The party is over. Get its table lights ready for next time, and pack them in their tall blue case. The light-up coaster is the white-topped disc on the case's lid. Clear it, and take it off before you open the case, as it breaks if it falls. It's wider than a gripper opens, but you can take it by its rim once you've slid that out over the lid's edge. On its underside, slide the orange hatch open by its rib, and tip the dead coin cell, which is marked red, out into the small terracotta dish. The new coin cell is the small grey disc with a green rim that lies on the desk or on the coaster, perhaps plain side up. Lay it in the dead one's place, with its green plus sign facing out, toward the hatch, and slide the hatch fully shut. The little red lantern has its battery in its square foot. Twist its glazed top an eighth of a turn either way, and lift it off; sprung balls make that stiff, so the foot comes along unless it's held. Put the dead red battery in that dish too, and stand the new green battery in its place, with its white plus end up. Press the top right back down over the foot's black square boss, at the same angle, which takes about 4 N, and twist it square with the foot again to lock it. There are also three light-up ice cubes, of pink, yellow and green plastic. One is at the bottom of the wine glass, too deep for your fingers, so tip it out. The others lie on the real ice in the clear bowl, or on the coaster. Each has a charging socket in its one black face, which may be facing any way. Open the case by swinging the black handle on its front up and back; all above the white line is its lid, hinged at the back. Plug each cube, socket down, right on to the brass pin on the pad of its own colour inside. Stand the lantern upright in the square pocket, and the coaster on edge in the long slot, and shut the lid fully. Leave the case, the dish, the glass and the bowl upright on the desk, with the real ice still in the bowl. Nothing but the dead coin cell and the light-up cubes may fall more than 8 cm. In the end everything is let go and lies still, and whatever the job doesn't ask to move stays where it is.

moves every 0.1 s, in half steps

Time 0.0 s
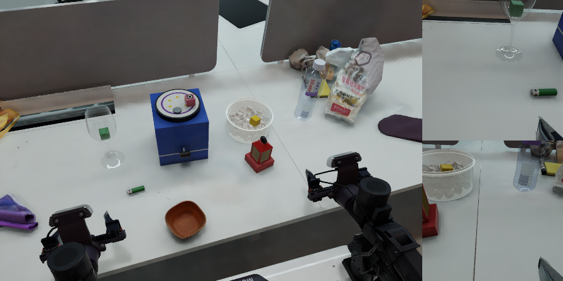C548 R581667379476527593596495527088 L434666338473527592596497529088

L498490527500504500500
L496482555501508502500
L495460572509512505500
L495444578515514507500
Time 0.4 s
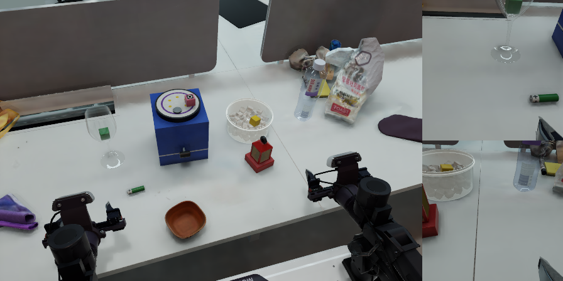C548 R581667379476527593596495527088 L433666347477532592597497525088

L497444580513516506500
L496458553511510505500
L497462551511510505500
L496468561507512504500
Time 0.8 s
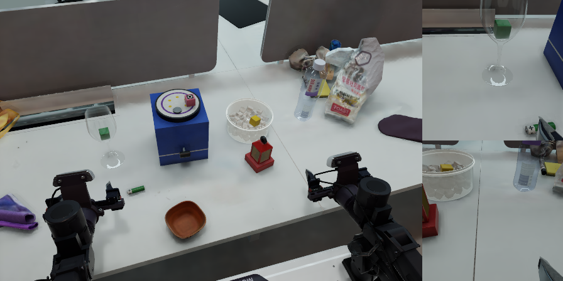C548 R581667379476527593596495527088 L432661358483529594598497519088

L496460574507514504500
L499466552507512504500
L500470550507510504500
L498474554505512504500
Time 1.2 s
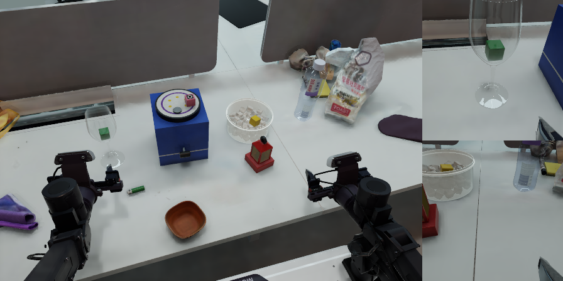C548 R581667379476527593596495527088 L431657369488527595599498513088

L498468556505512504500
L501472546505510504500
L501480530503506503500
L501484523503506503500
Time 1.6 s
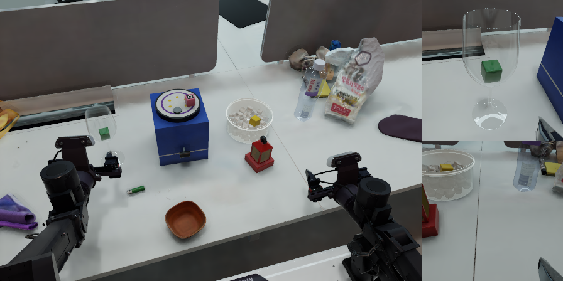C548 R581667379476527593596495527088 L430654376492526596600499509088

L501484523503506503500
L502486521503506503500
L501486519503506503500
L501486517503506503500
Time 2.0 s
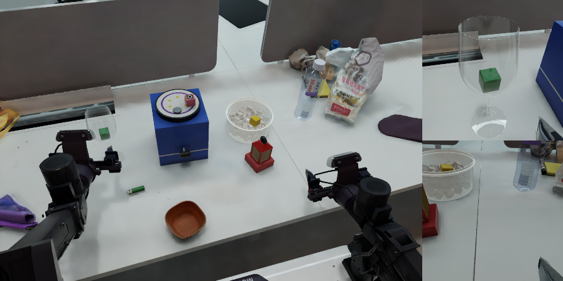C548 R581667379476527593596495527088 L430653381494526596600499506088

L503486518504506501500
L503486518504506501500
L502486515
L502488509
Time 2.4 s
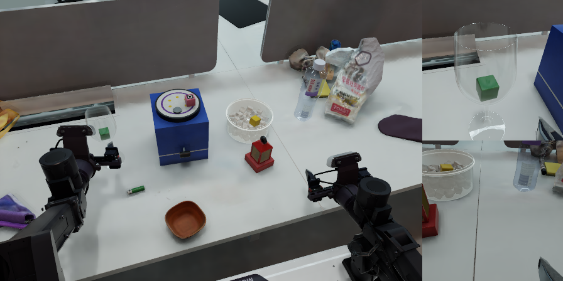C548 R581667379476527593596495527088 L430652383496526597600499504088

L503490505
L503492503
L501490502
L501490502
L501492502
L501494502
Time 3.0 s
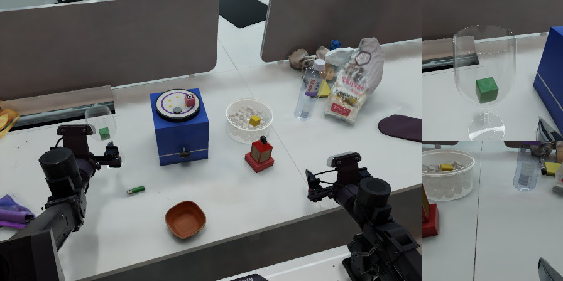C548 R581667379476527593596495527088 L431651383497525597600499504088

L501494502
hold
hold
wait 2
L499504516
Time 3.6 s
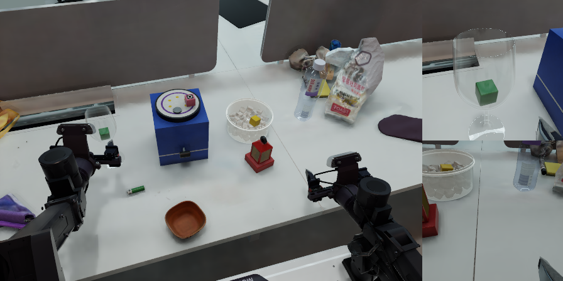C548 R581667379476527593596495527088 L430651384497524597600500503088

L498508535
L496510549
L494508548
L493506536
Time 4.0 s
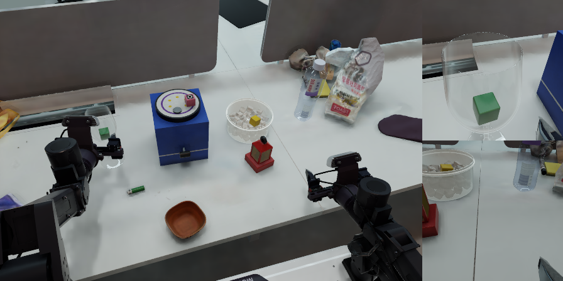C548 R581667379476527593596495527088 L430653393498525597600500502088

L495504530
L496504528
L496504526
L496504520
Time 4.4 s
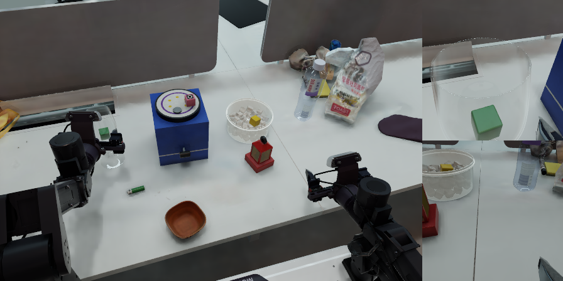C548 R581667379476527593596495527088 L430654398498525597600500502088

L496504513
L497502511
L498502514
L498502514
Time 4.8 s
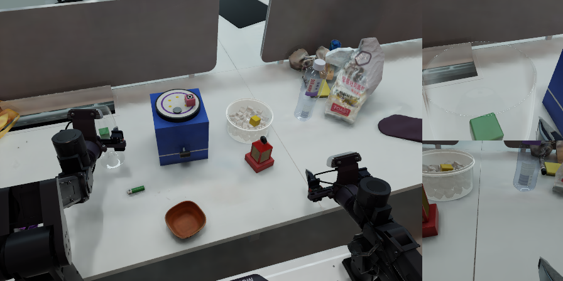C548 R581667379476527593596495527088 L430655400498525597600501502088

L498504514
L497502510
L497500503
hold
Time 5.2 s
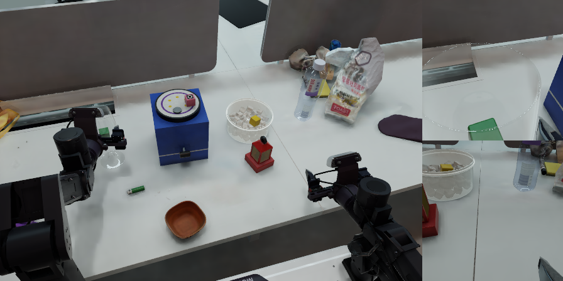C548 R581667379476527593596495527088 L430655402498525597600501502088

hold
hold
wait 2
L498500499500498500467
L500500500500500500467
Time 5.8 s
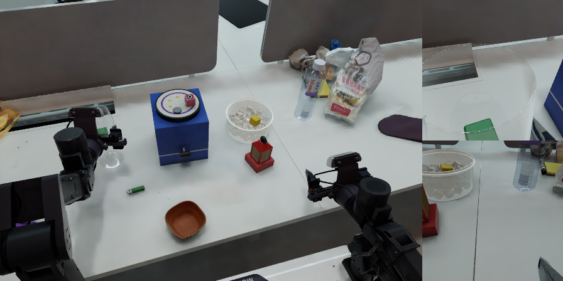C548 R581667379476527593596495527088 L430655402497524597600500503077

L498502499498500499480
L500502500498500499480
L502502501498500499480
hold
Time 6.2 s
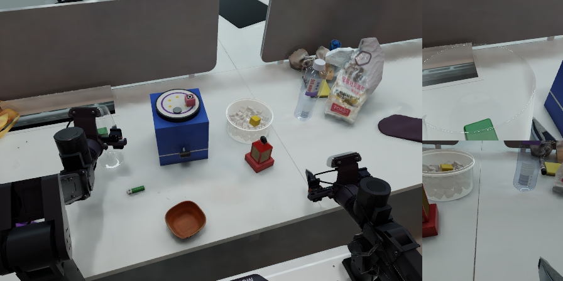C548 R581667379476527593596495527088 L429655402497525597600500503077

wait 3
L497488497499500504490
L495474494
L488462486499500516490
L481452480500500527490
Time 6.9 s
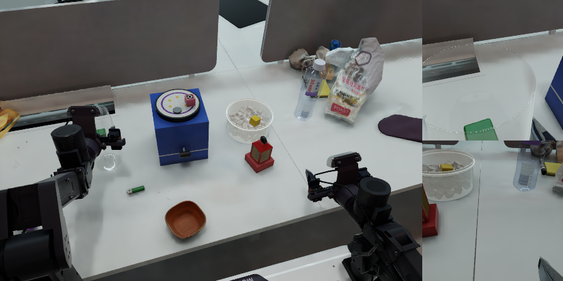C548 R581667379476527593596495527088 L429654400496529596600502503077

L472452475501500538490
L469458472502500542490
L466472469499500546490
L466482467498500548490
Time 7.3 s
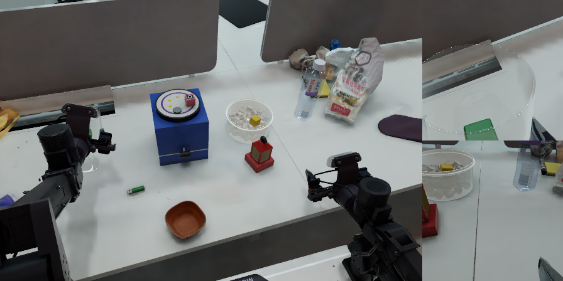C548 R581667379476527593596495527088 L422649394488530595596528503077

L466492467498500548490
L466498467498500548490
L466502469500500548490
L465504471502500549490
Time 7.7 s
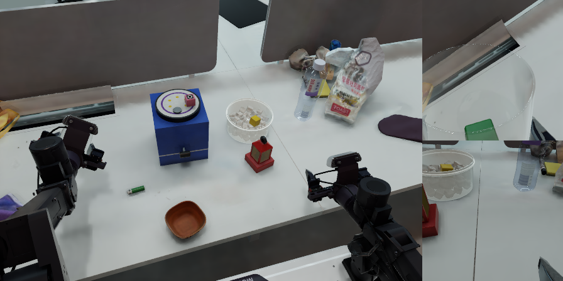C548 R581667379476527593596495527088 L416654386480532593585552500077

L466510473502502549490
L466514473502502549490
L473514479501504551490
L479516487500506548490
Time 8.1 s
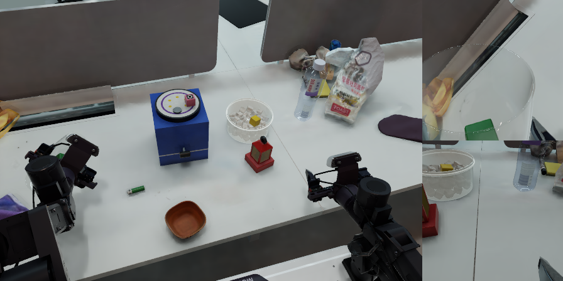C548 R581667379476527593596495527088 L411661381474530592568573496077

L489500497503504532490
L494502500501506532490
L497508503498508535490
L497502503499508531490
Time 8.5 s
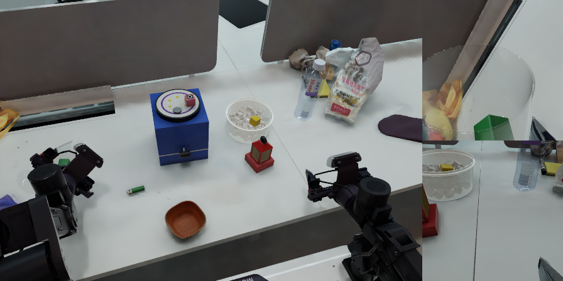C548 R581667379476527593596495527088 L410665380473529592556583491077

L497500503500506527490
L497500503501506525490
L499498504501506525490
L499496504501506523490
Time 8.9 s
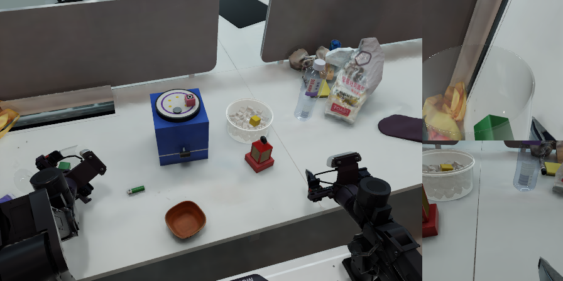C548 R581667379476527593596495527088 L409669380472529592544588485077

L499494504503506524490
L499496504503506524490
L498494506502506520490
L498486506497510537490
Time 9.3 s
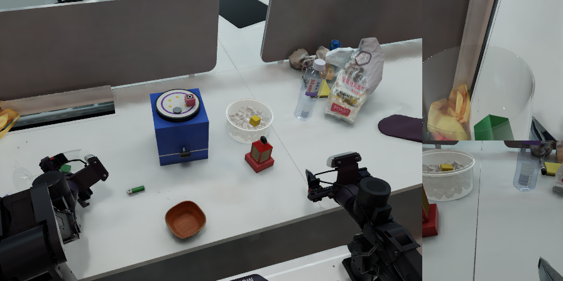C548 R581667379476527593596495527088 L409672380472530591532593480077

L499482504492514554490
L499480504491518564490
L499480504490518566490
L499482504487520571490
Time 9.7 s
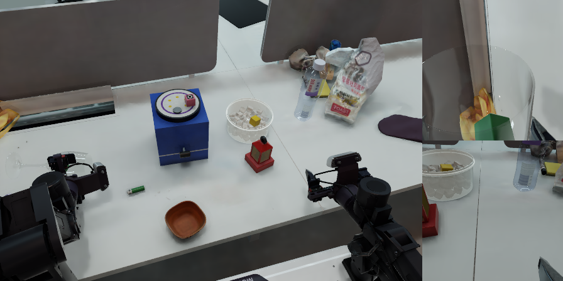C548 R581667379476527593596495527088 L409671380472529592496595469077

L501482504486520575490
L501484504487518569490
L501484504490518562490
L499484504490514553490
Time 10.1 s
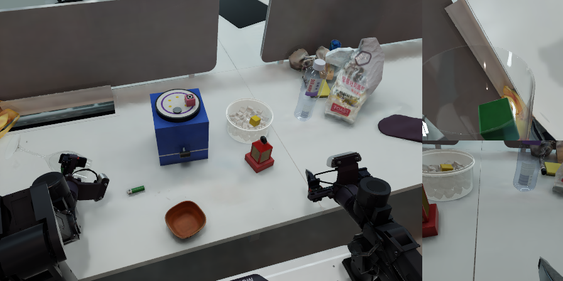C548 R581667379476527593596495527088 L409671380472529592458582461077

L501482504494512546490
L501484504495510536490
L499484504499508531490
L499484504502506520490
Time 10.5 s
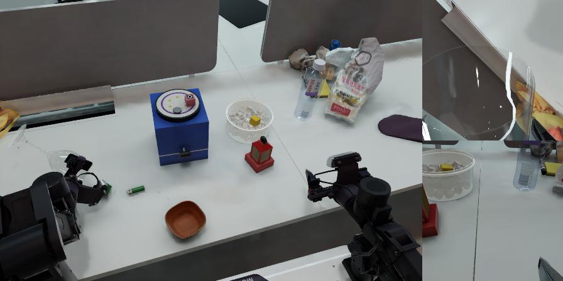C548 R581667379476527593596495527088 L408671380472529592441570460077

L501482504505504512490
L501484504505502506490
L501484504505502504490
L501484504505502504490
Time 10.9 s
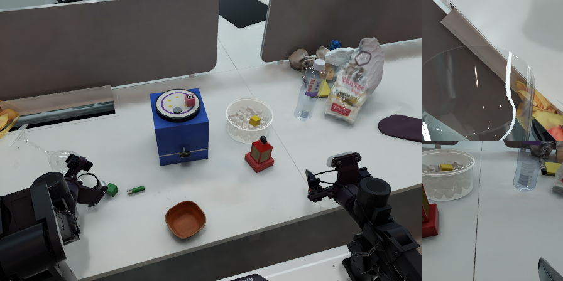C548 R581667379476527593596495527088 L408671380472529591440569460077

L501482504507502504490
L501484504507502504490
L501488502505502504490
L500494500
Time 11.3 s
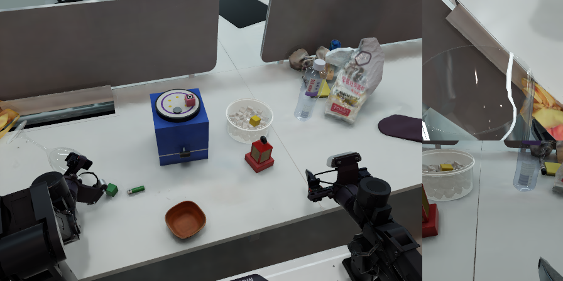C548 R581667379476527593596495527088 L409669380472526593438569462077

hold
hold
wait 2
L500500500509492471490
L500500500517484443490
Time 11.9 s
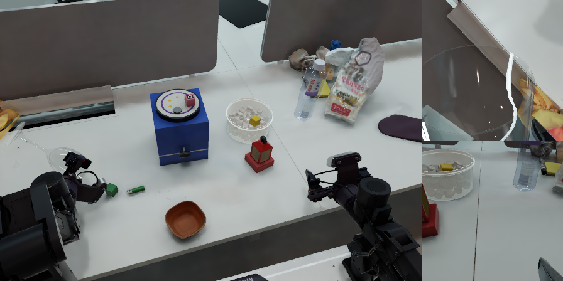C548 R581667379476527593596495527088 L408669380473526593441572463077

L500502500523480423490
L498502499525478418490
L498500499525478418490
L498502499523478417490
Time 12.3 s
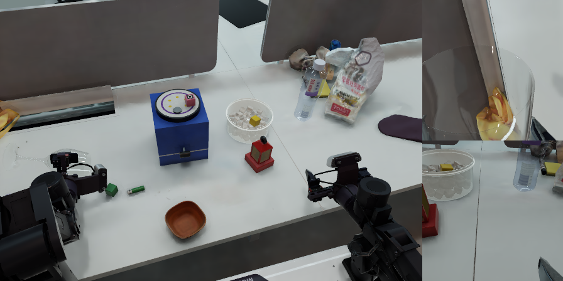C548 R581667379476527593596495527088 L408669380472525593493596472077

L500496500517484438490
L500494500511490457490
L500486500511490464490
L500482500510490461490
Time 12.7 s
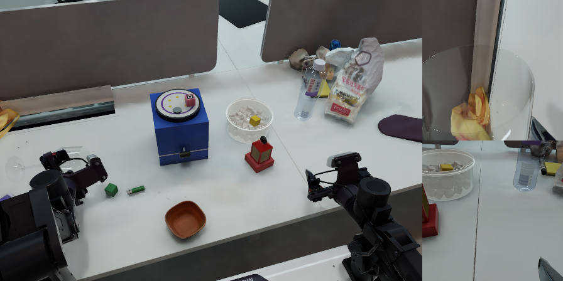C548 R581667379476527593596495527088 L409666380472525593522596481077

L500480500510490459490
L500482500511490457490
L500484500509488455490
L500484500509490455490
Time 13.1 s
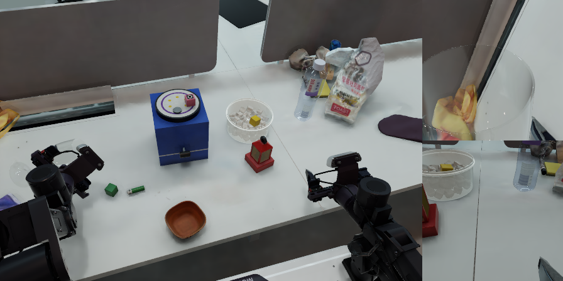C548 R581667379476527593596495527088 L409662380472524593546588491077

L494480505509490455490
L493476510509492455490
L481468521507496456490
L472464529505500456490
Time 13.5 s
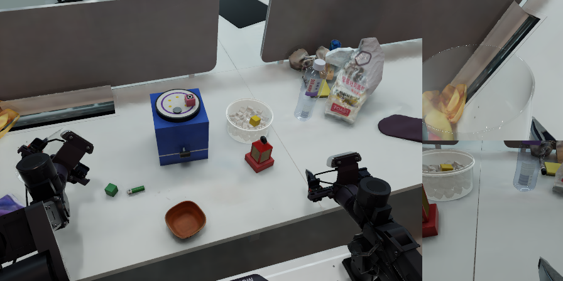C548 R581667379476527593596495527088 L406655383475525594568574499077

L466464536503502455490
L465474540502506452490
L464482542500506452490
L464486542500506452490
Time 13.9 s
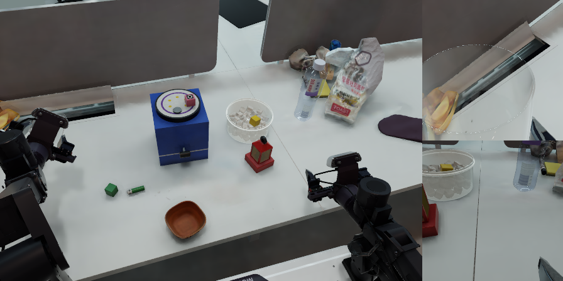C548 R581667379476527593596495527088 L399648390483526595583556500077

L466492542500506452490
L466500542502508452490
L466508544502508452490
L464514543502508452490
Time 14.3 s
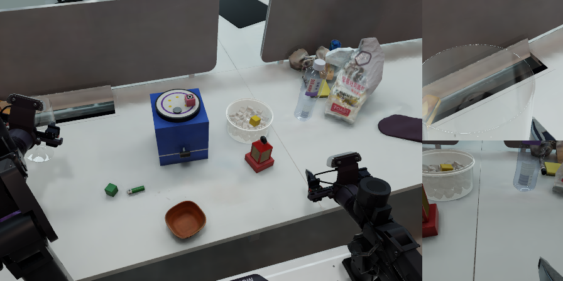C548 R581667379476527593596495527088 L390646400495527596596528497077

L469518539501506454490
L476520530501506461490
L484518524501504469490
L490518518500504479490
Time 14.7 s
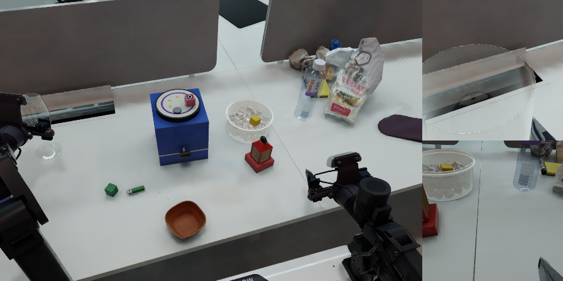C548 R581667379476527593596495527088 L385649405502526596600509496077

L494516513500504485490
L495514509502502488490
L496514507501502490490
L498508506500502492490
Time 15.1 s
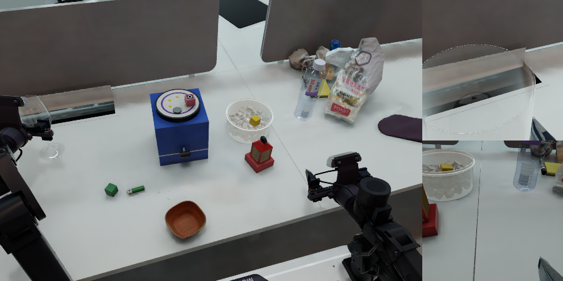C548 R581667379476527593596495527088 L384653407504526597600502495077

L499508504
L501510502
L501516502
L502514501
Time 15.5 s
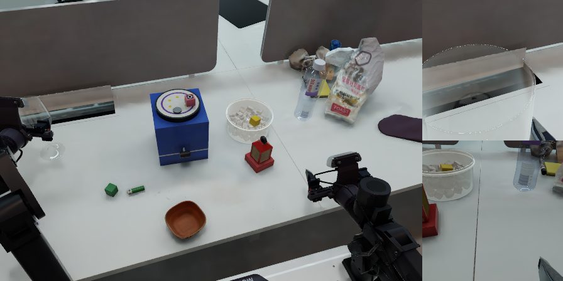C548 R581667379476527593596495527088 L383654408504525597600502495077

L504512499
L504508499
L502506501
L502506501
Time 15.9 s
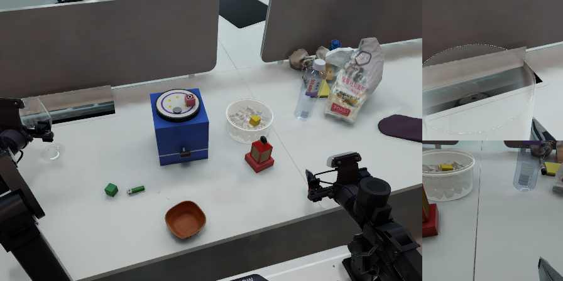C548 R581667379476527593596495527088 L383654408504525597600502495077

L504506499
L502504499
hold
hold
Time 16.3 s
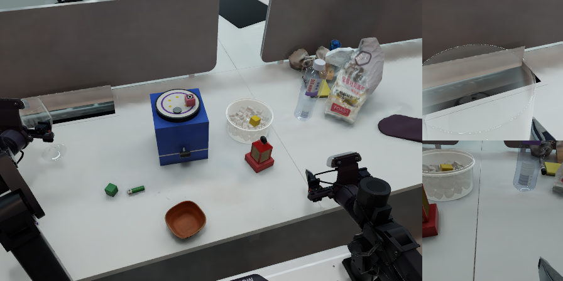C548 R581667379476527593596495527088 L384655408505525597600501495077

hold
R481500509492496498476 L500502500500500500514
R461502519485492495476 L500502500500500500512
R445488531483490495487 L500502500500500500509
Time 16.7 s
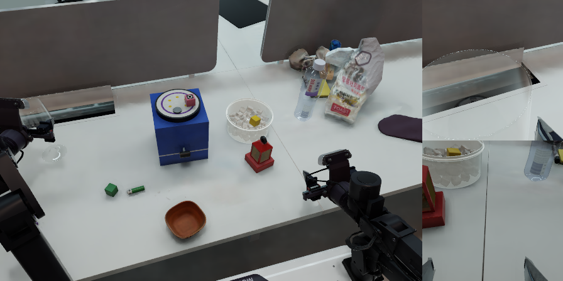C548 R576670380473538589595493532066 L384654408506524597600501494086

R437478537482490497500 L500504500
R449480531488492498500 L498504499
R450488529484492497500 L498500485
R441494530476490495500 L499496470
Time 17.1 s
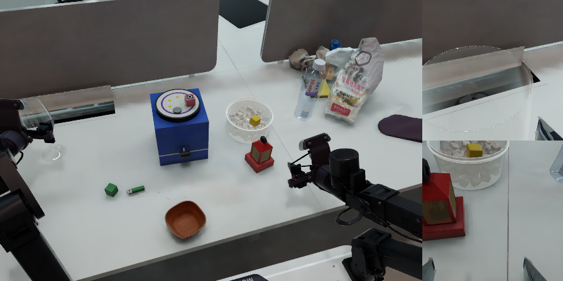C548 R565668387469550581592494539065 L384655406505525597600500495087

R446496526480490496500 L499492470
R452502521480490496500 L501482463
R455504518478490496500 L503482457
R456500516480490496500 L501484456
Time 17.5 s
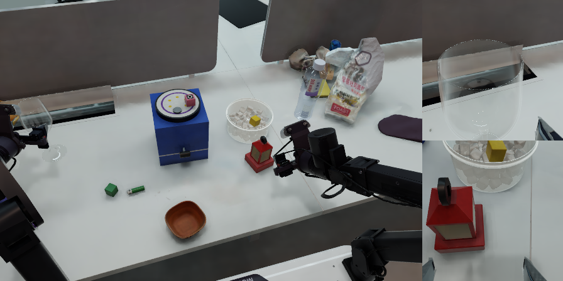C548 R556668392467561572589496545065 L383652399505524597600500495087

R466502510484492497500 L500488465
R473502506488494498500 L502492471
R478502504490494499500 L505492476
R482500503492496500500 L504492480
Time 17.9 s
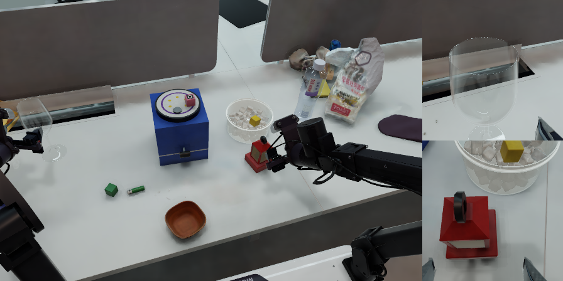C548 R551668394465566566588498548065 L382650394505524597600500495087

R485500502492496498500 L503494482
R485498502494496498500 L503496484
R485500502494496500500 L503496484
R485500502494496500500 L503494484
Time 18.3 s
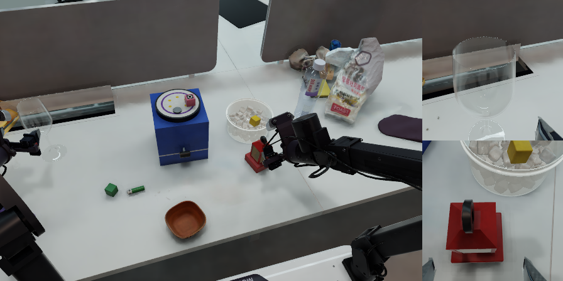C548 R549668395465569563587499550065 L382649391505524597600500495087

R489500501 L503496489
R494498498 L504498495
R497498497 L505500497
R497498497 L505500497
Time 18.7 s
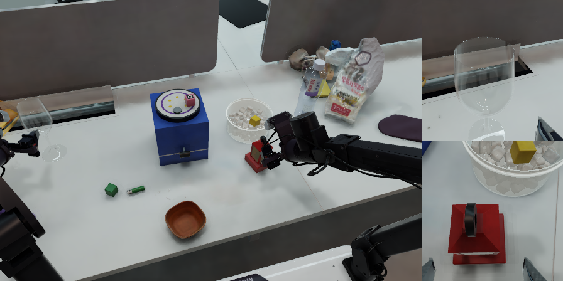C548 R548669395465570562586499551065 L382648390505524597600500495087

R497498497 L504500499
R497498497
hold
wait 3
R492510512
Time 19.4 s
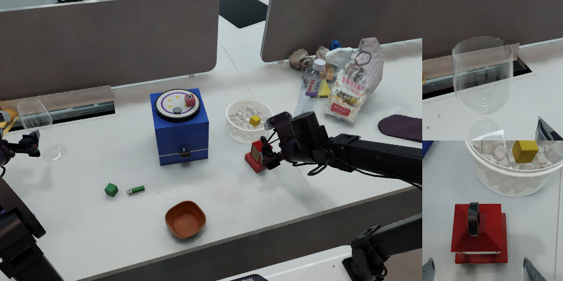C548 R548669395464571561586500551065 L383648390505525597600500495087

R484524524
R485518521
R487512521
R487514523
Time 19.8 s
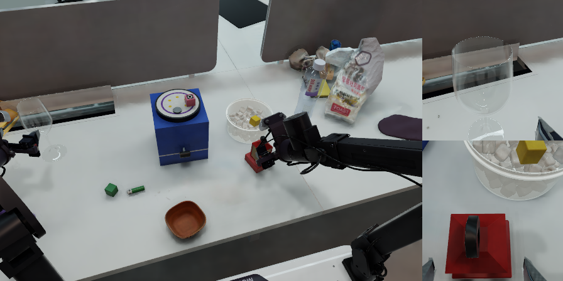C548 R545673398464571561586500551065 L383648390505525597600500495087

R487518521
R490514520
R493508517
R493506515
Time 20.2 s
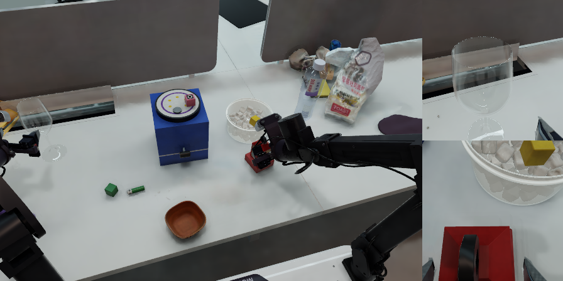C548 R543676401464571561586500551065 L383648390505525597600500495087

R494506513
R496508513
R496510513
R497508511
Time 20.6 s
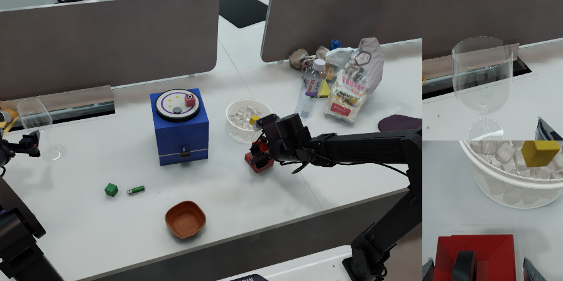C548 R542678403464571561586500551065 L383648390505525597600500495087

R498502508
R498498506
R500498506
R501500504
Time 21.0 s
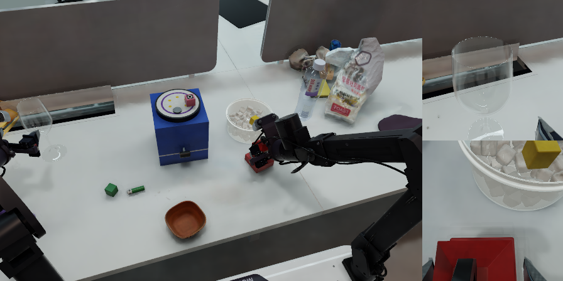C548 R542678403464571561586500551065 L383648390505525597600500495087

hold
hold
R502500501501500498460
R500502500501500498460
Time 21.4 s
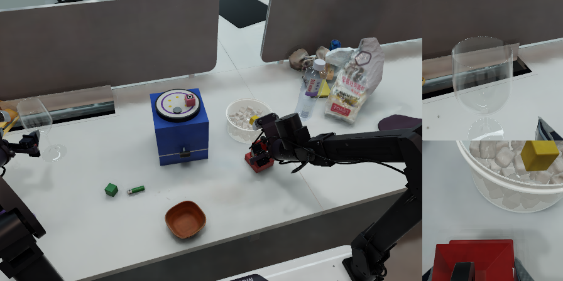C548 R542678404464570561586500551047 L383648390505525597600500495087

R500502500500500500470
R500500500500498500478
R500500500500500500478
R500502500500500500478
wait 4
R501490498 L512474495498504499500
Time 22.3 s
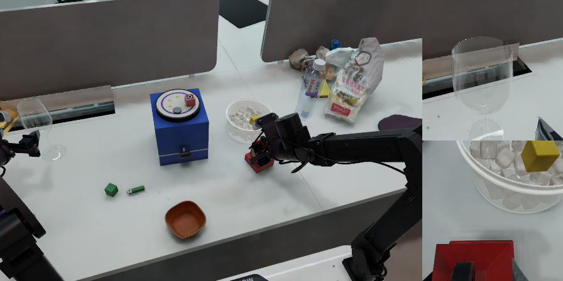C548 R542678404464570561586500551044 L383648390505525597600500494087

R502480499 L523450492498506501500
R501474498501498498490 L531430493499508502500
R498468499502496501490 L533430493500510500500
R495462503504494501490 L534436491498510499500
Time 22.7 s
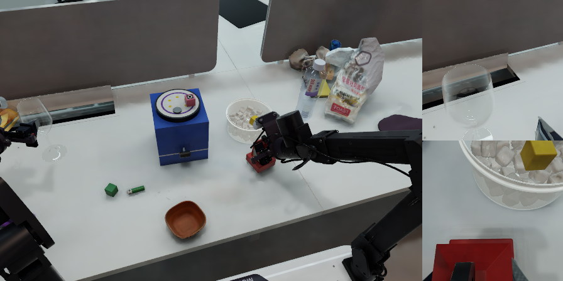C548 R543676403465572560586499552044 L388636388509525596600501490087

R494470505503494503490 L523462494496506499500
R493476502503488503490 L528462498496508499500
R490480497504482501490 L540456499496510499500
R489478495504476501490 L551442499498514499500
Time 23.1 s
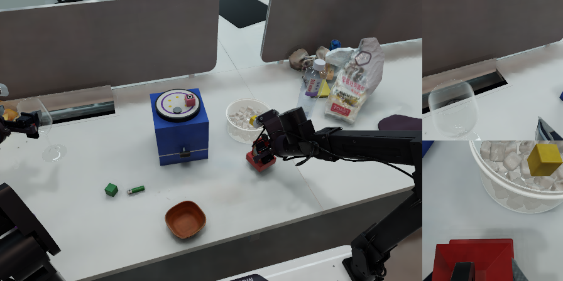C548 R542674402460572556581499559044 L395626388516527595599500484087

R490478499503484503490 L534462500500510500500
R489482497503480503490 L539476503498510499500
R487484496505476504490 L550478507496512499500
R485484493505470504490 L566464510498516499500
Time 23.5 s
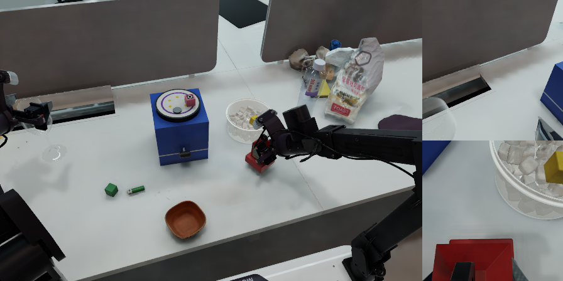C548 R541673401453572551573500568044 L404619388524527593597500476087

R487484496505478504490 L544472505500512500500
R487486494503478503490 L546482506500512500500
R487486494503474503490 L558486507498514499500
R486488492503470503490 L574480510498518501500
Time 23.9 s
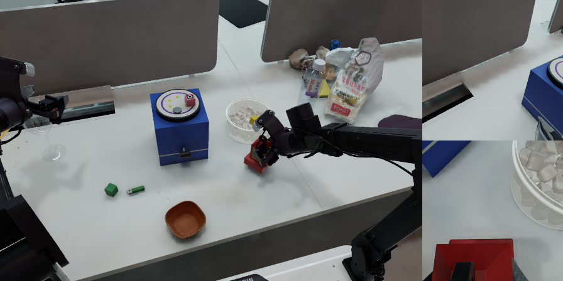C548 R540673399447572545564500576044 L413616390531528591595499468087

R487488494503476503490 L548484506499512502500
R486488492503476503490 L547492504498512501500
R486488492503472503490 L559496505498514501500
R486488490501470502490 L575494508498518501500
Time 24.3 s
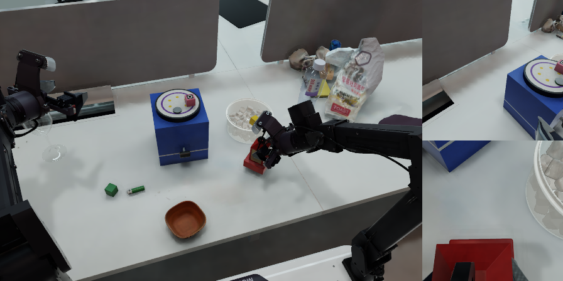C548 R539673398441572537553499585044 L425614391540529587591499458087

R488488490501476502490 L548494506500512500500
R486490490501476502490 L547502504500510500500
R487490488501472504490 L560504503499512502500
R485490487501468504490 L575504506499516502500
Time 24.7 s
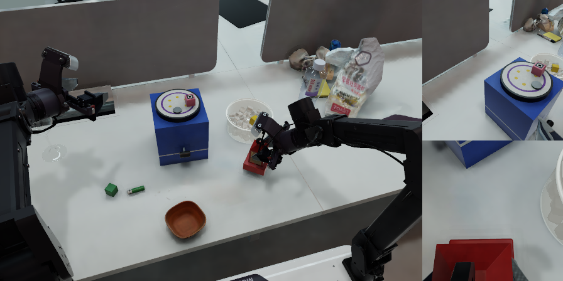C548 R538673396436572527538499592044 L440613391550529581585500448087

R487488488501476504490 L547504504499510502500
R487488488501476504490 L545512503498510501500
R488488486501472504490 L556516502498512501500
R486488483500468506490 L573520501498516501500
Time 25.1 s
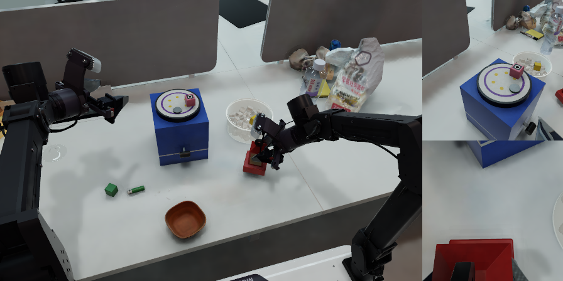C548 R537673395434573518524499597044 L451615391558530576580499440087

R488488486500476506490 L546512501499510502500
R488488486500476506490 L543514503501510502500
R488488486500472506490 L554520502501512502500
R487488481498468506490 L571524501501516502500
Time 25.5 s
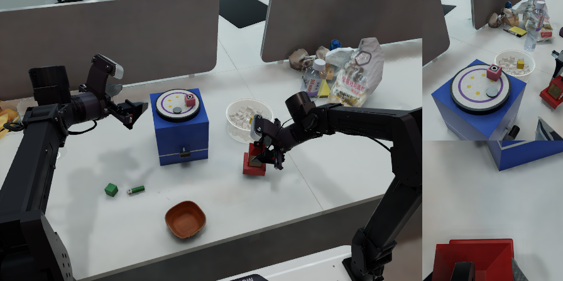C548 R536673394432573508510498599044 L463619390565531569573498432087

R489488482498476506490 L546516501501508502500
R489488482498476506490 L541518502501508502500
R487488481498472506490 L550524500501510502500
R487488479498468506490 L566532497499514502500
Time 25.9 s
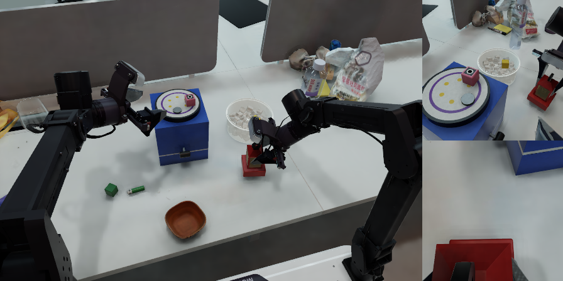C548 R535674392432573498495498600044 L474623389571531564567499426087

R489488480496478507490 L544524501502510501500
R489488480496478507490 L539528501502508501500
R487490481496476507490 L550536500499510502500
R487490479496472507490 L563542498499514502500
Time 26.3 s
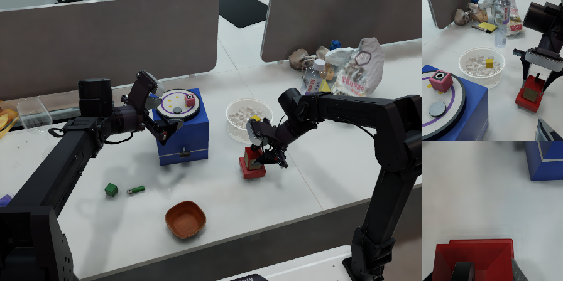C548 R534674391433574489482498598044 L484629387576532557560499420087

R489488480496480507490 L539530501499508502500
R489494482496486507490 L537534501501508502500
R488500484495488509490 L546542499502510501500
R488504484495488509490 L557552496499514502500
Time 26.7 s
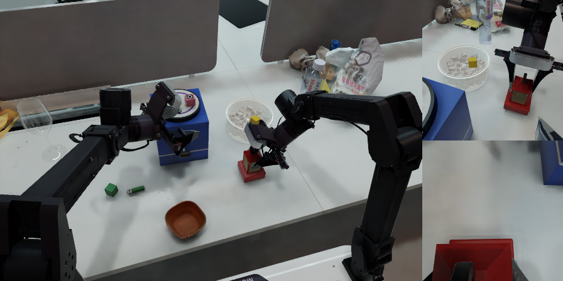C548 R534676390434574483473498596044 L493636386580532551554499416087

R489496486496490507490 L537534501499508502500
R491496489496494507490 L535534500502508501500
R491498489494496507490 L544546499502510501500
R493504489494498507490 L552560495501512502500
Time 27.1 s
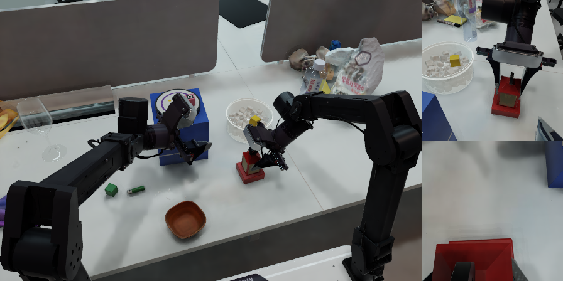C548 R533677390434573481471498596044 L502644384584533544547499412087

R495504490494498505490 L536540498501508502500
R497502491 L530540503502506501500
R499502489 L535552502502508501500
R499502489 L542568500501510502500
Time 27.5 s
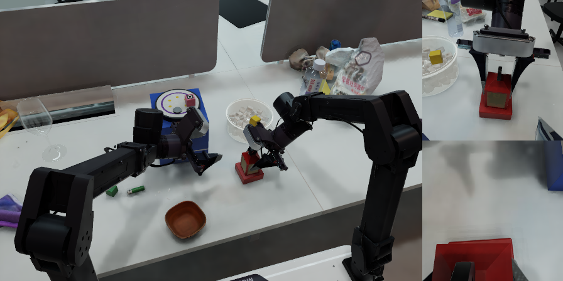C548 R532678390433571481471498596044 L508651383586533539542499409087

R498502491 L529544500502506501500
R500502492 L524544505504504501500
R500502492 L524556509502506501500
R500502492 L529574507499506502500
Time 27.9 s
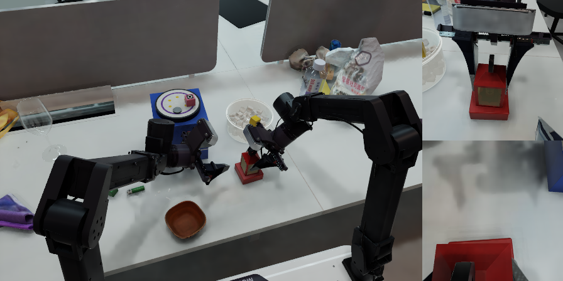C548 R532678389432571480470498596044 L515664383588534534537499407087

R500502494 L520552504
R501502496 L519546506504504499500
L520552510504506499500
L521558506502506501500
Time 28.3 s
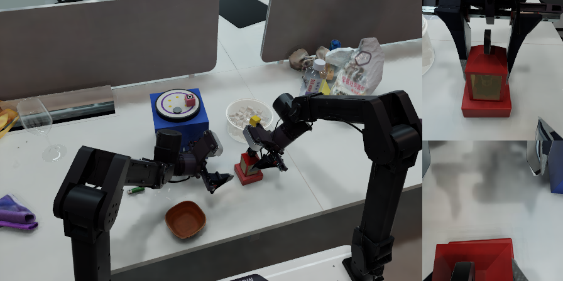C548 R532678389432571480470499595044 L518674384589534532534500406087

L517546505
L513526506502504499500
L509524505
L511520503
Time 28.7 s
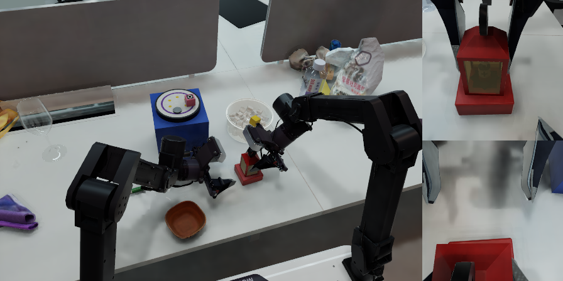C548 R532678389432571479470499595044 L520680384589534530532500405087

L510520503500504500500
L508518502
L508518502
L508518500
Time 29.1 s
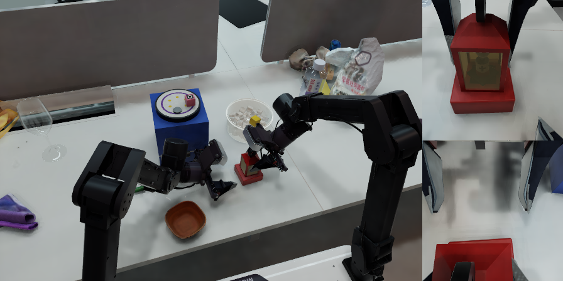C548 R532678389432571479470499595044 L522683384589534529531500405087

L508516502
L505514504501502498500
L503510503
L502506501
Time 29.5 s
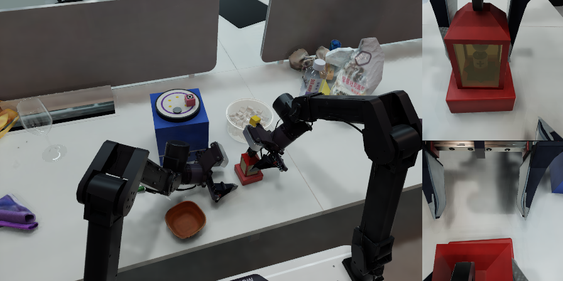C548 R532678389432571479470499595044 L522685385590534528530500405087

hold
hold
hold
hold
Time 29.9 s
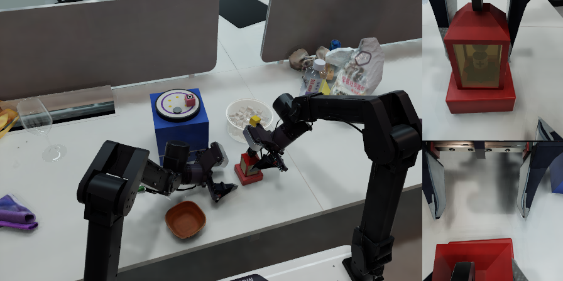C548 R532678389432571479470499595044 L522686385590534528530500405087

hold
hold
hold
L515504507500496500500
L528506511500494500500
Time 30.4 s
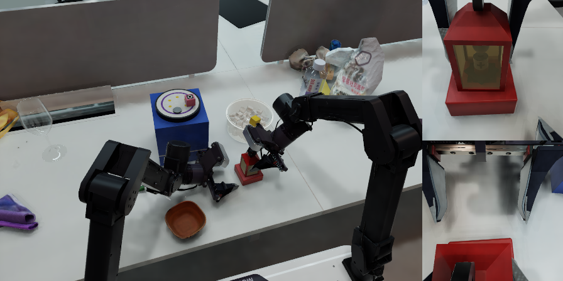C548 R532678389432571479470499595044 L524686385590533528530500405087

L522504509499494502500
L518504510499494502500
L517506512500494500500
L517508512500494500500
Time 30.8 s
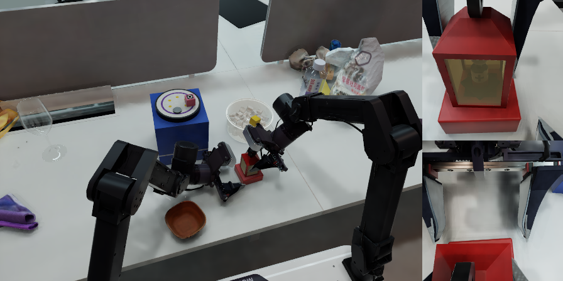C548 R532678389432571479470499595044 L528687386589533530532500405087

L517506507499494502500
L512504508501494502500
L512504510
L512506510
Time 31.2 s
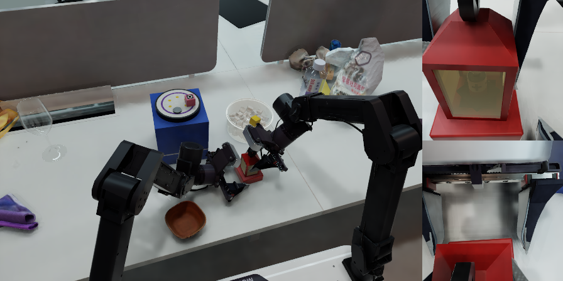C548 R532678389432571479470499595044 L531688387589534531533500406087

L512506508
L508504507
L505502506
L501502504
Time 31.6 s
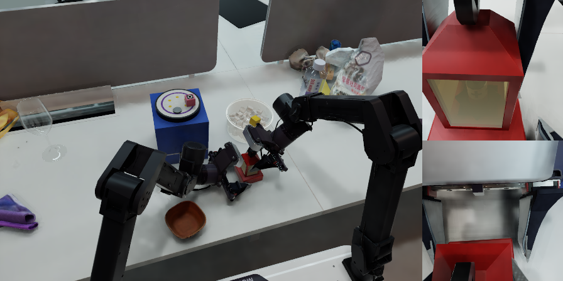C548 R532678389432571479470499595044 L532688388589534531533501406087

hold
hold
hold
hold
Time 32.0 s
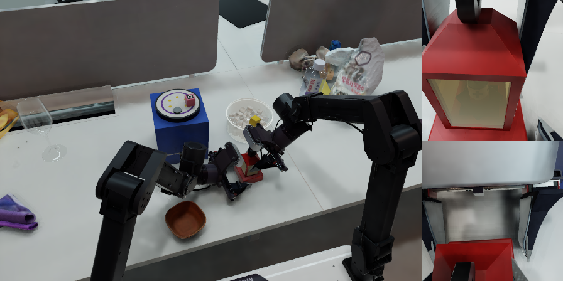C548 R532678389432571479470499595044 L532689388588534532534501406087

L499500502500498500460
L500500500500500500460
L500502500500500500468
L498502501500498500476
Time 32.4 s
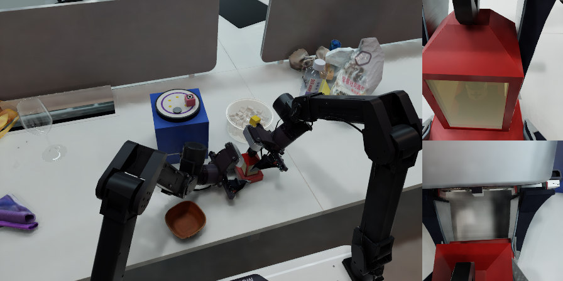C548 R532678389432571479470499595044 L533688388589534532534501406066

L498502501500498500476
L499502502500498500476
hold
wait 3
R500500500502510501490
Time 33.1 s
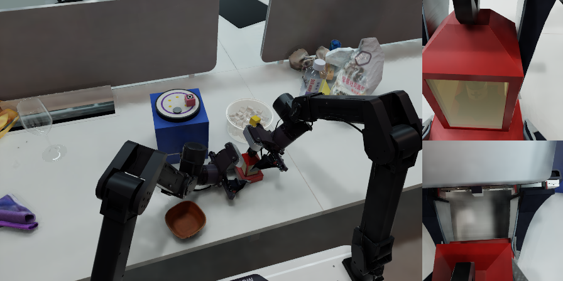C548 R532678389432571480471499596044 L533688388589533532534501406066

R499500502501518502490
R497500503499530502490
R497498503498538501490
R494498505498544499490
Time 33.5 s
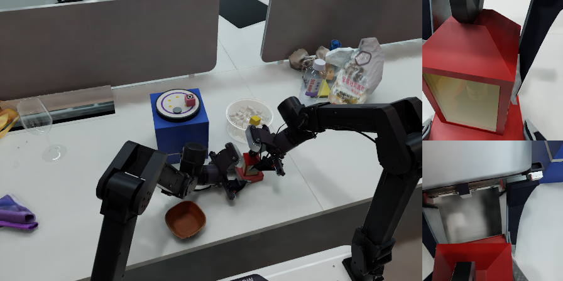C548 R532678389429570494490498599044 L533688388589533532534501406066

R494498505498544501490
R494498505498546501490 L497500503
R496498505498546501490
R497498503498544501490
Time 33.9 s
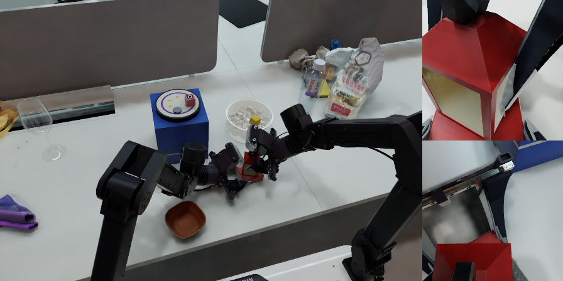C548 R532678389431570515518498598044 L533688388589533532534501406066

R497498503497544503490
R497498503497538503490
R495498503497530503490
R496498501497518503490
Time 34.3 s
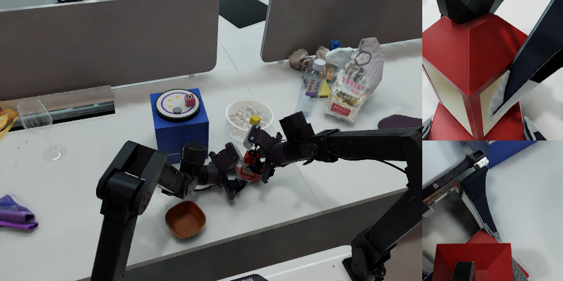C548 R532678390436571529540498592044 L533688388589533532534500406066

R496498499497506503490
R494498498
R495498496
R495498496
R495498496
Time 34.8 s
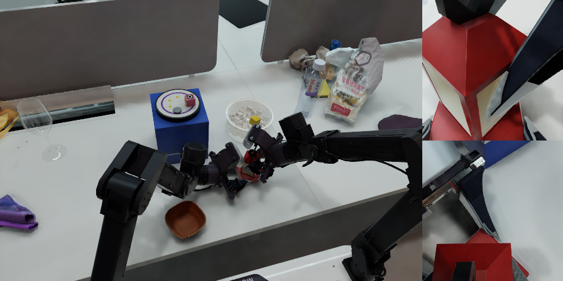C548 R532678390436571530542499591044 L533688388588533532534500406066

R496498499
R496498499
R494494500
R494490500
R493480502
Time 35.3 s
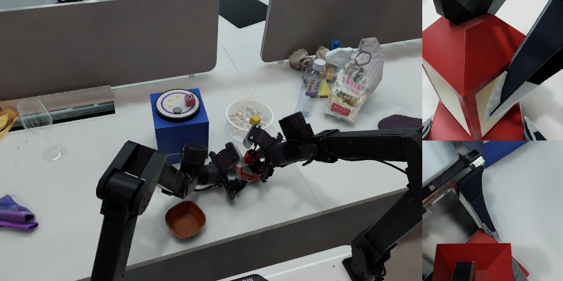C548 R532678390437571530542499591044 L533688388588533532534500406066

R491470502
R492454500
R492440500505498506490
R492432500505498510490 L494502505
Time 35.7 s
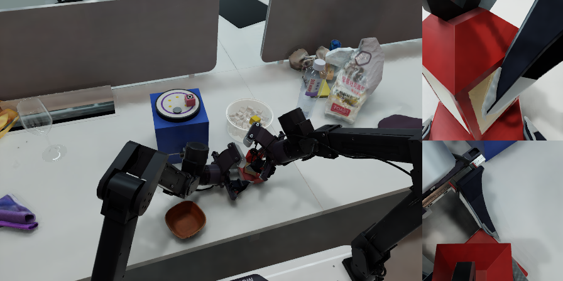C548 R534675389441575529543499590044 L535686387590531530531501405066

R487426502507496512490 L489508509
R482440503506494514490 L484520510496492505490
R482454503506494514490 L483522507494492505490
R486474504503496509490 L506498493
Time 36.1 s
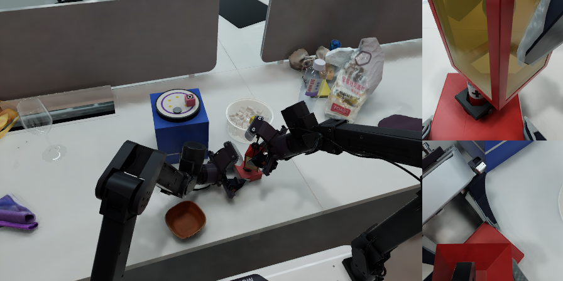C548 R534670389439574529543500590044 L532689389588534534536500407066

R486474506505496510490 L509498490501506498490
R486472506507496511490 L506498493
R485472508507496511490 L506498493
R487476509505496510490 L506498493
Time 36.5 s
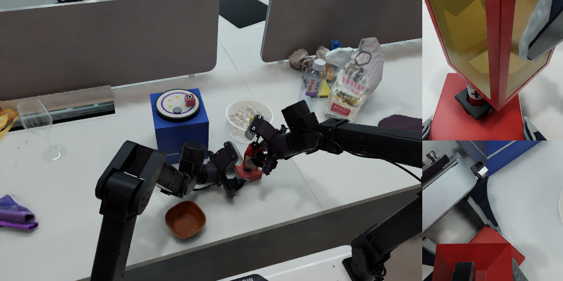C548 R533668389437572529542500591044 L532689389588534534536500407066

R492482506505498506490 L504498493
R495492503 L504498493
R498496501 L504498495
L504498495
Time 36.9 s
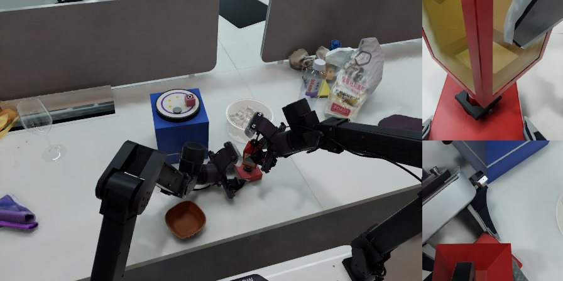C548 R532667390436571530542499591044 L532689389588534533535500406066

L503498497
hold
hold
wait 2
R524498489 L500500500500500500518
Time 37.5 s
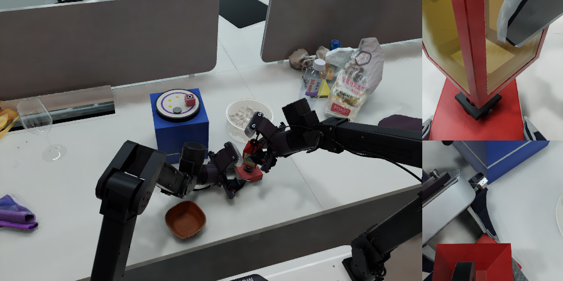C548 R532667390436571530541499591044 L532689388588534533535500406066

R549496477 L502500501500500500518
R564498469 L500488500500500500513
R562504467 L499476504
R552504468 L498472506
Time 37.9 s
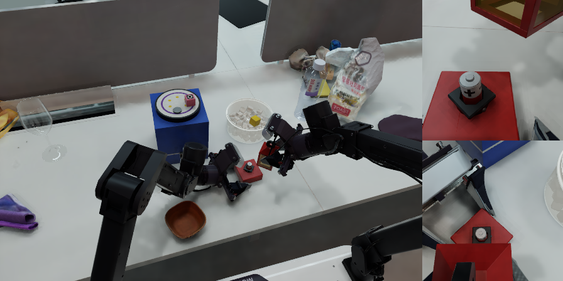C548 R543664386436570532543498590044 L533689387588535531534498406082

R542504473496496499490 L498470508
R525506478496496499490 L498476508
R520508481 L498476508
R520508481494498500490 L498474508
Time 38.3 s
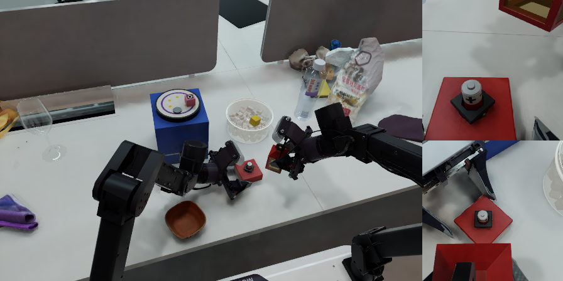C548 R548663383436570532542497591044 L532686387588535531534498406082

R520506483 L498472508
R517506484 L500474508
R515506484 L500476508
R515508484 L498478506
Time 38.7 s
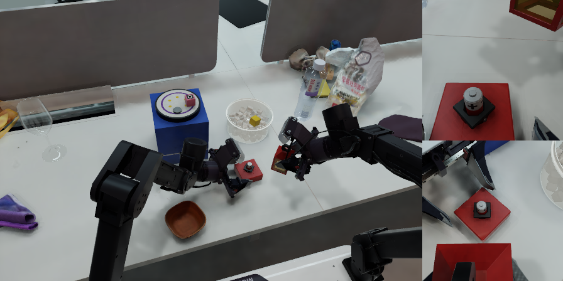C548 R552663382436570532543498590044 L532684387588535531534498406082

R515508484 L498476506
R513508485 L498478506
R506508487 L498482506
R501508490 L498486508
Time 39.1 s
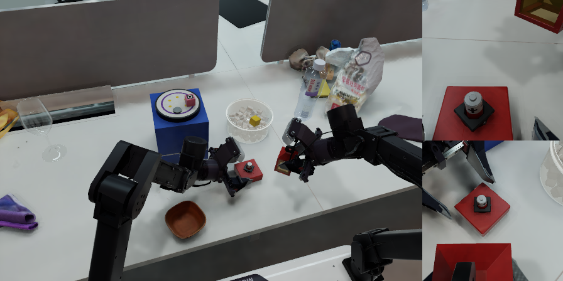C548 R554663381436570532542498591044 L532683387588535531534498406082

R501508490 L500486508
R501508490 L500486508
R501508490 L498486508
R500506494 L498488506
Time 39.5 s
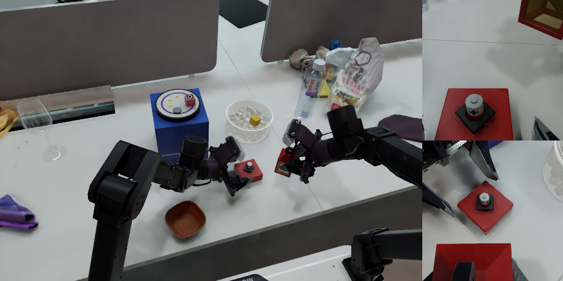C548 R554663380436570530542499591044 L533682387588535531534499406082

R499502496 L498492506
L499496504
L499496504
hold
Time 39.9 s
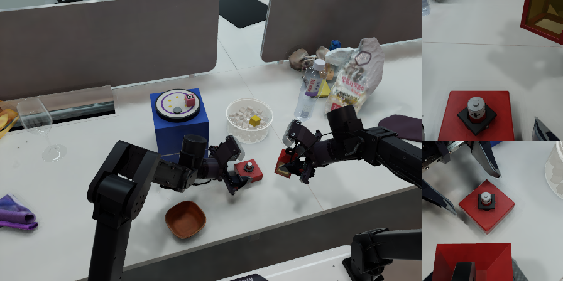C548 R554663380436570530542500591044 L532682388588534532534500406082

hold
L505498506500498500460
L510500507500500500460
L513500506500500500473
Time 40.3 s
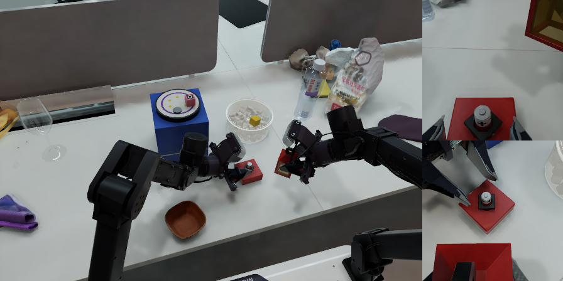C548 R554663380435570530542500591044 L533680389588533533535502406045

L514508502498500501492
L513512504
L513512504
L508514500
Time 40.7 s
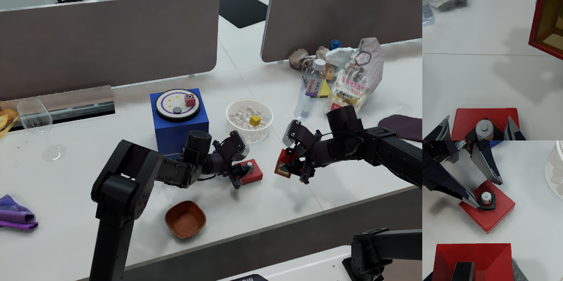C548 R554663380435570530542500591044 L536679391588533534535502406041

L505514497
L501514496
L501514496
L501514496
L501514496
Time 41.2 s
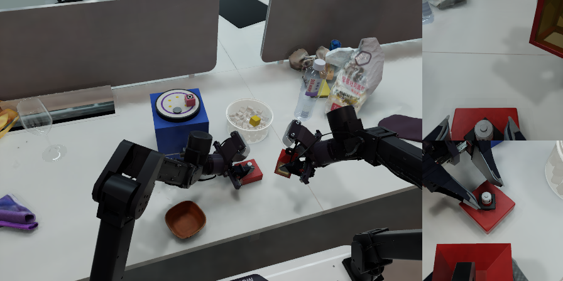C548 R554663380435570530542500591044 L536680391588533533535501406041

L501510496496500501460
L501504498498500499460
L501502498500500500475
L500502500500500500488
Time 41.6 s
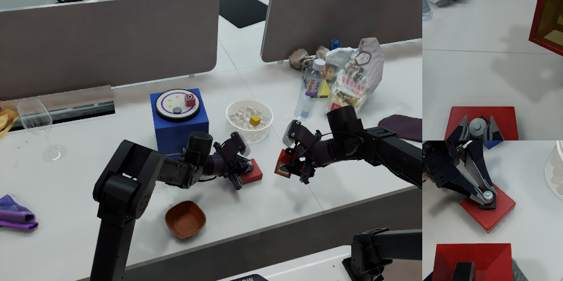C548 R554663380435570530542500591044 L536681390588534533535501406014

L500502500500500500488
L500502500500500500488
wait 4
L501492498
L499482498
L499466498
L501450498
L502436501
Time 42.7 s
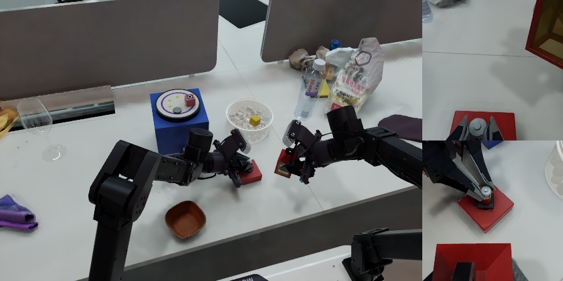C548 R554663380435570530542500591044 L536676390588535533535499406014

L502432501
L500440500
L500448500
L493464494494494500490
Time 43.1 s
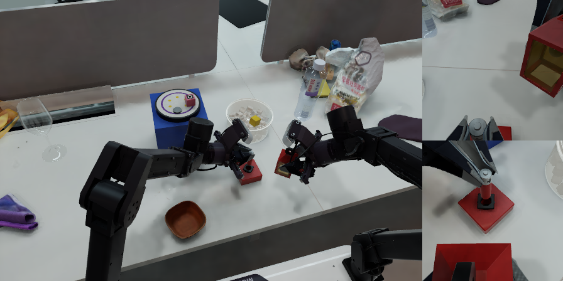C548 R554663380435570530542500591044 L536668390588535533535499406014

L486476490487486500490
L478482483481476501490
L473484479477470501490
L468482480473468500490
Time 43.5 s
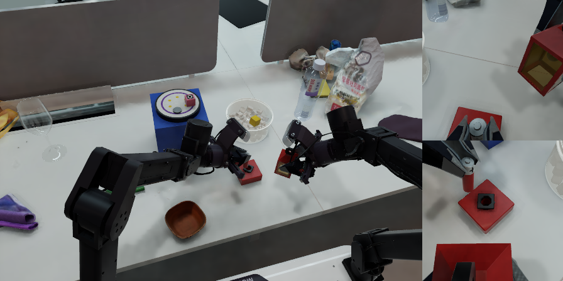C548 R554663380435570530542500591044 L532665386581541541549488414014

L468482480473466500490
L467488479470466501490
L467488478470466501490
L467490478470464501490
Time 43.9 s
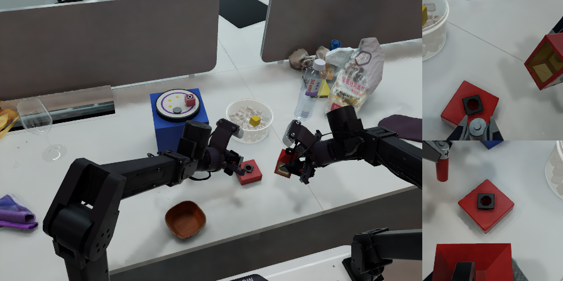C548 R554663380435570530542500591044 L526664382571551549567475430014

L467492478470464501490
L466494475470466501490
L464496474470466501490
L466498475470464501490
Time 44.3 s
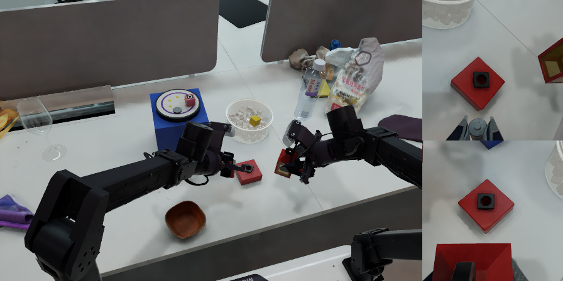C548 R554663380435570530542500591044 L520663378560561552579466449014

L466500475470464501490
L466498475470464501490
L465496477472464502490
L465496477472464502490
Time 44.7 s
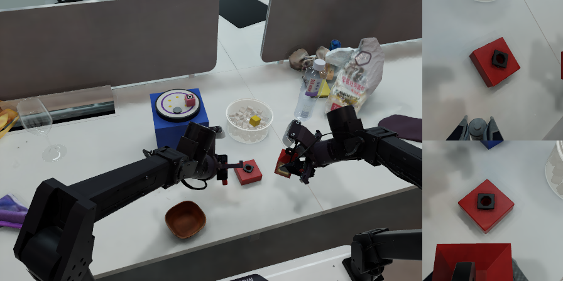C548 R554663380435570530542500591044 L514664373545573551589460479014

L464500474472464502490
L464502474472464502490
L466504473472464502490
L466504473470464501490
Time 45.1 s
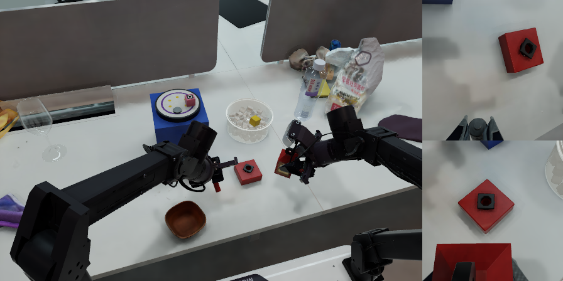C548 R554663380435570530542500591044 L508666368532583545592461506014

L464506473470464501490
L463508472472464502490
L463514472472464504490
L462514474470464503490
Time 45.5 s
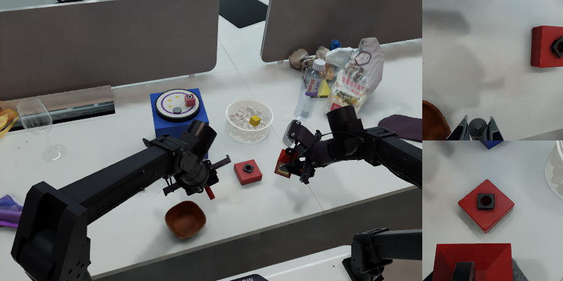C548 R554663380435570530542500591044 L502668363523591535588465533014

L462516474470464503490
L463518470470464503490
L464518468470466503490
L464518468470466503490
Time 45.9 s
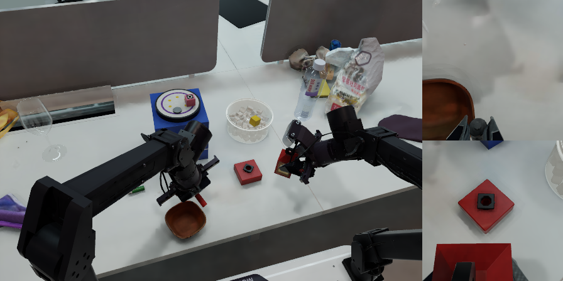C548 R554663380435570530542500591044 L496671358514597522579476557013

L466518469470466503490
L466518469467464505490
L466518467468464503490
L468524467472468504490
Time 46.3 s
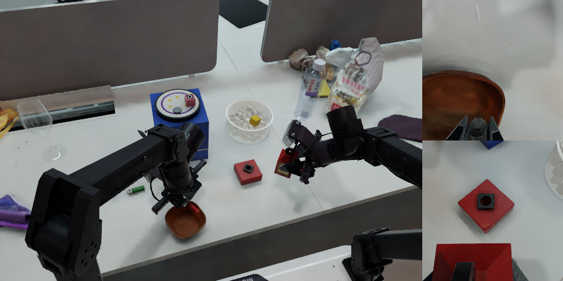C548 R554663380435570530542500591044 L490675354509599506564489576013

L471528470474472503490
L479534479480482502490
L490532484489490501490
L495528490494494500490
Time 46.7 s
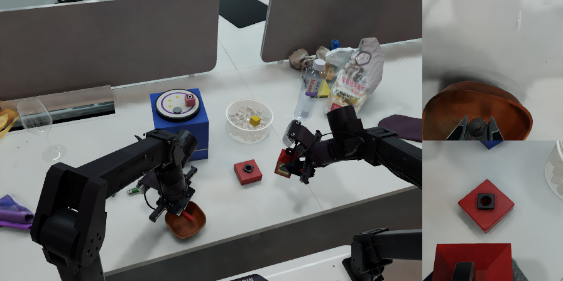C548 R554663380435570530542500591044 L486682351508600497555498583013

L495520494
L497516495
L497514495
L497516495
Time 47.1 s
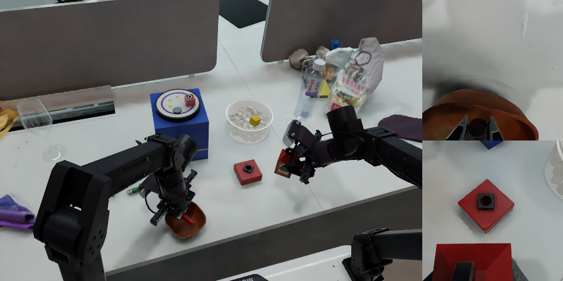C548 R554663380435570530542500591044 L487685351508600497555498584013

L497516495
L497514497
L497508497
L497502495
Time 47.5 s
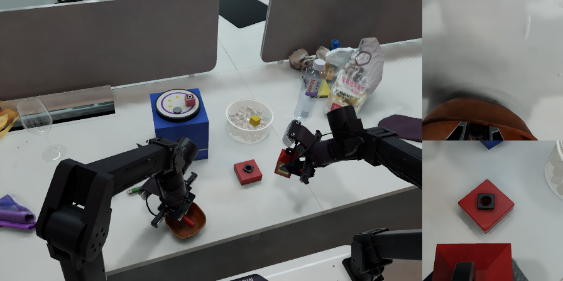C548 R554663380435570530542500591044 L487687351508600497555498584013

L495500494
L495500494
L496500493
L498500493
L497500495
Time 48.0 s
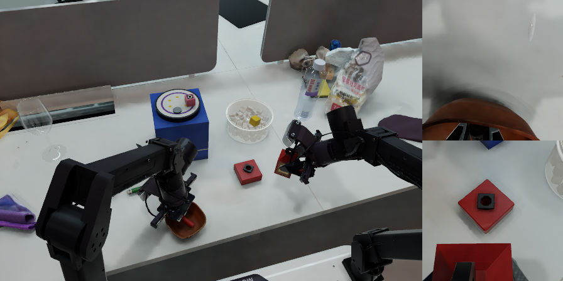C548 R554663380435570530542500591044 L486688350508600496555499584013

hold
hold
hold
L500498500499500502516
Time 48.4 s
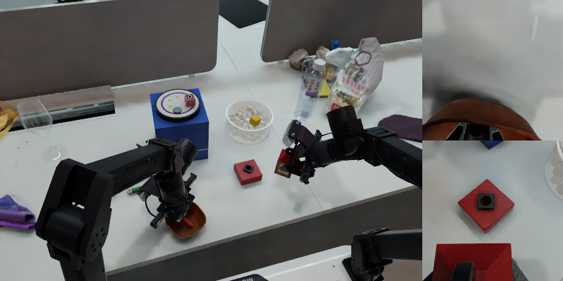C548 R554663380435570530542500591044 L486688350508600496555499584015

L500498500499500502516
L499500502500500500512
hold
hold
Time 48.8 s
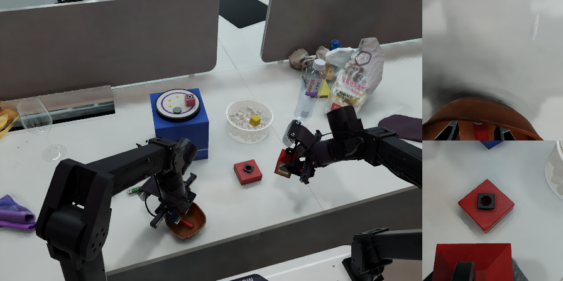C548 R554663380435570530542500591044 L486687350507600496555500584028

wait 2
L500476500
L498452499
L487440502500492500505
L478438504500486500505
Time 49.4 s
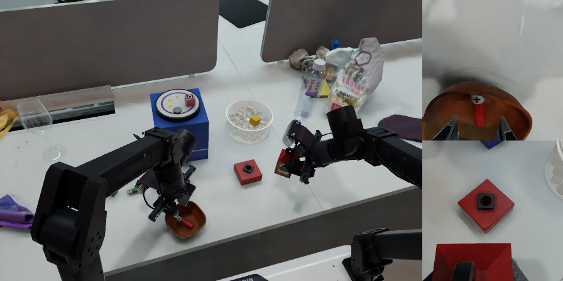C548 R554663380435570530542500591044 L485679352508600497553499585031

L461460511497474497500
L451482518497466495500
L443498523498460493500
L444500525498458491500
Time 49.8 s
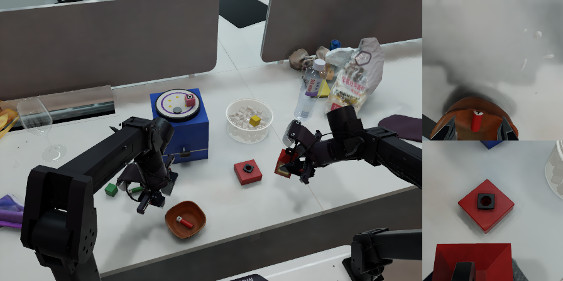C548 R554663380435570530542500591044 L475676356511599498532499595032

L446500527501456490500
L445502529500456492500
L447502530500456492500
L447504530498456491500
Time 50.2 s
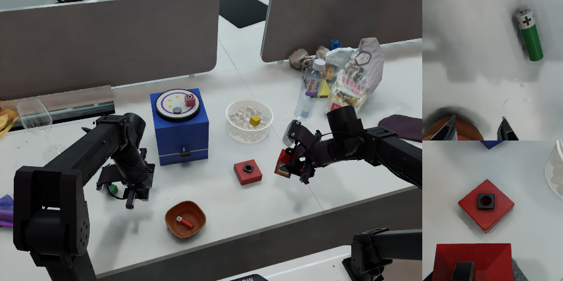C548 R554663380435570530542500591044 L463677361516599502503498600032

L446502532499456489500
L450502529501460490500
L470500518500474494500
L476500516499478496500
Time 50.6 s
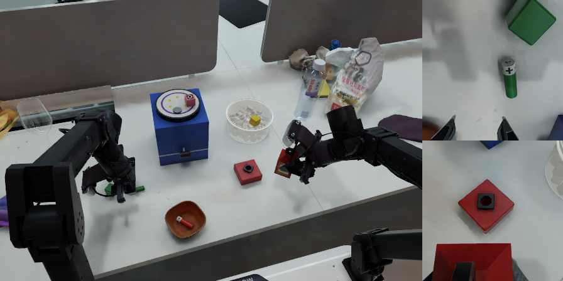C548 R554663380435570530542500591044 L454677366519598506480498598032

L476502516500478494500
L473502515500478494500
L479500515501482496500
L489498509501488496500
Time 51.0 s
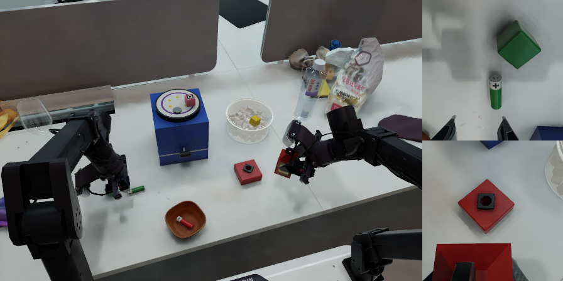C548 R554663380435570530542500591044 L449678368520598508469499595032

L491500508501490496500
L491500508501490496500
L489500509501490496500
L489498509501490496500
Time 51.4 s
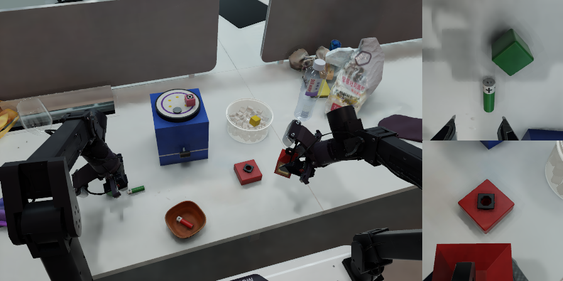C548 R554663380435570530542500591044 L447678370521597509463499593032

L489498509501490496500
L494498507501492498500
L499498504
hold
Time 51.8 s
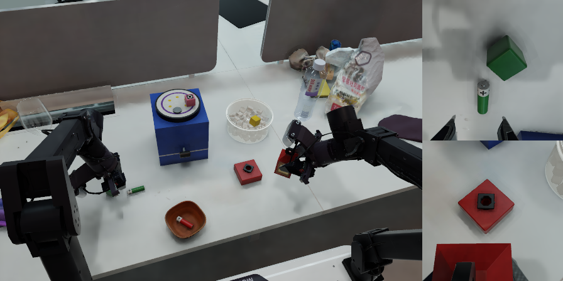C548 R554663380435570530542500591044 L446678370521597510459499591032

hold
hold
L507516504501504498500
L511534505501508498500
L508528502498506499500
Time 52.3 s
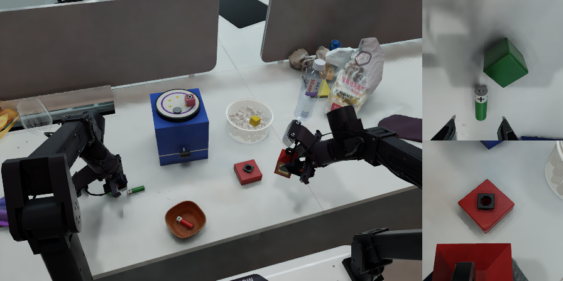C548 R554663380435570530542500591044 L446681371522597510460500592032

L508526502500506500500
L508526502
L508528502500506500500
L506522502
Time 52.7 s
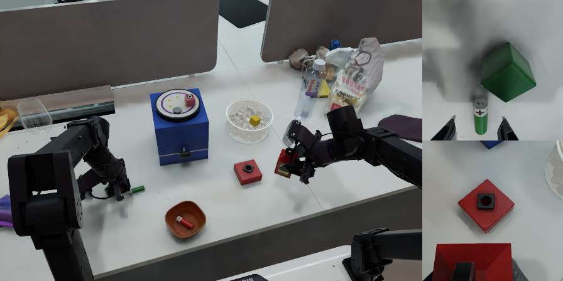C548 R554663380435570530542500591044 L447686371522597509462500592032

L504518501
L504516499
L504516499500504500500
L506516500
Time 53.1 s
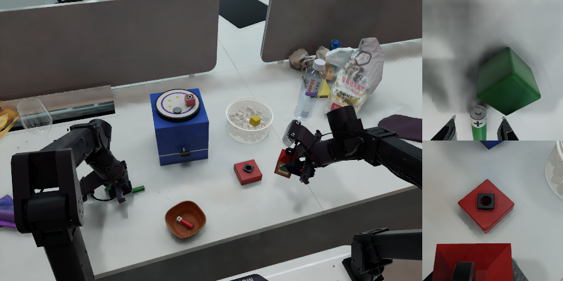C548 R554663380435570530542500591044 L448689372522597509463500593032

L506516500
L504512499
L501506498
hold
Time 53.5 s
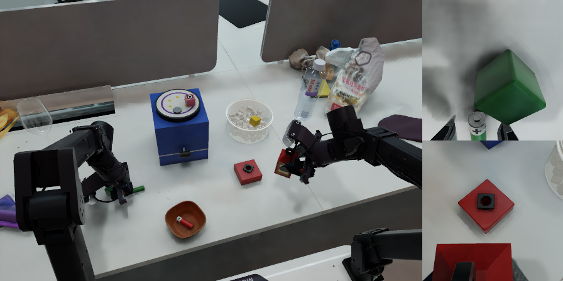C548 R554663380435570530542500591044 L449691372522597509464500593032

hold
hold
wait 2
L500500500500502500468
L500500500500502500468
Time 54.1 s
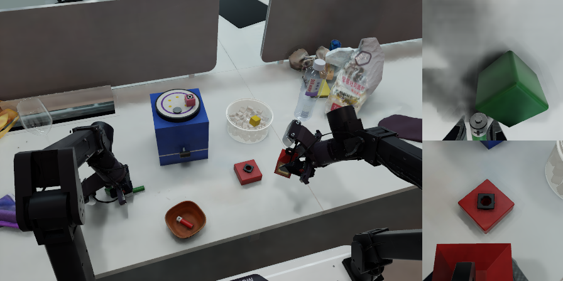C548 R554663380435570530542500591044 L449691372522597509464500593015

L500500500500500500483
L500500500500500500488
L500500500500500500488
L500500500500500500488
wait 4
L504484501502502501490
L506466500504504501490
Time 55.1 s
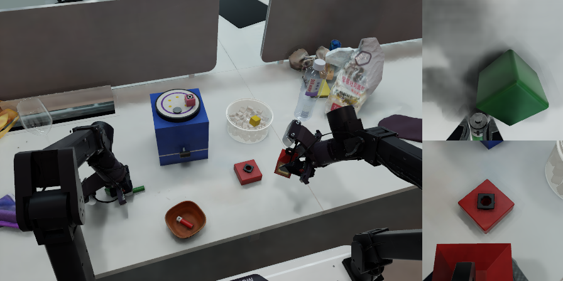C548 R554663380435570530542500591044 L449690372522597509465500594013

L516460503511512505490
L524460505518520510490
L533474510525526514490
L534486512529528515490
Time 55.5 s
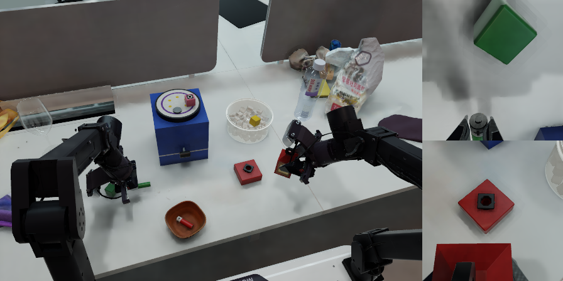C548 R554663380435570530542500591044 L455684372519597517478488597013

L535488515531530516490
L533486516533530516490
L534486519533532516490
L533486521533532516490
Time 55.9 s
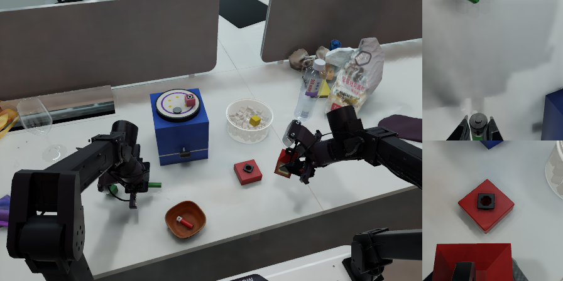C548 R554663380435570530542500591044 L461683373516594529497471596013

L536484519533530516490
L536482519535530517490
L535482521535530517490
L535482521535530517490
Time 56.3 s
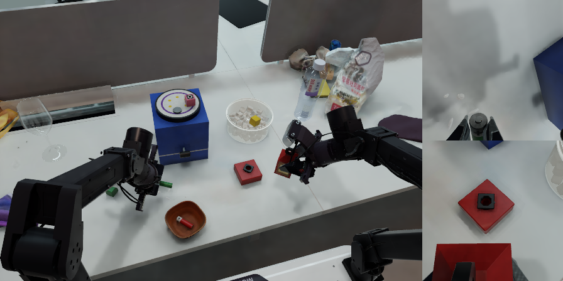C548 R554663380435570530542500591044 L470682375515589544522454586013

L535482521535530517490
L535480521535532517490
L535478521535530515490
L537478522535530515490
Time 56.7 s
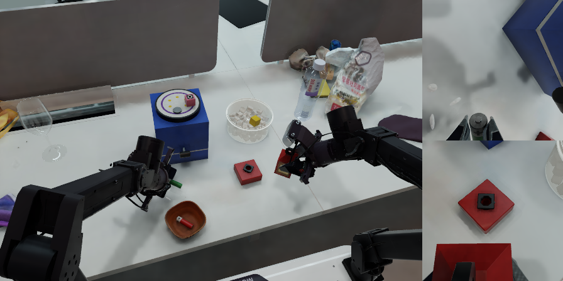C548 R554663380435570530542500591044 L478681376518581556543442570013

L539478522535530515490
L538476520537530515490
L538476520537530515490
L539474522537530515490
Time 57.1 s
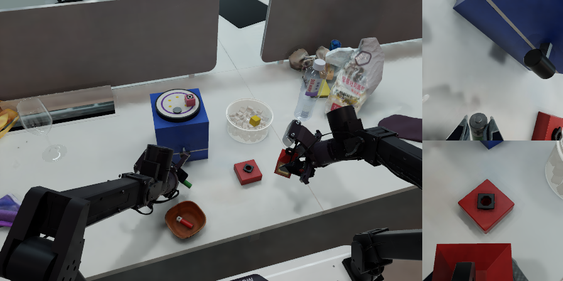C548 R554663380435570530542500591044 L485679378524571566560436547013

L539474522537532515490
L540476520537532515490
L541478517535532515490
L545476516536532513490
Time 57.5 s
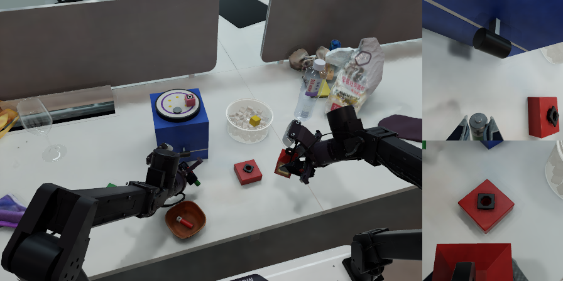C548 R554663380435570530542500591044 L492678380532561573574436521013

L545476518536532513490
L543476515536532513490
L543474515538532513490
L546474514538532513490
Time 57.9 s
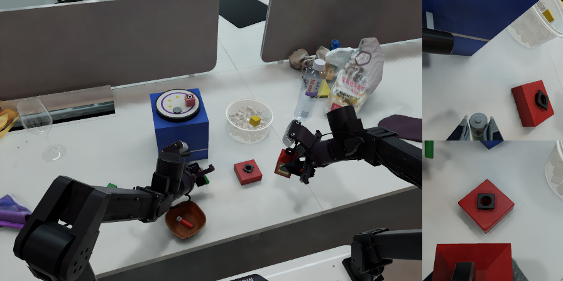C548 R554663380435570530542500591044 L499676381541552575580440497013

L546474514538532513490
L544474513536532513490
L544474513536532513490
L546472514538532513490
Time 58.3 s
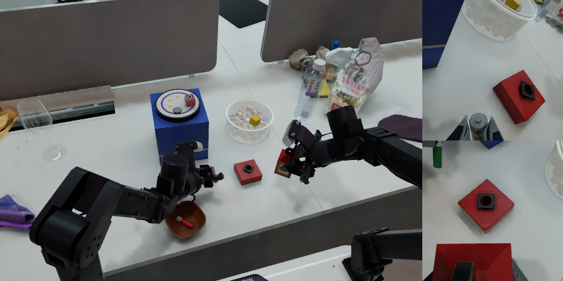C548 R554663380435570530542500591044 L508675382554542573581452467013

L547470512538532513490
L545470511538532512490
L545470511538534512490
L545472509538534512490
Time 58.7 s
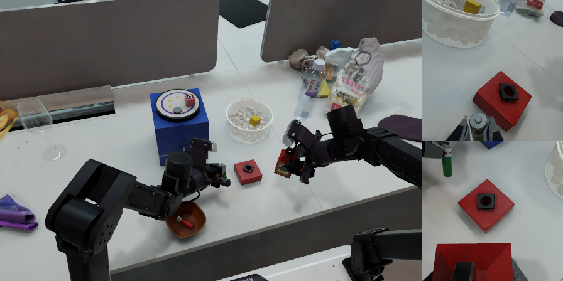C548 R554663380435570530542500591044 L516674384566534567575467443013

L545472509538534513490
L543472509536530513490
L530476505525520506490
L526480504522518504490
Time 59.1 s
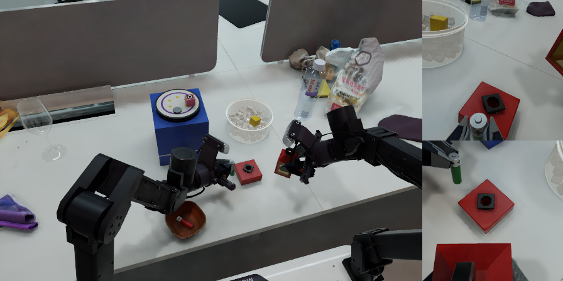C548 R554663380435570530542500591044 L522672385574529560566482427013

L524480505522518504490
L524480505522516504490
L522482504520514504490
L513482504514510502490
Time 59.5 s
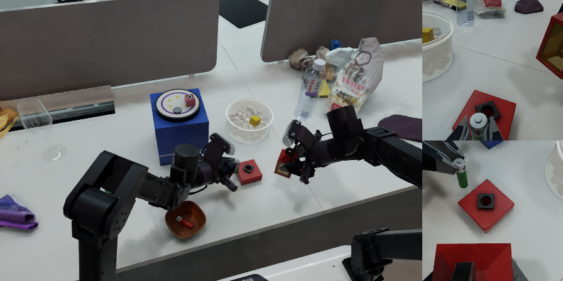C548 R554663380435570530542500591044 L525671385578527556560491420013

L513482504514510502490
L516484503514512502490
L518486503516512503490
L514488502512510502490
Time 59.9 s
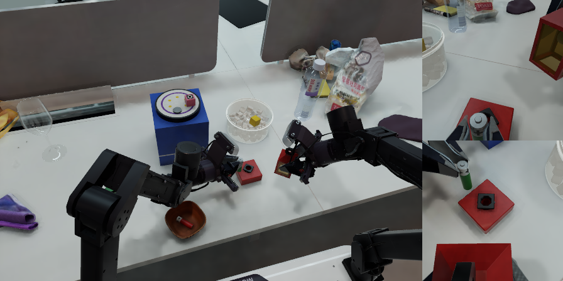C548 R554663380435570530542500591044 L528671386581526552555497416013

L508488502508506500490
L506488502506502500490
L504488501
L503488503
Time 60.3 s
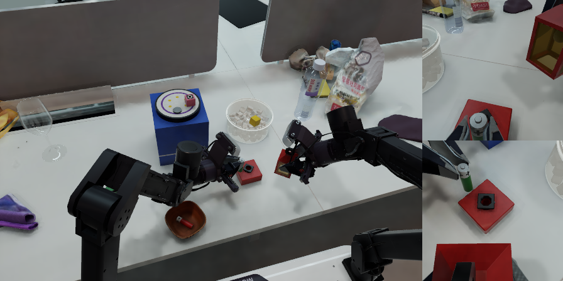C548 R554663380435570530542500591044 L528671385582526551553499415013

L501488502
L501488504
L501490502
L501492502
L500494500
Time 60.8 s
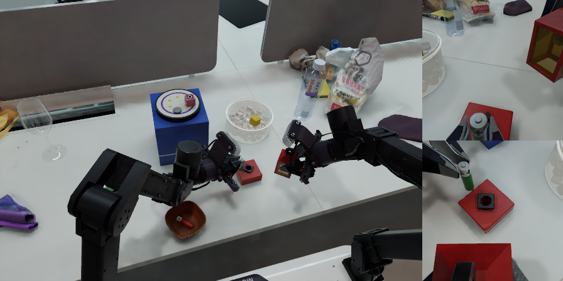C548 R554663380435570530542500591044 L528670386582525552553500415013

L500496500
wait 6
L503500503
L507502504
L513504506
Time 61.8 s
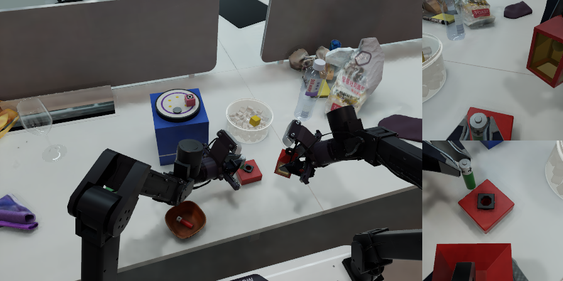C548 R554663380435570530542500591044 L529668386582523552553501415013

L514508508
L510510507
L510512507
L511514505
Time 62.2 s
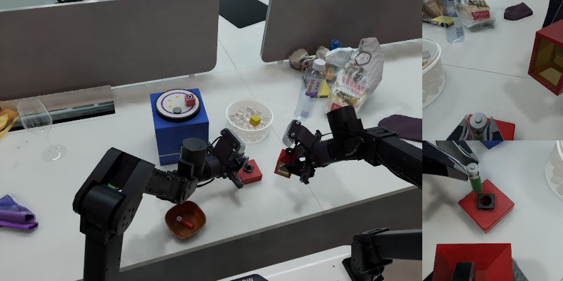C548 R554663380435570530542500591044 L532669388582523552553502415013

L511514505
L511514505
L512516508
L509516505
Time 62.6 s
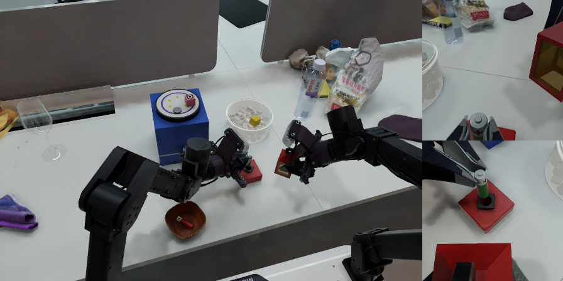C548 R554663380435570530542500591044 L534669389582523552553502415013

L505520504
L503522503
L502518501
L502516501
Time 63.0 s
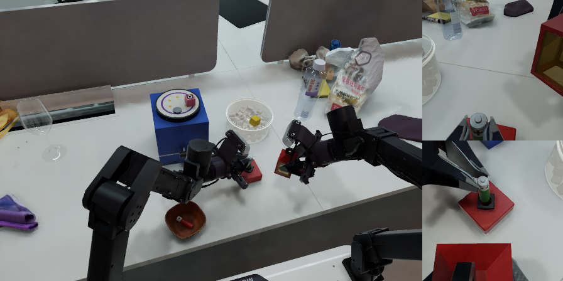C548 R554663380435570530542500591044 L535671389582524552553502415013

L502518501
L500520500
L500520500
L500522500
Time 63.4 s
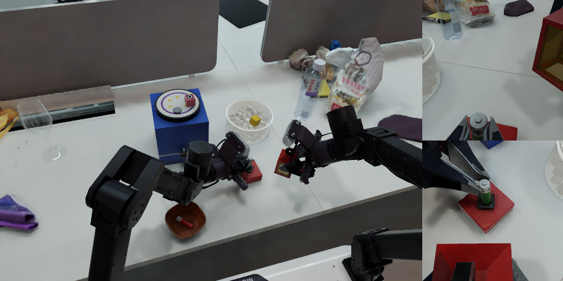C548 R554663380435570530542500591044 L535673390582523552553502415013

L498522499
L498524499
L498524499
L498522499
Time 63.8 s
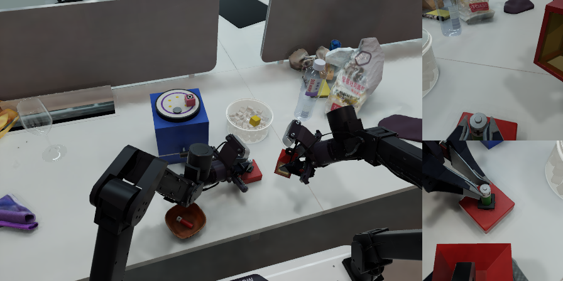C548 R554663380435570530542500591044 L535676389582523552553502415013

L498522499
L498524499
L498520499
L498518499
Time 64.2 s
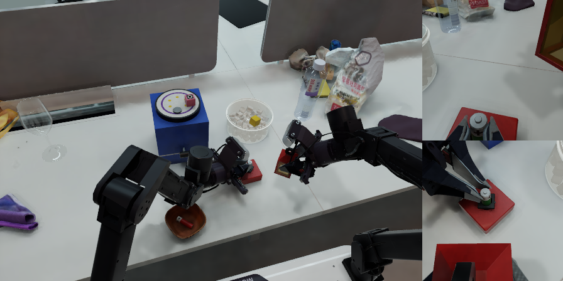C548 R554663380435570530542500591044 L535678389582523552553502415013

L498518499
L496518499
L496514499
L498510499
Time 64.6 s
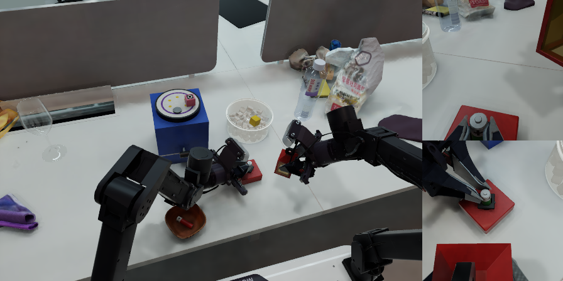C548 R554663380435570530542500591044 L535679389582523552553502415013

L498510499
L498510499
L498510499
L498508499
L498506499
hold
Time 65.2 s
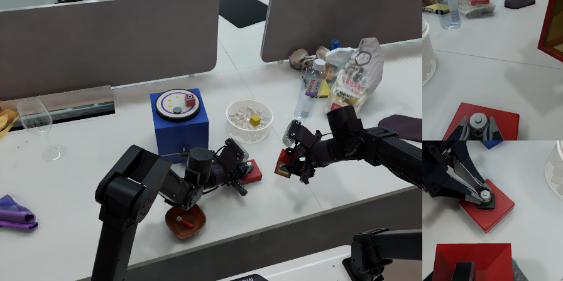C548 R554663380435570530542500591044 L535680389582524552553501416013

hold
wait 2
L501500498501502498518
L501500498501500498518
L501500498498500499513
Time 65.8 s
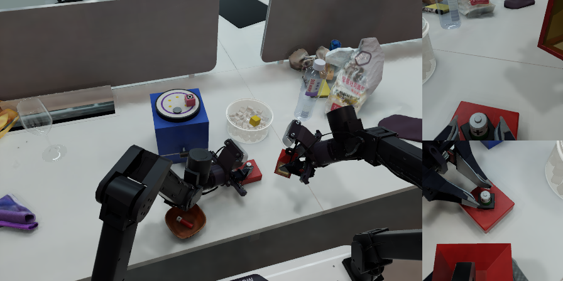C548 R554663380435570530542500591044 L535680389582523552553500415029

hold
hold
hold
hold
L487490494500502500500
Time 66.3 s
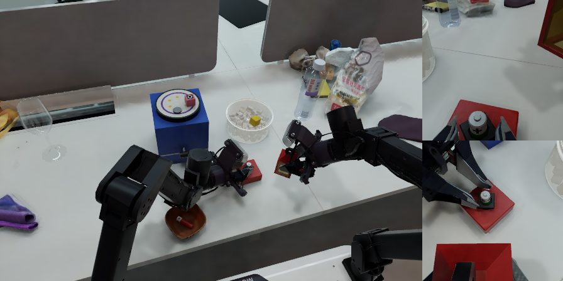C548 R554663380435570530542500591044 L535681389582524552553500415029

L475482486
L465476479501510504540
L458476481499516510540
L465502485497522511540
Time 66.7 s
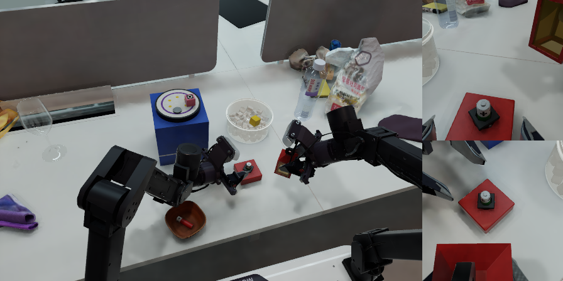C548 R554663380435570530542500591044 L528676386584527547548500412069

L475524486497522511521
L485530489495520509508
L492528491498514508500
L493524494499510504500
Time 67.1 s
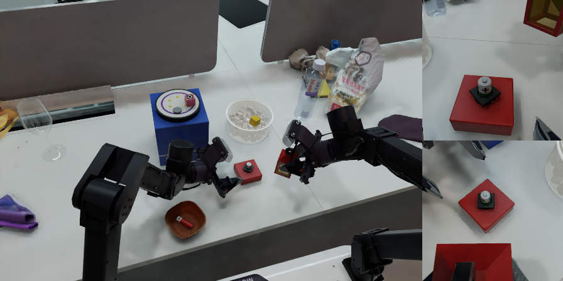C548 R554663380435570530542500591044 L524680385587532538540500408083

L495522494499508502500
L497518495499508502500
L497518497499506502500
L495518496499506502500
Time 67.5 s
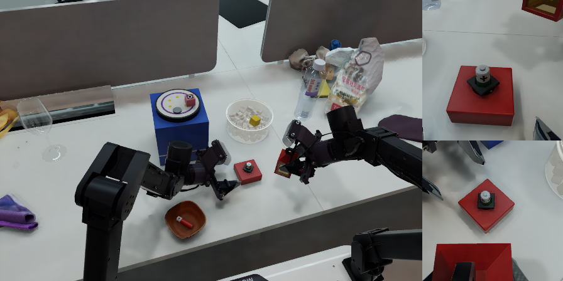C548 R554663380435570530542500591044 L523683385588533535537500407083

L497518497499506502500
L499510498
L499504496
L499502496
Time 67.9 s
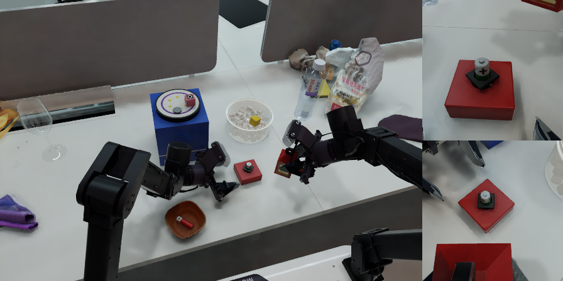C548 R554663380435570530542500591044 L523685385588534534536500407083

L499504498
L499502498
L501502496
hold
hold
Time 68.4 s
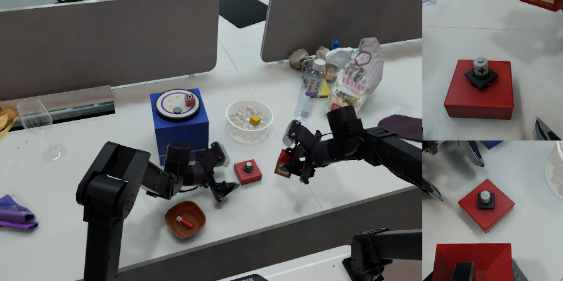C548 R554663380435570530542500591044 L523685385588534533535500406083

R478500512 L513508504
R456502522 L525510508
R442498535 L533512510
R438494538504504499490 L531508516
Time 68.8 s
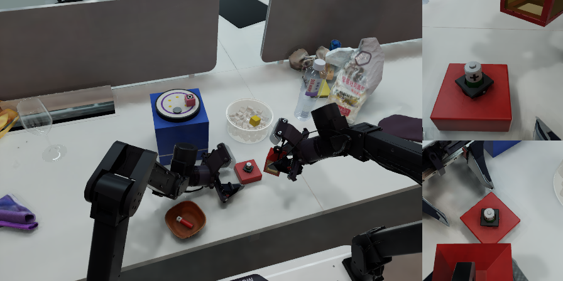C548 R545665383435571528540500592044 L528687385589534531533500406083

R445494536504504499490 L524508516
R469494526504506501490 L513504512
R477494522504506501490 L510502509
R473494521 L509500511
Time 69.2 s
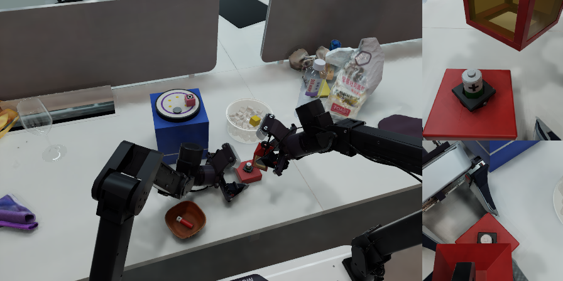C548 R538665386436571529541500591044 L531688387589534532534500406083

R471496520 L512500510
R477494520 L510502507
R487494515 L507500506
R495494511 L502498507
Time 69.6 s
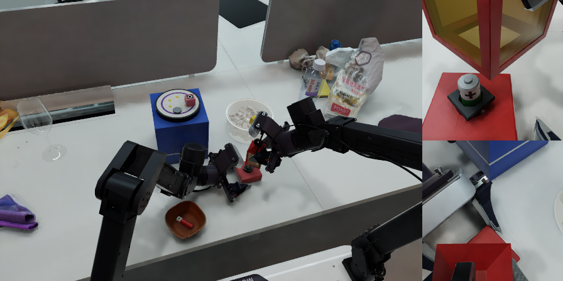C548 R534665388436571529541499591044 L532689387589534531533500406083

R498494508 L500498506
R498500508 L500498506
R498508508 L498498506
R498510508 L498498506
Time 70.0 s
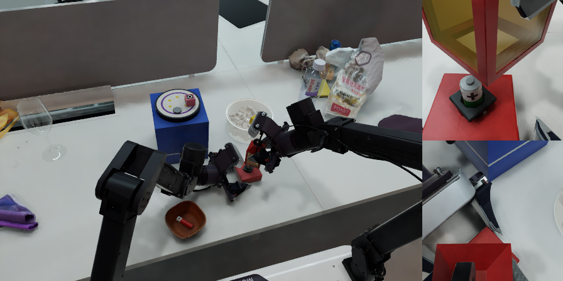C548 R534666388436571530541499591044 L532689387588534532534500406083

R500512506 L499498504
R500512506
R500512506
R500506506 L500500500501500498460
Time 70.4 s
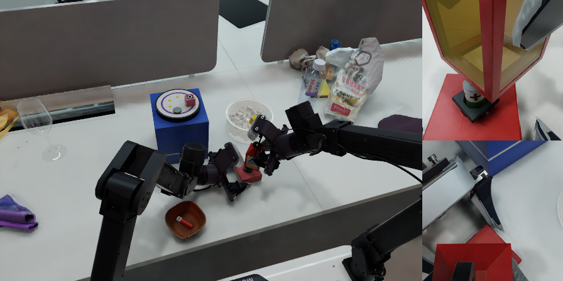C548 R534668388436571529541499591044 L532688388588534533535500406076

R500502506 L500500500501500498460
R500500506 L500502500500502500471
R501500504 L501502498500502500476
R501500504 L501502498498502499475
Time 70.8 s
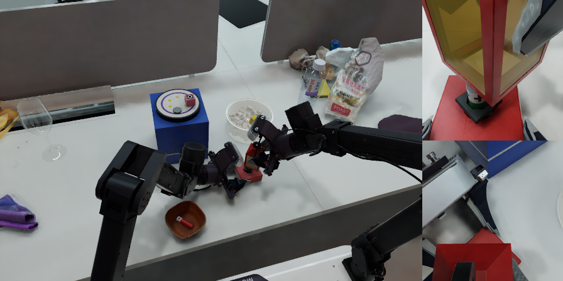C548 R534668389436571530541499591044 L532688388588533533535500406066

R501500504 L501502498498500499476
R501500504
hold
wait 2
R496504501
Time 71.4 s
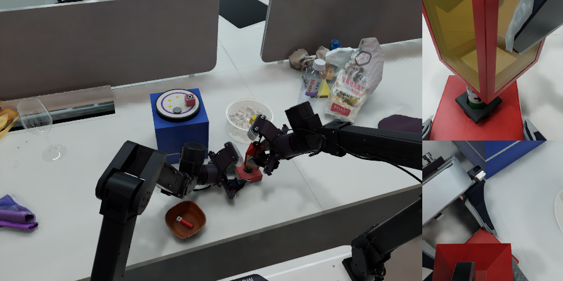C548 R534668389436571531542498591044 L532688388588533533535500406066

R493508504
R493506502
R496508501
R494510500
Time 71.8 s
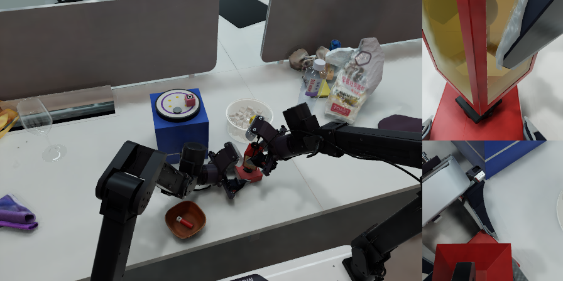C548 R533670390436571531542498591044 L532688388588533533535500406066

R493512502
R496512501
R498512501
R500512500
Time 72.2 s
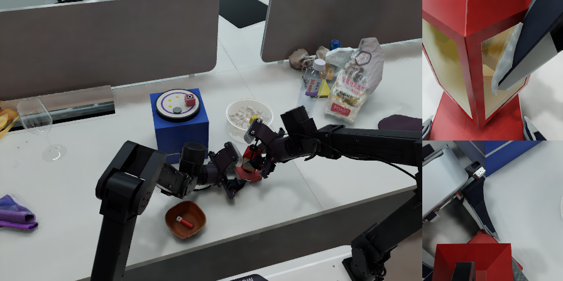C548 R532672390436571531542498591044 L532688388588533533535500406066

R499512502
R499514502
R500512500
R500512500
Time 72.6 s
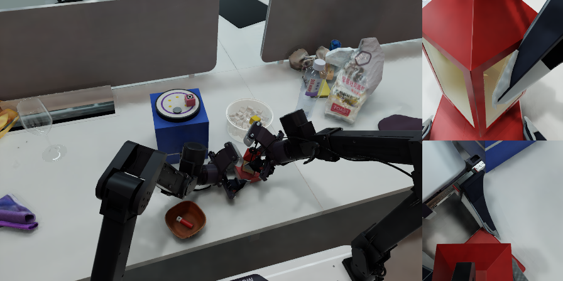C548 R532675390436571531542498591044 L532688388588533533535500406066

R499512502
R499512502
R500514500
R501518498
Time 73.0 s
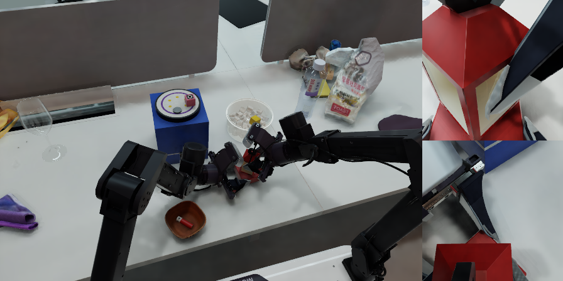C548 R532677390435570531542498591044 L532688388588533533535500406066

R502516499
R502514499
R502516499
R502516499
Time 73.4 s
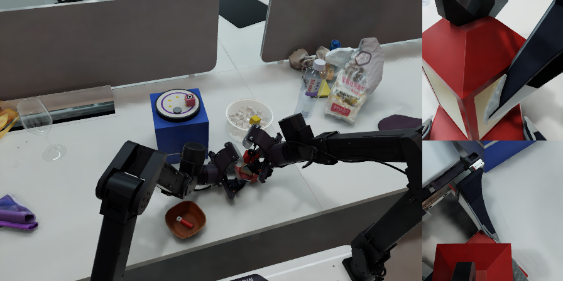C548 R531678390435569531542498591044 L532688388588533533535501406066

R503514497
R500500500500500500490
hold
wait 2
R501502498499492498490
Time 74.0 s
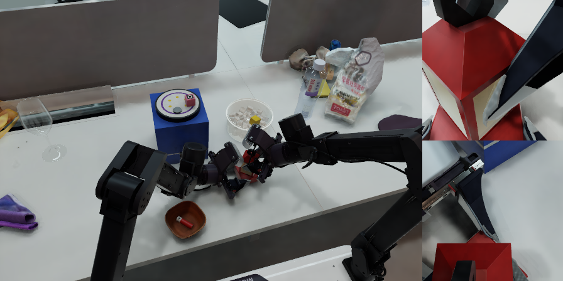C548 R531678391435569531542498591044 L532688388588533533535500406066

R501502498499482498490
R501502496499470498490
R502504494501464496490
R502504492501458496490
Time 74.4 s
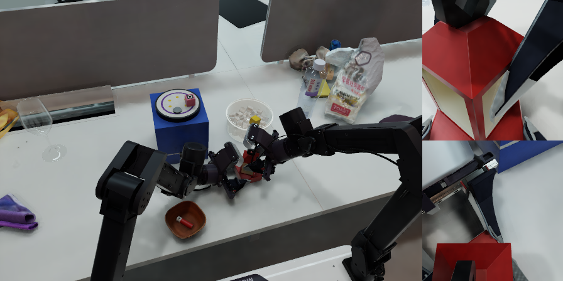C548 R531678390431570518525500597044 L532688388588533533535500406066

R503504490501456496490
R503502490501456496490
R502502492503458497490
R502502492503458497490
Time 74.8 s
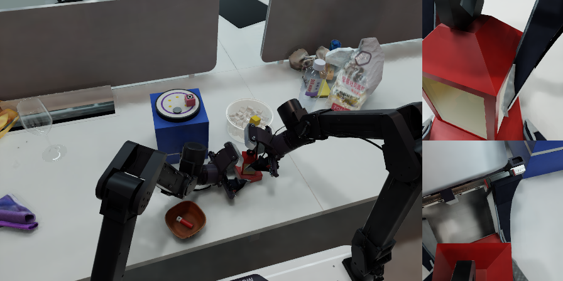C548 R531678390429571500500500600044 L532688388588533533535500406066

R502502492502456499490
R503502490502456499490
R505502491504456499490
R505502491502462499490
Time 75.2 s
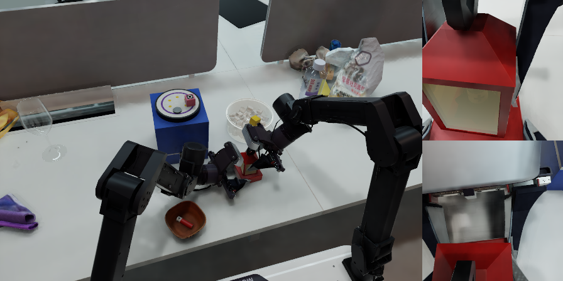C548 R531678389432571482474500597044 L532688388588533533535500406066

R504502493502468499490
R504502493502482499490
R504502495502492499490
R504502495
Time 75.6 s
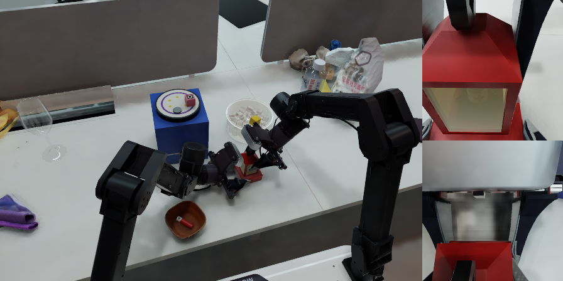C548 R531678389433571476465499594044 L532688388588533533535500406066

R504502495
R503502497
R503502497
R503502497
R503502497
R503502497
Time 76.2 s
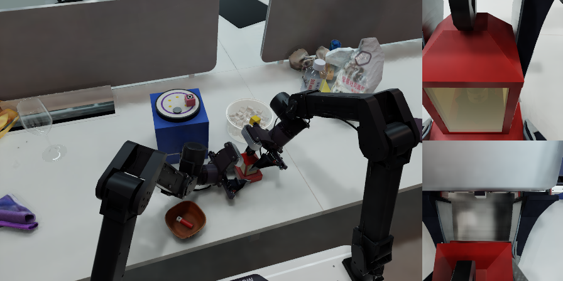C548 R531678389434571476464499593044 L532688388588533533535500406066

R503502497
hold
hold
R502502499501500498522 L500500500500500500521
R502502499501500498522 L500500500500500500521
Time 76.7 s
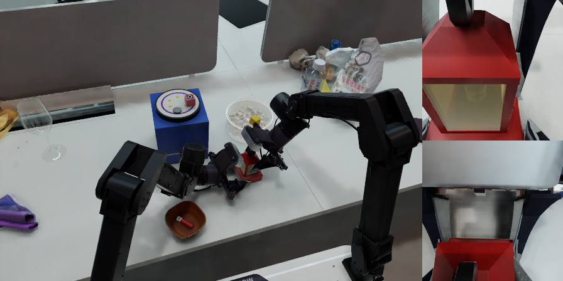C548 R532679389435572476464498593055 L533689387589534531534498406076

R499498498498500501516 L499498502502500501516
R494492498496502505500 L495490515506496500500
R494492500496502505500 L493490515508496500500
R494492500498502506500 L496490513506496500500
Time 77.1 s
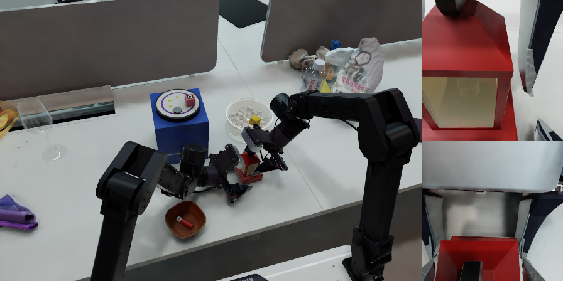C548 R532679388435572475463499593064 L533689387589534531534498406085

R496494501 L497492510
R507484506 L498494506
R519472508 L499496504
R532454512 L482486497
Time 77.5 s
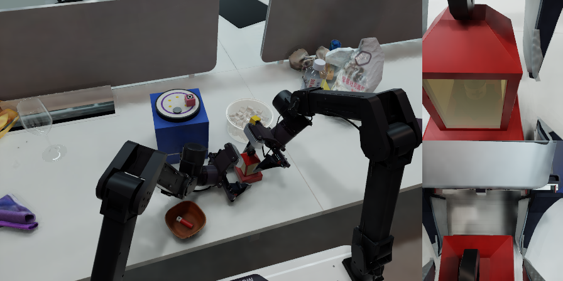C548 R534675390434571476464499593064 L532689387588534533535499406085

R538444512 L466476488
R538446507 L450464479503504505460
R534452504 L442460472503506509460
R517472499 L450464470507510519471
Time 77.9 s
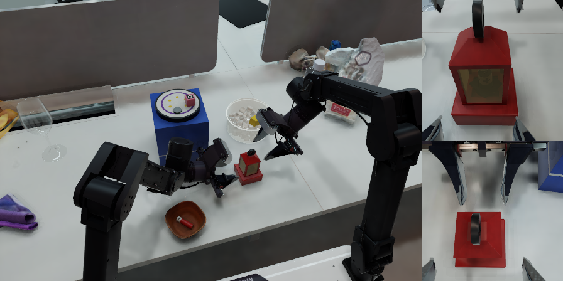C548 R540665393434571477465498594064 L522681385587536534535505406049

R507490496 L461474471510514528490
R501498496 L469484472512516535500
L468488476513514539500
L469488478513514539500
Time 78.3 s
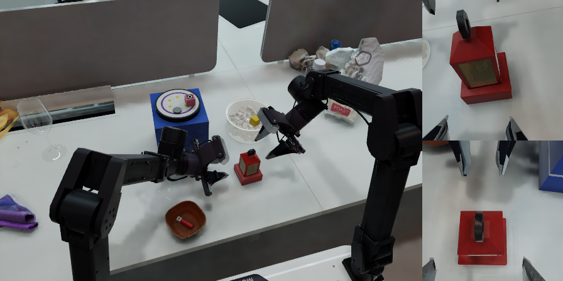C548 R541665392434571476464499593064 L516675382581551531524520405043

L469488478513514539500
L470488481515514540500
L470488481515514540500
L472486483515514540500
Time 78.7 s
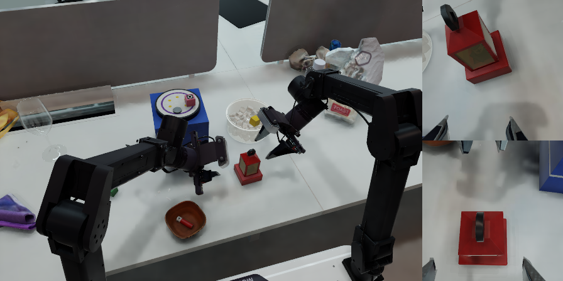C548 R541665392434571476464499593064 L510671380569566532509535407043

L471484485513514539500
L473484486513514539500
L474484488513514539500
L476484491515514540500
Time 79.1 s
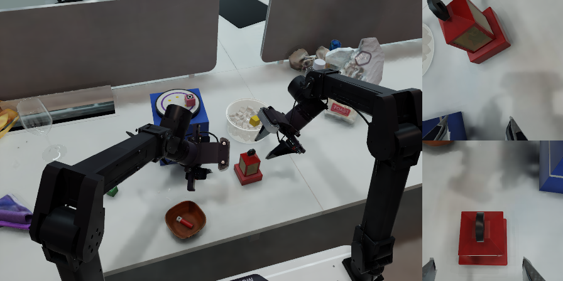C548 R541665392434571476464499593064 L506666379554577534491546412043

L475482492515514540500
L475482494513514539500
L475482499513514539500
L477482501513514539500
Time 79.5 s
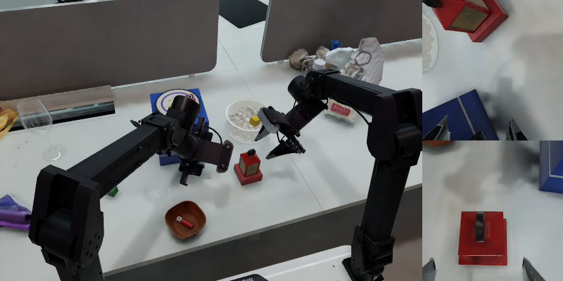C548 R541665392434571476464499593064 L502662380537584540471551419043

L478480504515512540500
L479482506515512540500
L481484509513512541500
L481484513513512541500
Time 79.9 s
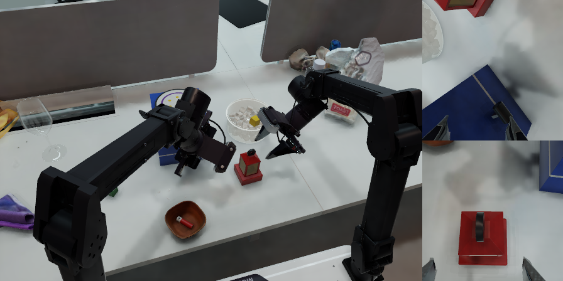C548 R541665392434571476464499593064 L499656383520585548453551428043

L481486513513514541500
L482484518513514541500
L485482521513512541500
L487484523514512542500
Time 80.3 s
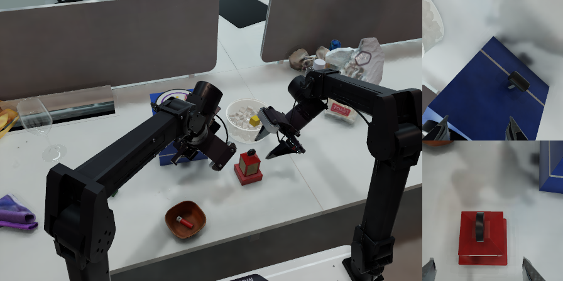C548 R541665392434571476464499593064 L496651388503583556435545439043

L486484525514512542500
L487480529515512540500
L488478532515512540500
L492476535515514540500
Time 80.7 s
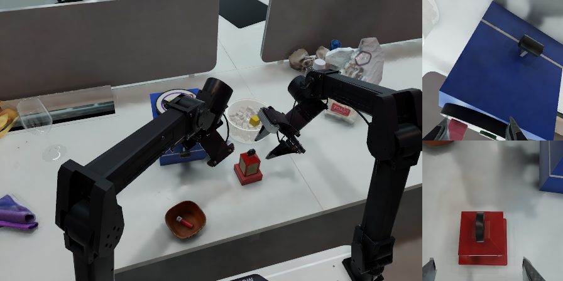C548 R541665392434571476464499593064 L495646394489575565421533449043

L491478537517514541500
L492476539517512541500
L495476538515510540500
L495484524510508528500
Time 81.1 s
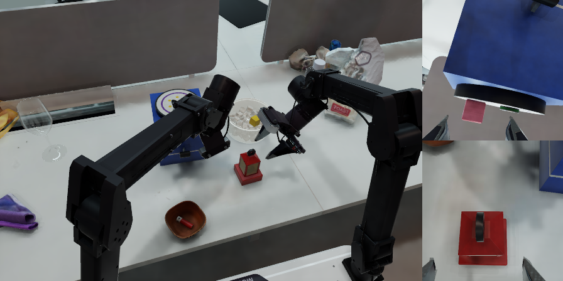C548 R541665392434571476464499593064 L494642401479564574411518459043

L496488520508506523500
L496490520508506521500
L496490520508504521500
L497492516507504519500
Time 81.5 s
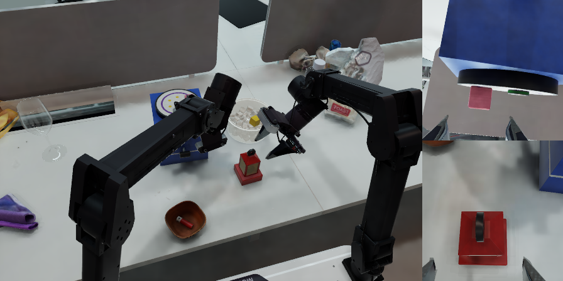C548 R541665392434571476464499593064 L493639405475557578408510463043

L497498510502502513500
L498498508503502511500
L499498510504502514500
L498496514506504516500
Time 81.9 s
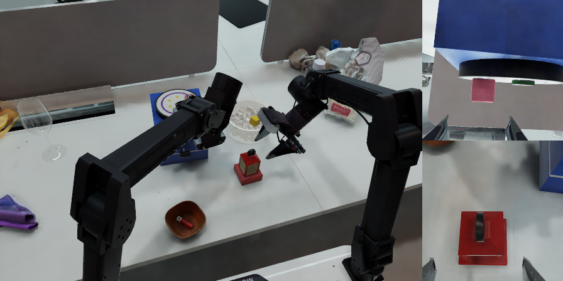C548 R541665392434571476464499593064 L493637407474553581406505466043

L498498512504502514500
L498502506502500509500
L496504501
L496506499
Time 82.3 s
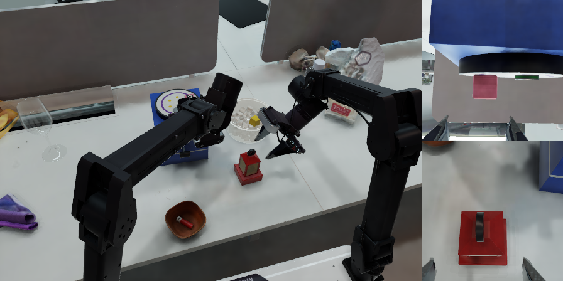C548 R541665392434571476464499593064 L494637408473550582406502467043

L498506499
L498506499
L496504499
L498504499
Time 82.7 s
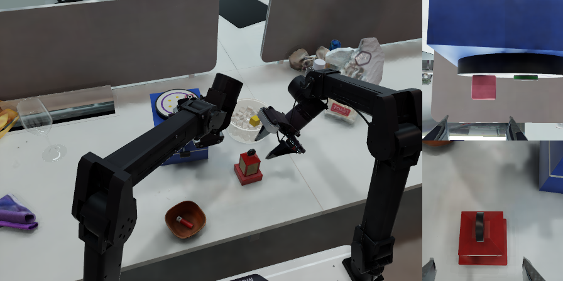C548 R541665392434571476464499593064 L493637408472550582406502467043

L498504499
L500504500
hold
hold
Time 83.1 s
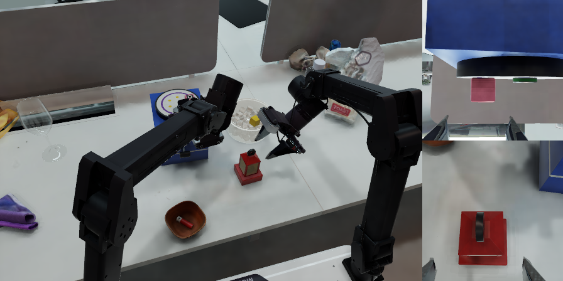C548 R541665392434571476464499593064 L493637408471550582406501467043

hold
hold
L496508513
L491518529
L490520534
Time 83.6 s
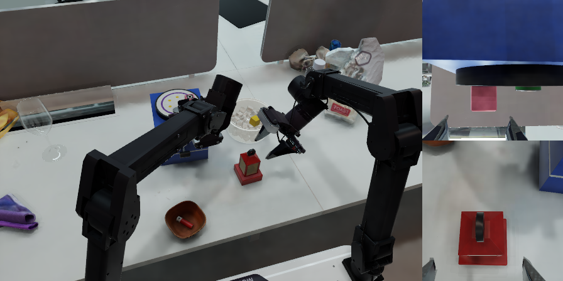C548 R541665392434571476464499593064 L492640411471551581406499466043

L490516533
L494508527
L500506521
L501504517
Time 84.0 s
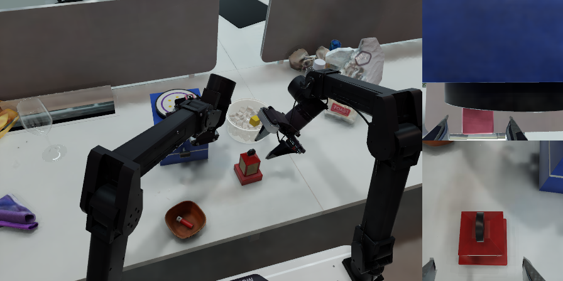C548 R541665392434571476464499593064 L490643415470551581406499466043

L499504516
L499504516
L499506516
L497504516
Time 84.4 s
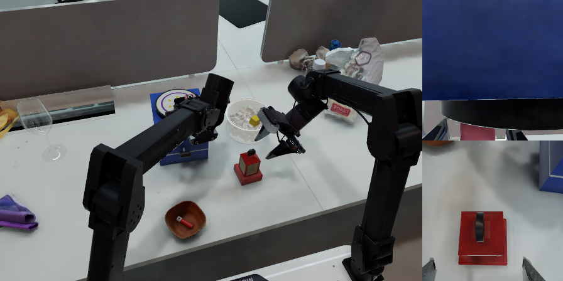C548 R541665392434571476464499593064 L490644418470551581406499466043

L501502511
L502498507
L503496505
L503496503
L503498503
L503498503
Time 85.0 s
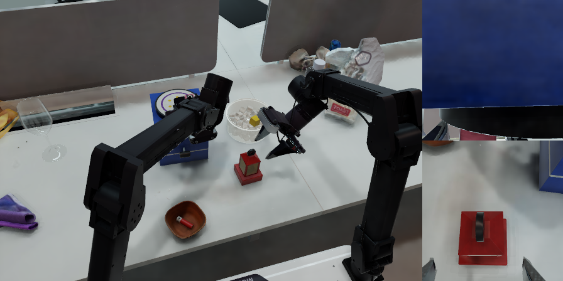C548 R541665392434571476464499593064 L490645418471551581406500466043

L501498502
L499498502500502500470
L499498502500502500470
L500500500500500500483
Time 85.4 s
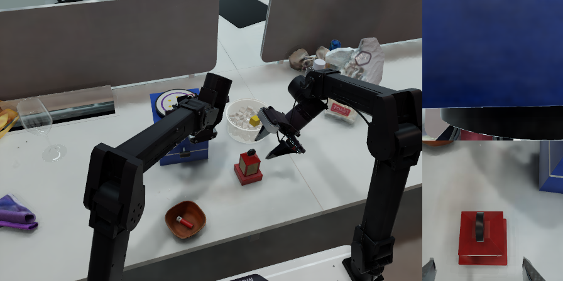C548 R541665392434571476464499593064 L490645419472551581406500467026

L500500500500500500488
L500498500500500500488
L500498500500500500488
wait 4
L502482494497502497490
L503464489495502494490
L510460474488504486490
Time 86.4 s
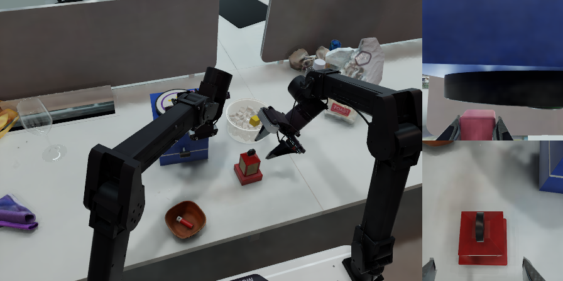C548 R541665392434571476464499593064 L490640418474553581405502468026

L514462460481504480490
L518480449475504472490
L519500443470504468490
L520518441466502467490
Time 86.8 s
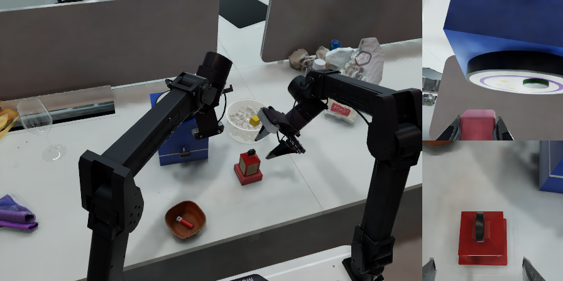C548 R541665392434571476464499593064 L494637410487568572406513470026

L519526443466500469490
L517530444466496469490
L516532446466494469490
L518538447463492470490
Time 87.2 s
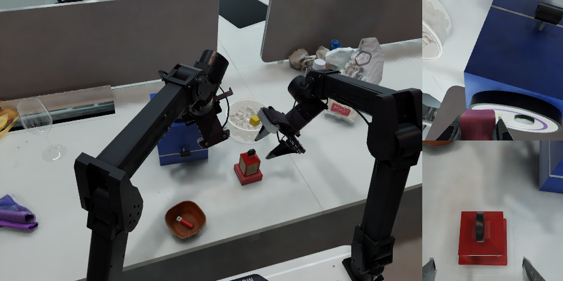C548 R541665392434571476464499593064 L497641400500583556410525464026

L519540449463492472490
L519544449463490472490
L518546449462488474490
L518548449461486476490
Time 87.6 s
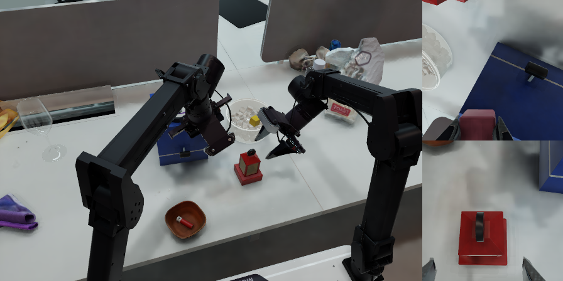C548 R541665392434571476464499593064 L500647392512592537418530452026

L519550449459486475490
L519552449459484475490
L519552449459484477490
L519552449458482479490
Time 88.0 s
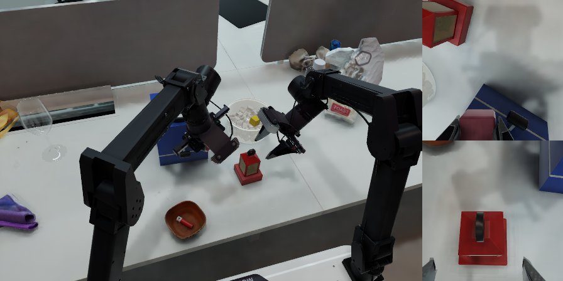C548 R541665392434571476464499593064 L504656383523596517427528438026

L519554449458482479490
L519554449458482479490
L519556451458480481490
L520560454458480481490
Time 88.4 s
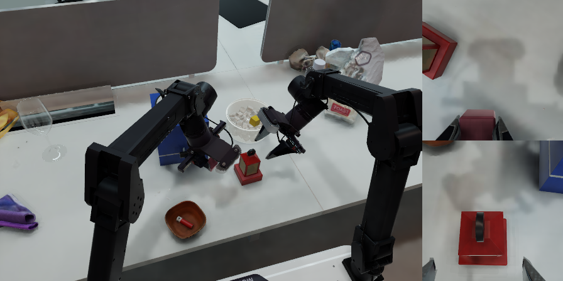C548 R541665392434571476464499593064 L506667375532595497438519424026

L520564454460478482490
L520566460463480485490
L518560468469484486490
L514550473474488488490
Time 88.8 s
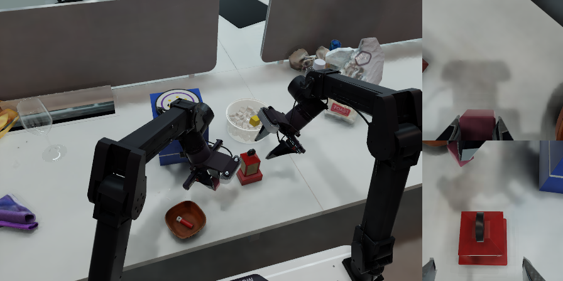C548 R541665392434571476464499593064 L509678369539590484447508415026

L510526480484492491490
L508522486487494494490
L508524486489494495490
L507528485489496495490
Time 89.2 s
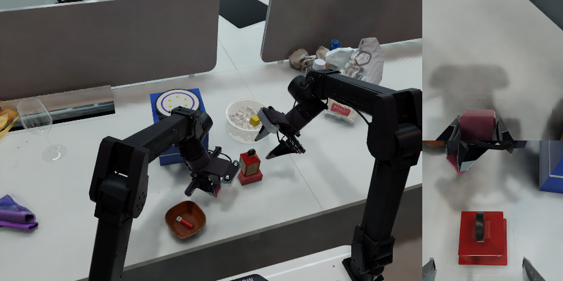C548 R541665392434571476464499593064 L510683368542588480451504413026

L506522487489496495490
L506518487491496495490
L504512487491498495490
L503512489493498496490
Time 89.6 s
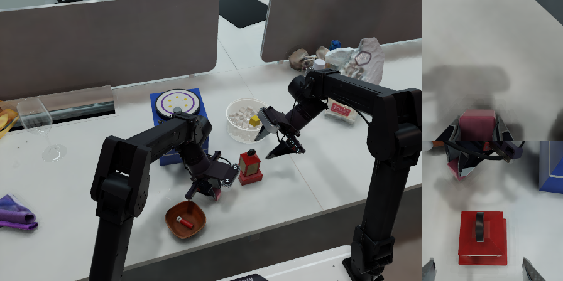C548 R541665392434571476464499593064 L510687367543587479452502412026

L505514491493498496490
L505516491492498498490
L503512489492500498490
L503506489495500496490
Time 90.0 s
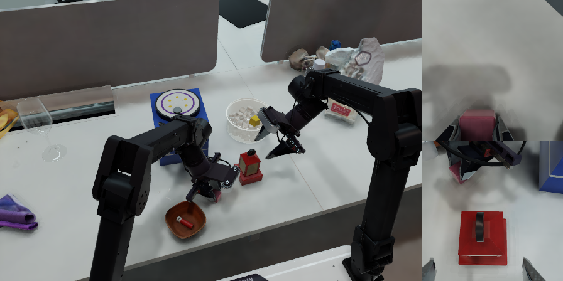C548 R541665392434571476464499593064 L510689367544587478453502412026

L503504489495500496490
L502504488494500498490
L501502490
L501502490
L502504488
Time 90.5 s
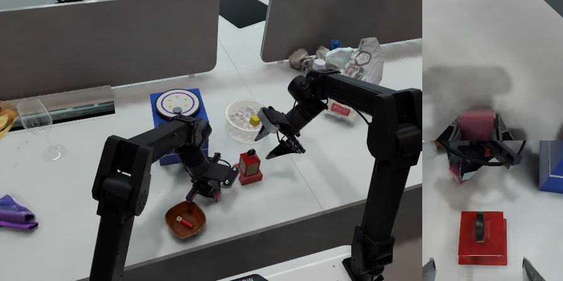C548 R541665392434571476464499593064 L510689367545587478453502412026

L501502490
L500502492
L500502494
L499502496
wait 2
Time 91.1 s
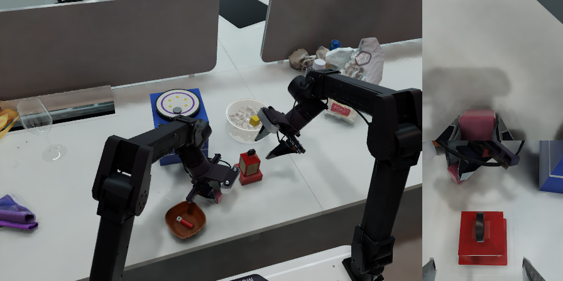C548 R541665392434571476464499593064 L511689366545586477453501412026

hold
hold
hold
L500502500500500500518
L500502500500500500518
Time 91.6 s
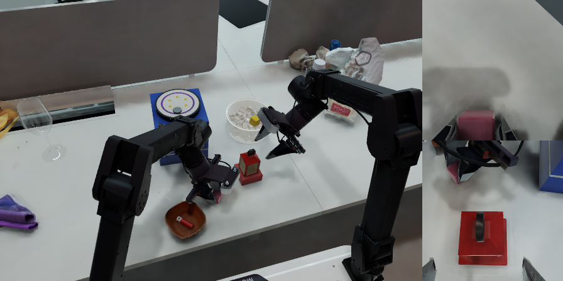C548 R541665392434571476464499593064 L511690366545586476453500412035

L500500500500500500512
L503494505
L503494505
L501494504
L501496504
L494478507
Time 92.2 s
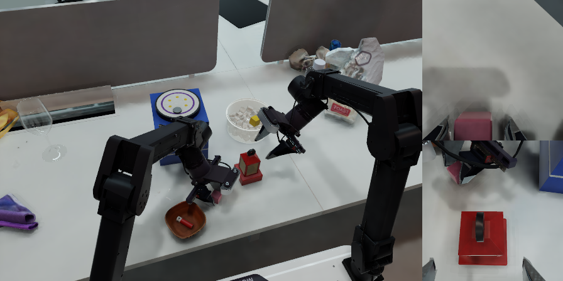C548 R541665392434571476464499593064 L511690365545586476453499412042

L484458510
L475436513504502501500
L468424515508506502500
L469426520517514505500
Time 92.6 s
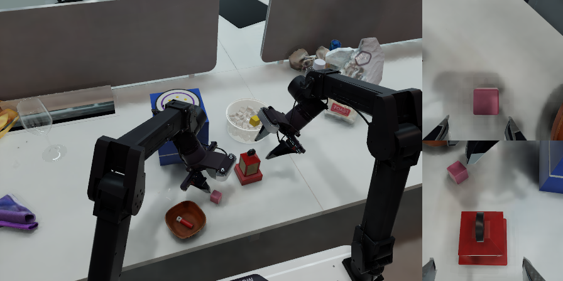C548 R541665392434571476464499593064 L507678370544587479451504413042

L468434522525520508500
L472442525529524509500
L471444527531526509500
L472446529532526512500
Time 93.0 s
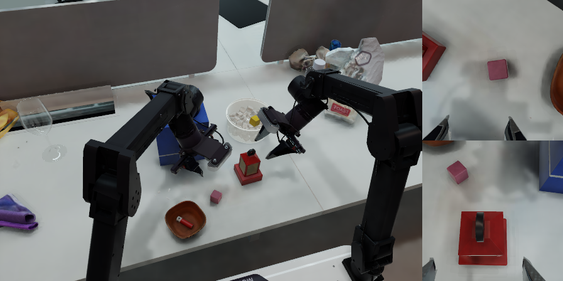C548 R541665392434571476464499593064 L502666375538592489439516423042

L472448529534528512500
L472450531533528514500
L472450531531526516500
L470452531531526516500
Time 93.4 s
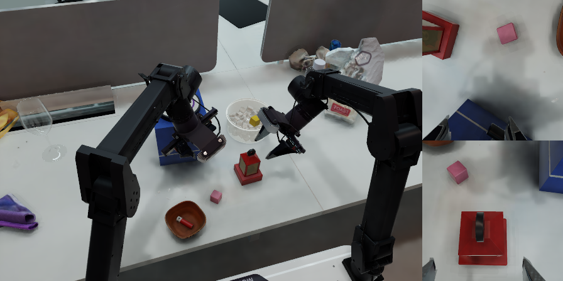C548 R541665392434571476464499593064 L498656381531595504425527439042

L470460531530526517500
L469464533530526519500
L470462537531526522500
L470466537529524523500
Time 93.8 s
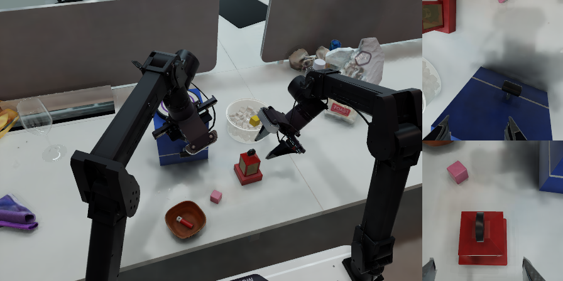C548 R541665392434571476464499593064 L493647388522596519414528458042

L470472537529524523500
L470476537528524525500
L471474541530524526500
L470470543532522526500
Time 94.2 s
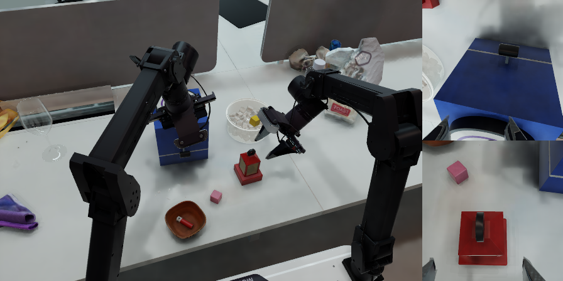C548 R541665392434571476464499593064 L489644393513594530406522474042

L471470541530520526500
L478478531521514519500
L482484526516510517500
L482486524514510517500
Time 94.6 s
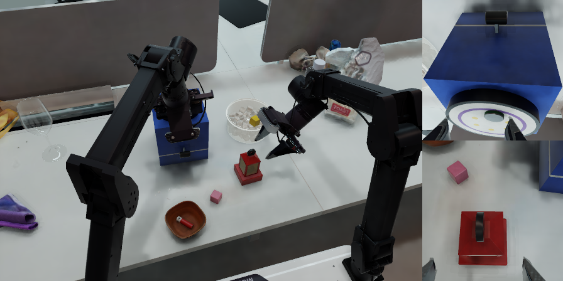C548 R541665392434571476464499593064 L485639399505591542402512487042

L482486524516508515500
L485490523515508513500
L488488517512504510500
L488486517510504509500
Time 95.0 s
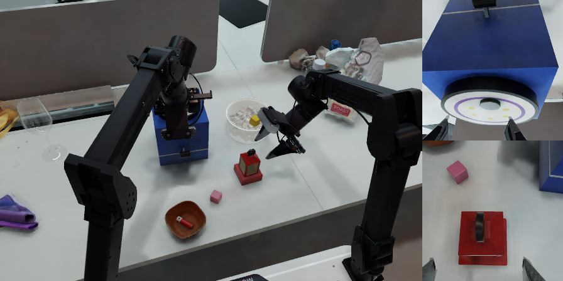C548 R541665392434571476464499593064 L483638402502588547400506493042

L487486517510504509500
L486488519511504512500
L488492517511504512500
L490492514508502507500
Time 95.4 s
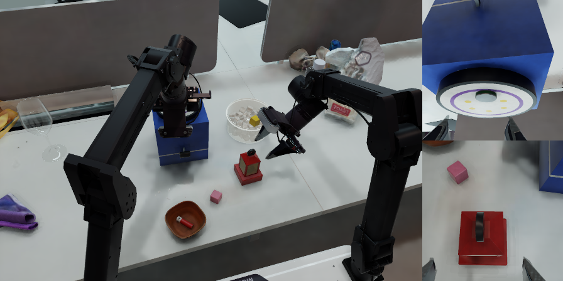C548 R541665392434571476464499593064 L482638404499586550400501496042

L493490508505500504500
L494492507
L494496505
L494500505
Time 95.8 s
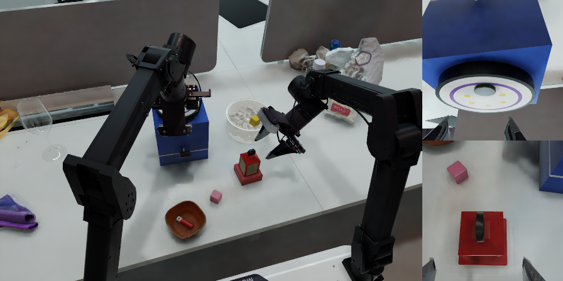C548 R541665392434571476464499593064 L482636404499586552400501496042

L494500505
L497500503
hold
hold
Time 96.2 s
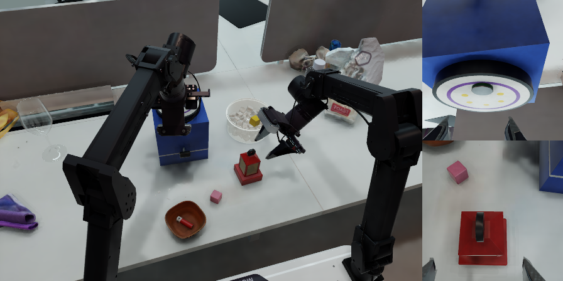C548 R541665392434571476464499593064 L481636404498585552400500496042

hold
hold
L501514511
L501526519
L502524515
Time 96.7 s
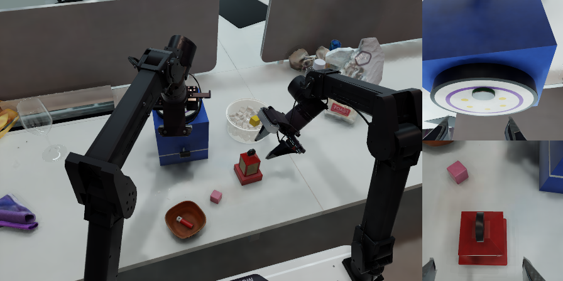C548 R541665392434571476464499593064 L482639406498585552400500496042

L502520513
L502516513
L502520513502500499500
L501518511
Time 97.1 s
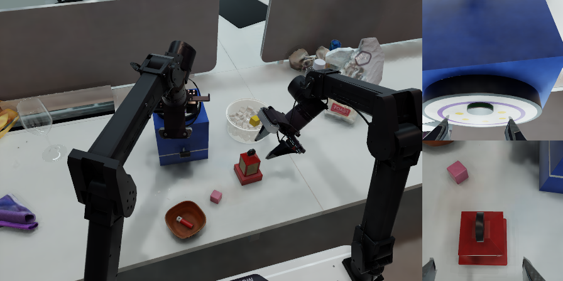C548 R541665392434571476464499593064 L481644408497585552400500496042

L501510511
L502498507
L501502504
L500508506
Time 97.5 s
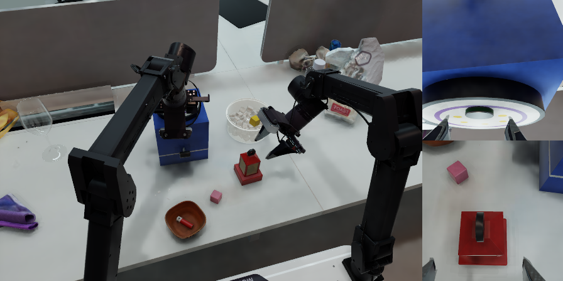C548 R541665392434571476464499593064 L481644410497585553400500495042

L502512509
L503510505
L504506501
L502504499
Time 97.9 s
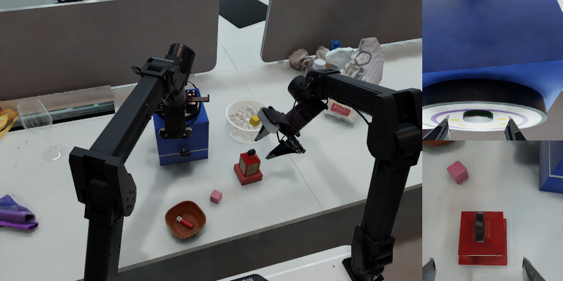C548 R541665392434571476464499593064 L481645411497584554400500495042

L502502499
L502504499
L503504497
L503502497498502499470
L503502497498502499470
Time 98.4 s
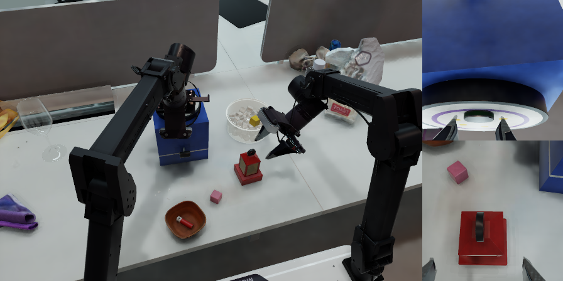C548 R541665392434571476464499593064 L481645411498584554400500496026

L501504498498500499483
L501502498498500499490
L501502498498500499490
L501502498500500500490
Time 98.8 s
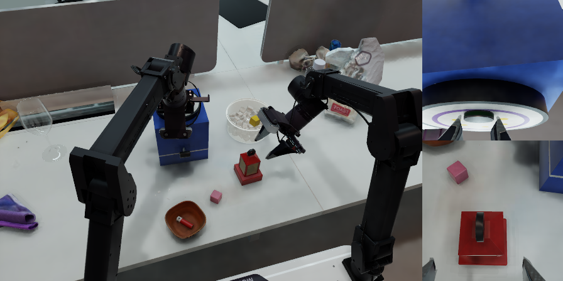C548 R541665392434571476464499593064 L481645411498584554400500496023

hold
hold
hold
hold
L499488496498500499490
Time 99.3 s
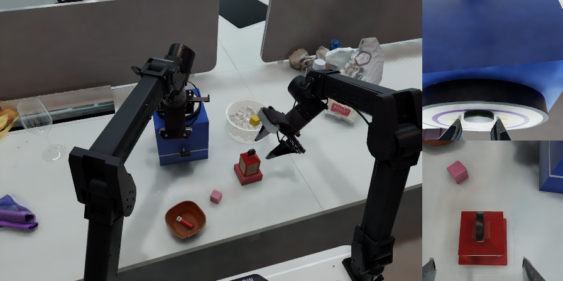C548 R541665392434571476464499593064 L481645411498585553400500496023

L498472491497498497490
L492466477493492488490
L486464469493488481490
L484474457489482474490
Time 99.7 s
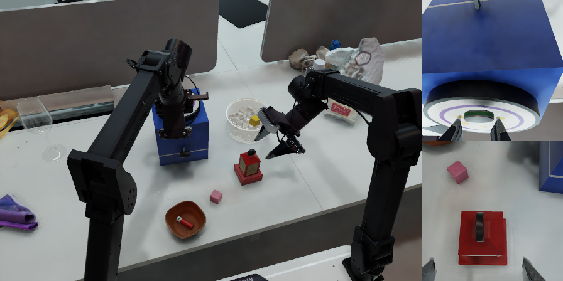C548 R541665392434571476464499593064 L481643405503589546401507492023

L480476450490478470490
L483482447489476467490
L484486449490476466490
L483488451488478465490
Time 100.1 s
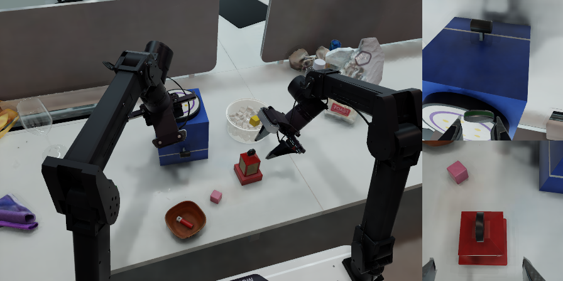C548 R541665392434571476464499593064 L477642395512591539405522477023

L487488454490478466490
L487490454490476466490
L486490456490476466490
L489492461490478464490
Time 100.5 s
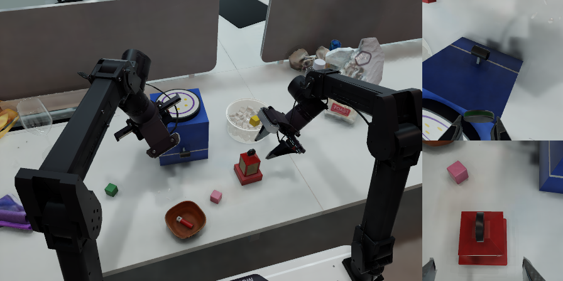C548 R541665392434571476464499593064 L473643383528591530418539459023

L491494462490478464490
L488496465490478466490
L489496467490478466490
L490498470488478465490
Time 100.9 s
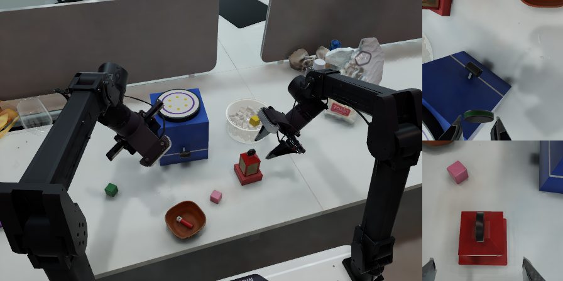C548 R541665392434571476464499593064 L470645375543587526435549442023

L492500470488478465490
L492504472490478466490
L491504474490478466490
L491506481490478464490
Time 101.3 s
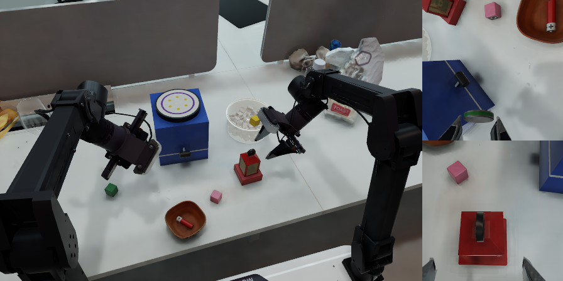C548 R541665392434571476464499593064 L468648369554580524452553430023

L493510481490478464490
L494512484490480466490
L493512488490480466490
L492514491488478465490
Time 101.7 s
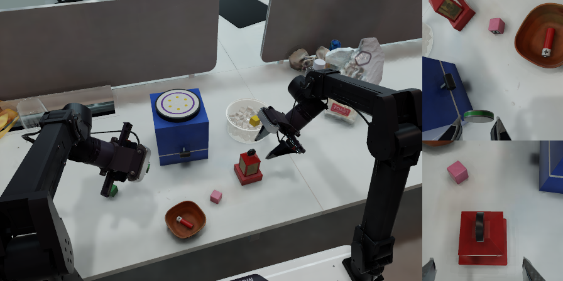C548 R541665392434571476464499593064 L466654363568569525478552417023

L492516491488478463490
L493518494490478464490
L493520496490478466490
L492522500490478466490
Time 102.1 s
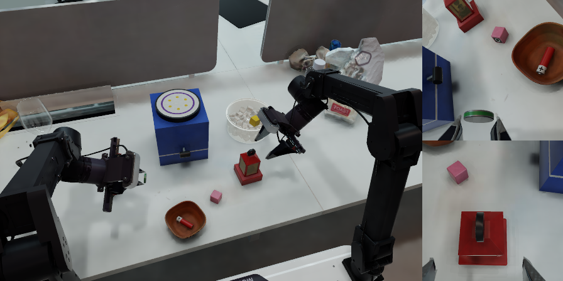C548 R541665392434571476464499593064 L464660360577556529501544410023

L491524502490478466490
L493528504488480465490
L492530506488480463490
L491532508488478463490
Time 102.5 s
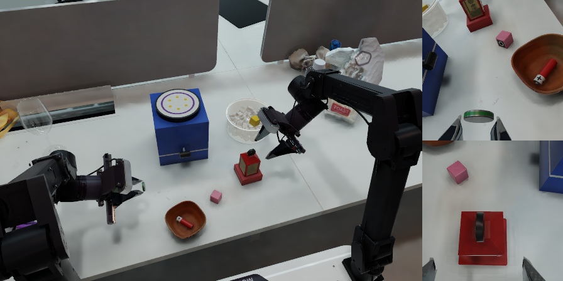C548 R541665392434571476464499593064 L463667359583544534519533408023

L489532509490478466490
L490532512490478466490
L490534512490478466490
L490532514490478466490
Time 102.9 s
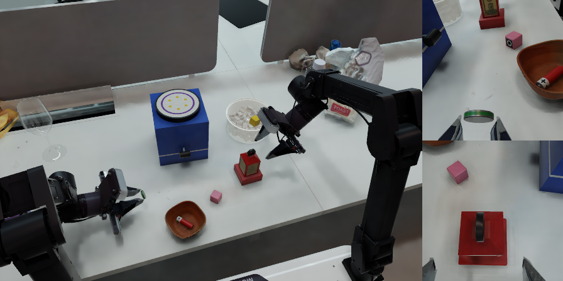C548 R541665392434571476464499593064 L462677359585530543541514410023

L488528513491480468490
L490514512496486478490
L492510512500492485490
L495510511502494488490
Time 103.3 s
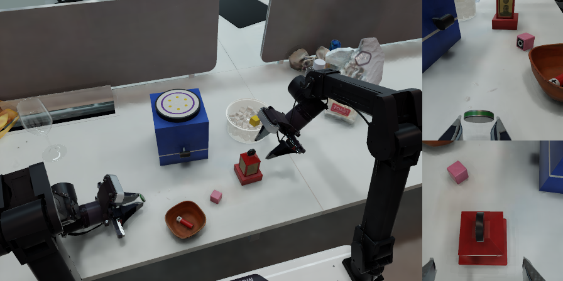C548 R541665392434571476464499593064 L460683360584522549550503413023

L496510507501496490490
L496506507503496490490
L496500505502498492490
L496500505504500495490
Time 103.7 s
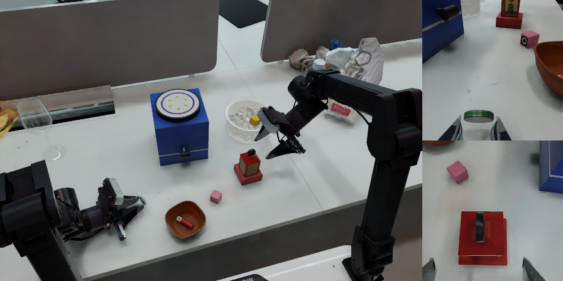C548 R541665392434571476464499593064 L460686361584520551552499415023

L496502505
L497506503
L497502503507500498490
L498496506507500498490
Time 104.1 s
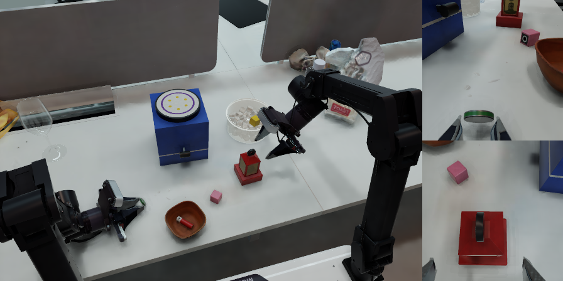C548 R541665392434571476464499593064 L460688361584518551552499415023

L498496506
L497498503
L498498501
hold
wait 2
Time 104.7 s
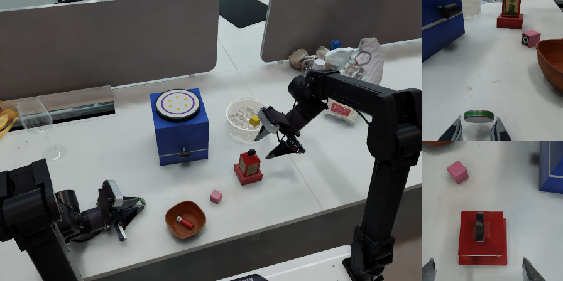C548 R541665392434571476464499593064 L460688361584517552552499415023

R495490503493504502483 L499498502502500501520
R491480508484508504483 L499498502500500500520
R486468511472516508490 L499498502500500500513
R484462512466520510500
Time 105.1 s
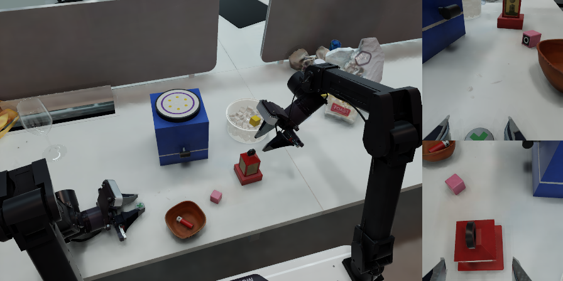C548 R539660394430567473470506595047 L460688361584517552552500415041

R482456511463522512500
R480456511461522511500
R479458513461524511500 L484490491
R481460515461524511500 L470480483
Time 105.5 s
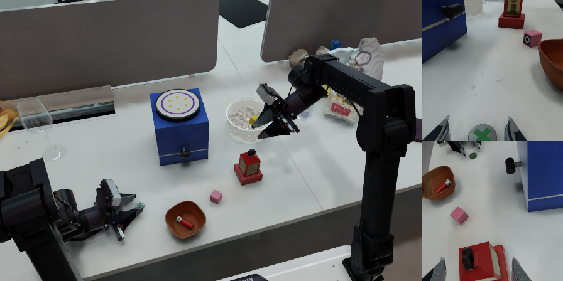C548 R535652398422555471482525595047 L457687361583518552553499415041

R481462515461524513500 L464462481502500501509
R481464515459524513500 L469450486501504502509
R481470515463522512500 L483444514501506502500
R483474514467518511500 L500446534499506504500
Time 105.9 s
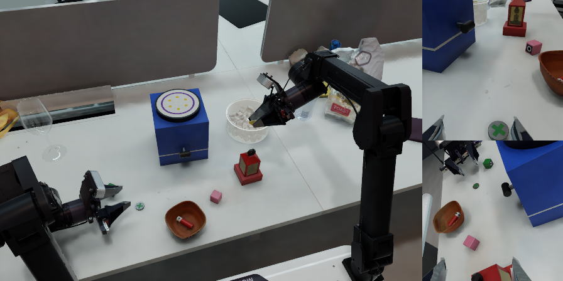C548 R532646401414543471493546589047 L451678362584518551552500415049

R485480514474516509500 L507456540498504506500
R487484515477514508500 L506460548496504505500
R487484515477514508500 L509462555494504507500
R488484513476514510500 L509460559494504507500
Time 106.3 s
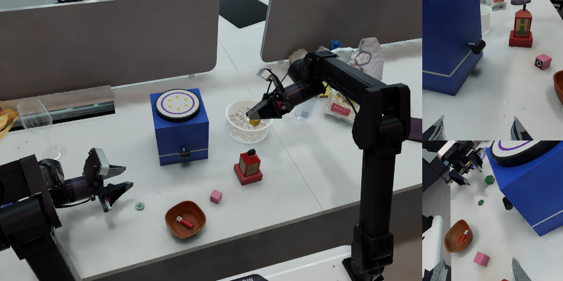C548 R530643403410535474499558581047 L453669372585521548549502413050

R491490510483510507500 L507474540494500505500
R491490510483510507500 L507474540494500505500
R488486511481512509500 L508466550494502507500
R486484512478514510500 L511456562498504508500
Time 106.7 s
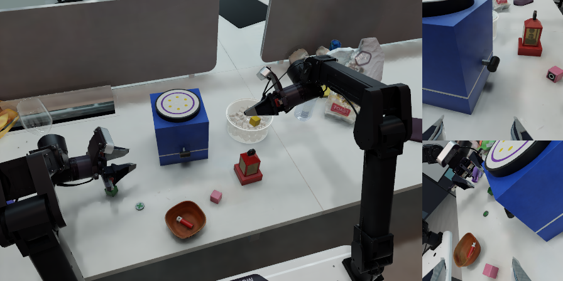C548 R528643405407529477503568573047 L455662382585524546547502412050

R491486510488510507500 L508478536494502505500
R488488511488510507500 L506480535494500505500
R486490511483512509500 L508472548494502505500
R485488514480514511500 L511460562496502507500
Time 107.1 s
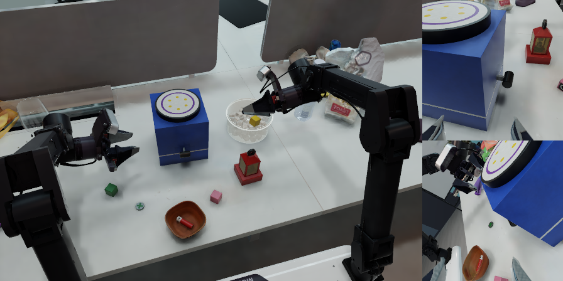C548 R526643407404523482506576564047 L456656391586527544545502411050

R488486511488508507500 L507476538494502505500
R488488513488508507500 L506478535494500505500
R486494511481510509500 L506470548494502507500
R485492514480514511500 L510460557496502507500
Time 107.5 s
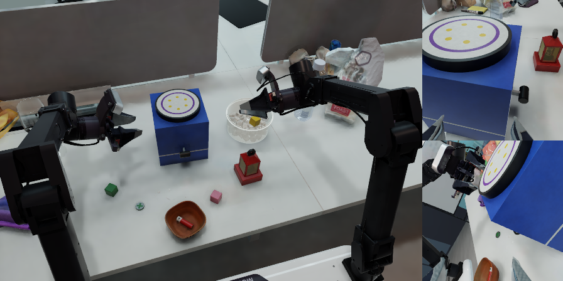C548 R525643409402517486508584554047 L458649400586530542543502410050

R482490520478516512500 L514462552494504507500
R480490523476518511500 L511470547494502507500
R486490519483514507500 L506484527494500505500
R485496521481518509500 L502496509
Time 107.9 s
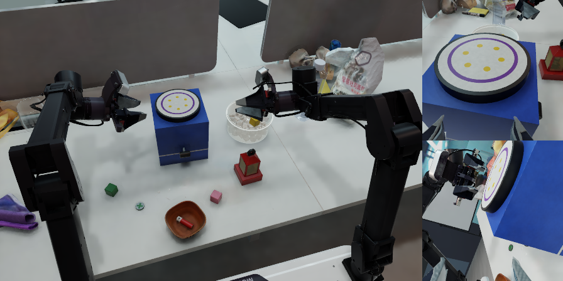C548 R522643412401510493506592539047 L460644407586533539541501409050

R482506524474522509500
R479510529469526512500
R481508530471524512500
R489502522483518509500
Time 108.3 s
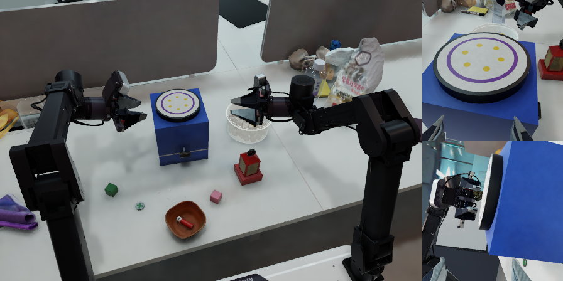C548 R519646415400504504505598520047 L460644408586534539541500409050

R490500518485516508500
R490502518487516509500
R488506517488514507500
R491504516489514507500
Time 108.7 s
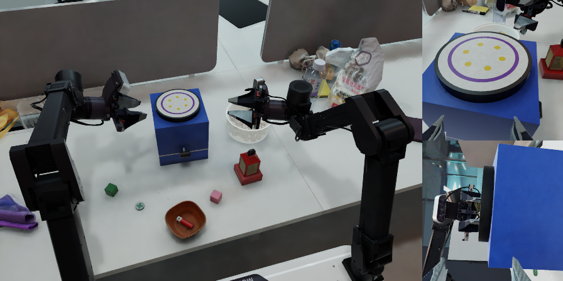C548 R517648417401502511503600509047 L460644408585534539542500409050

R493502515489514507500
R493504515488514507500
R493502515490512505500
R495498511497510503500
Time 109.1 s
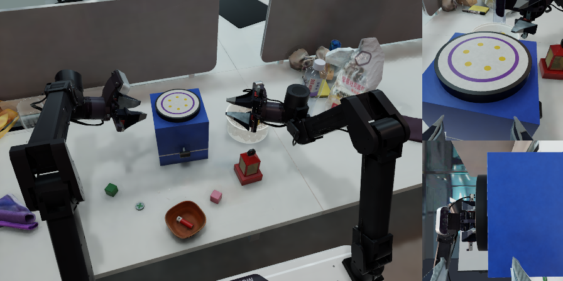C548 R516649419401501516501600500047 L460644408585534539542500409050

R498496508501506502500
R500494506503504503500
R501494504503504503500
R500494506506504502500
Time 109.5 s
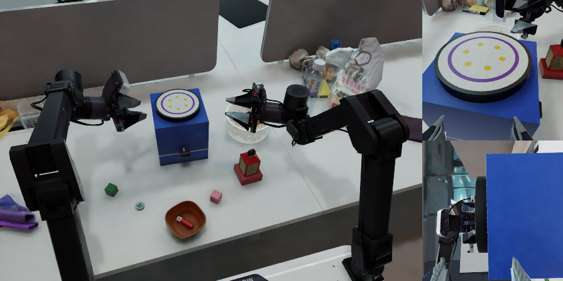C548 R516649419401501517500600499047 L460644408585534539542500409050

R500496506506504502500
R501496504
R499496502
hold
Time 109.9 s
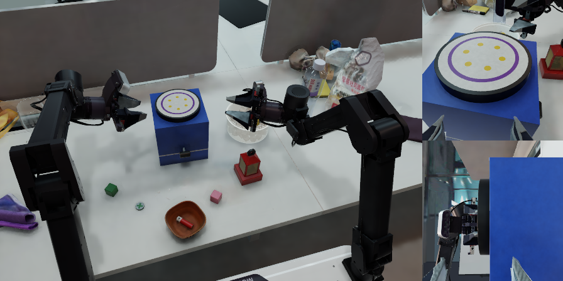C548 R516649419402500518500600500047 L460644408585534539542500409050

hold
hold
L511510505
L519518512
L530520517
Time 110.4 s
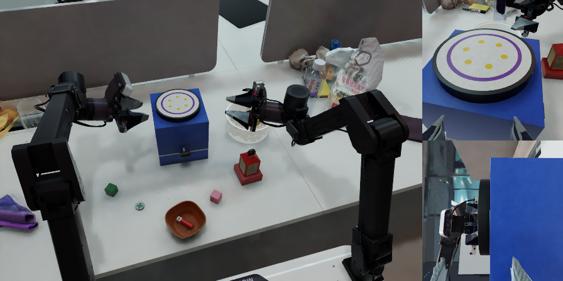C548 R516649419402500518500600501047 L462647409585534539542500409050

L538516520
L540510520
L537502522
L535498521
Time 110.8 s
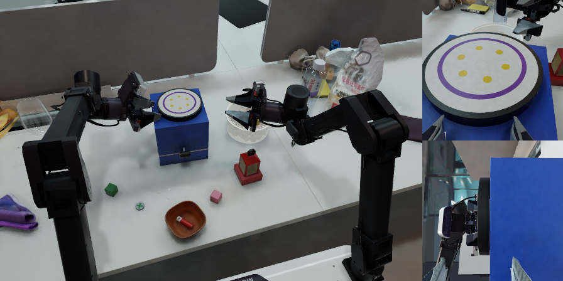C548 R516649419402500518500600501047 L468649412585534539542500409050

L534500519
L523502513501500498500
L520500510
L518500510
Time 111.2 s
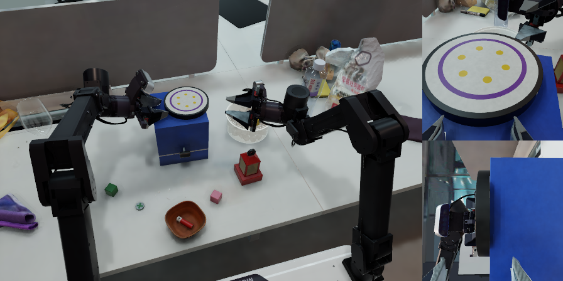C548 R516649419402500518500600501047 L473648414585534539542499409050

L520500510
L520502510
L512500508
L512498508
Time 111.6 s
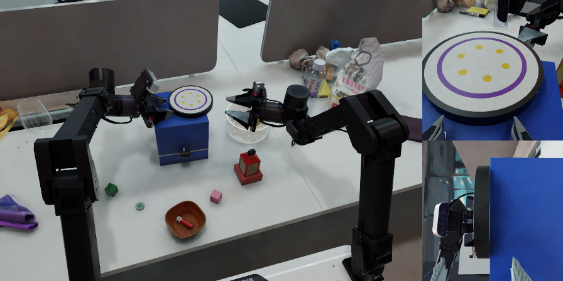C548 R516649419402500518500600501047 L476649416586534539542499409050

L512498508
L516498509
L513498506
L507498504
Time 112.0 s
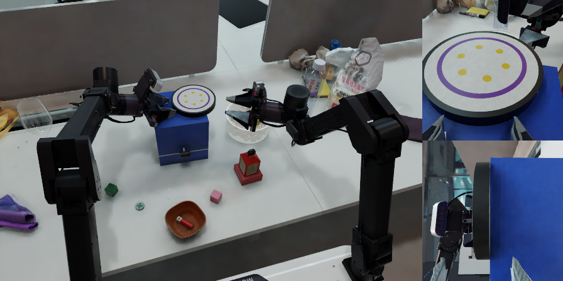C548 R516649419402500518500600501047 L478649417585534539542499409050

L503498503
hold
hold
L501498502
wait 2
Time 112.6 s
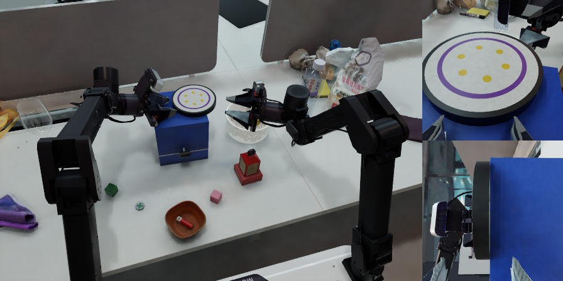C548 R516649419402500518500600501047 L479649417585534539542499409050

hold
R482500505 L491490495
R464502510 L480480490
R452502513 L471470485
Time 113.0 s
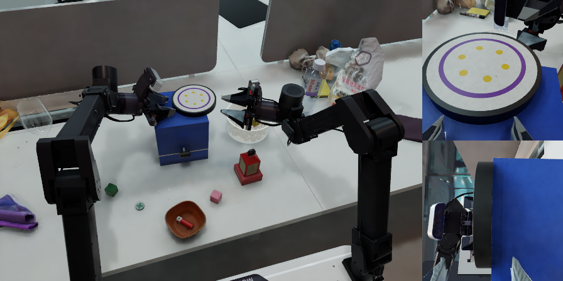C548 R511648420402499518499600502047 L477648417585535539542499409050

R459504513 L470464483
R467504513 L477462480
R476506511 L485466481
R481504507 L489472482
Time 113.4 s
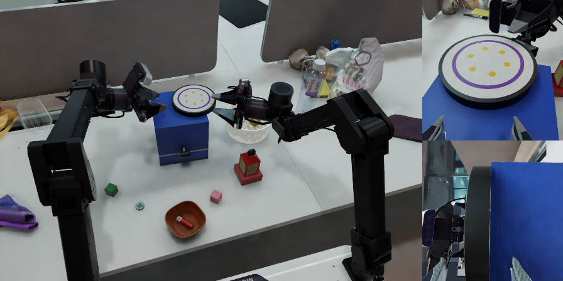C548 R505649422402499518499600502047 L472643415585535540543499410050

R486504506 L490474484
R488502505 L491476487
R490504505 L491476489
R490502505 L491478487
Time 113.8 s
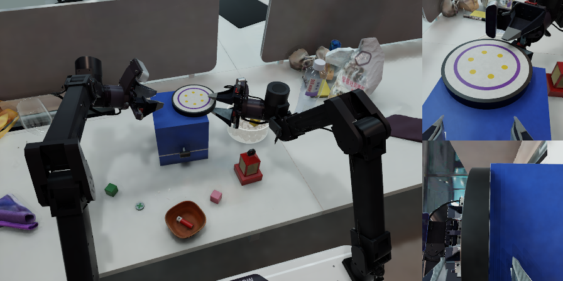C548 R503649422402499518500600502047 L471640414585535540543500410050

R490504505 L491480487
R493504504 L495484488
R497504503 L498488491
L500490492
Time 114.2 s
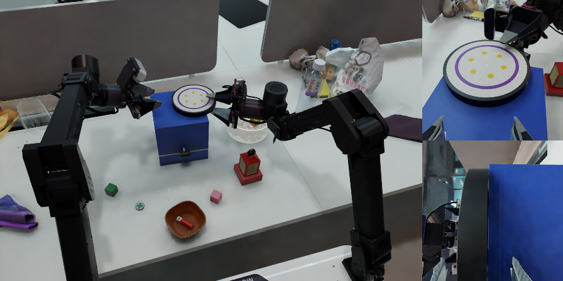C548 R502649422402499518500600501047 L469639413585535540543500410050

L500490492
L500490492
L500492494
L499492496
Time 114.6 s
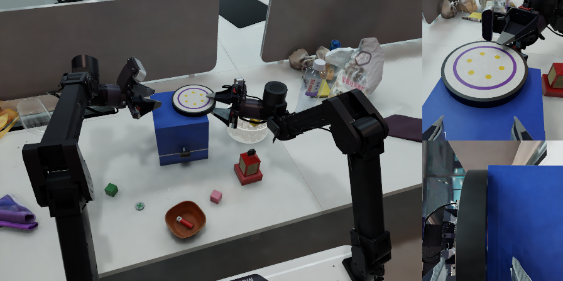C548 R502649423402500518500600501047 L470638413585534539542499409050

R500500500498500499460 L499494496
R500500500498500499460 L501496498
R500500500500500500468
R500502500498502499485
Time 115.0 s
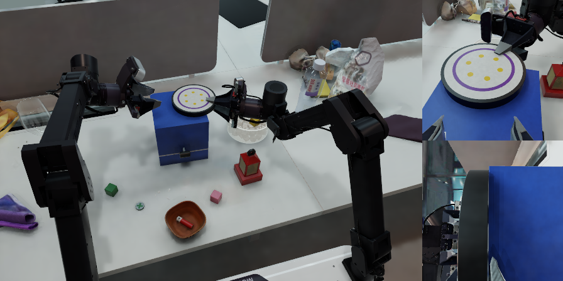C548 R502649423402500518500600501016 L470637413586534539542500409050

R500502500498500499485
R500502500498500499485
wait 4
R509490492502500501490
R517480484504500499490
R526470462515496498490
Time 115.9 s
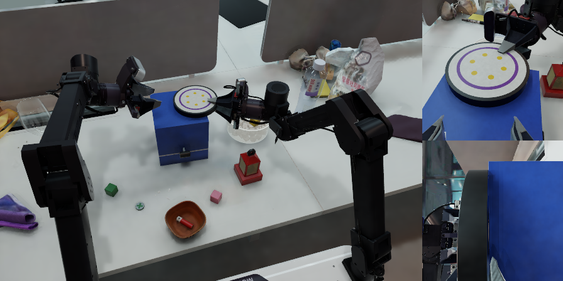C548 R504648421402501519502600500016 L470637413586534539542500409050

R532462443526490497490
R522464454525490499490
R519464451531490501490
R523470438537490501490
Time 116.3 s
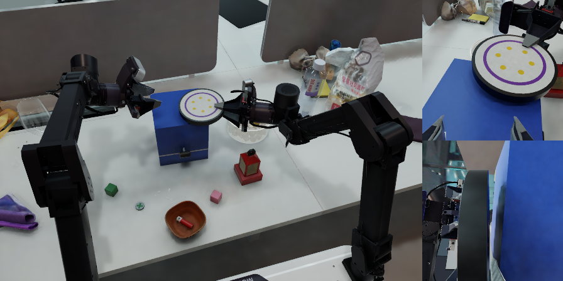C548 R508646411401503515504599511016 L470637413586534539542500409050

R518468439537488501490
R517464438541488502490
R519468430543488503490
R514472439539488503490
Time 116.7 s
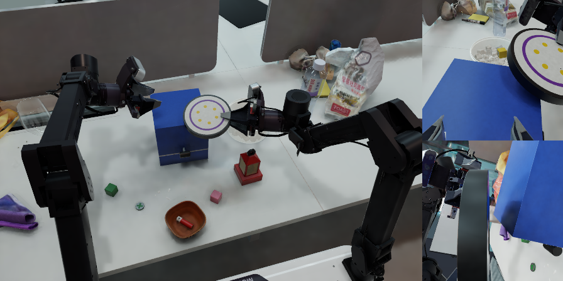C548 R512643400400502509505595530016 L470637413586534539542500409050

R512472439541486502490
R514476431545486503490
R510480445537488503490
R507484443539488503490
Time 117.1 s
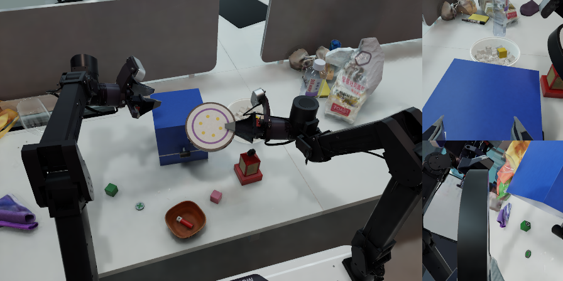C548 R514641389400502503503588548016 L470637413586534539542500409050

R507488435544488505490
R504494426549484504490
R499496429553484505490
R493502433554484508490 L506502481494494507463
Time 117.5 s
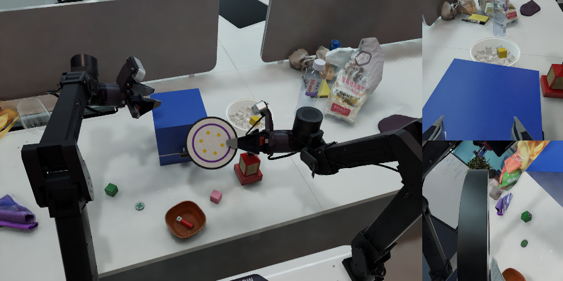C548 R515642377400502496499576565016 L470637413586534539542500409050

R490508436553484510490 L510506461490490512463
R486512443551486511490 L512504445485484521478
R482514449549486511490 L517502436482480524495
R485506468537490509490 L512506453486484519500
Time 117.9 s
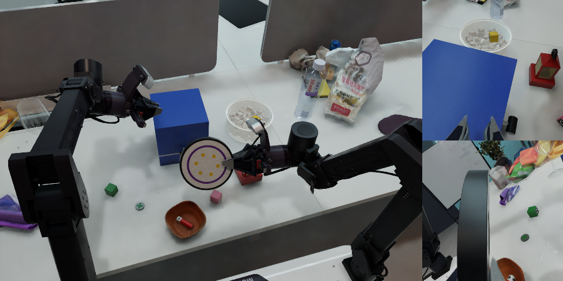C548 R512648365401502486490554584016 L473638401578547541549495413014

R483510472536492511490 L509510455486484519500
R476520468540490512490 L509514442481480521500
R480516469534490510490 L507508450483482520500
R479516473534490512490 L509506448484482518500
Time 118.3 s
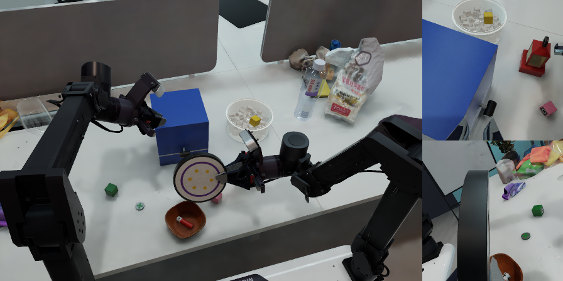C548 R508653360402502481483538591016 L476639390568559543557494418014

R473522471540490514490 L510516438479478521500
R476520474534492512490 L505514447482482520500
R475518474535492515490 L509510448483482520500
R468524474537490515490 L508516438479478523500
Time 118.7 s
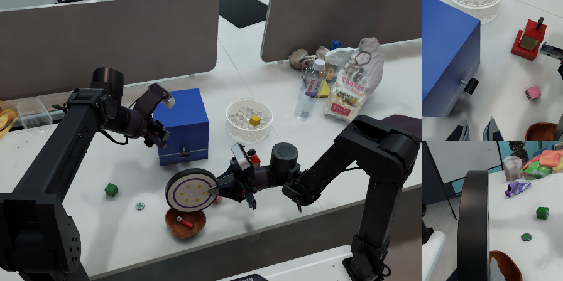C548 R503661354403502476477521595016 L479640379556572541565492425014

R473518477533492514490 L506512445482482520500
R479510481529492515490 L504512445482480520500
R479508485527494514490 L506516437479478523500
R483504487523494513490 L506512445482482520500
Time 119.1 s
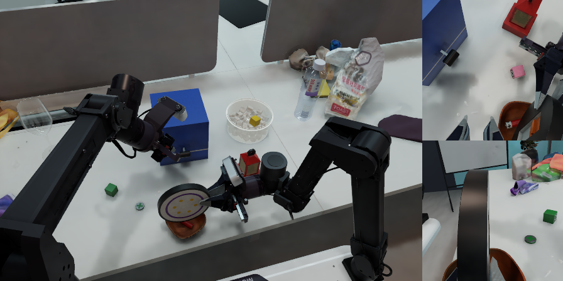C548 R498666351404502471472507596016 L483641367544582537573492432014

R492494493552496522490 L504512445483480520500
R496488499583498531490 L505516437480476523500
R498486499577498529490 L504512445483480520500
R499486498573498528490 L498512451484482518500
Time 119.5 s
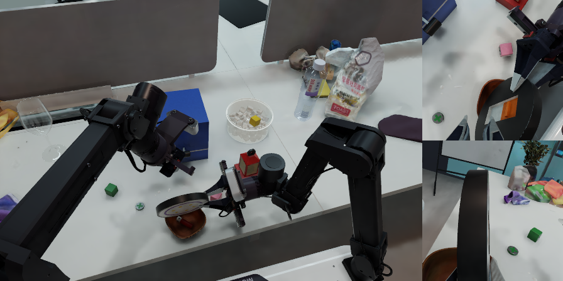C548 R498667350404502471472466590016 L486642356531590531579494440014

R501486498569498527490 L499512456486482519500
R501488498565498526490 L500508458487484517500
R501488498556498521490 L497506468491486516500
R501488498539498516490 L493504481495488511500
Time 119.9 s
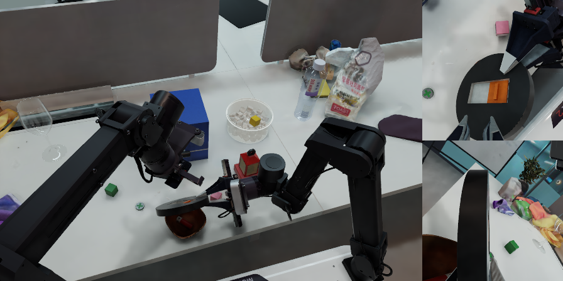C548 R498667350404502471477434572016 L487644349522594525584496445014

R501490498537498515490 L494502486495490509500
R501488498541498517490 L494502486497492510500
R501488498541498517490 L496502486497492510500
R501490496539498516490 L496504486497492510500
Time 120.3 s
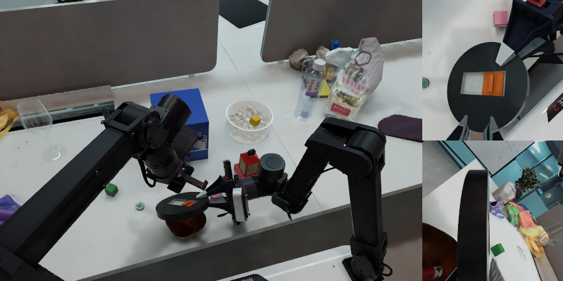C548 R498667350404502471481419555016 L488644345518596523585497448014

R501488496539498516490 L493502488497492510500
R501488498539498516490 L493502488497492510500
R499488498531498514490 L494502492498494508500
R499488498561498525490 L492502498500496506500
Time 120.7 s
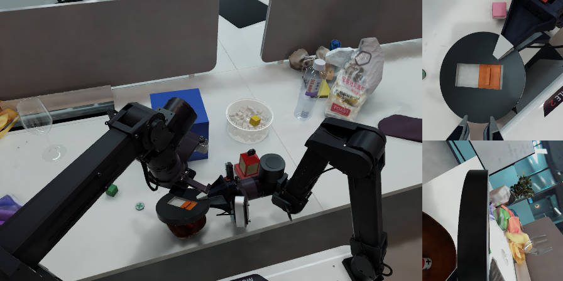C548 R498667350404502471486409540016 L488644343515597521587497450014

R501488498596498535490 L493502502502496507500
R501488498573500528490 L493502504502496507500
R501488498535500515490 L493502504501496504500
R501490498512498508490 L491504503
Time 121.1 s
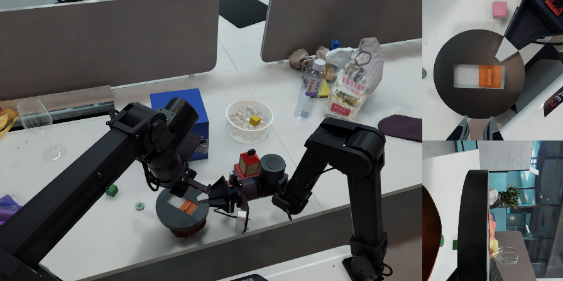C548 R498667350404502471497400502016 L488644343514597521587498450014

R501490498507498506490 L493504504
R501488498505498506490 L493502502
R499488498505498506490 L496502501
R501492498503498505490
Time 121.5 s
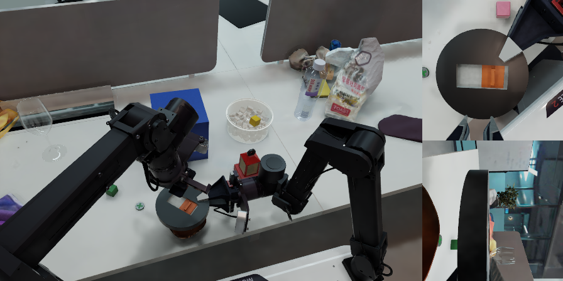C548 R498666350404501471499400500016 L488644343513597522587499451014

R501494498
R501496498
hold
hold
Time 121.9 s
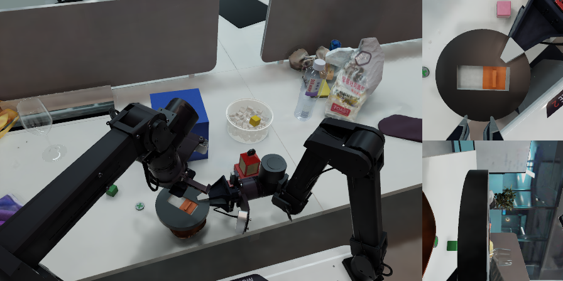C548 R498666350404500471500400499016 L487644343513597522587500451014

L506516502
L511530505499502502500
L517544512502504501500
L525552514504504499500
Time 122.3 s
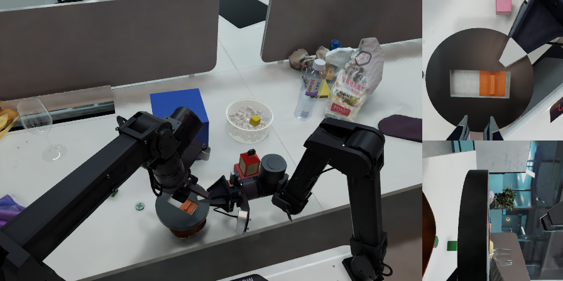C548 R498666350404500471500400500016 L489651343511597520587500450014

L523548513503504497500
L521538513
L515526511
L511520505
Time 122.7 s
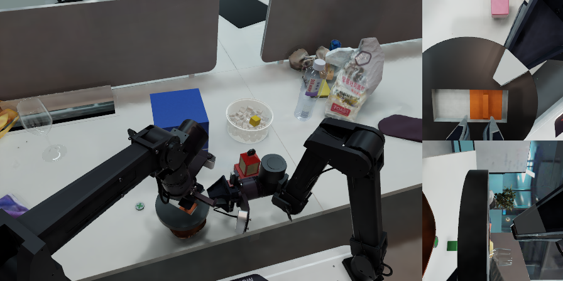C548 R498666350404500471500400500016 L491658345512597521586500450014

L507520504
L508524502
L508522502
L505518504
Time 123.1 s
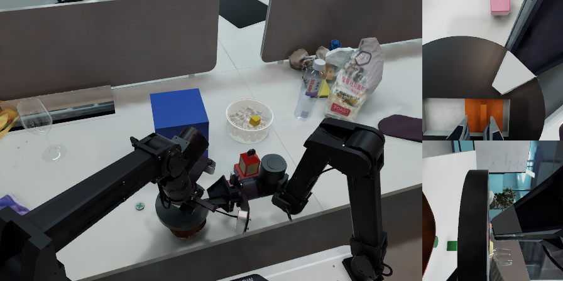C548 R498666350404500471500400500016 L491664345512597521586500450014

L505508504
L505500504
L498500506
L491500510
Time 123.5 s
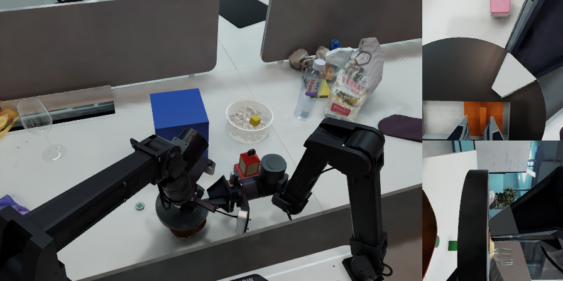C548 R498666350404500471500400500016 L491664345513597521586499450014

L481500515
L471500519
L469500520503502503500
L469500520
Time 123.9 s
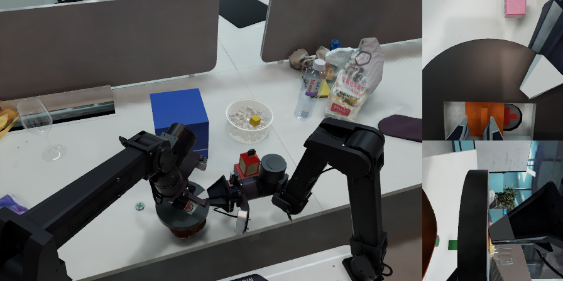C548 R498666350404500471500400500016 L487664348513597521587499450014

L472500517
L474500515
L487500509
L492500506
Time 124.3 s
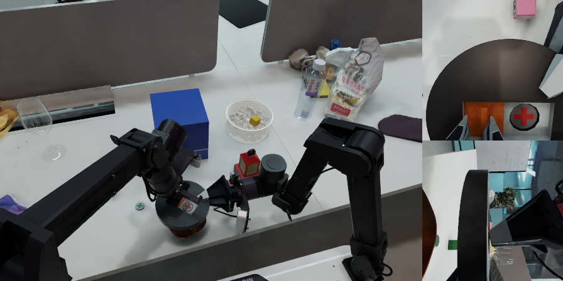C548 R498666350404500471500400500016 L484664350514597521586498449014

L495494503
L498490501
L501478498
L502468499
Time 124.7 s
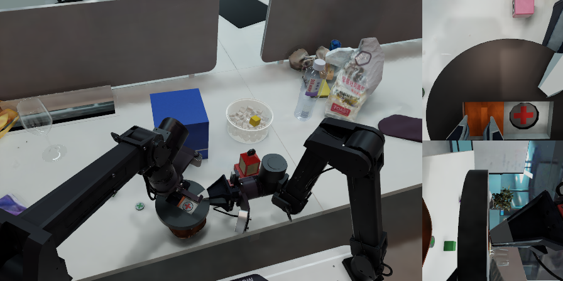C548 R498665350405499470502400499016 L484662350513597521586500449014

R500508500 L502464501
R499508502 L502466499
R499508504 L501480496
R499506504 L501492498
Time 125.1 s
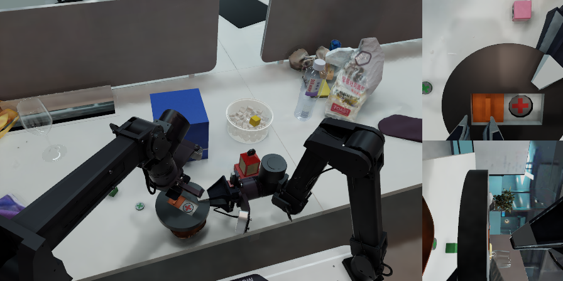C548 R498665349405499469501400500016 L484657349512597522586501449014

R499502504
L501496502
L501496502
L501496502
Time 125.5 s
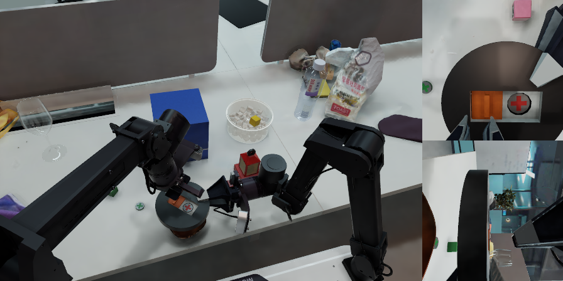C548 R498666349405500470500400500016 L484657349512597522586501449014

hold
hold
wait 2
R501500498492500498490
R499498498485500493490
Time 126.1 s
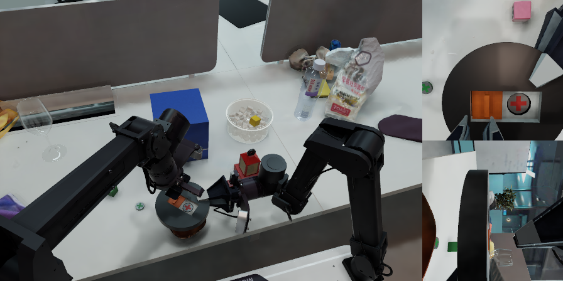C548 R498666350405500470500400501016 L484657350512597522586501449014

R500498494472500489490 L496488501498504499500
R498498491464498489490 L489474503498508499500
R498498491458498487490 L470480508500516500527
R498496491458498487490 L455492511498526501527
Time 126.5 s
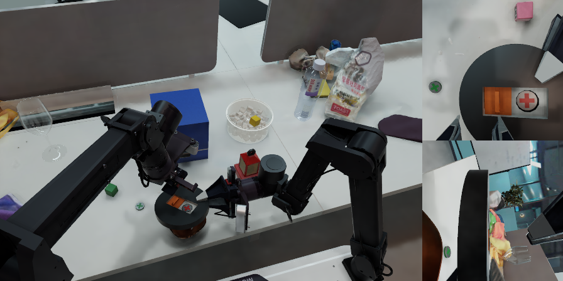C548 R497665348405500470492403523016 L480653351513597521583500445032

R500496492460500488490 L445516515498532501515
R500496492464500489490 L445534517499534502500
R500498494471500491490 L456538514499530502500
R499498496473500492490 L464542516500528500500
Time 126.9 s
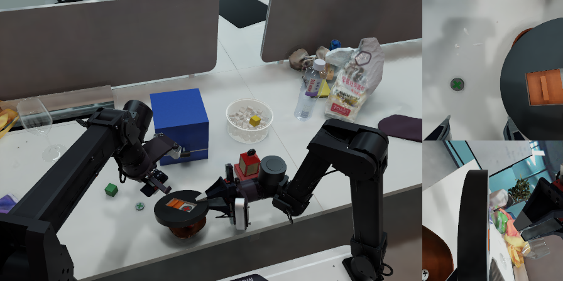C548 R497665347404501471486410542016 L469659354515598516573501432040

R500496494471500491490 L466552517501528498500
R500496494471500491490 L464554516500526500500
R500496494471498491490 L468554515502524501500
R499498496471498491490 L473552515502522499500
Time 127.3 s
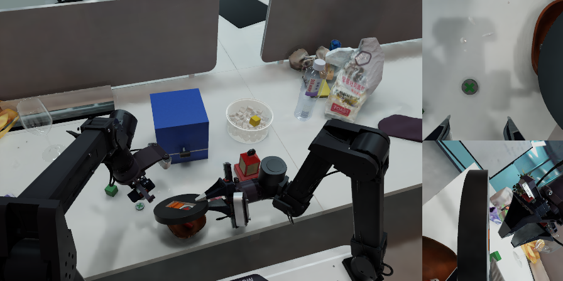C548 R497664347404500471482420557016 L461669357516598513563500422040

R500498494475500492490 L478546512502520499500
R500498494481500494490 L484536510502516499500
R499496496481500494490 L489528507501512496500
R501496496481500494490 L492524506501510496500
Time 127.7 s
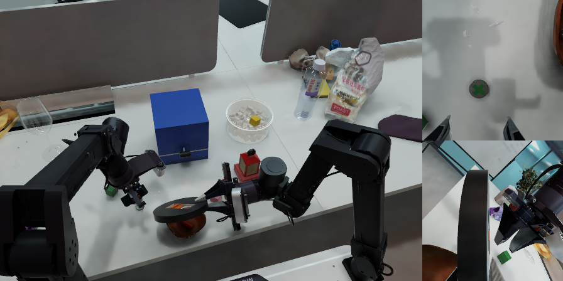C548 R497664346404500471480427565016 L458676358517598512557500418040

R501498496483498495490 L494520505501508498500
R499500496485498495490 L497518503501508498500
R499498496487498496490 L498516501501506498500
R499498496489498497490 L498514501501506498500
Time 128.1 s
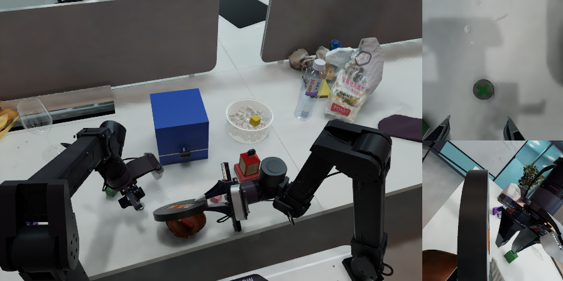C548 R497664346404501471478434572016 L456679359517598512554501416040

R499498496490500497490 L499510502
R500496494481500494490 L502508501
R500496494469498491490 L504504499
R500498494467498490490 L504502499
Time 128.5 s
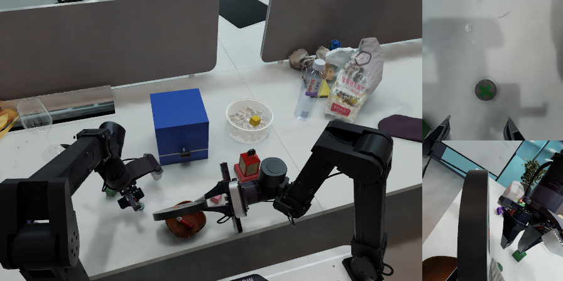C548 R497664345404501471476443578016 L455680359517598512553501415040

R500498494469498491490 L505502497
R500498494448498484490 L505502497
R501498496423500477490
R501498498414500474490
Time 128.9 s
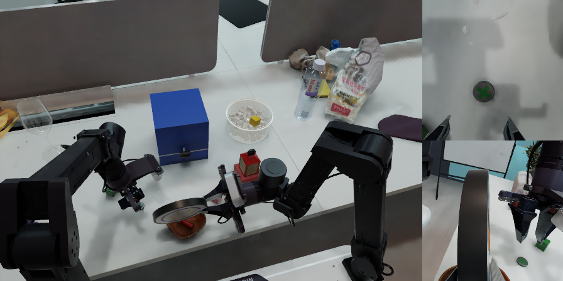C548 R497664344404501470471479593016 L456681359518598511553500415040

R501496498416500475490
R501494498425498477490
R500496500433498480490
R501496498441498482490
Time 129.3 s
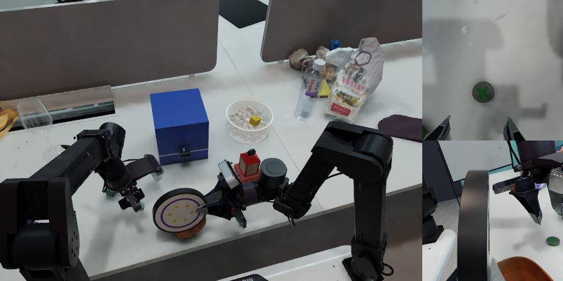C548 R497664344404501471472527592016 L456681359518598511553500415040

R501496498446498484490
R500498500454498486490
R500498500460498488490
R501498498467498490490
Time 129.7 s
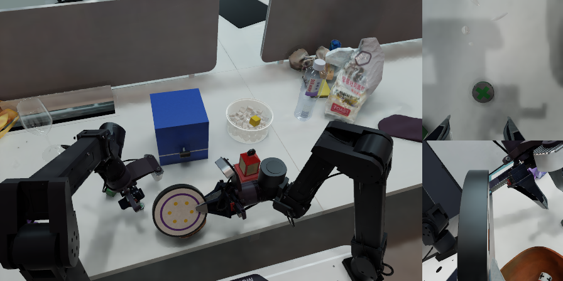C548 R497663345404500471475551582016 L456681359518598511553500415040

R501498498473500492490
R501498498485500495490
R501500498494500500490
hold
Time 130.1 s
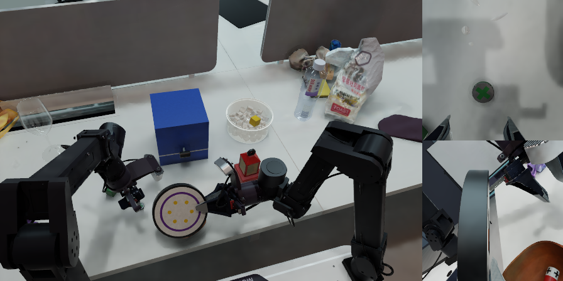C548 R497664345404500471477561576016 L456681359518598511553500415040

hold
hold
hold
hold
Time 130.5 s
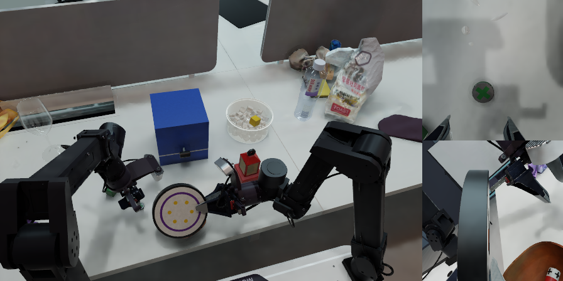C548 R497663345404500471477561576016 L456681359518598511553500415040

hold
R500500500513500504490 L501516502
R500500500525500508490 L505530504
R500500500521500506490 L505526504
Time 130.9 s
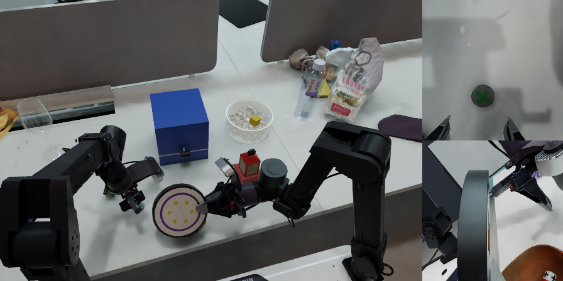C548 R497663344404500471475555580016 L456684359518598512552500415040

R500500500519500506490 L503524503
R500500500519500506490 L505524506
R500500500519500506490 L505526504
R500500500515500505490 L503522503
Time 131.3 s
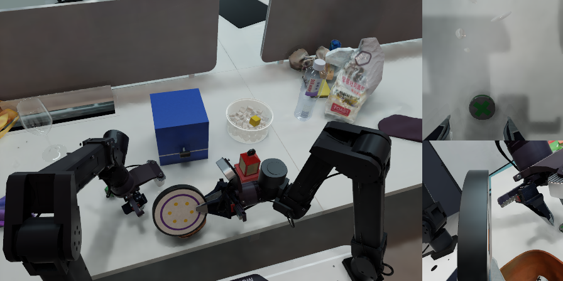C548 R497663344404500471474545585016 L457688360518598512552501415040

R500498500513500504490 L503518503
R500498500519500506490 L503518503
R500500500525500506490 L504518501
R500500500527500506490 L502518501
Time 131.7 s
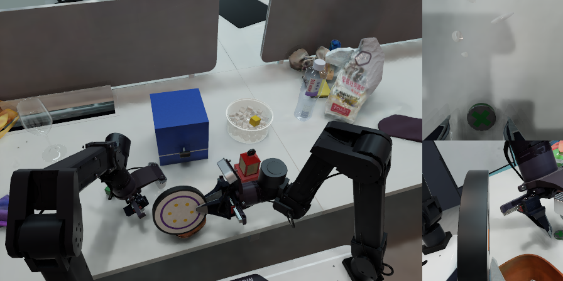C548 R497663344404500471472534590016 L457690360518598512552501415040

R500500500557500517490 L502512501
R500500500589500529490 L502506501
R500498500609500535490
R500498500614500537490
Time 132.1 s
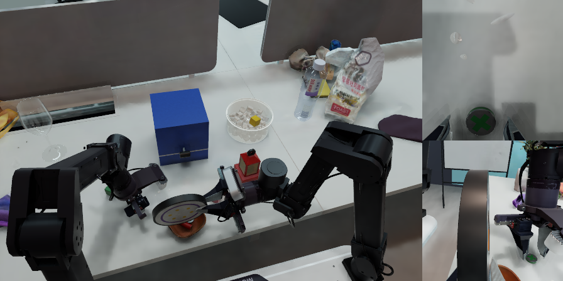C548 R497663345404500471472478593016 L457691360518598512552501415040

R501500498575500523490
R501500498534500510490
R501500498510500503490 L500502500498498499472
L500502500498500499472
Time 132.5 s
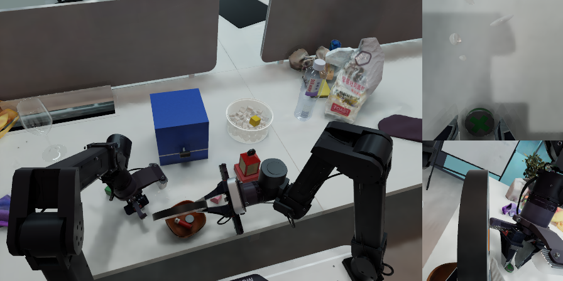C548 R497663344404500471474455585016 L458691360519598512553500415026

L498502501500500500485
L498502499500500500490
L498502499500500500490
L498502499500500500490
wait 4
R515502498508500502490
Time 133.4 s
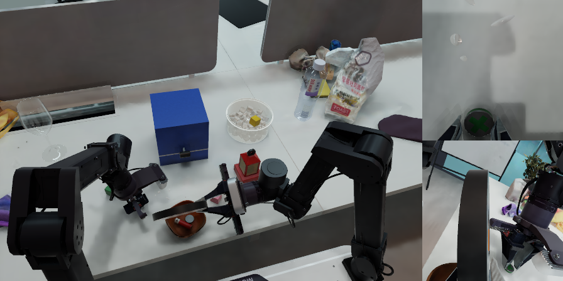C548 R497664344404500471474454585016 L458691360519598512553500415023

R530502497517500505490
R546500493529498509490 L505484497
R553500491536498511490 L509466497500496500490
R549500490538498513490 L523446486500490500490
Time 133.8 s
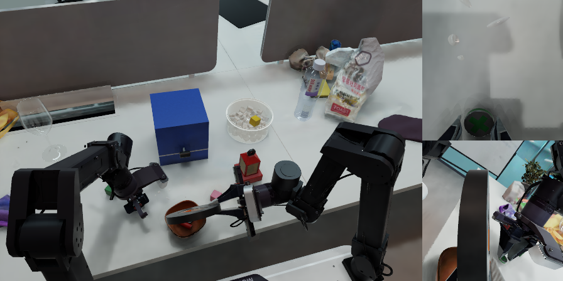C548 R506664343404501471477439576016 L459688359518598511554500416023

R542500492536498513490 L536434484500484500490
R531500495528498511490 L534446483500484500490
R521500498527498508490 L537452480500482500490
R517502499527500508490 L545450476498478499490
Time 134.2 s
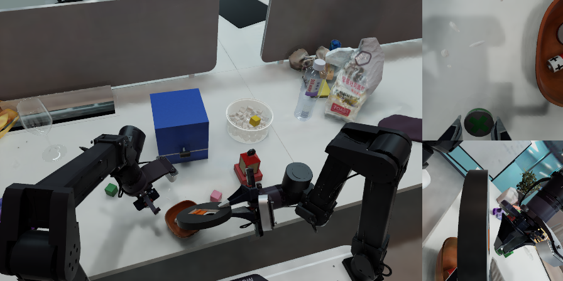C548 R511664342404500471481424562016 L467679356517598513561500421023

R517504499527500508490 L552446474499476498490
R513504500515498505490 L530464484500482500490
R506502502517498505490 L530464484500480500490
R501504502521498506490 L539456481500478500490
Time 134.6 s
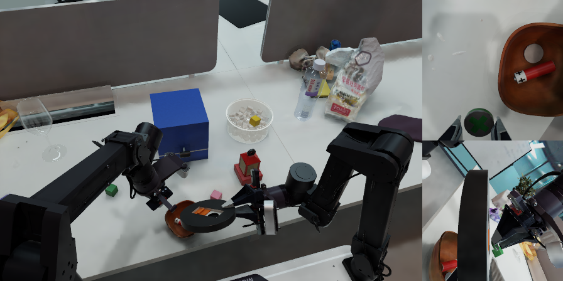C548 R513664342404500471484416552016 L475672353516598514570499428023

R501504502525498508490 L553444476501476498490
R501504502515500505490 L530464484500482500490
R496504505517500505490 L529466481500480500490
R489504509523500507490 L538456478499478502490
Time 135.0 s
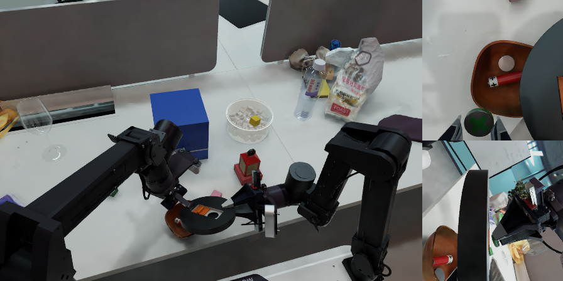C548 R513664343404499471488409540016 L483666349514598516577499436023

R484506510525500506490 L551446476502476499490
R473508513529500507490 L544450478501474498490
R466510517531500507490 L535456479500476500490
R474510515522502504490 L521470485500484500490
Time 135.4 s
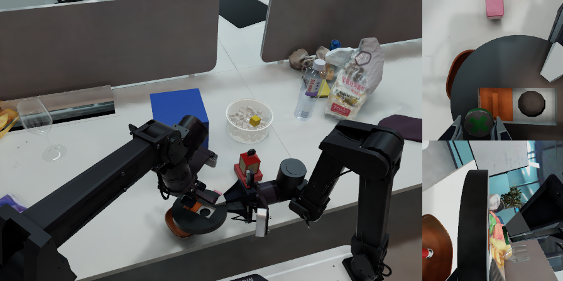C548 R508664345405499470493403523016 L492658346513597518584499445023

R475510513520500504490 L504486493499490502490
R472508510518500503490 L496494499
R472508510518500503490 L498494501
R476508510514500502490 L498492501
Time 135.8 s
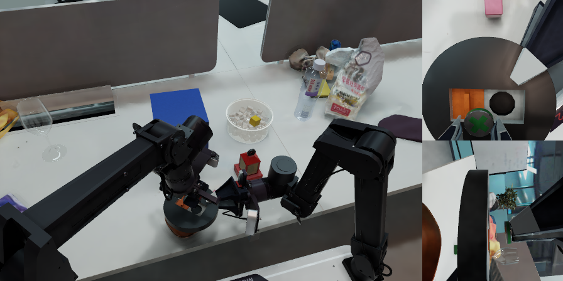C548 R503664348405500470498400509016 L493657345512598518586499449023

R487508509508500500490 L498492501
R490508505506500500490 L498494501
R488508505506500500490 L498496501
R486508506506500500490 L498496499
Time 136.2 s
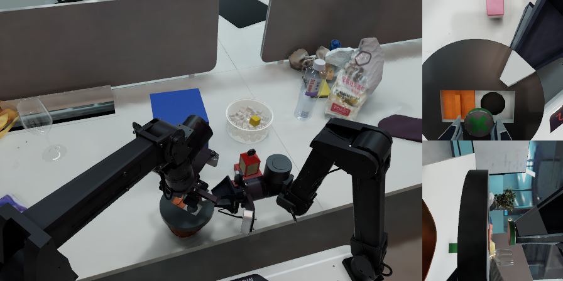C548 R500664349405500470499400503016 L493657345511598518586500449023

R485508508506500500490
R485508508506502502490
R488508505
R495504503
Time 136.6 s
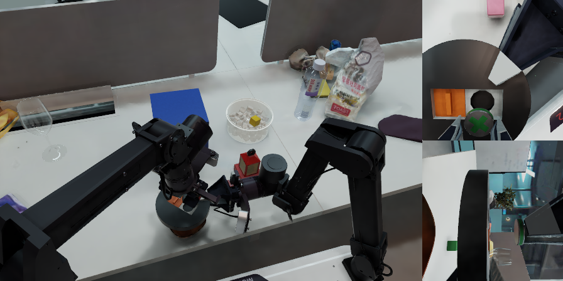C548 R498665350404500471500400500016 L493656345511598518586500449023

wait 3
L502508501
L501516502
L501524502
L501530502
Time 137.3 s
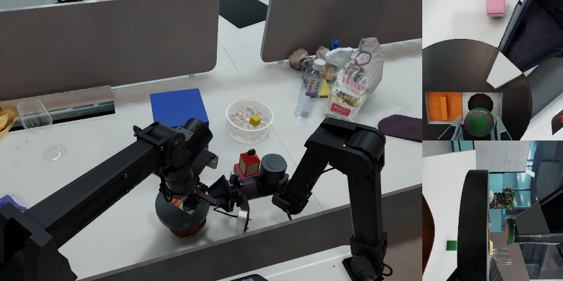C548 R498665350404500471500400500016 L493659345511598518586500449023

L501528504
L503524505
L503520503
L501518502
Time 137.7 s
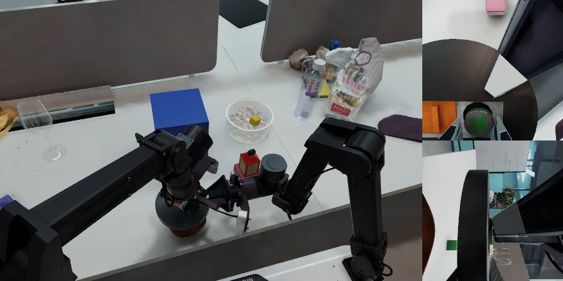C548 R498665350404500471500400500016 L493663345511598518586500449023

L501510502
L501504502
L501504502
L502504501
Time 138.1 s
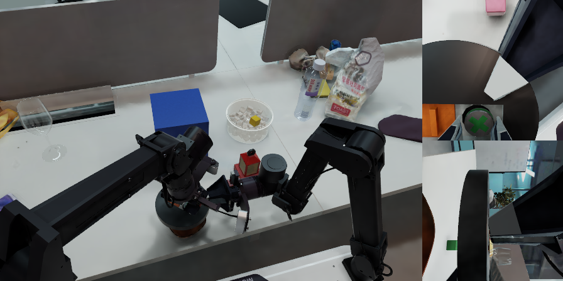C548 R498665350404500471500400500016 L493664345511598518586500449023

L500504500500502500514
L500504500500500500506
hold
hold
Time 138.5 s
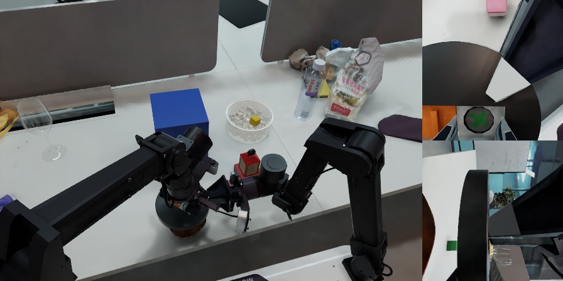C548 R498666350404500471500400500016 L493664345511598519586500449029

hold
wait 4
L498490501
L493478504
L480470511500502500484
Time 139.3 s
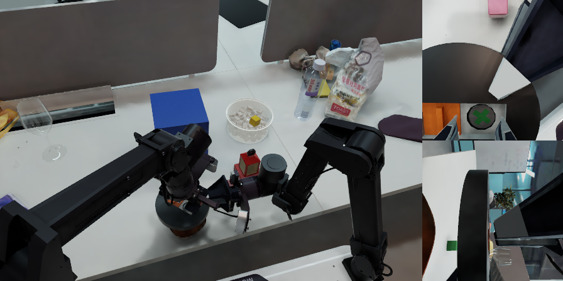C548 R498666350404500471500400500016 L492662346511598519586500450025

L468468515499502502484
L472478510499502502492
L482488505
L487494502
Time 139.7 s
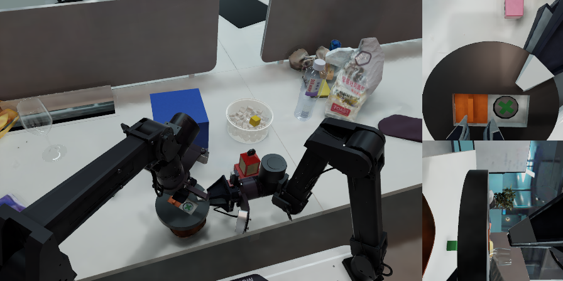C548 R498666350404500471500400500016 L487659348511598519587500450014

L488492505
L488492507
L493494504
hold
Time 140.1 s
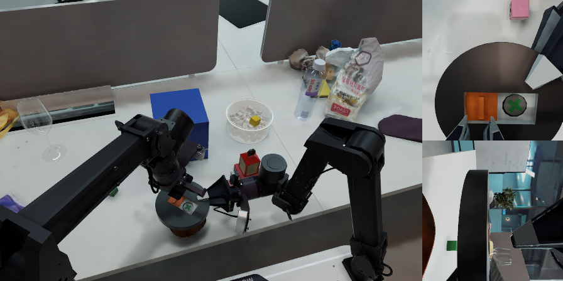C548 R498666350404500471500400500016 L485657349511597519586500450014

hold
hold
hold
L501508498
L501516498
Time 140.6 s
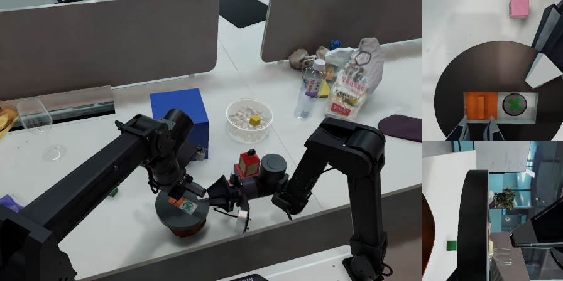C548 R498666350404500471500400500016 L485658349511598519586500449014

L500524500
L501526502
L501524504
L501520504
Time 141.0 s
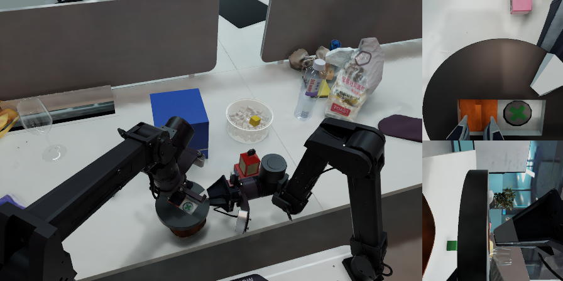C548 R498666350404500471500400500016 L485663349511598518586500449014

L501510502
L501504502
L509500498
L515500492
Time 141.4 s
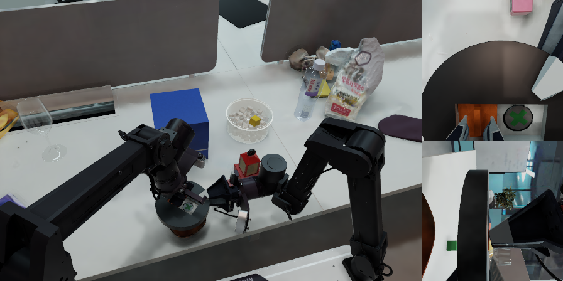C548 R498666350404500471500400500016 L486664349511598518586500448014

L523502486
L528502483
L533500481
L533500481
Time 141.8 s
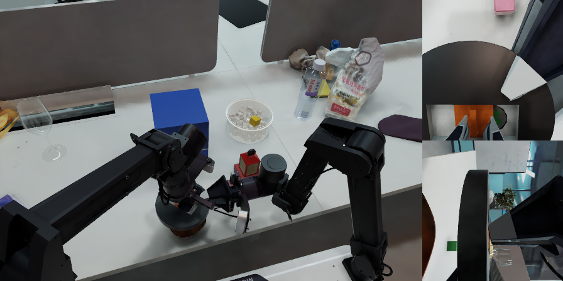C548 R498666350404500471500400500016 L491664346510598518585501448014

L528500483
L523500486
L513500491
L510500495
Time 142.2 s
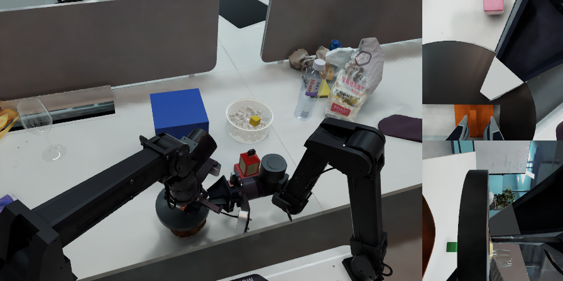C548 R498665349405500470500400500016 L494664344509598519586502449014

L504496499
L500492500
L497480503
L495468503
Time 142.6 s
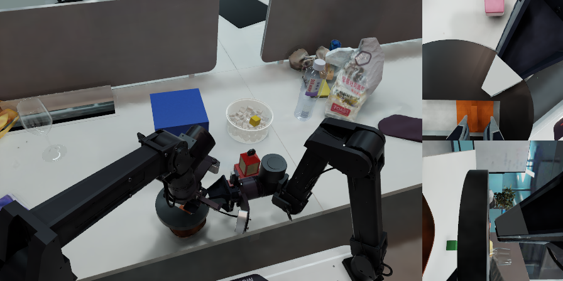C548 R498665350404500471500400500016 L494661345511598519586500449014

L496464501
R501502496 L494468498
R501502496 L496482499
R501500496 L497494497
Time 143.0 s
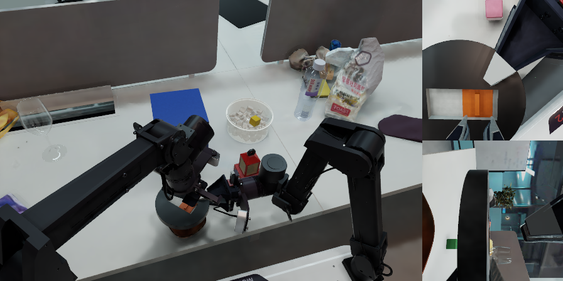C548 R498665350404500472500400500016 L493656345511598519586500449014

R501502496
hold
hold
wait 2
R517492520495504496490
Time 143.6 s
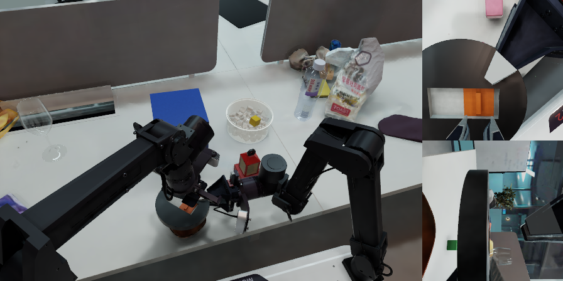C548 R498666350404500471500400500016 L493656344511598519586500449014

R533482541488508492490
R543478559482512490490
R545480559478514489490
R546482556476512489490
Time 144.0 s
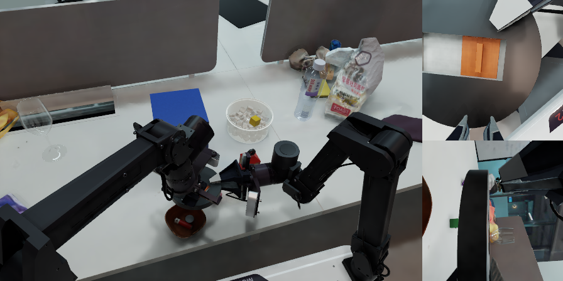C548 R505662360402502478496400509016 L493656344511598519586500449014

R531488536483508493490
R531490536481508492490 L498496506502498499539
R539484545480510492490 L499490510504496499539
R545478558478514491490 L500486513507494498524
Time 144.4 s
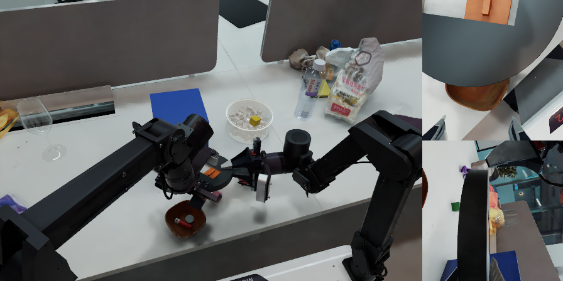C548 R513658370401504486493403522016 L493655345511597520586500450049

R532486541483510493490 L499490510504494499505
R531488536481508492490 L499496518509490498500
R539482545479510494490 L498500529513486498500
R548478556477514493490 L498502535518482497500
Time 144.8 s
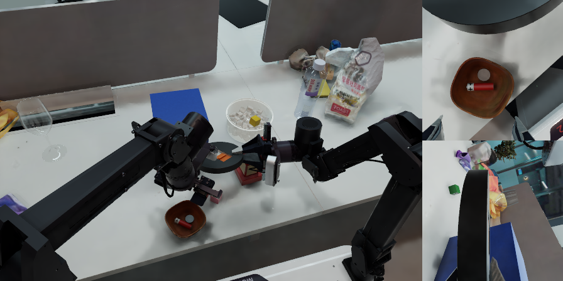C548 R521654379400507494492406533016 L493655348511596526589502454051

R533486537483510495490 L499502525514486496500
R531488535481508494490 L498504529516486496500
R537482543477510493490 L498508535518482495500
R546476556475516494490 L497510543522478496500
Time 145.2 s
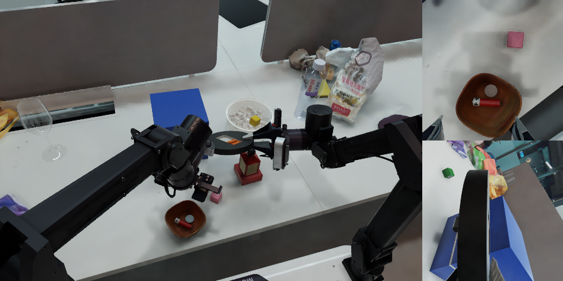C548 R528651388401510502492411544016 L492657353510593535593505463051

R546478554473516494490 L498510548525476495500
R545480551470516495490 L498510549526476495500
R539482543474514496490 L497508543523478494500
R537480543472516496490 L496506547525476495500
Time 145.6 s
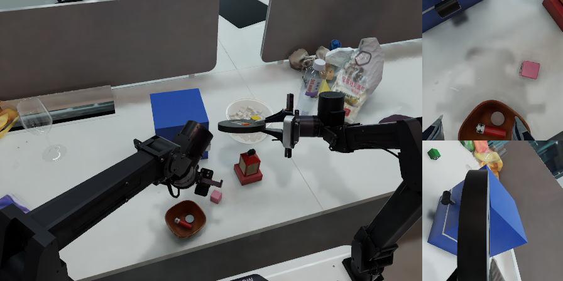C548 R536647399402514512496419558016 L492660361506587548597507476051

R540476548470518495490 L497510551527474494500
R532482539476516497490 L497508543523480494500
R532486539473518498490 L497510545525478495500
R534482546467522498490 L496512555529472494500
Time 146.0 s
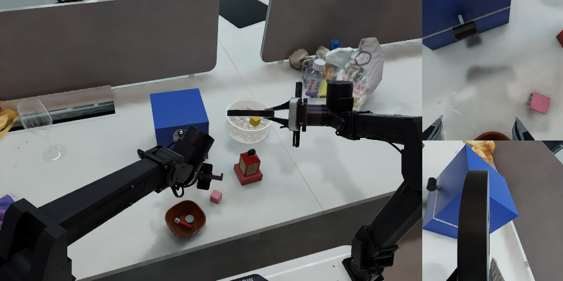C548 R542643407404519522502429570016 L491663369501580560599507490051

R532480552465528498490 L494516563533468493500
R527486548463530497490 L495514563536468492500
R519490539463530499490 L496510561536468492500
R516490536464532502490 L496508561534468491500
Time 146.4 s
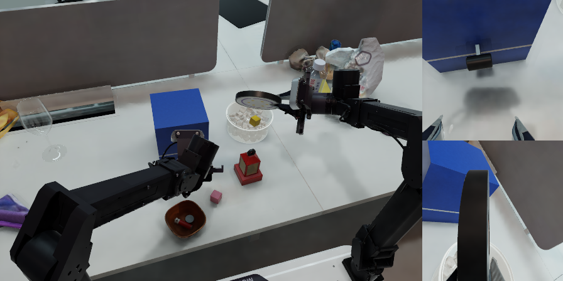C548 R547641416409525534514443581016 L490667378491569572600505507051

R508492530465532504490 L495506551530472492500
R499488523467532505490 L496504543525478495500
R491486516469532505490 L497498524518486497500
R488488511472534504490 L498494512509492497500
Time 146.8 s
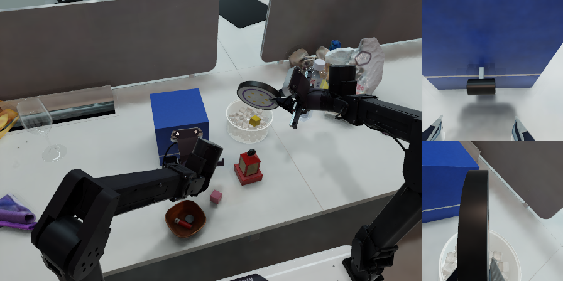C548 R546641421419534548535463586016 L490670385483559579598501520051

R482492505471534506490 L499492504505496497500
R477494501473536506490 L499494504
R470496495474538509490 L499496504
R467498490474538509490 L499494504
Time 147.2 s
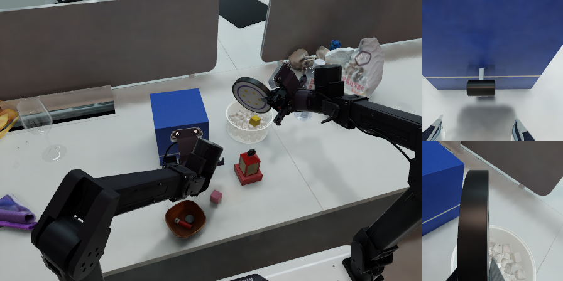C548 R540641420430541558555478581016 L490669386483558580598500521051

R465500483476538510490 L499494504
R466502481477538508490 L499496502
R481498488486526506490
R488498492490524505490
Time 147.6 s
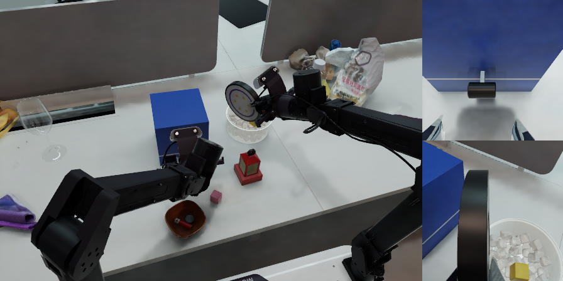C548 R534643417440547565570490571016 L489669386482557580598500522051

R486492492492524506490
R481494486492520506490
R485494489494518507490
R494488498499514504490
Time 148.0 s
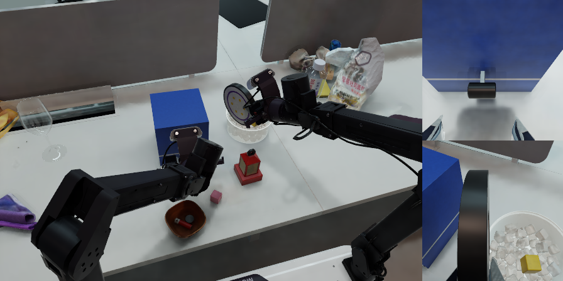C548 R530644414447549569577496563016 L489669386482557580598500522051

R496488499499512504490
R495488496499510504490
R491488495499510504490
R491488495499512504490
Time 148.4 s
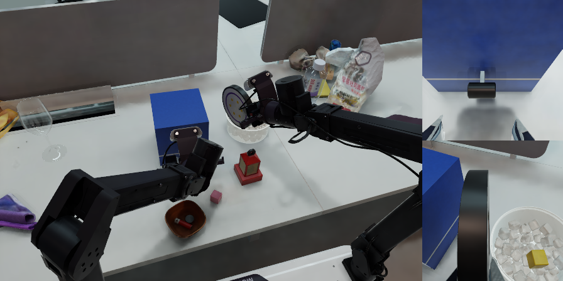C548 R529645412449550570580498560016 L490669386482557580598500522051

R493488496499512504490
R498488501499508502490
R501488504
R503488505
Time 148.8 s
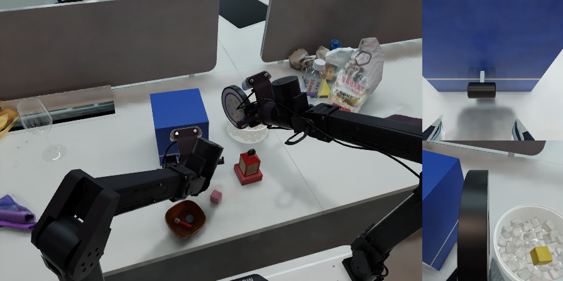C548 R528644411451551571583500556016 L490669386482557580598500522051

R503488505
R503488505
R501488504
R501490504
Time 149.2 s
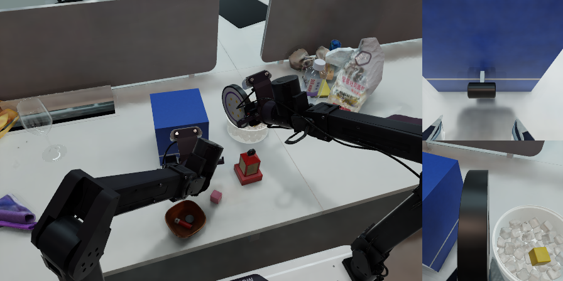C548 R528644412452551571583500556016 L490669386482557580598500522051

R501494502
hold
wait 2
L495510515
L491520529
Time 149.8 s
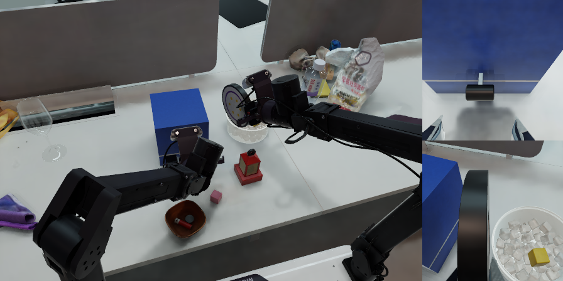C548 R528643412452550572583500556016 L489670387482557580597499522051

L495518524
L498516520
L499516523
L497518522
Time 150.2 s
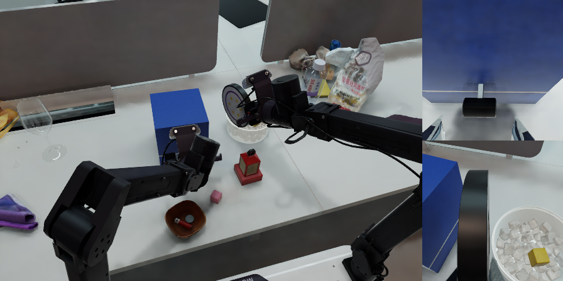C548 R528643412452550572583500556016 L488672391482557580597499523051

L496516520
L500512515
L500512513
L500512513
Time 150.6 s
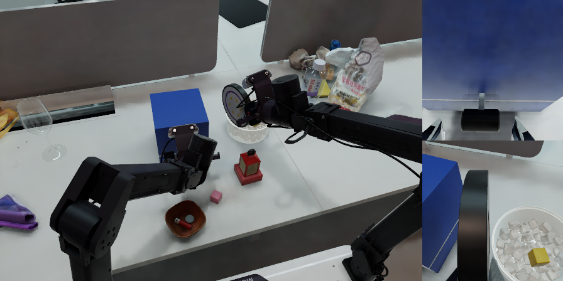C548 R528643412452550572583500556016 L487675395482557580597499523051

L500512513
L500512513
L500508508
L501504504
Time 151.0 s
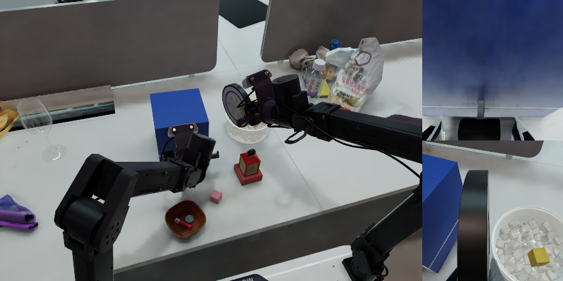C548 R528643412452550572583500556016 L487676397482557580597499523051

L501504502
L504504501
L502504501
L502504501
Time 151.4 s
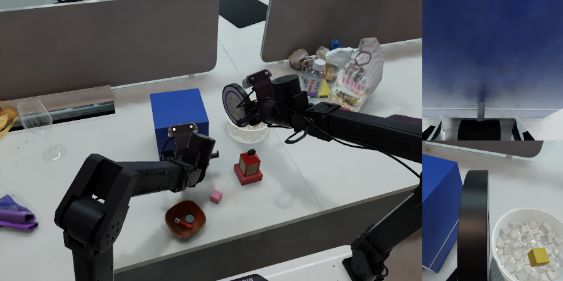C548 R528643412452550572583500556016 L487676397482557580597499523051

hold
L502502501500500500464
L500502500502500501464
L500500500502500501478
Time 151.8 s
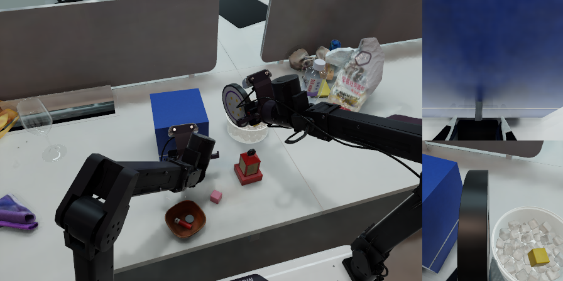C548 R528643412452550572583500556016 L487677397483557580598499522030

L500500500502500501487
L498500499500500500487
L498500499500500500486
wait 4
L500490500
L501480502501500502490
L498464506
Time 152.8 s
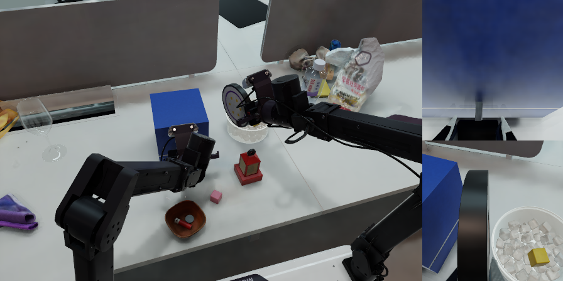C548 R528643412452550572583500556016 L487676397483557580598499522030

L495448509506500502490
L495430517510498503490
L492420525511498503490
L490412534513498504490
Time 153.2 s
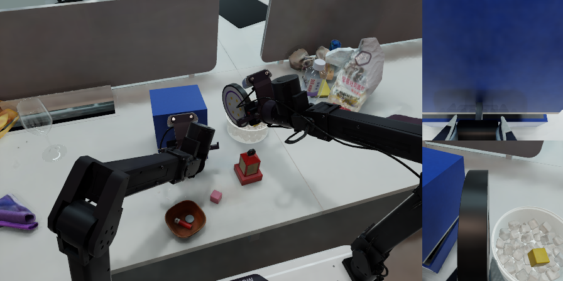C548 R528643412452550572583500556016 L486667399482556581598500522030

L490408541515498505490
L490414547513500504490
L487422548511500503490
L488434553510500503490
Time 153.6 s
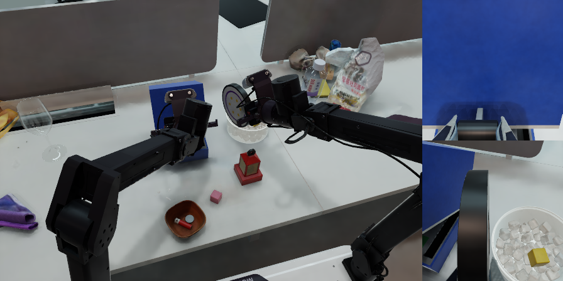C548 R528643412452550572583500556016 L485652408481549585598500522030

L488440555510500503490
L486448559510500503490
L486454561508500502490
L485460564508502502490
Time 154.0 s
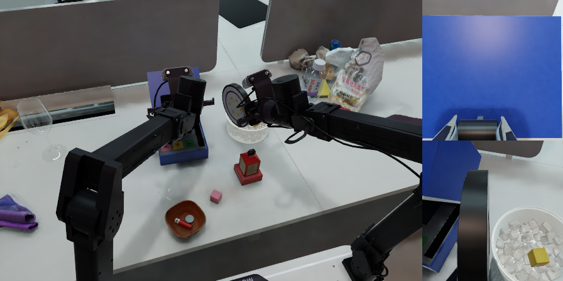C548 R528643412452550572583500556016 L482642420480544588598500522030

L485466564508502502490
L486472567508502502490
L484478568508500502490
L485486564508500502490
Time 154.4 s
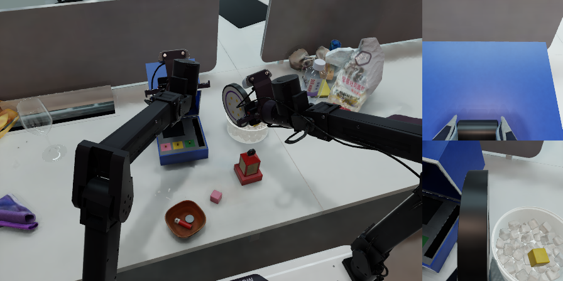C548 R528643412452550572583500556016 L479638433480539590598500522030

L487490557
L493496536
L494500527502502501490
L493500529504500501490
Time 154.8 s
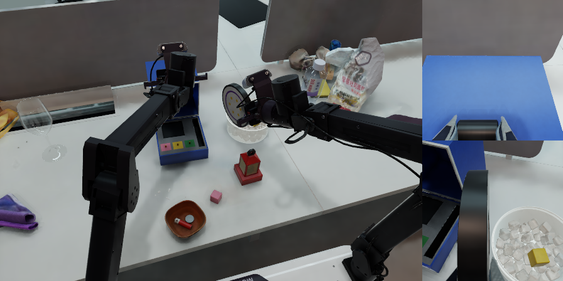C548 R528643412452550572583500556016 L477637440480537591598500522030

L494500525
L496500522
L496502520502502501490
L497502518
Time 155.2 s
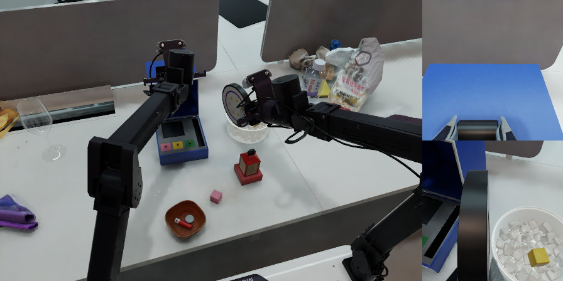C548 R528643412452550572583500556016 L476637445479535591598500522030

L497502518
L498502512
L499502510500500500490
L498502512
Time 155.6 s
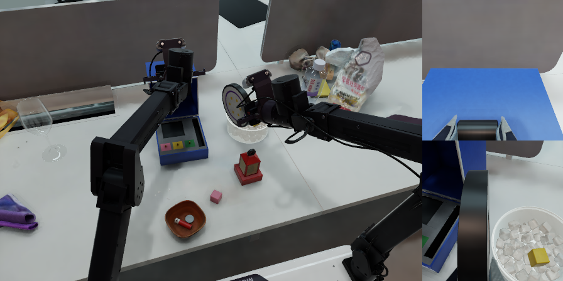C548 R528643412452550572583500556016 L476638448479534592598500522030

L497502516502500501490
L497502510
hold
hold
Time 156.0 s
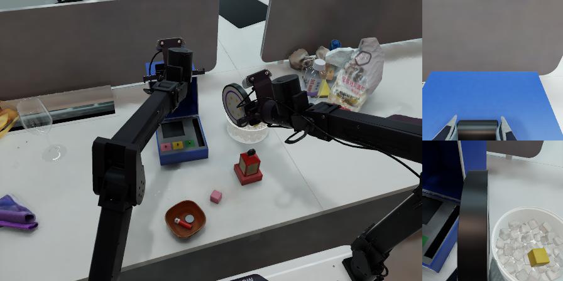C548 R528643412452550572583500556016 L475638449479533592598500522030

hold
hold
L500500500500500500523
L502500501500500500523
L502500501500500500516
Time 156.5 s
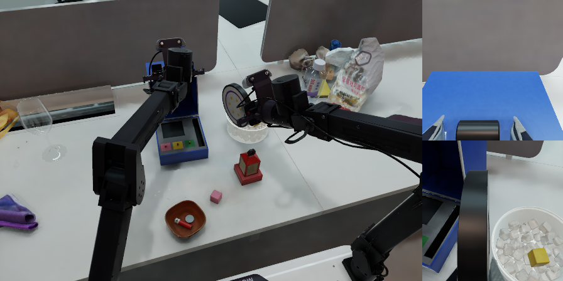C548 R528643412452550572583500556016 L475638449479533592598500522049

hold
hold
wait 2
L504490480
L507482462
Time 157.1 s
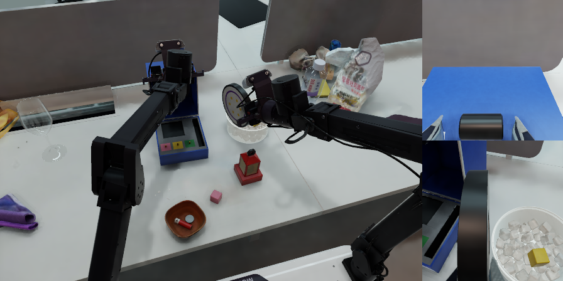C548 R528643412452550572583500556016 L475640447479535591598501522051

L507470448502496492491
L501462440504488487491
L487482446503480478495
L479504452500474471500
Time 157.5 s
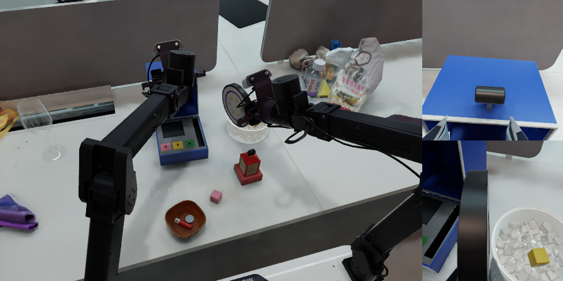C548 R528643412452550572583500556016 L475635437476536590596492529043

L473522456497470468500
L471526458497468468500
L473522458498468466500
L471522458498468466500
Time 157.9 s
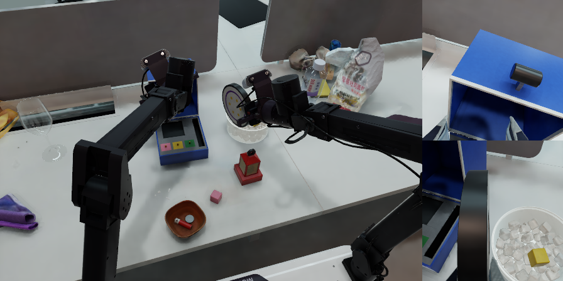C548 R528643412452550572583500556016 L471640430468544584585475546043

L472524456498468466500
L472526456498466466500
L470526455498466466500
L468524455497466468500
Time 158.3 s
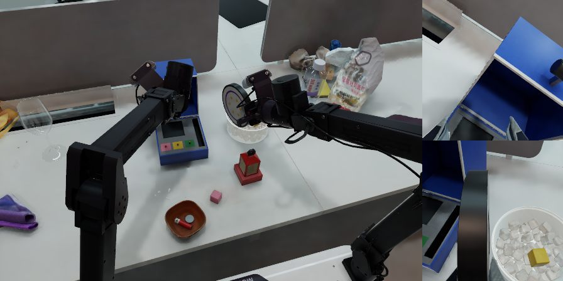C548 R528643412452550572583500556016 L467644422463553576568460561043

R477508501500508500490 L468524455495466467500
R453516503500516500490 L468526455495466467500
R435526501499522502490 L471526458496470472500
R433532501498526501490 L477522464497474474500
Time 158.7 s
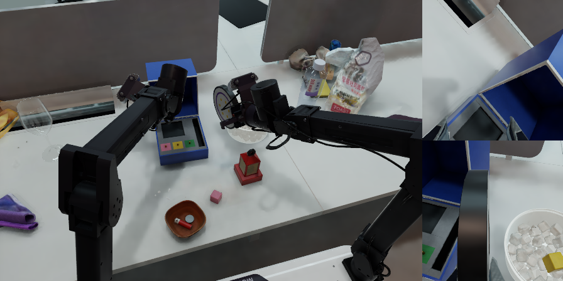C548 R518646412459550576588499548016 L461648415459562567546450574043

R442528505499526502490 L482518470498478479500
R442526505499526502490 L483518468498478479500
R442526505499528502490 L481520465497478476500
R443528502498526499490 L481518467496480478500
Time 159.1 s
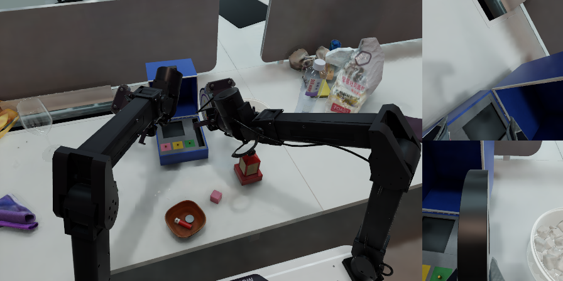C548 R504650413469549582594501535016 L459651410461569561528446579043

R450532500497526497490 L477520464497476476500
R456532501497526497490 L477526460496472472500
R479524500499518498490 L476528455495468467500
R502516499499510496490 L475528453495468467500
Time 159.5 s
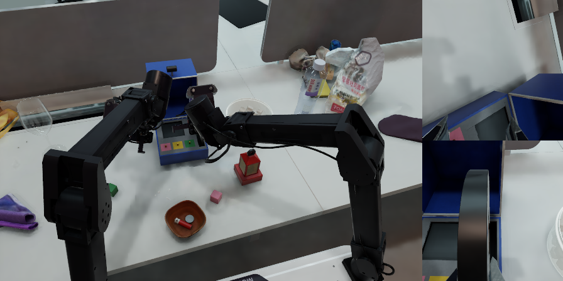C548 R495654413477549584597501526016 L455655405463575554508444583043

R514508502499508496490 L475528453495468467500
R512506502499506496490 L477528453495468467500
R510508501499504496490 L476528455495470469500
R510510501500504494490 L477528453495470469500
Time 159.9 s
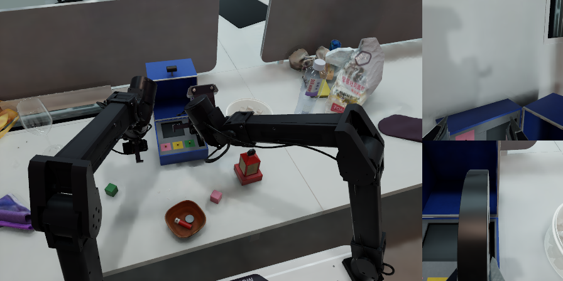C548 R496654413479549584597501524016 L449660396471584545477448582043

R508508500 L477528453495468467500
R504506499 L478528454495468467500
L478528454495470467500
L478528454493470467500
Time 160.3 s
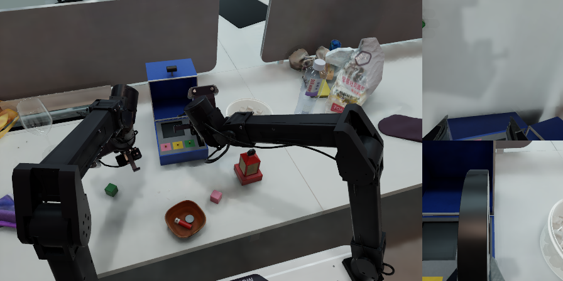C548 R497654413481550585597499523016 L445665388481590539452457576043

L478526456495470467500
L480528454495470469500
L480528456495470467500
L481526459495470467500
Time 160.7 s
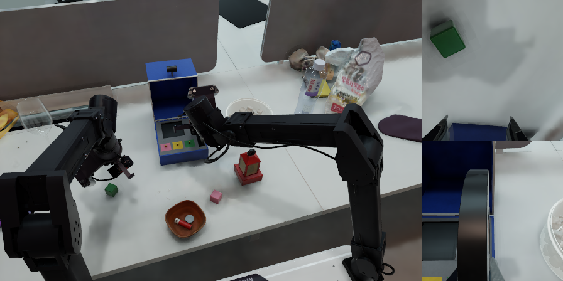C548 R497654413481550585597499522016 L441669382491593534433469567043

L481526459495468467500
L483524459495472469500
L490518472496480478500
L494514477497484482500
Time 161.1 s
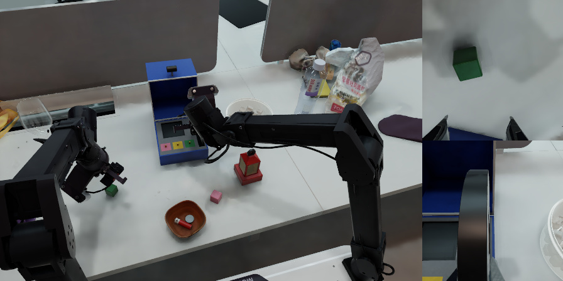C548 R497654413481550585597499523016 L436673375502595532417484554043

L494514477497484482500
L493514475497486482500
L494512477496488486500
L501508484497492489500
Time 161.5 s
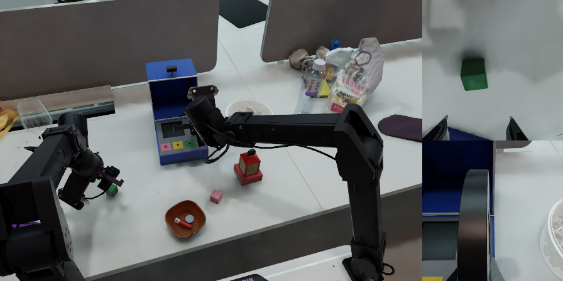C548 R497654413481550585597499523016 L434675372508595532412491547043

L500508485497492491500
L497510482497490489500
L496512480497490489500
L497510482497490489500
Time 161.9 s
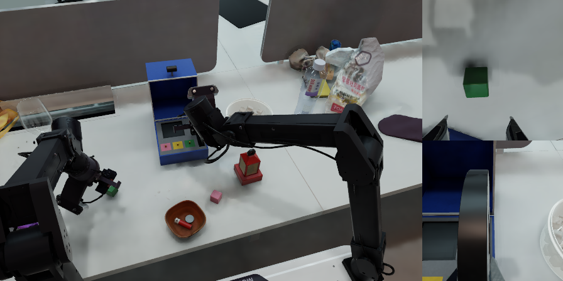C548 R497654413481550585597499523016 L433676370511594532410496543043

L502506488497494491500
L505504491497496495500
L507504492
L504504493
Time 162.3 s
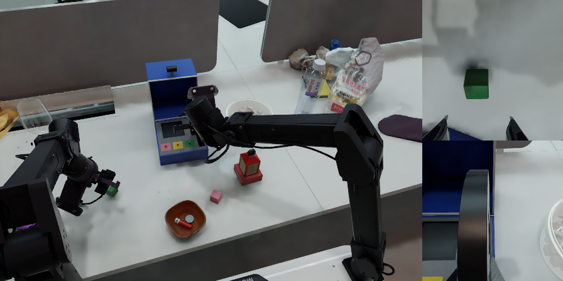C548 R497654413481550585597499523016 L433676369512594532409498541043

L502506492
L502504492
L504504493
L504502495
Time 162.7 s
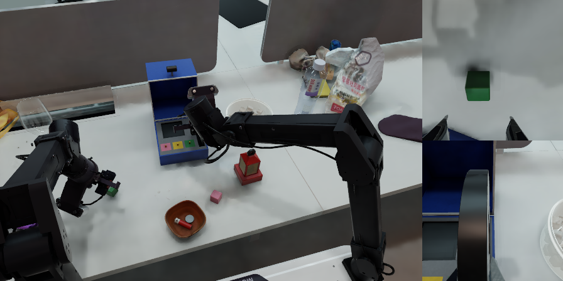C548 R497654413481550585597499523016 L433677369513594532408499540043

L501502496
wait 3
R501504504
R500508508
R499510510
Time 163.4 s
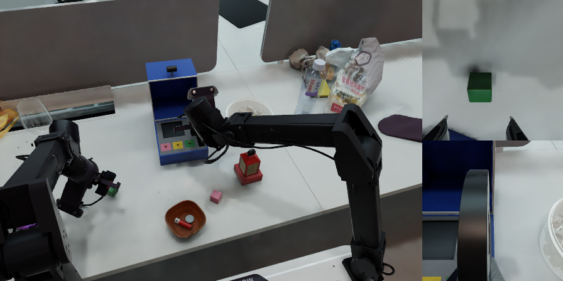C548 R497656414482550584597499522016 L433677369513594531408499540043

R497510510
R496508507
R496510505
R499514504
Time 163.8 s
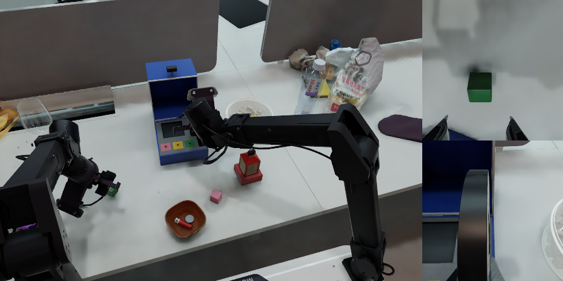C548 R497657415482550585598499522016 L433677369513594531408499540043

R499514502
R499516502
R498516501
R498514501
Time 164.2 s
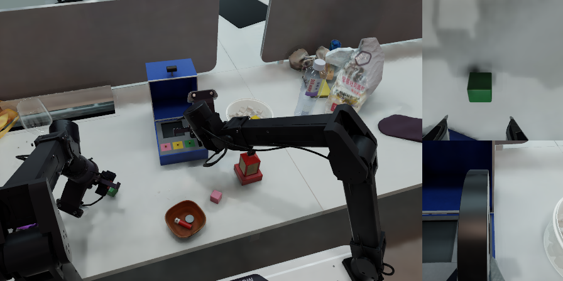C548 R497659415481549585598500522016 L433677369513594531408499540043

R500518500
R500520500
R500518500
R500516500
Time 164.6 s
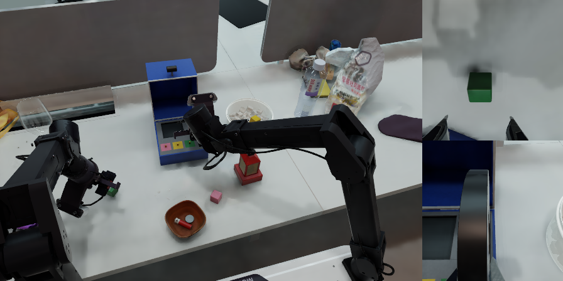C548 R497662415481550585598500522016 L433677369513594531408499540043

R500516500
R501516502
R501516502
R499516502
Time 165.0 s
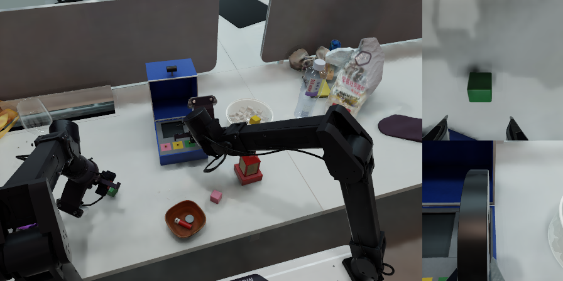C548 R497664415481550585598500522016 L433677369513594531408499540043

R500516500
R502516501
R501516502
R499514502
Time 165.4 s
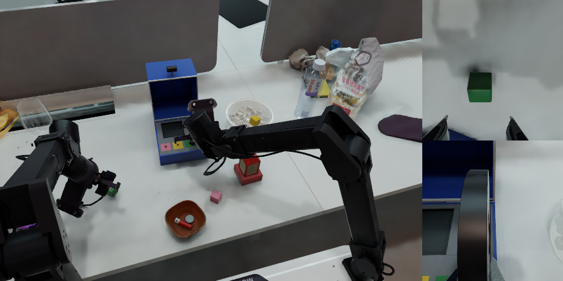C548 R497667415481550585598500522016 L433677369513594531408499540043

R500514500
R502512501
R502508501
R500506500
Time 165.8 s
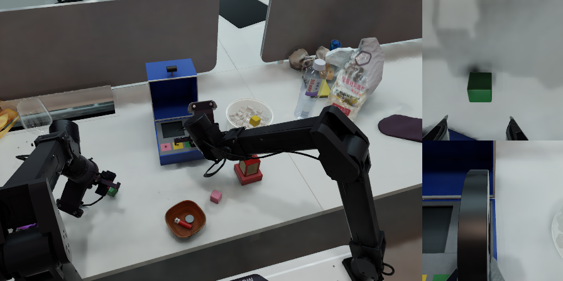C548 R497668415481550585598500522016 L433677369513594531408499540043

R501504502
R501504502
hold
hold
hold
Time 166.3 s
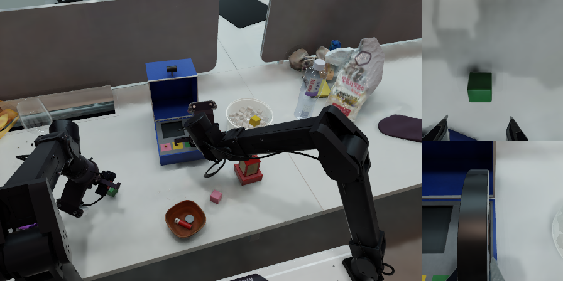C548 R497669415481550585598500522016 L433677369513594531408499540043

hold
hold
hold
R501500498500500500517 L505516506
R501500498500500500517 L508534509
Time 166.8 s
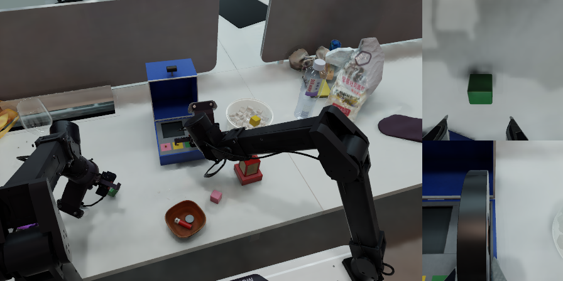C548 R497669415481549585597500522018 L433677368513594531408499540043

R505488483500500500513 L507550517
R508478467 L508558521
R514458454494500500511 L504548520
R519448449489500501511 L501536517
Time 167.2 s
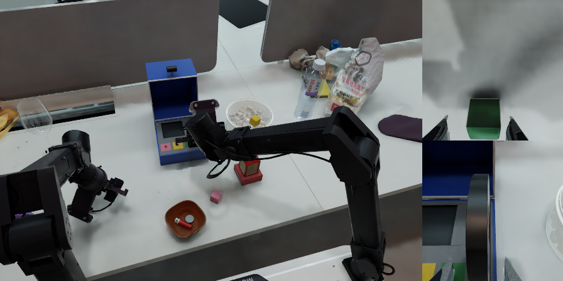C548 R498662410480550584597501522038 L436688371514594531409501541043

R519470466492500500506 L498518512
R528478483481502501500 L496508507
R542476494470502503500 L497502503
R553470505462504509500 L495502503
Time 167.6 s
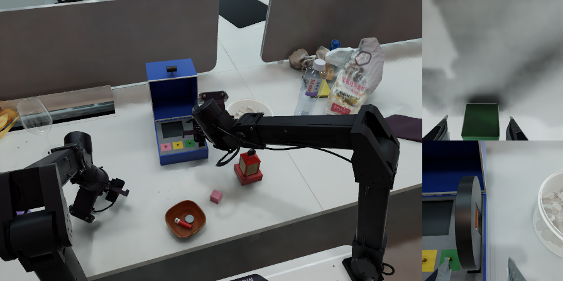C548 R504655408480559578598506520041 L436689372514594531409500540043

R555476512459504513500 L495502503
R552496514455504511500 L497502503
R550502515455506511500 L497502503
R546508520456508514500 L498500501500500500469
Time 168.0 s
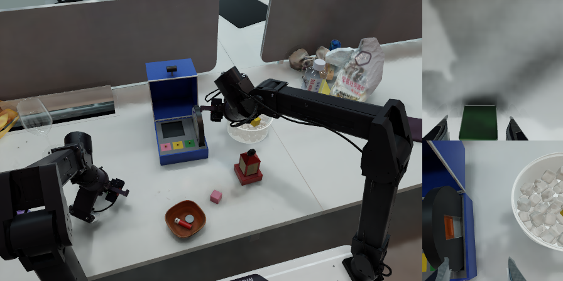C548 R515651415478574564597519511041 L436690372513594531408500540037

R541518523456508514500 L499500502500500500469
R536530526456508516500 L500500500500502500483
R532532526455510518500 L500500500500500500488
R526536531457510518500 L500500500500500500488
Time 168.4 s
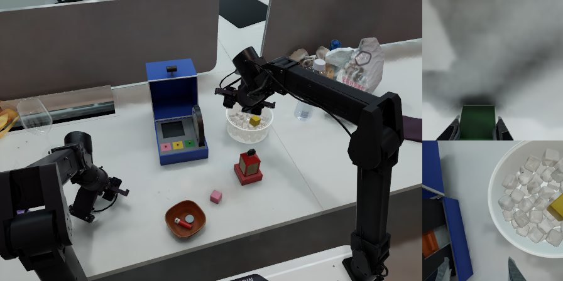C548 R522654422474584548595530499041 L436690372513594531408500540026

R524538532459512519500 L500500500500500500488
R519540535458512521500
R514538531463512520500
R506528514473508515500
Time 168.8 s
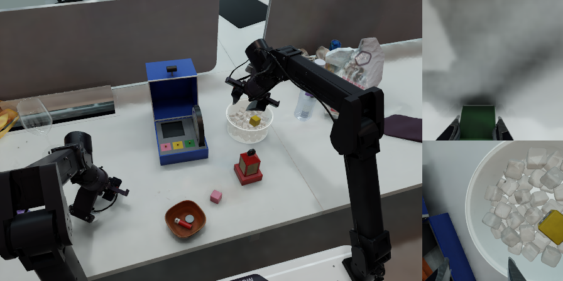C548 R527661433467589532590540481041 L436690372513594531408500540026

R502522507476506511500
R499518510477506514500
R503522509478506512500
R505522506478506510500
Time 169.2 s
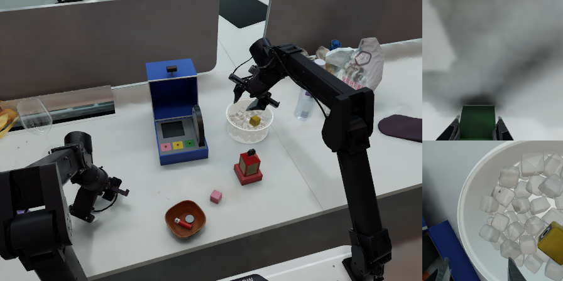C548 R529664438463589524586543472041 L436690372513594531408500540026

R501514498483504507500
R496510493486502506500
R497508495488502507500
R501510498487502509500
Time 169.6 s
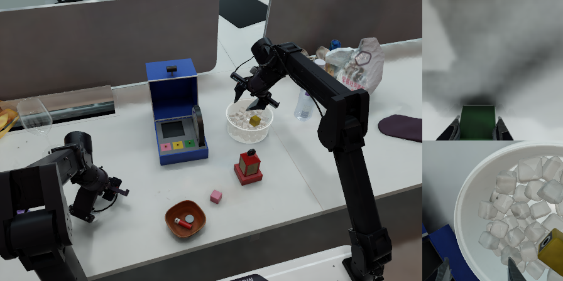C548 R529666440460589521584545469041 L436690372513594531408500540026

R501512498485502508500
R499512498485504508500
R498510493486502504500
R495504488491500503500
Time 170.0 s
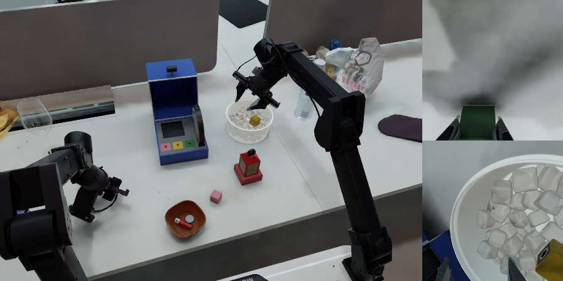C548 R530668442458589519582546465041 L436690372513594531408500540026

R494502484491498503500
R494502486493498504500
R496500486493498502500
R496502486493500502500
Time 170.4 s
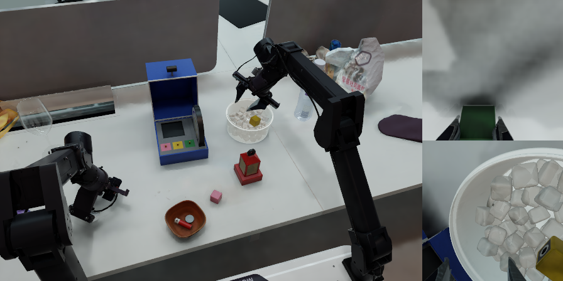C548 R529668441458589518581546464041 L436690372513594531408500540026

R497502491
R498502493
R497500495
hold
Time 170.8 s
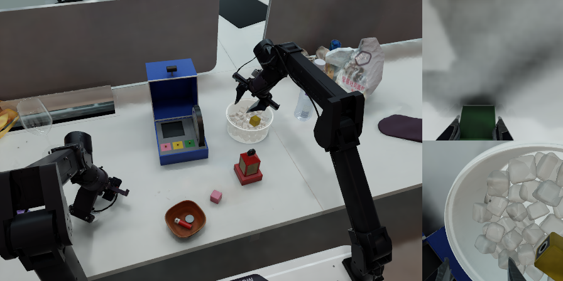C548 R529668440457589515581545463041 L436690372513594531408500540026

hold
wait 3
R507484492498508501500 L504484501499504502490
R514472481493516502500 L505468504501506504490
R523454473488528505500 L513460506502514513490
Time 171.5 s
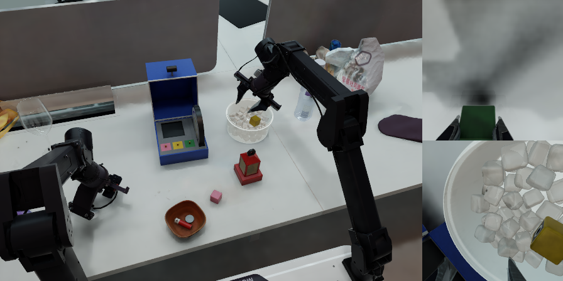C548 R530665437457589515578545456041 L436686373512594531409497542026

R530446469484536506500 L520460510502520521490
R533448466480540504500 L526470512502526528490
R533450466480540504500 L525476514501528532490
R535456467480542504500 L525480514502528534490
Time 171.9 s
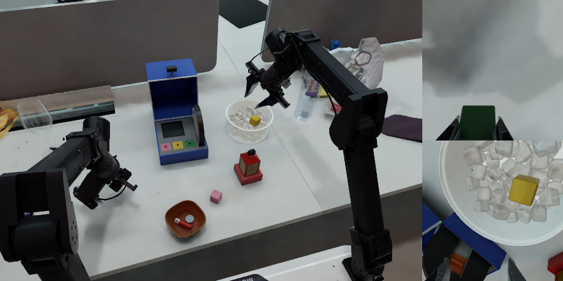C548 R536654431458589516563541435041 L442681376501595531419482557026

R533458468480542502500 L524478518502528534490
R530462471480542502500 L524478518502530534490
R531466474480542502500 L523478520504530535490
R530472478480542502500 L524484516502530534490
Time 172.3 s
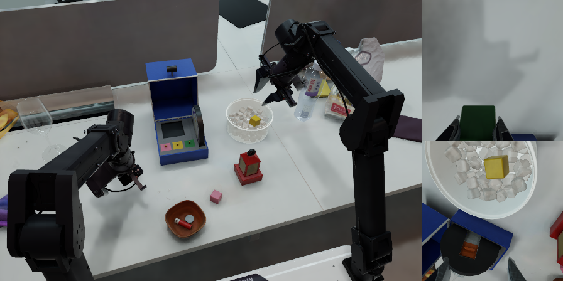C548 R540646425459590516543534417041 L448677380488593535438466570026

R529476480480544502500 L524484518502530534490
R526484483480544502500 L521482521504530535490
R525488487480544504500 L521482521504530535490
R521496492480542504500 L522484523504530537490
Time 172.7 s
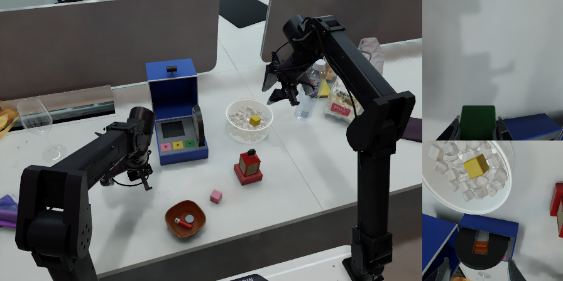C548 R544642422460590516518525405041 L454674383477589540461454580026

R520502496480542502500 L524484524504528537490
R517508499480542502500 L523484521505528537490
R516512501480544502500 L522482523506530535490
R515518507482544503500 L522484523506530535490
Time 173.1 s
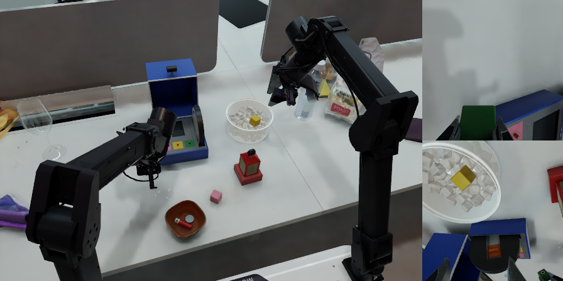C548 R546643421462591515492513401041 L460672387468582548488447584026

R511522512484544504500 L522486523504530537490
R509528519484544504500 L522486523505530537490
R508530523484544504500 L522486523505528537490
R505540526484544504500 L524488524505528537490
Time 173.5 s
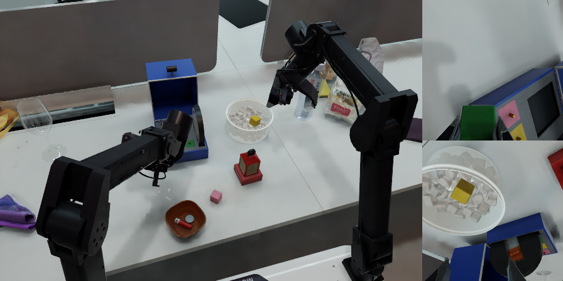C548 R547647423463591516466502406041 L466670391463574556516445582026

R504550528482544503500 L524490524505528537490
R501554530482544503500 L524490524505530537490
R503554532482544503500 L522490523505530537490
R500556534484542504500 L524490524505530537490
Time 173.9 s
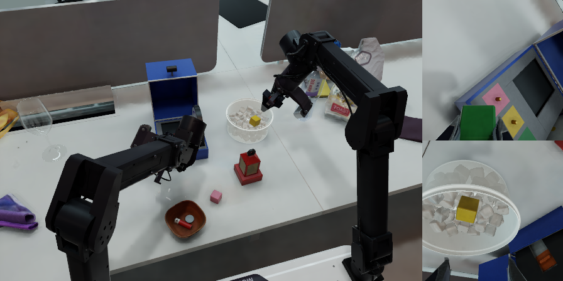C548 R546656427464592515443491418041 L472670395461564566543450575026

R500558534485542502500 L524490524505528537490
R501552530487538502500 L526492525507528538490
R501544523489532501500 L527494523507528538490
R504526516494518500500 L527492523505528537490
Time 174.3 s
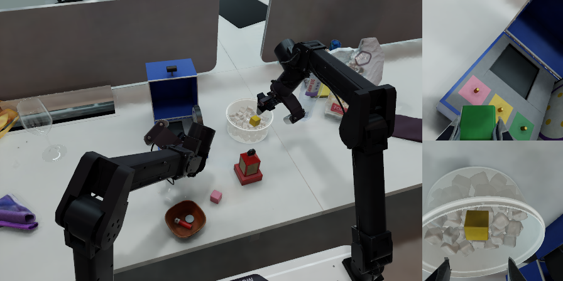C548 R545664432465593515428484433041 L478670399462555575567460563026

R504514507496508499500 L526492525506528535490
R505508504 L526492525508528536490
R505506504 L529494523508528536490
R505508504 L530492524508530536490
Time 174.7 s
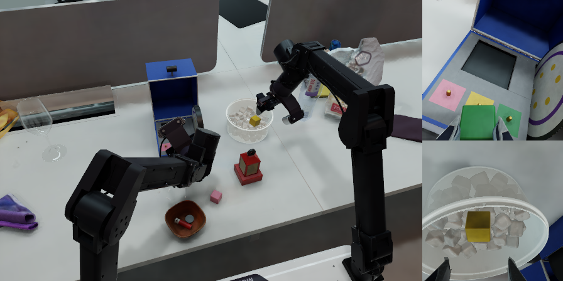C548 R545665432465593515427483434041 L483671402467546582583472549026

R505508504 L527492523507528533490
R506506502 L520492517506518523490
R504502501 L519494514505516518490
L517496512505516518490
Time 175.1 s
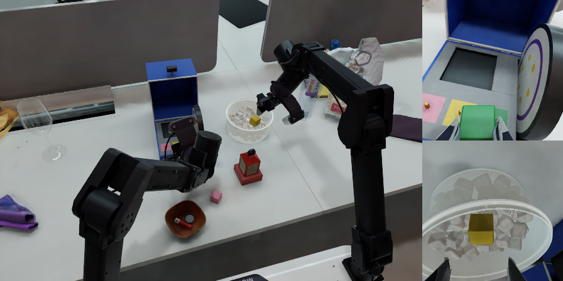C548 R546666432466593515426483435041 L488671405473539588593487535026

L515496511506514516490
L515496511504514516490
L515494511504514514490
L516496509504514514490
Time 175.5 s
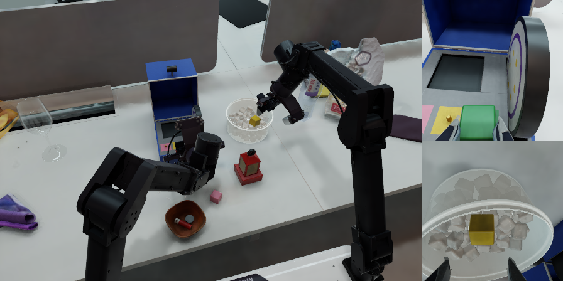C548 R546666432466593515426484435041 L490672407477537590596495527026

L514494508505512512490
L510494507504506507490
L505494504
L501494502
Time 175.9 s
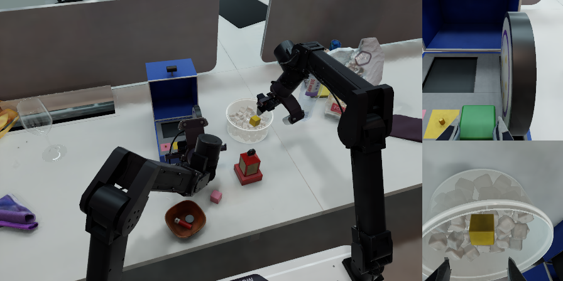C548 R546666432466593515426484435041 L492672407479535591598500522026

L501490502
L501492502
L501492502
L499492502
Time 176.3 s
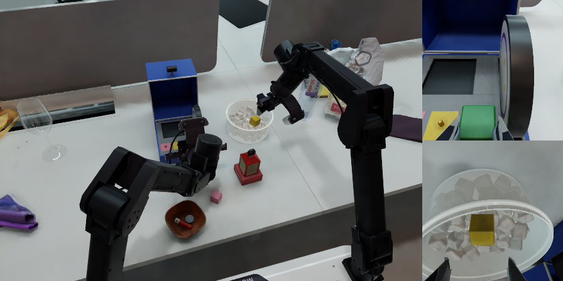C548 R546666432466593515426484435041 L492672408480534592598500522026

L499496502
hold
hold
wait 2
R493518502501500498494 L499502504
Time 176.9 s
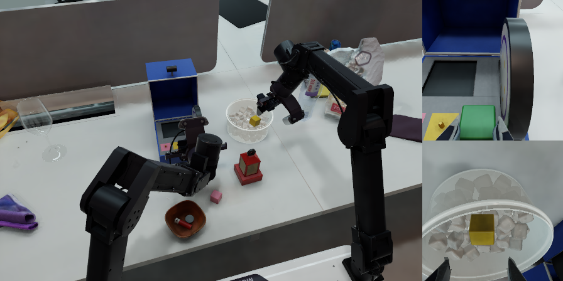C548 R546666432466593515426484435041 L492671408479534592597500522026

R486534506502502499494 L496502507
R479548508 L493504510
R478546510 L493506510
R482534511 L495506509
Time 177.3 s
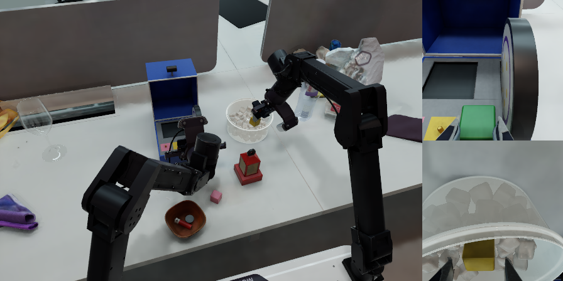C548 R543674433467593515425484436037 L491672409479533592597500523026

R487528509 L497508510
R488524507 L498508508
R488520505 L498508506
R493510502 L499510504
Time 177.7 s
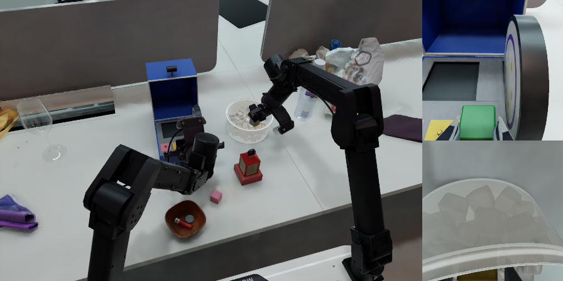C548 R542678434467593516425485436037 L490674411478533592597500523026

R496504501 L501514504
L501512502
L500512500
L499512502
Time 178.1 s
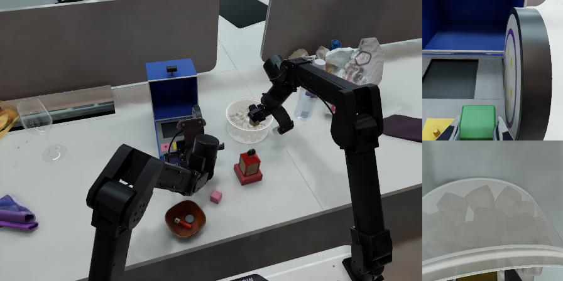C548 R542679435467593516425485436037 L490675411479533592597499523026

L500512500
L500512500
L501514498
R498500499501500498476 L501512498
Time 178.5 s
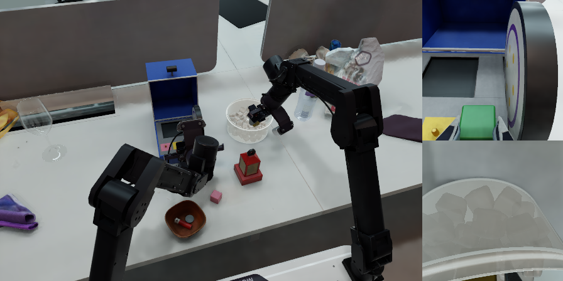C548 R541679435467593516425485435031 L490677411478533592597499523026

R500500500501500498476 L501508498
R500498500500500500487 L501508498
R500498500500500500487 L501506498
R500500500500500500487 L501506498
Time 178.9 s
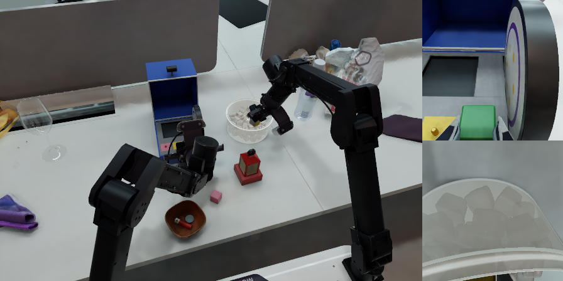C548 R541679435468593516425485435026 L490677411479533592597499523026

L501506498
L501504498
L501504498
L501504498
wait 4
R501476498 L501502498498502501514
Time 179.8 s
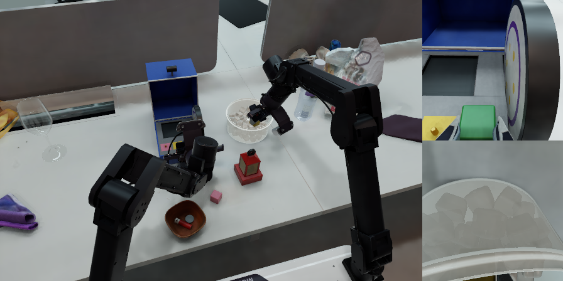C548 R541679435468593516425485435026 L490677411479533592597499522026

R501456498 L501502498498502501506
R501438490505494497490 L505484485
R503432478508488494490 L506458475
R504438466514478489490 L505444462503504503511
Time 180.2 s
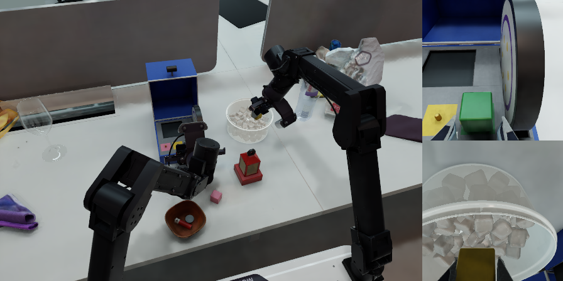C548 R541668432469593518427489432026 L491675407481535592598501519034

R504448459518472489490 L501444456502508509511
R503462457521468485490 L496460459497516518506
R499470462524464484490 L496476463495522524500
R494474471527464485490 L495488467493528529500
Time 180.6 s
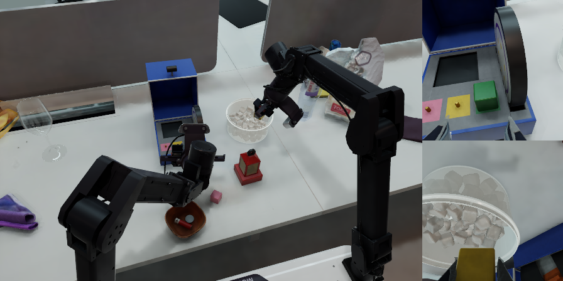C548 R542662425472594522440501420026 L491669399487536592599511510041

R490478476527464485490 L495490467493530531500
R487480481528464483490 L495488469495530530500
R484482483526464483490 L495488469495530530500
R484484483526466483490 L495490469493530531500
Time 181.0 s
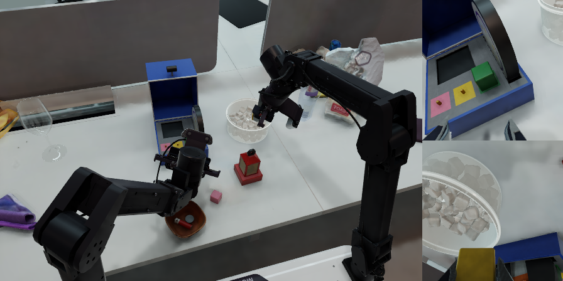C548 R539658419476592531463521409026 L490669391499541591594532487041

R484486483527466481490 L495490469493532531500
R484486485527466481490 L493492469493532531500
R481486486527466481490 L493492467493532529500
R481486488529466481490 L495492467493532529500
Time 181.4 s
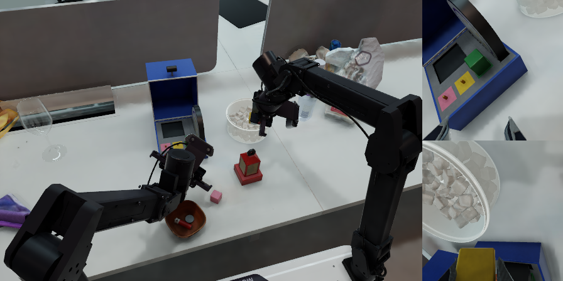C548 R536657415478590538484535408026 L489668385508546588583545468041

R481486488529466481490 L495494467493532531500
R480486490527468481490 L496496465493530531500
R480488490527468479490 L494496465493530531500
R478490489527468479490 L494496465493532531500
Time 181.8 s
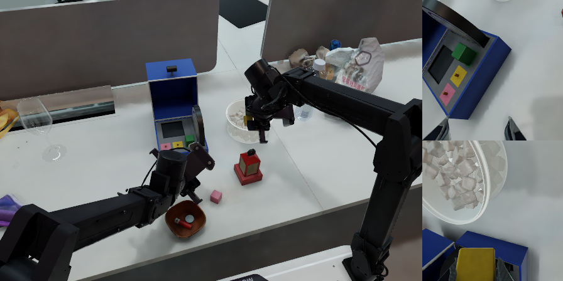C548 R531656411480586547511550414026 L488667377517554582562559448041

R478490491529468480490 L494496465493532531500
R475488492530470478490 L494498465493532531500
R475488492530470478490 L494498465493532531500
R475490492528470477490 L494496465491532531500
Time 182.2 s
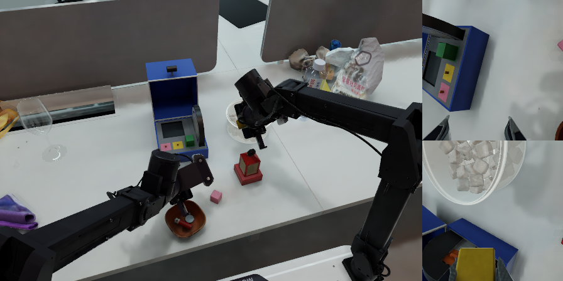C548 R526656407481581555535558427026 L486667369521563575537565434041

R475490494528472477490 L494494465491532531500
R473490494530472478490 L494492465493532529500
R473490494530472476490 L494494465493532529500
R470492495530474476490 L494494465493532529500
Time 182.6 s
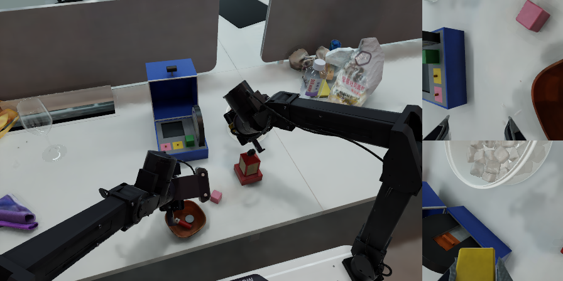C548 R520656405481575564556561445026 L485667362523571566510566425041

R470492497530474476490 L494494465493532529500
R468494496528474475490 L494494465491532529500
R467496498529476473490 L494494465491532531500
R467500498530476471490 L496494463491532531500
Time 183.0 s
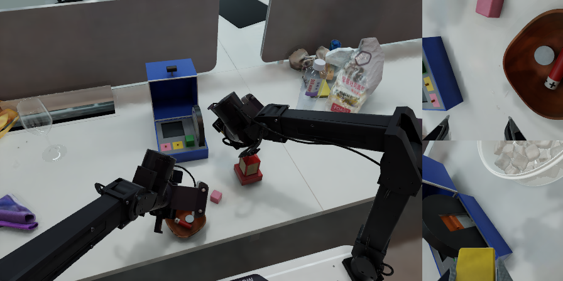C548 R514656402480567571574558466026 L483666355521579557482560422041

R465502498530476471490 L495496463491532531500
R465502500530478471490 L490496464493530531500
R463502499530478471490 L488496463493530531500
R461504499530480471490 L490494466493530529500
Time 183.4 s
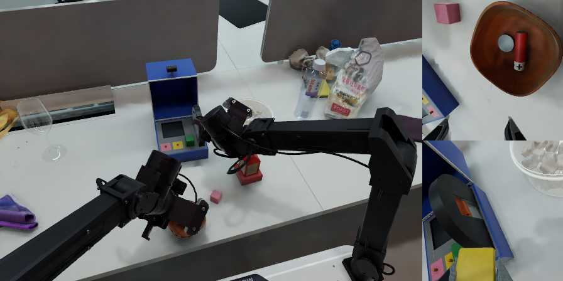C548 R507658401480559578587547487026 L482666348516586548456550425041

R458504500530480471490 L490494466491532529500
R456506501530482471490 L490494464491532531500
R457506504531482472490 L490496464491530531500
R452510506532484470490 L488496463493530531500
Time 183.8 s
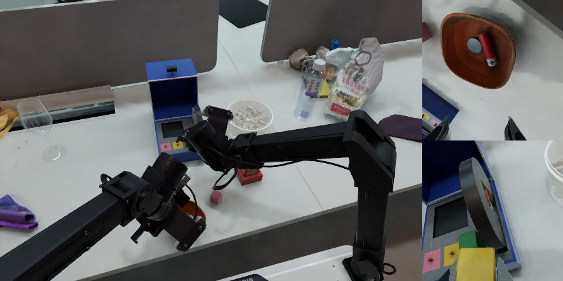C548 R498662400479550584595530506026 L480665341508591541433535435041

R447510511532484470490 L488496463493530531500
R445516515527486473490 L488496465491528529500
R449512518525490478490 L490496472492524525500
R457510518522494484490 L490496478494518521500
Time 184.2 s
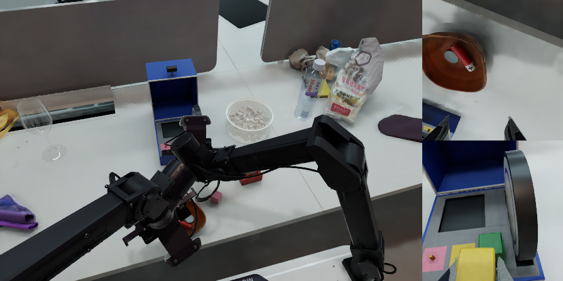C548 R488668402478541588598511519026 L479664335499594535418520447041

R475500513516496490490 L493496488496510513500
R480496511512498493490 L493496488497510511500
R479498513512500495490 L494496486497512511500
R480504511510498495490 L494498486496512513500
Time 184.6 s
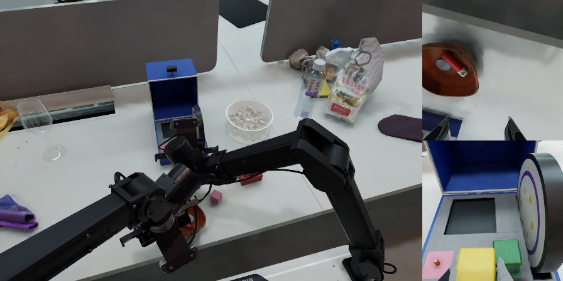C548 R484670403478538590597504522026 L478664332495594533412512453041

R483502509508498494490 L493496489498510512500
R484496510507500496490 L494496492499508510500
R489494507507500498490 L496496493498506508500
R494492505506500500490 L495496490497508510500
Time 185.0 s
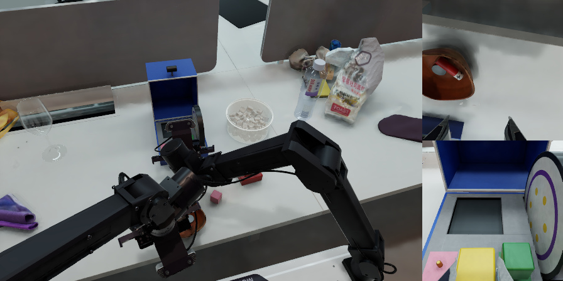C548 R481672404478537590597499524026 L478664330492594532409506458041

R497490503 L493496488497510511500
R499490504 L493496488496510513500
R499492502 L496498493498506508500
R499492502 L495498496
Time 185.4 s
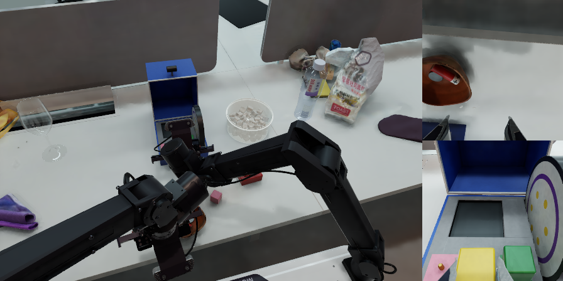C548 R481671405478535591597499524026 L477664328489594531407501463041

R499494502 L496498501
L496498501
hold
hold
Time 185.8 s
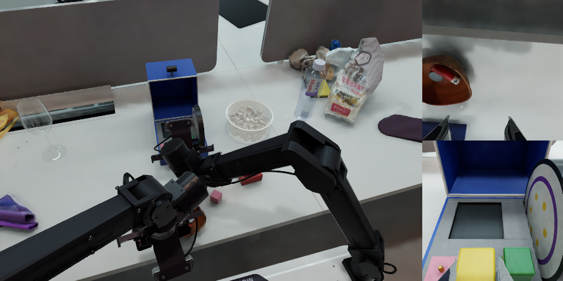C548 R481670405478535591597500524026 L477664328489594531407501464041

R499502504
R498504508
R497506511
R495506515
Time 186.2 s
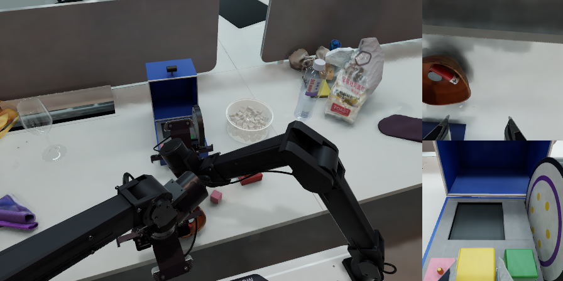C548 R481671406478534591597499523026 L477663328488594531407500464041

R495510515
R494512513
R495514509
R496514505
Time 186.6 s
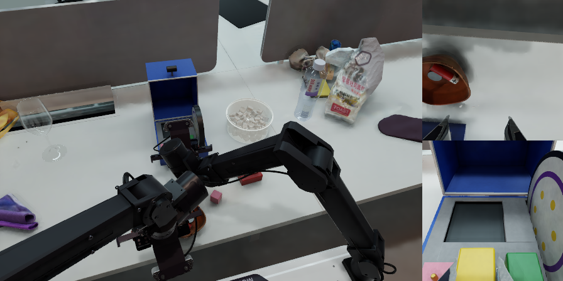C548 R480674408479534592597499523026 L477663328488594531407500464041

R497510503
R498512501
R499514502
R499512502
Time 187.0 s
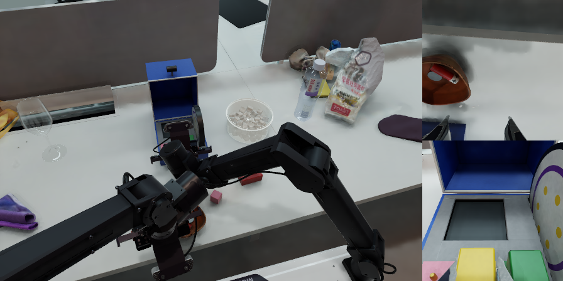C548 R480675408478534592597500523026 L477663328488594531407500464041

R499512502
R500514500
R500514500
R501512498
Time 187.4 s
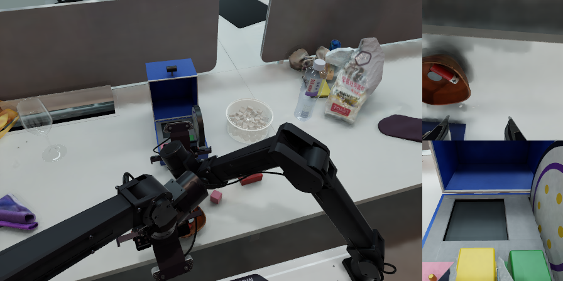C548 R480676408478533592597500523026 L477663328488594531407500464041

R501510498
R502508499
R501508498
R501510498
R501508498
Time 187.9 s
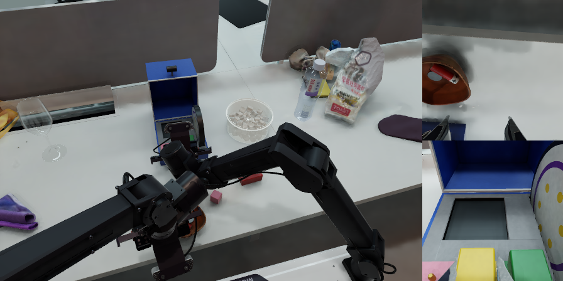C548 R480676408478533592597501523026 L477663328488594531407500464041

R501506498
R501506498
R501504498
R502504499
R502504499
hold
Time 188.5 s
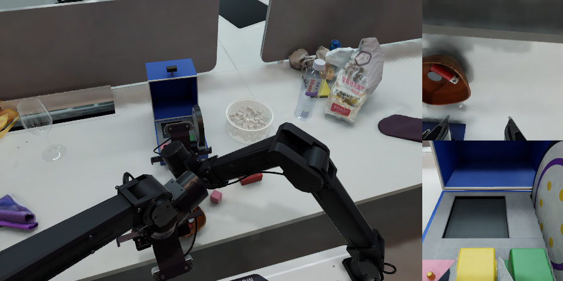C548 R480677408477534591597500524026 L477663328488594531407500464041

hold
hold
R501502498500502500514
R501502498500502500506
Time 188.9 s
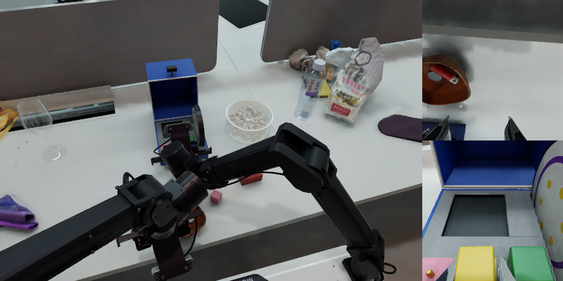C548 R480678408478535591597499524031 L477663328488594531407500464041

R500498500
R498490506
R498490506
R498490506
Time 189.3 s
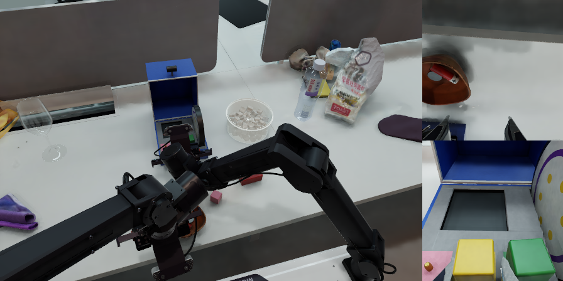C548 R480678408478535591597498524032 L477663328488594531407500464041

R498492506
R503478489
R508464473
R521446465498498499533
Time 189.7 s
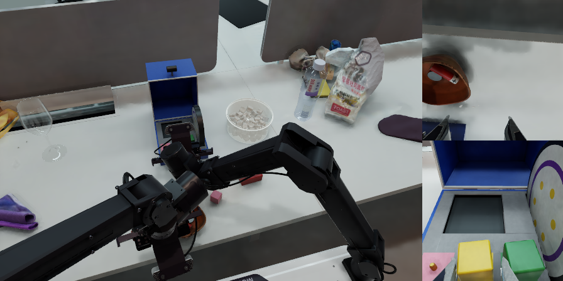C548 R481674405478534591597499523038 L477663328488594531407500464041

R534440464498494499533
R536450471496494499519
R542458479495492496500
R549464482493488496500
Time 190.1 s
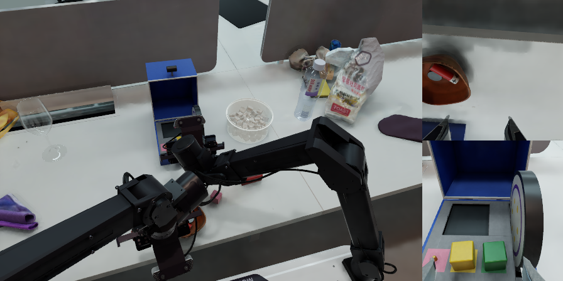C548 R489663400475536590596500526063 L477663328488594531407500464041

R557462486495486496500
R538474491497490497500
R540478491495488494500
R552478486493484494500
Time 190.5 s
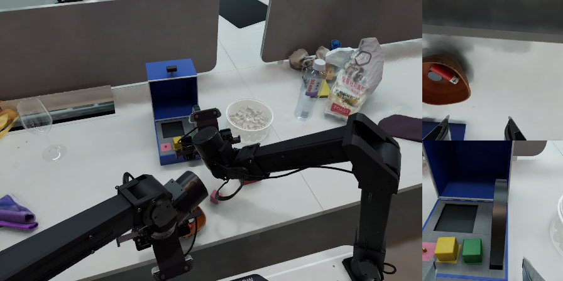C548 R498657399470538587595500532063 L477663328488594531407500464041

R564470488493484494500
R542478492495488494500
R543490488495486494500 L512504510500494500500
R557494486493484494500 L521508519500488500500
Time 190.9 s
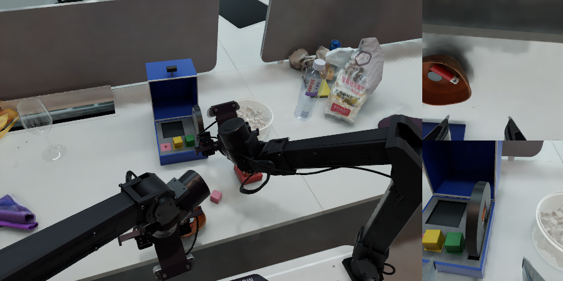C548 R509652398465541584592500538063 L478664329487594530408499462041

R569484487493484494500 L527510527501484498500
R545488490495486494500 L521506521502488499500
R544502486493484494500 L527508527502484499500
R559512484492482493500 L537510536502478499500
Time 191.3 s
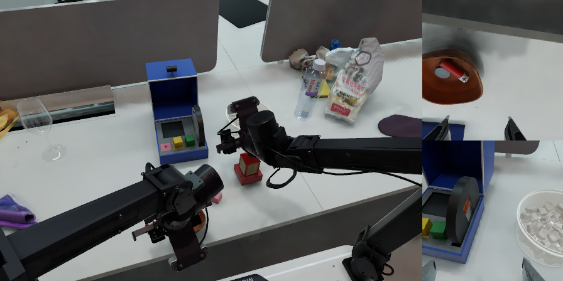C548 R521649396460544580589500545063 L483666334483594529411499454041

R571506486493482494500 L546514543501474496500
R545504489495486494500 L531510530501480496500
R542514486495484494500 L531510530502480499500
R555524483493482494500 L539512537501476498500
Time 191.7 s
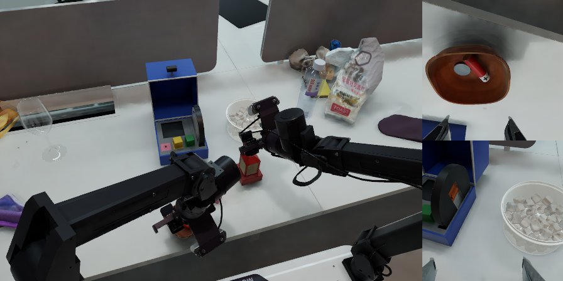C548 R533649395455547576586499551063 L490668342480594527418499442041

R569526485493482494500 L546516543501472498500
R544520486493484494500 L531510528501480498500
R538524484493482496500 L529510528501480498500
R551532484493482496500 L537512536500476500500
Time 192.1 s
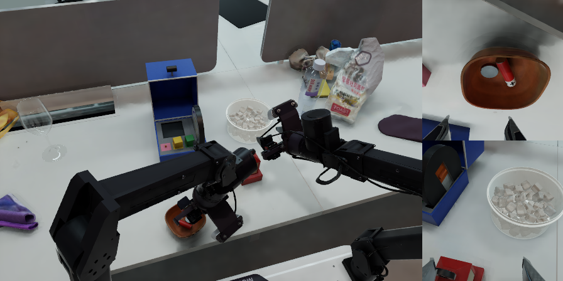C548 R543652394452549572583499556063 L497670348477594525426500433041

R563538484493482494500 L544516542500472500500
R538526484495484496500 L525510526500478500500
R524522484495484496500 L526508525500478500500
R523522486496486499500 L531508530500478500500
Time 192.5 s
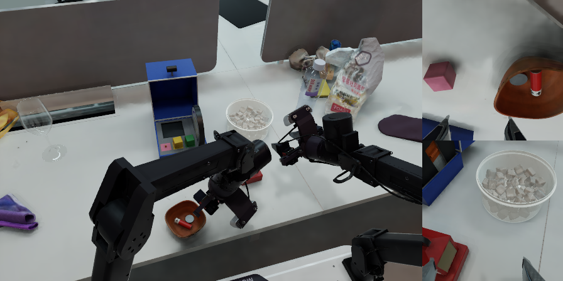C548 R554656393448552568579499561063 L505673356474594521437500422041

R525524487496488499500 L531512530500478500500
R518518489496488499500 L523510521498482499500
R507512490496490499500 L513506512498488499500
R499510489496492499500 L512504510498490499500
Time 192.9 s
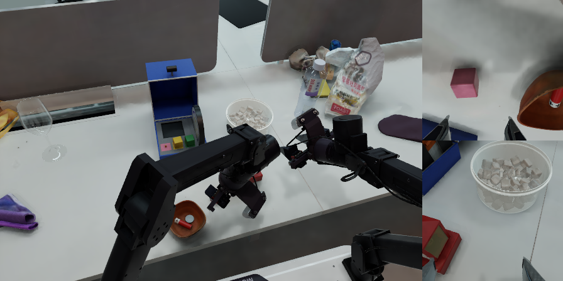C548 R558659393447554566577499563063 L510675361472594519445500417041

R495508490498492499500 L512504508500490500500
R494506492498494501500 L510504507500490500500
R494506492 L509504505498492499500
R494504492 L510502507498492499500
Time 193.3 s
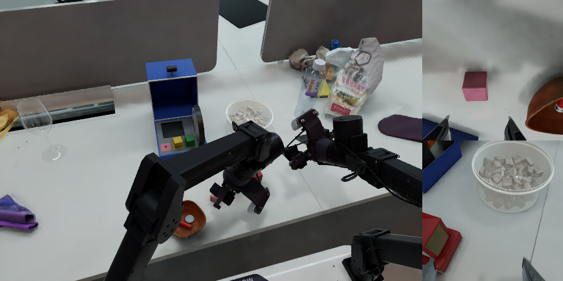C548 R558659392447554565577499564063 L512676363471594518448501414041

R494504492 L511502505498492499500
R497504495 L509504505498492499500
R499504498 L504502501498494499500
hold
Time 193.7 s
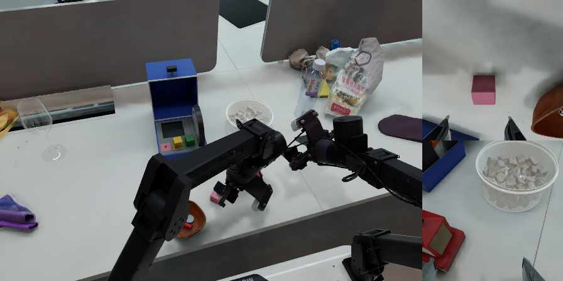C548 R558659392445554564576500565063 L514677365470594517452500413041

hold
hold
hold
hold
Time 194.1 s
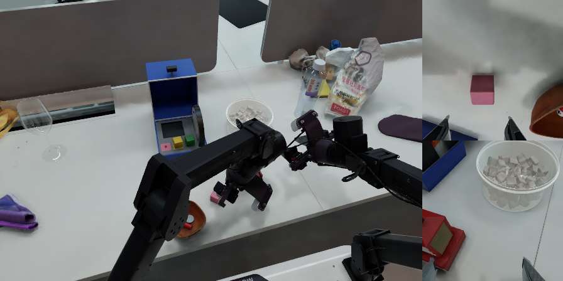C548 R557660391445554564576500565063 L514677364470594516452500412041

hold
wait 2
L494516505
L488534507
L486540511
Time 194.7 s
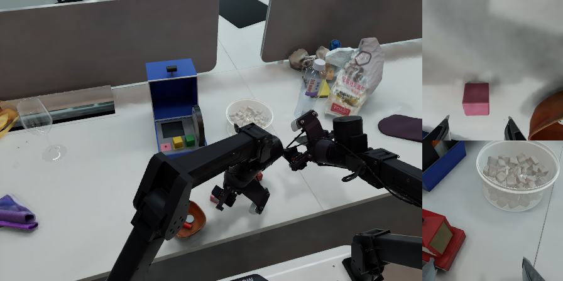C548 R558660391445554564576500565063 L512682364469594514453498412041

L490530512
L495520511
L498516508
L496512507
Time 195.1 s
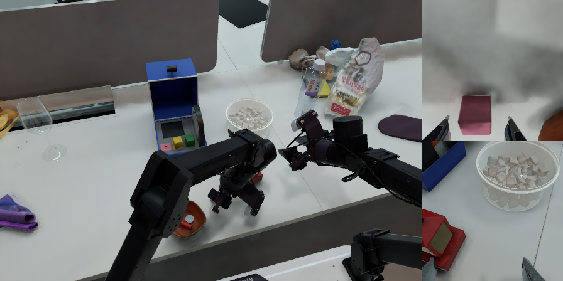C548 R558660391445554564576500565063 L510687366470594514453499411041

L496510507
L496508507
L498510506
L496510505
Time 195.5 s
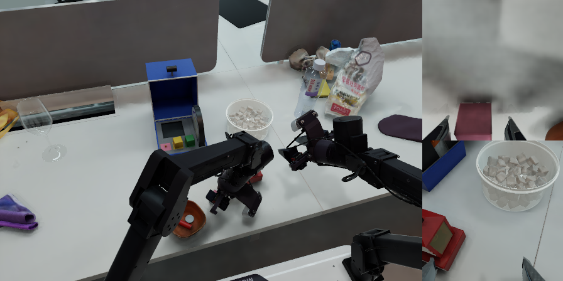C548 R558660391445554564576500565063 L509689366470594515453499411041

L499506504
hold
hold
hold
hold
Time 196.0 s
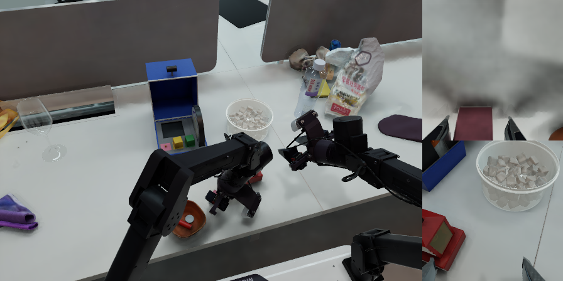C548 R558660391445554564576500565063 L509690367470594515453499412041

hold
hold
L499498502502500501471
L499500502502500501471
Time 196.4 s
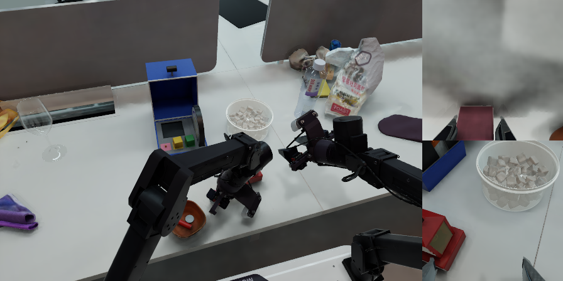C548 R558660391445554564576500565063 L509690367470594515453499412027

L500500500500500500484
L500500500500500500488
L500500500500500500488
L500500500500500500488
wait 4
L498482501503496497490
L497464503504494495490
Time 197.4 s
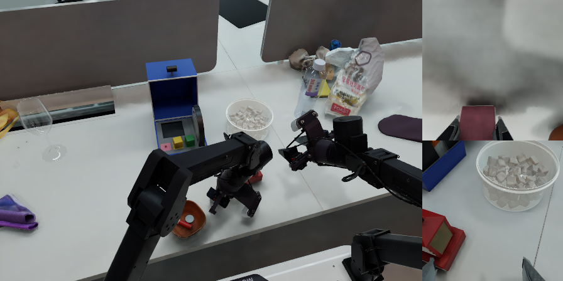C548 R558660391445554564576500565063 L509688367471594516453501412026

L491454510508486488490
L486454512512478483490
L483460516515474477490
L481466521518470474490
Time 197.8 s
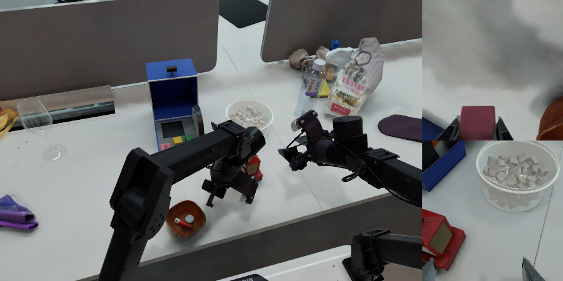C548 R558660391445554564576500565063 L505679369479595521465513407026

L484468524519468472490
L486470525519468470490
L487472523519470470490
L486470525521468471490
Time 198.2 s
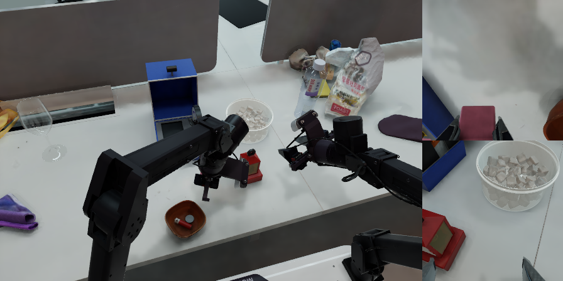C548 R558660391445554564576500565063 L501674373489595530487529405026

R484506491500508500500 L488470528521468471490
R468514480500516500500 L488472528522468469490
R455516476499526502500 L488476526519470470490
R451516477501534502500 L488478526519472470490
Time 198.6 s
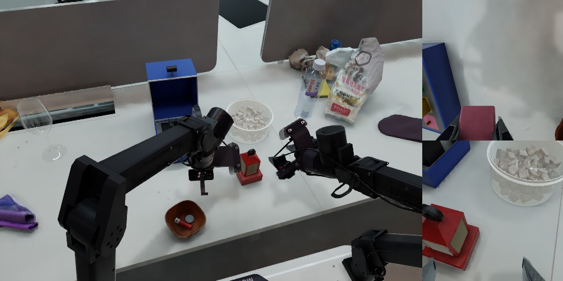C548 R549663386451556567580499560063 L497669377498591541511541409026

R466510488503528503500 L496484522515480479490
R470510489503530505500 L496484522515480479490
R458514481503534505500 L491484522516476476490
R465510483501526504500 L492484520515480479490
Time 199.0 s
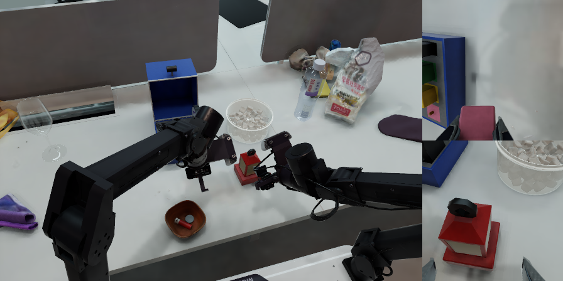C548 R541668381461557573588499548063 L495666380502587548527546416026

R476502491503526505500 L491482524517478478490
R469500491505526506500 L490484526518474474490
R479500494503518505500 L487482529522470469490
R497492503503512505500 L484482533524468468490
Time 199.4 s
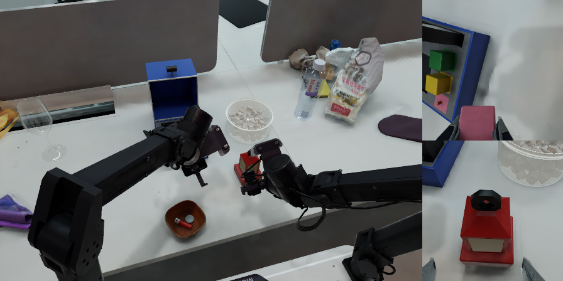C548 R536670378468556576592499539063 L492665383505581558547549427026

R504488507503508503500 L486484533524468468490
R503492505504506501500 L486486533524470468490
R503494505504506501500 L486488533524470470490
R503494505 L484488533524468470490
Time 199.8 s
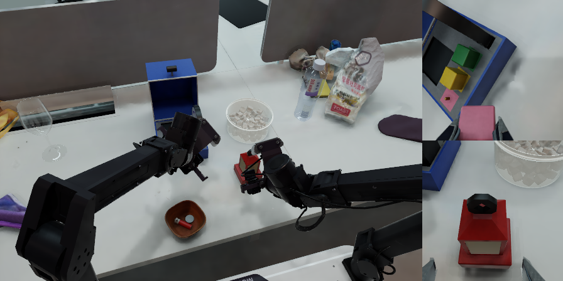C548 R537669379470555578593499537063 L489664387506572569567548444026

R501494502 L482490532524468468490
R499494502 L479490533526468468490
R499496502 L481492534526468468490
L481492534526468468490
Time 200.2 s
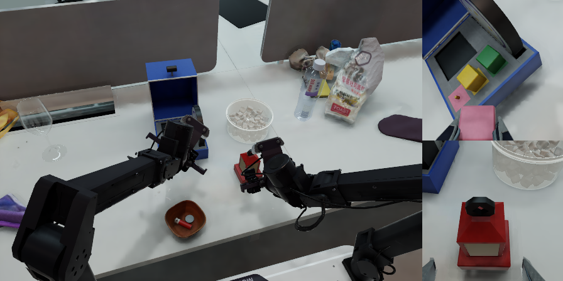C548 R537669379470555578593500536063 L484665391503562579584541465026

L481496534526468468490
L480500532526468468490
L478504531524468470490
L478504533524468470490
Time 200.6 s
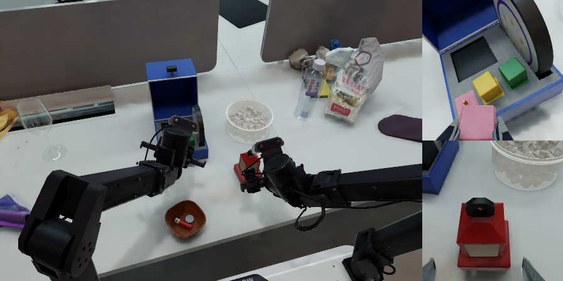C548 R537669379470554578593500536063 L481667396496551586595529487026

L478506531526468468490
L479506527526470470490
L485500521519478479490
L488496519516482482490
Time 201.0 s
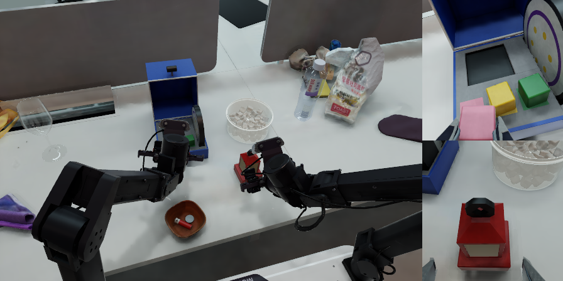C548 R537669379470554578593500536063 L477669400489542590599516505026

L487500517515484484490
L487504517513484483490
L487502515513484485490
L490500514513486485490
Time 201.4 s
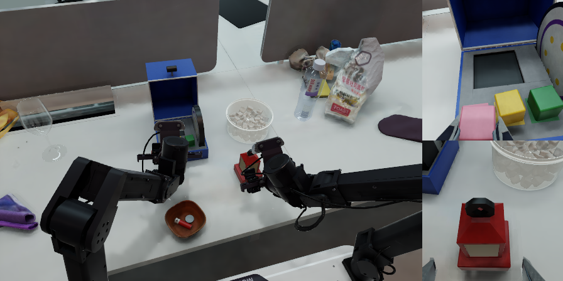C548 R537669379470554578593500536063 L475671402484538591599508515026

L489500515515486486490
L490502514513486485490
L493500510509490490490
L496494507507494496490
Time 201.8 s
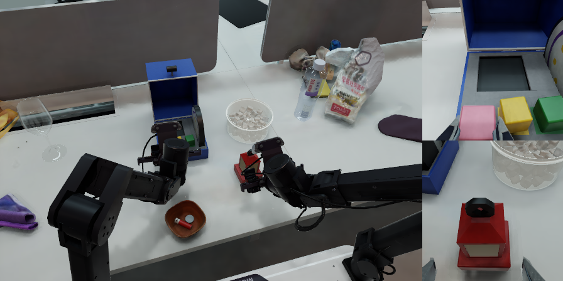C548 R537669379470554578593500536063 L474672403480536591598502521026

L498492506505498497490
L498494506
L500496506
L500494506
L501496504
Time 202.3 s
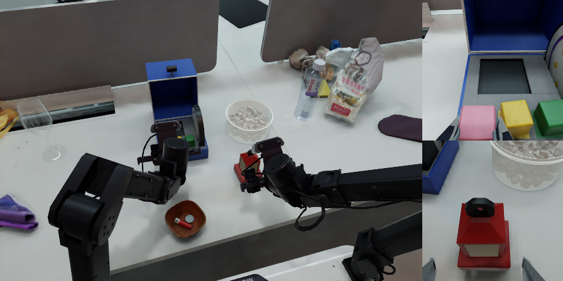C548 R537669379470554578593500536063 L474671403480535592598501522026

hold
hold
hold
hold
R495512517 L499502504
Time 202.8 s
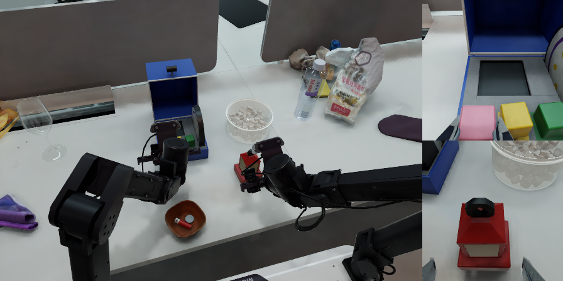C548 R537669380470554579594500535063 L474671404480534592598500522026

R490524533 L496502507
R483530541500500500500 L495504511
R480526540 L495506511
R483520535 L495506509
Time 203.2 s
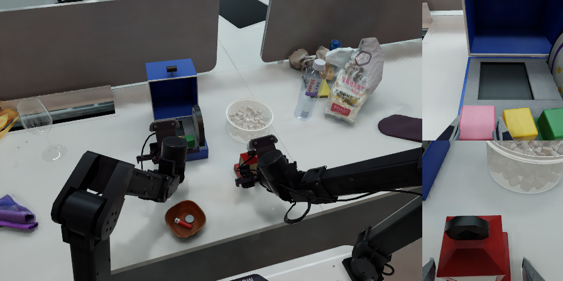C548 R535675387472555579594500533063 L473672406480534592598499522026

R486514527 L498506508
R487514521 L498506508
R488510517 L498506506
R493506508 L499510504
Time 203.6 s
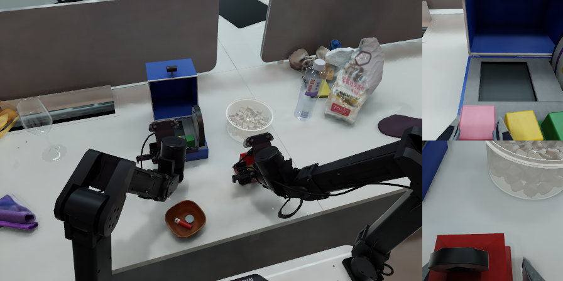C548 R533677391472554579594500533063 L472674407480534592598499522026

R496502501 L499514502
L500510500
R498504499 L498510499
L498514499
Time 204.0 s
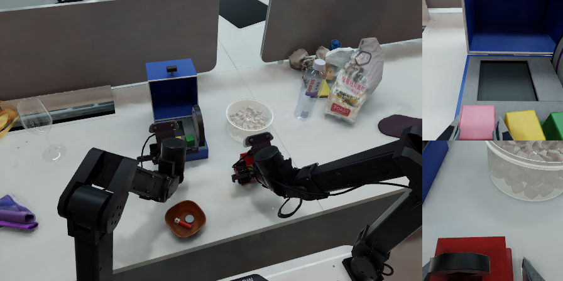C548 R533677391472554579594500534063 L472675407480534592598498522026

L499514498
L499512496
L499512498
R500502500498500499460 L501508498
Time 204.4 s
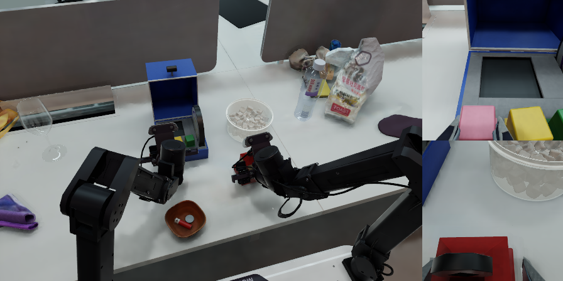C548 R533677391471554579594500535056 L472677407479534592597499522026

R501500498500502500460 L501506498
R501500498500502500471 L501504498
R501500498501502498478 L501504498
R502500501501500498478
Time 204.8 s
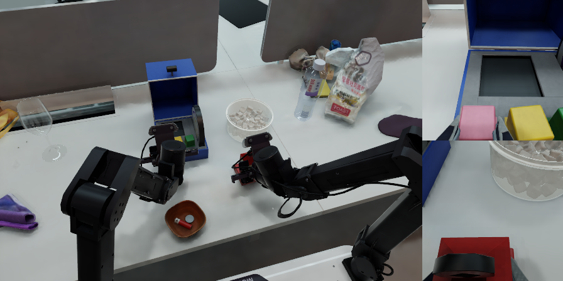C548 R532677391471554579594500535044 L472677407479534592597499522026

R502500501500500500478
hold
hold
hold
hold
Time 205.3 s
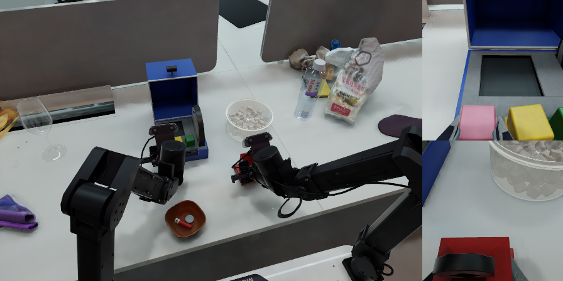C548 R532677391471554579594500535044 L472677407479534592598499522026

L501502498500500500514
L501500498500500500506
hold
hold
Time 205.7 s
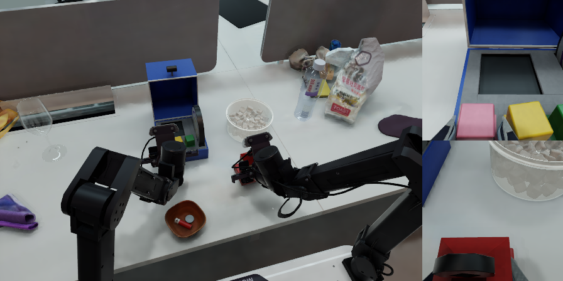C548 R532677391471554579594500535044 L472678407480534592598499522031

hold
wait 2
L500492492
L501484484
L503480484
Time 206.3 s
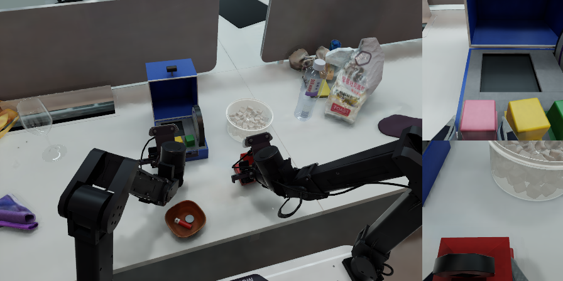C548 R533677391471554579594500535044 L472676405480534592598500522031

L502484488
R500490500 L500492492
R500480500 L500494494
R498458501 L500494494
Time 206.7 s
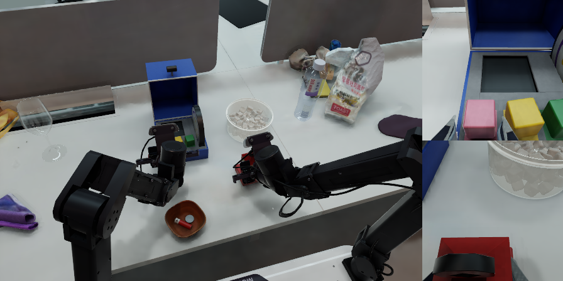C548 R533676391472556578594499535044 L472674404480534592598500522031

R490436505 L500494494
R478414510501502502490 L494468473498506499521
R470404510 L487444452496514501521
R467412511 L481442459496522501511
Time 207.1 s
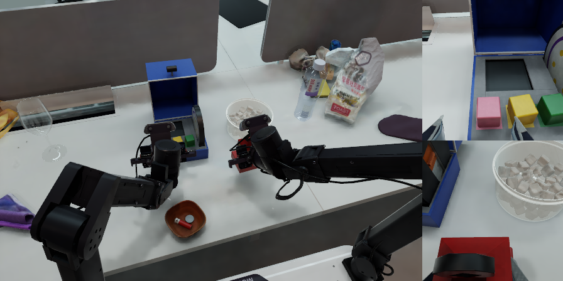C548 R529661393471556578594500535044 L471666398485534593599500516051

R467424513502504501490 L472460469493526502500
R466430515502506501490 L471474472491528503500
R478454510 L486486483495520503500
R473458513 L488484492495522503500
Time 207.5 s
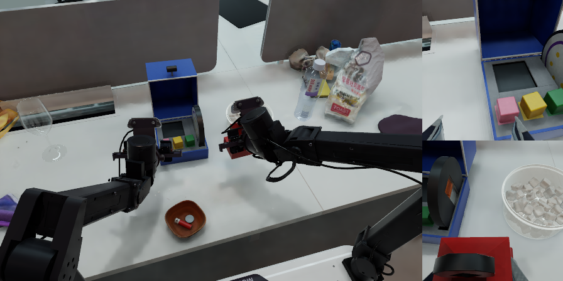C548 R524651395472555579594500534044 L465660394495536593600501505051

R459452517502506501490 L478480496493528502500
R446436521503506503490 L469466499493530502500
R466454515503504503490 L485476500496522501500
R466464515502506501490 L491480510496524501500
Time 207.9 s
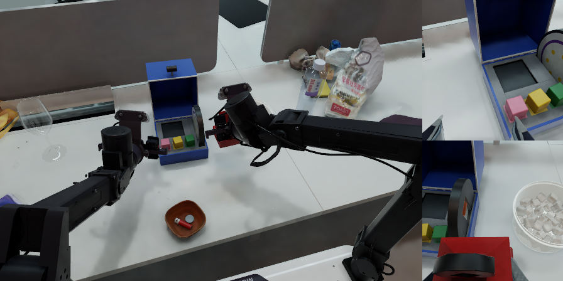C548 R515643398474556579595499532044 L459656394509540591599501489051

R454464522502506501490 L483476522493528502500
R439452523503506503490 L472464529495530503500
R462464516503506503490 L487482515495522503500
R462476516503506503490 L492486525494522500500
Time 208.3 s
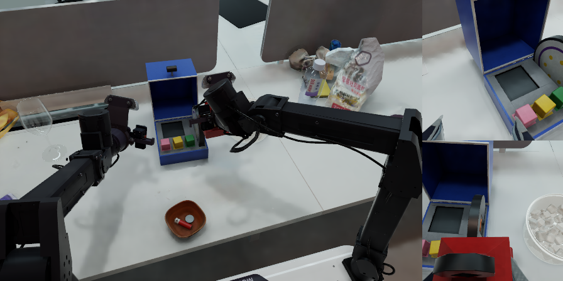C548 R505638402475556579595499530044 L454650399521543588597502475051

R447480524504506501490 L486480546491526502500
R431476527503506503490 L475468555493530502500
R434486524503506503490 L479474554493530502500
R440498526503508503490 L486480554494530500500
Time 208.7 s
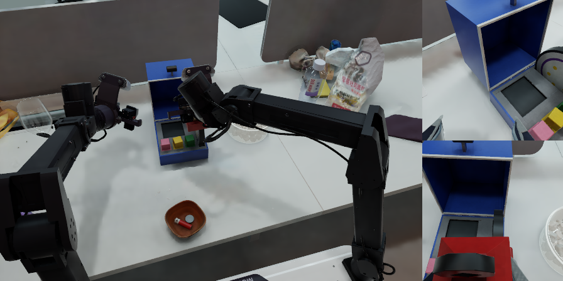C548 R493637407477556580596499528044 L449644411534546582592502460051

R440506526504508501490 L487480557492528500500
R462500516504506501490 L494486534494520498500
R469510512503506503490 L497492522494516498500
R468514515503506503490 L497490524496514499500
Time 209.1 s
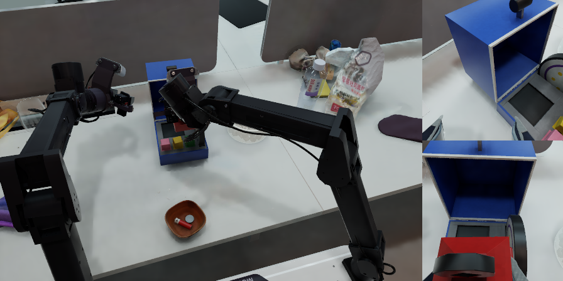C548 R485641410479556580596498526044 L446642419542548577588501452051

R464520514505506504490 L499490525496514499500
R470516510505504504490 L498492520496512499500
R481498509505504506490 L502496509497510497500
R485492508507504506490 L504498499499506498500
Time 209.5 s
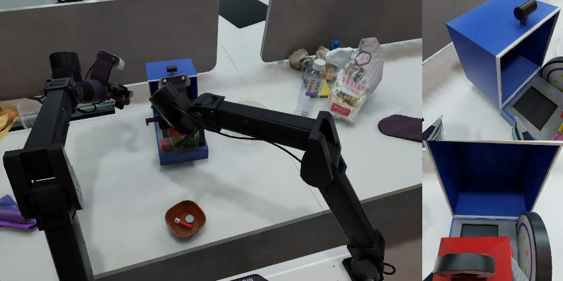C548 R480648411480557580597498525044 L445640423546550573585501447051

R488494507507504506490 L505498497
R489500507505504506490 L505496497
R490500505505504506490 L505496497
R490496505505504506490 L505496497
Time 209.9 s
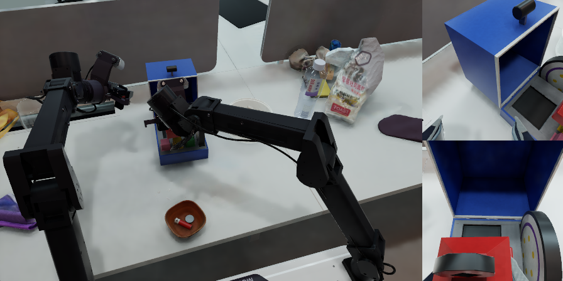C548 R479651412481557580597498525044 L445640423547550573584501446051

R488494505505504506490 L504498499
R490496505505502504490
R493492504505502504490
R493486504507502504490
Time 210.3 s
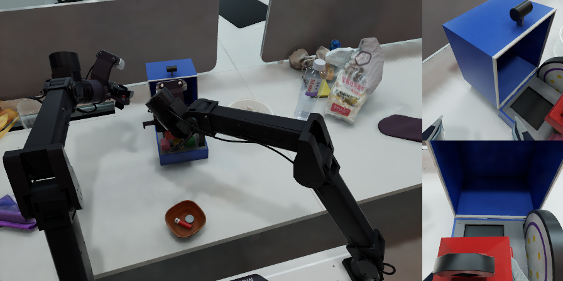C548 R477653413481557580597499525044 L446640423547549573584500445051

R495486503505502504490
R497486503505504504490
R498486501505504504490
R498484501505502504490
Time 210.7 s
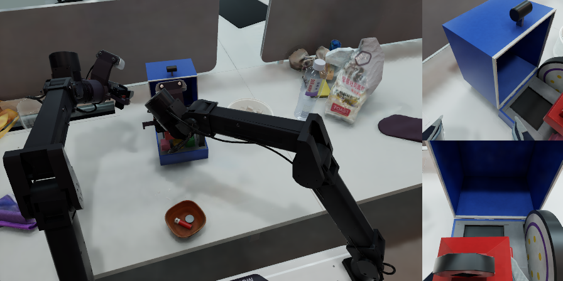C548 R477653413481556581597498524044 L446640423547549573584500445051

R498486501
R498488501
R500492500
R500494500
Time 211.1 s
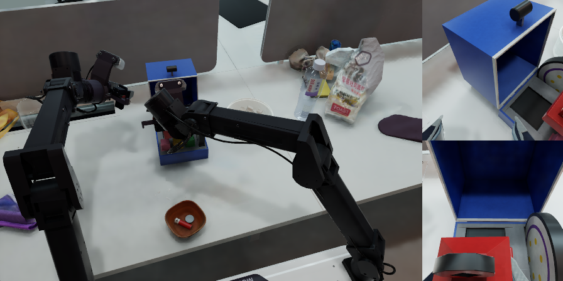C548 R477652413481555581597499524044 L446640423547549573584500445051

R500494500
R500494500
R500496500
R500496500
hold
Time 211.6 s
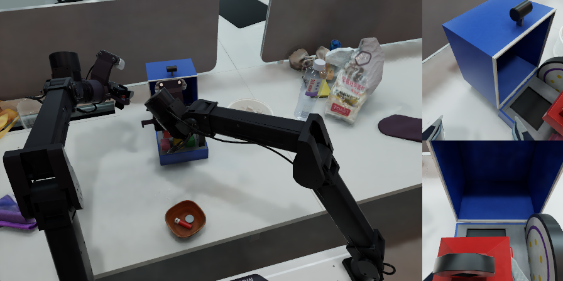C548 R477652413480555582597500524044 L446640423547549573584500445051

hold
hold
R498506512
R495512524
R492520541
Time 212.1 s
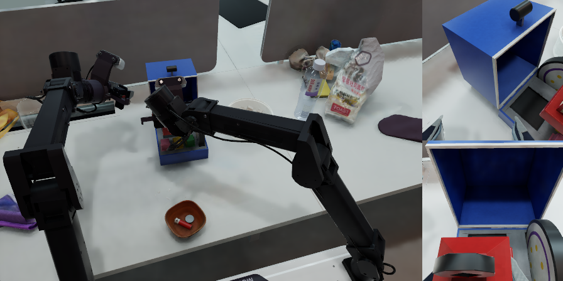C548 R476651416480553582597501523044 L446640423547549573584500445051

R487536548
R487546548
R489542545
R489530524
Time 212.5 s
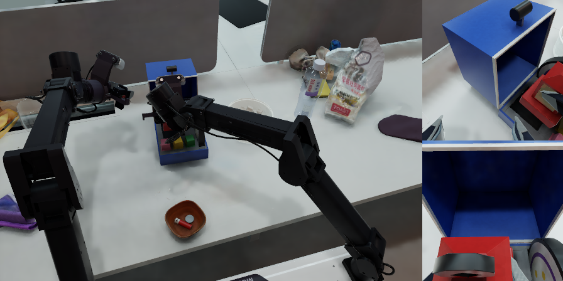C548 R475656425481554582598500522044 L446640423547549573584500445051

R490530514
R490534512
R493532510
R496534507
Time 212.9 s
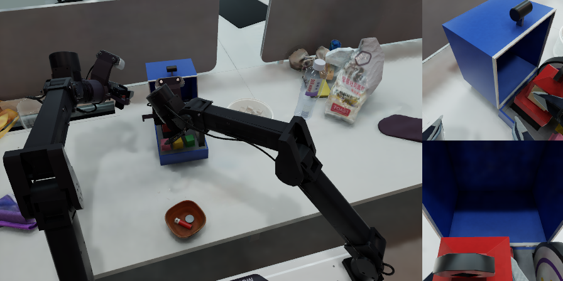C548 R474659426481553582597500522044 L446640423547549573584500445051

R497534503
R496536501
R496530501
R496526501
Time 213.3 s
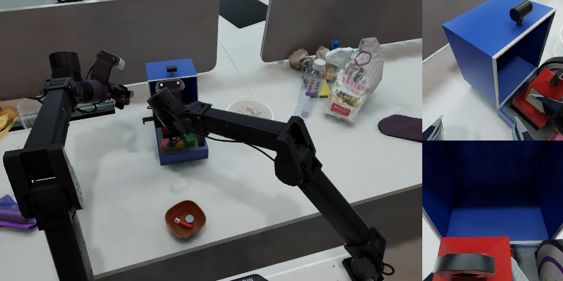C548 R474662427481553582597501522044 L446640423547549573584500445051

R498530501
R498530499
R498528501
R496524501
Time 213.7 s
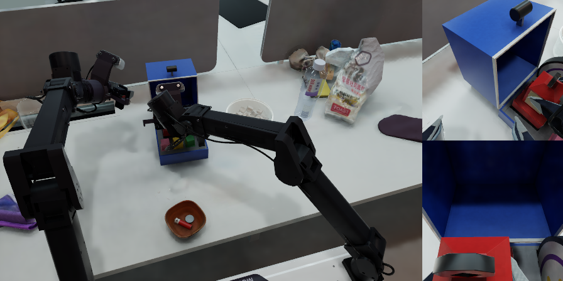C548 R474664427481553582597501522044 L446640423547549573584500445051

R496522501
R498522499
R498522499
R498520499
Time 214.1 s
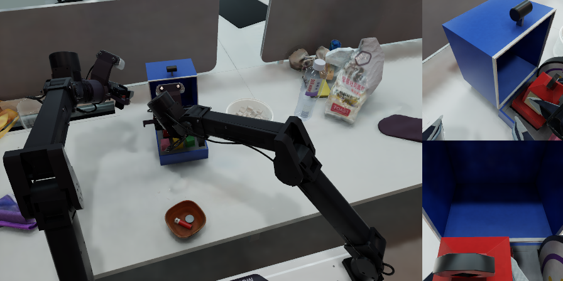C548 R474665427481553582597501522044 L446640423547549573584500445051

R498518501
R498518499
R500514500
R499508502
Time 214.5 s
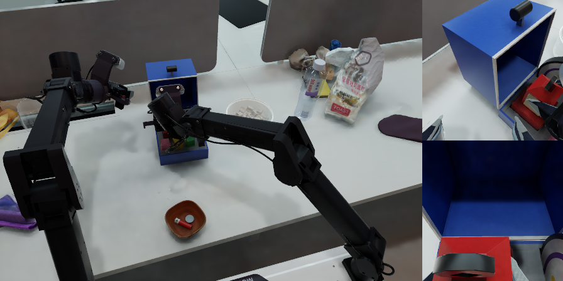C548 R474666427480554582597500523044 L446640423547549573584500445051

R500506500
hold
hold
hold
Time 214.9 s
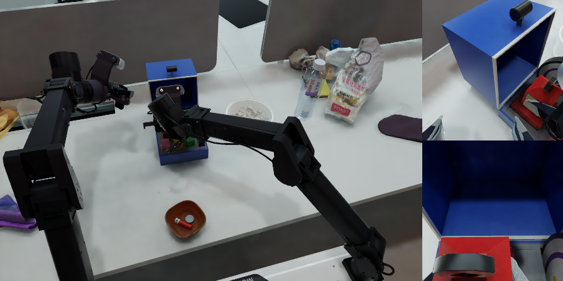C548 R474667427480554582597500523044 L446640423547549573584500445051

R500500500501500498514
R500500500501500498511
R500500500500500500507
hold
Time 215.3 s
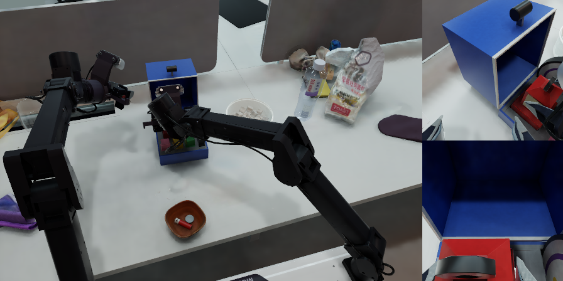C548 R474667427480554582597500523053 L446640423547549573584500445051

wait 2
R505490485
R509476471
R513454456
R518440449500500500500
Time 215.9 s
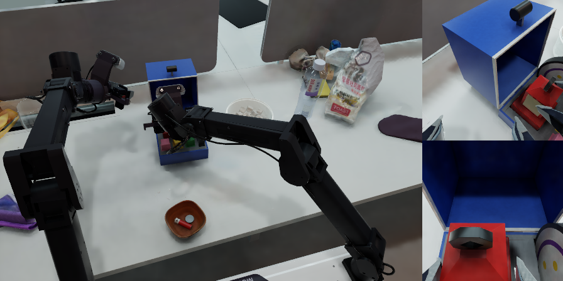C548 R475662421480554581597499524053 L446640423547549573584500445051

R518452462
R535468467497500497500 L509498505501494498500
R554476466493498494500 L519496508502486499500
R551474469495498496500 L518492510504484499500
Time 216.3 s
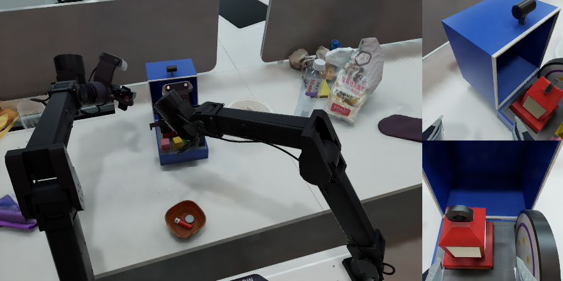C548 R482655414481556581597497525053 L448641424545550574586499449051

R554476474494496498500 L523482513508480500500
R562490475491496495500 L524480516509474498500
R568492477491494495500 L526482518509470498500
R544494486494496498500 L517484513506480500500
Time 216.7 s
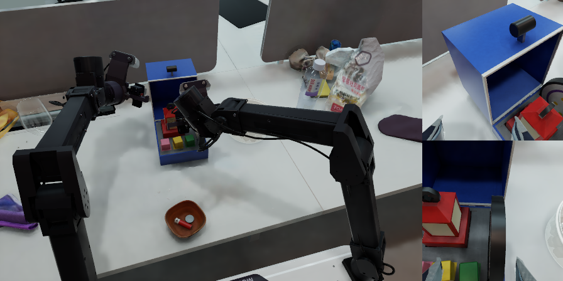C548 R494651410481559578596497526053 L454640426536547581591500460051

R543496484494494498500 L513482512506480500500
R555500477491494495500 L517484513507474498500
R568494475491494495500 L526482516509470498500
R544494484495496496500 L519482512509480498500
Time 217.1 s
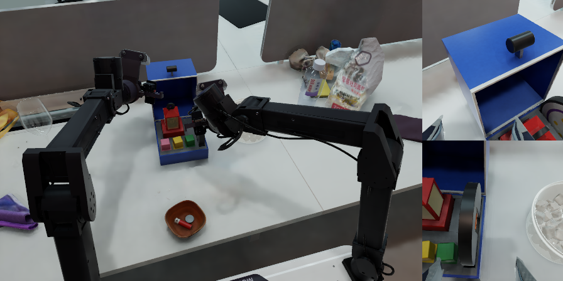C548 R505649407480562576596496528053 L460639429525545586596501471051

R543502482491494495500 L511482512509478498500
R556508473489492495500 L512482514509472498500
R571502471489492495500 L527480514509468498500
R545500482493494496500 L520484508507480498500
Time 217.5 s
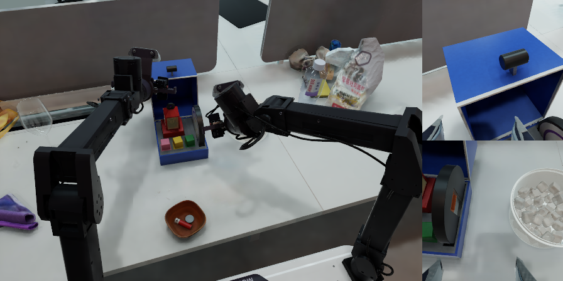C548 R516648403479566572595496531053 L465637431514541590599501484051

R543506482489492495500 L511486512507478498500
R556514475485490493500 L512488516507472498500
R573510472485490493500 L526486518507468498500
R546508480491492495500 L520490510507480498500
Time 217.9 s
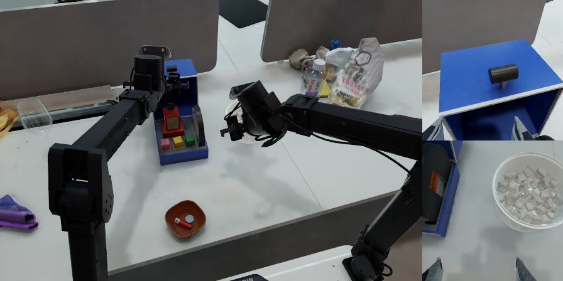C548 R526648400478571567594496535053 L471636433502539592600501497051

R537514482489490497500 L510490509506478500500
R539522481485490495500 L507490512507476498500
R546520480485490495500 L514490510505476497500
R537518482487490496500 L517490507505482497500
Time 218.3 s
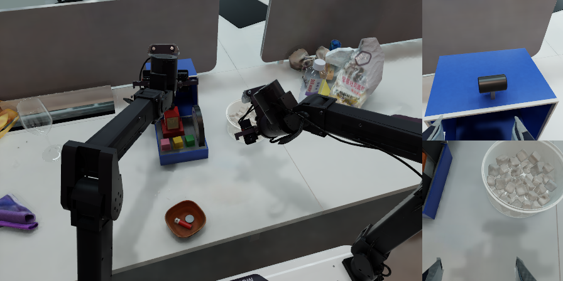C548 R534650397477576561592497539053 L475635436492536593600500508051

R524516484489492497500 L505492506504484499500
R519516487490494497500 L501496504502484501500
R516518488490494499500 L501496504502486501500
R514516488490494499500 L503496503502488501500
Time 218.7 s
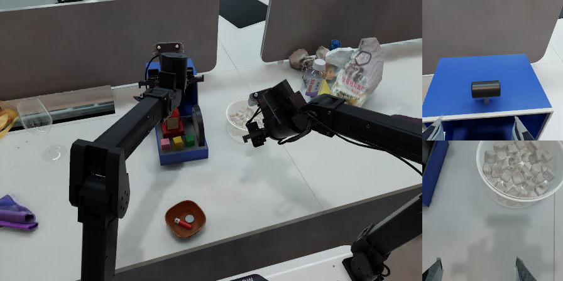C548 R538652396476579557591498542053 L476634437486535593599500515051

R512516489490492499500 L501496502502488499500
R512516489490492497500 L499496502502488499500
R512516489490494497500 L502496501502488501500
R512514489492494500500 L502496501502490501500
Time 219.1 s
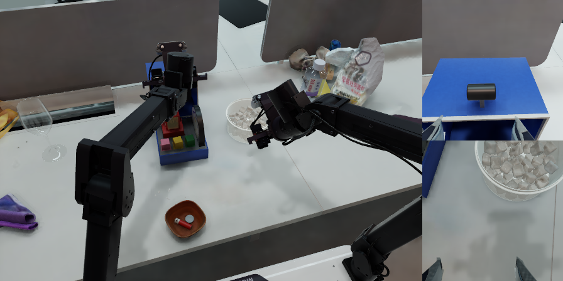C548 R541654395474581553590499545053 L478634437482534592598499519051

R507510490494496500500 L498498499502492501500
R500508492 L494498500502494501500
R498506493 L492496500
R498508493 L492496500
R498508493 L492496500
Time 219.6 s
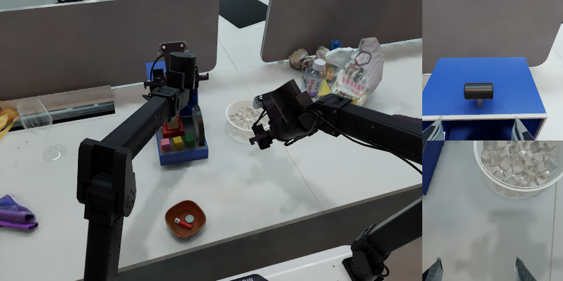C548 R541654395474581552589500545053 L478634437481534592598500520051

R498506493 L492496500
R500506494 L494496500
R499504496 L496496499
hold
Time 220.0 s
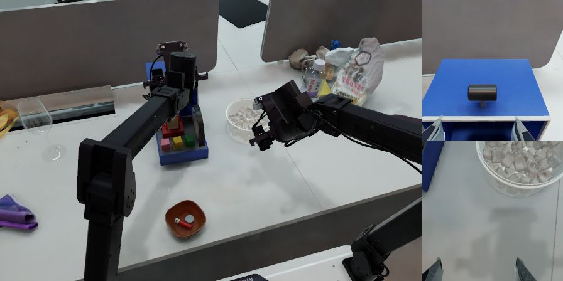C548 R541655394474582551589500546053 L478634437480533592598500522051

hold
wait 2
L497504516
L492510533
L496514526
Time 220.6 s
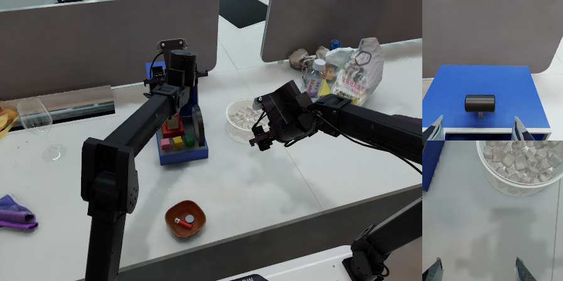C548 R541655394474582551589500546053 L478633440479532593598499522051

L495518524
L496512526
L499512525
L500514521
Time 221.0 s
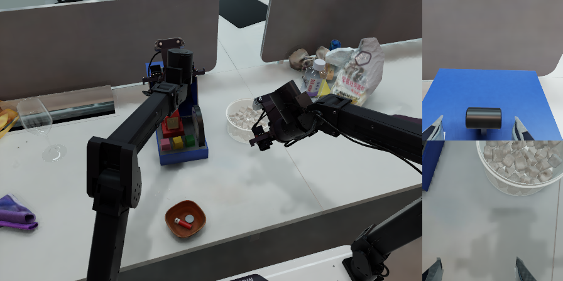C548 R541655394474582551589500546053 L475636446478532592597498523051

L500512515
L500510513
L502510513
L502510515
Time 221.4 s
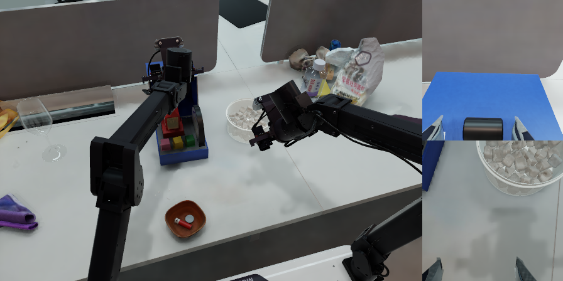C548 R541655394474582551589500546053 L474637448478532592597498523051

L500512515
L502510509
L503508503
L504504501
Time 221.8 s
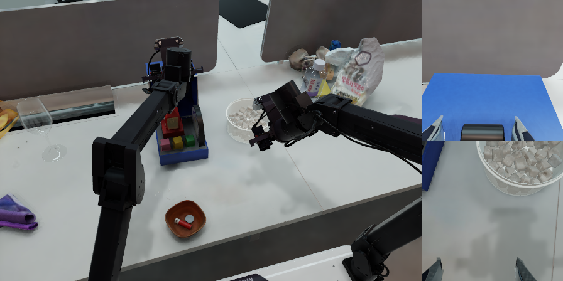C548 R541655394474582551589500546053 L474638450478533592597498523051

L504504501
L504504501
L504504501
L504504501
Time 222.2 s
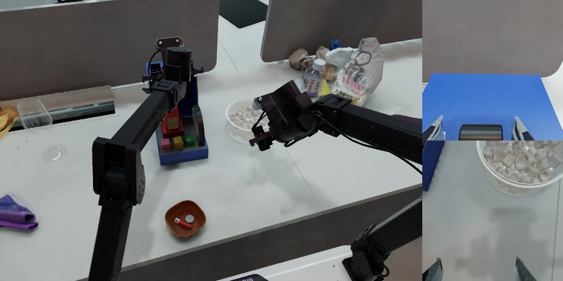C548 R541655394474582551589500546053 L474638450479533592597499523051

L502502501499500502464
L500502500499500502464
L502500499500500500478
L498500499500498500487
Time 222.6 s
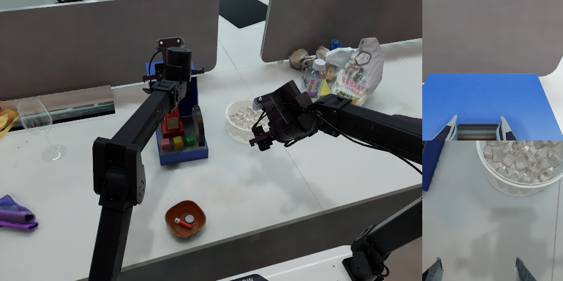C548 R541655394474582551589500546053 L475638450480533592598499522030

L498500499500498500487
L498500499500498500486
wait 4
L498500491
L501498482498498501490
L504498468
L506498458494500500490
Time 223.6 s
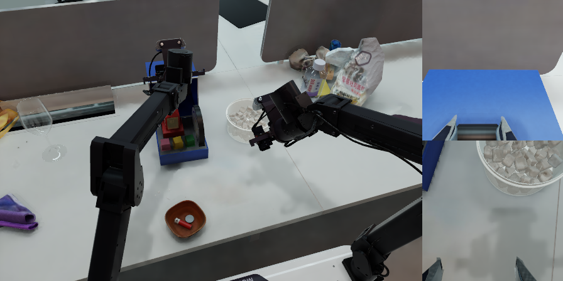C548 R541655394474582551589500546053 L476638447480533592598499522030

L510500447492500500490
L512502439490500499490
L512508433490500499490
L513510429490500499490
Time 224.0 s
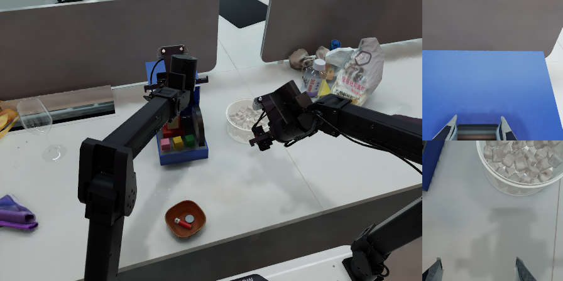C548 R541655394474582551589500546053 L478638435480538590598499522030

L515516429492500500490
L514520431492500498490
L513526435492500498490
L513530435492500498490
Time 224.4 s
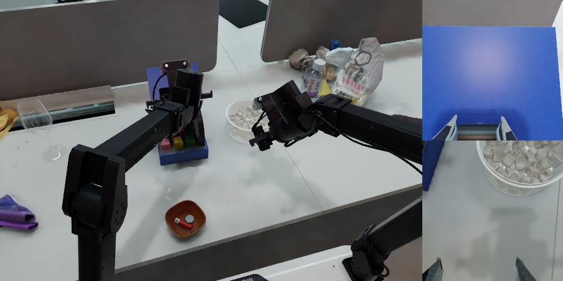C548 R541655394474582551589500546053 L481642422480543588598499522030

L513534437492500498490
L512538441492500498490
L510542445492500498490
L510544447492500498490
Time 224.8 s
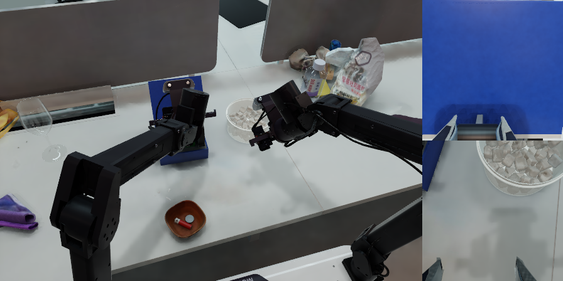C548 R541655394474582551589500546053 L484650411481548586598499522030

L511548451494500498490
L509552455494500498490
L508552461494500498490
L507556464494500498490
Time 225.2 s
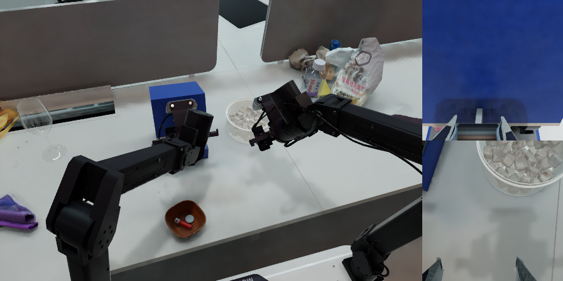C548 R541655394474582551589500546053 L486661403481552584598499522030

L505552470494500498490
L504548474494500500490
L503532482
L503534484494500500490
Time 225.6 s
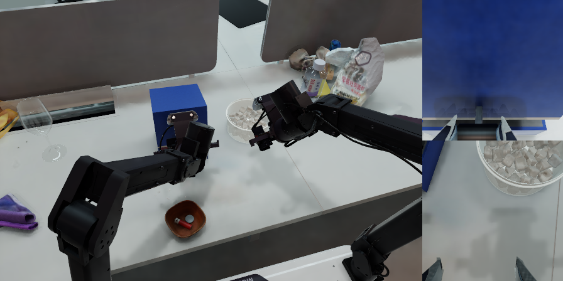C548 R541655394474582551589500546053 L486667400482553583598499522030

L503538484494500500490
L502534486494500498490
L502532488
L502530488
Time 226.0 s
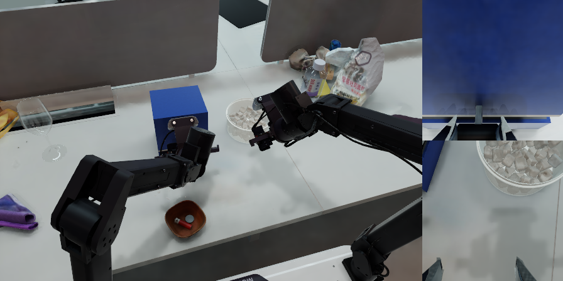C548 R541655394474582551589500546053 L487671399482554582598499522030

L502530488494500498490
L501528490494500500490
L501524490494500498490
L501524490
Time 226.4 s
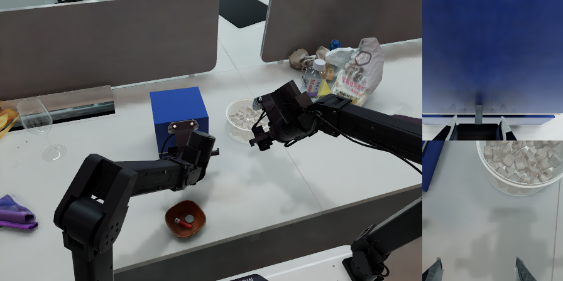C548 R541655394474582551589500546053 L487674398482555582598500522030

L500524492
L501528490
L502522492
L500516492
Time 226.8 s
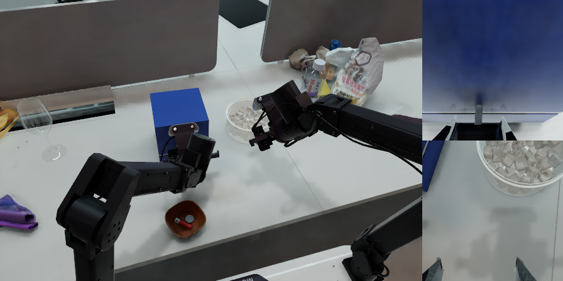C548 R541655394474582551589500546053 L487676398482555582598500522030

L500514492
L500512492
L500512492
L500514492
L500512494
L500512494
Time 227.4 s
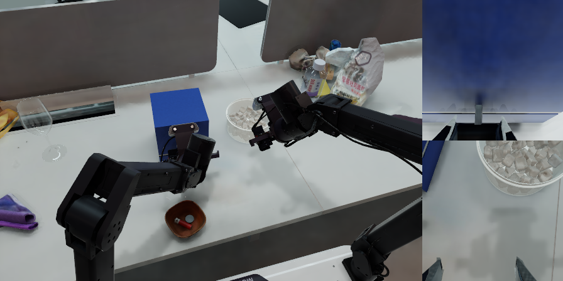C548 R541655394474582551589500546053 L487676398482555582598500522030

L500512492494500498523
L502512494494500498523
L501508496496502501516
L505498504
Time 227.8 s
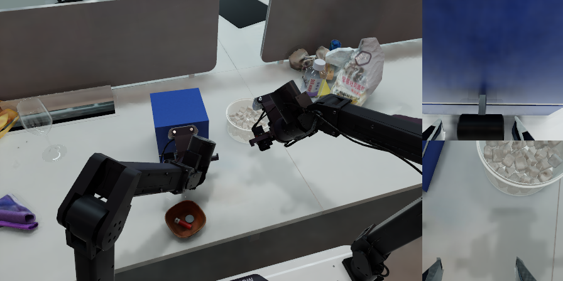C548 R541655394474582551589500546053 L486678396481557580597500523051

L505496504
L503496503
L503496503
L505484489
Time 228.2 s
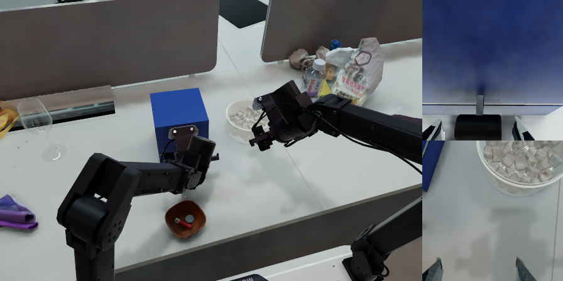C548 R541655394474582551589500546053 L487678396482557580597500522051

L508472475
L506456454
L500446439
L494440429
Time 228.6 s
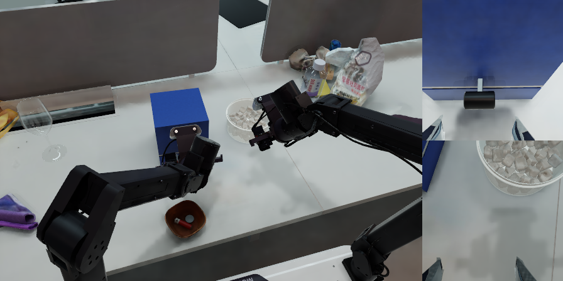C548 R541655394474582551589500546053 L489668388484556581598499520051

L491438426
L486450437
L485462447
L486484469
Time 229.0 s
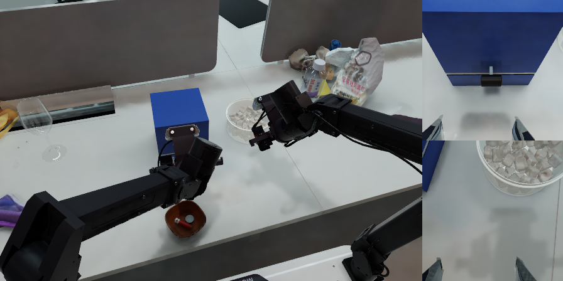C548 R541655394474582551589500546053 L488659378484556581598499520051

L492496485
L493504494
L493502496
L492502498
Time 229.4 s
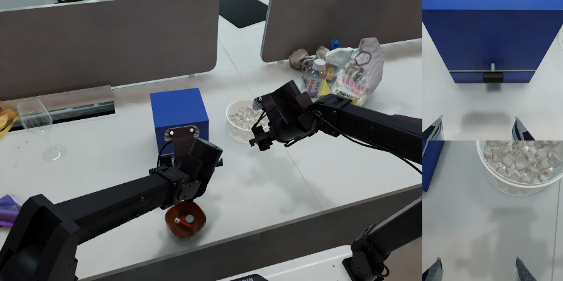C548 R541655394474582551589500546053 L488658376483557581598500521051

L494500498
L496500499
hold
hold
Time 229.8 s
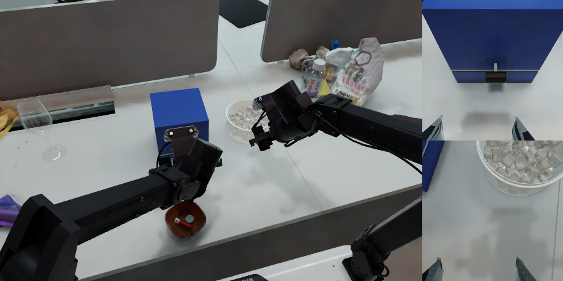C548 R541655394474582551589500546053 L487658376482557580598500522051

hold
L497478518498500499469
L494458534494502498469
L492442560492508498482
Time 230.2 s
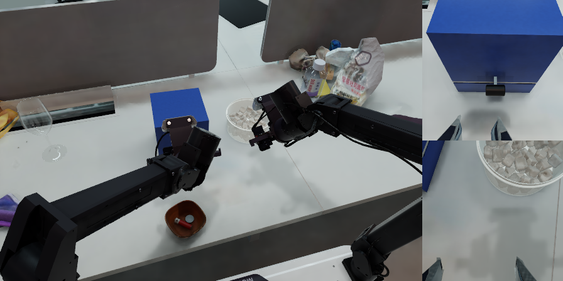C548 R541655394474582551589500546053 L486652381482557580597499522023

L490442574488512498500
L493464573487514500500
L497486560489514501500
L500500548489512503500
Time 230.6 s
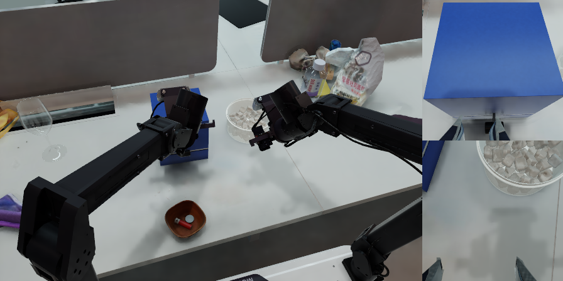C548 R541655394474582551589500546053 L483645395486562577598499518021

L501498540491510502500
L503498524494508500500
L504504520496506499500
L504506522496506499500
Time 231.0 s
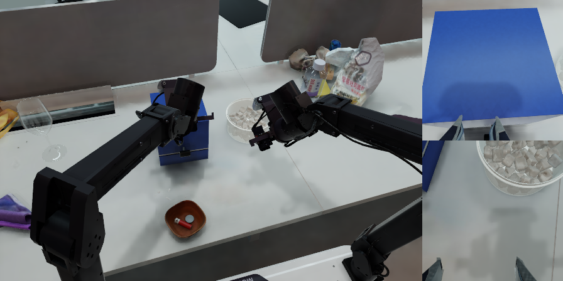C548 R541655394474582551589500546053 L483645400488565576599500515021

L504506522496506499500
L501504519498506499500
L504504516498506499500
L505504518498506499500
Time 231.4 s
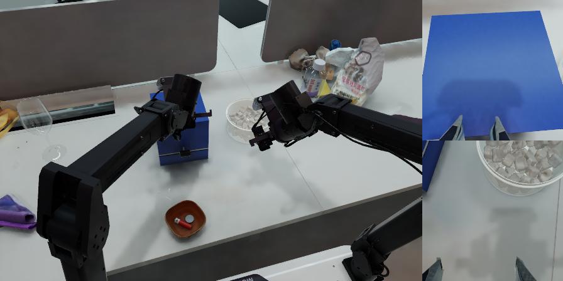C548 R541655394474582551589500546053 L482645403489566575599500514021

L505504518498506499500
L504504514
L504502507
L505500504
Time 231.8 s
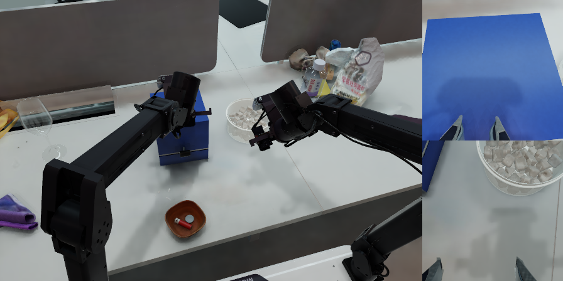C548 R541655394474582551589500546053 L482646405490566574599500514021

L505500504
L505500504
L504500501
hold
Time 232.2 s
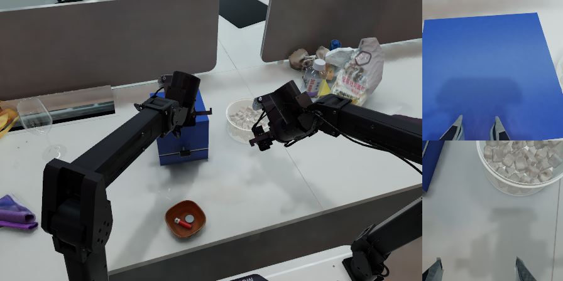C548 R541655394474582551589500546053 L483646405491566574599500512021

L501504502
L501506502
L501510502
L501514502
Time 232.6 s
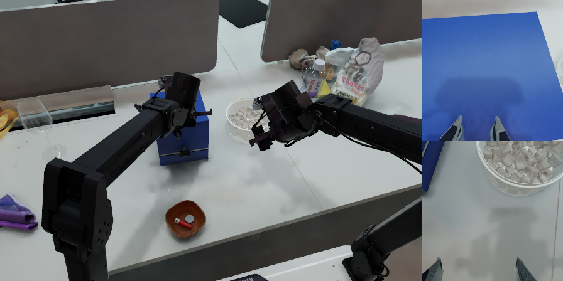C548 R541655394474582551589500546053 L483647405491566574599500512021

L500518500
L500518500
L502510501
L501508502
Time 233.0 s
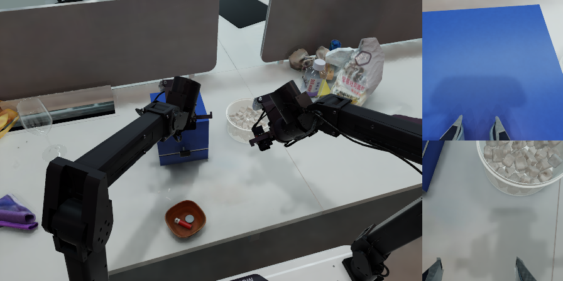C548 R541655394474582551589500546053 L483649405491566574599500512021

L499514502
L500516500
L501518498
L499516498
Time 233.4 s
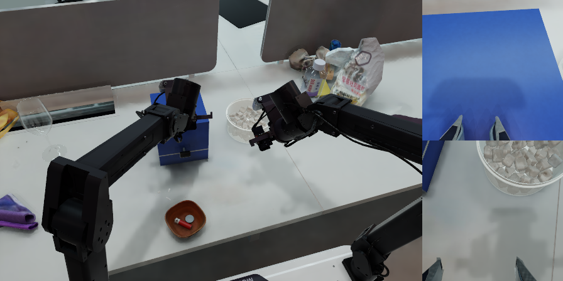C548 R541655394474582551589500546053 L483650406491565576599499512021

L499514496
L500514494
L500516494
L500516494
L500514494
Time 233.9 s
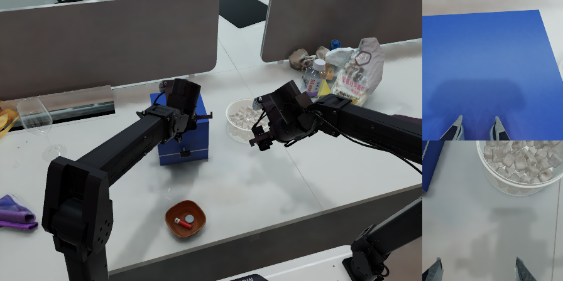C548 R541655394474582551589500546053 L483650406491564576599499512021

L500514494
L500514494
L499498489
L500484485
L500470466494500500531
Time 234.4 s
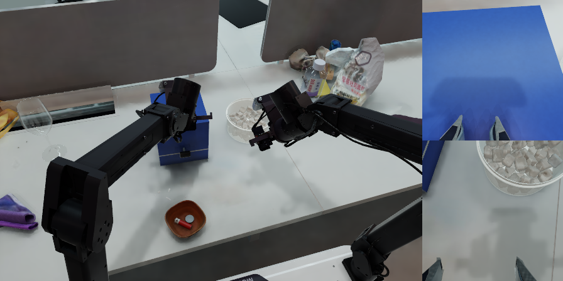C548 R541655394474582551589500546053 L483650404491567574599500512028

L500454452498500499531
L500452446502500499518
L498460451
L496472459
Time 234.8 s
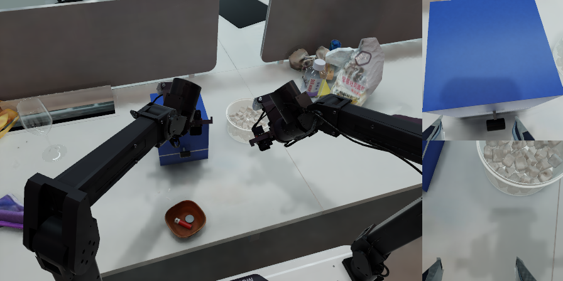C548 R541655394474582551589500546053 L483644394492568573599501510052

L495474469504496499500
L494476484505496497500
L496480486507496498500
L496482484506496500500
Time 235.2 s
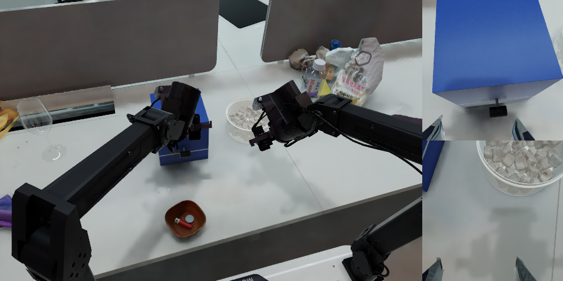C548 R541655394474582551589500546053 L483643390492569572599501511052

L498478487506498500500
L497478489507498498500
L497480489505496497500
L499480489504496499500
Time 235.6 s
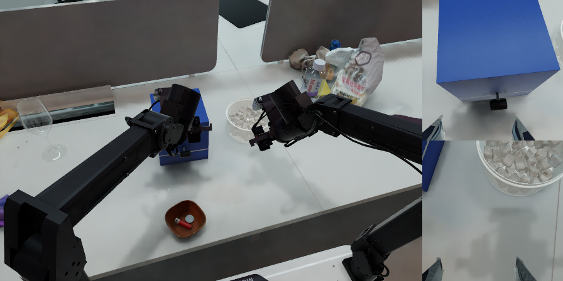C548 R541655394474582551589500546053 L483642387492569572599500510052

L497480489504496499500
L495480494507498498500
L496482499507498498500
L499484504507498498500
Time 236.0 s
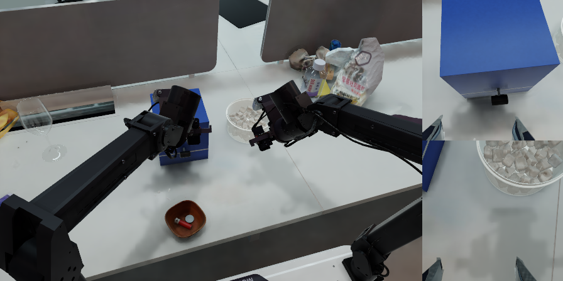C548 R541655394474582551589500546053 L482642385492569572599501511052

L500484506507498498500
L498484506507498498500
L498482506507498498500
L499486504
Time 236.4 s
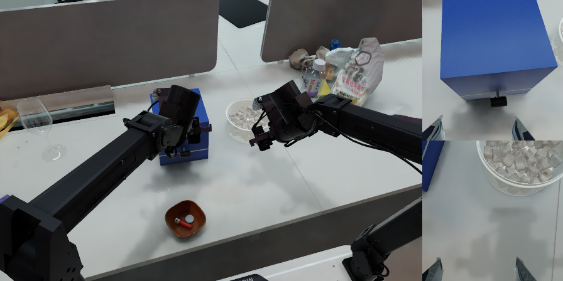C548 R541655394474582551589500546053 L483641385492568573599500511052

L499492504
L499494504
L499494502
L500496500
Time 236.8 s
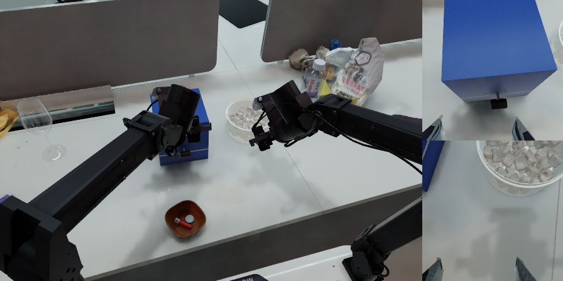C548 R541655394474582551589500546053 L482640386492567574599500511052

hold
hold
hold
hold
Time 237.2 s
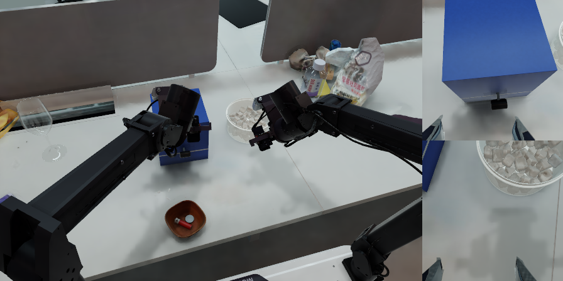C548 R541655394474582551589500546053 L482640386492567574599500511052

hold
hold
hold
hold
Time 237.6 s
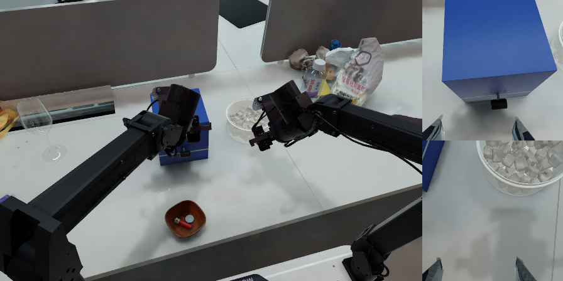C548 R541655394474582551589500546053 L482640385492567574599500511052

hold
hold
hold
hold
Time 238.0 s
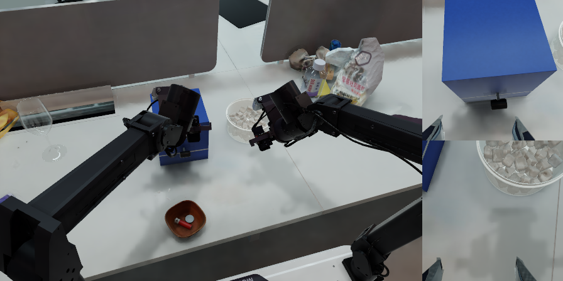C548 R541655394474582551589500546053 L482640385492567574599499511052

done
